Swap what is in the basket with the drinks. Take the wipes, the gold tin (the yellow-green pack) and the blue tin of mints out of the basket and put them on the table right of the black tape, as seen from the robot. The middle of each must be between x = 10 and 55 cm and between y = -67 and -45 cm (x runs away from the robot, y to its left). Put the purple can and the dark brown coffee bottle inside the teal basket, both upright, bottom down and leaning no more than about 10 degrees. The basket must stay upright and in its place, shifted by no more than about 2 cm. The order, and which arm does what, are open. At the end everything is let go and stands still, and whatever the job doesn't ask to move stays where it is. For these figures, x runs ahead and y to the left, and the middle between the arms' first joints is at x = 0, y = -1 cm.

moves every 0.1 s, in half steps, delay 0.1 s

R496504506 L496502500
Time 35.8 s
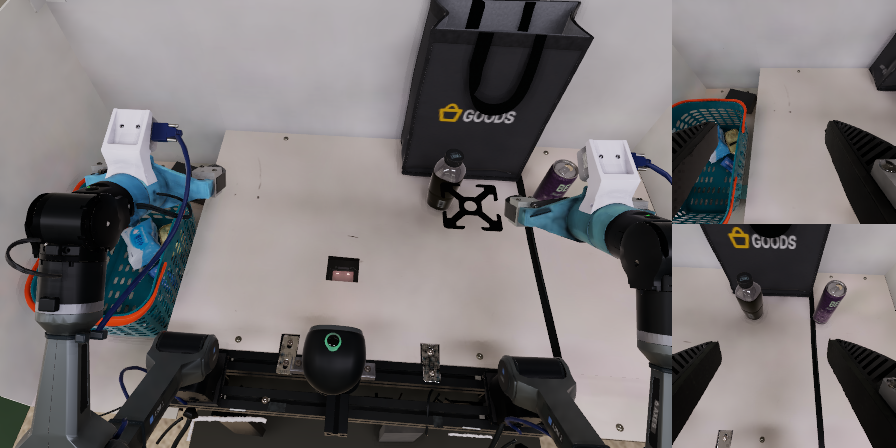C557 R583633346504568573600498497094 L442628358507561579600499491094

R495510512 L494506500
R492518525498500500500 L478522504496494504500
R492522535 L466536506494490506500
R491526543496502498500 L455546509493488509500
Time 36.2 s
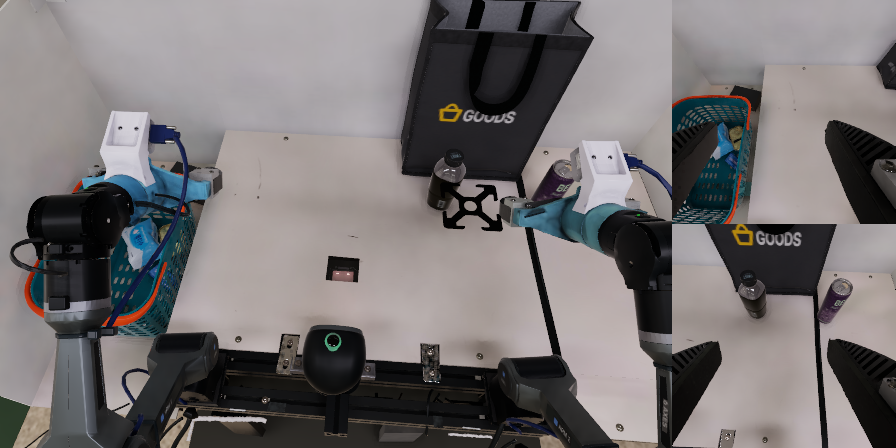C557 R581635348502569572600499498094 L439631358503563577600501495094

R489528547 L449550512491490509500
R489528547498502500500 L449550512490492507500
R487528547498500500500 L449550516488494505500
R487526547 L447554518486496501500
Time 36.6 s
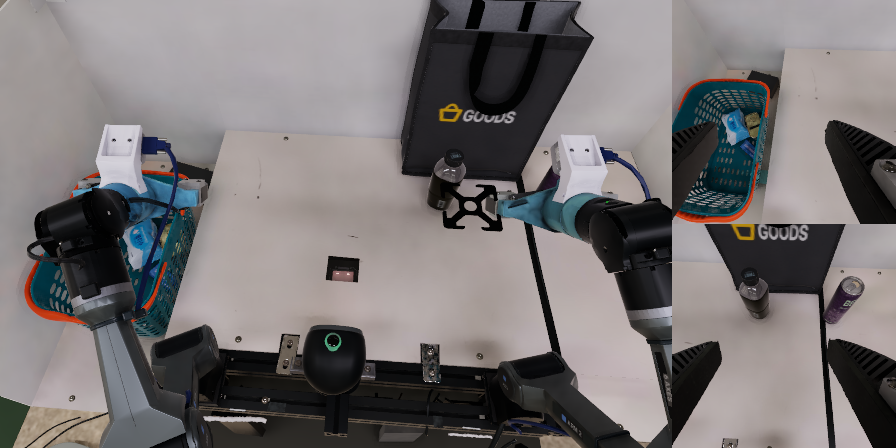C557 R579640354502571570600499498094 L429640359494568573600506503094

R485526545498500498500 L445556518486498501500
R485528545 L445558516486500499500
R487528545498500498500 L447558516486502497500
R487528545 L445556516485502493500
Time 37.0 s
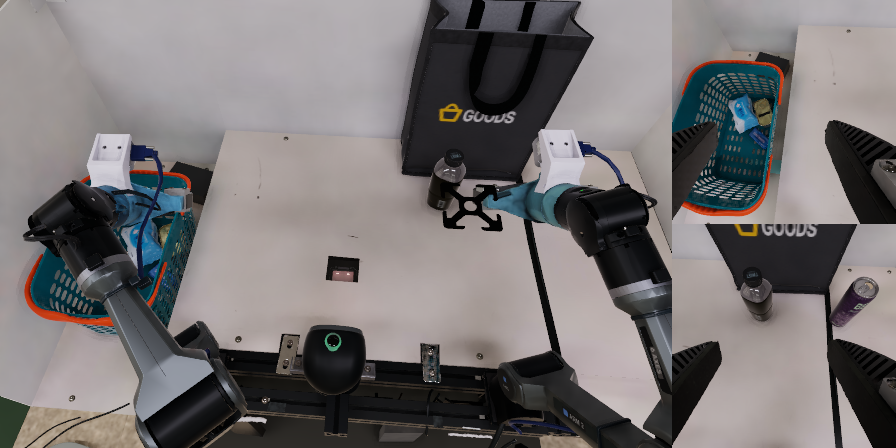C557 R576645360502573569600499498094 L420650360492575565600507504094

R485528545498498498500 L443556518485502491500
R483528545498500500500 L443556518483504491500
R485528545498500500500 L445558516483504489500
R485528545498500498500 L445556516483502491500
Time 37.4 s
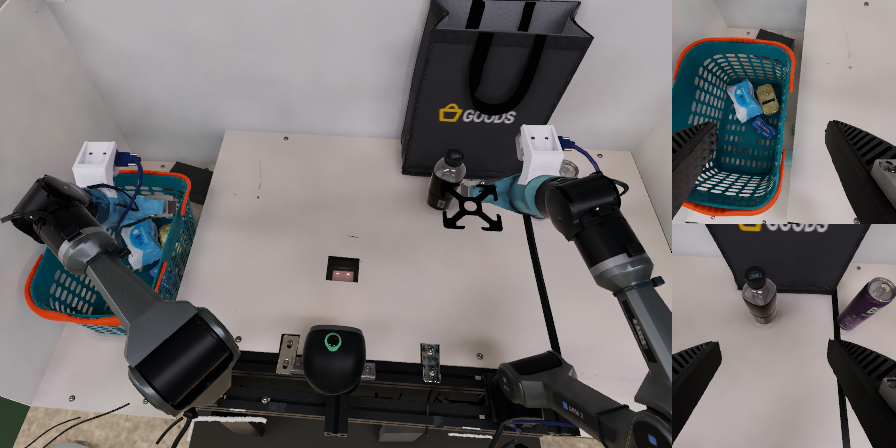C557 R573651367501575566600500498094 L411660362497583556600502502094

R485528545498498498500 L441554516485500493500
R485526545 L439550518486498499500
R483526545498498498500 L435550517486496501500
R483526545 L437554514486494503500
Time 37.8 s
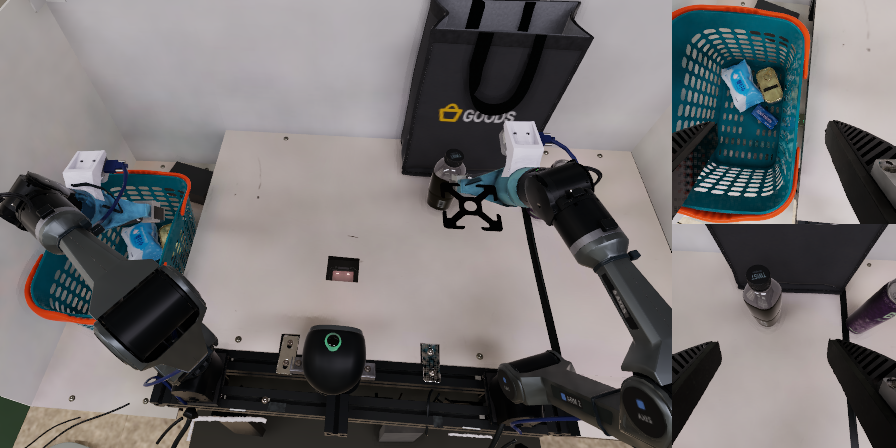C557 R571656373501577564600500499094 L402671363502588547600497503094

R483526545498498500500 L437554514486494503500
R483522547 L439556516486496503500
R483520549500498500500 L441558516486496501500
R486510535 L459538513490496503500
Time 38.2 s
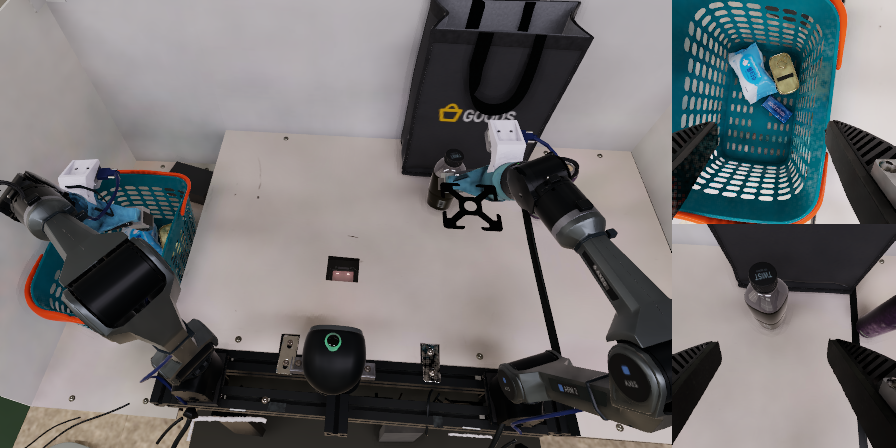C557 R568662379501579561600499500094 L393682365501592538600497505094

R488506533 L463532513492496503500
R488506531 L467530512492496503500
R488506533502500500500 L467532514492496501500
R490502527 L477524512
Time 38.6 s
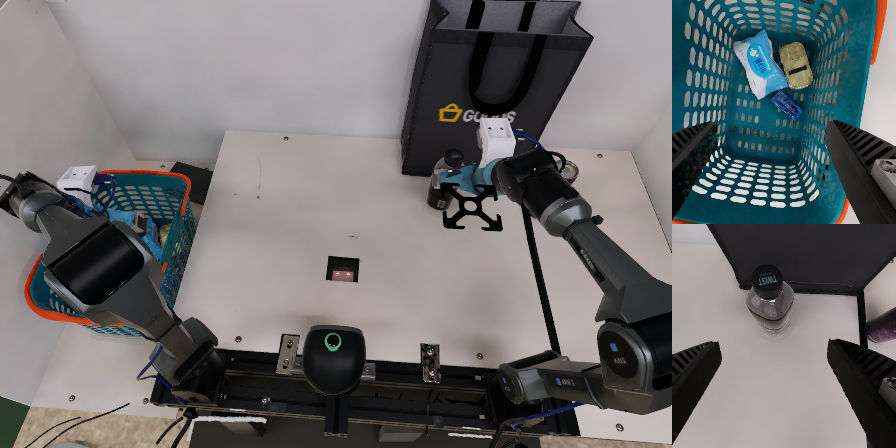C557 R567665383500580560600500499094 L388689366500595532600498507094

R494500523 L481520511
R493498521 L483516511498498502500
R493498521 L485516511496498502500
R493498521 L487514511
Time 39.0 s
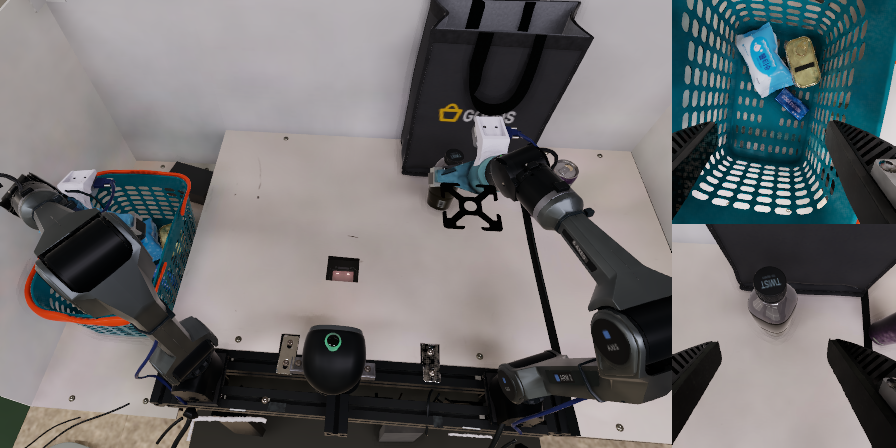C557 R566667385501580559600500499094 L385693366500596529600497508094

R495498520502498500500 L487512511498498500500
R495498518 L487512511
R493498519 L487512511498498500500
R495496516 L489510509
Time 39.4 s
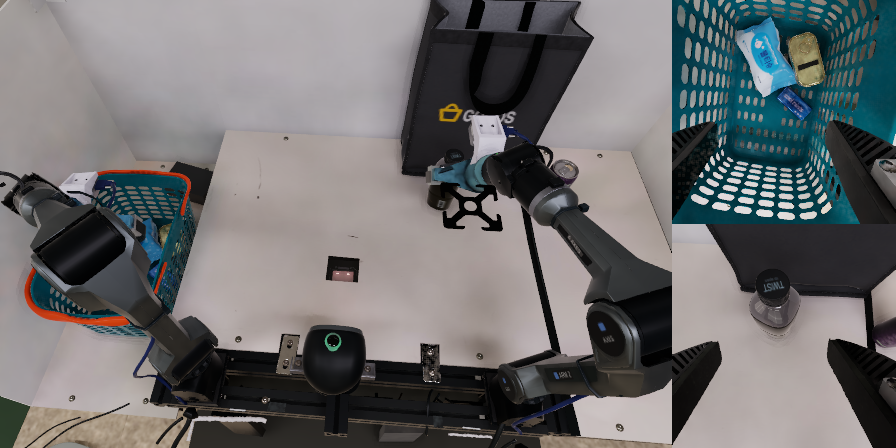C557 R565668387500581559600500499094 L384696367501596527600497508094

R495494512 L491504509
R497492510 L492498507
R497492510 L495496508
R497492510 L494496506
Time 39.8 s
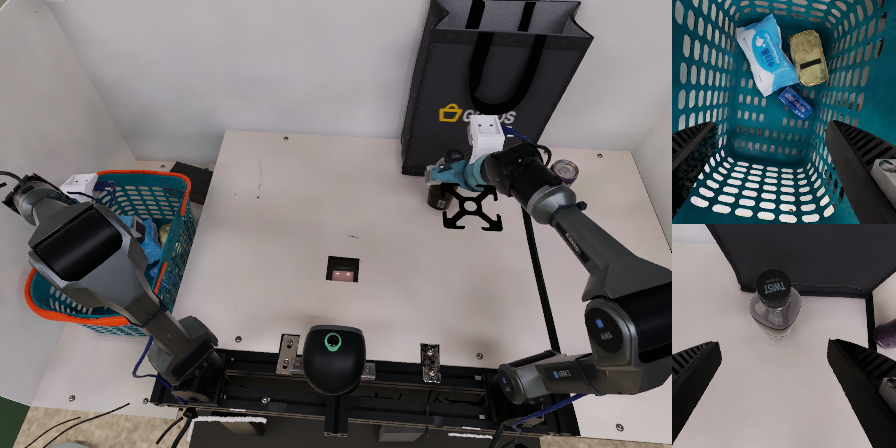C557 R565668387500581559600500499094 L383697367501597526600497508094

R497492510 L494496506
R497494508 L496498506
R498498504 L498498504
hold
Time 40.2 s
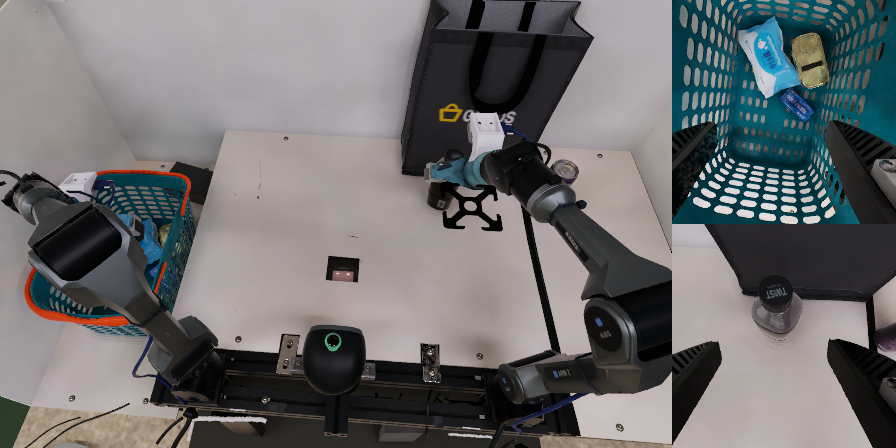C557 R564668388500580560600500499094 L383697368500596527600498509094

hold
hold
L497508514500490502500
L494514528500482504500
L489526549502472506500
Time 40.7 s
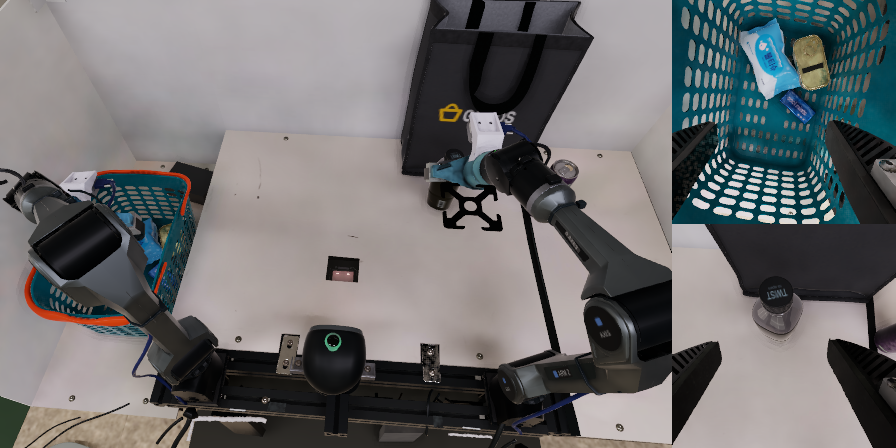C557 R564667389500580560600500500094 L383697369499596526599498511094

L484532559504464506500
L481538568505458508500
L481540568505456508500
L480544566503456510500
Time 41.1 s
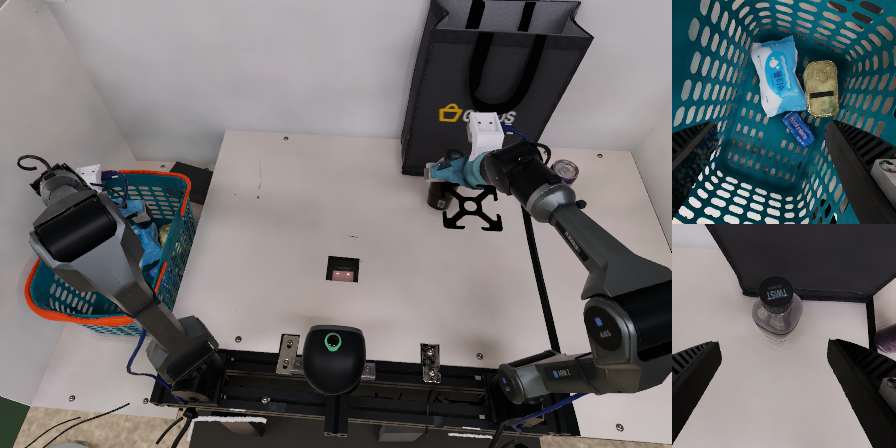C557 R564667389500580560600500500094 L381703379490596526595502530094

L480546564503456510500
L482550557503456510500
L484554551503456510500
L488536533503470508500
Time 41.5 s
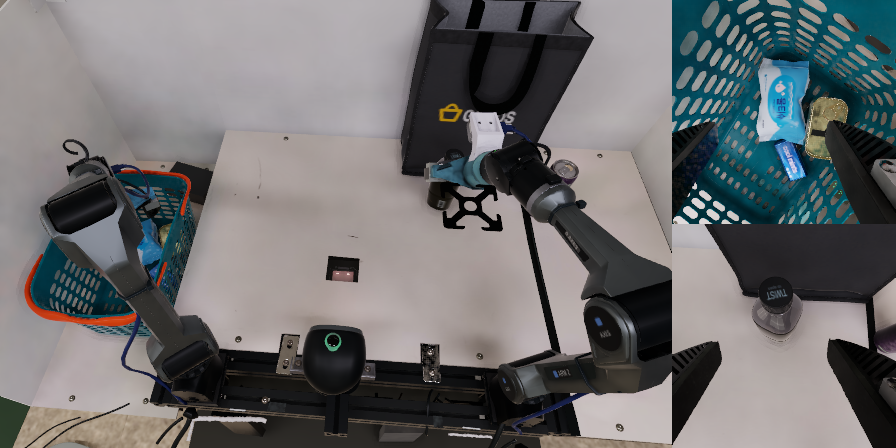C557 R564667389500580560600500500094 L379712389479595522585507552094

L490536523502482506500
L489536517502492504500
L491538517
L495526512
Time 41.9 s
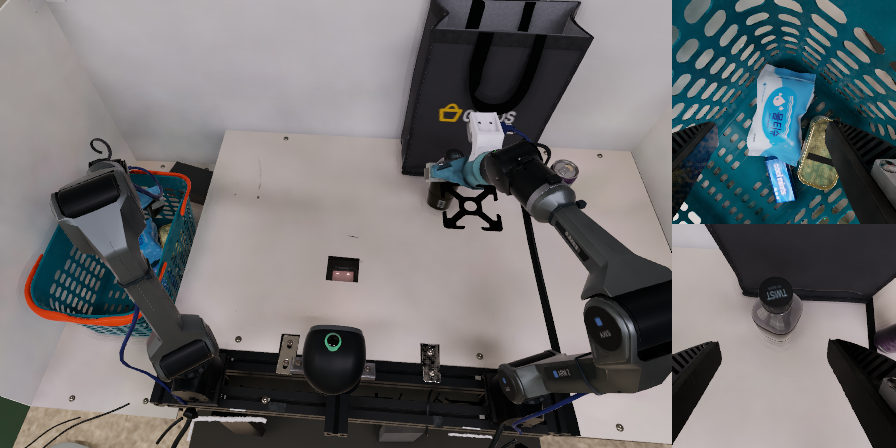C557 R564667389500580560600500500094 L378720392474595519578509562094

L497522508
L496518506
L496518504
L498518500
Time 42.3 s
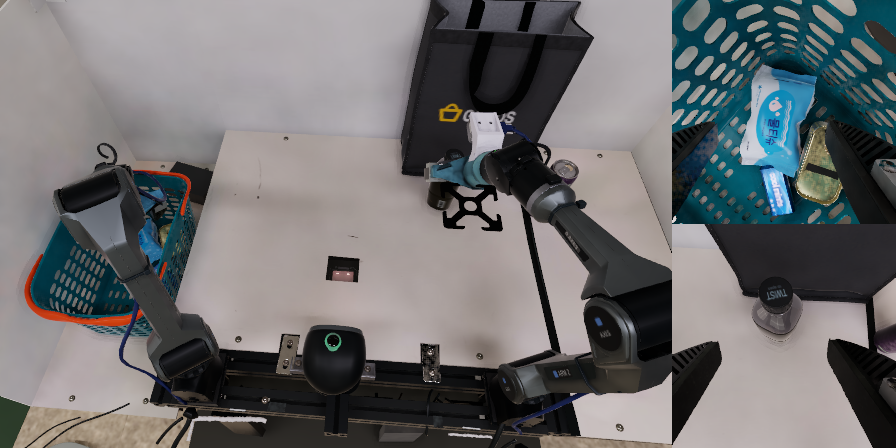C557 R564667389500580560600500500094 L377724394474595519578509562094

L500518498
L502518496
L502520494
L503518492
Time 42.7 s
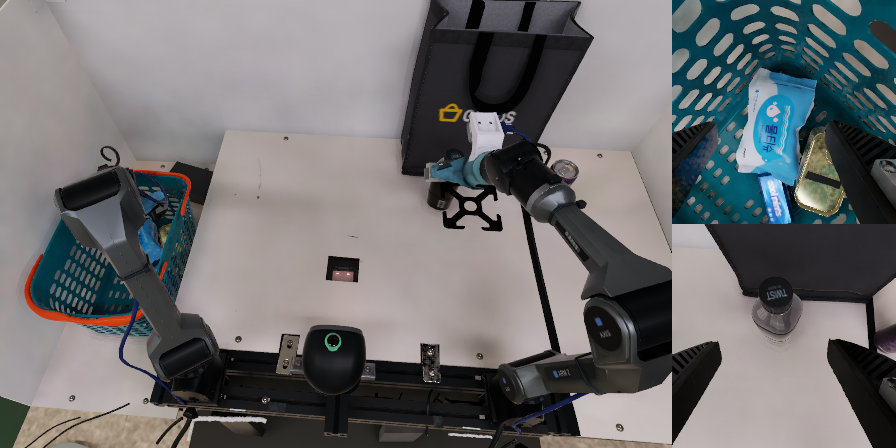C557 R564667389500580560600500500094 L377727395473594520578509562094

L503514492
L503508492
L504506494
L503506492
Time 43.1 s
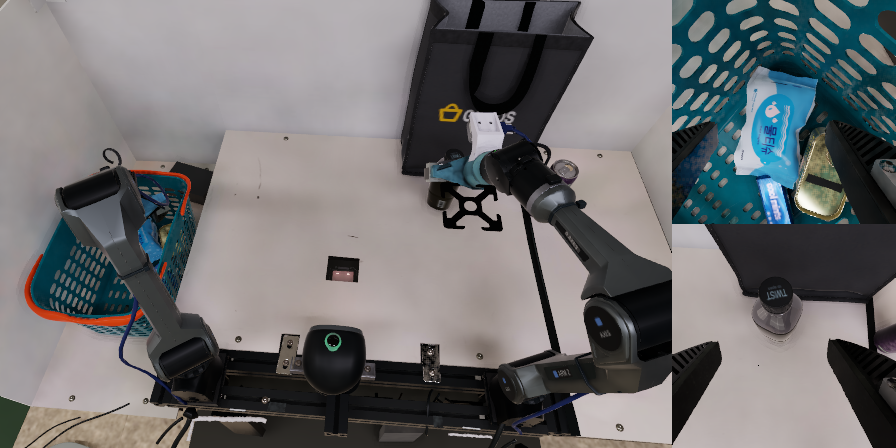C557 R564667389500580560600500500094 L377728395473594520578509562094

L503504492
L504504494
L502502496
hold
hold
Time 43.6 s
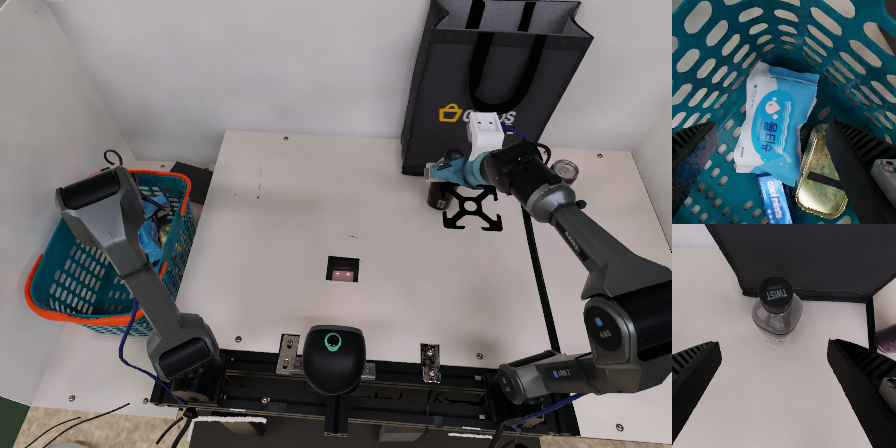C557 R564667389500580560600500500094 L377729394473594520578509562094

hold
R494500502500506500500 L500508504
R486502505500510500500 L501518510502500500500
R475510516500524500500 L497532512504502500500
R470516524502536500500 L493540515506502500500
R484528533502546502500 L489542515
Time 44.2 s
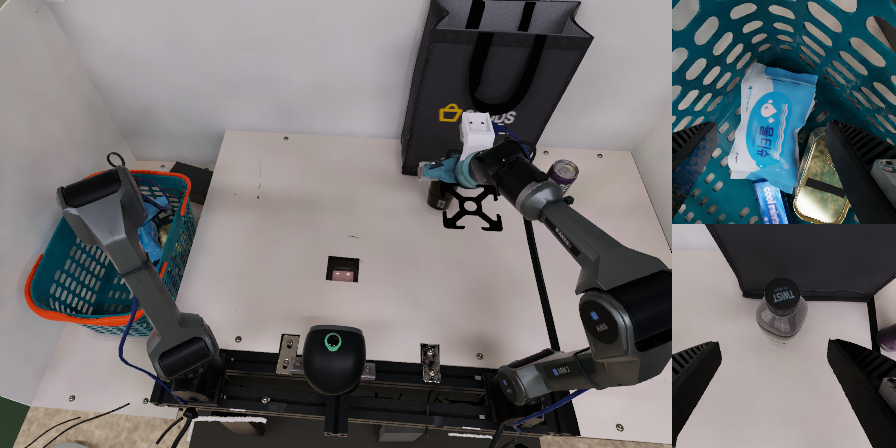C557 R561669390505580560600499494094 L377732395473594521578508561094

R503538538502552502500 L485542513
R517546541502550502500 L485544509
R523548541502544500500 L482542507
R527552542502528500500 L484530507
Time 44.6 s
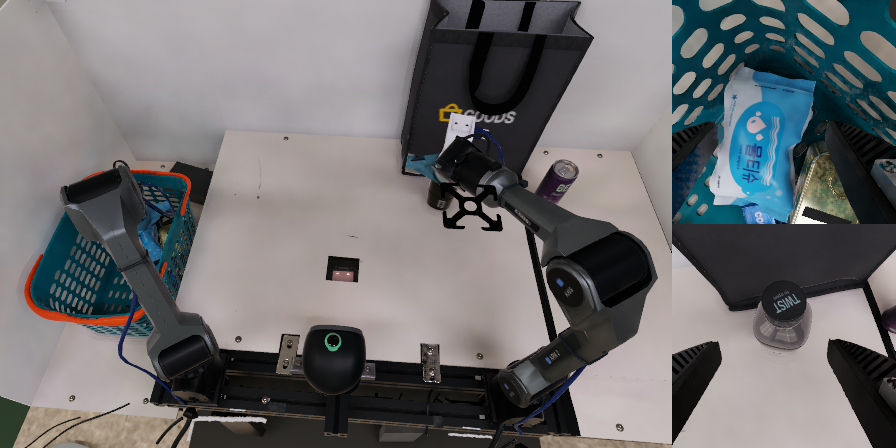C557 R560677397520579558595498470094 L376738397474594523579507561094

R527554544502516500500 L488530507
R523546543502508500500 L490524507
R519538539 L492518507
R514524529 L492514505
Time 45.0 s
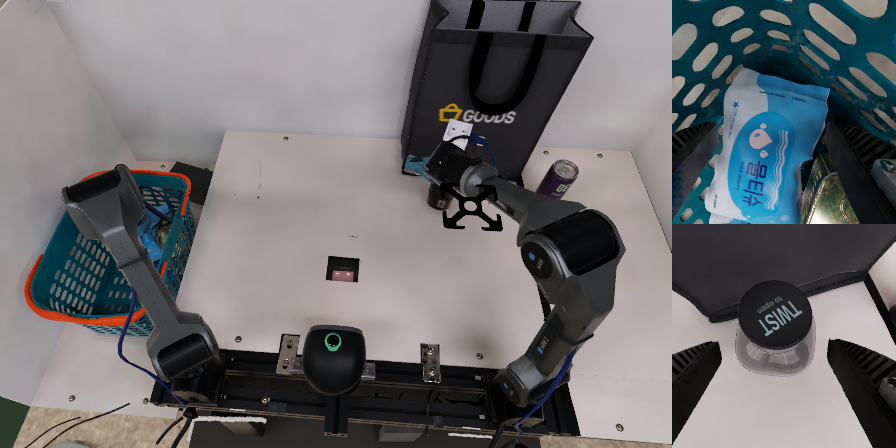C557 R563687403525579555593497462094 L375743398474594523579507561094

R512512523 L492512505
R509502515504504502460 L492508503502498500460
R507496510504504502460 L492506503502498500460
R506494506502504502460 L494504502500498500460
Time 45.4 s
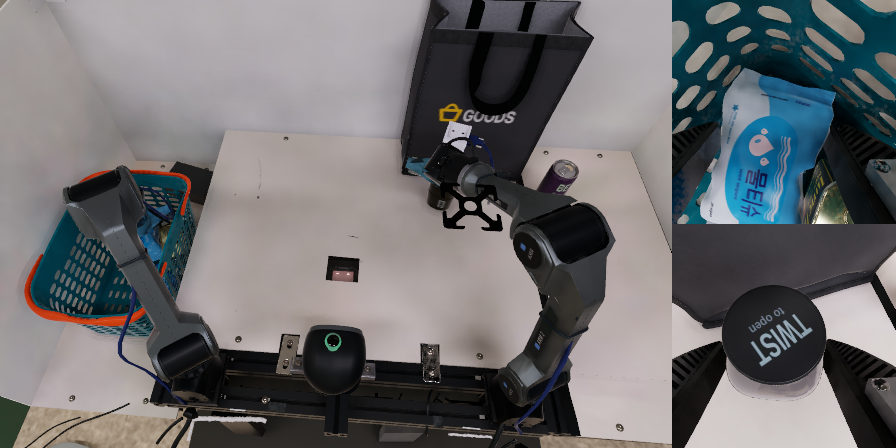C557 R564690406525579556593497462072 L374744398474594523579507561087

R506494504502504502460 L496504502500500500460
R506494504502504502460 L494504502500498500460
R504494504502504502460 L494504502500498500460
R504494504502502502460 L496504500500500500460
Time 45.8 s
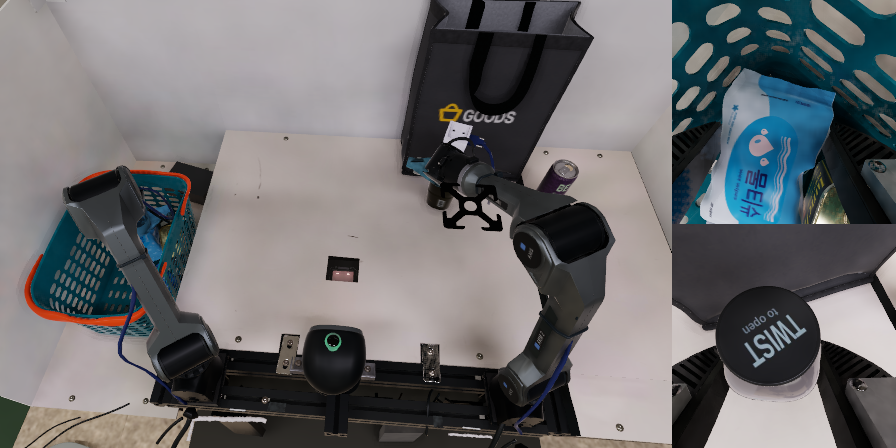C557 R565690406525579556592497462061 L374744398474594523579507561085

R502482502 L498484498
R502472502 L500464498
R500450500 L502424496
R502432496 L500384494
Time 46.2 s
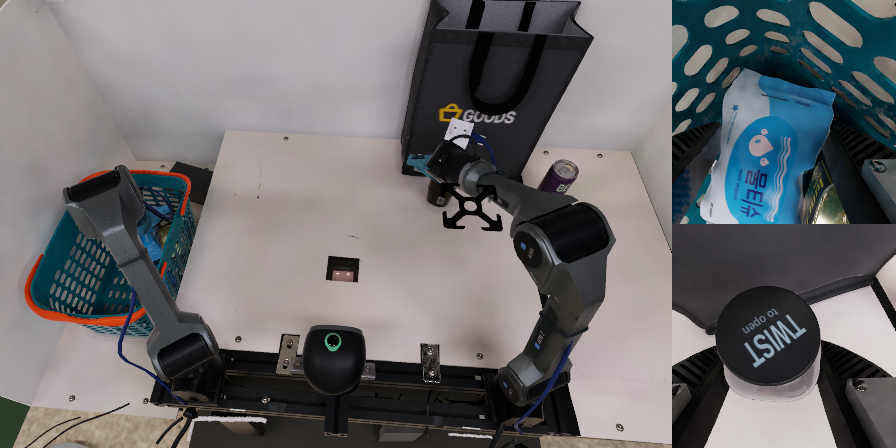C557 R564688408524578557592499462061 L374743397475594521579508561085

R504432494 L500366496
R503442492 L500372498
R503454492 L500382496
R503468492 L498414498
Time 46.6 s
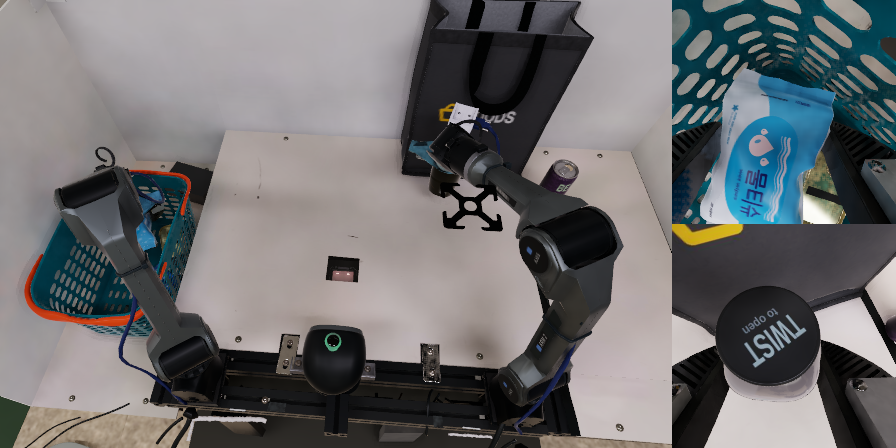C557 R564679408525578557592499461061 L375727397475594521579508561084

R503478492 L498412500
R503488492 L498404502
R502490494 L498390502
R502490494 L496408504506500504490
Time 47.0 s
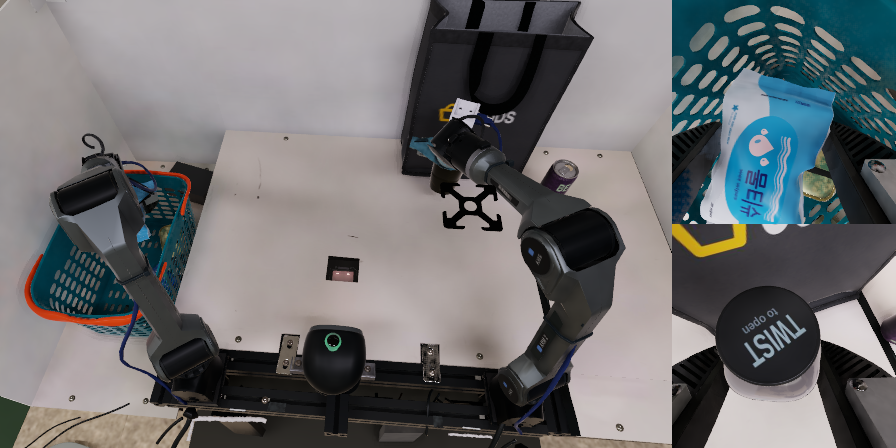C557 R564677408525579556592499461061 L375716396475595520579508561084

R502492494 L498406504506500504490
R500494496 L500406502
L500404502
L500408504
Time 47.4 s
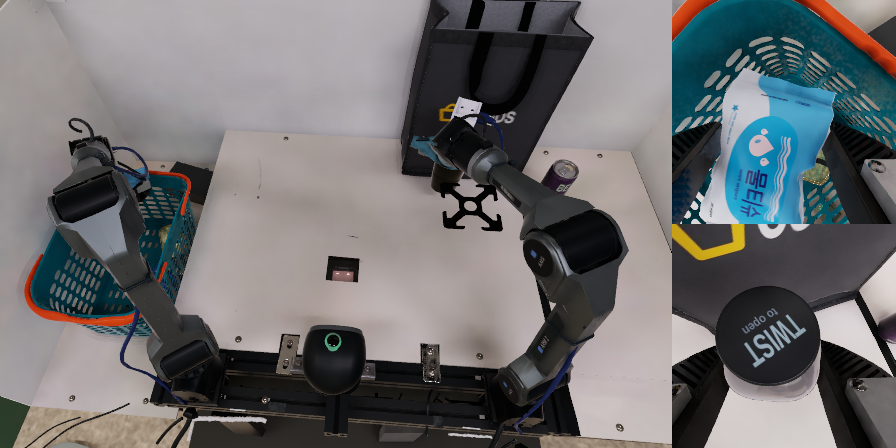C557 R565676407525579556592499461061 L374705396474595520578508562084

L500430504506502502490
L502440502
L502444502
L500442502
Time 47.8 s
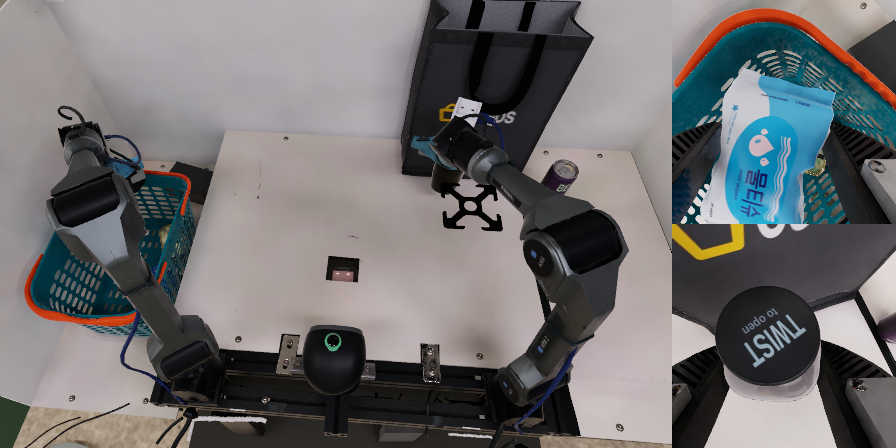C557 R565676407525579556592499461061 L374698396475595520578508562084

L498442504506502504490
L498444504506502504490
L500448502506500504490
L500450502
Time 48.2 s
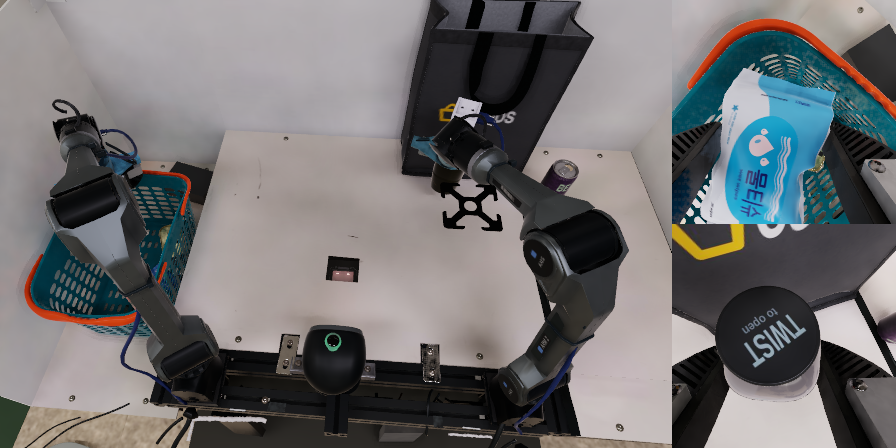C557 R565676407525579556592499461061 L374694396475595520579508561084

L500450502506502502490
L500454504506502502490
L500458504506502504490
L502462502506502504490
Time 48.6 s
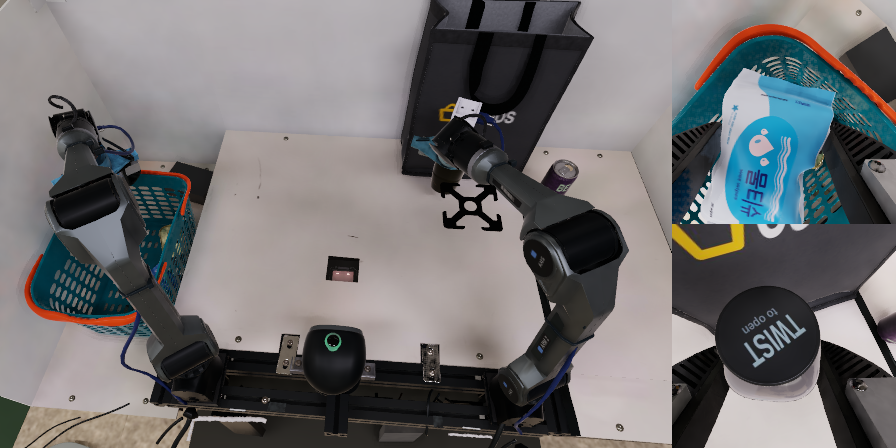C557 R565676407525579556592499461061 L374692396475595520578508562084

L502466502506502504490
L502466502506500502490
L500468502
L500474502
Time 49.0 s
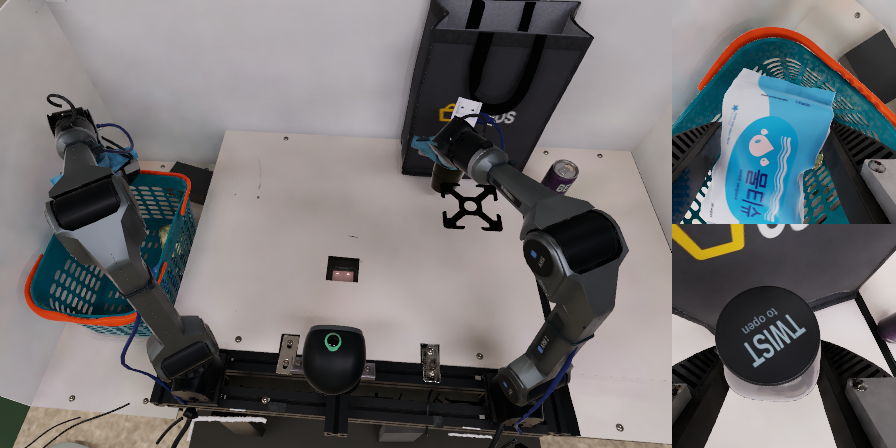C557 R565676407525579556592499461061 L374690396474594521578508562084

L500482504
L500492502
hold
hold
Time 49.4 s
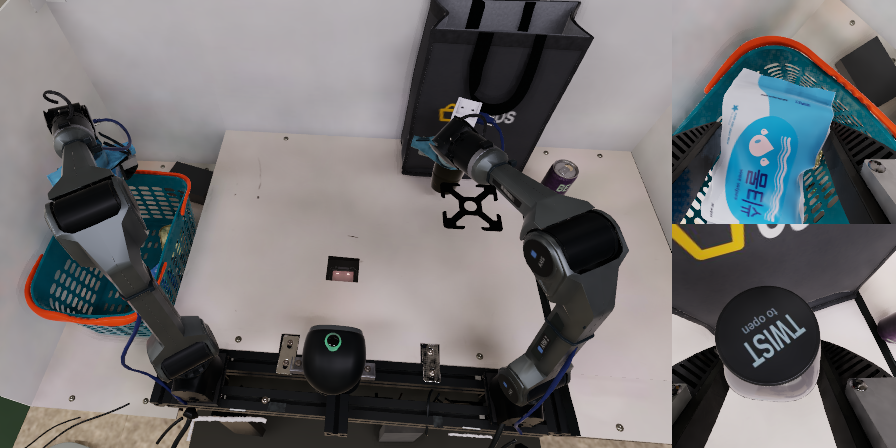C557 R565676407525579556592499461061 L374687397474594523578507562084

hold
R498498500500496500490 L524500496500502500490
R494498500500494500490 L550498495500504500490
R486498499500486500490 L574500491500506500490
R480498499500480500490 L586504494500508500490
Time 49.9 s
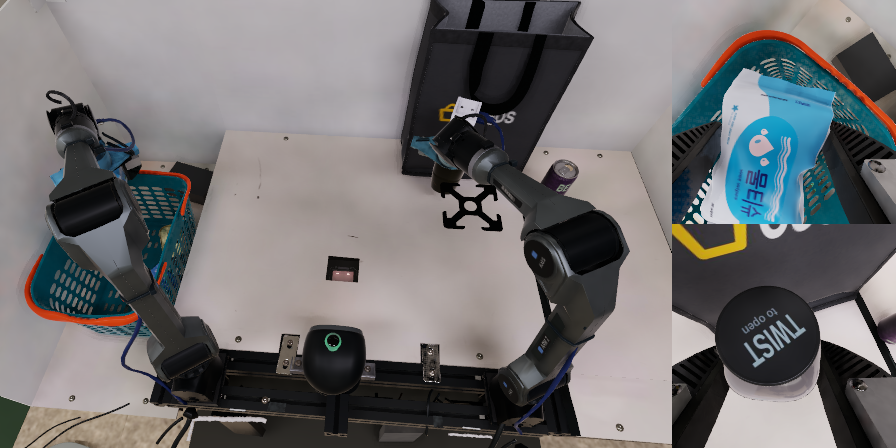C557 R564675407524579557593498463061 L380686396475594523580506560084

R472498498500474500490 L588506494500508502490
R470498498500470500490 L584506492500506502490
R468498498500468500490 L584504492500506502490
R468498498500466500490 L584504492
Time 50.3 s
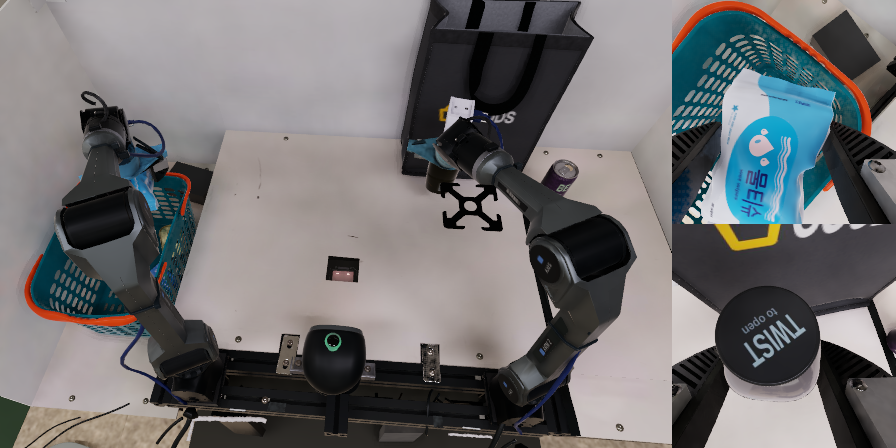C557 R560675406516579559597498476061 L393686395476594524582506557084

R468498500502468502490 L584506492500506502490
R470500500502468502490 L584506490500506502490
R468500500502468502490 L583508488500506502490
R468500498500468500490 L583508488500506502490
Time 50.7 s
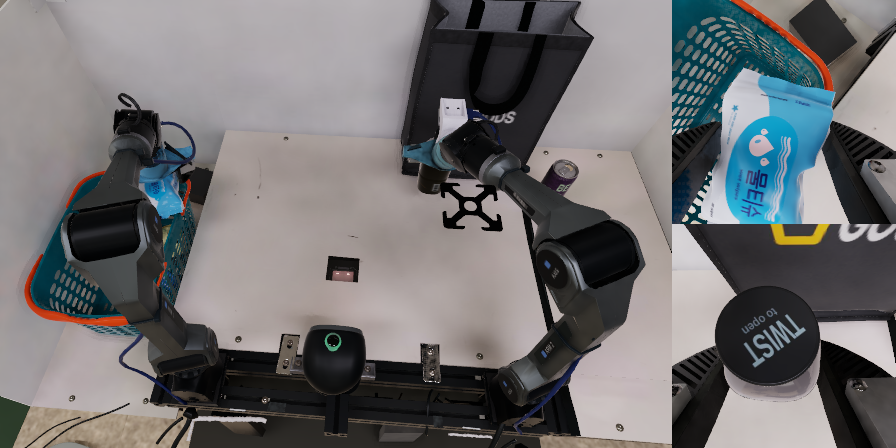C557 R555674406505579561600499494061 L408685393477594526584506553084

R468500498500468500490 L583508488498506502490
R468502498502468502490 L583510488498506502490
R468502500502468502490 L583510484496504502490
R468504500502468502490 L583512482496504502490
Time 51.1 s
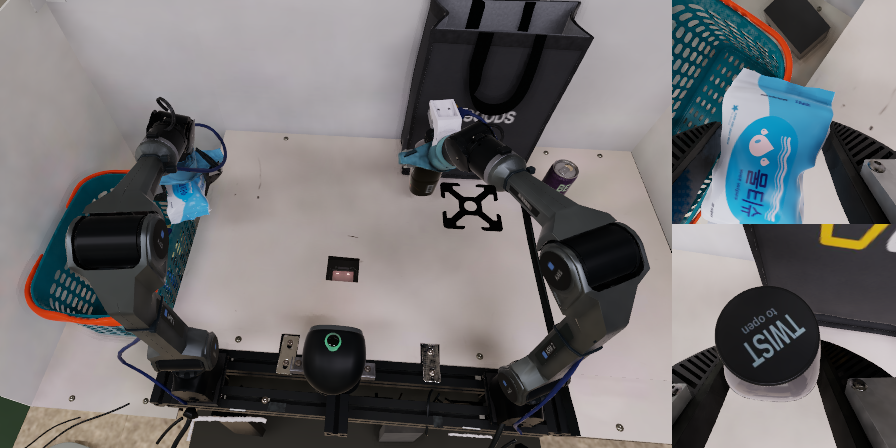C557 R550674405494580560599499512061 L422685393478593528587506549084

R470506500502468502490 L581512480496504504490
R470508502502468502490 L581512482496504504490
R472510502502470502490 L579514483496504504490
R472514502502470502490 L579514483498506504490
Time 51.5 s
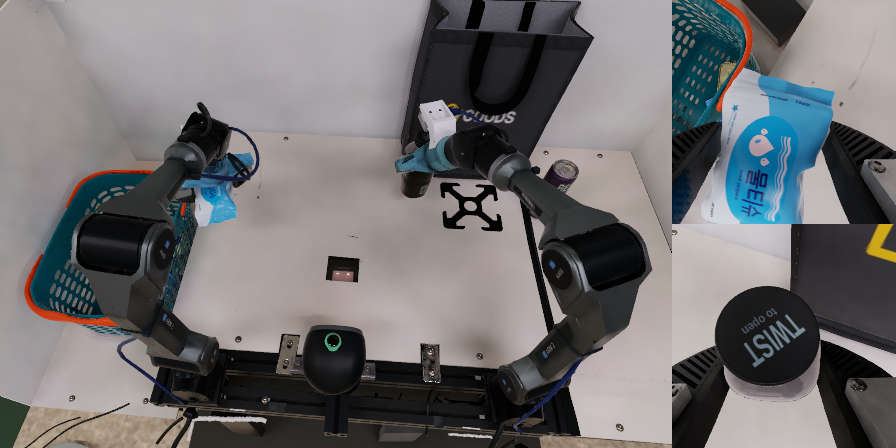C557 R545675404482580558595499530061 L437685391478593529589507546084

R474522502502470502490 L579518483496506504490
R476528504500470502490 L579522484496506504490
R478534504500470502490 L577526485494504504490
R480536503500470500490 L577528487496504504490
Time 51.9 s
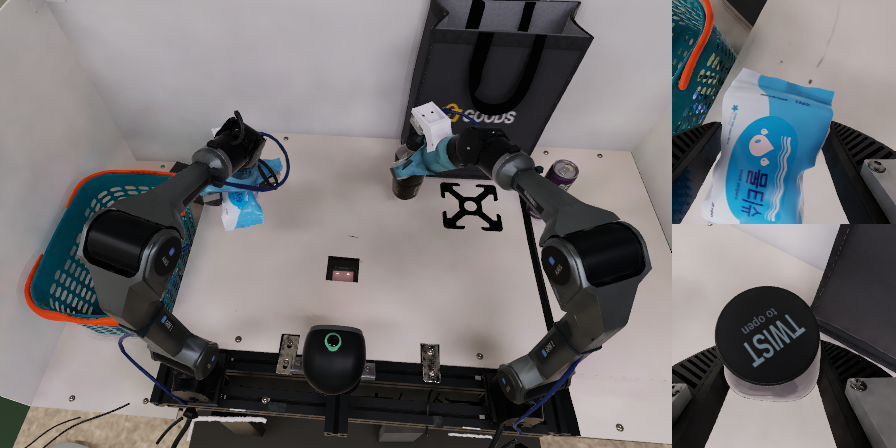C557 R540676403469579553587500549061 L454686388480593530591506542084

R484536503500472500490 L576532491498504504490
R488536503498474500490 L576536491498504506490
R494540500496480500490 L570548493498504506490
R496540498496486502490 L562556494498506506490
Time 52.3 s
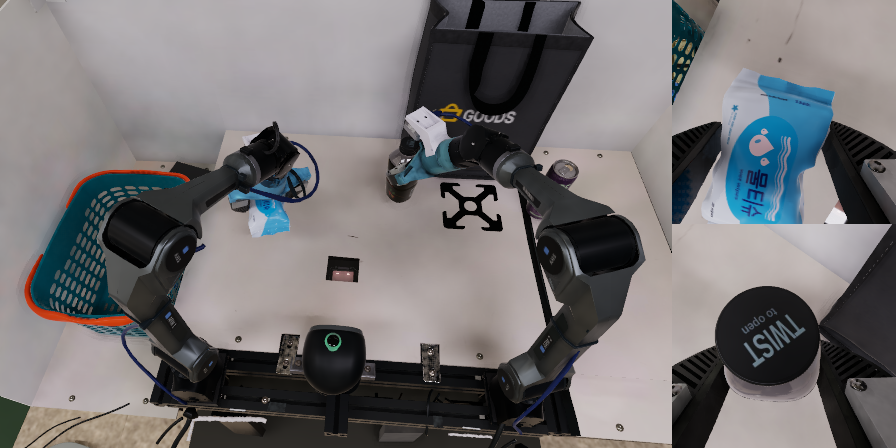C557 R538679404462578550579500561061 L465690387480593530592507539084

R498532500496494502490 L540544497498504504490
R500532500 L528546500
R504532502 L522548498500504504490
R504530502 L520552497500504504490
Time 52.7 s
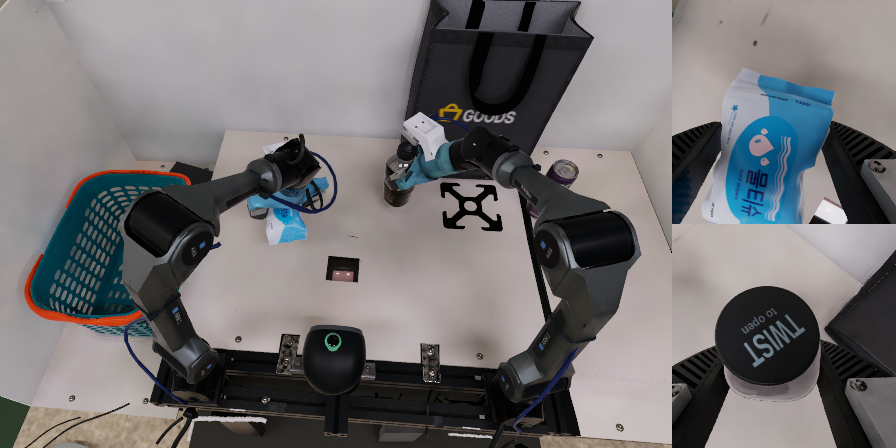C557 R537683403459578547575501566061 L473695386481593530593507537084

R506528504 L514548495498504506490
R506524506 L504544496498502506490
R504524506 L498540496498502506490
R504522506 L496538494498502506490
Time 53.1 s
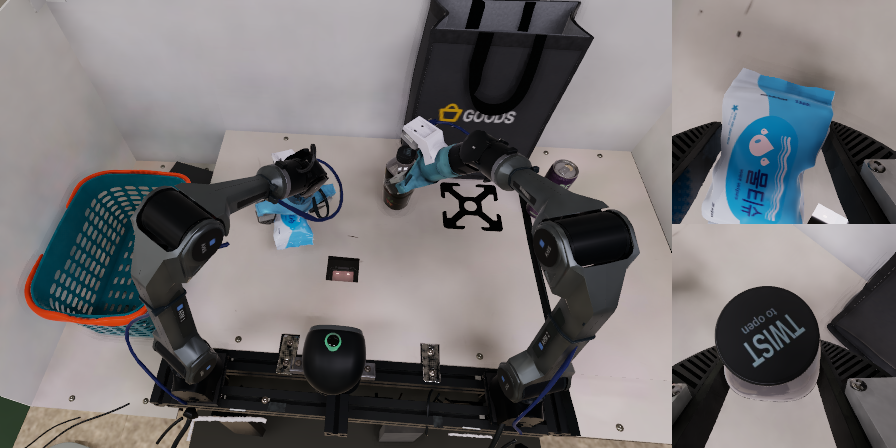C557 R537685403459578546575501566061 L476700386481593531593507536084

R504522506 L494538494496502506490
R504520504 L494532494496500506490
R504522504 L494532494
R504524504 L494534494
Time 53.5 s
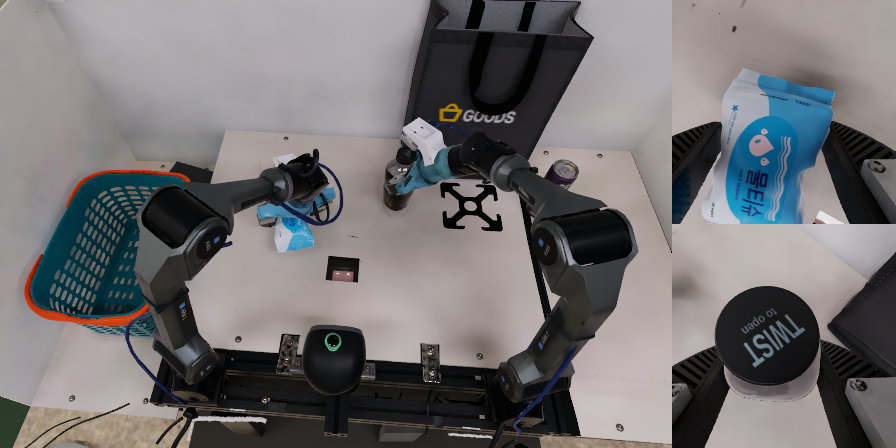C557 R537686403459578546575501566061 L476703386481593531593507536084

R504524504 L494532494
R506520504498504500526 L494526494498502504514
R504518504498502500526 L491522493498502504511
R504516504498504500521 L491520493498502506508
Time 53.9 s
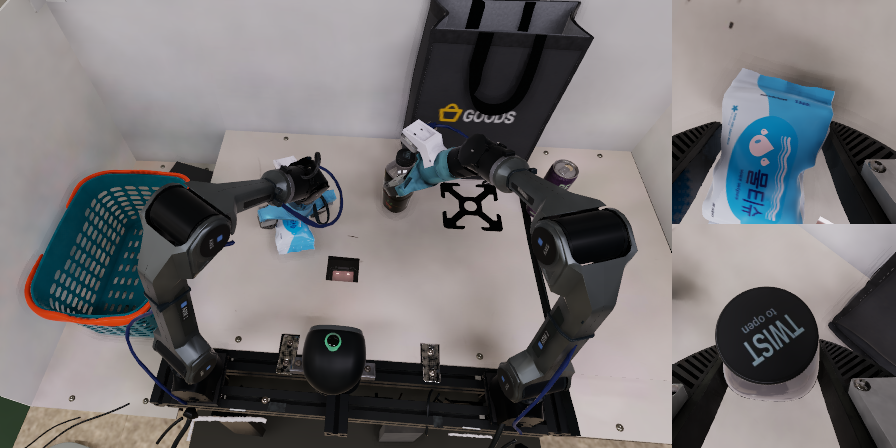C557 R537687403459578546575501566073 L476705387481593531593507536088

R504516504 L491518493496502506500
R504516504 L491518491496500506500
R504514502 L493516490
R504510500 L493514492
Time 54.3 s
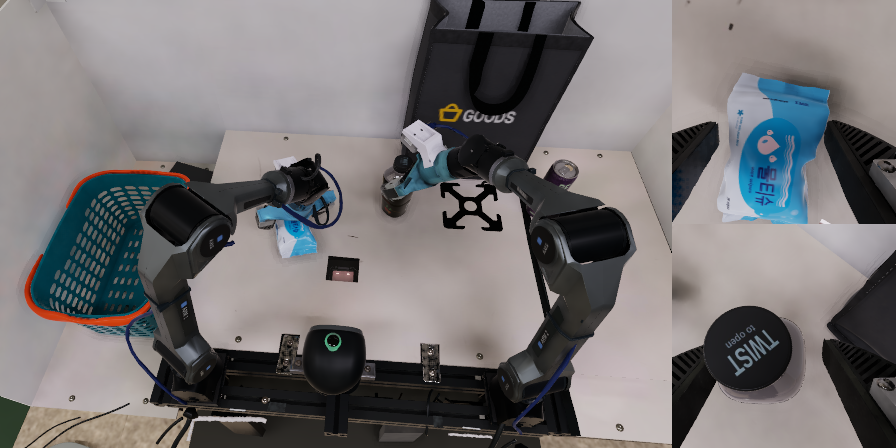C557 R537688403459578547576500565085 L476706387481593532593507536093

R502506500 L496510494
L498508496
L498504498
hold
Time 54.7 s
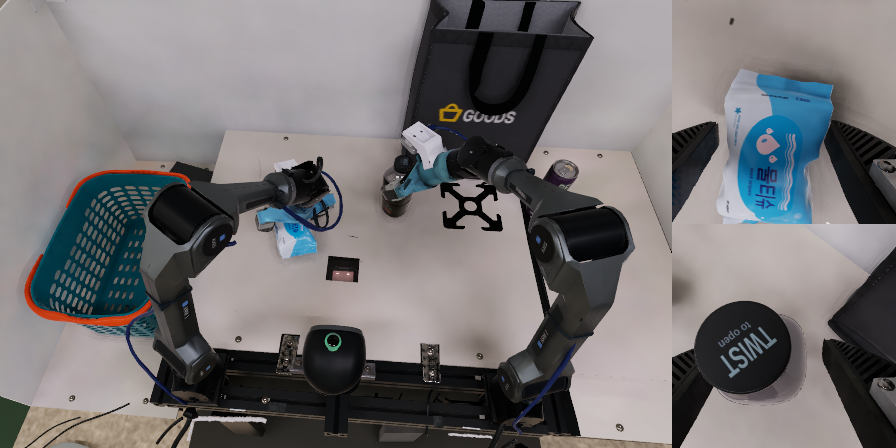C557 R537689403459579547576501565085 L475707386479593531593509535093

hold
hold
R508484495 L504474496
R513466491 L507448491
R521438483 L505410486
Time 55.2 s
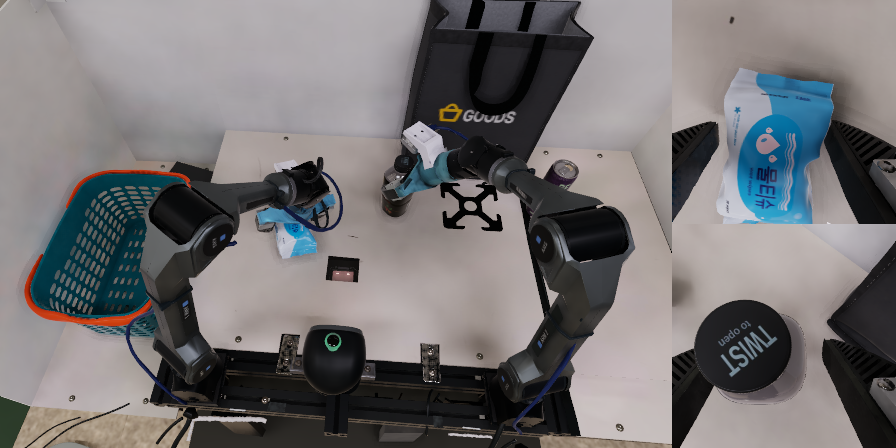C557 R538689403460579546577502564085 L475707385479593531593510535093

R527410478 L501378484
R528398476 L481390489502500494500
R528398476 L464416495499500492500
R522420476 L462446499497502492500
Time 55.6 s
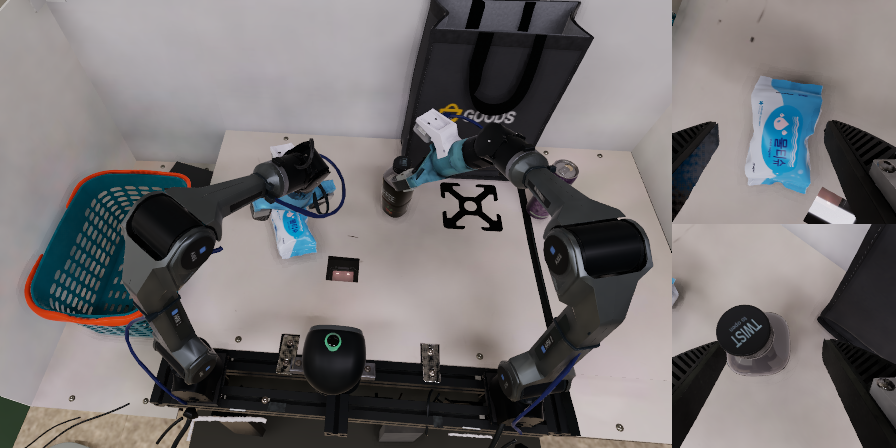C557 R542677401459579546577502563085 L474691384479593531593509535093

R510424471 L450456503497500490500
R500424464 L440456506499500488500
R481432459 L428458509499500486500
R467444456 L424466509499502486500
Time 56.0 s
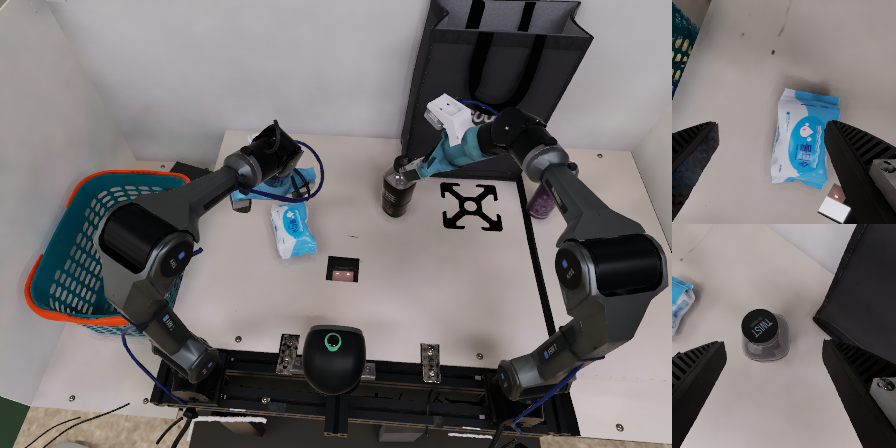C557 R544666397460579546577503563085 L465685385483594529593505536093

R451462457500502496500 L422476507497502486500
R447472460498508494500 L424480509499504484500
R445480462498512494500 L427484513501504484500
R445484466498512494500 L427486515503504484500
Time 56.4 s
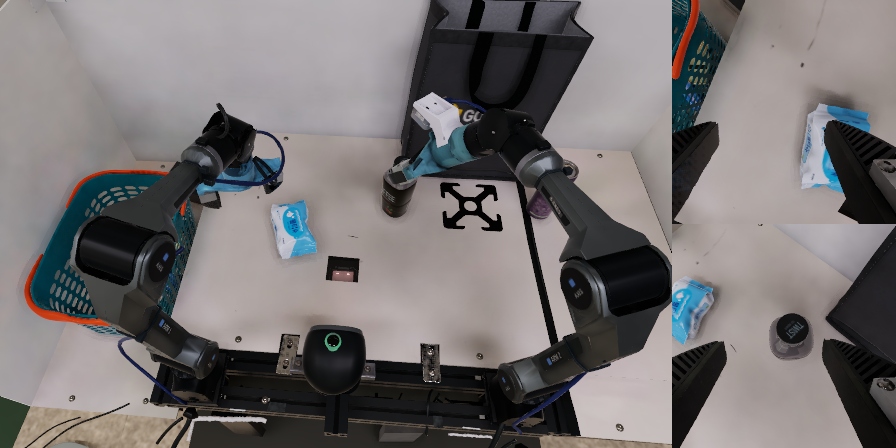C557 R536662391462581546579502561085 L451683386489596526593501537093

R446486470500512494500 L429492517503504484496
R446488474502514496500 L429494519503504484500
R446494476500514496500 L427496519505504484495
R446498480500514496500 L427500521505502486500
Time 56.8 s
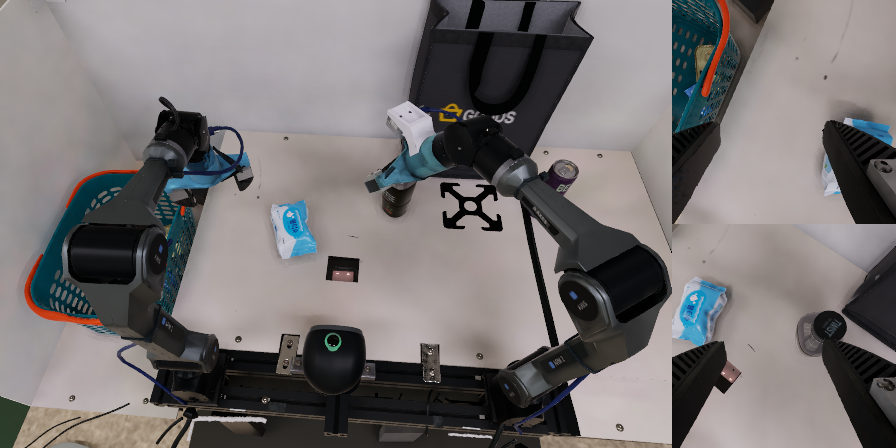C557 R527662385468583546583502555085 L438683387497597524593494537089

R445504484500514496500 L428504525505502486500
R445514484498514494500 L428504529505502486500
R447520484496512494500 L426506529505504486500
R449520484496512494500 L426506529505504486500
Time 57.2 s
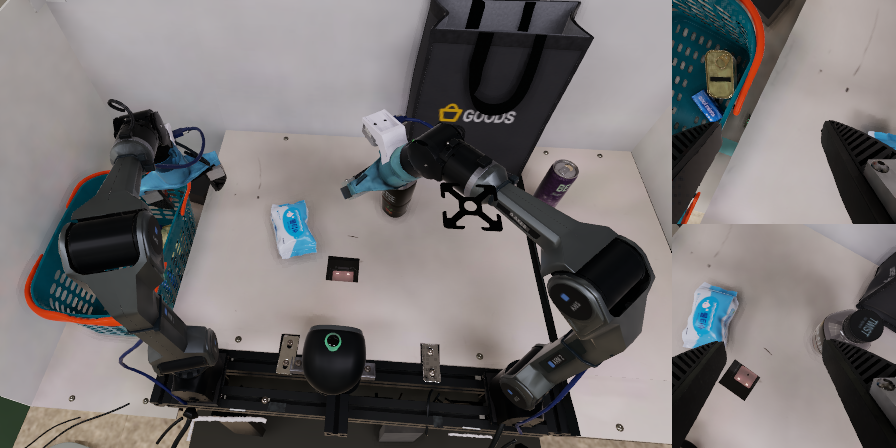C557 R517665381473584547588501548085 L425686389505597523592486538087

R451522485498514494505 L428512525503504486494
R451524487498514494505 L429514521503504486494
R451526489498514494500 L431518521503502486495
R451528491498514494500 L431522521503502486500
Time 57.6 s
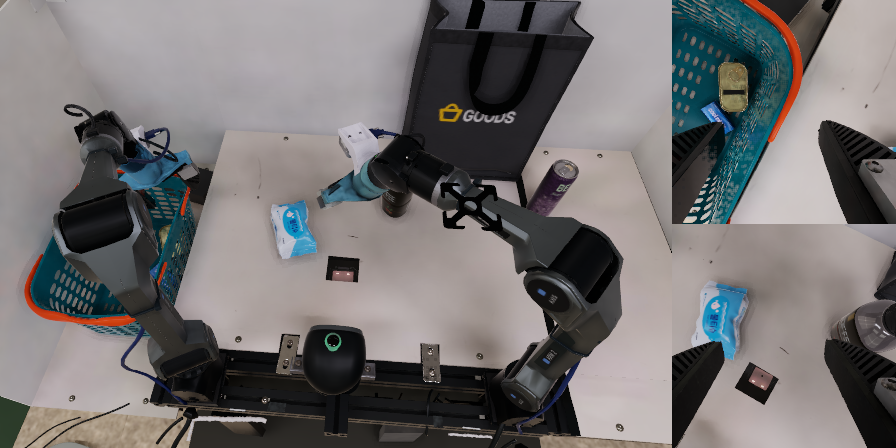C557 R508670379478586546591501541089 L412690392512597522590480538082

R451530493498514494500 L435528519503502486500
R453530493498512494500 L437534518503502486500
R454530495496512494500 L445542516503502486500
R453530493496512494500 L451548515503502486500
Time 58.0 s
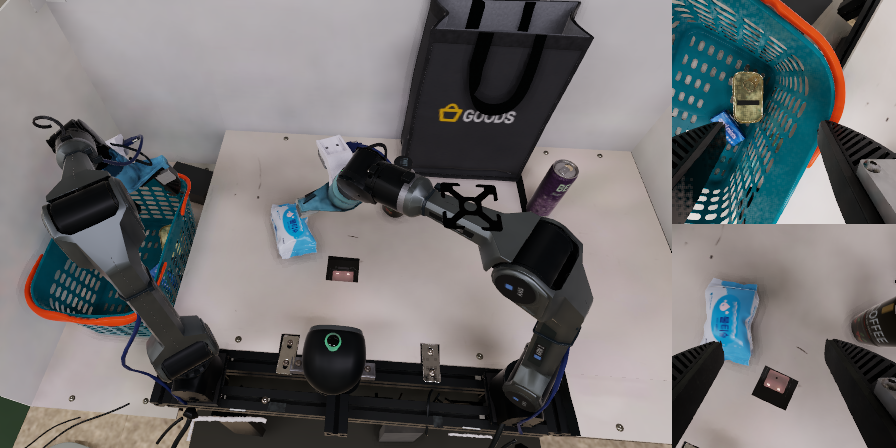C557 R499677377484588544594500534089 L400697394519596521588473539080

R455530493498514494500 L463556513503502488500
R455530493498514494500 L471562510505502488500
R455530493498514496500 L475564512505502488500
R455530493498512496500 L475566514507502487500
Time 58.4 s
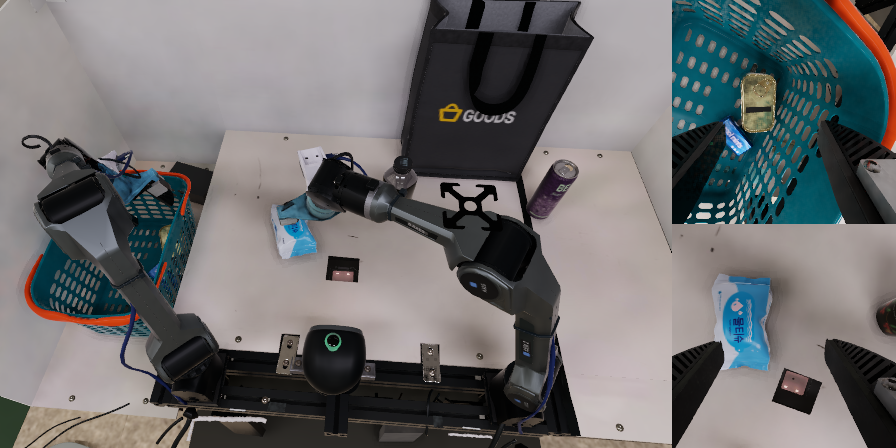C557 R491684376489590542596500527089 L395709393528594519586467539080

R472516496500508496500 L481540513508500493500
R476514496500508496500 L483534515508500497500
R476510496500508496500 L483530517508500499500
R476510496500508496500 L485534515508500499500
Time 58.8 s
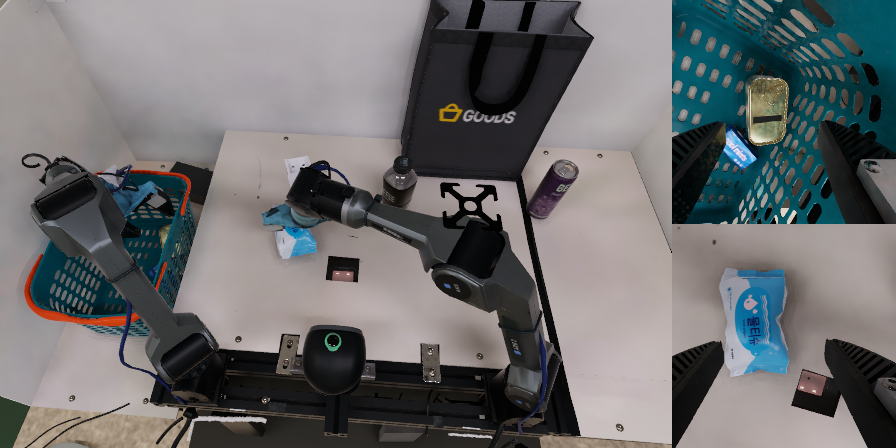C557 R484689375492591540598500520089 L392720393532593519585463539080

R484506495500504496500 L489524513506500500500
R488504497502504496500 L491518513506498502500
R488502499 L493514513506498502500
R488500497502504496500 L495514510506498500500
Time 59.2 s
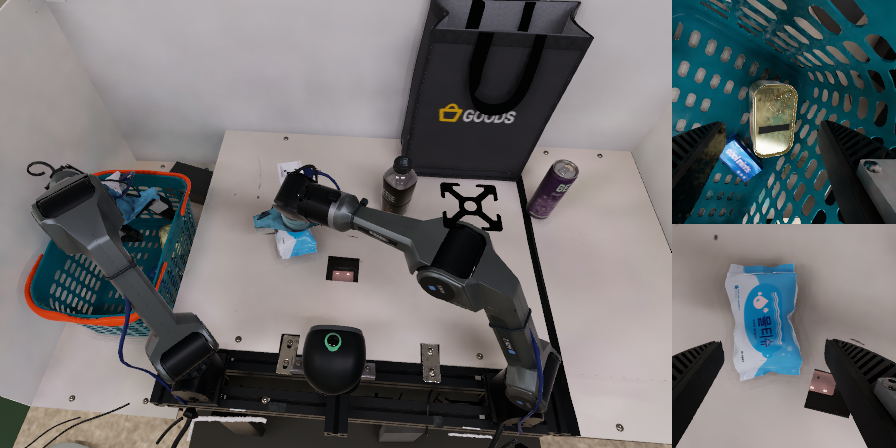C557 R481692374493592539598499518089 L392725393532593520585463538080

R490500497 L497514508
R494498498 L498514506
R494498498502502496500 L499514508
R494498498 L497512508
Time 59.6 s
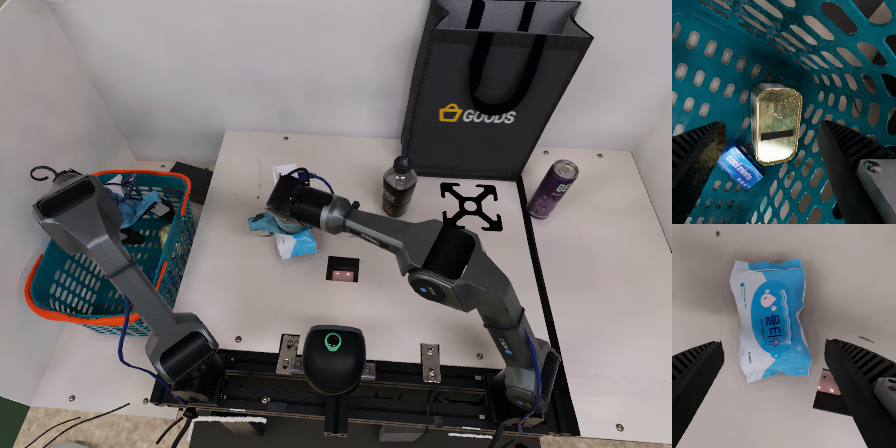C557 R479693374495592539599499516089 L391728394532593520585463538080

R496496498 L497508508
R498494498 L498502506
R500492500 L498498506
R502490500 L497496508
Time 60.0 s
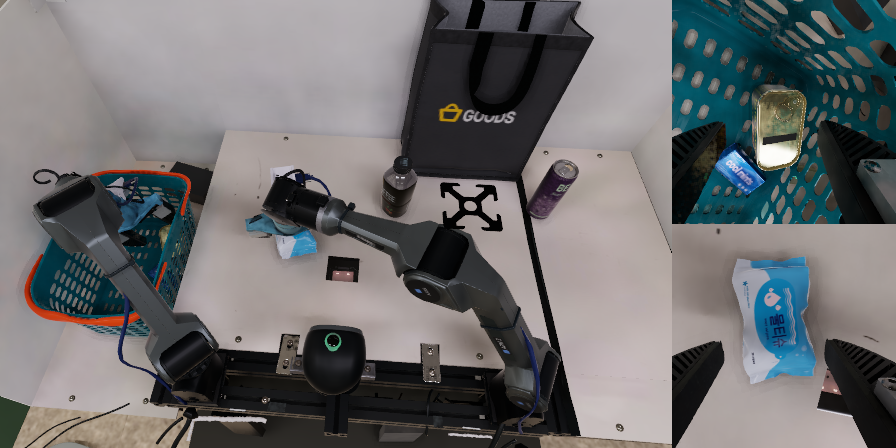C557 R478694374495592538599499516089 L392730394532593520585463538080

R502490500 L497494508
R502490500 L497494508
R502492500 L496496506
R502494500 L496496504
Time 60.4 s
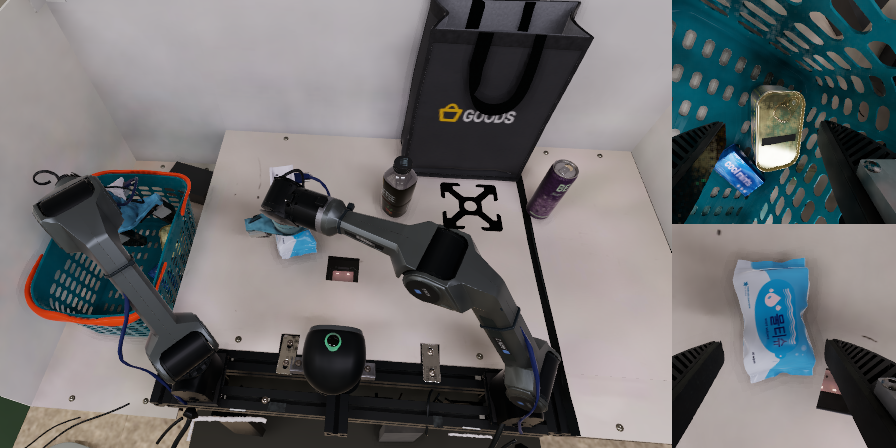C557 R478694373496592539599498516089 L392730394532592521584462538080

L496496504
hold
hold
hold
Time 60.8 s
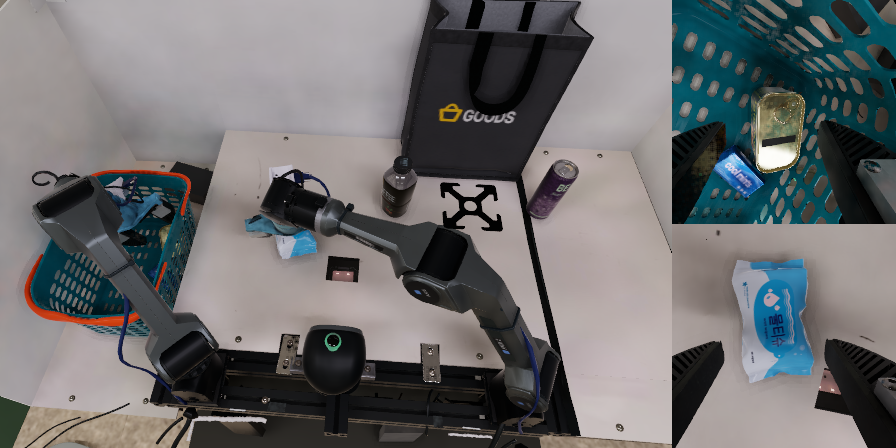C557 R478694373497592539599497516089 L391730394532592522584462538080

R495514516498498500500 L506516502502504502500
R490530531498492502500 L514534501502506502500
R488554535498490500500 L520552505
R491572537498492500500 L526564506
R490566531498494502500 L527556508
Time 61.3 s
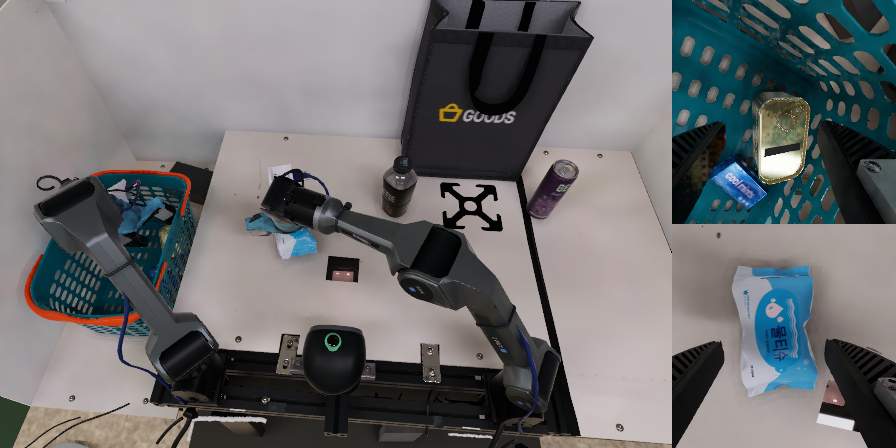C557 R477698377496592539598497518089 L392734395531592523585462536080

R490556525 L524546506
R493540517 L518532505
R495534512 L514526503
R496522506498498500460 L512516499498504498460
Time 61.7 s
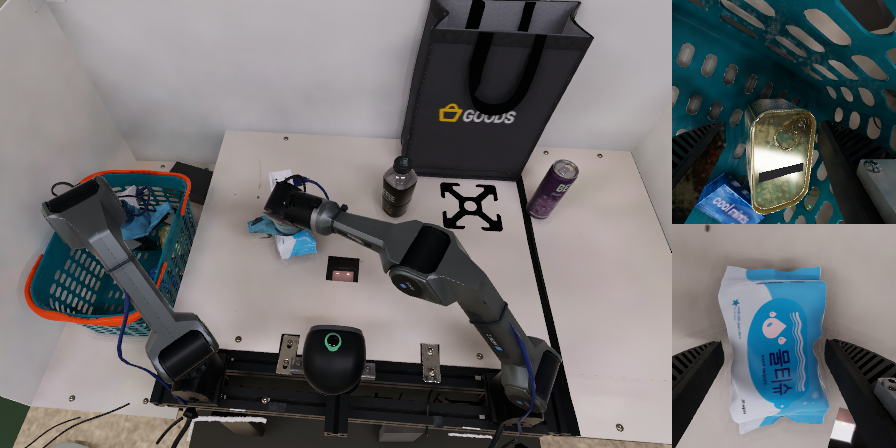C557 R476706381495592539598497519089 L394741397531592523585462536080

R498514504498498500460 L512510497498504498460
R498512502500498500460 L508506497500502500460
R498512502498498500460 L508506497498502500460
R498512502498498500460 L508508495498502500460
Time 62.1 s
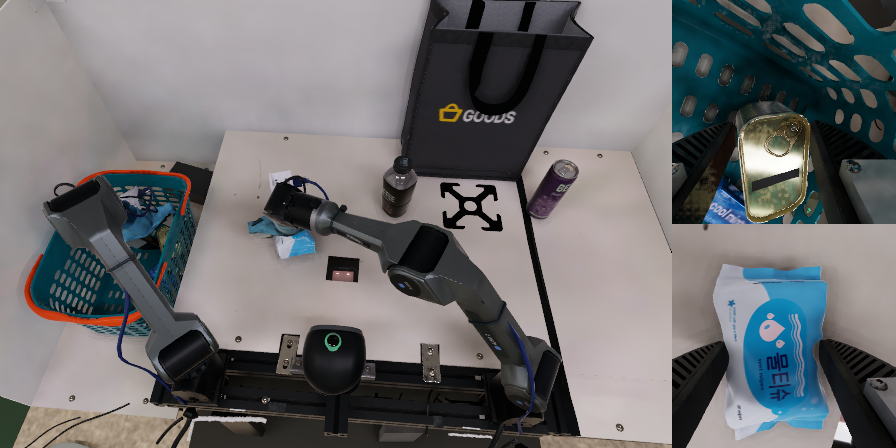C557 R476707381495592539598497520079 L395742397532592523585462536063

R498512502498498500460 L508506495498502500460
R500510502 L506506498
R500498502 L508486495
R500486500 L506466496
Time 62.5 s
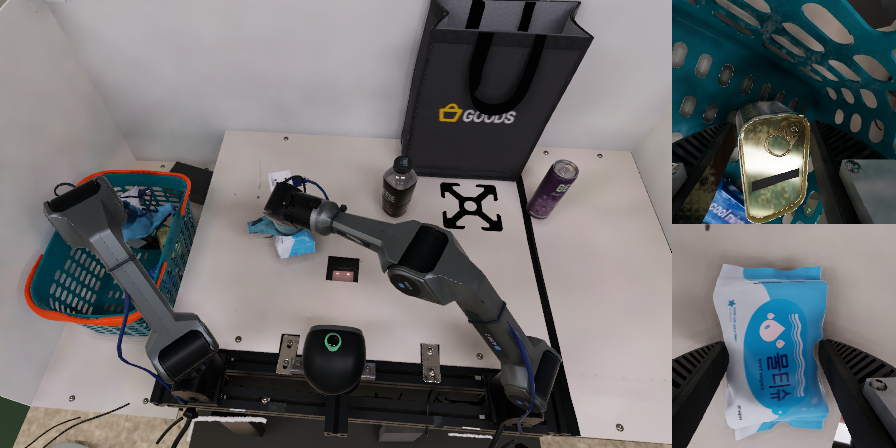C557 R476707382494592539598497520078 L395742397531592523585462536063

R500462500 L504426494
R502440498 L500386494
R502432498 L496370494
R500428500504500504490 L494372496
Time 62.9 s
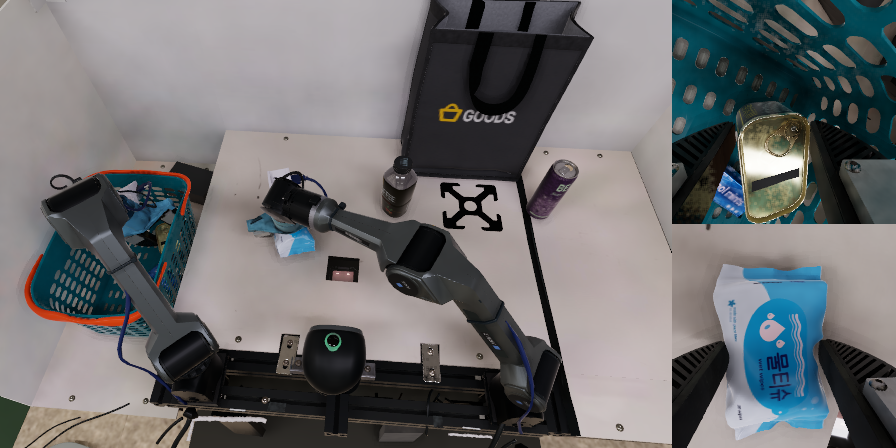C557 R476705381496593537598496521078 L396734395532593521586463535063

R500430502504500506490 L490382495
R500440502504500506490 L490414497
R498446502504500506490 L488412497
R498452502504500506490 L488404497504496502490
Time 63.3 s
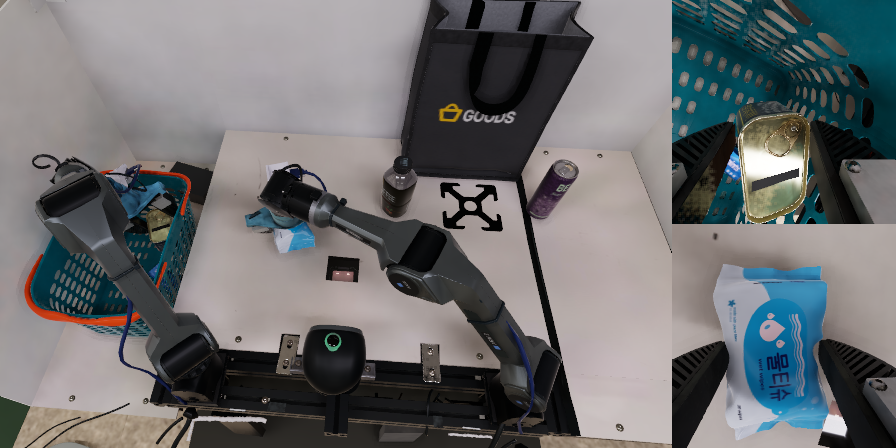C557 R476701381496593537598496521078 L396719395532592520586462534063

R498456502504500506490 L488390495504496502490
R498458502504500506490 L488410499504496502490
R498458502504500506490 L490410499509494507490
R498462502504500506490 L490408499511492509490
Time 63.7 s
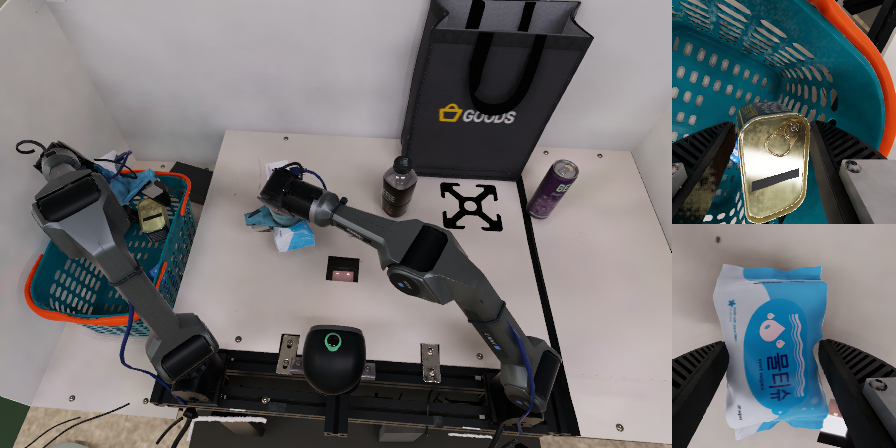C557 R476699381495593537598497521078 L395708395532592522586462534063

R498476502 L492406499513490511490
R500490502 L494414496513490509490
L496438496508492505490
L496450494506494506490
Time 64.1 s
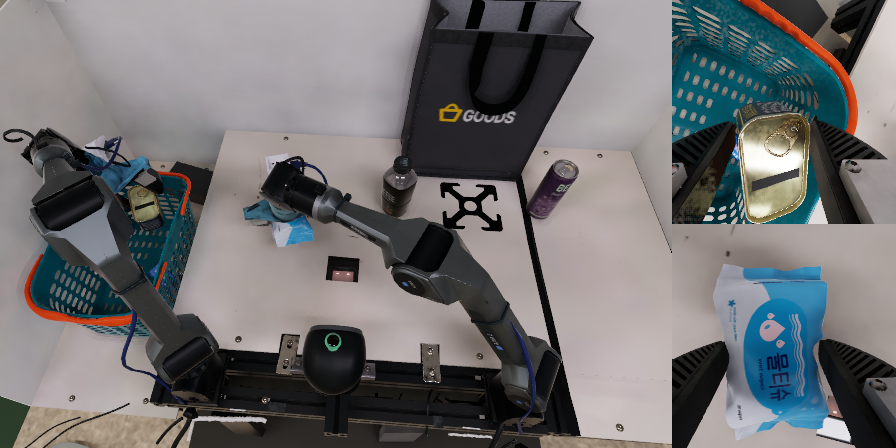C557 R475695381493592539598499521078 L394697396526592528587465534063

L498452494506494504490
L498452494506494504490
L496452496506494506490
L496456496506494504490
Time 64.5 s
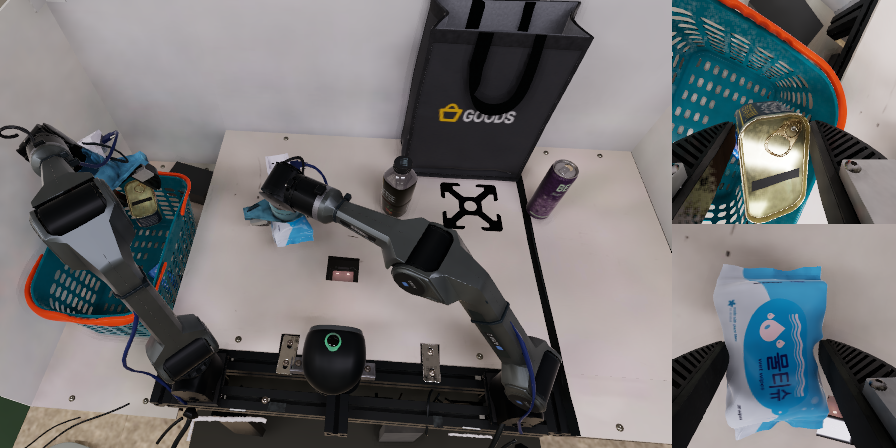C557 R475695381493592539598499521078 L394693396524592531587466535063

L496458496506494504490
L496458496506494504490
L496458496506494504490
L496464496504494504490
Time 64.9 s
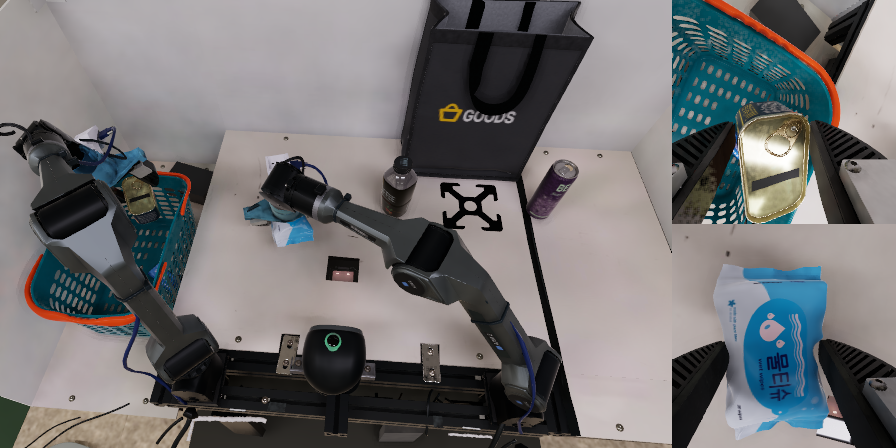C557 R475695382493592539598499521078 L394689396522592533588467535063

L498470496504494502490
L498474496
L496476496
L496476496
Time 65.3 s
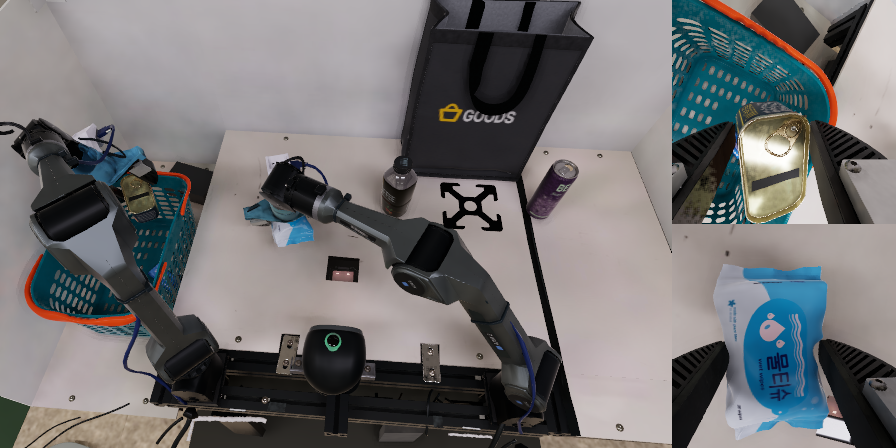C557 R475695382493592539598499521078 L394688396521592534587467536063

L496474496
L496478498
L496484498
L496492502
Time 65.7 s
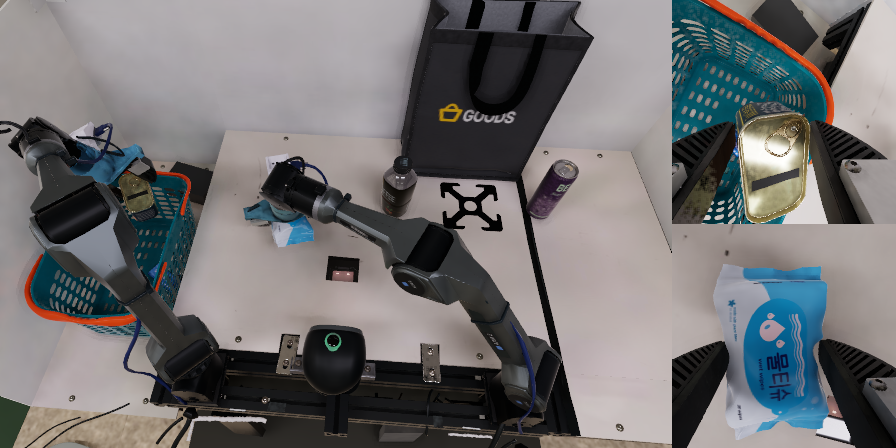C557 R475695381493592538598498521078 L394686395521592534587467537063

L496494502
L498496504
L498496502
hold
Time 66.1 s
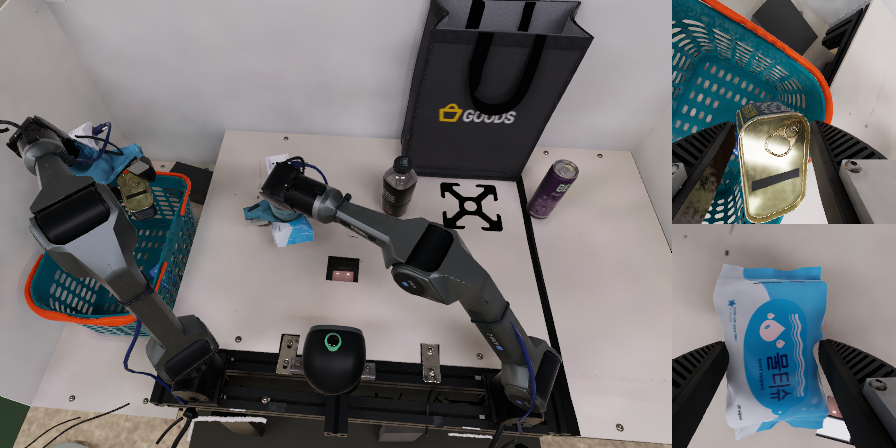C557 R475695381493592538598498521078 L394685395521592535587467537063

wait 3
R517500491500502500490 L520496497498502500490
R537500483 L539492491
R558496476500506500490 L559490484498504500490
R568490473502510502490 L573494481496506498490
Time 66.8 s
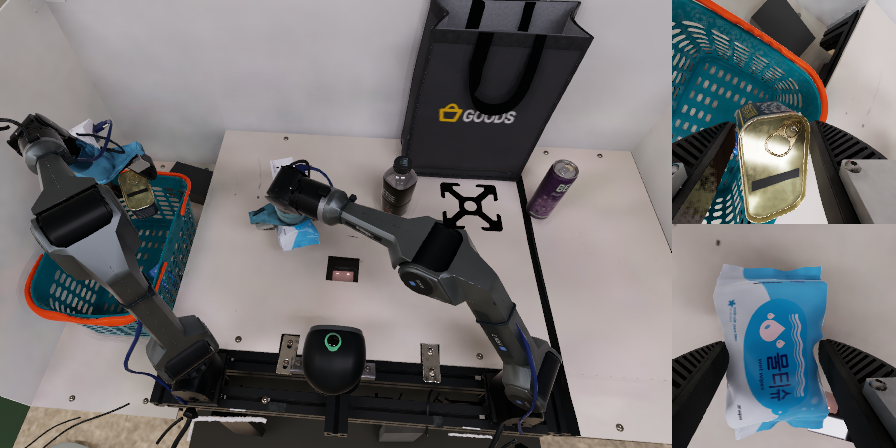C557 R480696379494592538598497522078 L396683394520591535587467537063

R576488473502512504490 L575498481496506498490
R578490475502510504490 L573498481496506498490
R578492475502510504490 L573500481498506498490
R578494475502510502490 L573502481
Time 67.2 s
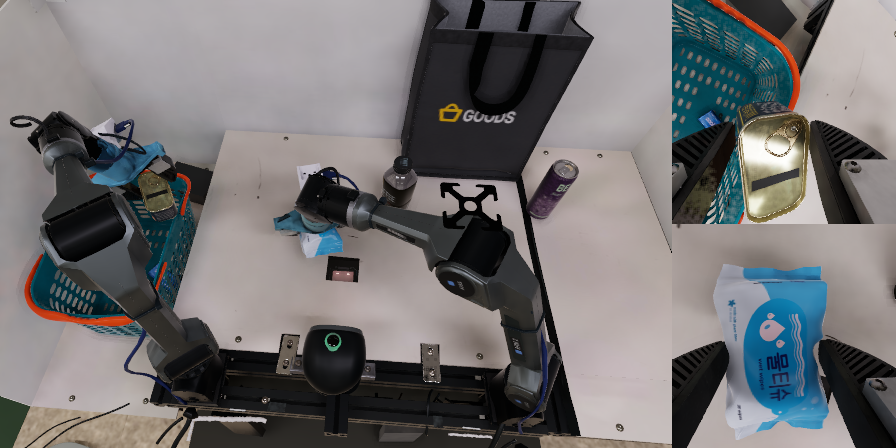C557 R493694374496592539598497517078 L409681391523592533588466534063

R578494475500510502490 L573504481498504500490
R579494477500510502490 L571504483496504500490
R581494476500510502490 L571506483496506500490
R581496476500510502490 L571508483
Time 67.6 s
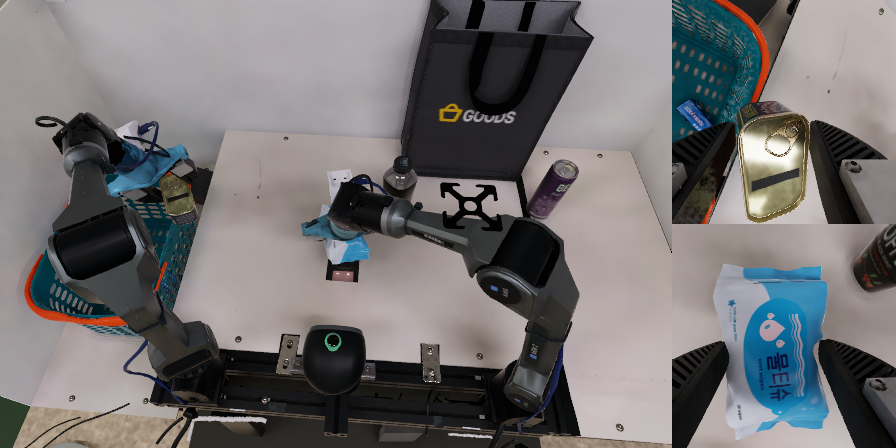C557 R507693370497592539599497513078 L421679388524592532589466531063

R583496478500508502490 L571508483498504500490
R583496478500508502490 L571508483498504500490
R583498478500508502490 L569510483496504500490
R583498478500508500490 L569510483496504500490
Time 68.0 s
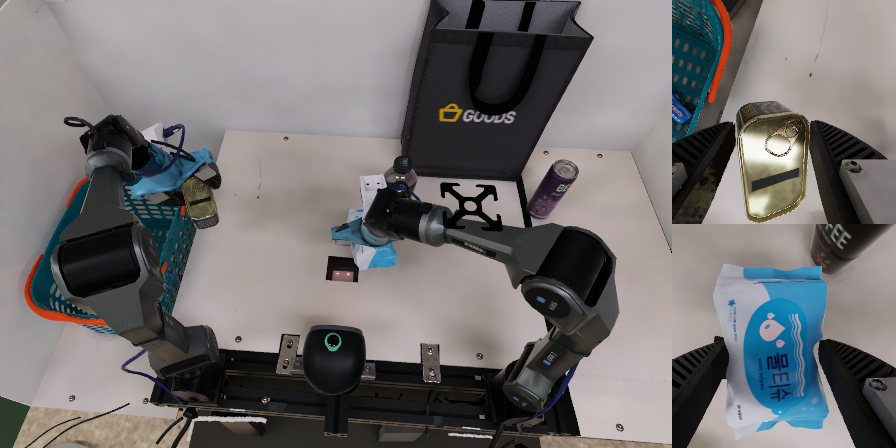C557 R521692366498592539600498508078 L433679385525592530590466529063

R583498478500508500490 L569512481
R583498480500508500490 L569512481498504500490
R583498480500506500490 L569512483
R583500480500506500490 L569512483498504502490
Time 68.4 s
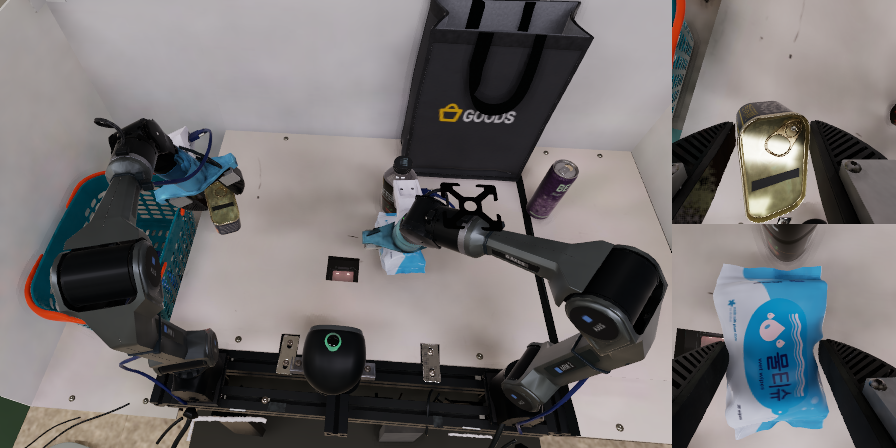C557 R535691362500592540600499504078 L445679382526592528590466527063

R581500478500506500490 L569512485498504502490
R581500476498508500490 L569512485498504500490
R579500477498508500490 L569514485498504500490
R579502479496506500490 L569514485
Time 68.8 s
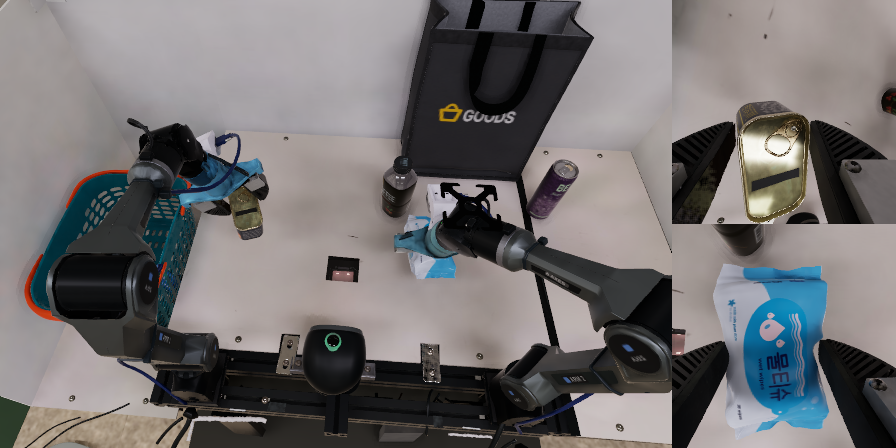C557 R552689359502591541600498499078 L459679378527593526591466524063

R581502478496506500490 L569514485498504502490
R581502478496506502490 L567512485498504502490
R579502479498506502490 L567514485500504502490
R577502481498506502490 L569514487500504500490
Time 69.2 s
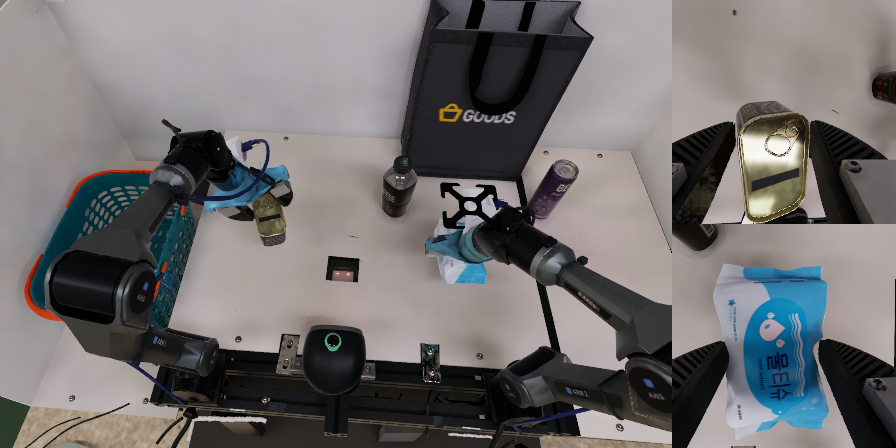C557 R565689356503591540600498495078 L469680375528593524592467522063

R575502481 L569516489500504500490
R575500481498504502490 L569518487498504502490
R573500483498504502490 L569520489498504502490
R575500483498504502490 L572518491498504502490
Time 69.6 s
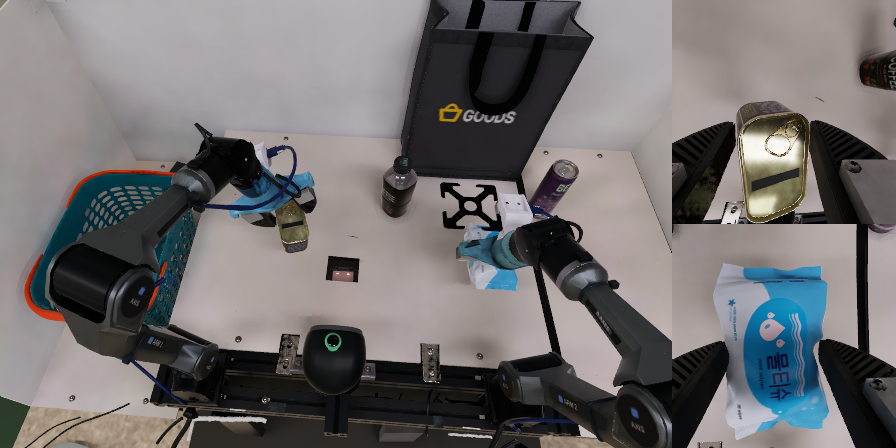C557 R579689352505592540600498491078 L481681371529593522592467520063

R575502483498504504490 L574516495500504500490
R573504481498504504490 L574516495500504500490
R571504481498504504490 L574518495502504500490
R571504481498504504490 L576518495502506502490
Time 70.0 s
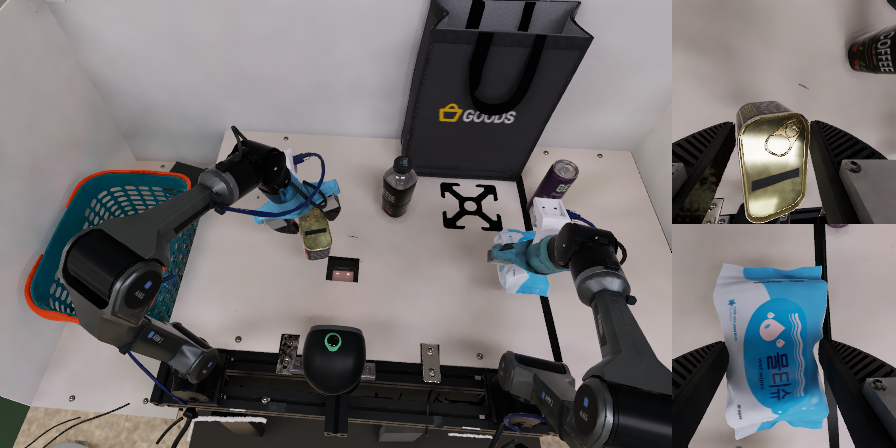C557 R594688350507591540599498487078 L492682368529594520593467518063

R571506481498504506490 L576518495
R571508483498504506490 L576518495502506500490
R573506487500504506490 L576520495
R575506489500504506490 L576524495500506500490
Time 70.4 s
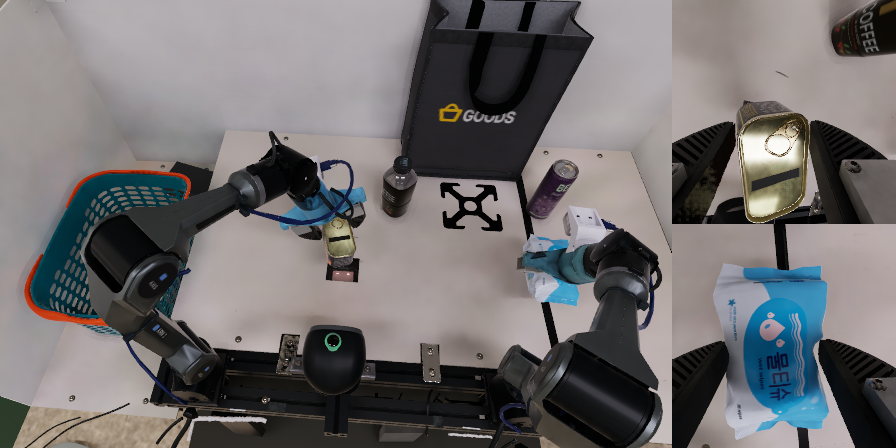C557 R607689345508592539599498483078 L504684366529594518593468516063

R575508489500504506490 L576526495
R573510489501504508490 L576530493502506500490
R573516487503506508490 L572536493502506500490
R571522485503506508490 L570542495502506500490
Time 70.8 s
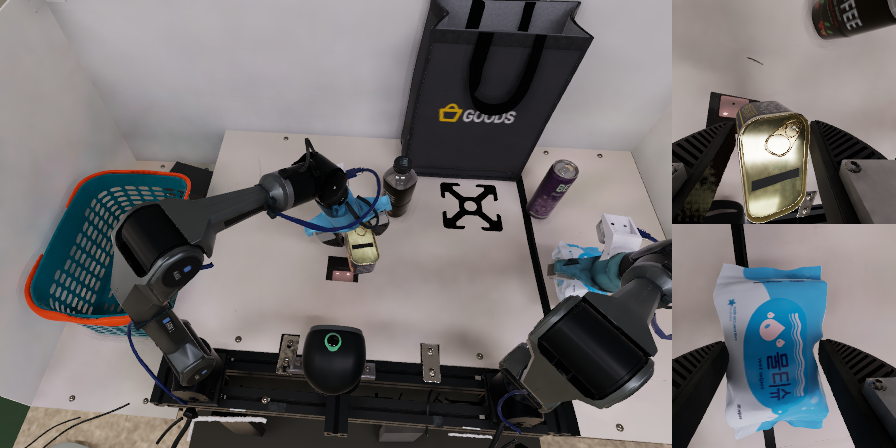C557 R621691342509592538598498480078 L515688363530594516594468514063

R567532483502506506490 L566548495502506500490
R563538484504506506490 L562550498502506500490
R546528493504504504490 L546538501
R536530498504504504490 L532536502
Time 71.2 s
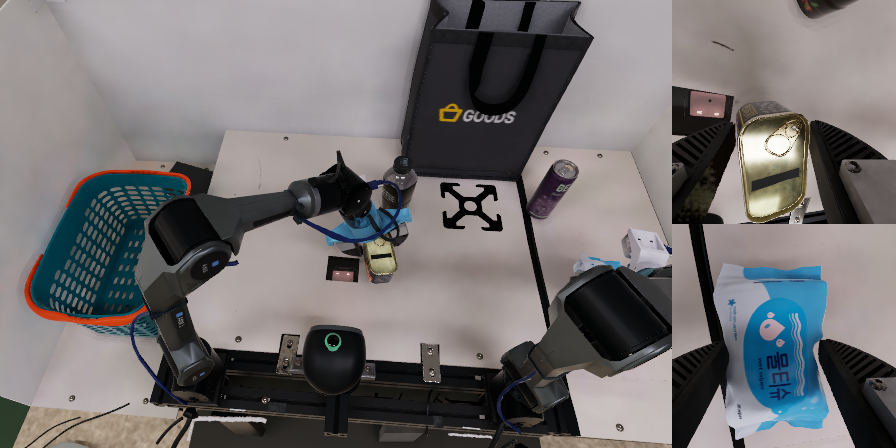C557 R632696337509592538597500478078 L525695361530594514594469512063

R530530502504506504490 L524536504
R530534500504506504490 L520536505504504498490
R522528502504506504490 L514534503
R510528503504504506490 L508534499
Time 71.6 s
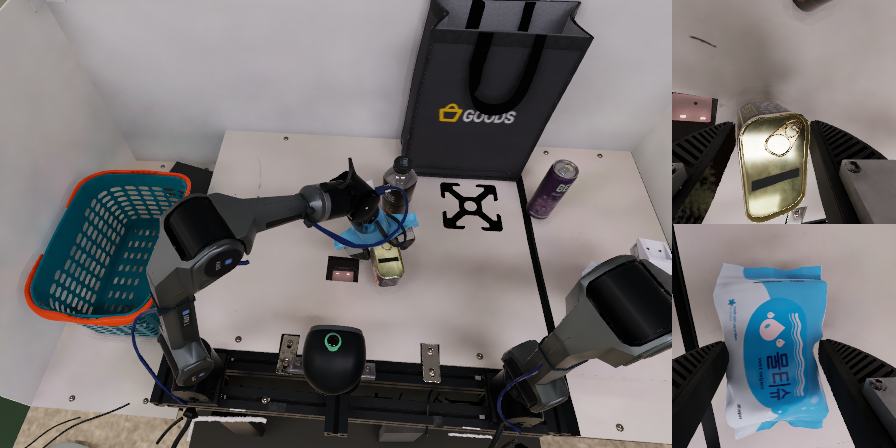C557 R637700335510592538597499476078 L528698362531594515594467512063

R500528506504504506490 L506532498
R494528506505504508490 L504532498
R495528508505504508490 L504530498
R495522508503502508490 L504526498
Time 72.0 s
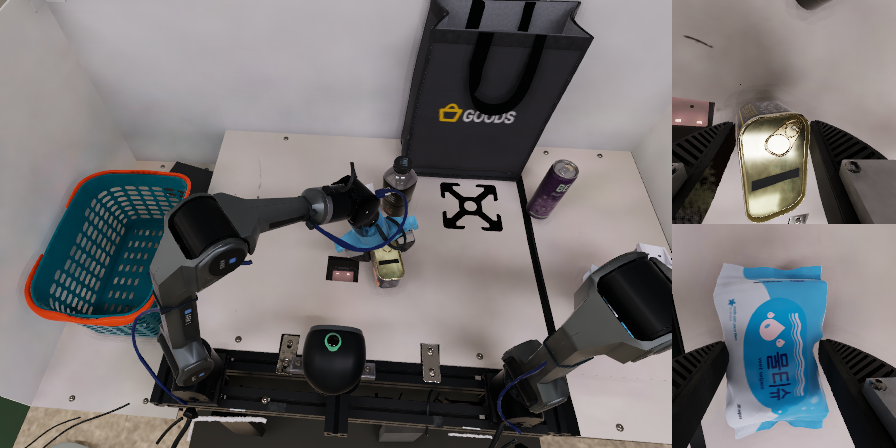C557 R639703335511592539597498476078 L528701362531594515594467512063

R495522508502502506490 L504528496
R494524506502504506490 L504528496
R492522507503504508490 L504528496
R491518509503504508517 L504524496500504502519
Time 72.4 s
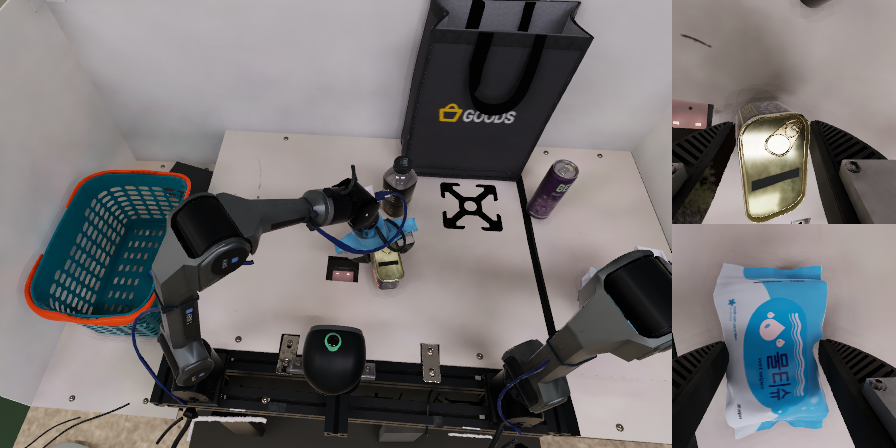C557 R639706335512592538597498476078 L528703362531594516594467512063

R491512509503502508517 L504520496500504502519
R491510509503502508513 L502518496500504502516
R491510509503502508500 L502518496
R491510509503502508500 L502518496
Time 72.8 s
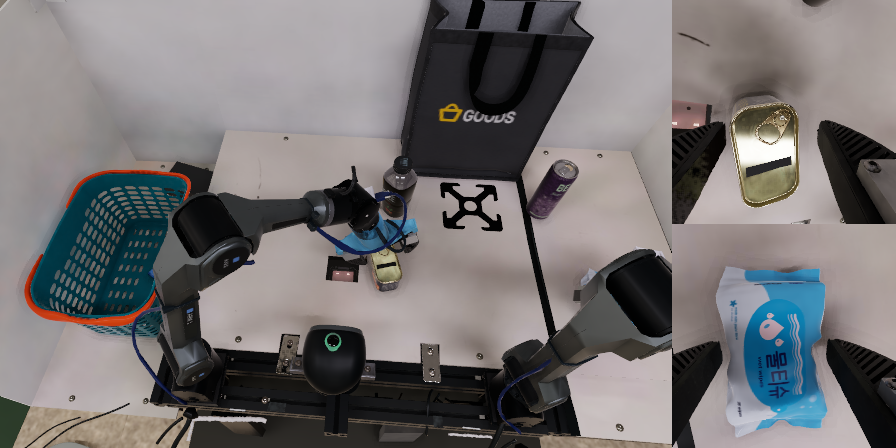C557 R639706335512592539597498475092 L529703362531594515593467512081

R490510507503502508500 L502518496
R492506503 L500518496
R494504502 L498516496
R496502500 L496510496
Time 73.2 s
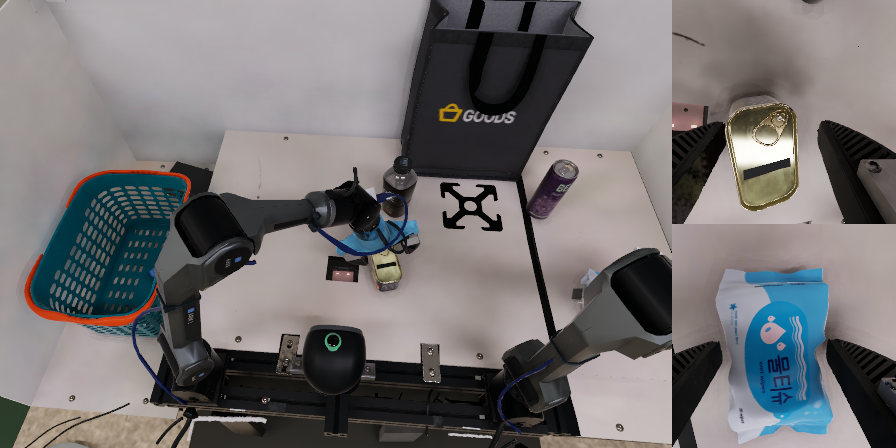C557 R639707336510591539596501474092 L529704362532594516594467511081

L496506498
L496504498
L496504498
L498502498
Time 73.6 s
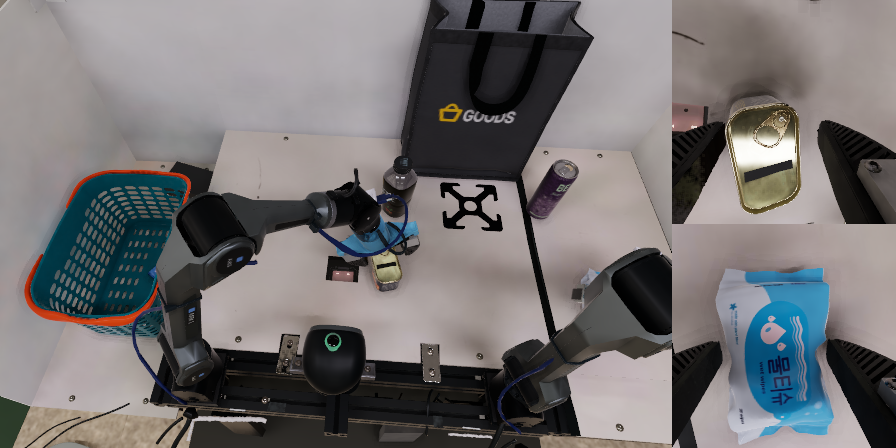C557 R639708336510591539596501474092 L529705362531594515594467510081

hold
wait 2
R498486496 L490474497
R497472492 L481450493
R497446486 L465414490
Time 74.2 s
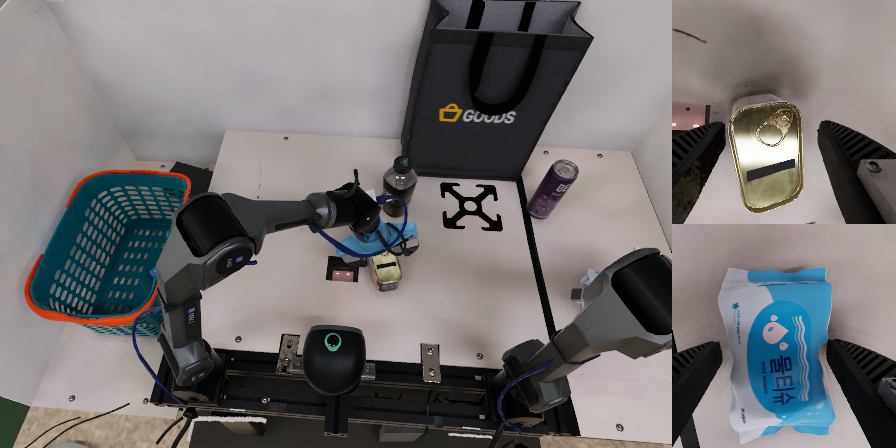C557 R638707336509591540597502475092 L528704361530594515594468510081

R501424480 L453388489
R493418484 L443394494
R481424491 L434412499502496500500
R470440500498500496500 L426434501502492502500
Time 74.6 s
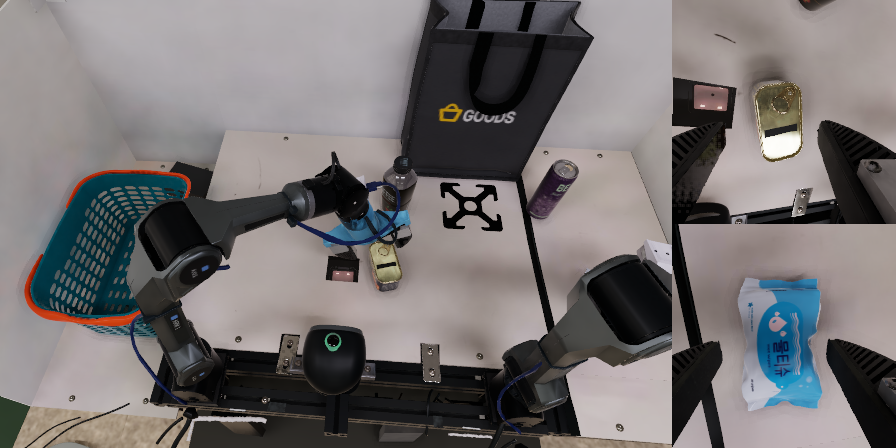C557 R637697334508591540597503475093 L522690359531594514594468510081

R464452506 L420450500500488504500
R461460515496498498500 L412462500498486506500
R459466517496498498500 L410468500496486506500
R457468519496498498500 L408472500496486506500
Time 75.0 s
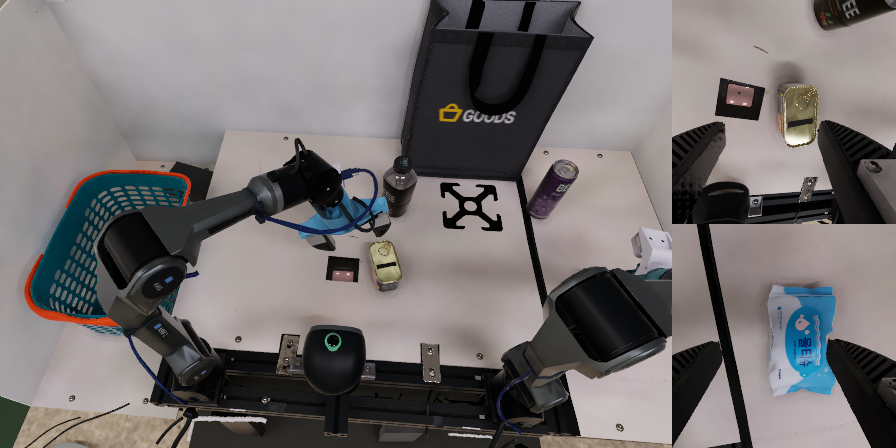C557 R630690336507592539597503477093 L510682359529594516594469516081

R459470519496498496500 L408476500498486506500
R459472521496498496500 L408480500498486506500
R459474523496498496500 L406484501496486506500
R459476523496498496500 L406488503496488506500
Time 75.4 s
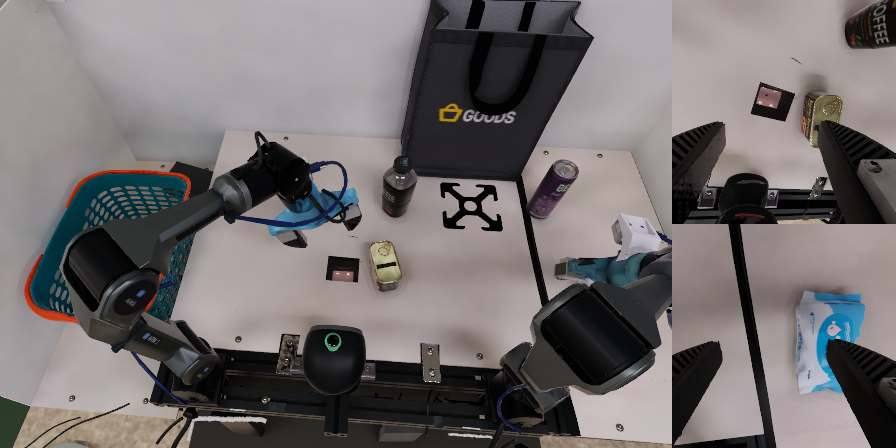C557 R621687340504593536598504480093 L496678360525595517593472524081

R459476521498498494500 L406492503496488506500
R459478521498498494500 L408494502496488506500
R457480519 L410496500496486504500
R457482519498500496500 L412498500496486504500
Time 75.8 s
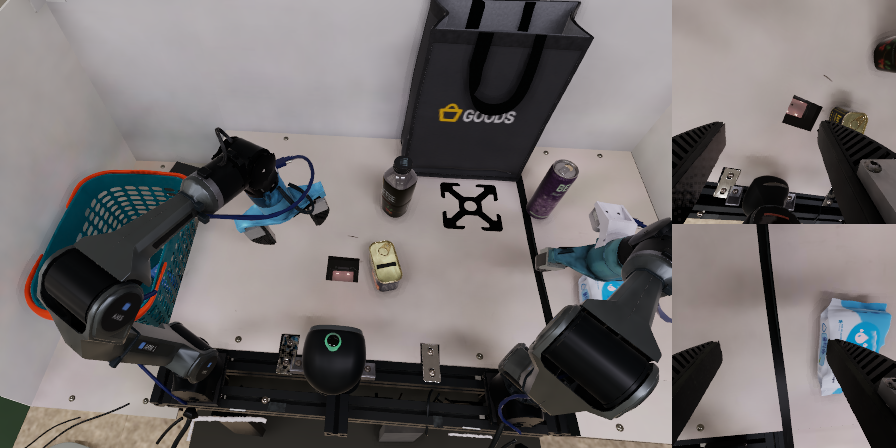C557 R612685344503594534599503484093 L481677361520597517592476531081

R457482517498500496500 L414500500496486502500
R457484517498498496500 L414502500498488502495
R457484517 L414502500500488502495
R457486517500498494500 L416502502502488502495
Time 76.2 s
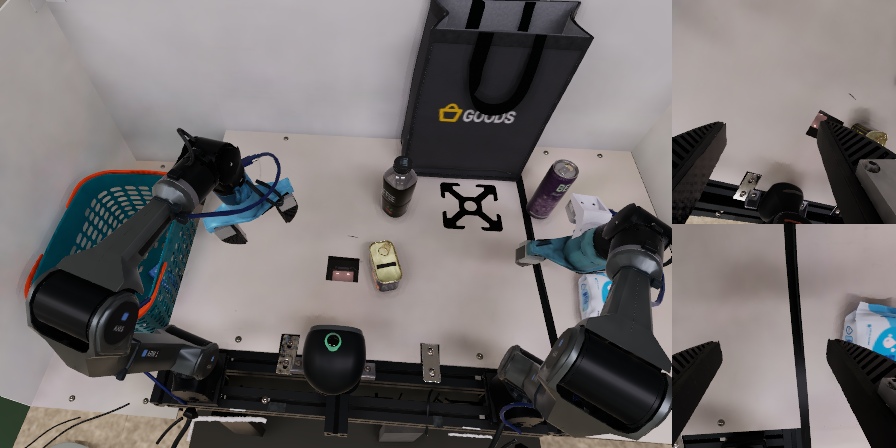C557 R603684346501595531599503487093 L466678363516597517589478539078

R455486517 L416504502502486502500
R455488515500500496500 L418506502500486504500
R455488515502500496500 L418506504498486504500
R455490515502498496500 L418506506498488504500
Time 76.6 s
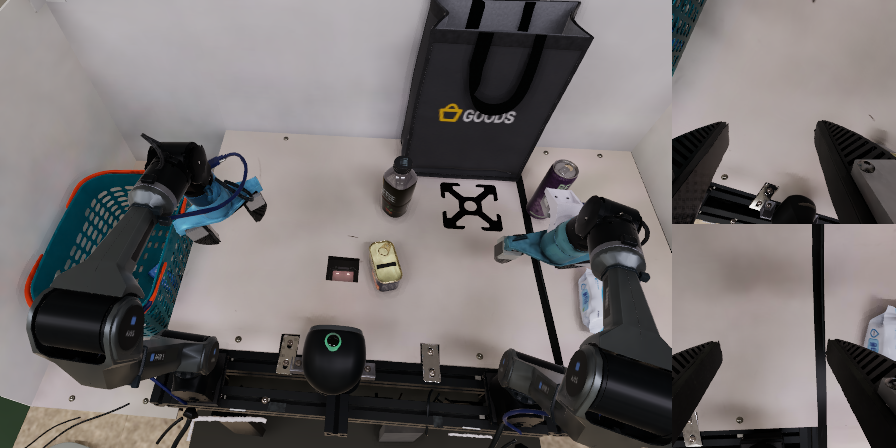C557 R594684348501596528599502489093 L452679364513597519586480546075

R455490515502498496500 L416508504498488504500
R455492515502500496500 L418512504494488502495
R455494515502500496500 L420516504492488503495
R455498515500500498500 L420516506492486503495
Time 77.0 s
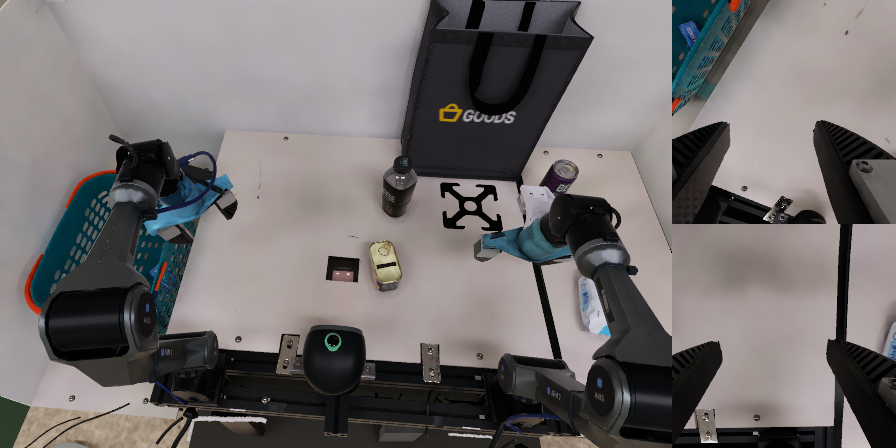C557 R583684350501597526600501493093 L436681365508598518583483554071

R453500515500498498500 L420512508492486503500
R453500515500498498500 L419512512492488501500
R453502515500498498500 L417514512492488501500
R453502515500500498496 L416518510492488501500
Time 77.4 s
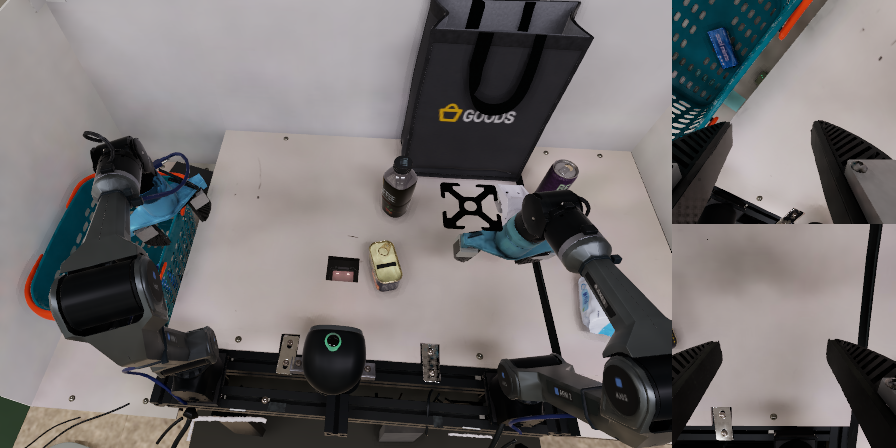C557 R575685350500597524600501496093 L424684366506599515579486560068

R451502515500498498500 L418520508490488501500
R449500516 L418522510492488501495
R449500516502498498500 L418524510494488502495
R449500518502498498500 L418532510494488504500
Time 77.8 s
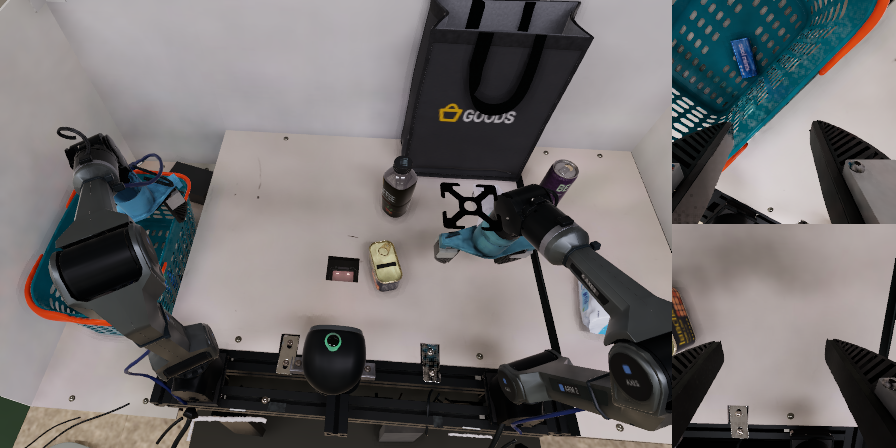C557 R566687351500598521600500498090 L412689368506599510574489566065

R449502518502498498500 L419536512496486504500
R447502516502498498500 L423544511496486504500
R447502516502498498500 L427550511496486506500
R445500516502498500500 L443560510496486506500
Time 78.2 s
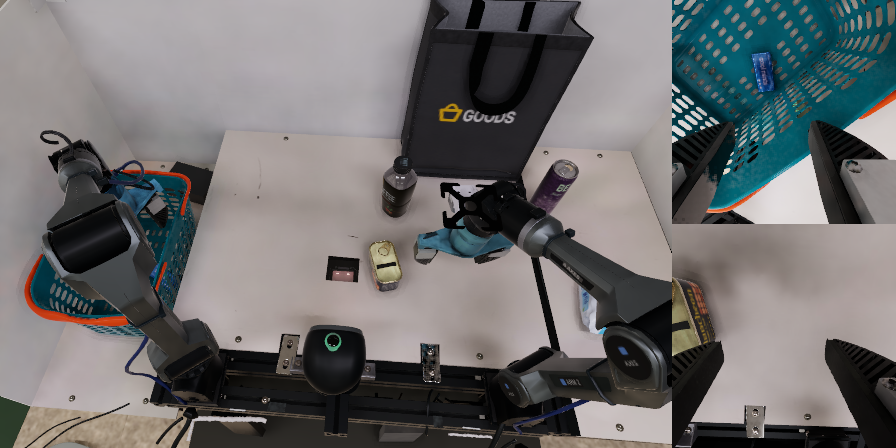C557 R557688351501598519600499501090 L400696369505600506569492572064

R445500516502498500500 L453568509498486506500
R445500514500496500500 L468574504498484504500
R447500512 L482580499496484504500
R447500510500496500500 L490584497494482502500
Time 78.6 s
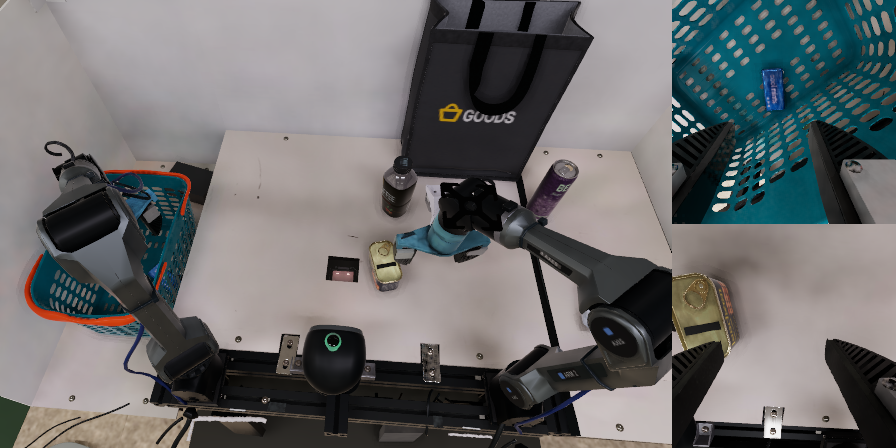C557 R547690352500599517600499504090 L394708370502600505565495576064

R446500508 L492584497494482502500
R465498508 L494556498496488502500
R466498508502500500500 L496550500498492502500
R468498508 L496546500
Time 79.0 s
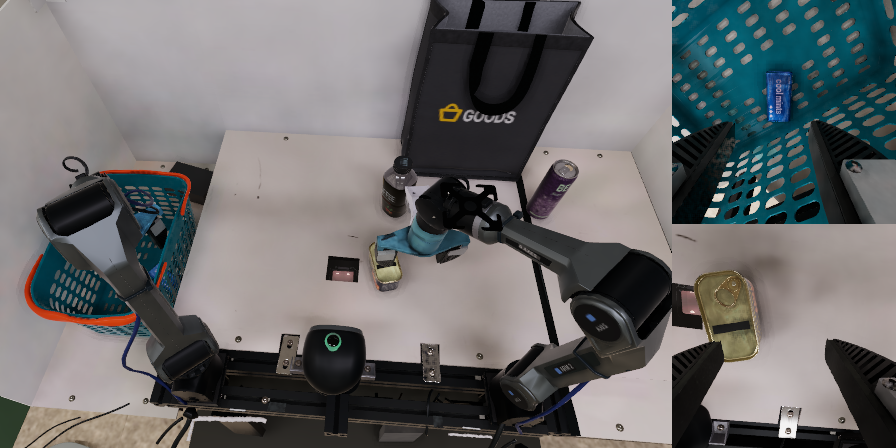C557 R539691352500599515600499506090 L393721370501600502559498581064

R469498510502498498500 L496548500
R477498510 L498536498
R483496509 L498530498
R484496507 L498526498
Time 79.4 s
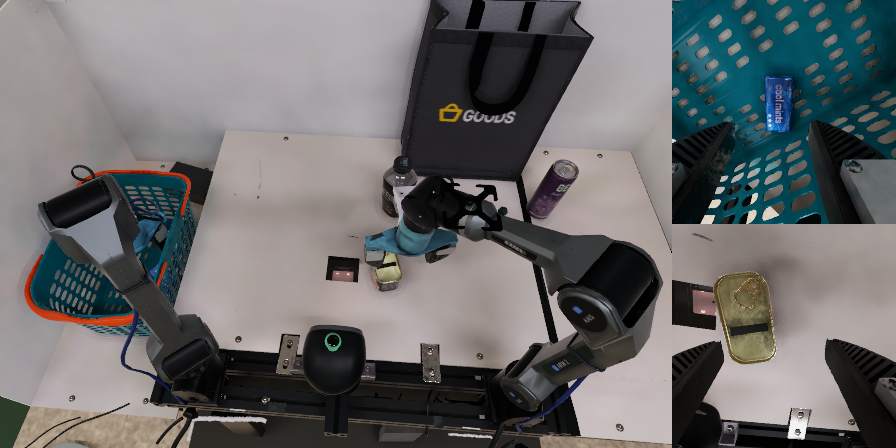C557 R535691352500599514600499508090 L393727370501600502558498581064

R485496509 L500524498
R487496509502500500500 L500522496
R489494509 L500520498
R489494509 L500520498
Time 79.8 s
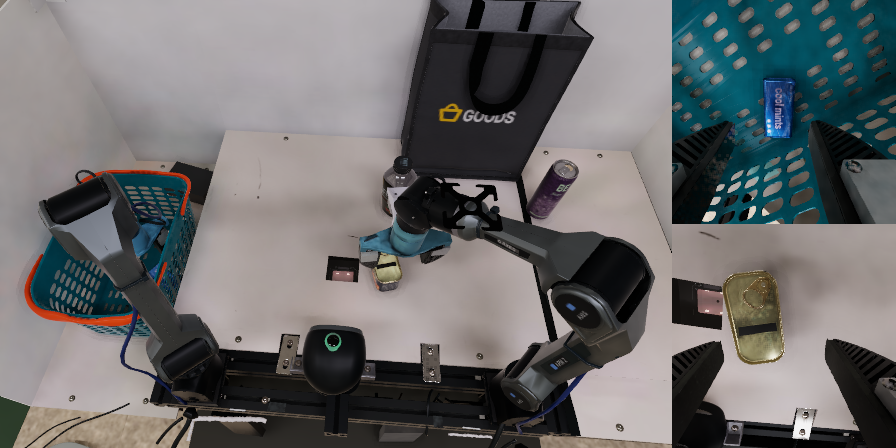C557 R532692352500599514600499508090 L393731370500600502558499581064

R486494507 L500520498
R488496507 L500516496
R493494509 L500510496
R497494508 L500506496
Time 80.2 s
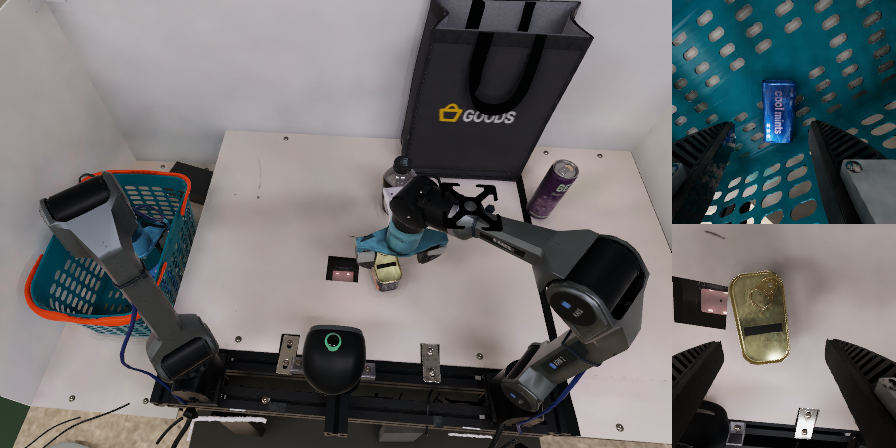C557 R531692352500599514600498509090 L393733370500600502558499581064

R497494508 L500504496
R497494508
R497494508 L502502496
R498496506
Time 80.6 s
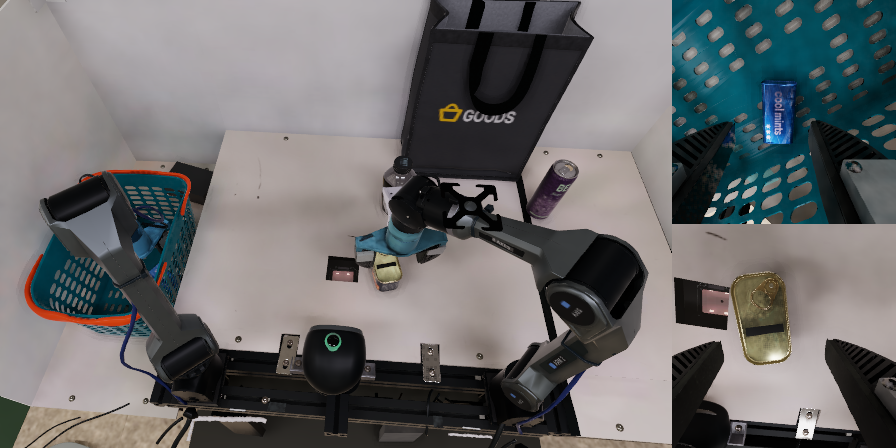C557 R530692352500599514600499508090 L392734370500600502558499581064

R500498506
R502498504
hold
hold
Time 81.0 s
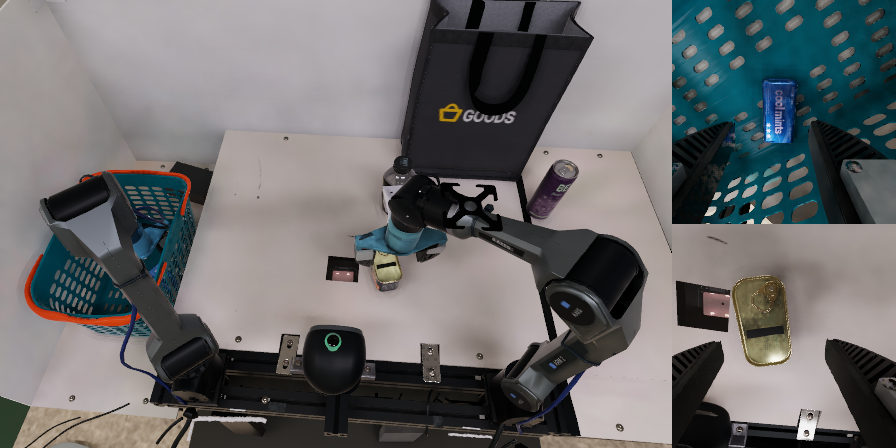C557 R530691353500599515600499508090 L393734369500600501558499581064

hold
R487514509500492500500 L498518504500502500500
R471530516500484500500 L499538508498504500500
R473554518500482500500 L499552508
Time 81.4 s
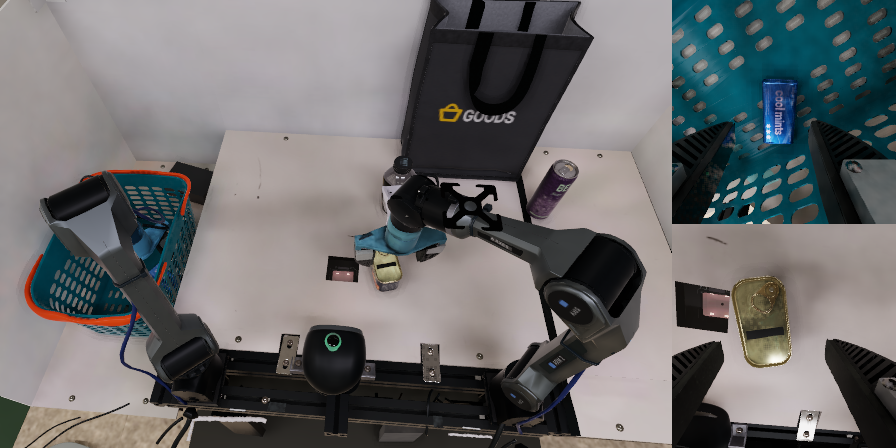C557 R530692353501599514600498509090 L393736369500600501558499582064

R479572519502480502500 L497556510
R487570515502486502500 L495544514
R495566510500492502500 L493534515
R499548508 L493522515
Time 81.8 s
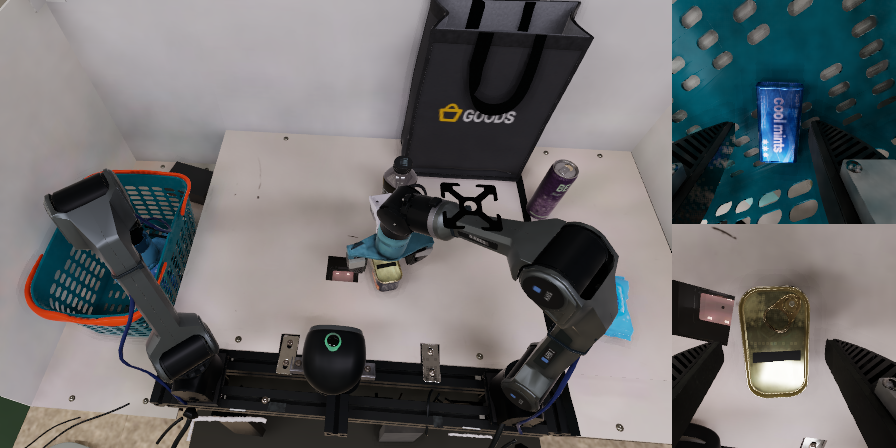C557 R527703356500599514599498517090 L394745368501600499558500581064

R501534508 L493516515
R500520504500498500460 L493506515504504502460
R502512502500498500460 L493500515504504502460
R504508502500498500460 L495496514504504502460
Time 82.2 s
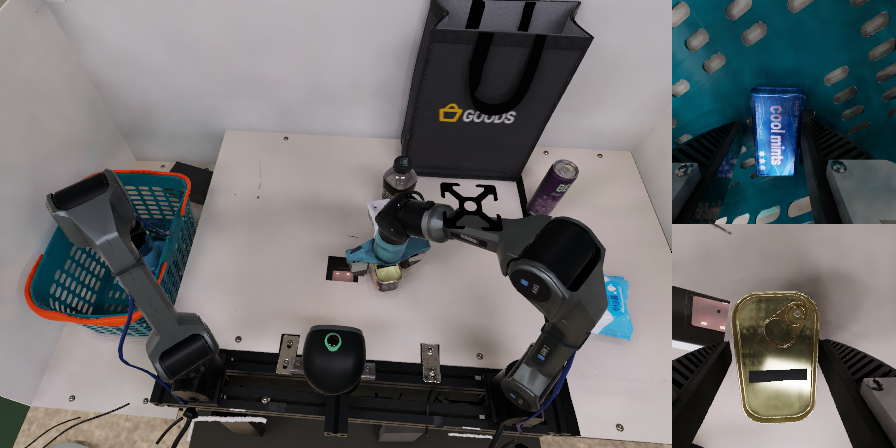C557 R526707357499599514598498517066 L393748369501600499558500581045

R502506502500498502460 L495496512502502502461
R502506500500498502460 L495496512502502502461
R502506500500498500460 L495496512502502500461
R502506500500498500460 L498498506
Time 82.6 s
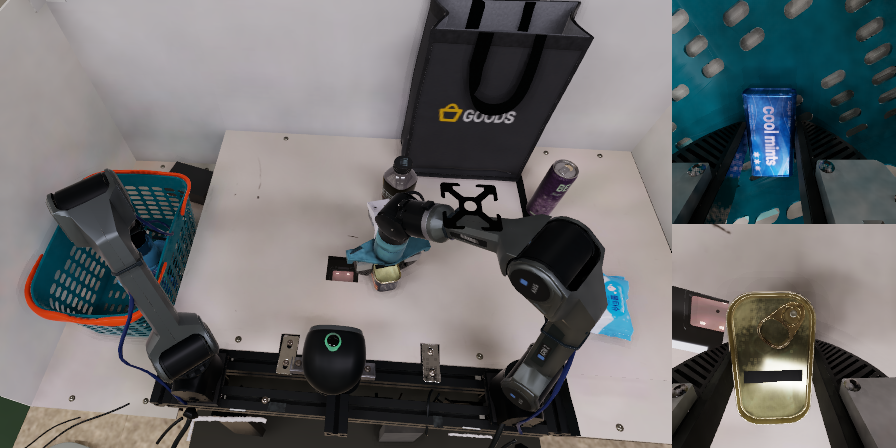C557 R526707357499599514598498518056 L393748370501600500559500581040

R502494500 L500480502
R502482500 L502460498
R502458500 L498420498
R502436500 L496386500
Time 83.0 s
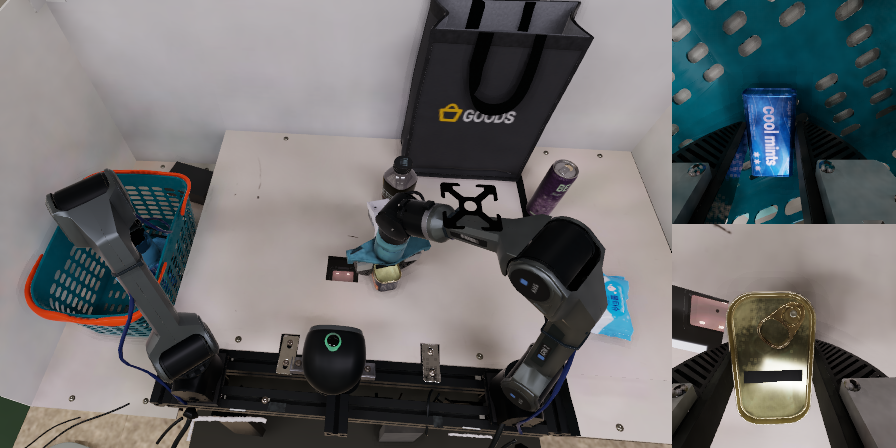C557 R527707357499599514598498519056 L393745370501600501560499580040

R498426500 L490382501
R494428502 L488390499
R494438502502502506490 L488402497
R494452500 L491432493
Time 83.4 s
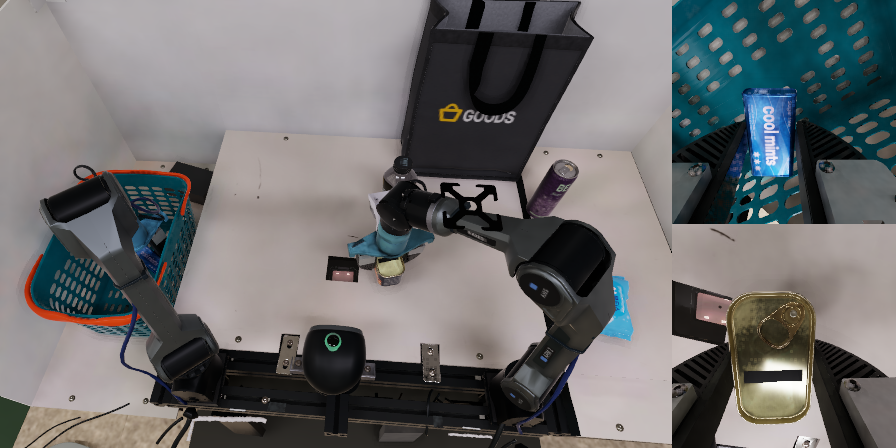C557 R527699357501599513598497519056 L391726373501600502560498580040

R494464500 L491430491
R494472500 L493422490
R494474500 L491408493
R492474503 L491428493
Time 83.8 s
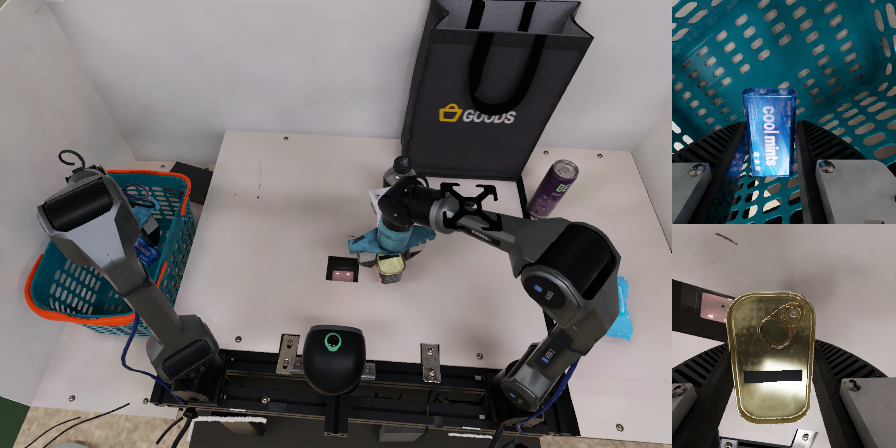C557 R527698356501599513598497519056 L391717373502600501560498580040

R492474503 L493428492
R494480502 L493426490
R496488500 L493422490
R498496500 L495428488
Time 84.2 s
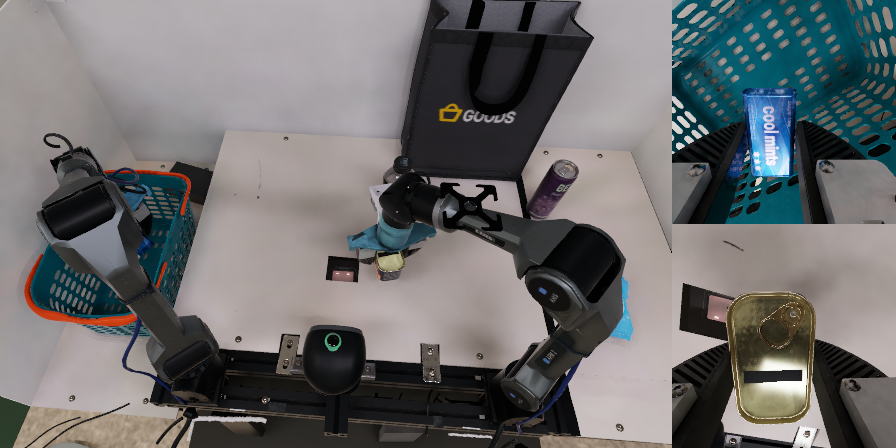C557 R527695357499599514598499519056 L390706373502600501560498580040

L495452488
L495460490500498504490
L495462490502498506490
L495462492504498506490
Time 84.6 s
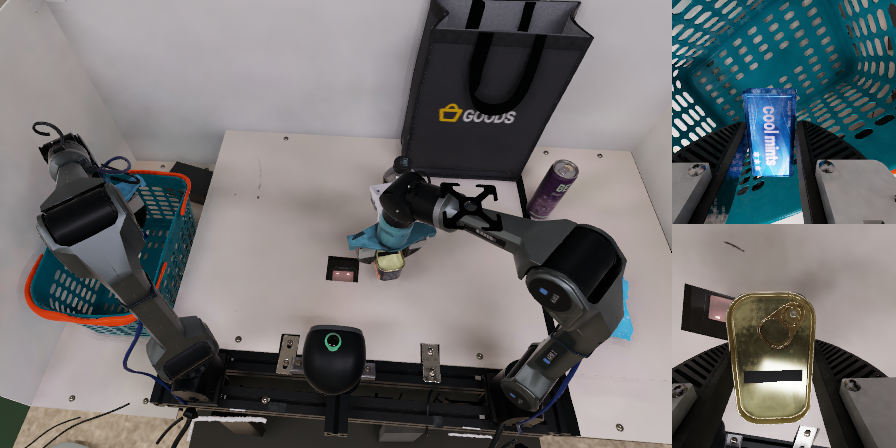C557 R527695357499599514598499519056 L390699373501600502560498580040

L493464492504498506490
L493468492504498506490
L496470494504498506490
L495470492504498506490
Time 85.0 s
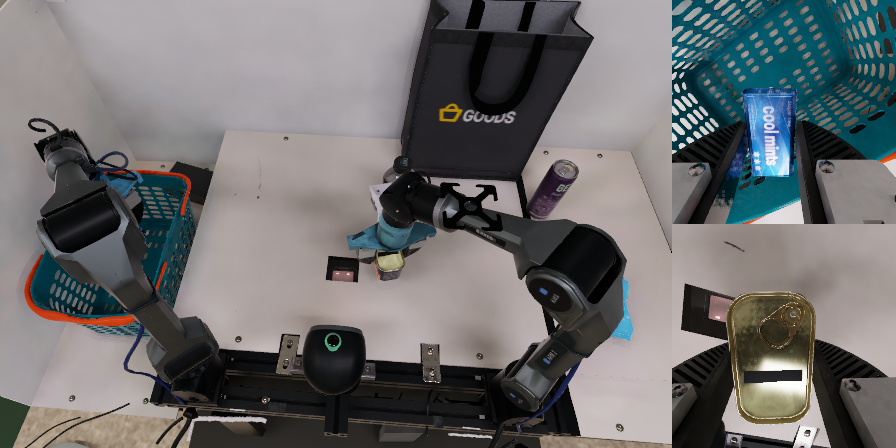C557 R527695357499599514598499519056 L390695373499600504560497580040

L495470492
L495476492
L495482492
L495486492
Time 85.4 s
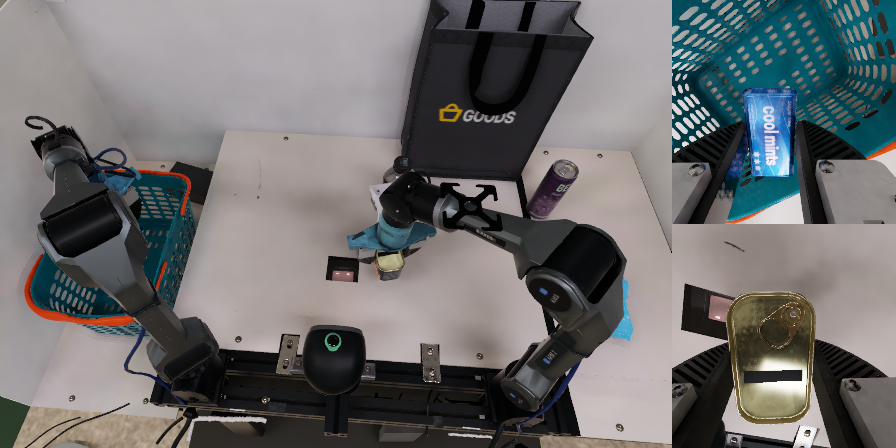C557 R527695357499599514598499519056 L390692373498600506561496580040

L495486492
L493486492
L496490494
L496494496
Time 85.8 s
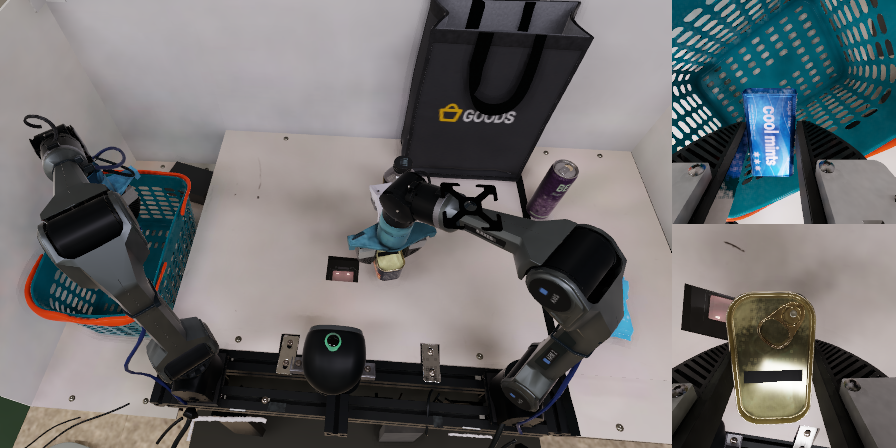C557 R527695357499599514598499519056 L389691373497600506561497580040

hold
hold
hold
hold
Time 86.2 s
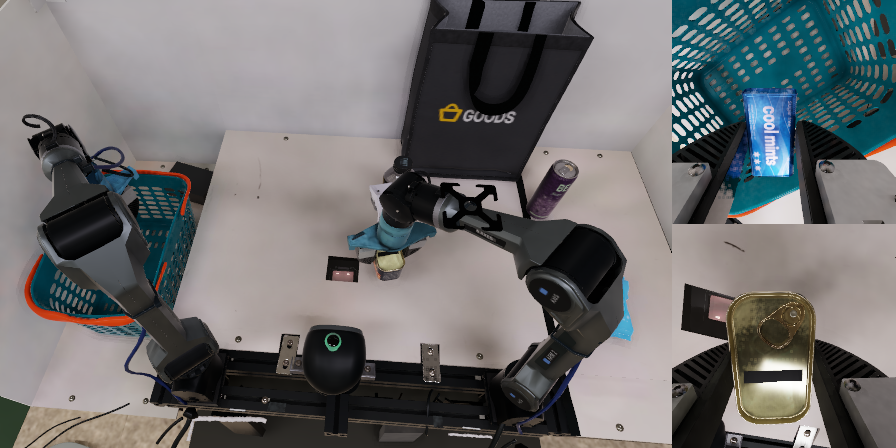C557 R527695357499599514598499519056 L389690372497600505560497580040

R520498501500502500490 L524498498500504500490
R538496503500504500490 L548498495500508500490
R559494506500506498490 L572500491500512500490
R571496505500506498490 L586504490498514498490
R575498505500506498490 L588506492498514498490
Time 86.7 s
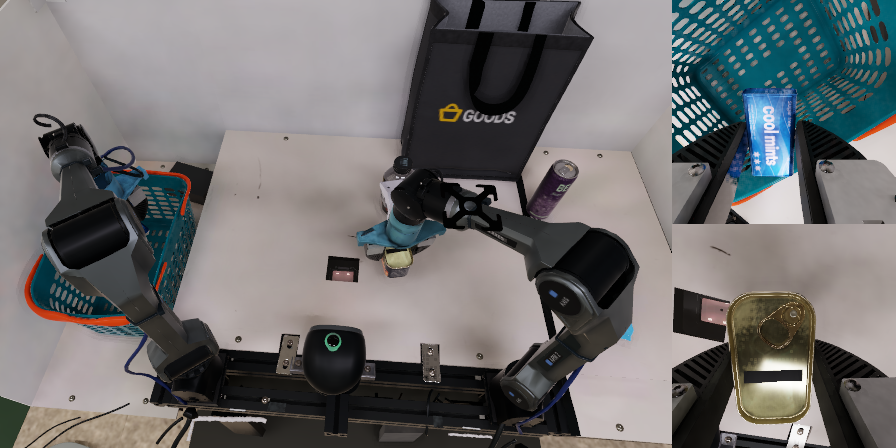C557 R532693358499599515599499516056 L396689371497600506563497578040

R577498505498506498490 L586506492498514500490
R575498505498506498490 L586506492498514500490
R574500503498506498490 L586506492498514500490
R574500501498506498490 L586506492500514500490
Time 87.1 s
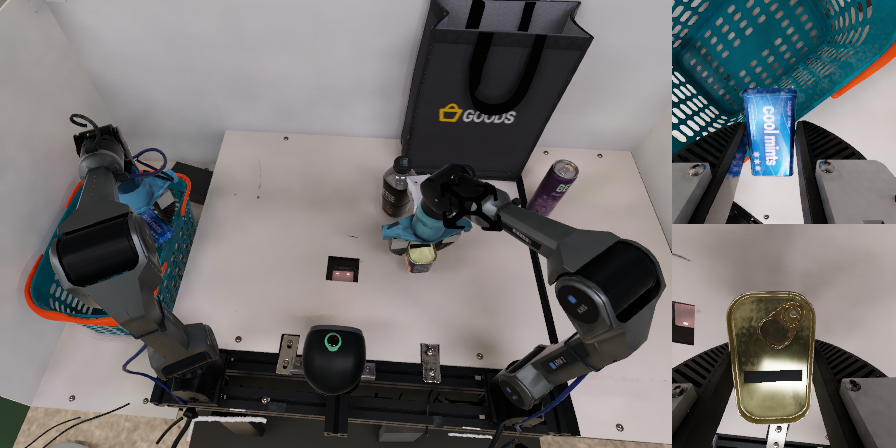C557 R544692360499599515599499511056 L410688370498600505569498572040

R574500501498506498490 L586506490500514498490
R574500501 L585506488498514498490
R574500501498504500490 L586508490498514500490
R574500499498506500490 L587508488498514500490
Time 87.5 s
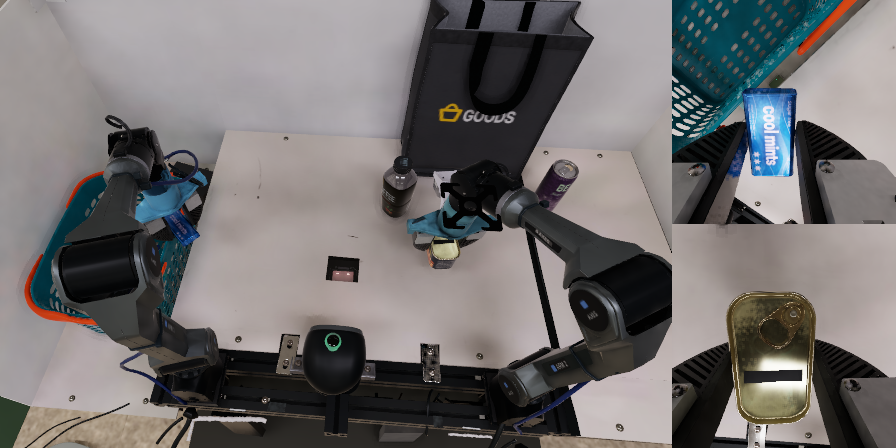C557 R557690361500599515600499506056 L426687369498600506575498566040

R574500499498506498490 L587508486498514500490
R572502499496506498490 L585508486498514500490
R572502499496504498490 L585510486498514500490
R572502499496504500490 L585510484498514500490
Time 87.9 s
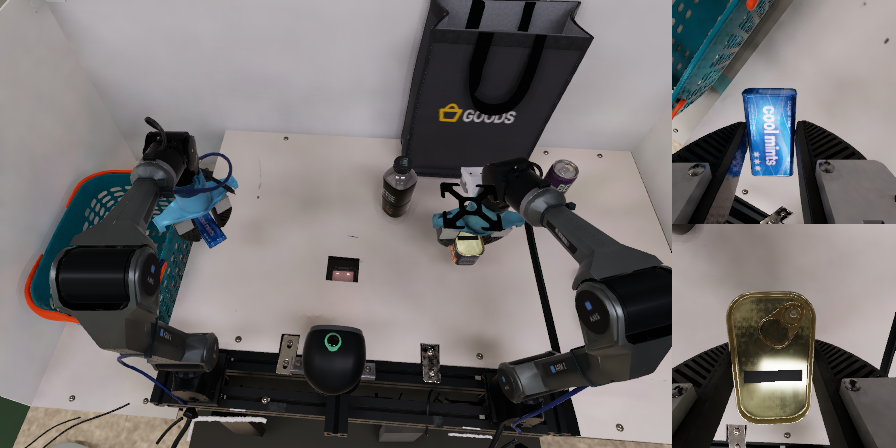C557 R568690363501599516600499502056 L439687367498600506580498560040

R572500499498506500490 L583510484498514500490
R570500499498506500490 L583510484498514498490
R570500501498506500490 L583510486498514500490
R570498501 L583510486498514500490
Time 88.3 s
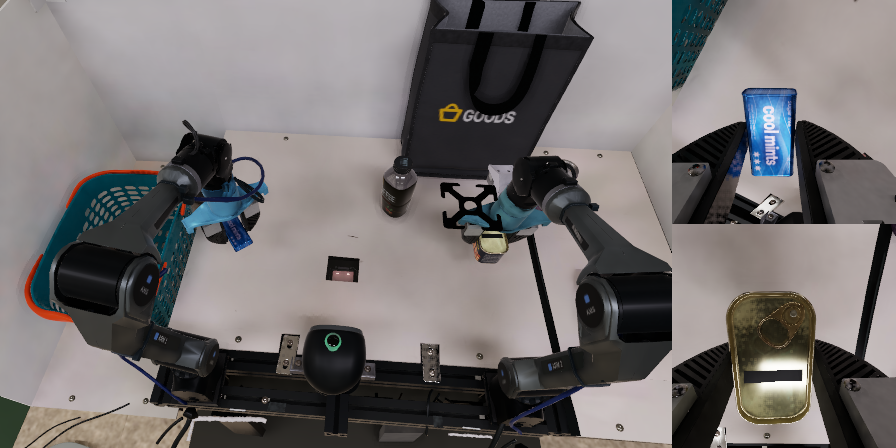C557 R580689363501599515600499498056 L452687365499600507585497553040

R571498505498504500490 L586510490498514500490
R569500505498506500490 L586510492496514500490
R569502505496506500490 L586512492496514500490
R569506505496506502490 L586512492496514500490
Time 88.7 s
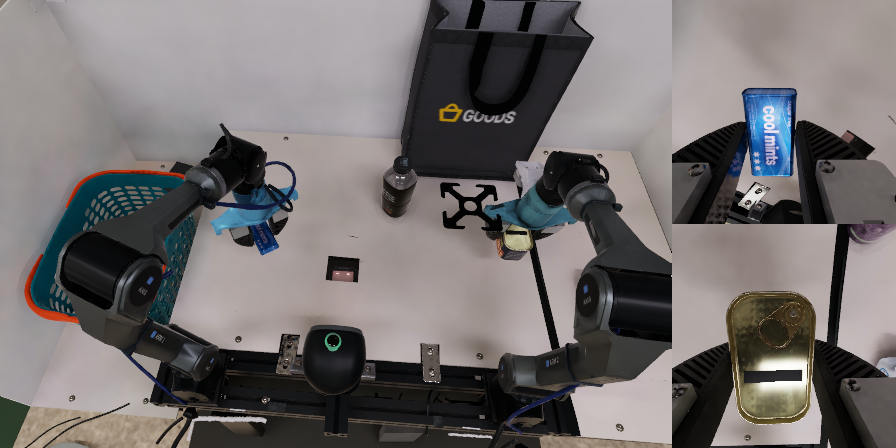C557 R592688364502599516600499493056 L466687364500600507589497546040

R569506505496506502490 L584514490498514500490
R569508505496506502490 L586514490498514500490
R569508505496506502490 L586514490498514500490
R569510505496504502490 L586514492498514500490
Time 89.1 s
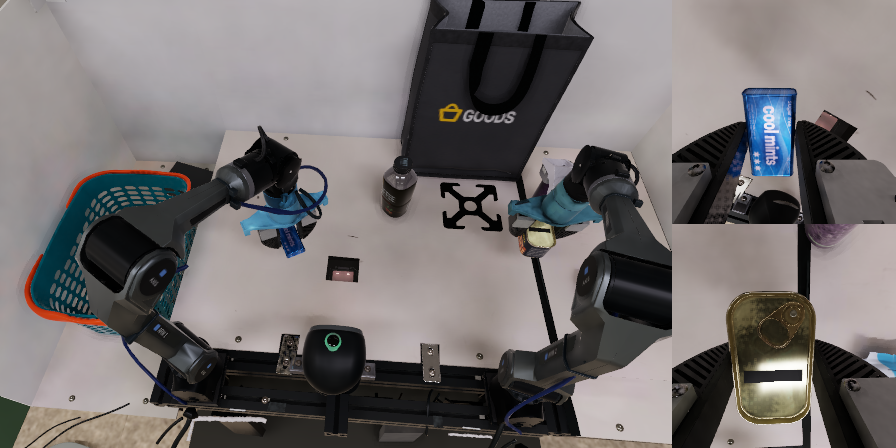C557 R604687366502599516599500489056 L480688362501600507592496539040

R569510505496504502490 L586516490498514500490
R569512505496506502490 L586518490498514500490
R569514505498506502490 L585518488498514500490
R569516505498506502490 L585520488498514500490
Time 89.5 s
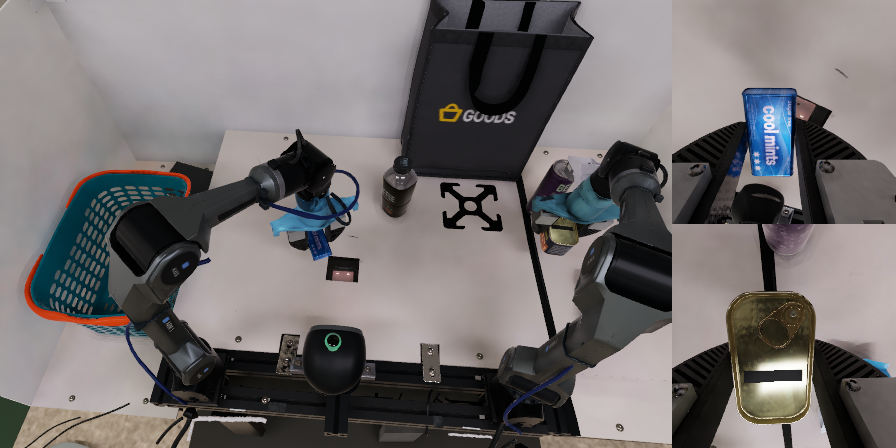C557 R616688367502599515599500485056 L494689361502600507595496532040

R567518505498506502490 L587522488498516500490
R567524507498506502490 L585524486498516500490
R565528506498506502490 L585528486498514500490
R563536506498506502490 L583534484498514500490
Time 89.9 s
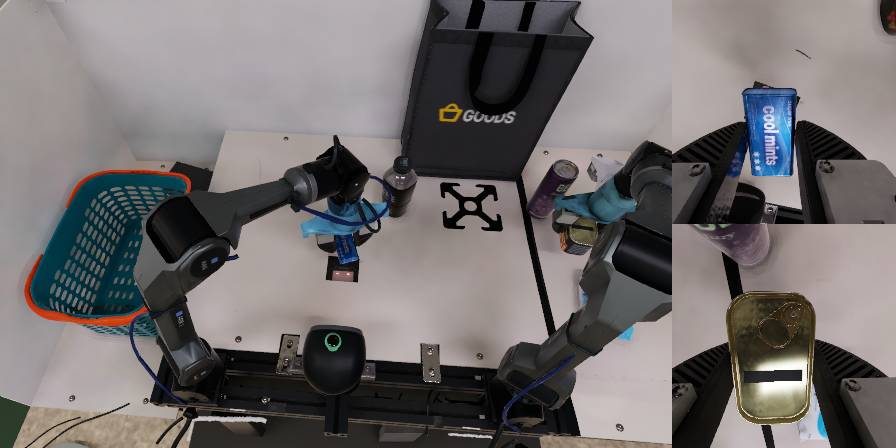C557 R627690368503599515598500481056 L508691360504600507597495524040

R563542508498506502490 L581538484496514500490
R559550508500506500490 L577548485496514502490
R555552508502506500490 L573552485496514504490
R539538507 L551542486496510504490
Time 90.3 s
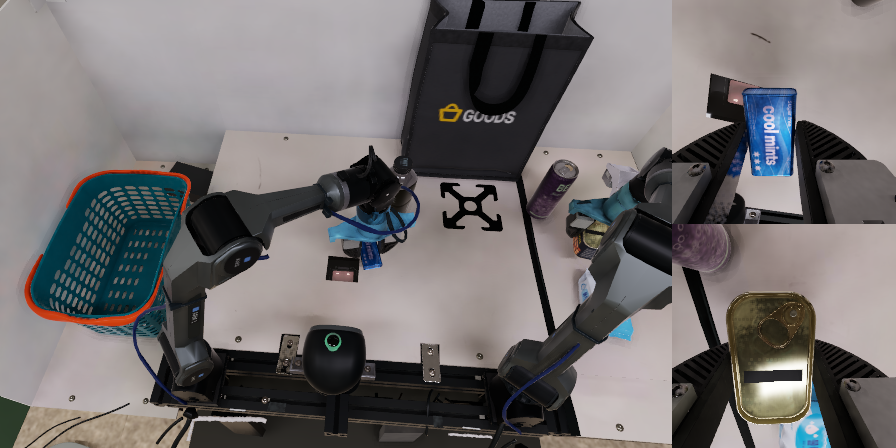C557 R636696369503599513597501477056 L520696359504600506599495516040

R524534506 L539542487494508504490
R517532507502502500490 L529544490494508504490
R512534505 L527544490494508504490
R508532501 L521540489494508504490
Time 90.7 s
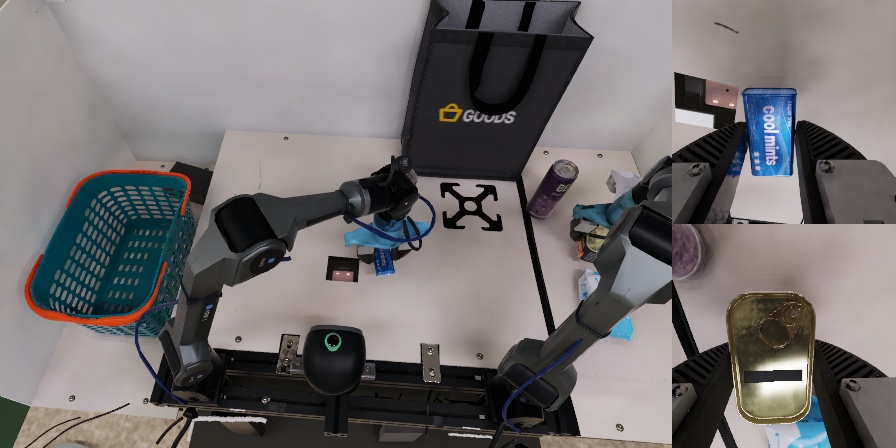C557 R640701370503599514597500475056 L526702359502600505599498513040

R504532498 L515536489494506504490
R500530496 L511532489494504504490
R500528496 L507530489494504504490
R500526496 L505530490496504504490
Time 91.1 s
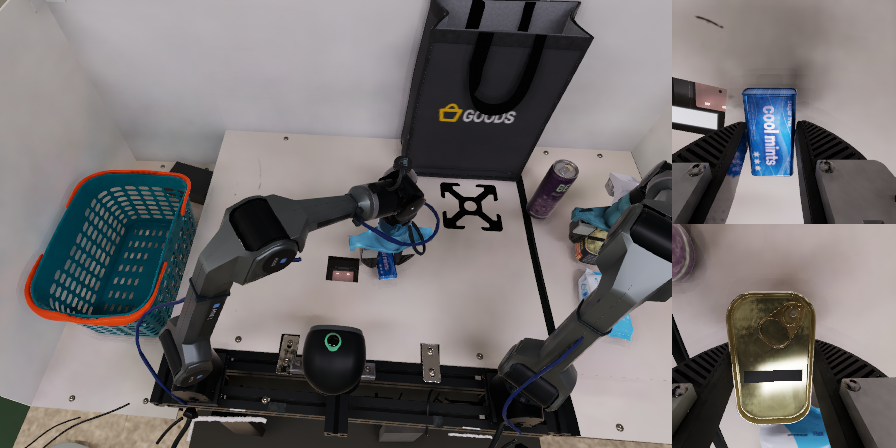C557 R641704370504599515597500475056 L528707359499600504599500512040

R500522498 L505526490496504502490
R500524496 L505526490496504502490
R498526496 L505528488496504504490
R498524496 L505526490496504504490
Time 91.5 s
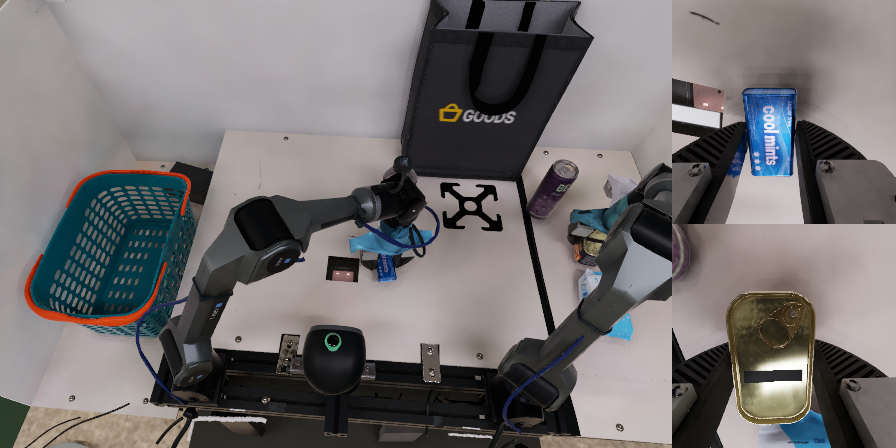C557 R641706370504599515597500475056 L528708358498600503599502512040

R500520496498502502519 L507520489496504502520
R500516496498502502519 L505516492496502500520
R498514496498502502516 L505512492498502500516
R498514496 L505514492
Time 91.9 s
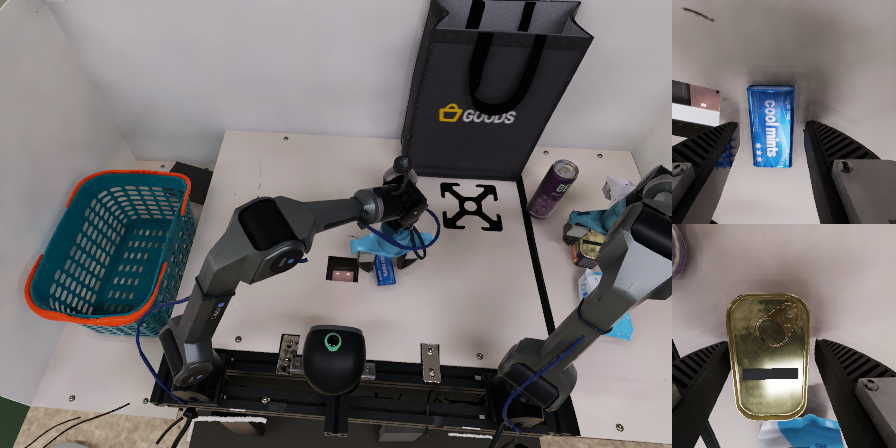C557 R641707370504599515597500475072 L528710358497600502599503511057

R498514496 L503514492
R498514496 L503512492
R498512494 L502508494
R498510494 L502506496
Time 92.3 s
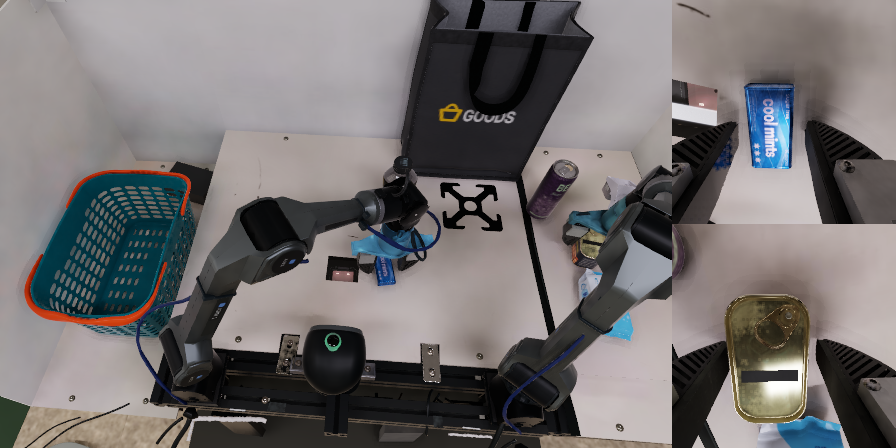C557 R642707370504599515597500475073 L528711357497600502599503511057

R498508496 L500504498
R498504496
hold
hold
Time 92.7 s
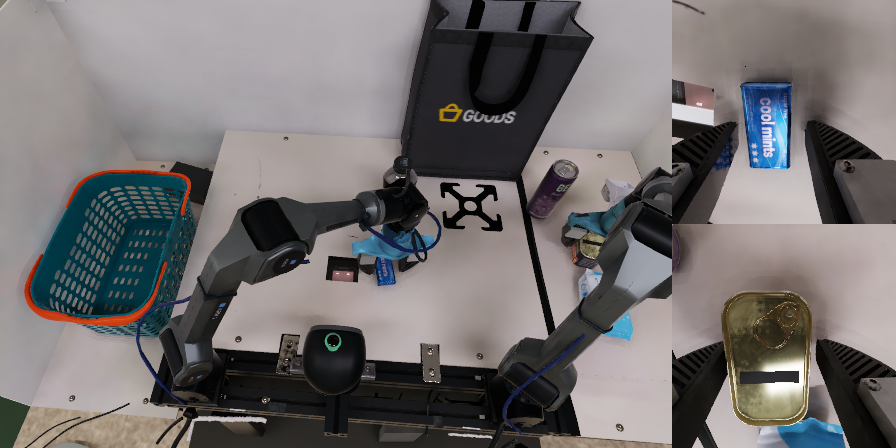C557 R641708370503599514597501475073 L529711357497600502599503511057

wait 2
R500482500 L498474498502500496500
R500466496 L500446498505500490500
R498434494 L501414508513508485500
R498408494 L503390518519514481500
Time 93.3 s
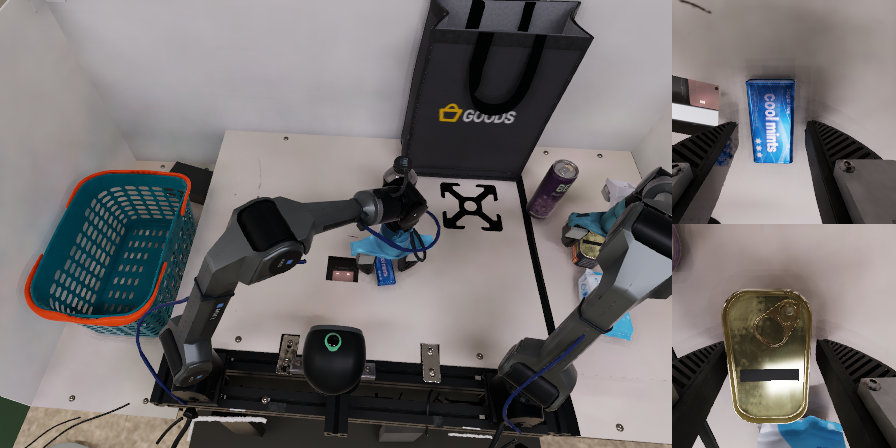C557 R641707369503599514597501475073 L528708357499600502599501510057

R486392501506500498500 L502398528523526484500
R474388506508500497500 L497412538528534492500
R461394513512502495505 L493426547530540498508
R449398522516502495505 L494428553530542500508
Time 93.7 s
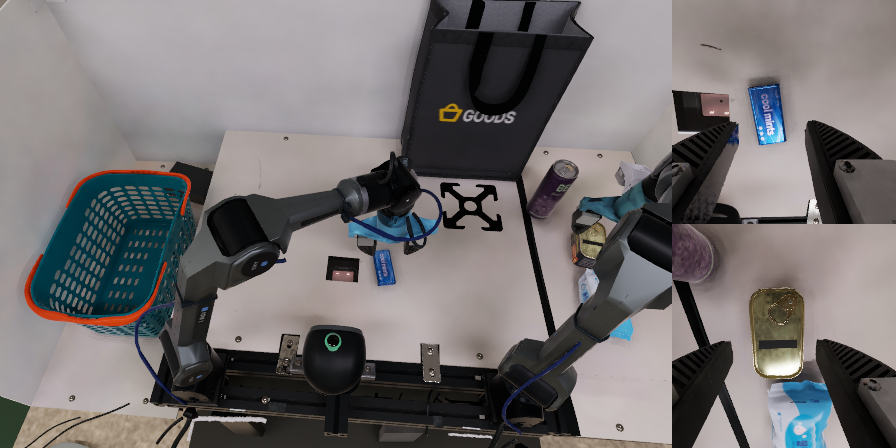C557 R639692369503599516596501474074 L529694360508599512600492495059

R442402530518504495509 L496426562530544500513
R440406536518504495507 L497422568530544500509
R444418538516504495508 L495422575528542500514
R450430538514504495505 L493424579528542500510
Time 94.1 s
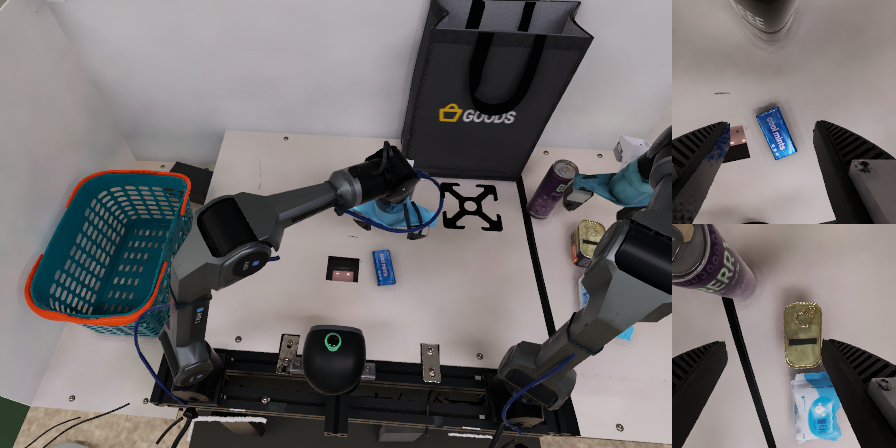C557 R631678374507597525596501472084 L529686368512597522595495469075

R458442537512502495507 L491424579524544498515
R464450535512502495505 L489428575522542498510
R478462524508502495500 L492442555516530497506
R483466521508502495500 L495450544512526495500
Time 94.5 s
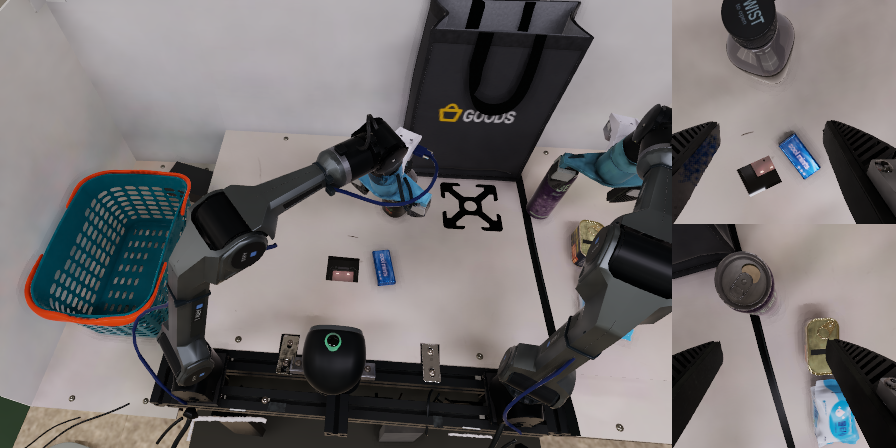C557 R624671381508595531595502470091 L528677381518594529584500446091

R486466523508500495500 L497456538510524493500
R487468521506500494500 L499456538510524493500
R487472521506500494500 L498462536508520493500
R493480513 L500470526506512496500
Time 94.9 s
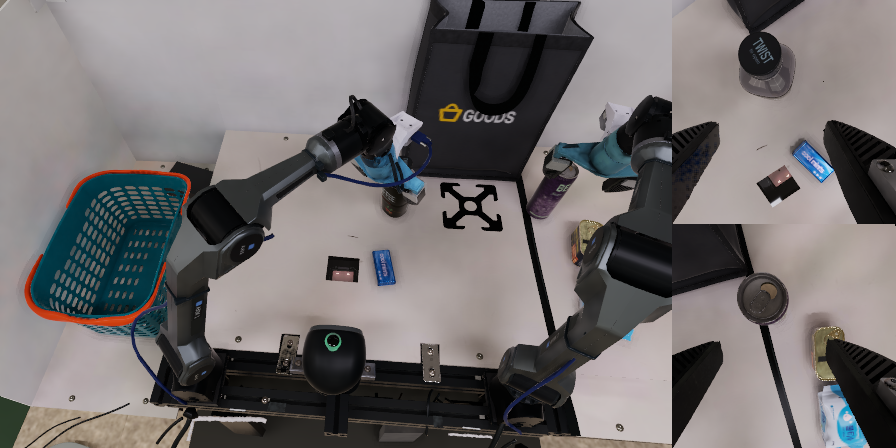C557 R621667385509594534595502469091 L528672386525592529576500435092

R495482512 L499478520506508496500
R495482512504500496500 L497484516504506496500
R493484515 L497482516504508496500
R491488515 L499480520506508494500
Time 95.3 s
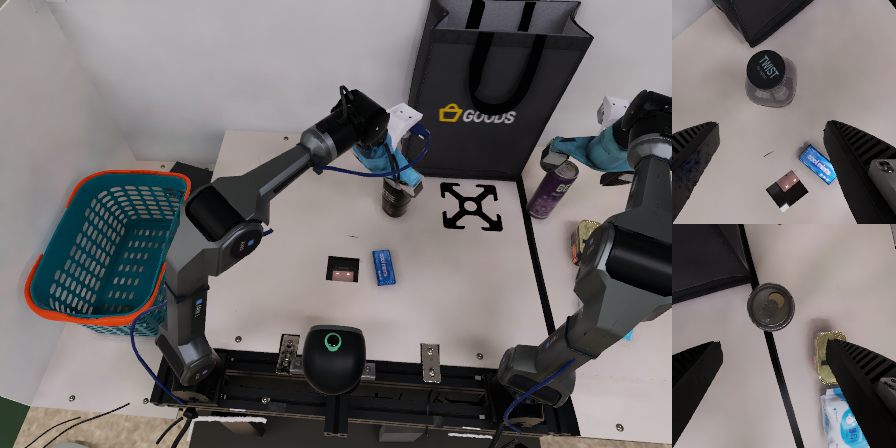C557 R620665387510593536595502469091 L528670388528591529572500430092

R493486517504500496500 L500478522506508494500
R493486517 L502476522506506494500
R497488512 L501478518506504494500
R501490508 L501482514504502496500
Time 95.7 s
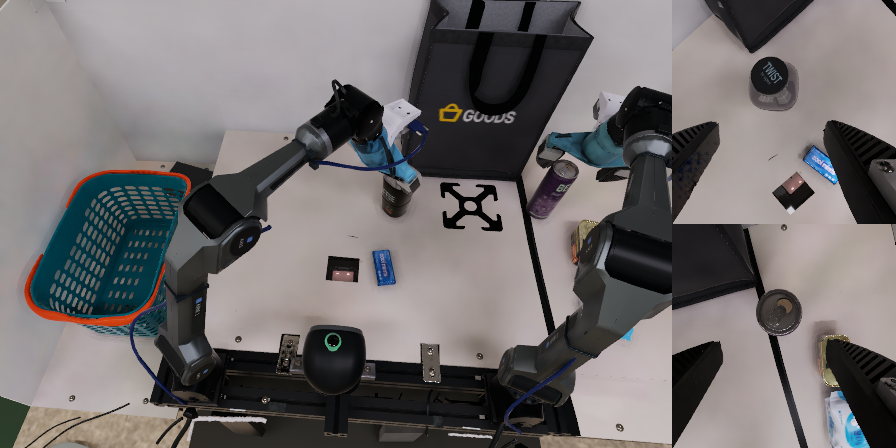C557 R619664389511592537595502468091 L528669390531591529568500427092

R502492504 L501486510
R502494502 L503486510
R502494502 L501488508
R502494504 L501488508
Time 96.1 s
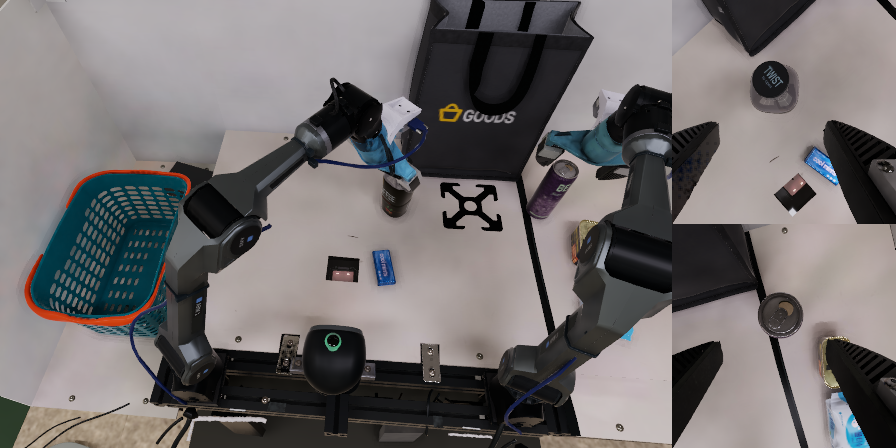C557 R619664389511592537595502468091 L528668391532590529567500426092

R502496502 L498490506
L498494504
hold
hold
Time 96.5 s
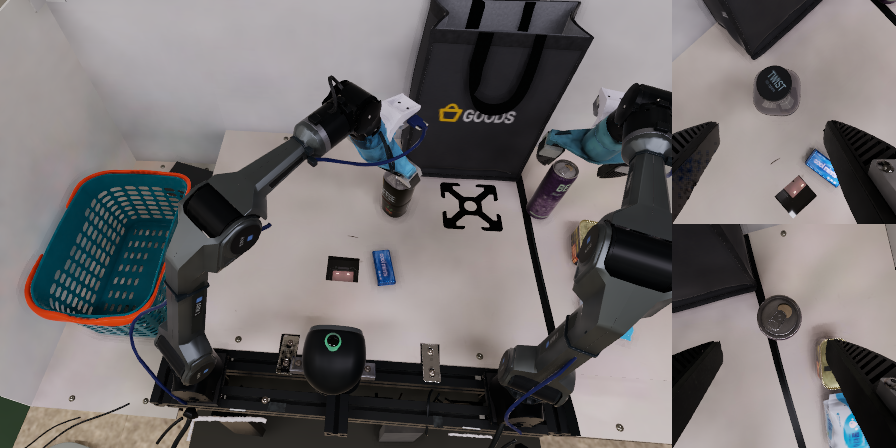C557 R619663390512592537595500468091 L528667392532590530568500426092

hold
R505520508 L511518511
R511540515 L519538521
R514560525 L528560528
R514574529 L532572532
R512576533 L532578530
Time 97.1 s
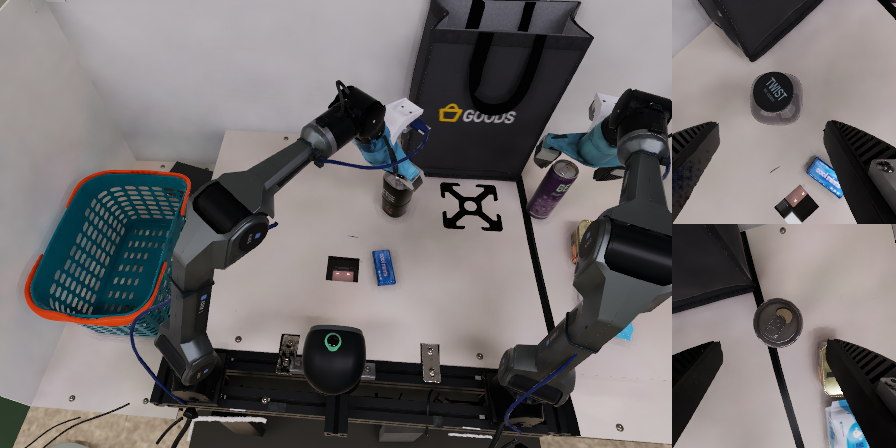C557 R620669392512592536595500468091 L531673395532590530568500426092

R512574533 L532580528
R510560529 L526570524
R508550524 L521560519
R505534518 L515544513
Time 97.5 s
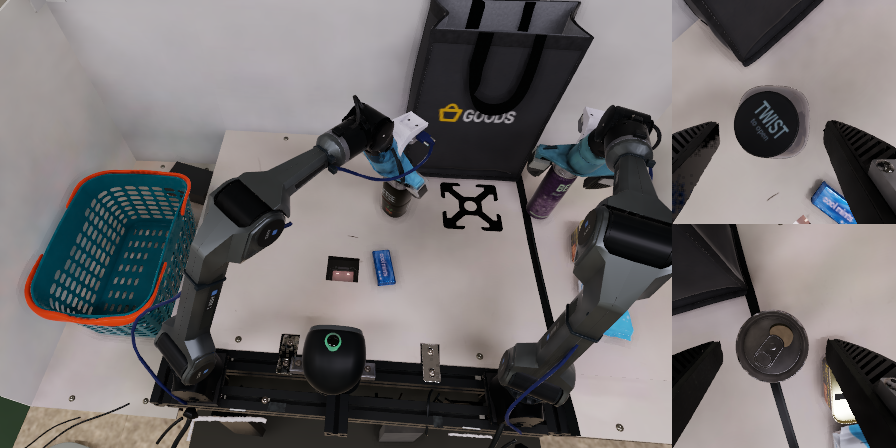C557 R622681397512593536595500467091 L535685399532590529568500426092

R503526514 L513530511
R501516508502500500460 L508516505502500498460
R498510504502500500460 L504508504502500498460
R498506502502500500460 L502504502502500498460
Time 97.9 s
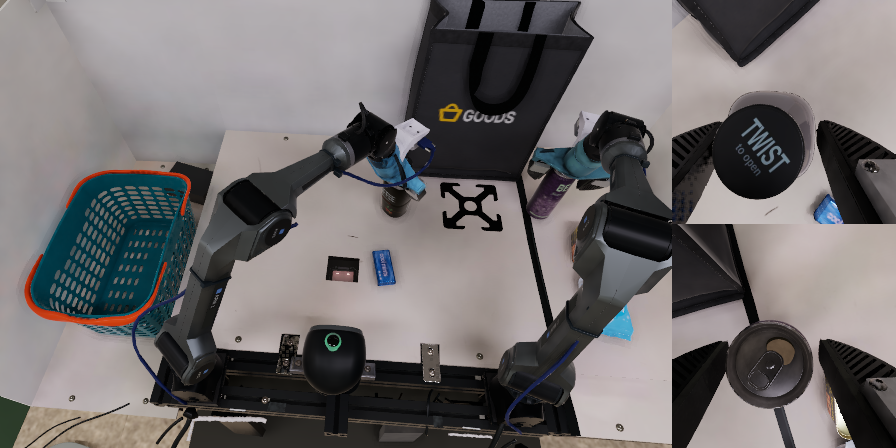C557 R623684398512592536595500467069 L537690401532590529568500426070

R498504502502500500460 L500504500500500500460
R500504500502500500460 L500504498500500500460
R500504500502500500460 L500504498500500500460
R498504500500500500460 L500504498500500500460
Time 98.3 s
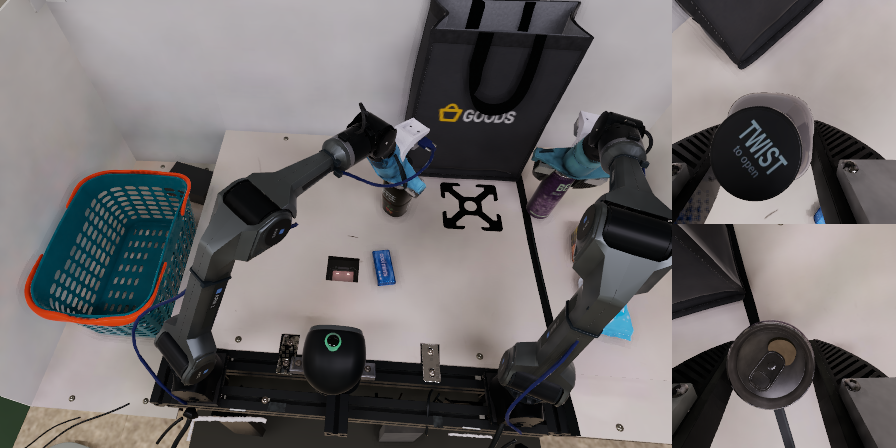C557 R623684399513592537595500467056 L537690401533590530568500426060

R498494498 L498484498
R498482498 L498464498
R498458498 L500422498
R500436498 L502384500502500498490
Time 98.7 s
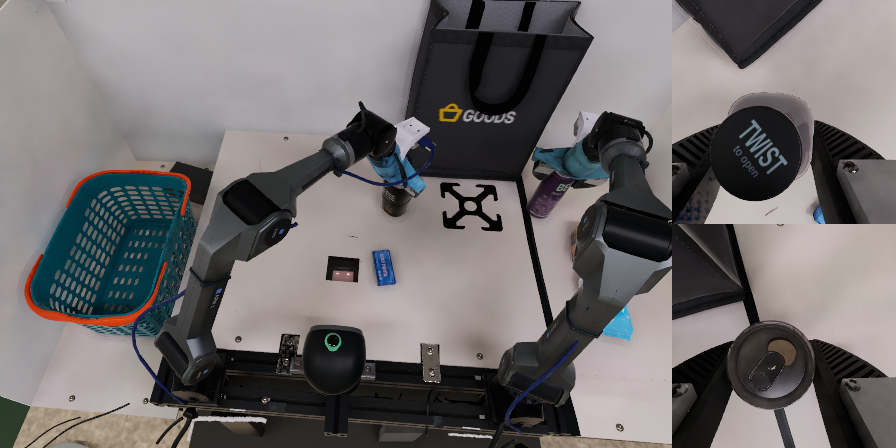C557 R623684399512592537595500468056 L537688401532590529568500426060

R500424500 L500376500507498491490
R502424498 L496388498511498489490
R502444496 L496430498509498491490
R502464496 L496458500506498496490
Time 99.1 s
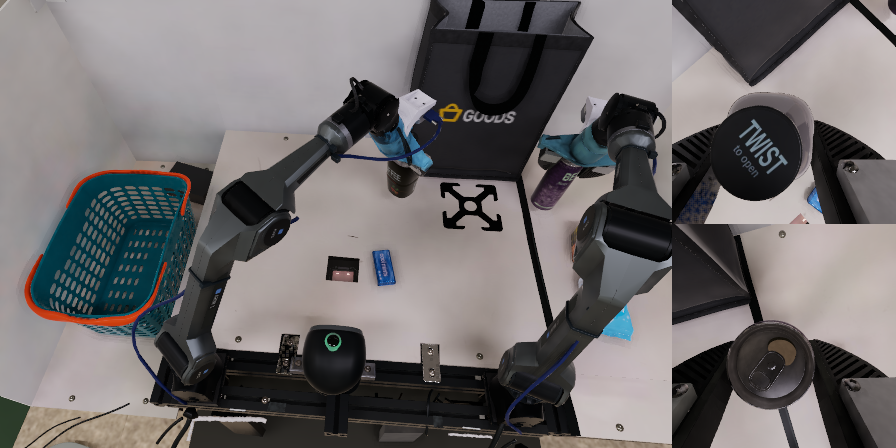C557 R623675399512593536595501468056 L538671402536587533567500426060

R500476498 L498474500
R500478498 L498482502
R502478498 L498484502
R502480500 L498484502
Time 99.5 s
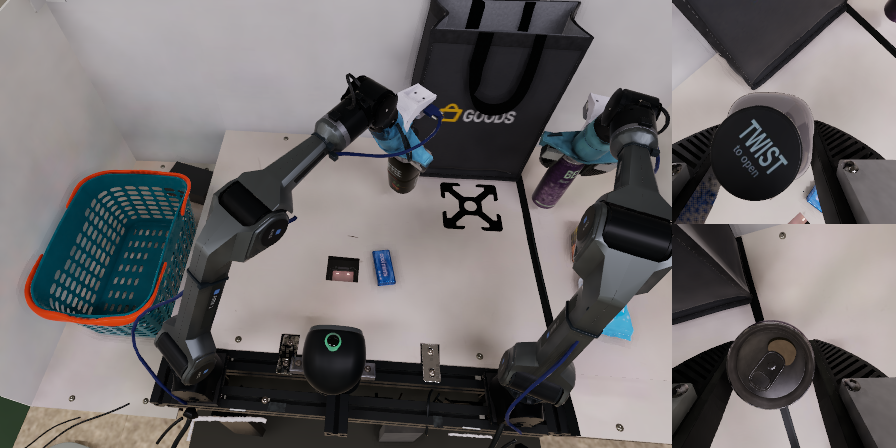C557 R622674399511593536595501468056 L538668402537587534567500426060

R502482500 L498488500
R502488500 L498492500
R502494498 L498494500
R500498500 L500496498
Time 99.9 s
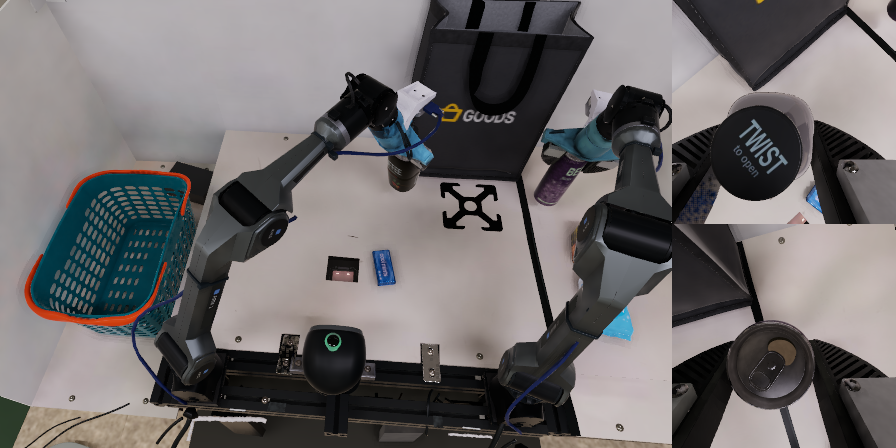C557 R623672399512592537595500468056 L538667402537586534568500427060

L500496498
L500496500
hold
hold
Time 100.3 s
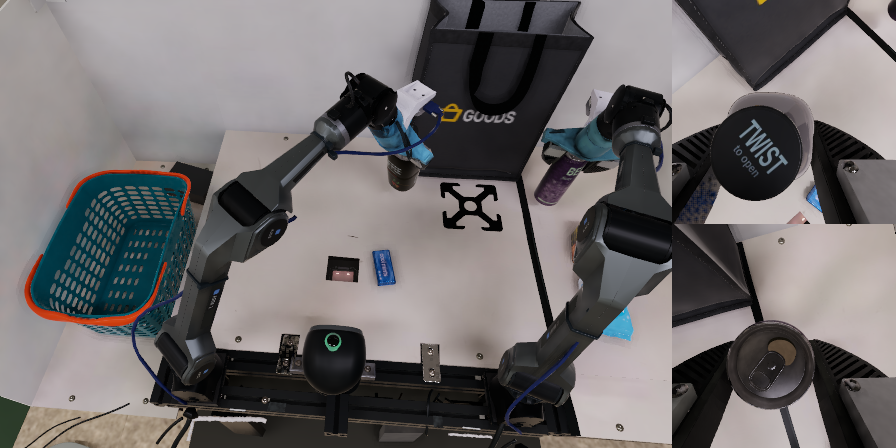C557 R623672399512592537595500468056 L538667402537586534568500427060

hold
R482500497500496500490 L478500498500496500490
R466498494500492500490 L454500497500494500490
R445498492500488500490 L432502499500488500490
R437500492500486500490 L418504504500486500490
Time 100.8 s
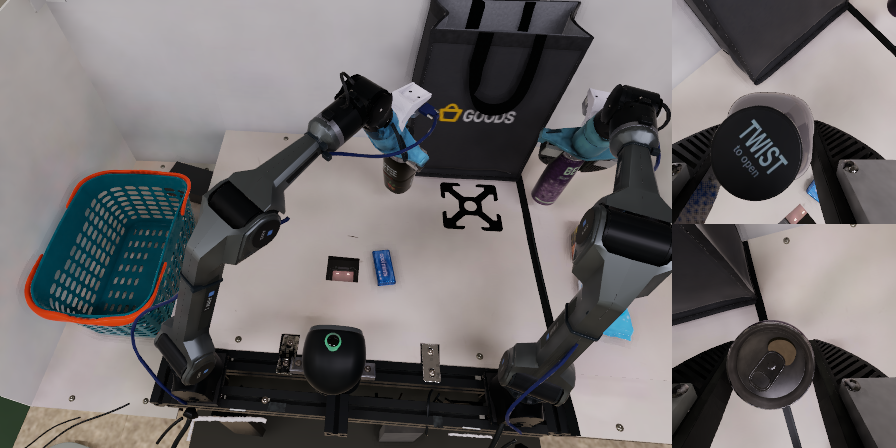C557 R619671398512592537595500470056 L534666400536587534569500428060

R433500493500486500490 L412504506500484500490
R433500493500488500490 L412504506500484500490
R433500495502488500490 L414504506500484500490
R435500494502488500490 L414504504500486498490
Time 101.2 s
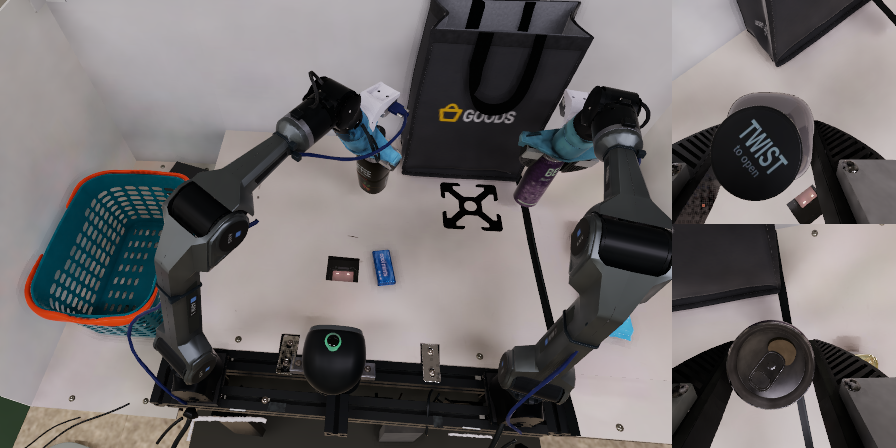C557 R608670397508592537597500478056 L519666399533587537575500433060

R435500494502486500490 L414506504500486500490
R435500494500486500490 L412506504502486500490
R434500497500486500490 L416506500500486500490
R433502495500488500490 L416506500500488500490
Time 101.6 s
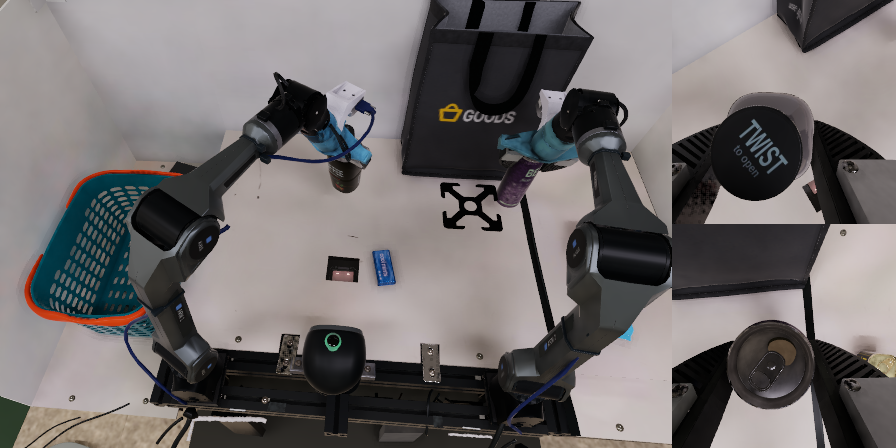C557 R597669396505592538599500486056 L504665399529587540581500441060

R433502493500488500490 L416506500500488500490
R435502490500488500490 L418506500500488500490
R435502492500488500490 L418506500498488498490
R435502492500486500490 L418504498498488498490
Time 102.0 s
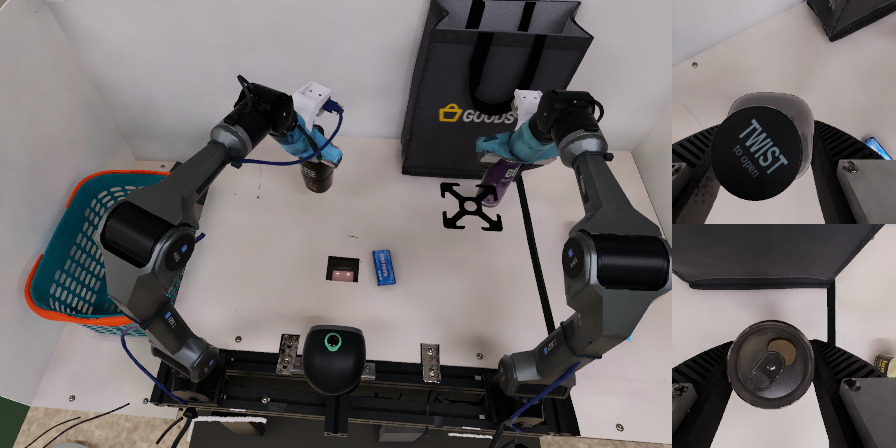C557 R586668395502592539600500493056 L490665399525587542585501447060

R433504493500486500490 L418504498498488498490
R433504493498486500490 L418506498498488500490
R435504492498488500490 L418506496498488500490
R435502492498488500490 L418508496498488500490
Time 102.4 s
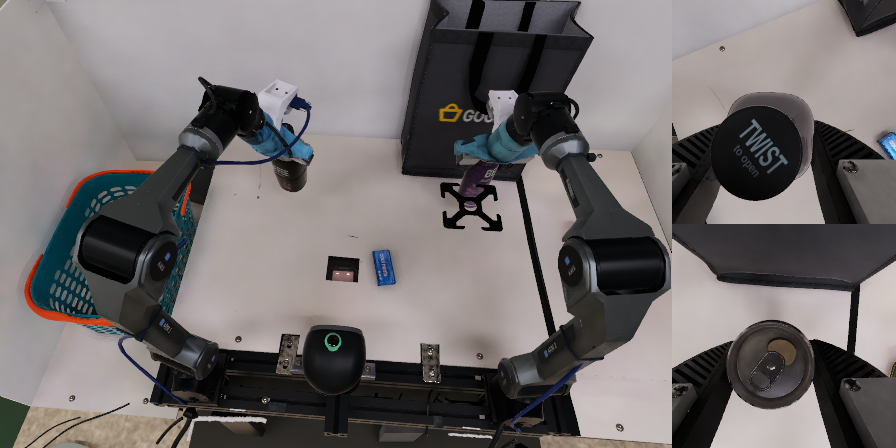C557 R574667394499592539600500502056 L475664399522587544589501454060

R435500492498488500490 L417508494496488500490
R433500493500488500490 L417508494496488498490
R433500495500486498490 L417508492496488498490
R434502497500486498490 L417508492496488498490
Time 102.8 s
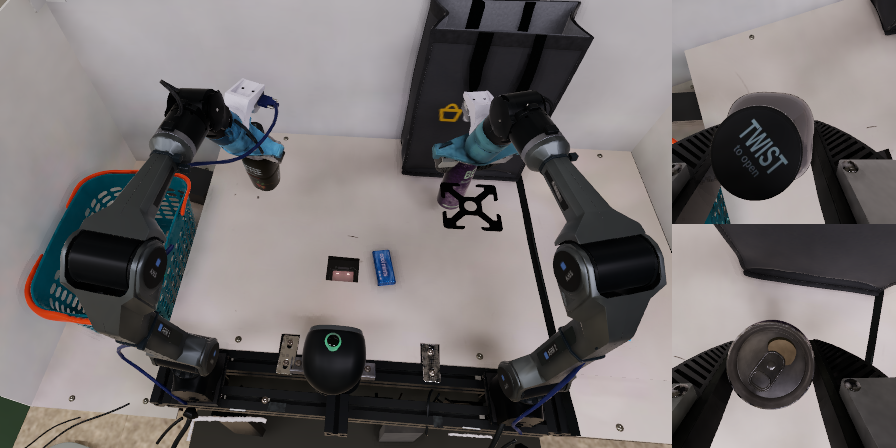C557 R563667393496592539600500509056 L461663399519587546592501462060

R436502496498486498490 L419508490494488500490
R436506496498488500490 L419508490494488498490
R436510496496488498490 L419510490494488498490
R434510497496488498490 L419510492496488498490
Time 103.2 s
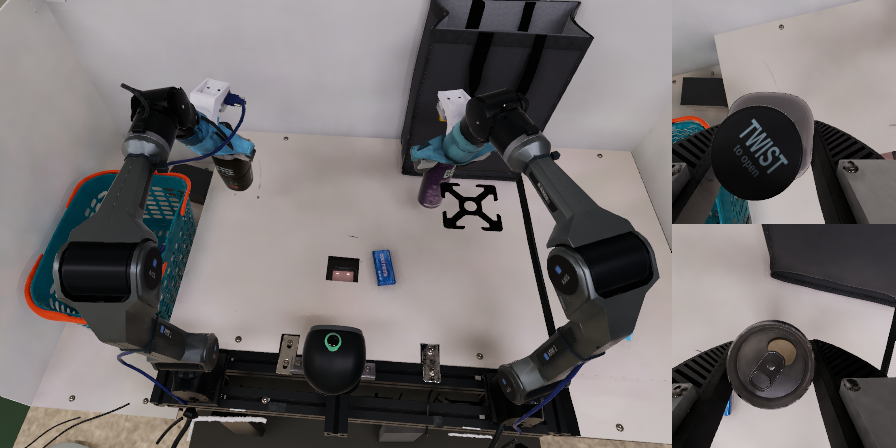C557 R552665392493591540599500517056 L446662398514587547595501470060

R434510499496488498490 L419512492496488498490
R434510497496486498490 L419512492496488498490
R434510497496486498490 L421514489496490498490
R434510497498486498490 L421518491496490496490
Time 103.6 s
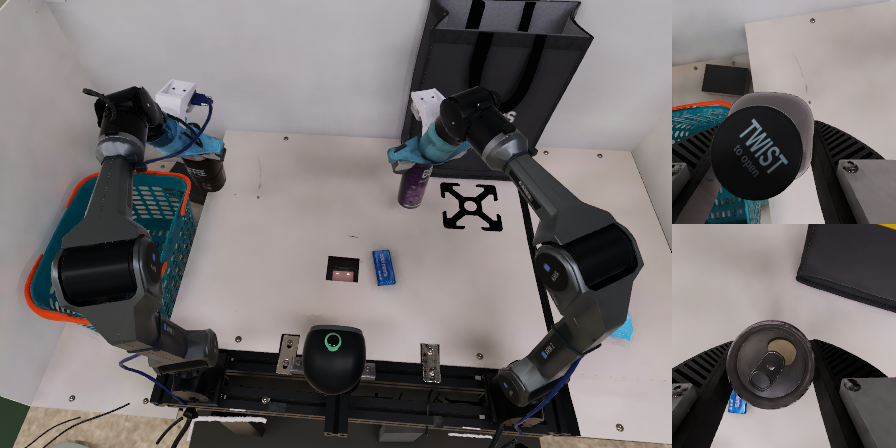C557 R540664391490592539597500525056 L432662397510587548597501478060

R434512497498488498490 L421522493496490496490
R434512497498488498490 L421526493494488496490
R436512496496488498490 L421532495494488496490
R436512496496486498490 L421534495496488496490
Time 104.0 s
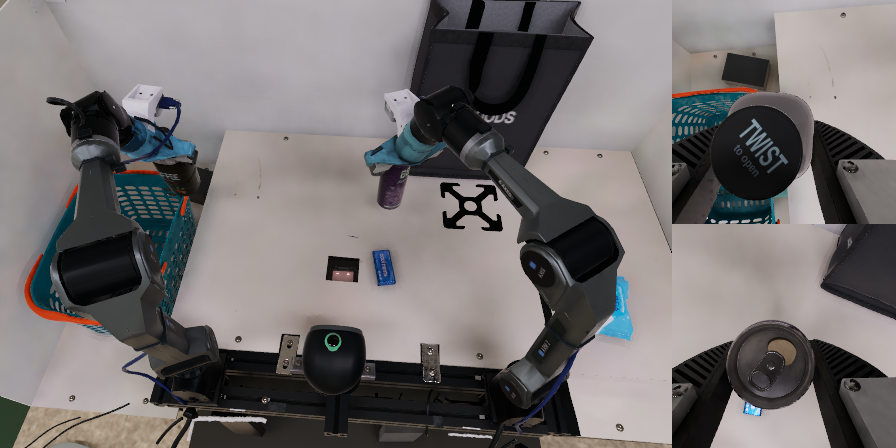C557 R529664391487591538595500532056 L418664395507588548599501485060

R434514497496486496490 L424540497496490496490
R434514497498486496490 L426544497498488496490
R432516497498486498490 L428554499498488496490
R434516497498486498490 L430560497498488496490
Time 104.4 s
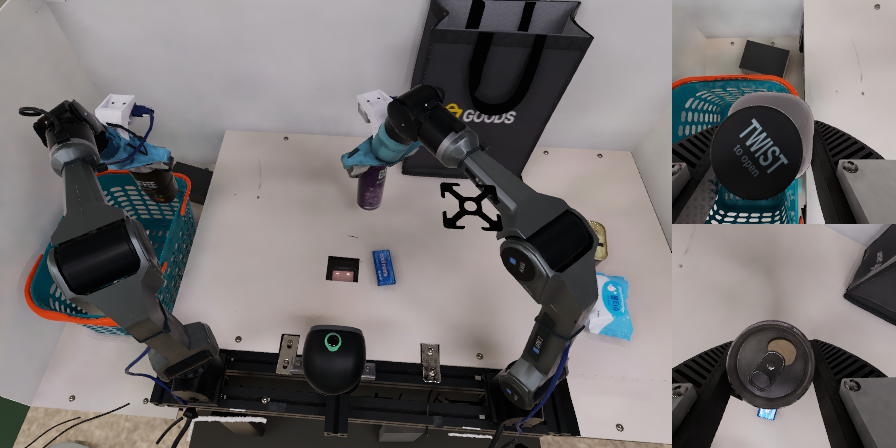C557 R516664390484591537591500541056 L403669394503588547600500494060

R434516497500488500490 L437572494498488496490
R433516495500486500490 L445580492498486496490
R434518497500486500490 L453588491498486496490
R432518499500486500490 L457590491498486496490
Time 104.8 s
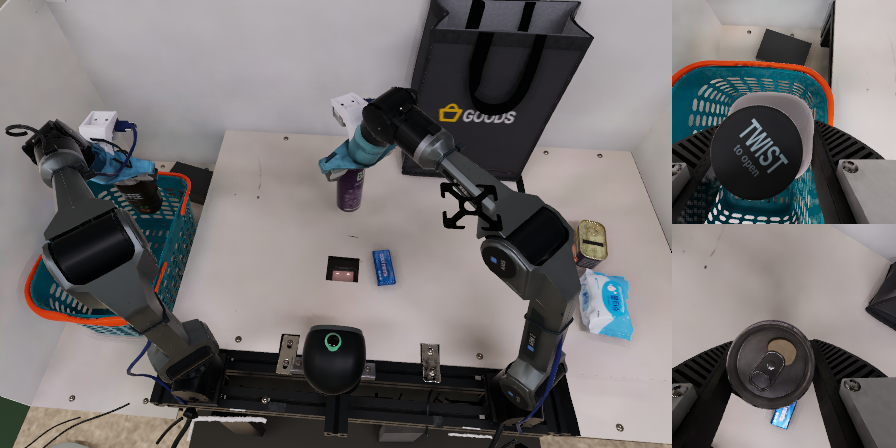C557 R507665390481591537588500547056 L395677392500588547600500500060

R432522497500486500490 L461592491498486496490
R431526495500486500490 L463594491498486496490
R433530495500484500490 L467594490498486496490
R433534495500484498490 L467596488498488496490
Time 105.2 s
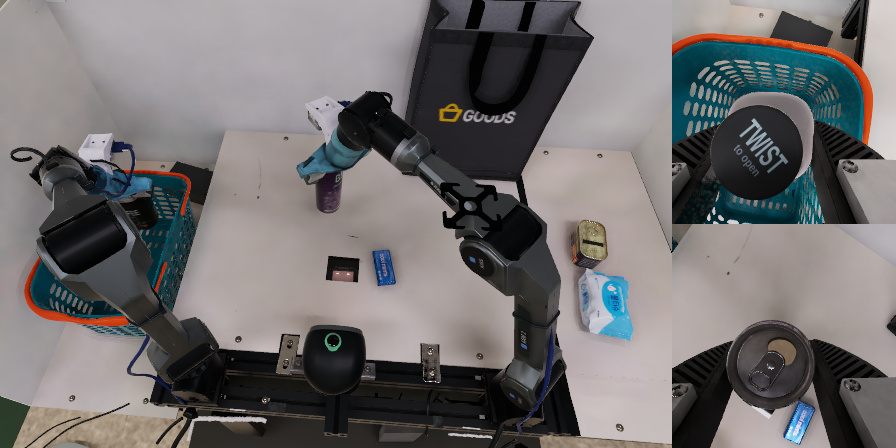C557 R496666389477590536585501552056 L389690391497589546600500507060

R436540496498484498490 L471596488498492496490
R435544494498484498490 L475598490
R439552494496484496490 L483600491
R447554494496484496490 L489596493
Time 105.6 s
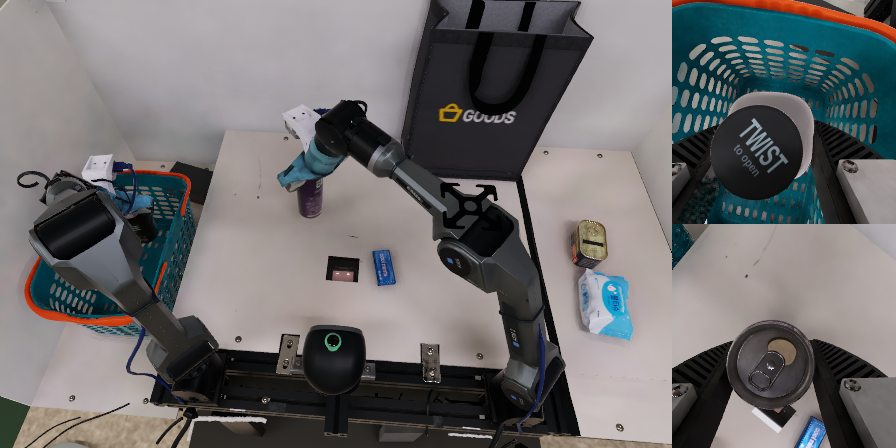C557 R486671389475590535581500559056 L384704389496589546599499511060

R462542495496488496490 L495572492
R477538494496492496490 L497562492
R486534495496494496490 L499558492
R490534497496494496490 L501558492
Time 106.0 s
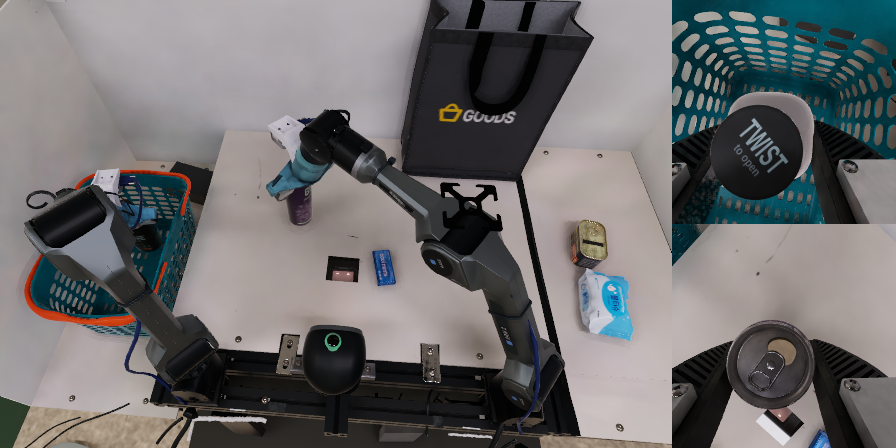C557 R481677388475591532578499563056 L383713389496589546599499511060

R490534497496496496490 L503554490
R492526497 L503540490
R492524497 L503536490
R492522499 L503536490
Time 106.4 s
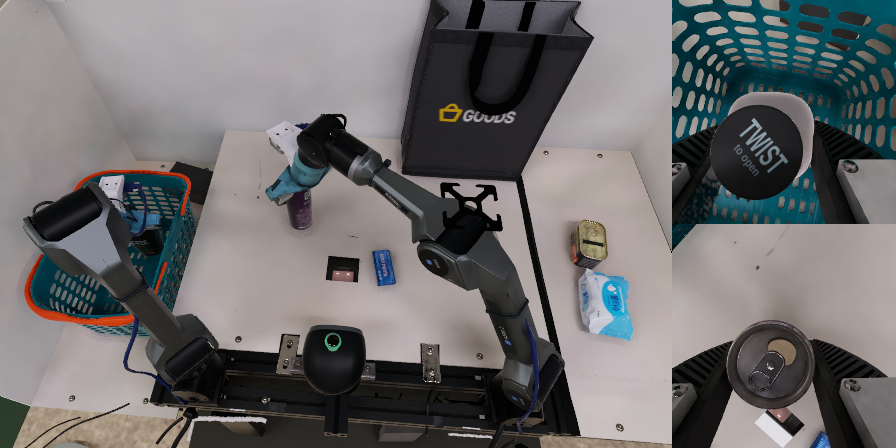C557 R480680388476592531577499563056 L383718390495588547599500511060

R494526498 L505538488
R494528498 L505540488
R494530496 L505538488
R494528498 L505538488
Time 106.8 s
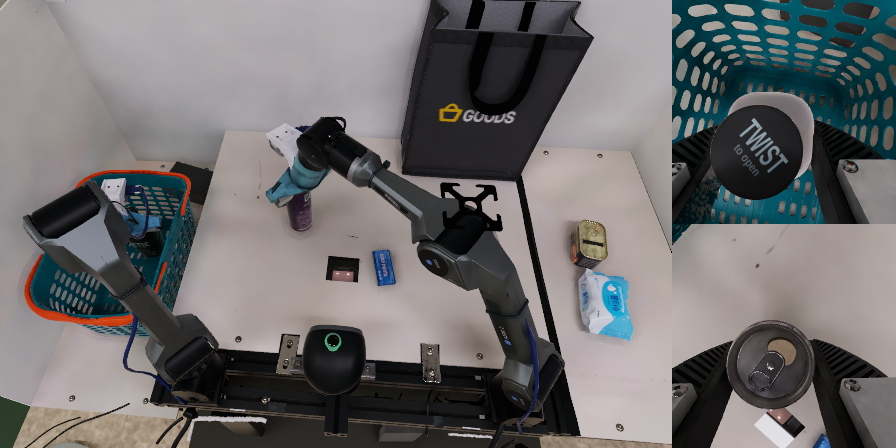C557 R480682388476592531577499563056 L383721390495588547599500511060

R494522498498498502525 L505532488498498496526
R494516498498498502525 L507528485498498496526
R494510498498498502521 L507522485496498496521
R496508498498498500505 L507522485496498494500
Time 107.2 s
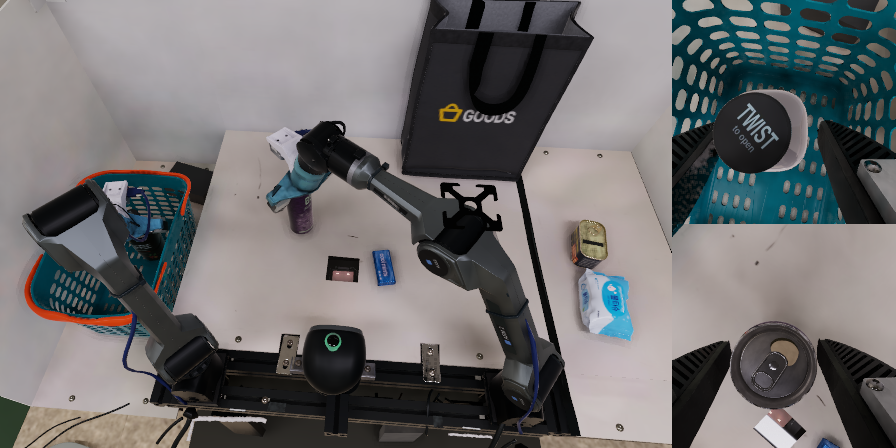C557 R480684388476592531577499564079 L383723390495588548599500510084

R496510496 L507522487496498494500
R496510496 L507522487496498494500
R496508498 L505518488496498494500
R498508498 L505512492
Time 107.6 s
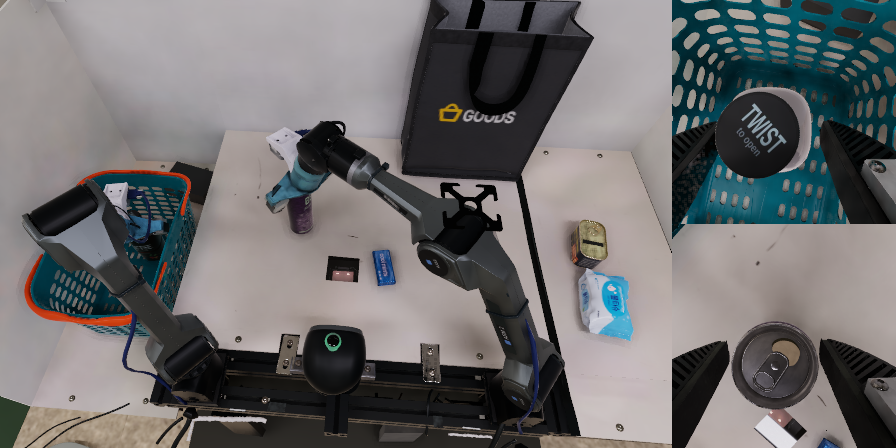C557 R480684388476592530577499564080 L383724389495588547599499511085

R498508500 L502506496
R500506502
R500506500
hold
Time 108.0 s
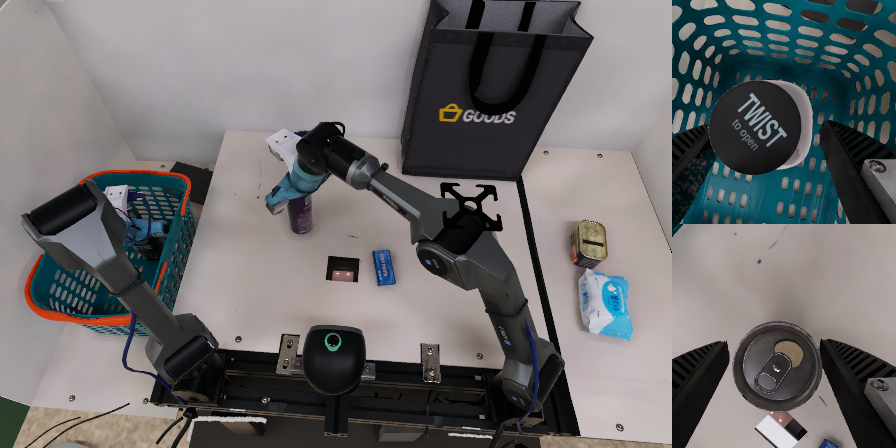C557 R480685388476592530577499564080 L383725388496589546599499512085

hold
hold
hold
R504484498 L501472492
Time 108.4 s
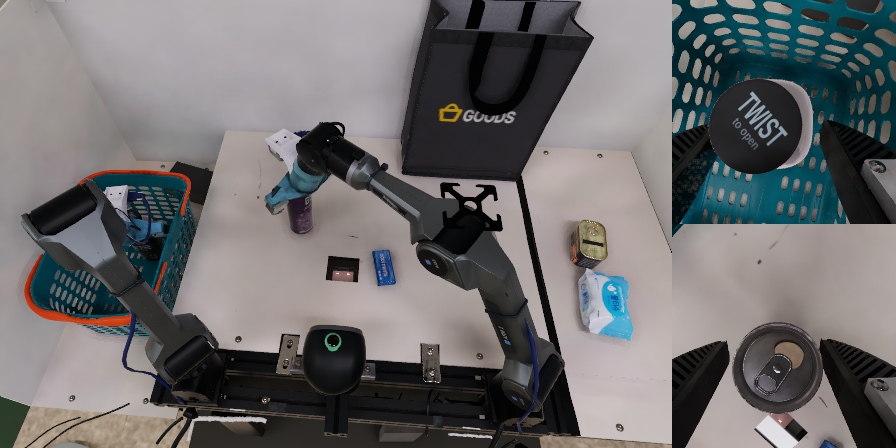C557 R480685388476592530577499564080 L383725388496589546599499512085

R506466494 L503446484
R511438487504500504500 L506404474
R517414483507500508500 L506372468
R520402477509498509500 L524362464
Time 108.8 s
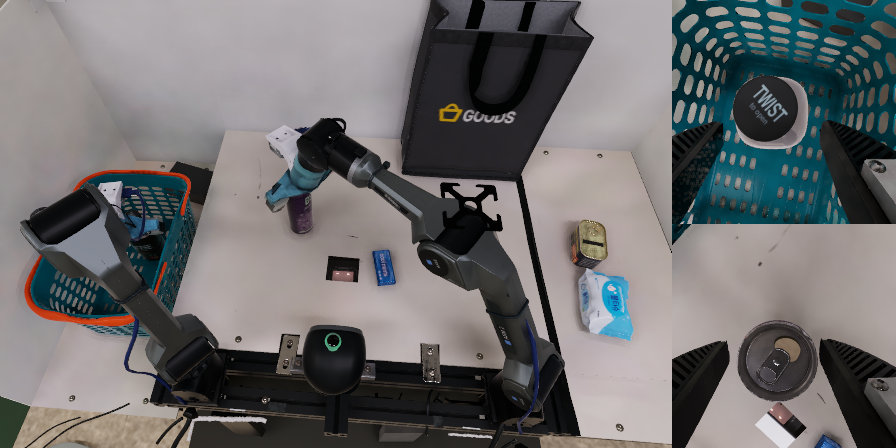C557 R480680387475592530577500564080 L383717385496589545599498512085

R524402472509498509500 L536362465
R534426468504500506500 L550384474500504502500
R542448465 L559408484500508502500
R534470472 L548440495502508502500
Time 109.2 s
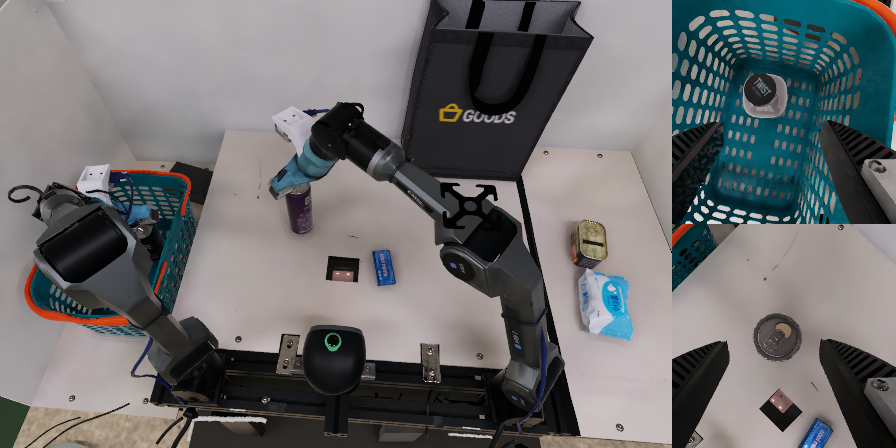C557 R484666384470589535576501564080 L389697379497590544599497511085

R538482469498506498500 L552450498502510502500
R546488465496512496500 L562452500502512502500
R554494462494518496500 L576452499500514502500
R556494464494520496500 L584456496500514500500
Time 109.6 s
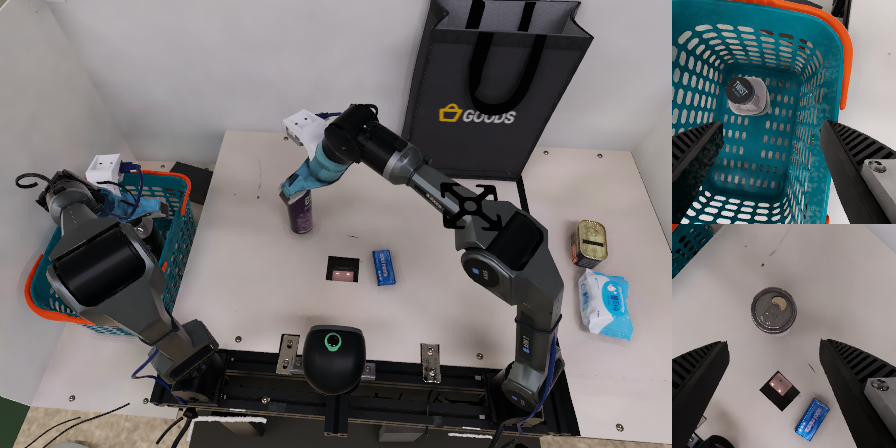C557 R490665378473590533579501561080 L400688378500590544600498505085

R558502466494520494500 L586460496500514500500
R558508466494520494500 L586462496500514500500
R558514466491520493500 L586460496500514502500
R558518468491520493500 L584460496500514502500
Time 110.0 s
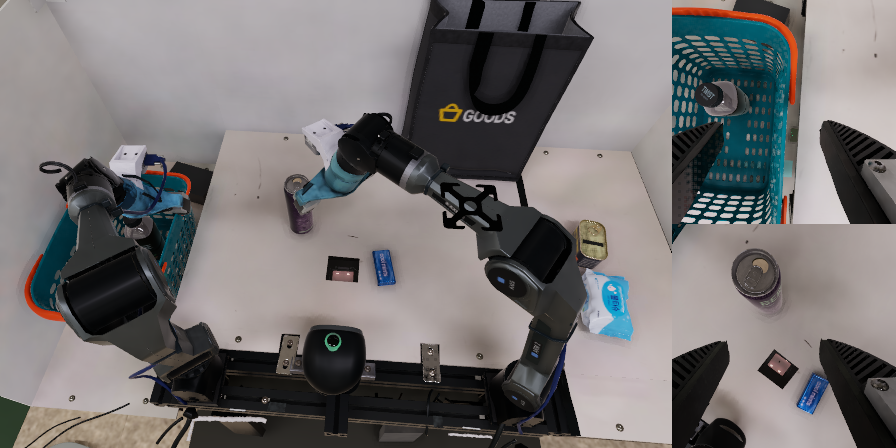C557 R498666373478592531584502554080 L412683378503590543600498498085

R554520470491520493500 L584460496500514500500
R556524470491522493500 L582460498500512500500
R554528472491522493496 L582456500502512502505
R552530474489522491500 L580452502502512502505
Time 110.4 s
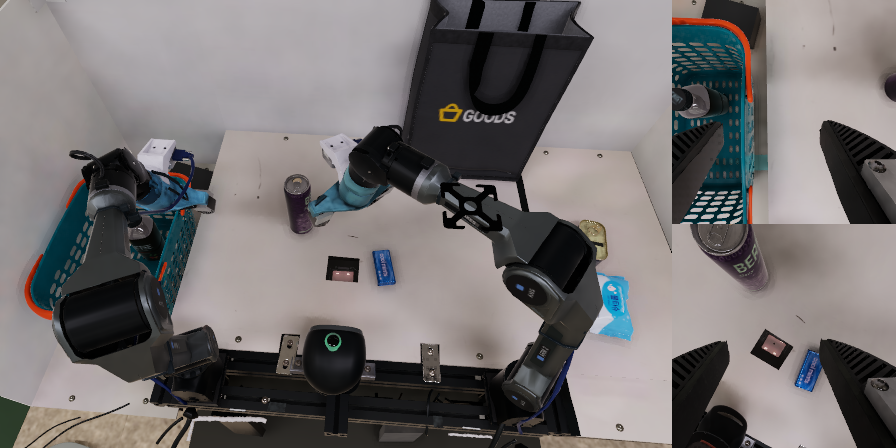C557 R506671367485595528589501545079 L426679376506591540599498490086

R550532476491522493500 L580452502504514502500
R548534477491522493500 L580454502504514502500
R551536478494522494500 L582456504504512502500
R547534483496522496500 L584456504504512500500
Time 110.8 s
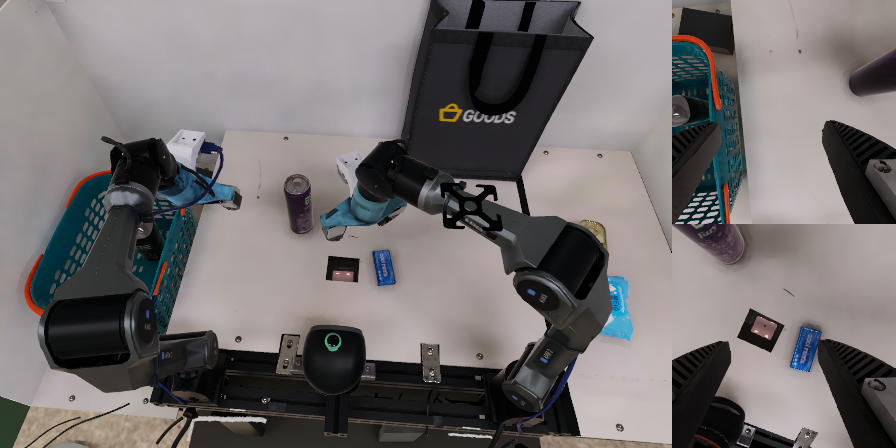C557 R513678362492597522594499535077 L439674376508592539598499482089

R545536485496522498495 L585458506504512500500
R545536487496522498495 L585460506504512500500
R545538485496520498500 L585466506502514500504
R543536485496520498500 L585472508500514500505
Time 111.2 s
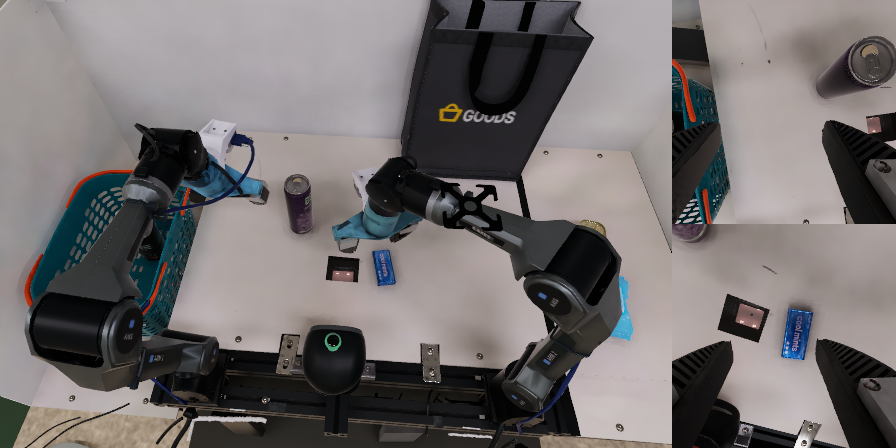C557 R520685358497598519597499525073 L453668376511592538597499474090

R530522492500514500500 L557480506500508500500
R528518492500514500500 L553482506502508500500
R526518492500514500500 L551482507502508500500
R528518492498514500500 L553480508502508500500
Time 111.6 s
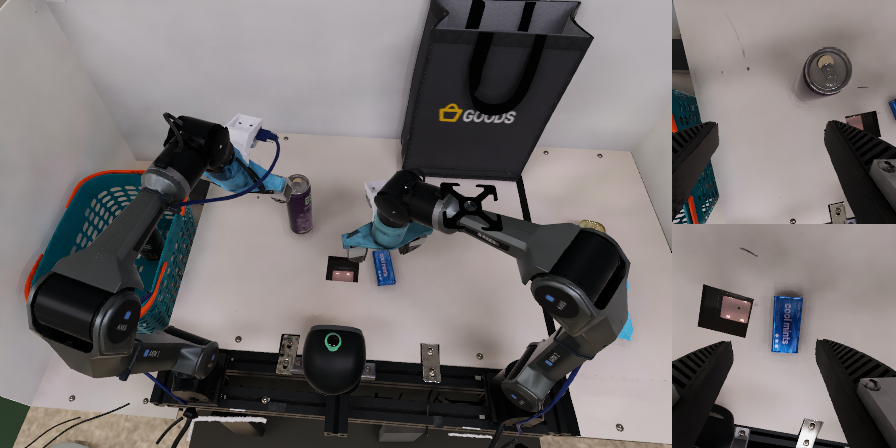C557 R524691355499599517598498518073 L463666377512592537595500469093

R524512496500512500500 L541482507502506500500
R520508497500510500500 L534484506
R516506497500508500500 L530486506502504500500
R516506497500508500500 L528486506
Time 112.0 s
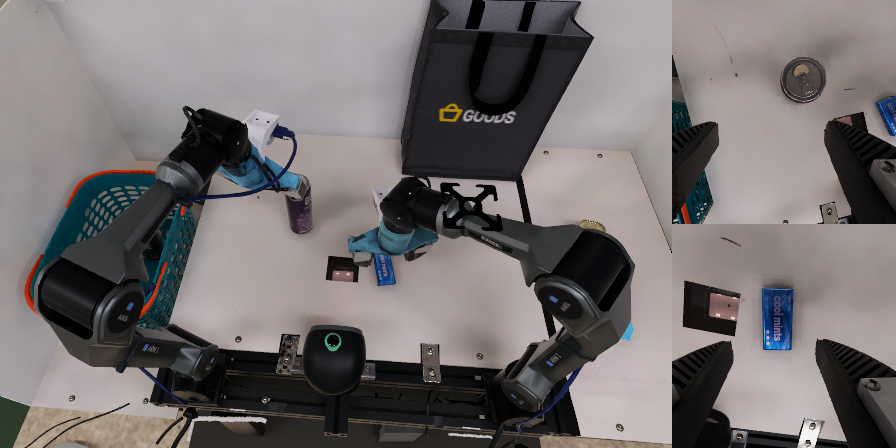C557 R527694354500599515599498513073 L470665377513592536594500467093

R516506497500508500500 L526486504502506500500
R514504497500508500500 L524486504502506500500
R514504497500508500500 L522488504504506500500
R514504497500506500500 L523488506
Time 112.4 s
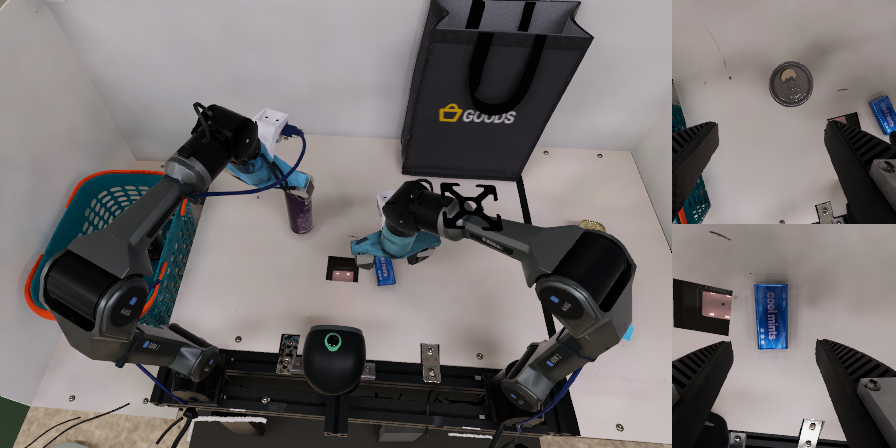C557 R529696353500599515599498511073 L473664377513593535593500464093

R512502497500506500500 L523488506
R510500499 L517488507
R508496499 L510488505
R506496502 L508488503
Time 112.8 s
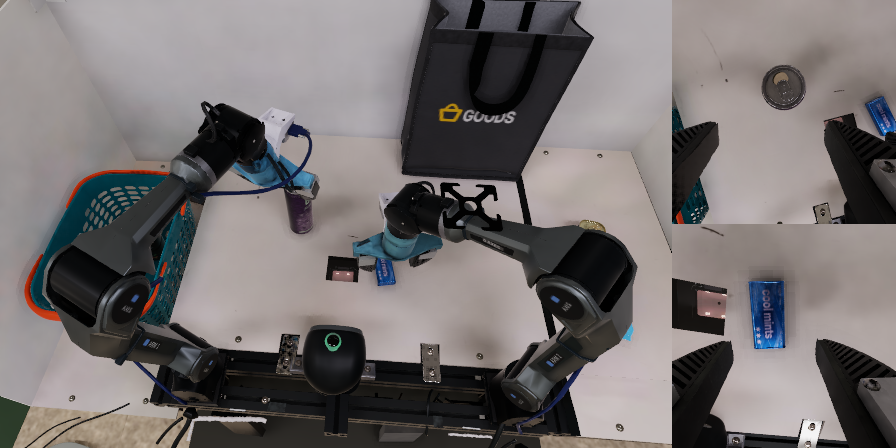C557 R530697353501599514600498510073 L475664377513593535593500464093

R506496502 L508490503
R506496500 L508490505
R506496500 L506490506
R504498500 L504492504
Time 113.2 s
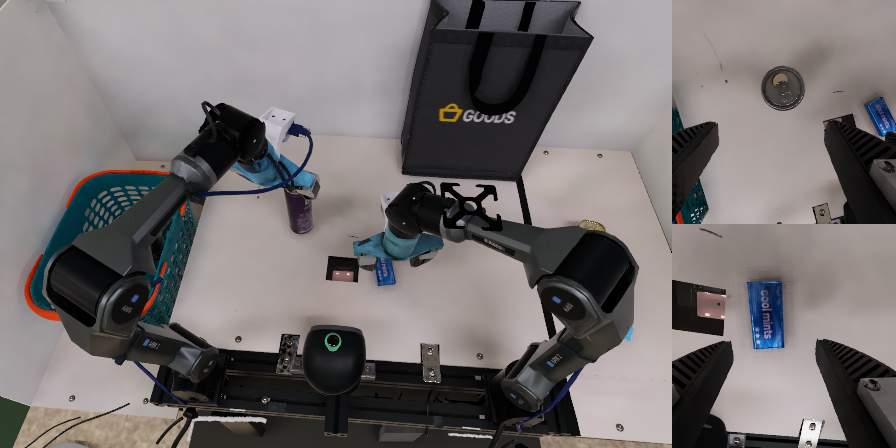C557 R530696353501599514600498508073 L475664378514592536593500464093

L504494502
L502498502
hold
hold
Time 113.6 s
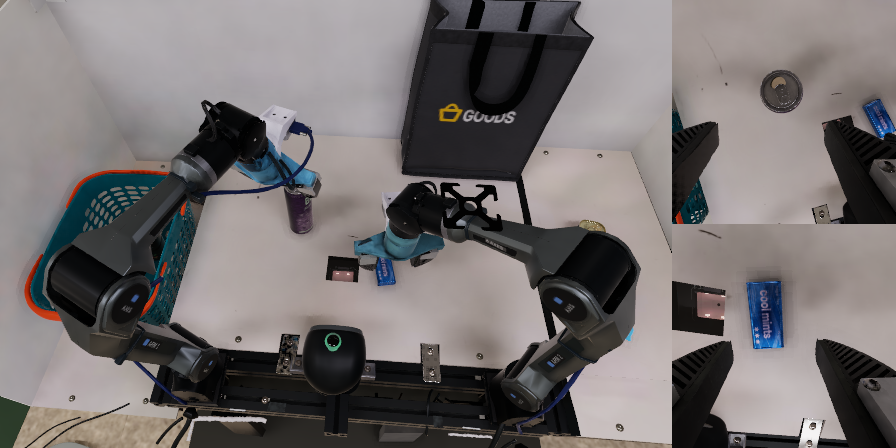C557 R530696353500599515600498508073 L476663378514592537593500463093

hold
R489502513 L511518511
R476506526500496500500 L520536523500502500500
R474526530 L522558531
R480550525500494498500 L520574533
R487562521500494498500 L516580531
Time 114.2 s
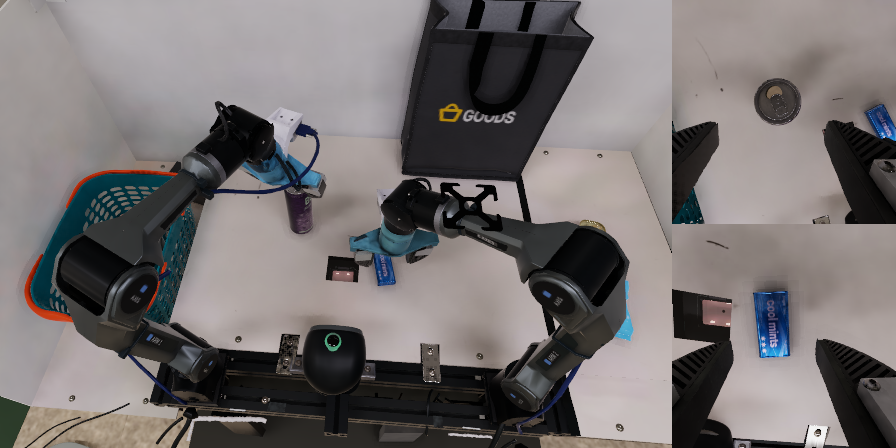C557 R528698356500599515600499508073 L478668381514592536593501462093

R491564517500494500500 L514580533
R497556512 L510566529
R499546510 L508554524
R499536508 L503540518
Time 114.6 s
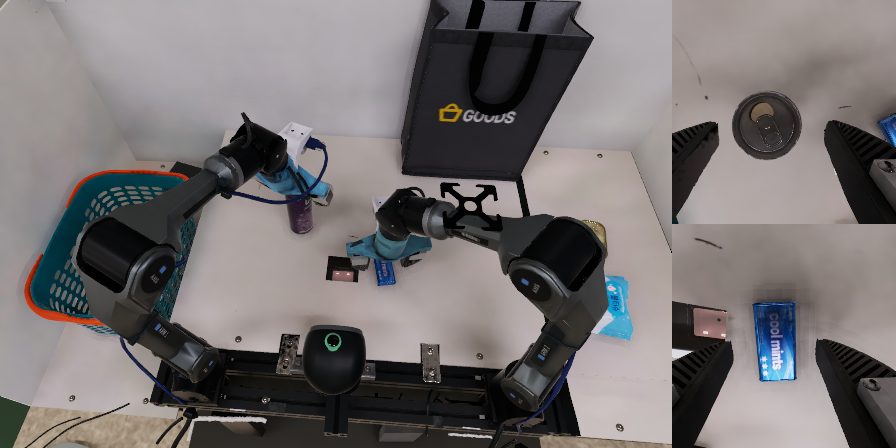C557 R527707358500599515600499508073 L481680386514592536592501461093

R498530506 L501530512
R498520504500496498460 L498518506500500498460
R498514502500496498460 L496512502500500498460
R498510500500496498460 L496508500500500498460
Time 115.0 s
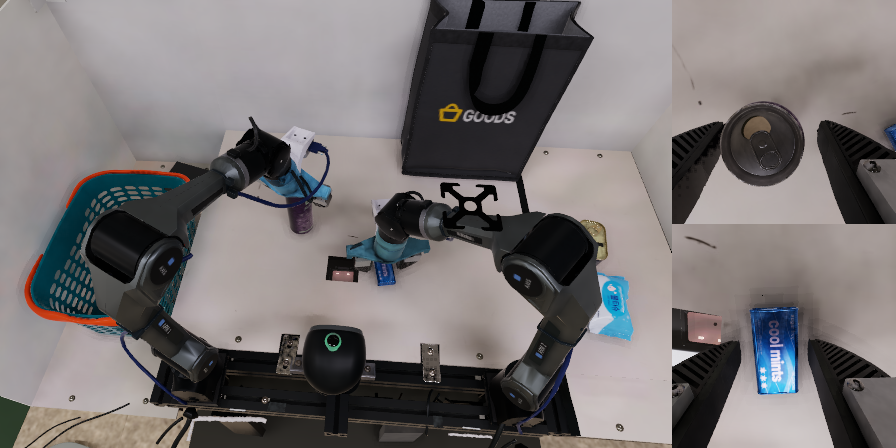C557 R527710359499599515600499509049 L482684388515592536592501461071

R498510500498496498460 L498506498498500500460
R498510500498496498461 L498506498498500500460
R500510500498496498461 L498506498498498500460
R500510500 L498506498498498500460
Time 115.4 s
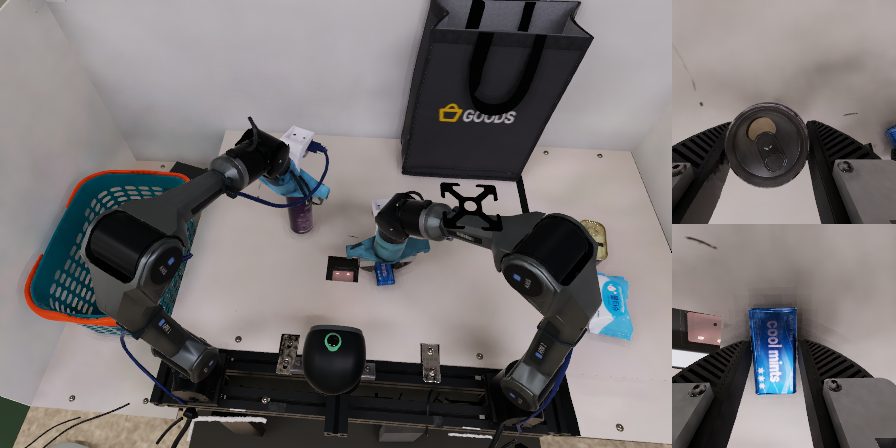C557 R527710359499599515600499510040 L482684388515592537592501461056

R500498500 L498486498
R500486500 L498466498
R500462498 L498424498
R500440496 L500386500
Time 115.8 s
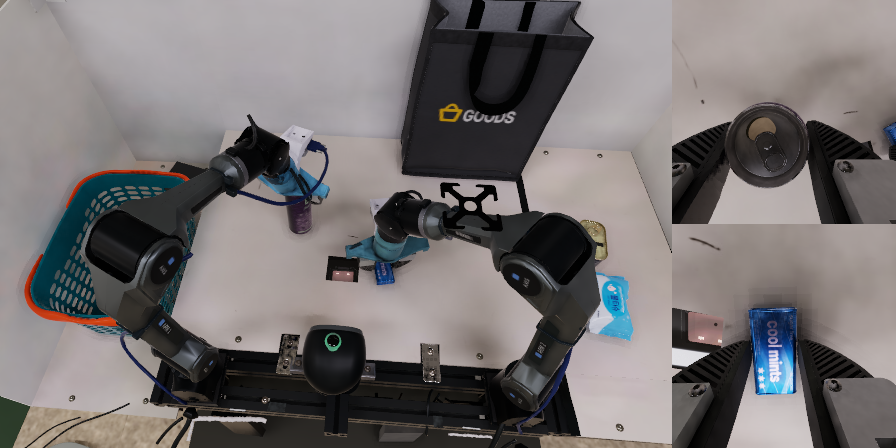C557 R526709359500599515599499512040 L481683388514593535592501462056

R500426496 L502376500
R498420498 L500382496504502498490
R496440498 L500420494
R498462498 L497454492
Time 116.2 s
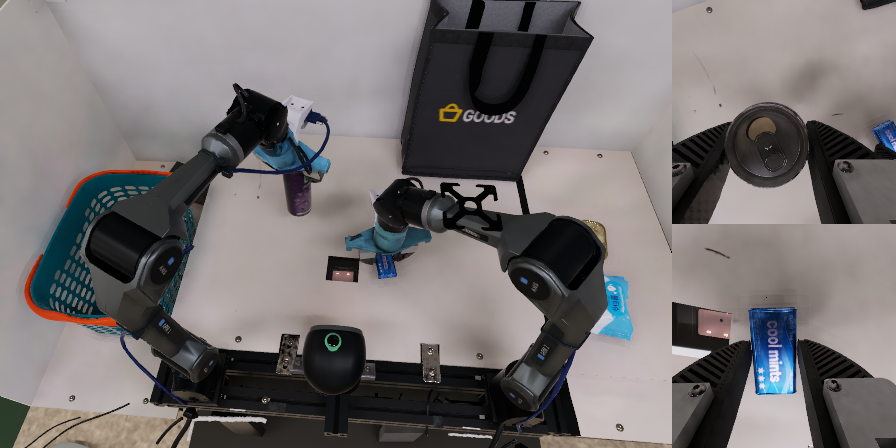C557 R527701360501599514599497512040 L482666389514592535592501462056

R498476496 L500476494
R498480498 L500482496
R496478498 L500482498
R496478498 L500480498
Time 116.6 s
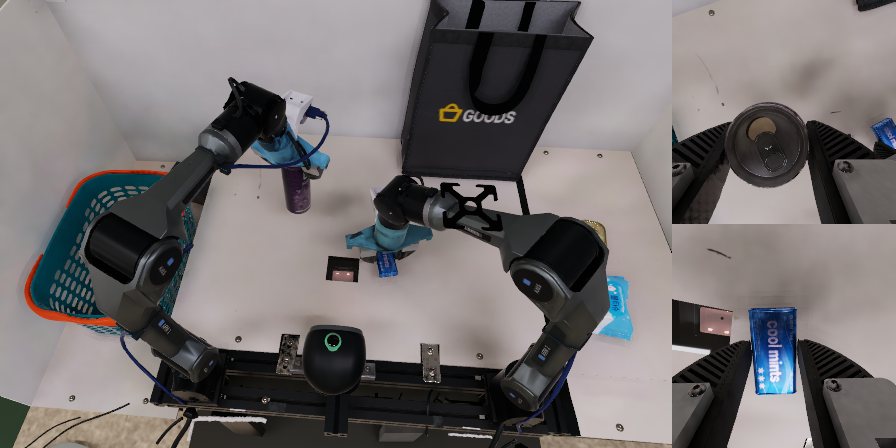C557 R527700359501599513599497512040 L482664389514593535592501461056

R496482500 L500482498
R498490500 L500488498
R500496500 L500494500
hold
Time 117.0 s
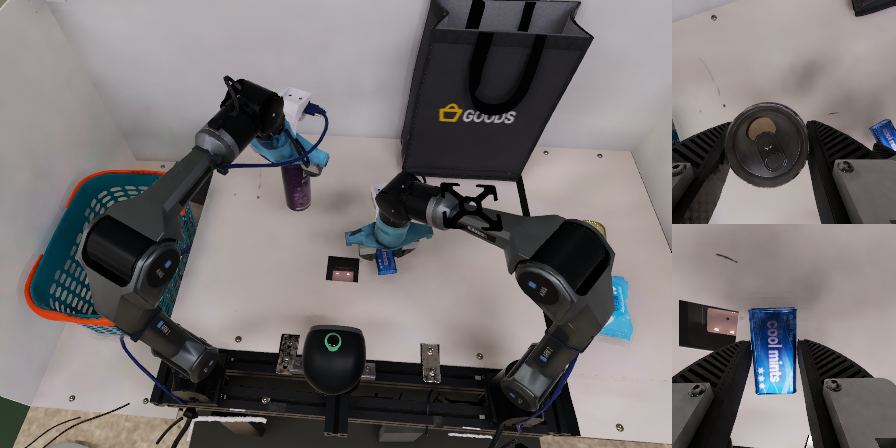C557 R526698359500599514599499511040 L482662389515592536592501461056

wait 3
R521498507500502500490 L478500496500496500490
R543496511500504500490 L453498489500494500490
R563494516500506500490 L431500483500490500490
R575498515500506498490 L421502481498490500490
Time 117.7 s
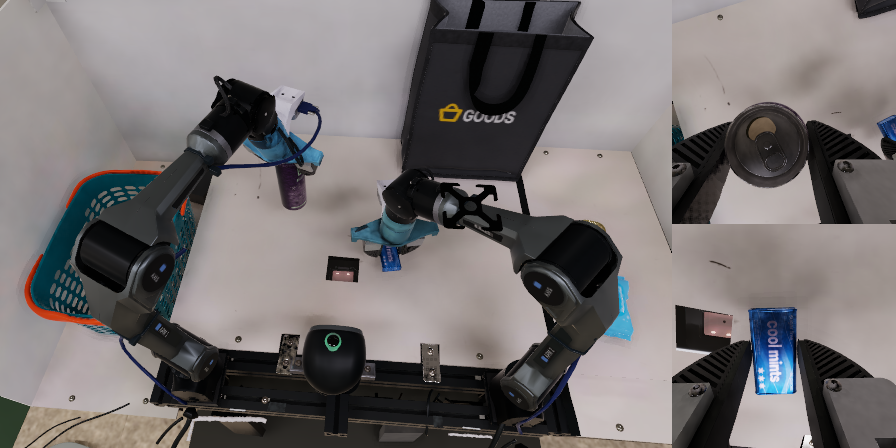C557 R531696361499599515600499508040 L476660388514592538593500464056

R577500515498506498490 L416504480498490500490
R577500517 L416506480500490500490
R575500519498504498490 L418506478500490500490
R575500517500504498490 L418506478500490500490
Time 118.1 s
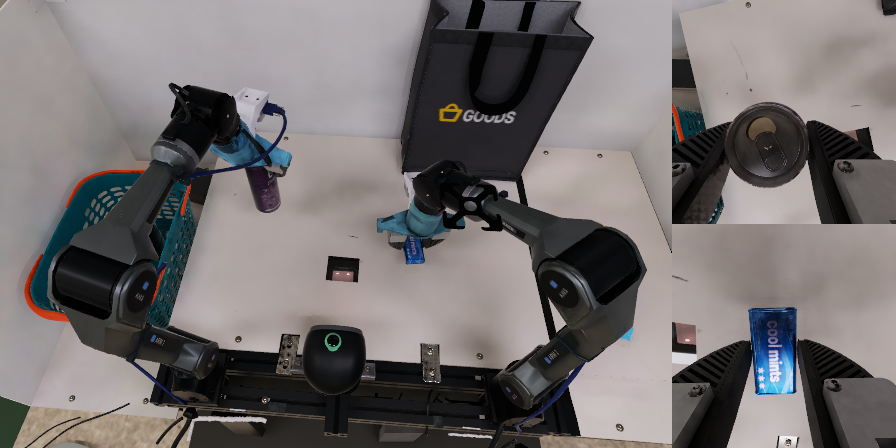C557 R543695365500599515600499505040 L463659385512591539595500470056

R575500517500504498490 L420506479500490500490
R575500517498504500490 L420506479500490500490
R573500519498504500490 L420508479500490502490
R573498519498504500490 L420510479502490502490
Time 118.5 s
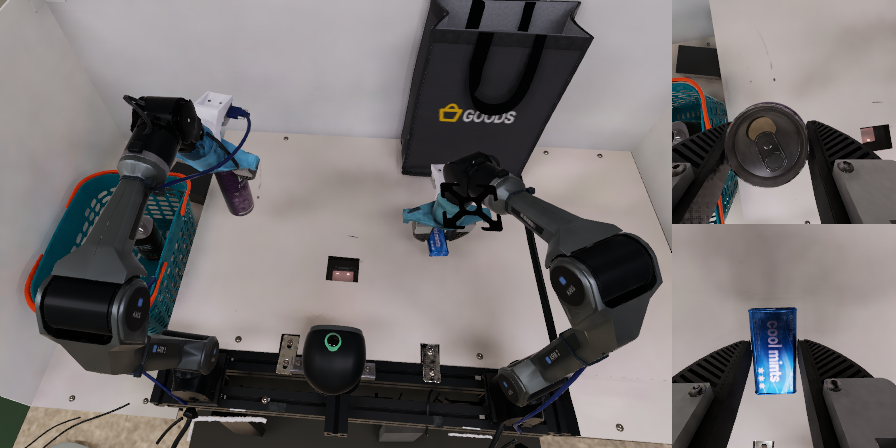C557 R555694368501599515600499501040 L449659382510591541597500476056

R573498519498504500490 L420510477502490502490
R574496521500504500490 L420510479502490502490
R572494523500504500490 L421508481502490502490
R572494525500504500490 L421508481502490502490
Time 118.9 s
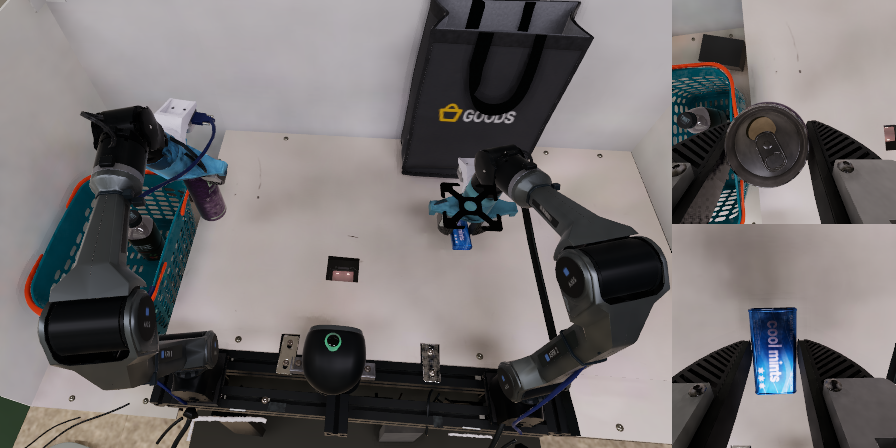C557 R568693372501599514600499498040 L435659379506590543599501483056

R570496525500506500490 L421510481502490502490
R572502525 L422512479500490502490
R572506525496504500490 L422516479500490502490
R572506525496504500490 L424520477498490502490
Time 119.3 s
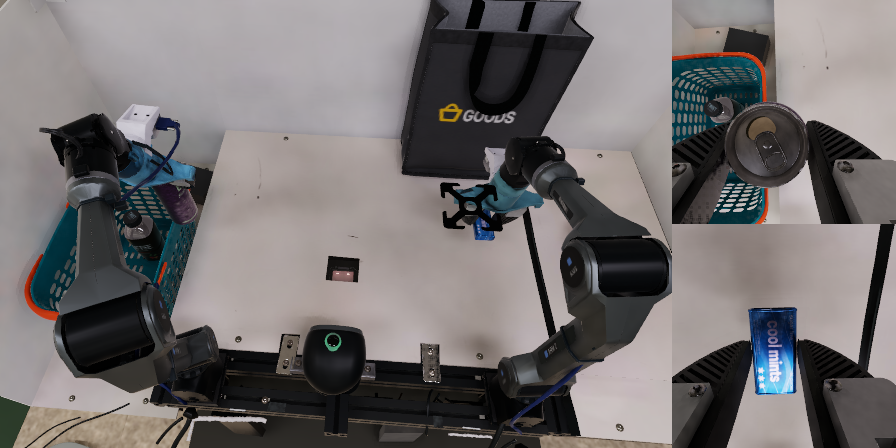C557 R581691376501599516600500494040 L421659376502589546599503490056

R570504525496506500490 L426526477496490500490
R570504523496506500490 L426532477494490498490
R570506525 L428544479492492495490
R572506525498504500490 L430554479489492493490
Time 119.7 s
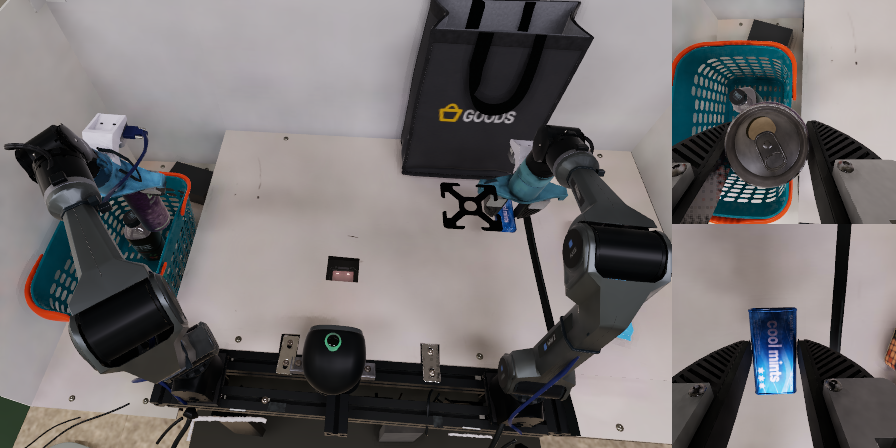C557 R593690381502599515600500490040 L408660372497589546600505496056

R572508525498504500490 L436562476489494489490
R572508525496506500490 L440566478489494487490
R572510525496506502490 L446572478491494491490
R572512525496506502490 L452578479493492492490
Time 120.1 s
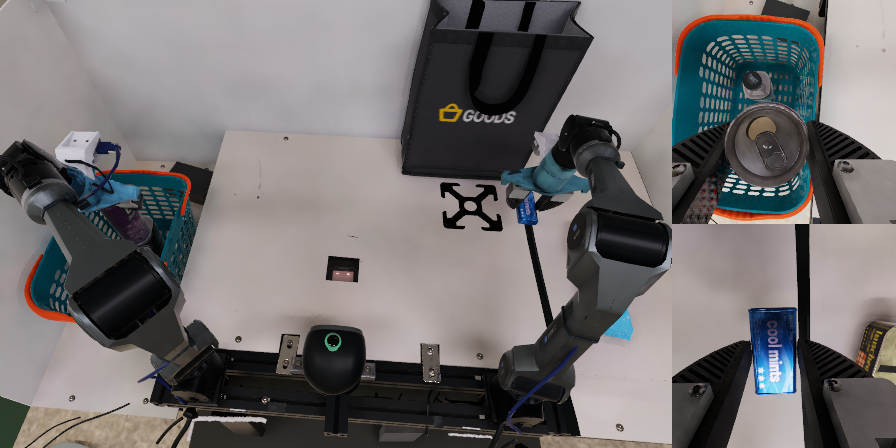C557 R605689385503599515599500487040 L397668368499591541600501500056

R572514525 L457582481498490494490
R570514525498504500490 L459584481498490496490
R570516525498506500490 L461586483500488498490
R570520525498506502490 L463588483500488498490
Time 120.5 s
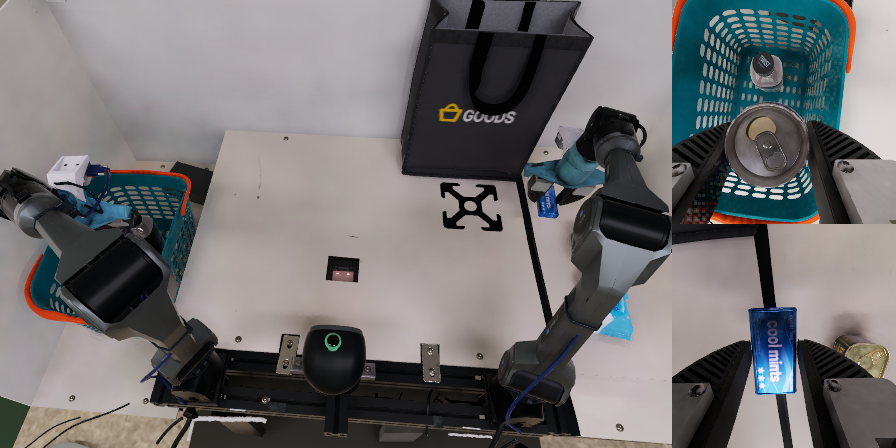C557 R618690390503599515599500483040 L390679364499592540600499505056

R570524525498506502490 L465590482500490498490
R568528525498506502490 L469590482498490496490
R566536526 L473592484498494496490
R564544524498504502490 L477592484
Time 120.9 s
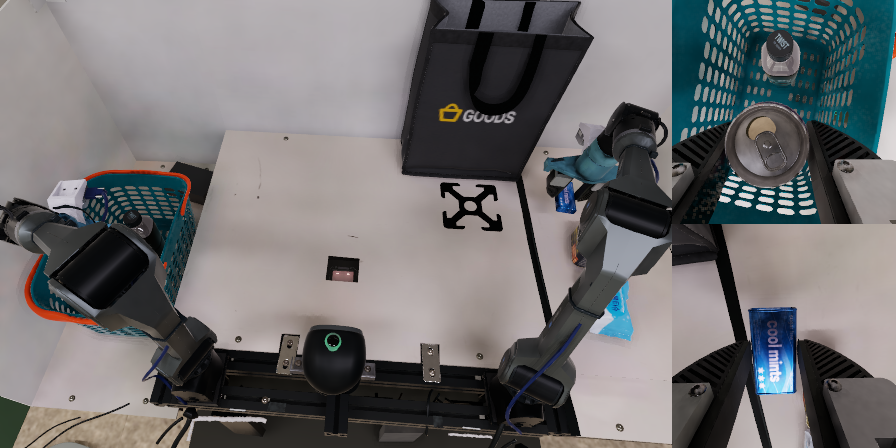C557 R630692394503599515598500479040 L384692362497592540599499510056

R560552522498506502490 L483596487
R556558522496506502490 L489596491
R543564519496506502490 L498596494
R535566516 L502594494
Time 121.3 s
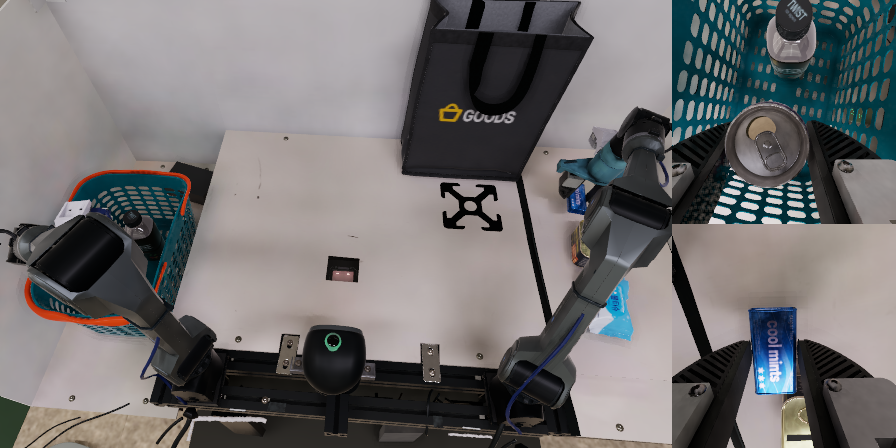C557 R640699398503599514597500476040 L381706360497591540599499511056

R519560509 L506580494
R511552509 L506568494
R505540510 L506552494
R502538506 L508542493
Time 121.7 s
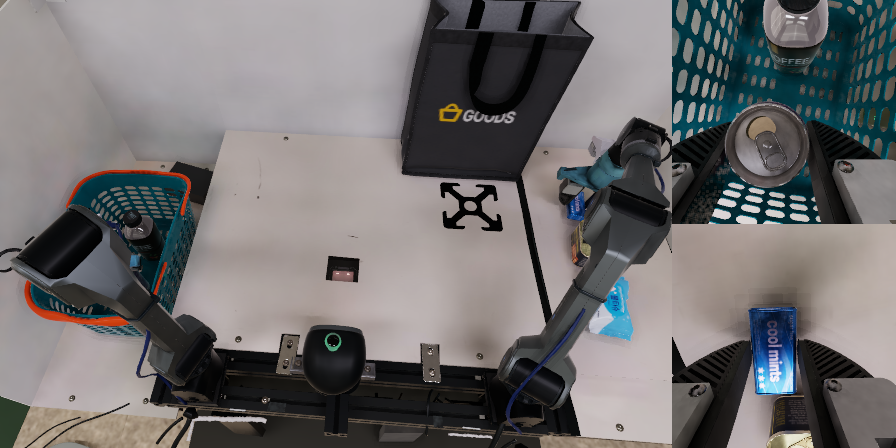C557 R644707399503599513597501475040 L380716361496591541599499511056

R500530502500500500520 L509530491498498496525
R498524502500500500520 L513522491498498496525
R498518500500500500516 L513518491498498494521
R498516500 L513518491498498494505
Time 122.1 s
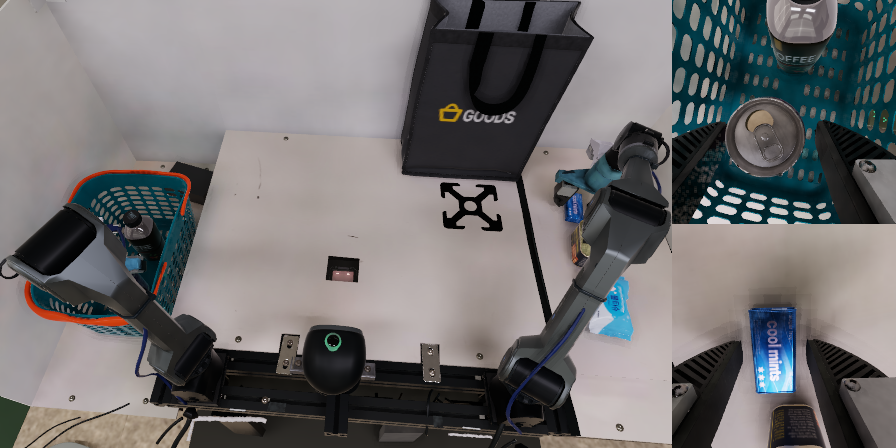C557 R644709399503599513597500475056 L379719361495591541599501511078

R498516500 L513518491498498494500
R498514502 L513518491496498494500
R498512500 L511514491496498494500
R498498498 L507492489
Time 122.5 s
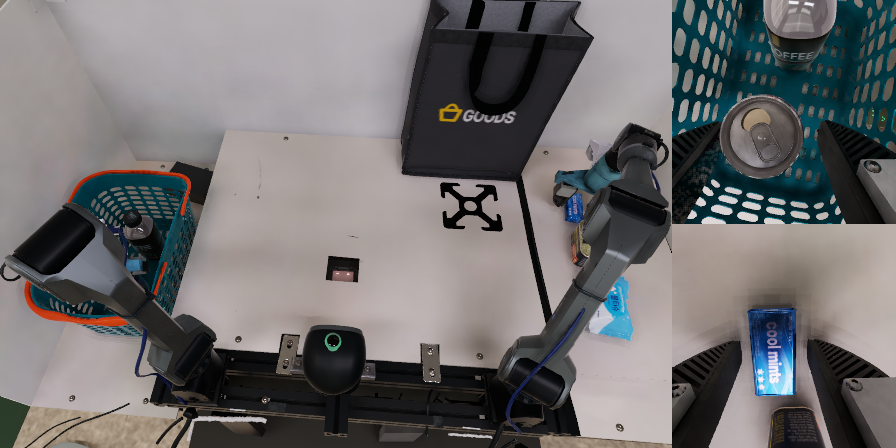C557 R644710399504599514597500475057 L380720360496591541599499512080

R496484496 L505470488
R496456494 L507432481
R495430492502500500500 L506400477
R498404494508500495500 L504378474
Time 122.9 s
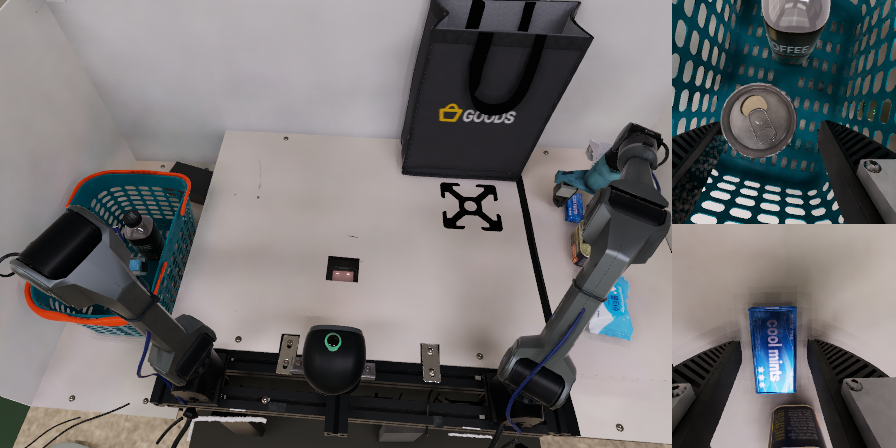C557 R644709399503599513597500475057 L381715357497592539599498513080

R500390494513502491500 L502372470
R502400494515502491500 L504384472
R501414492514502493500 L504400474
R499450490506502496500 L505436484
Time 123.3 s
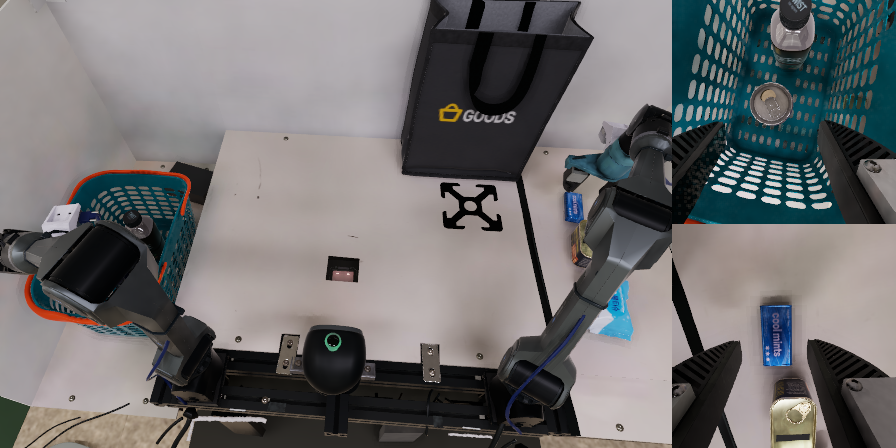C557 R644693399507598520597498475057 L381696353497592540599498512080

R499476490 L503464490
R497490492 L500482496
R497494492 L498488498
R497492492 L496486500
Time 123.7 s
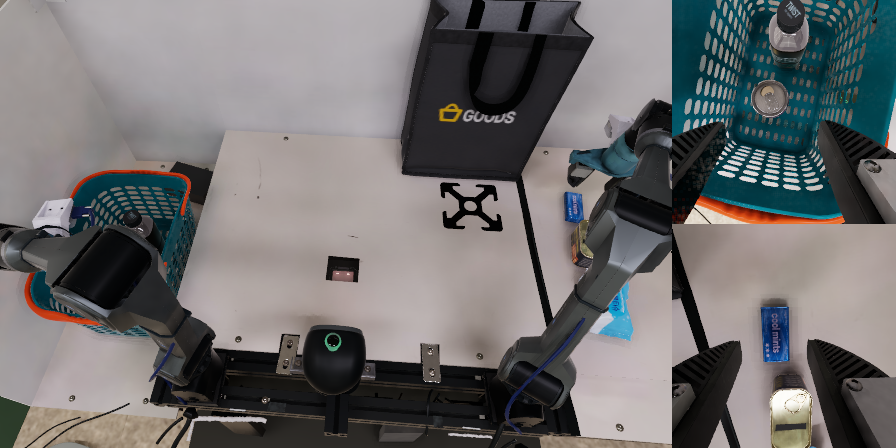C557 R644690398508597522597497475057 L382692352498592540599497512080

R500492494 L496486500
R500494496 L496488500
R500496498 L498494500
hold
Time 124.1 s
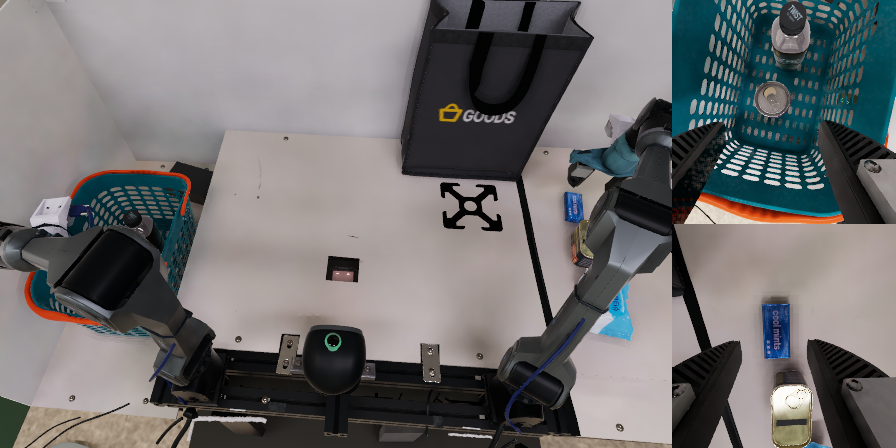C557 R643689398508597522597498475057 L382690352497592540599498512080

hold
hold
hold
hold
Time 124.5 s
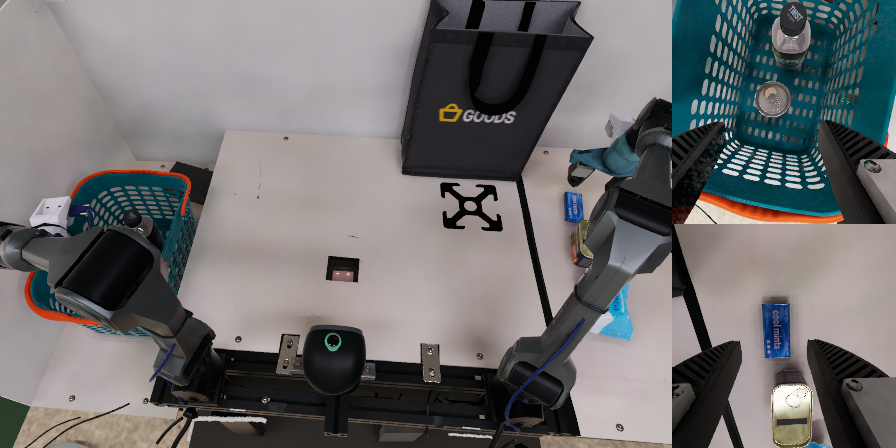C557 R643689398508597522597498474057 L381690352497592540599498512080

hold
hold
hold
hold
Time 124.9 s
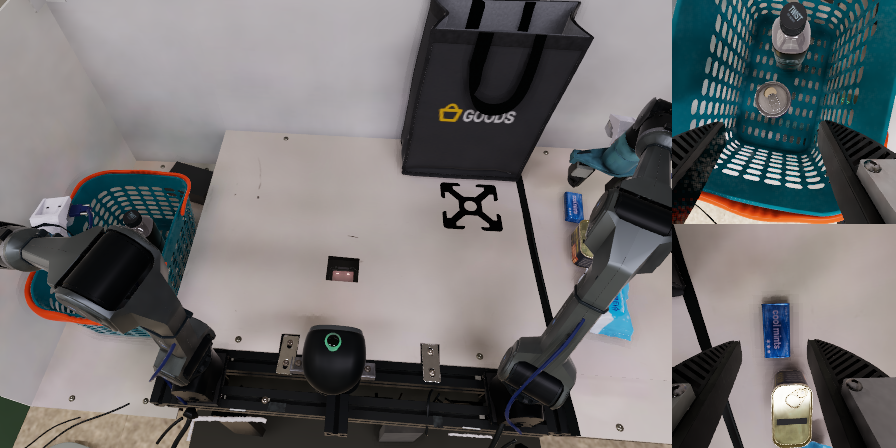C557 R643689398508597521597498474057 L381690352497592540599498512080

hold
hold
hold
hold
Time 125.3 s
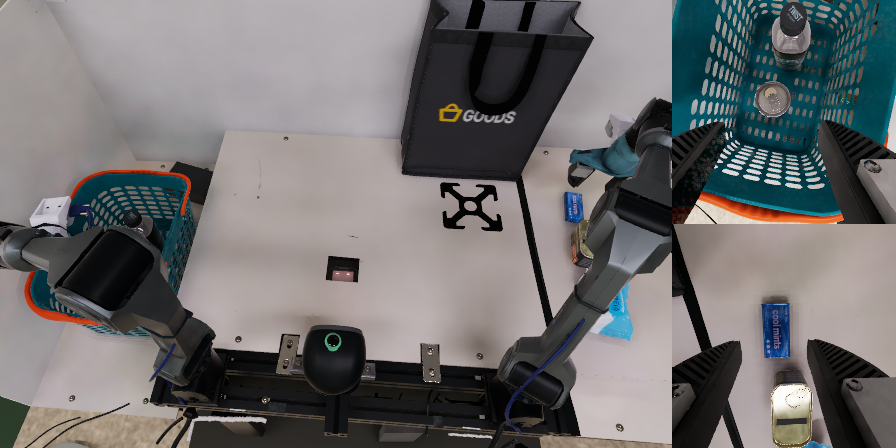C557 R643689398508597521597498474057 L381690352497592540599498512080

done
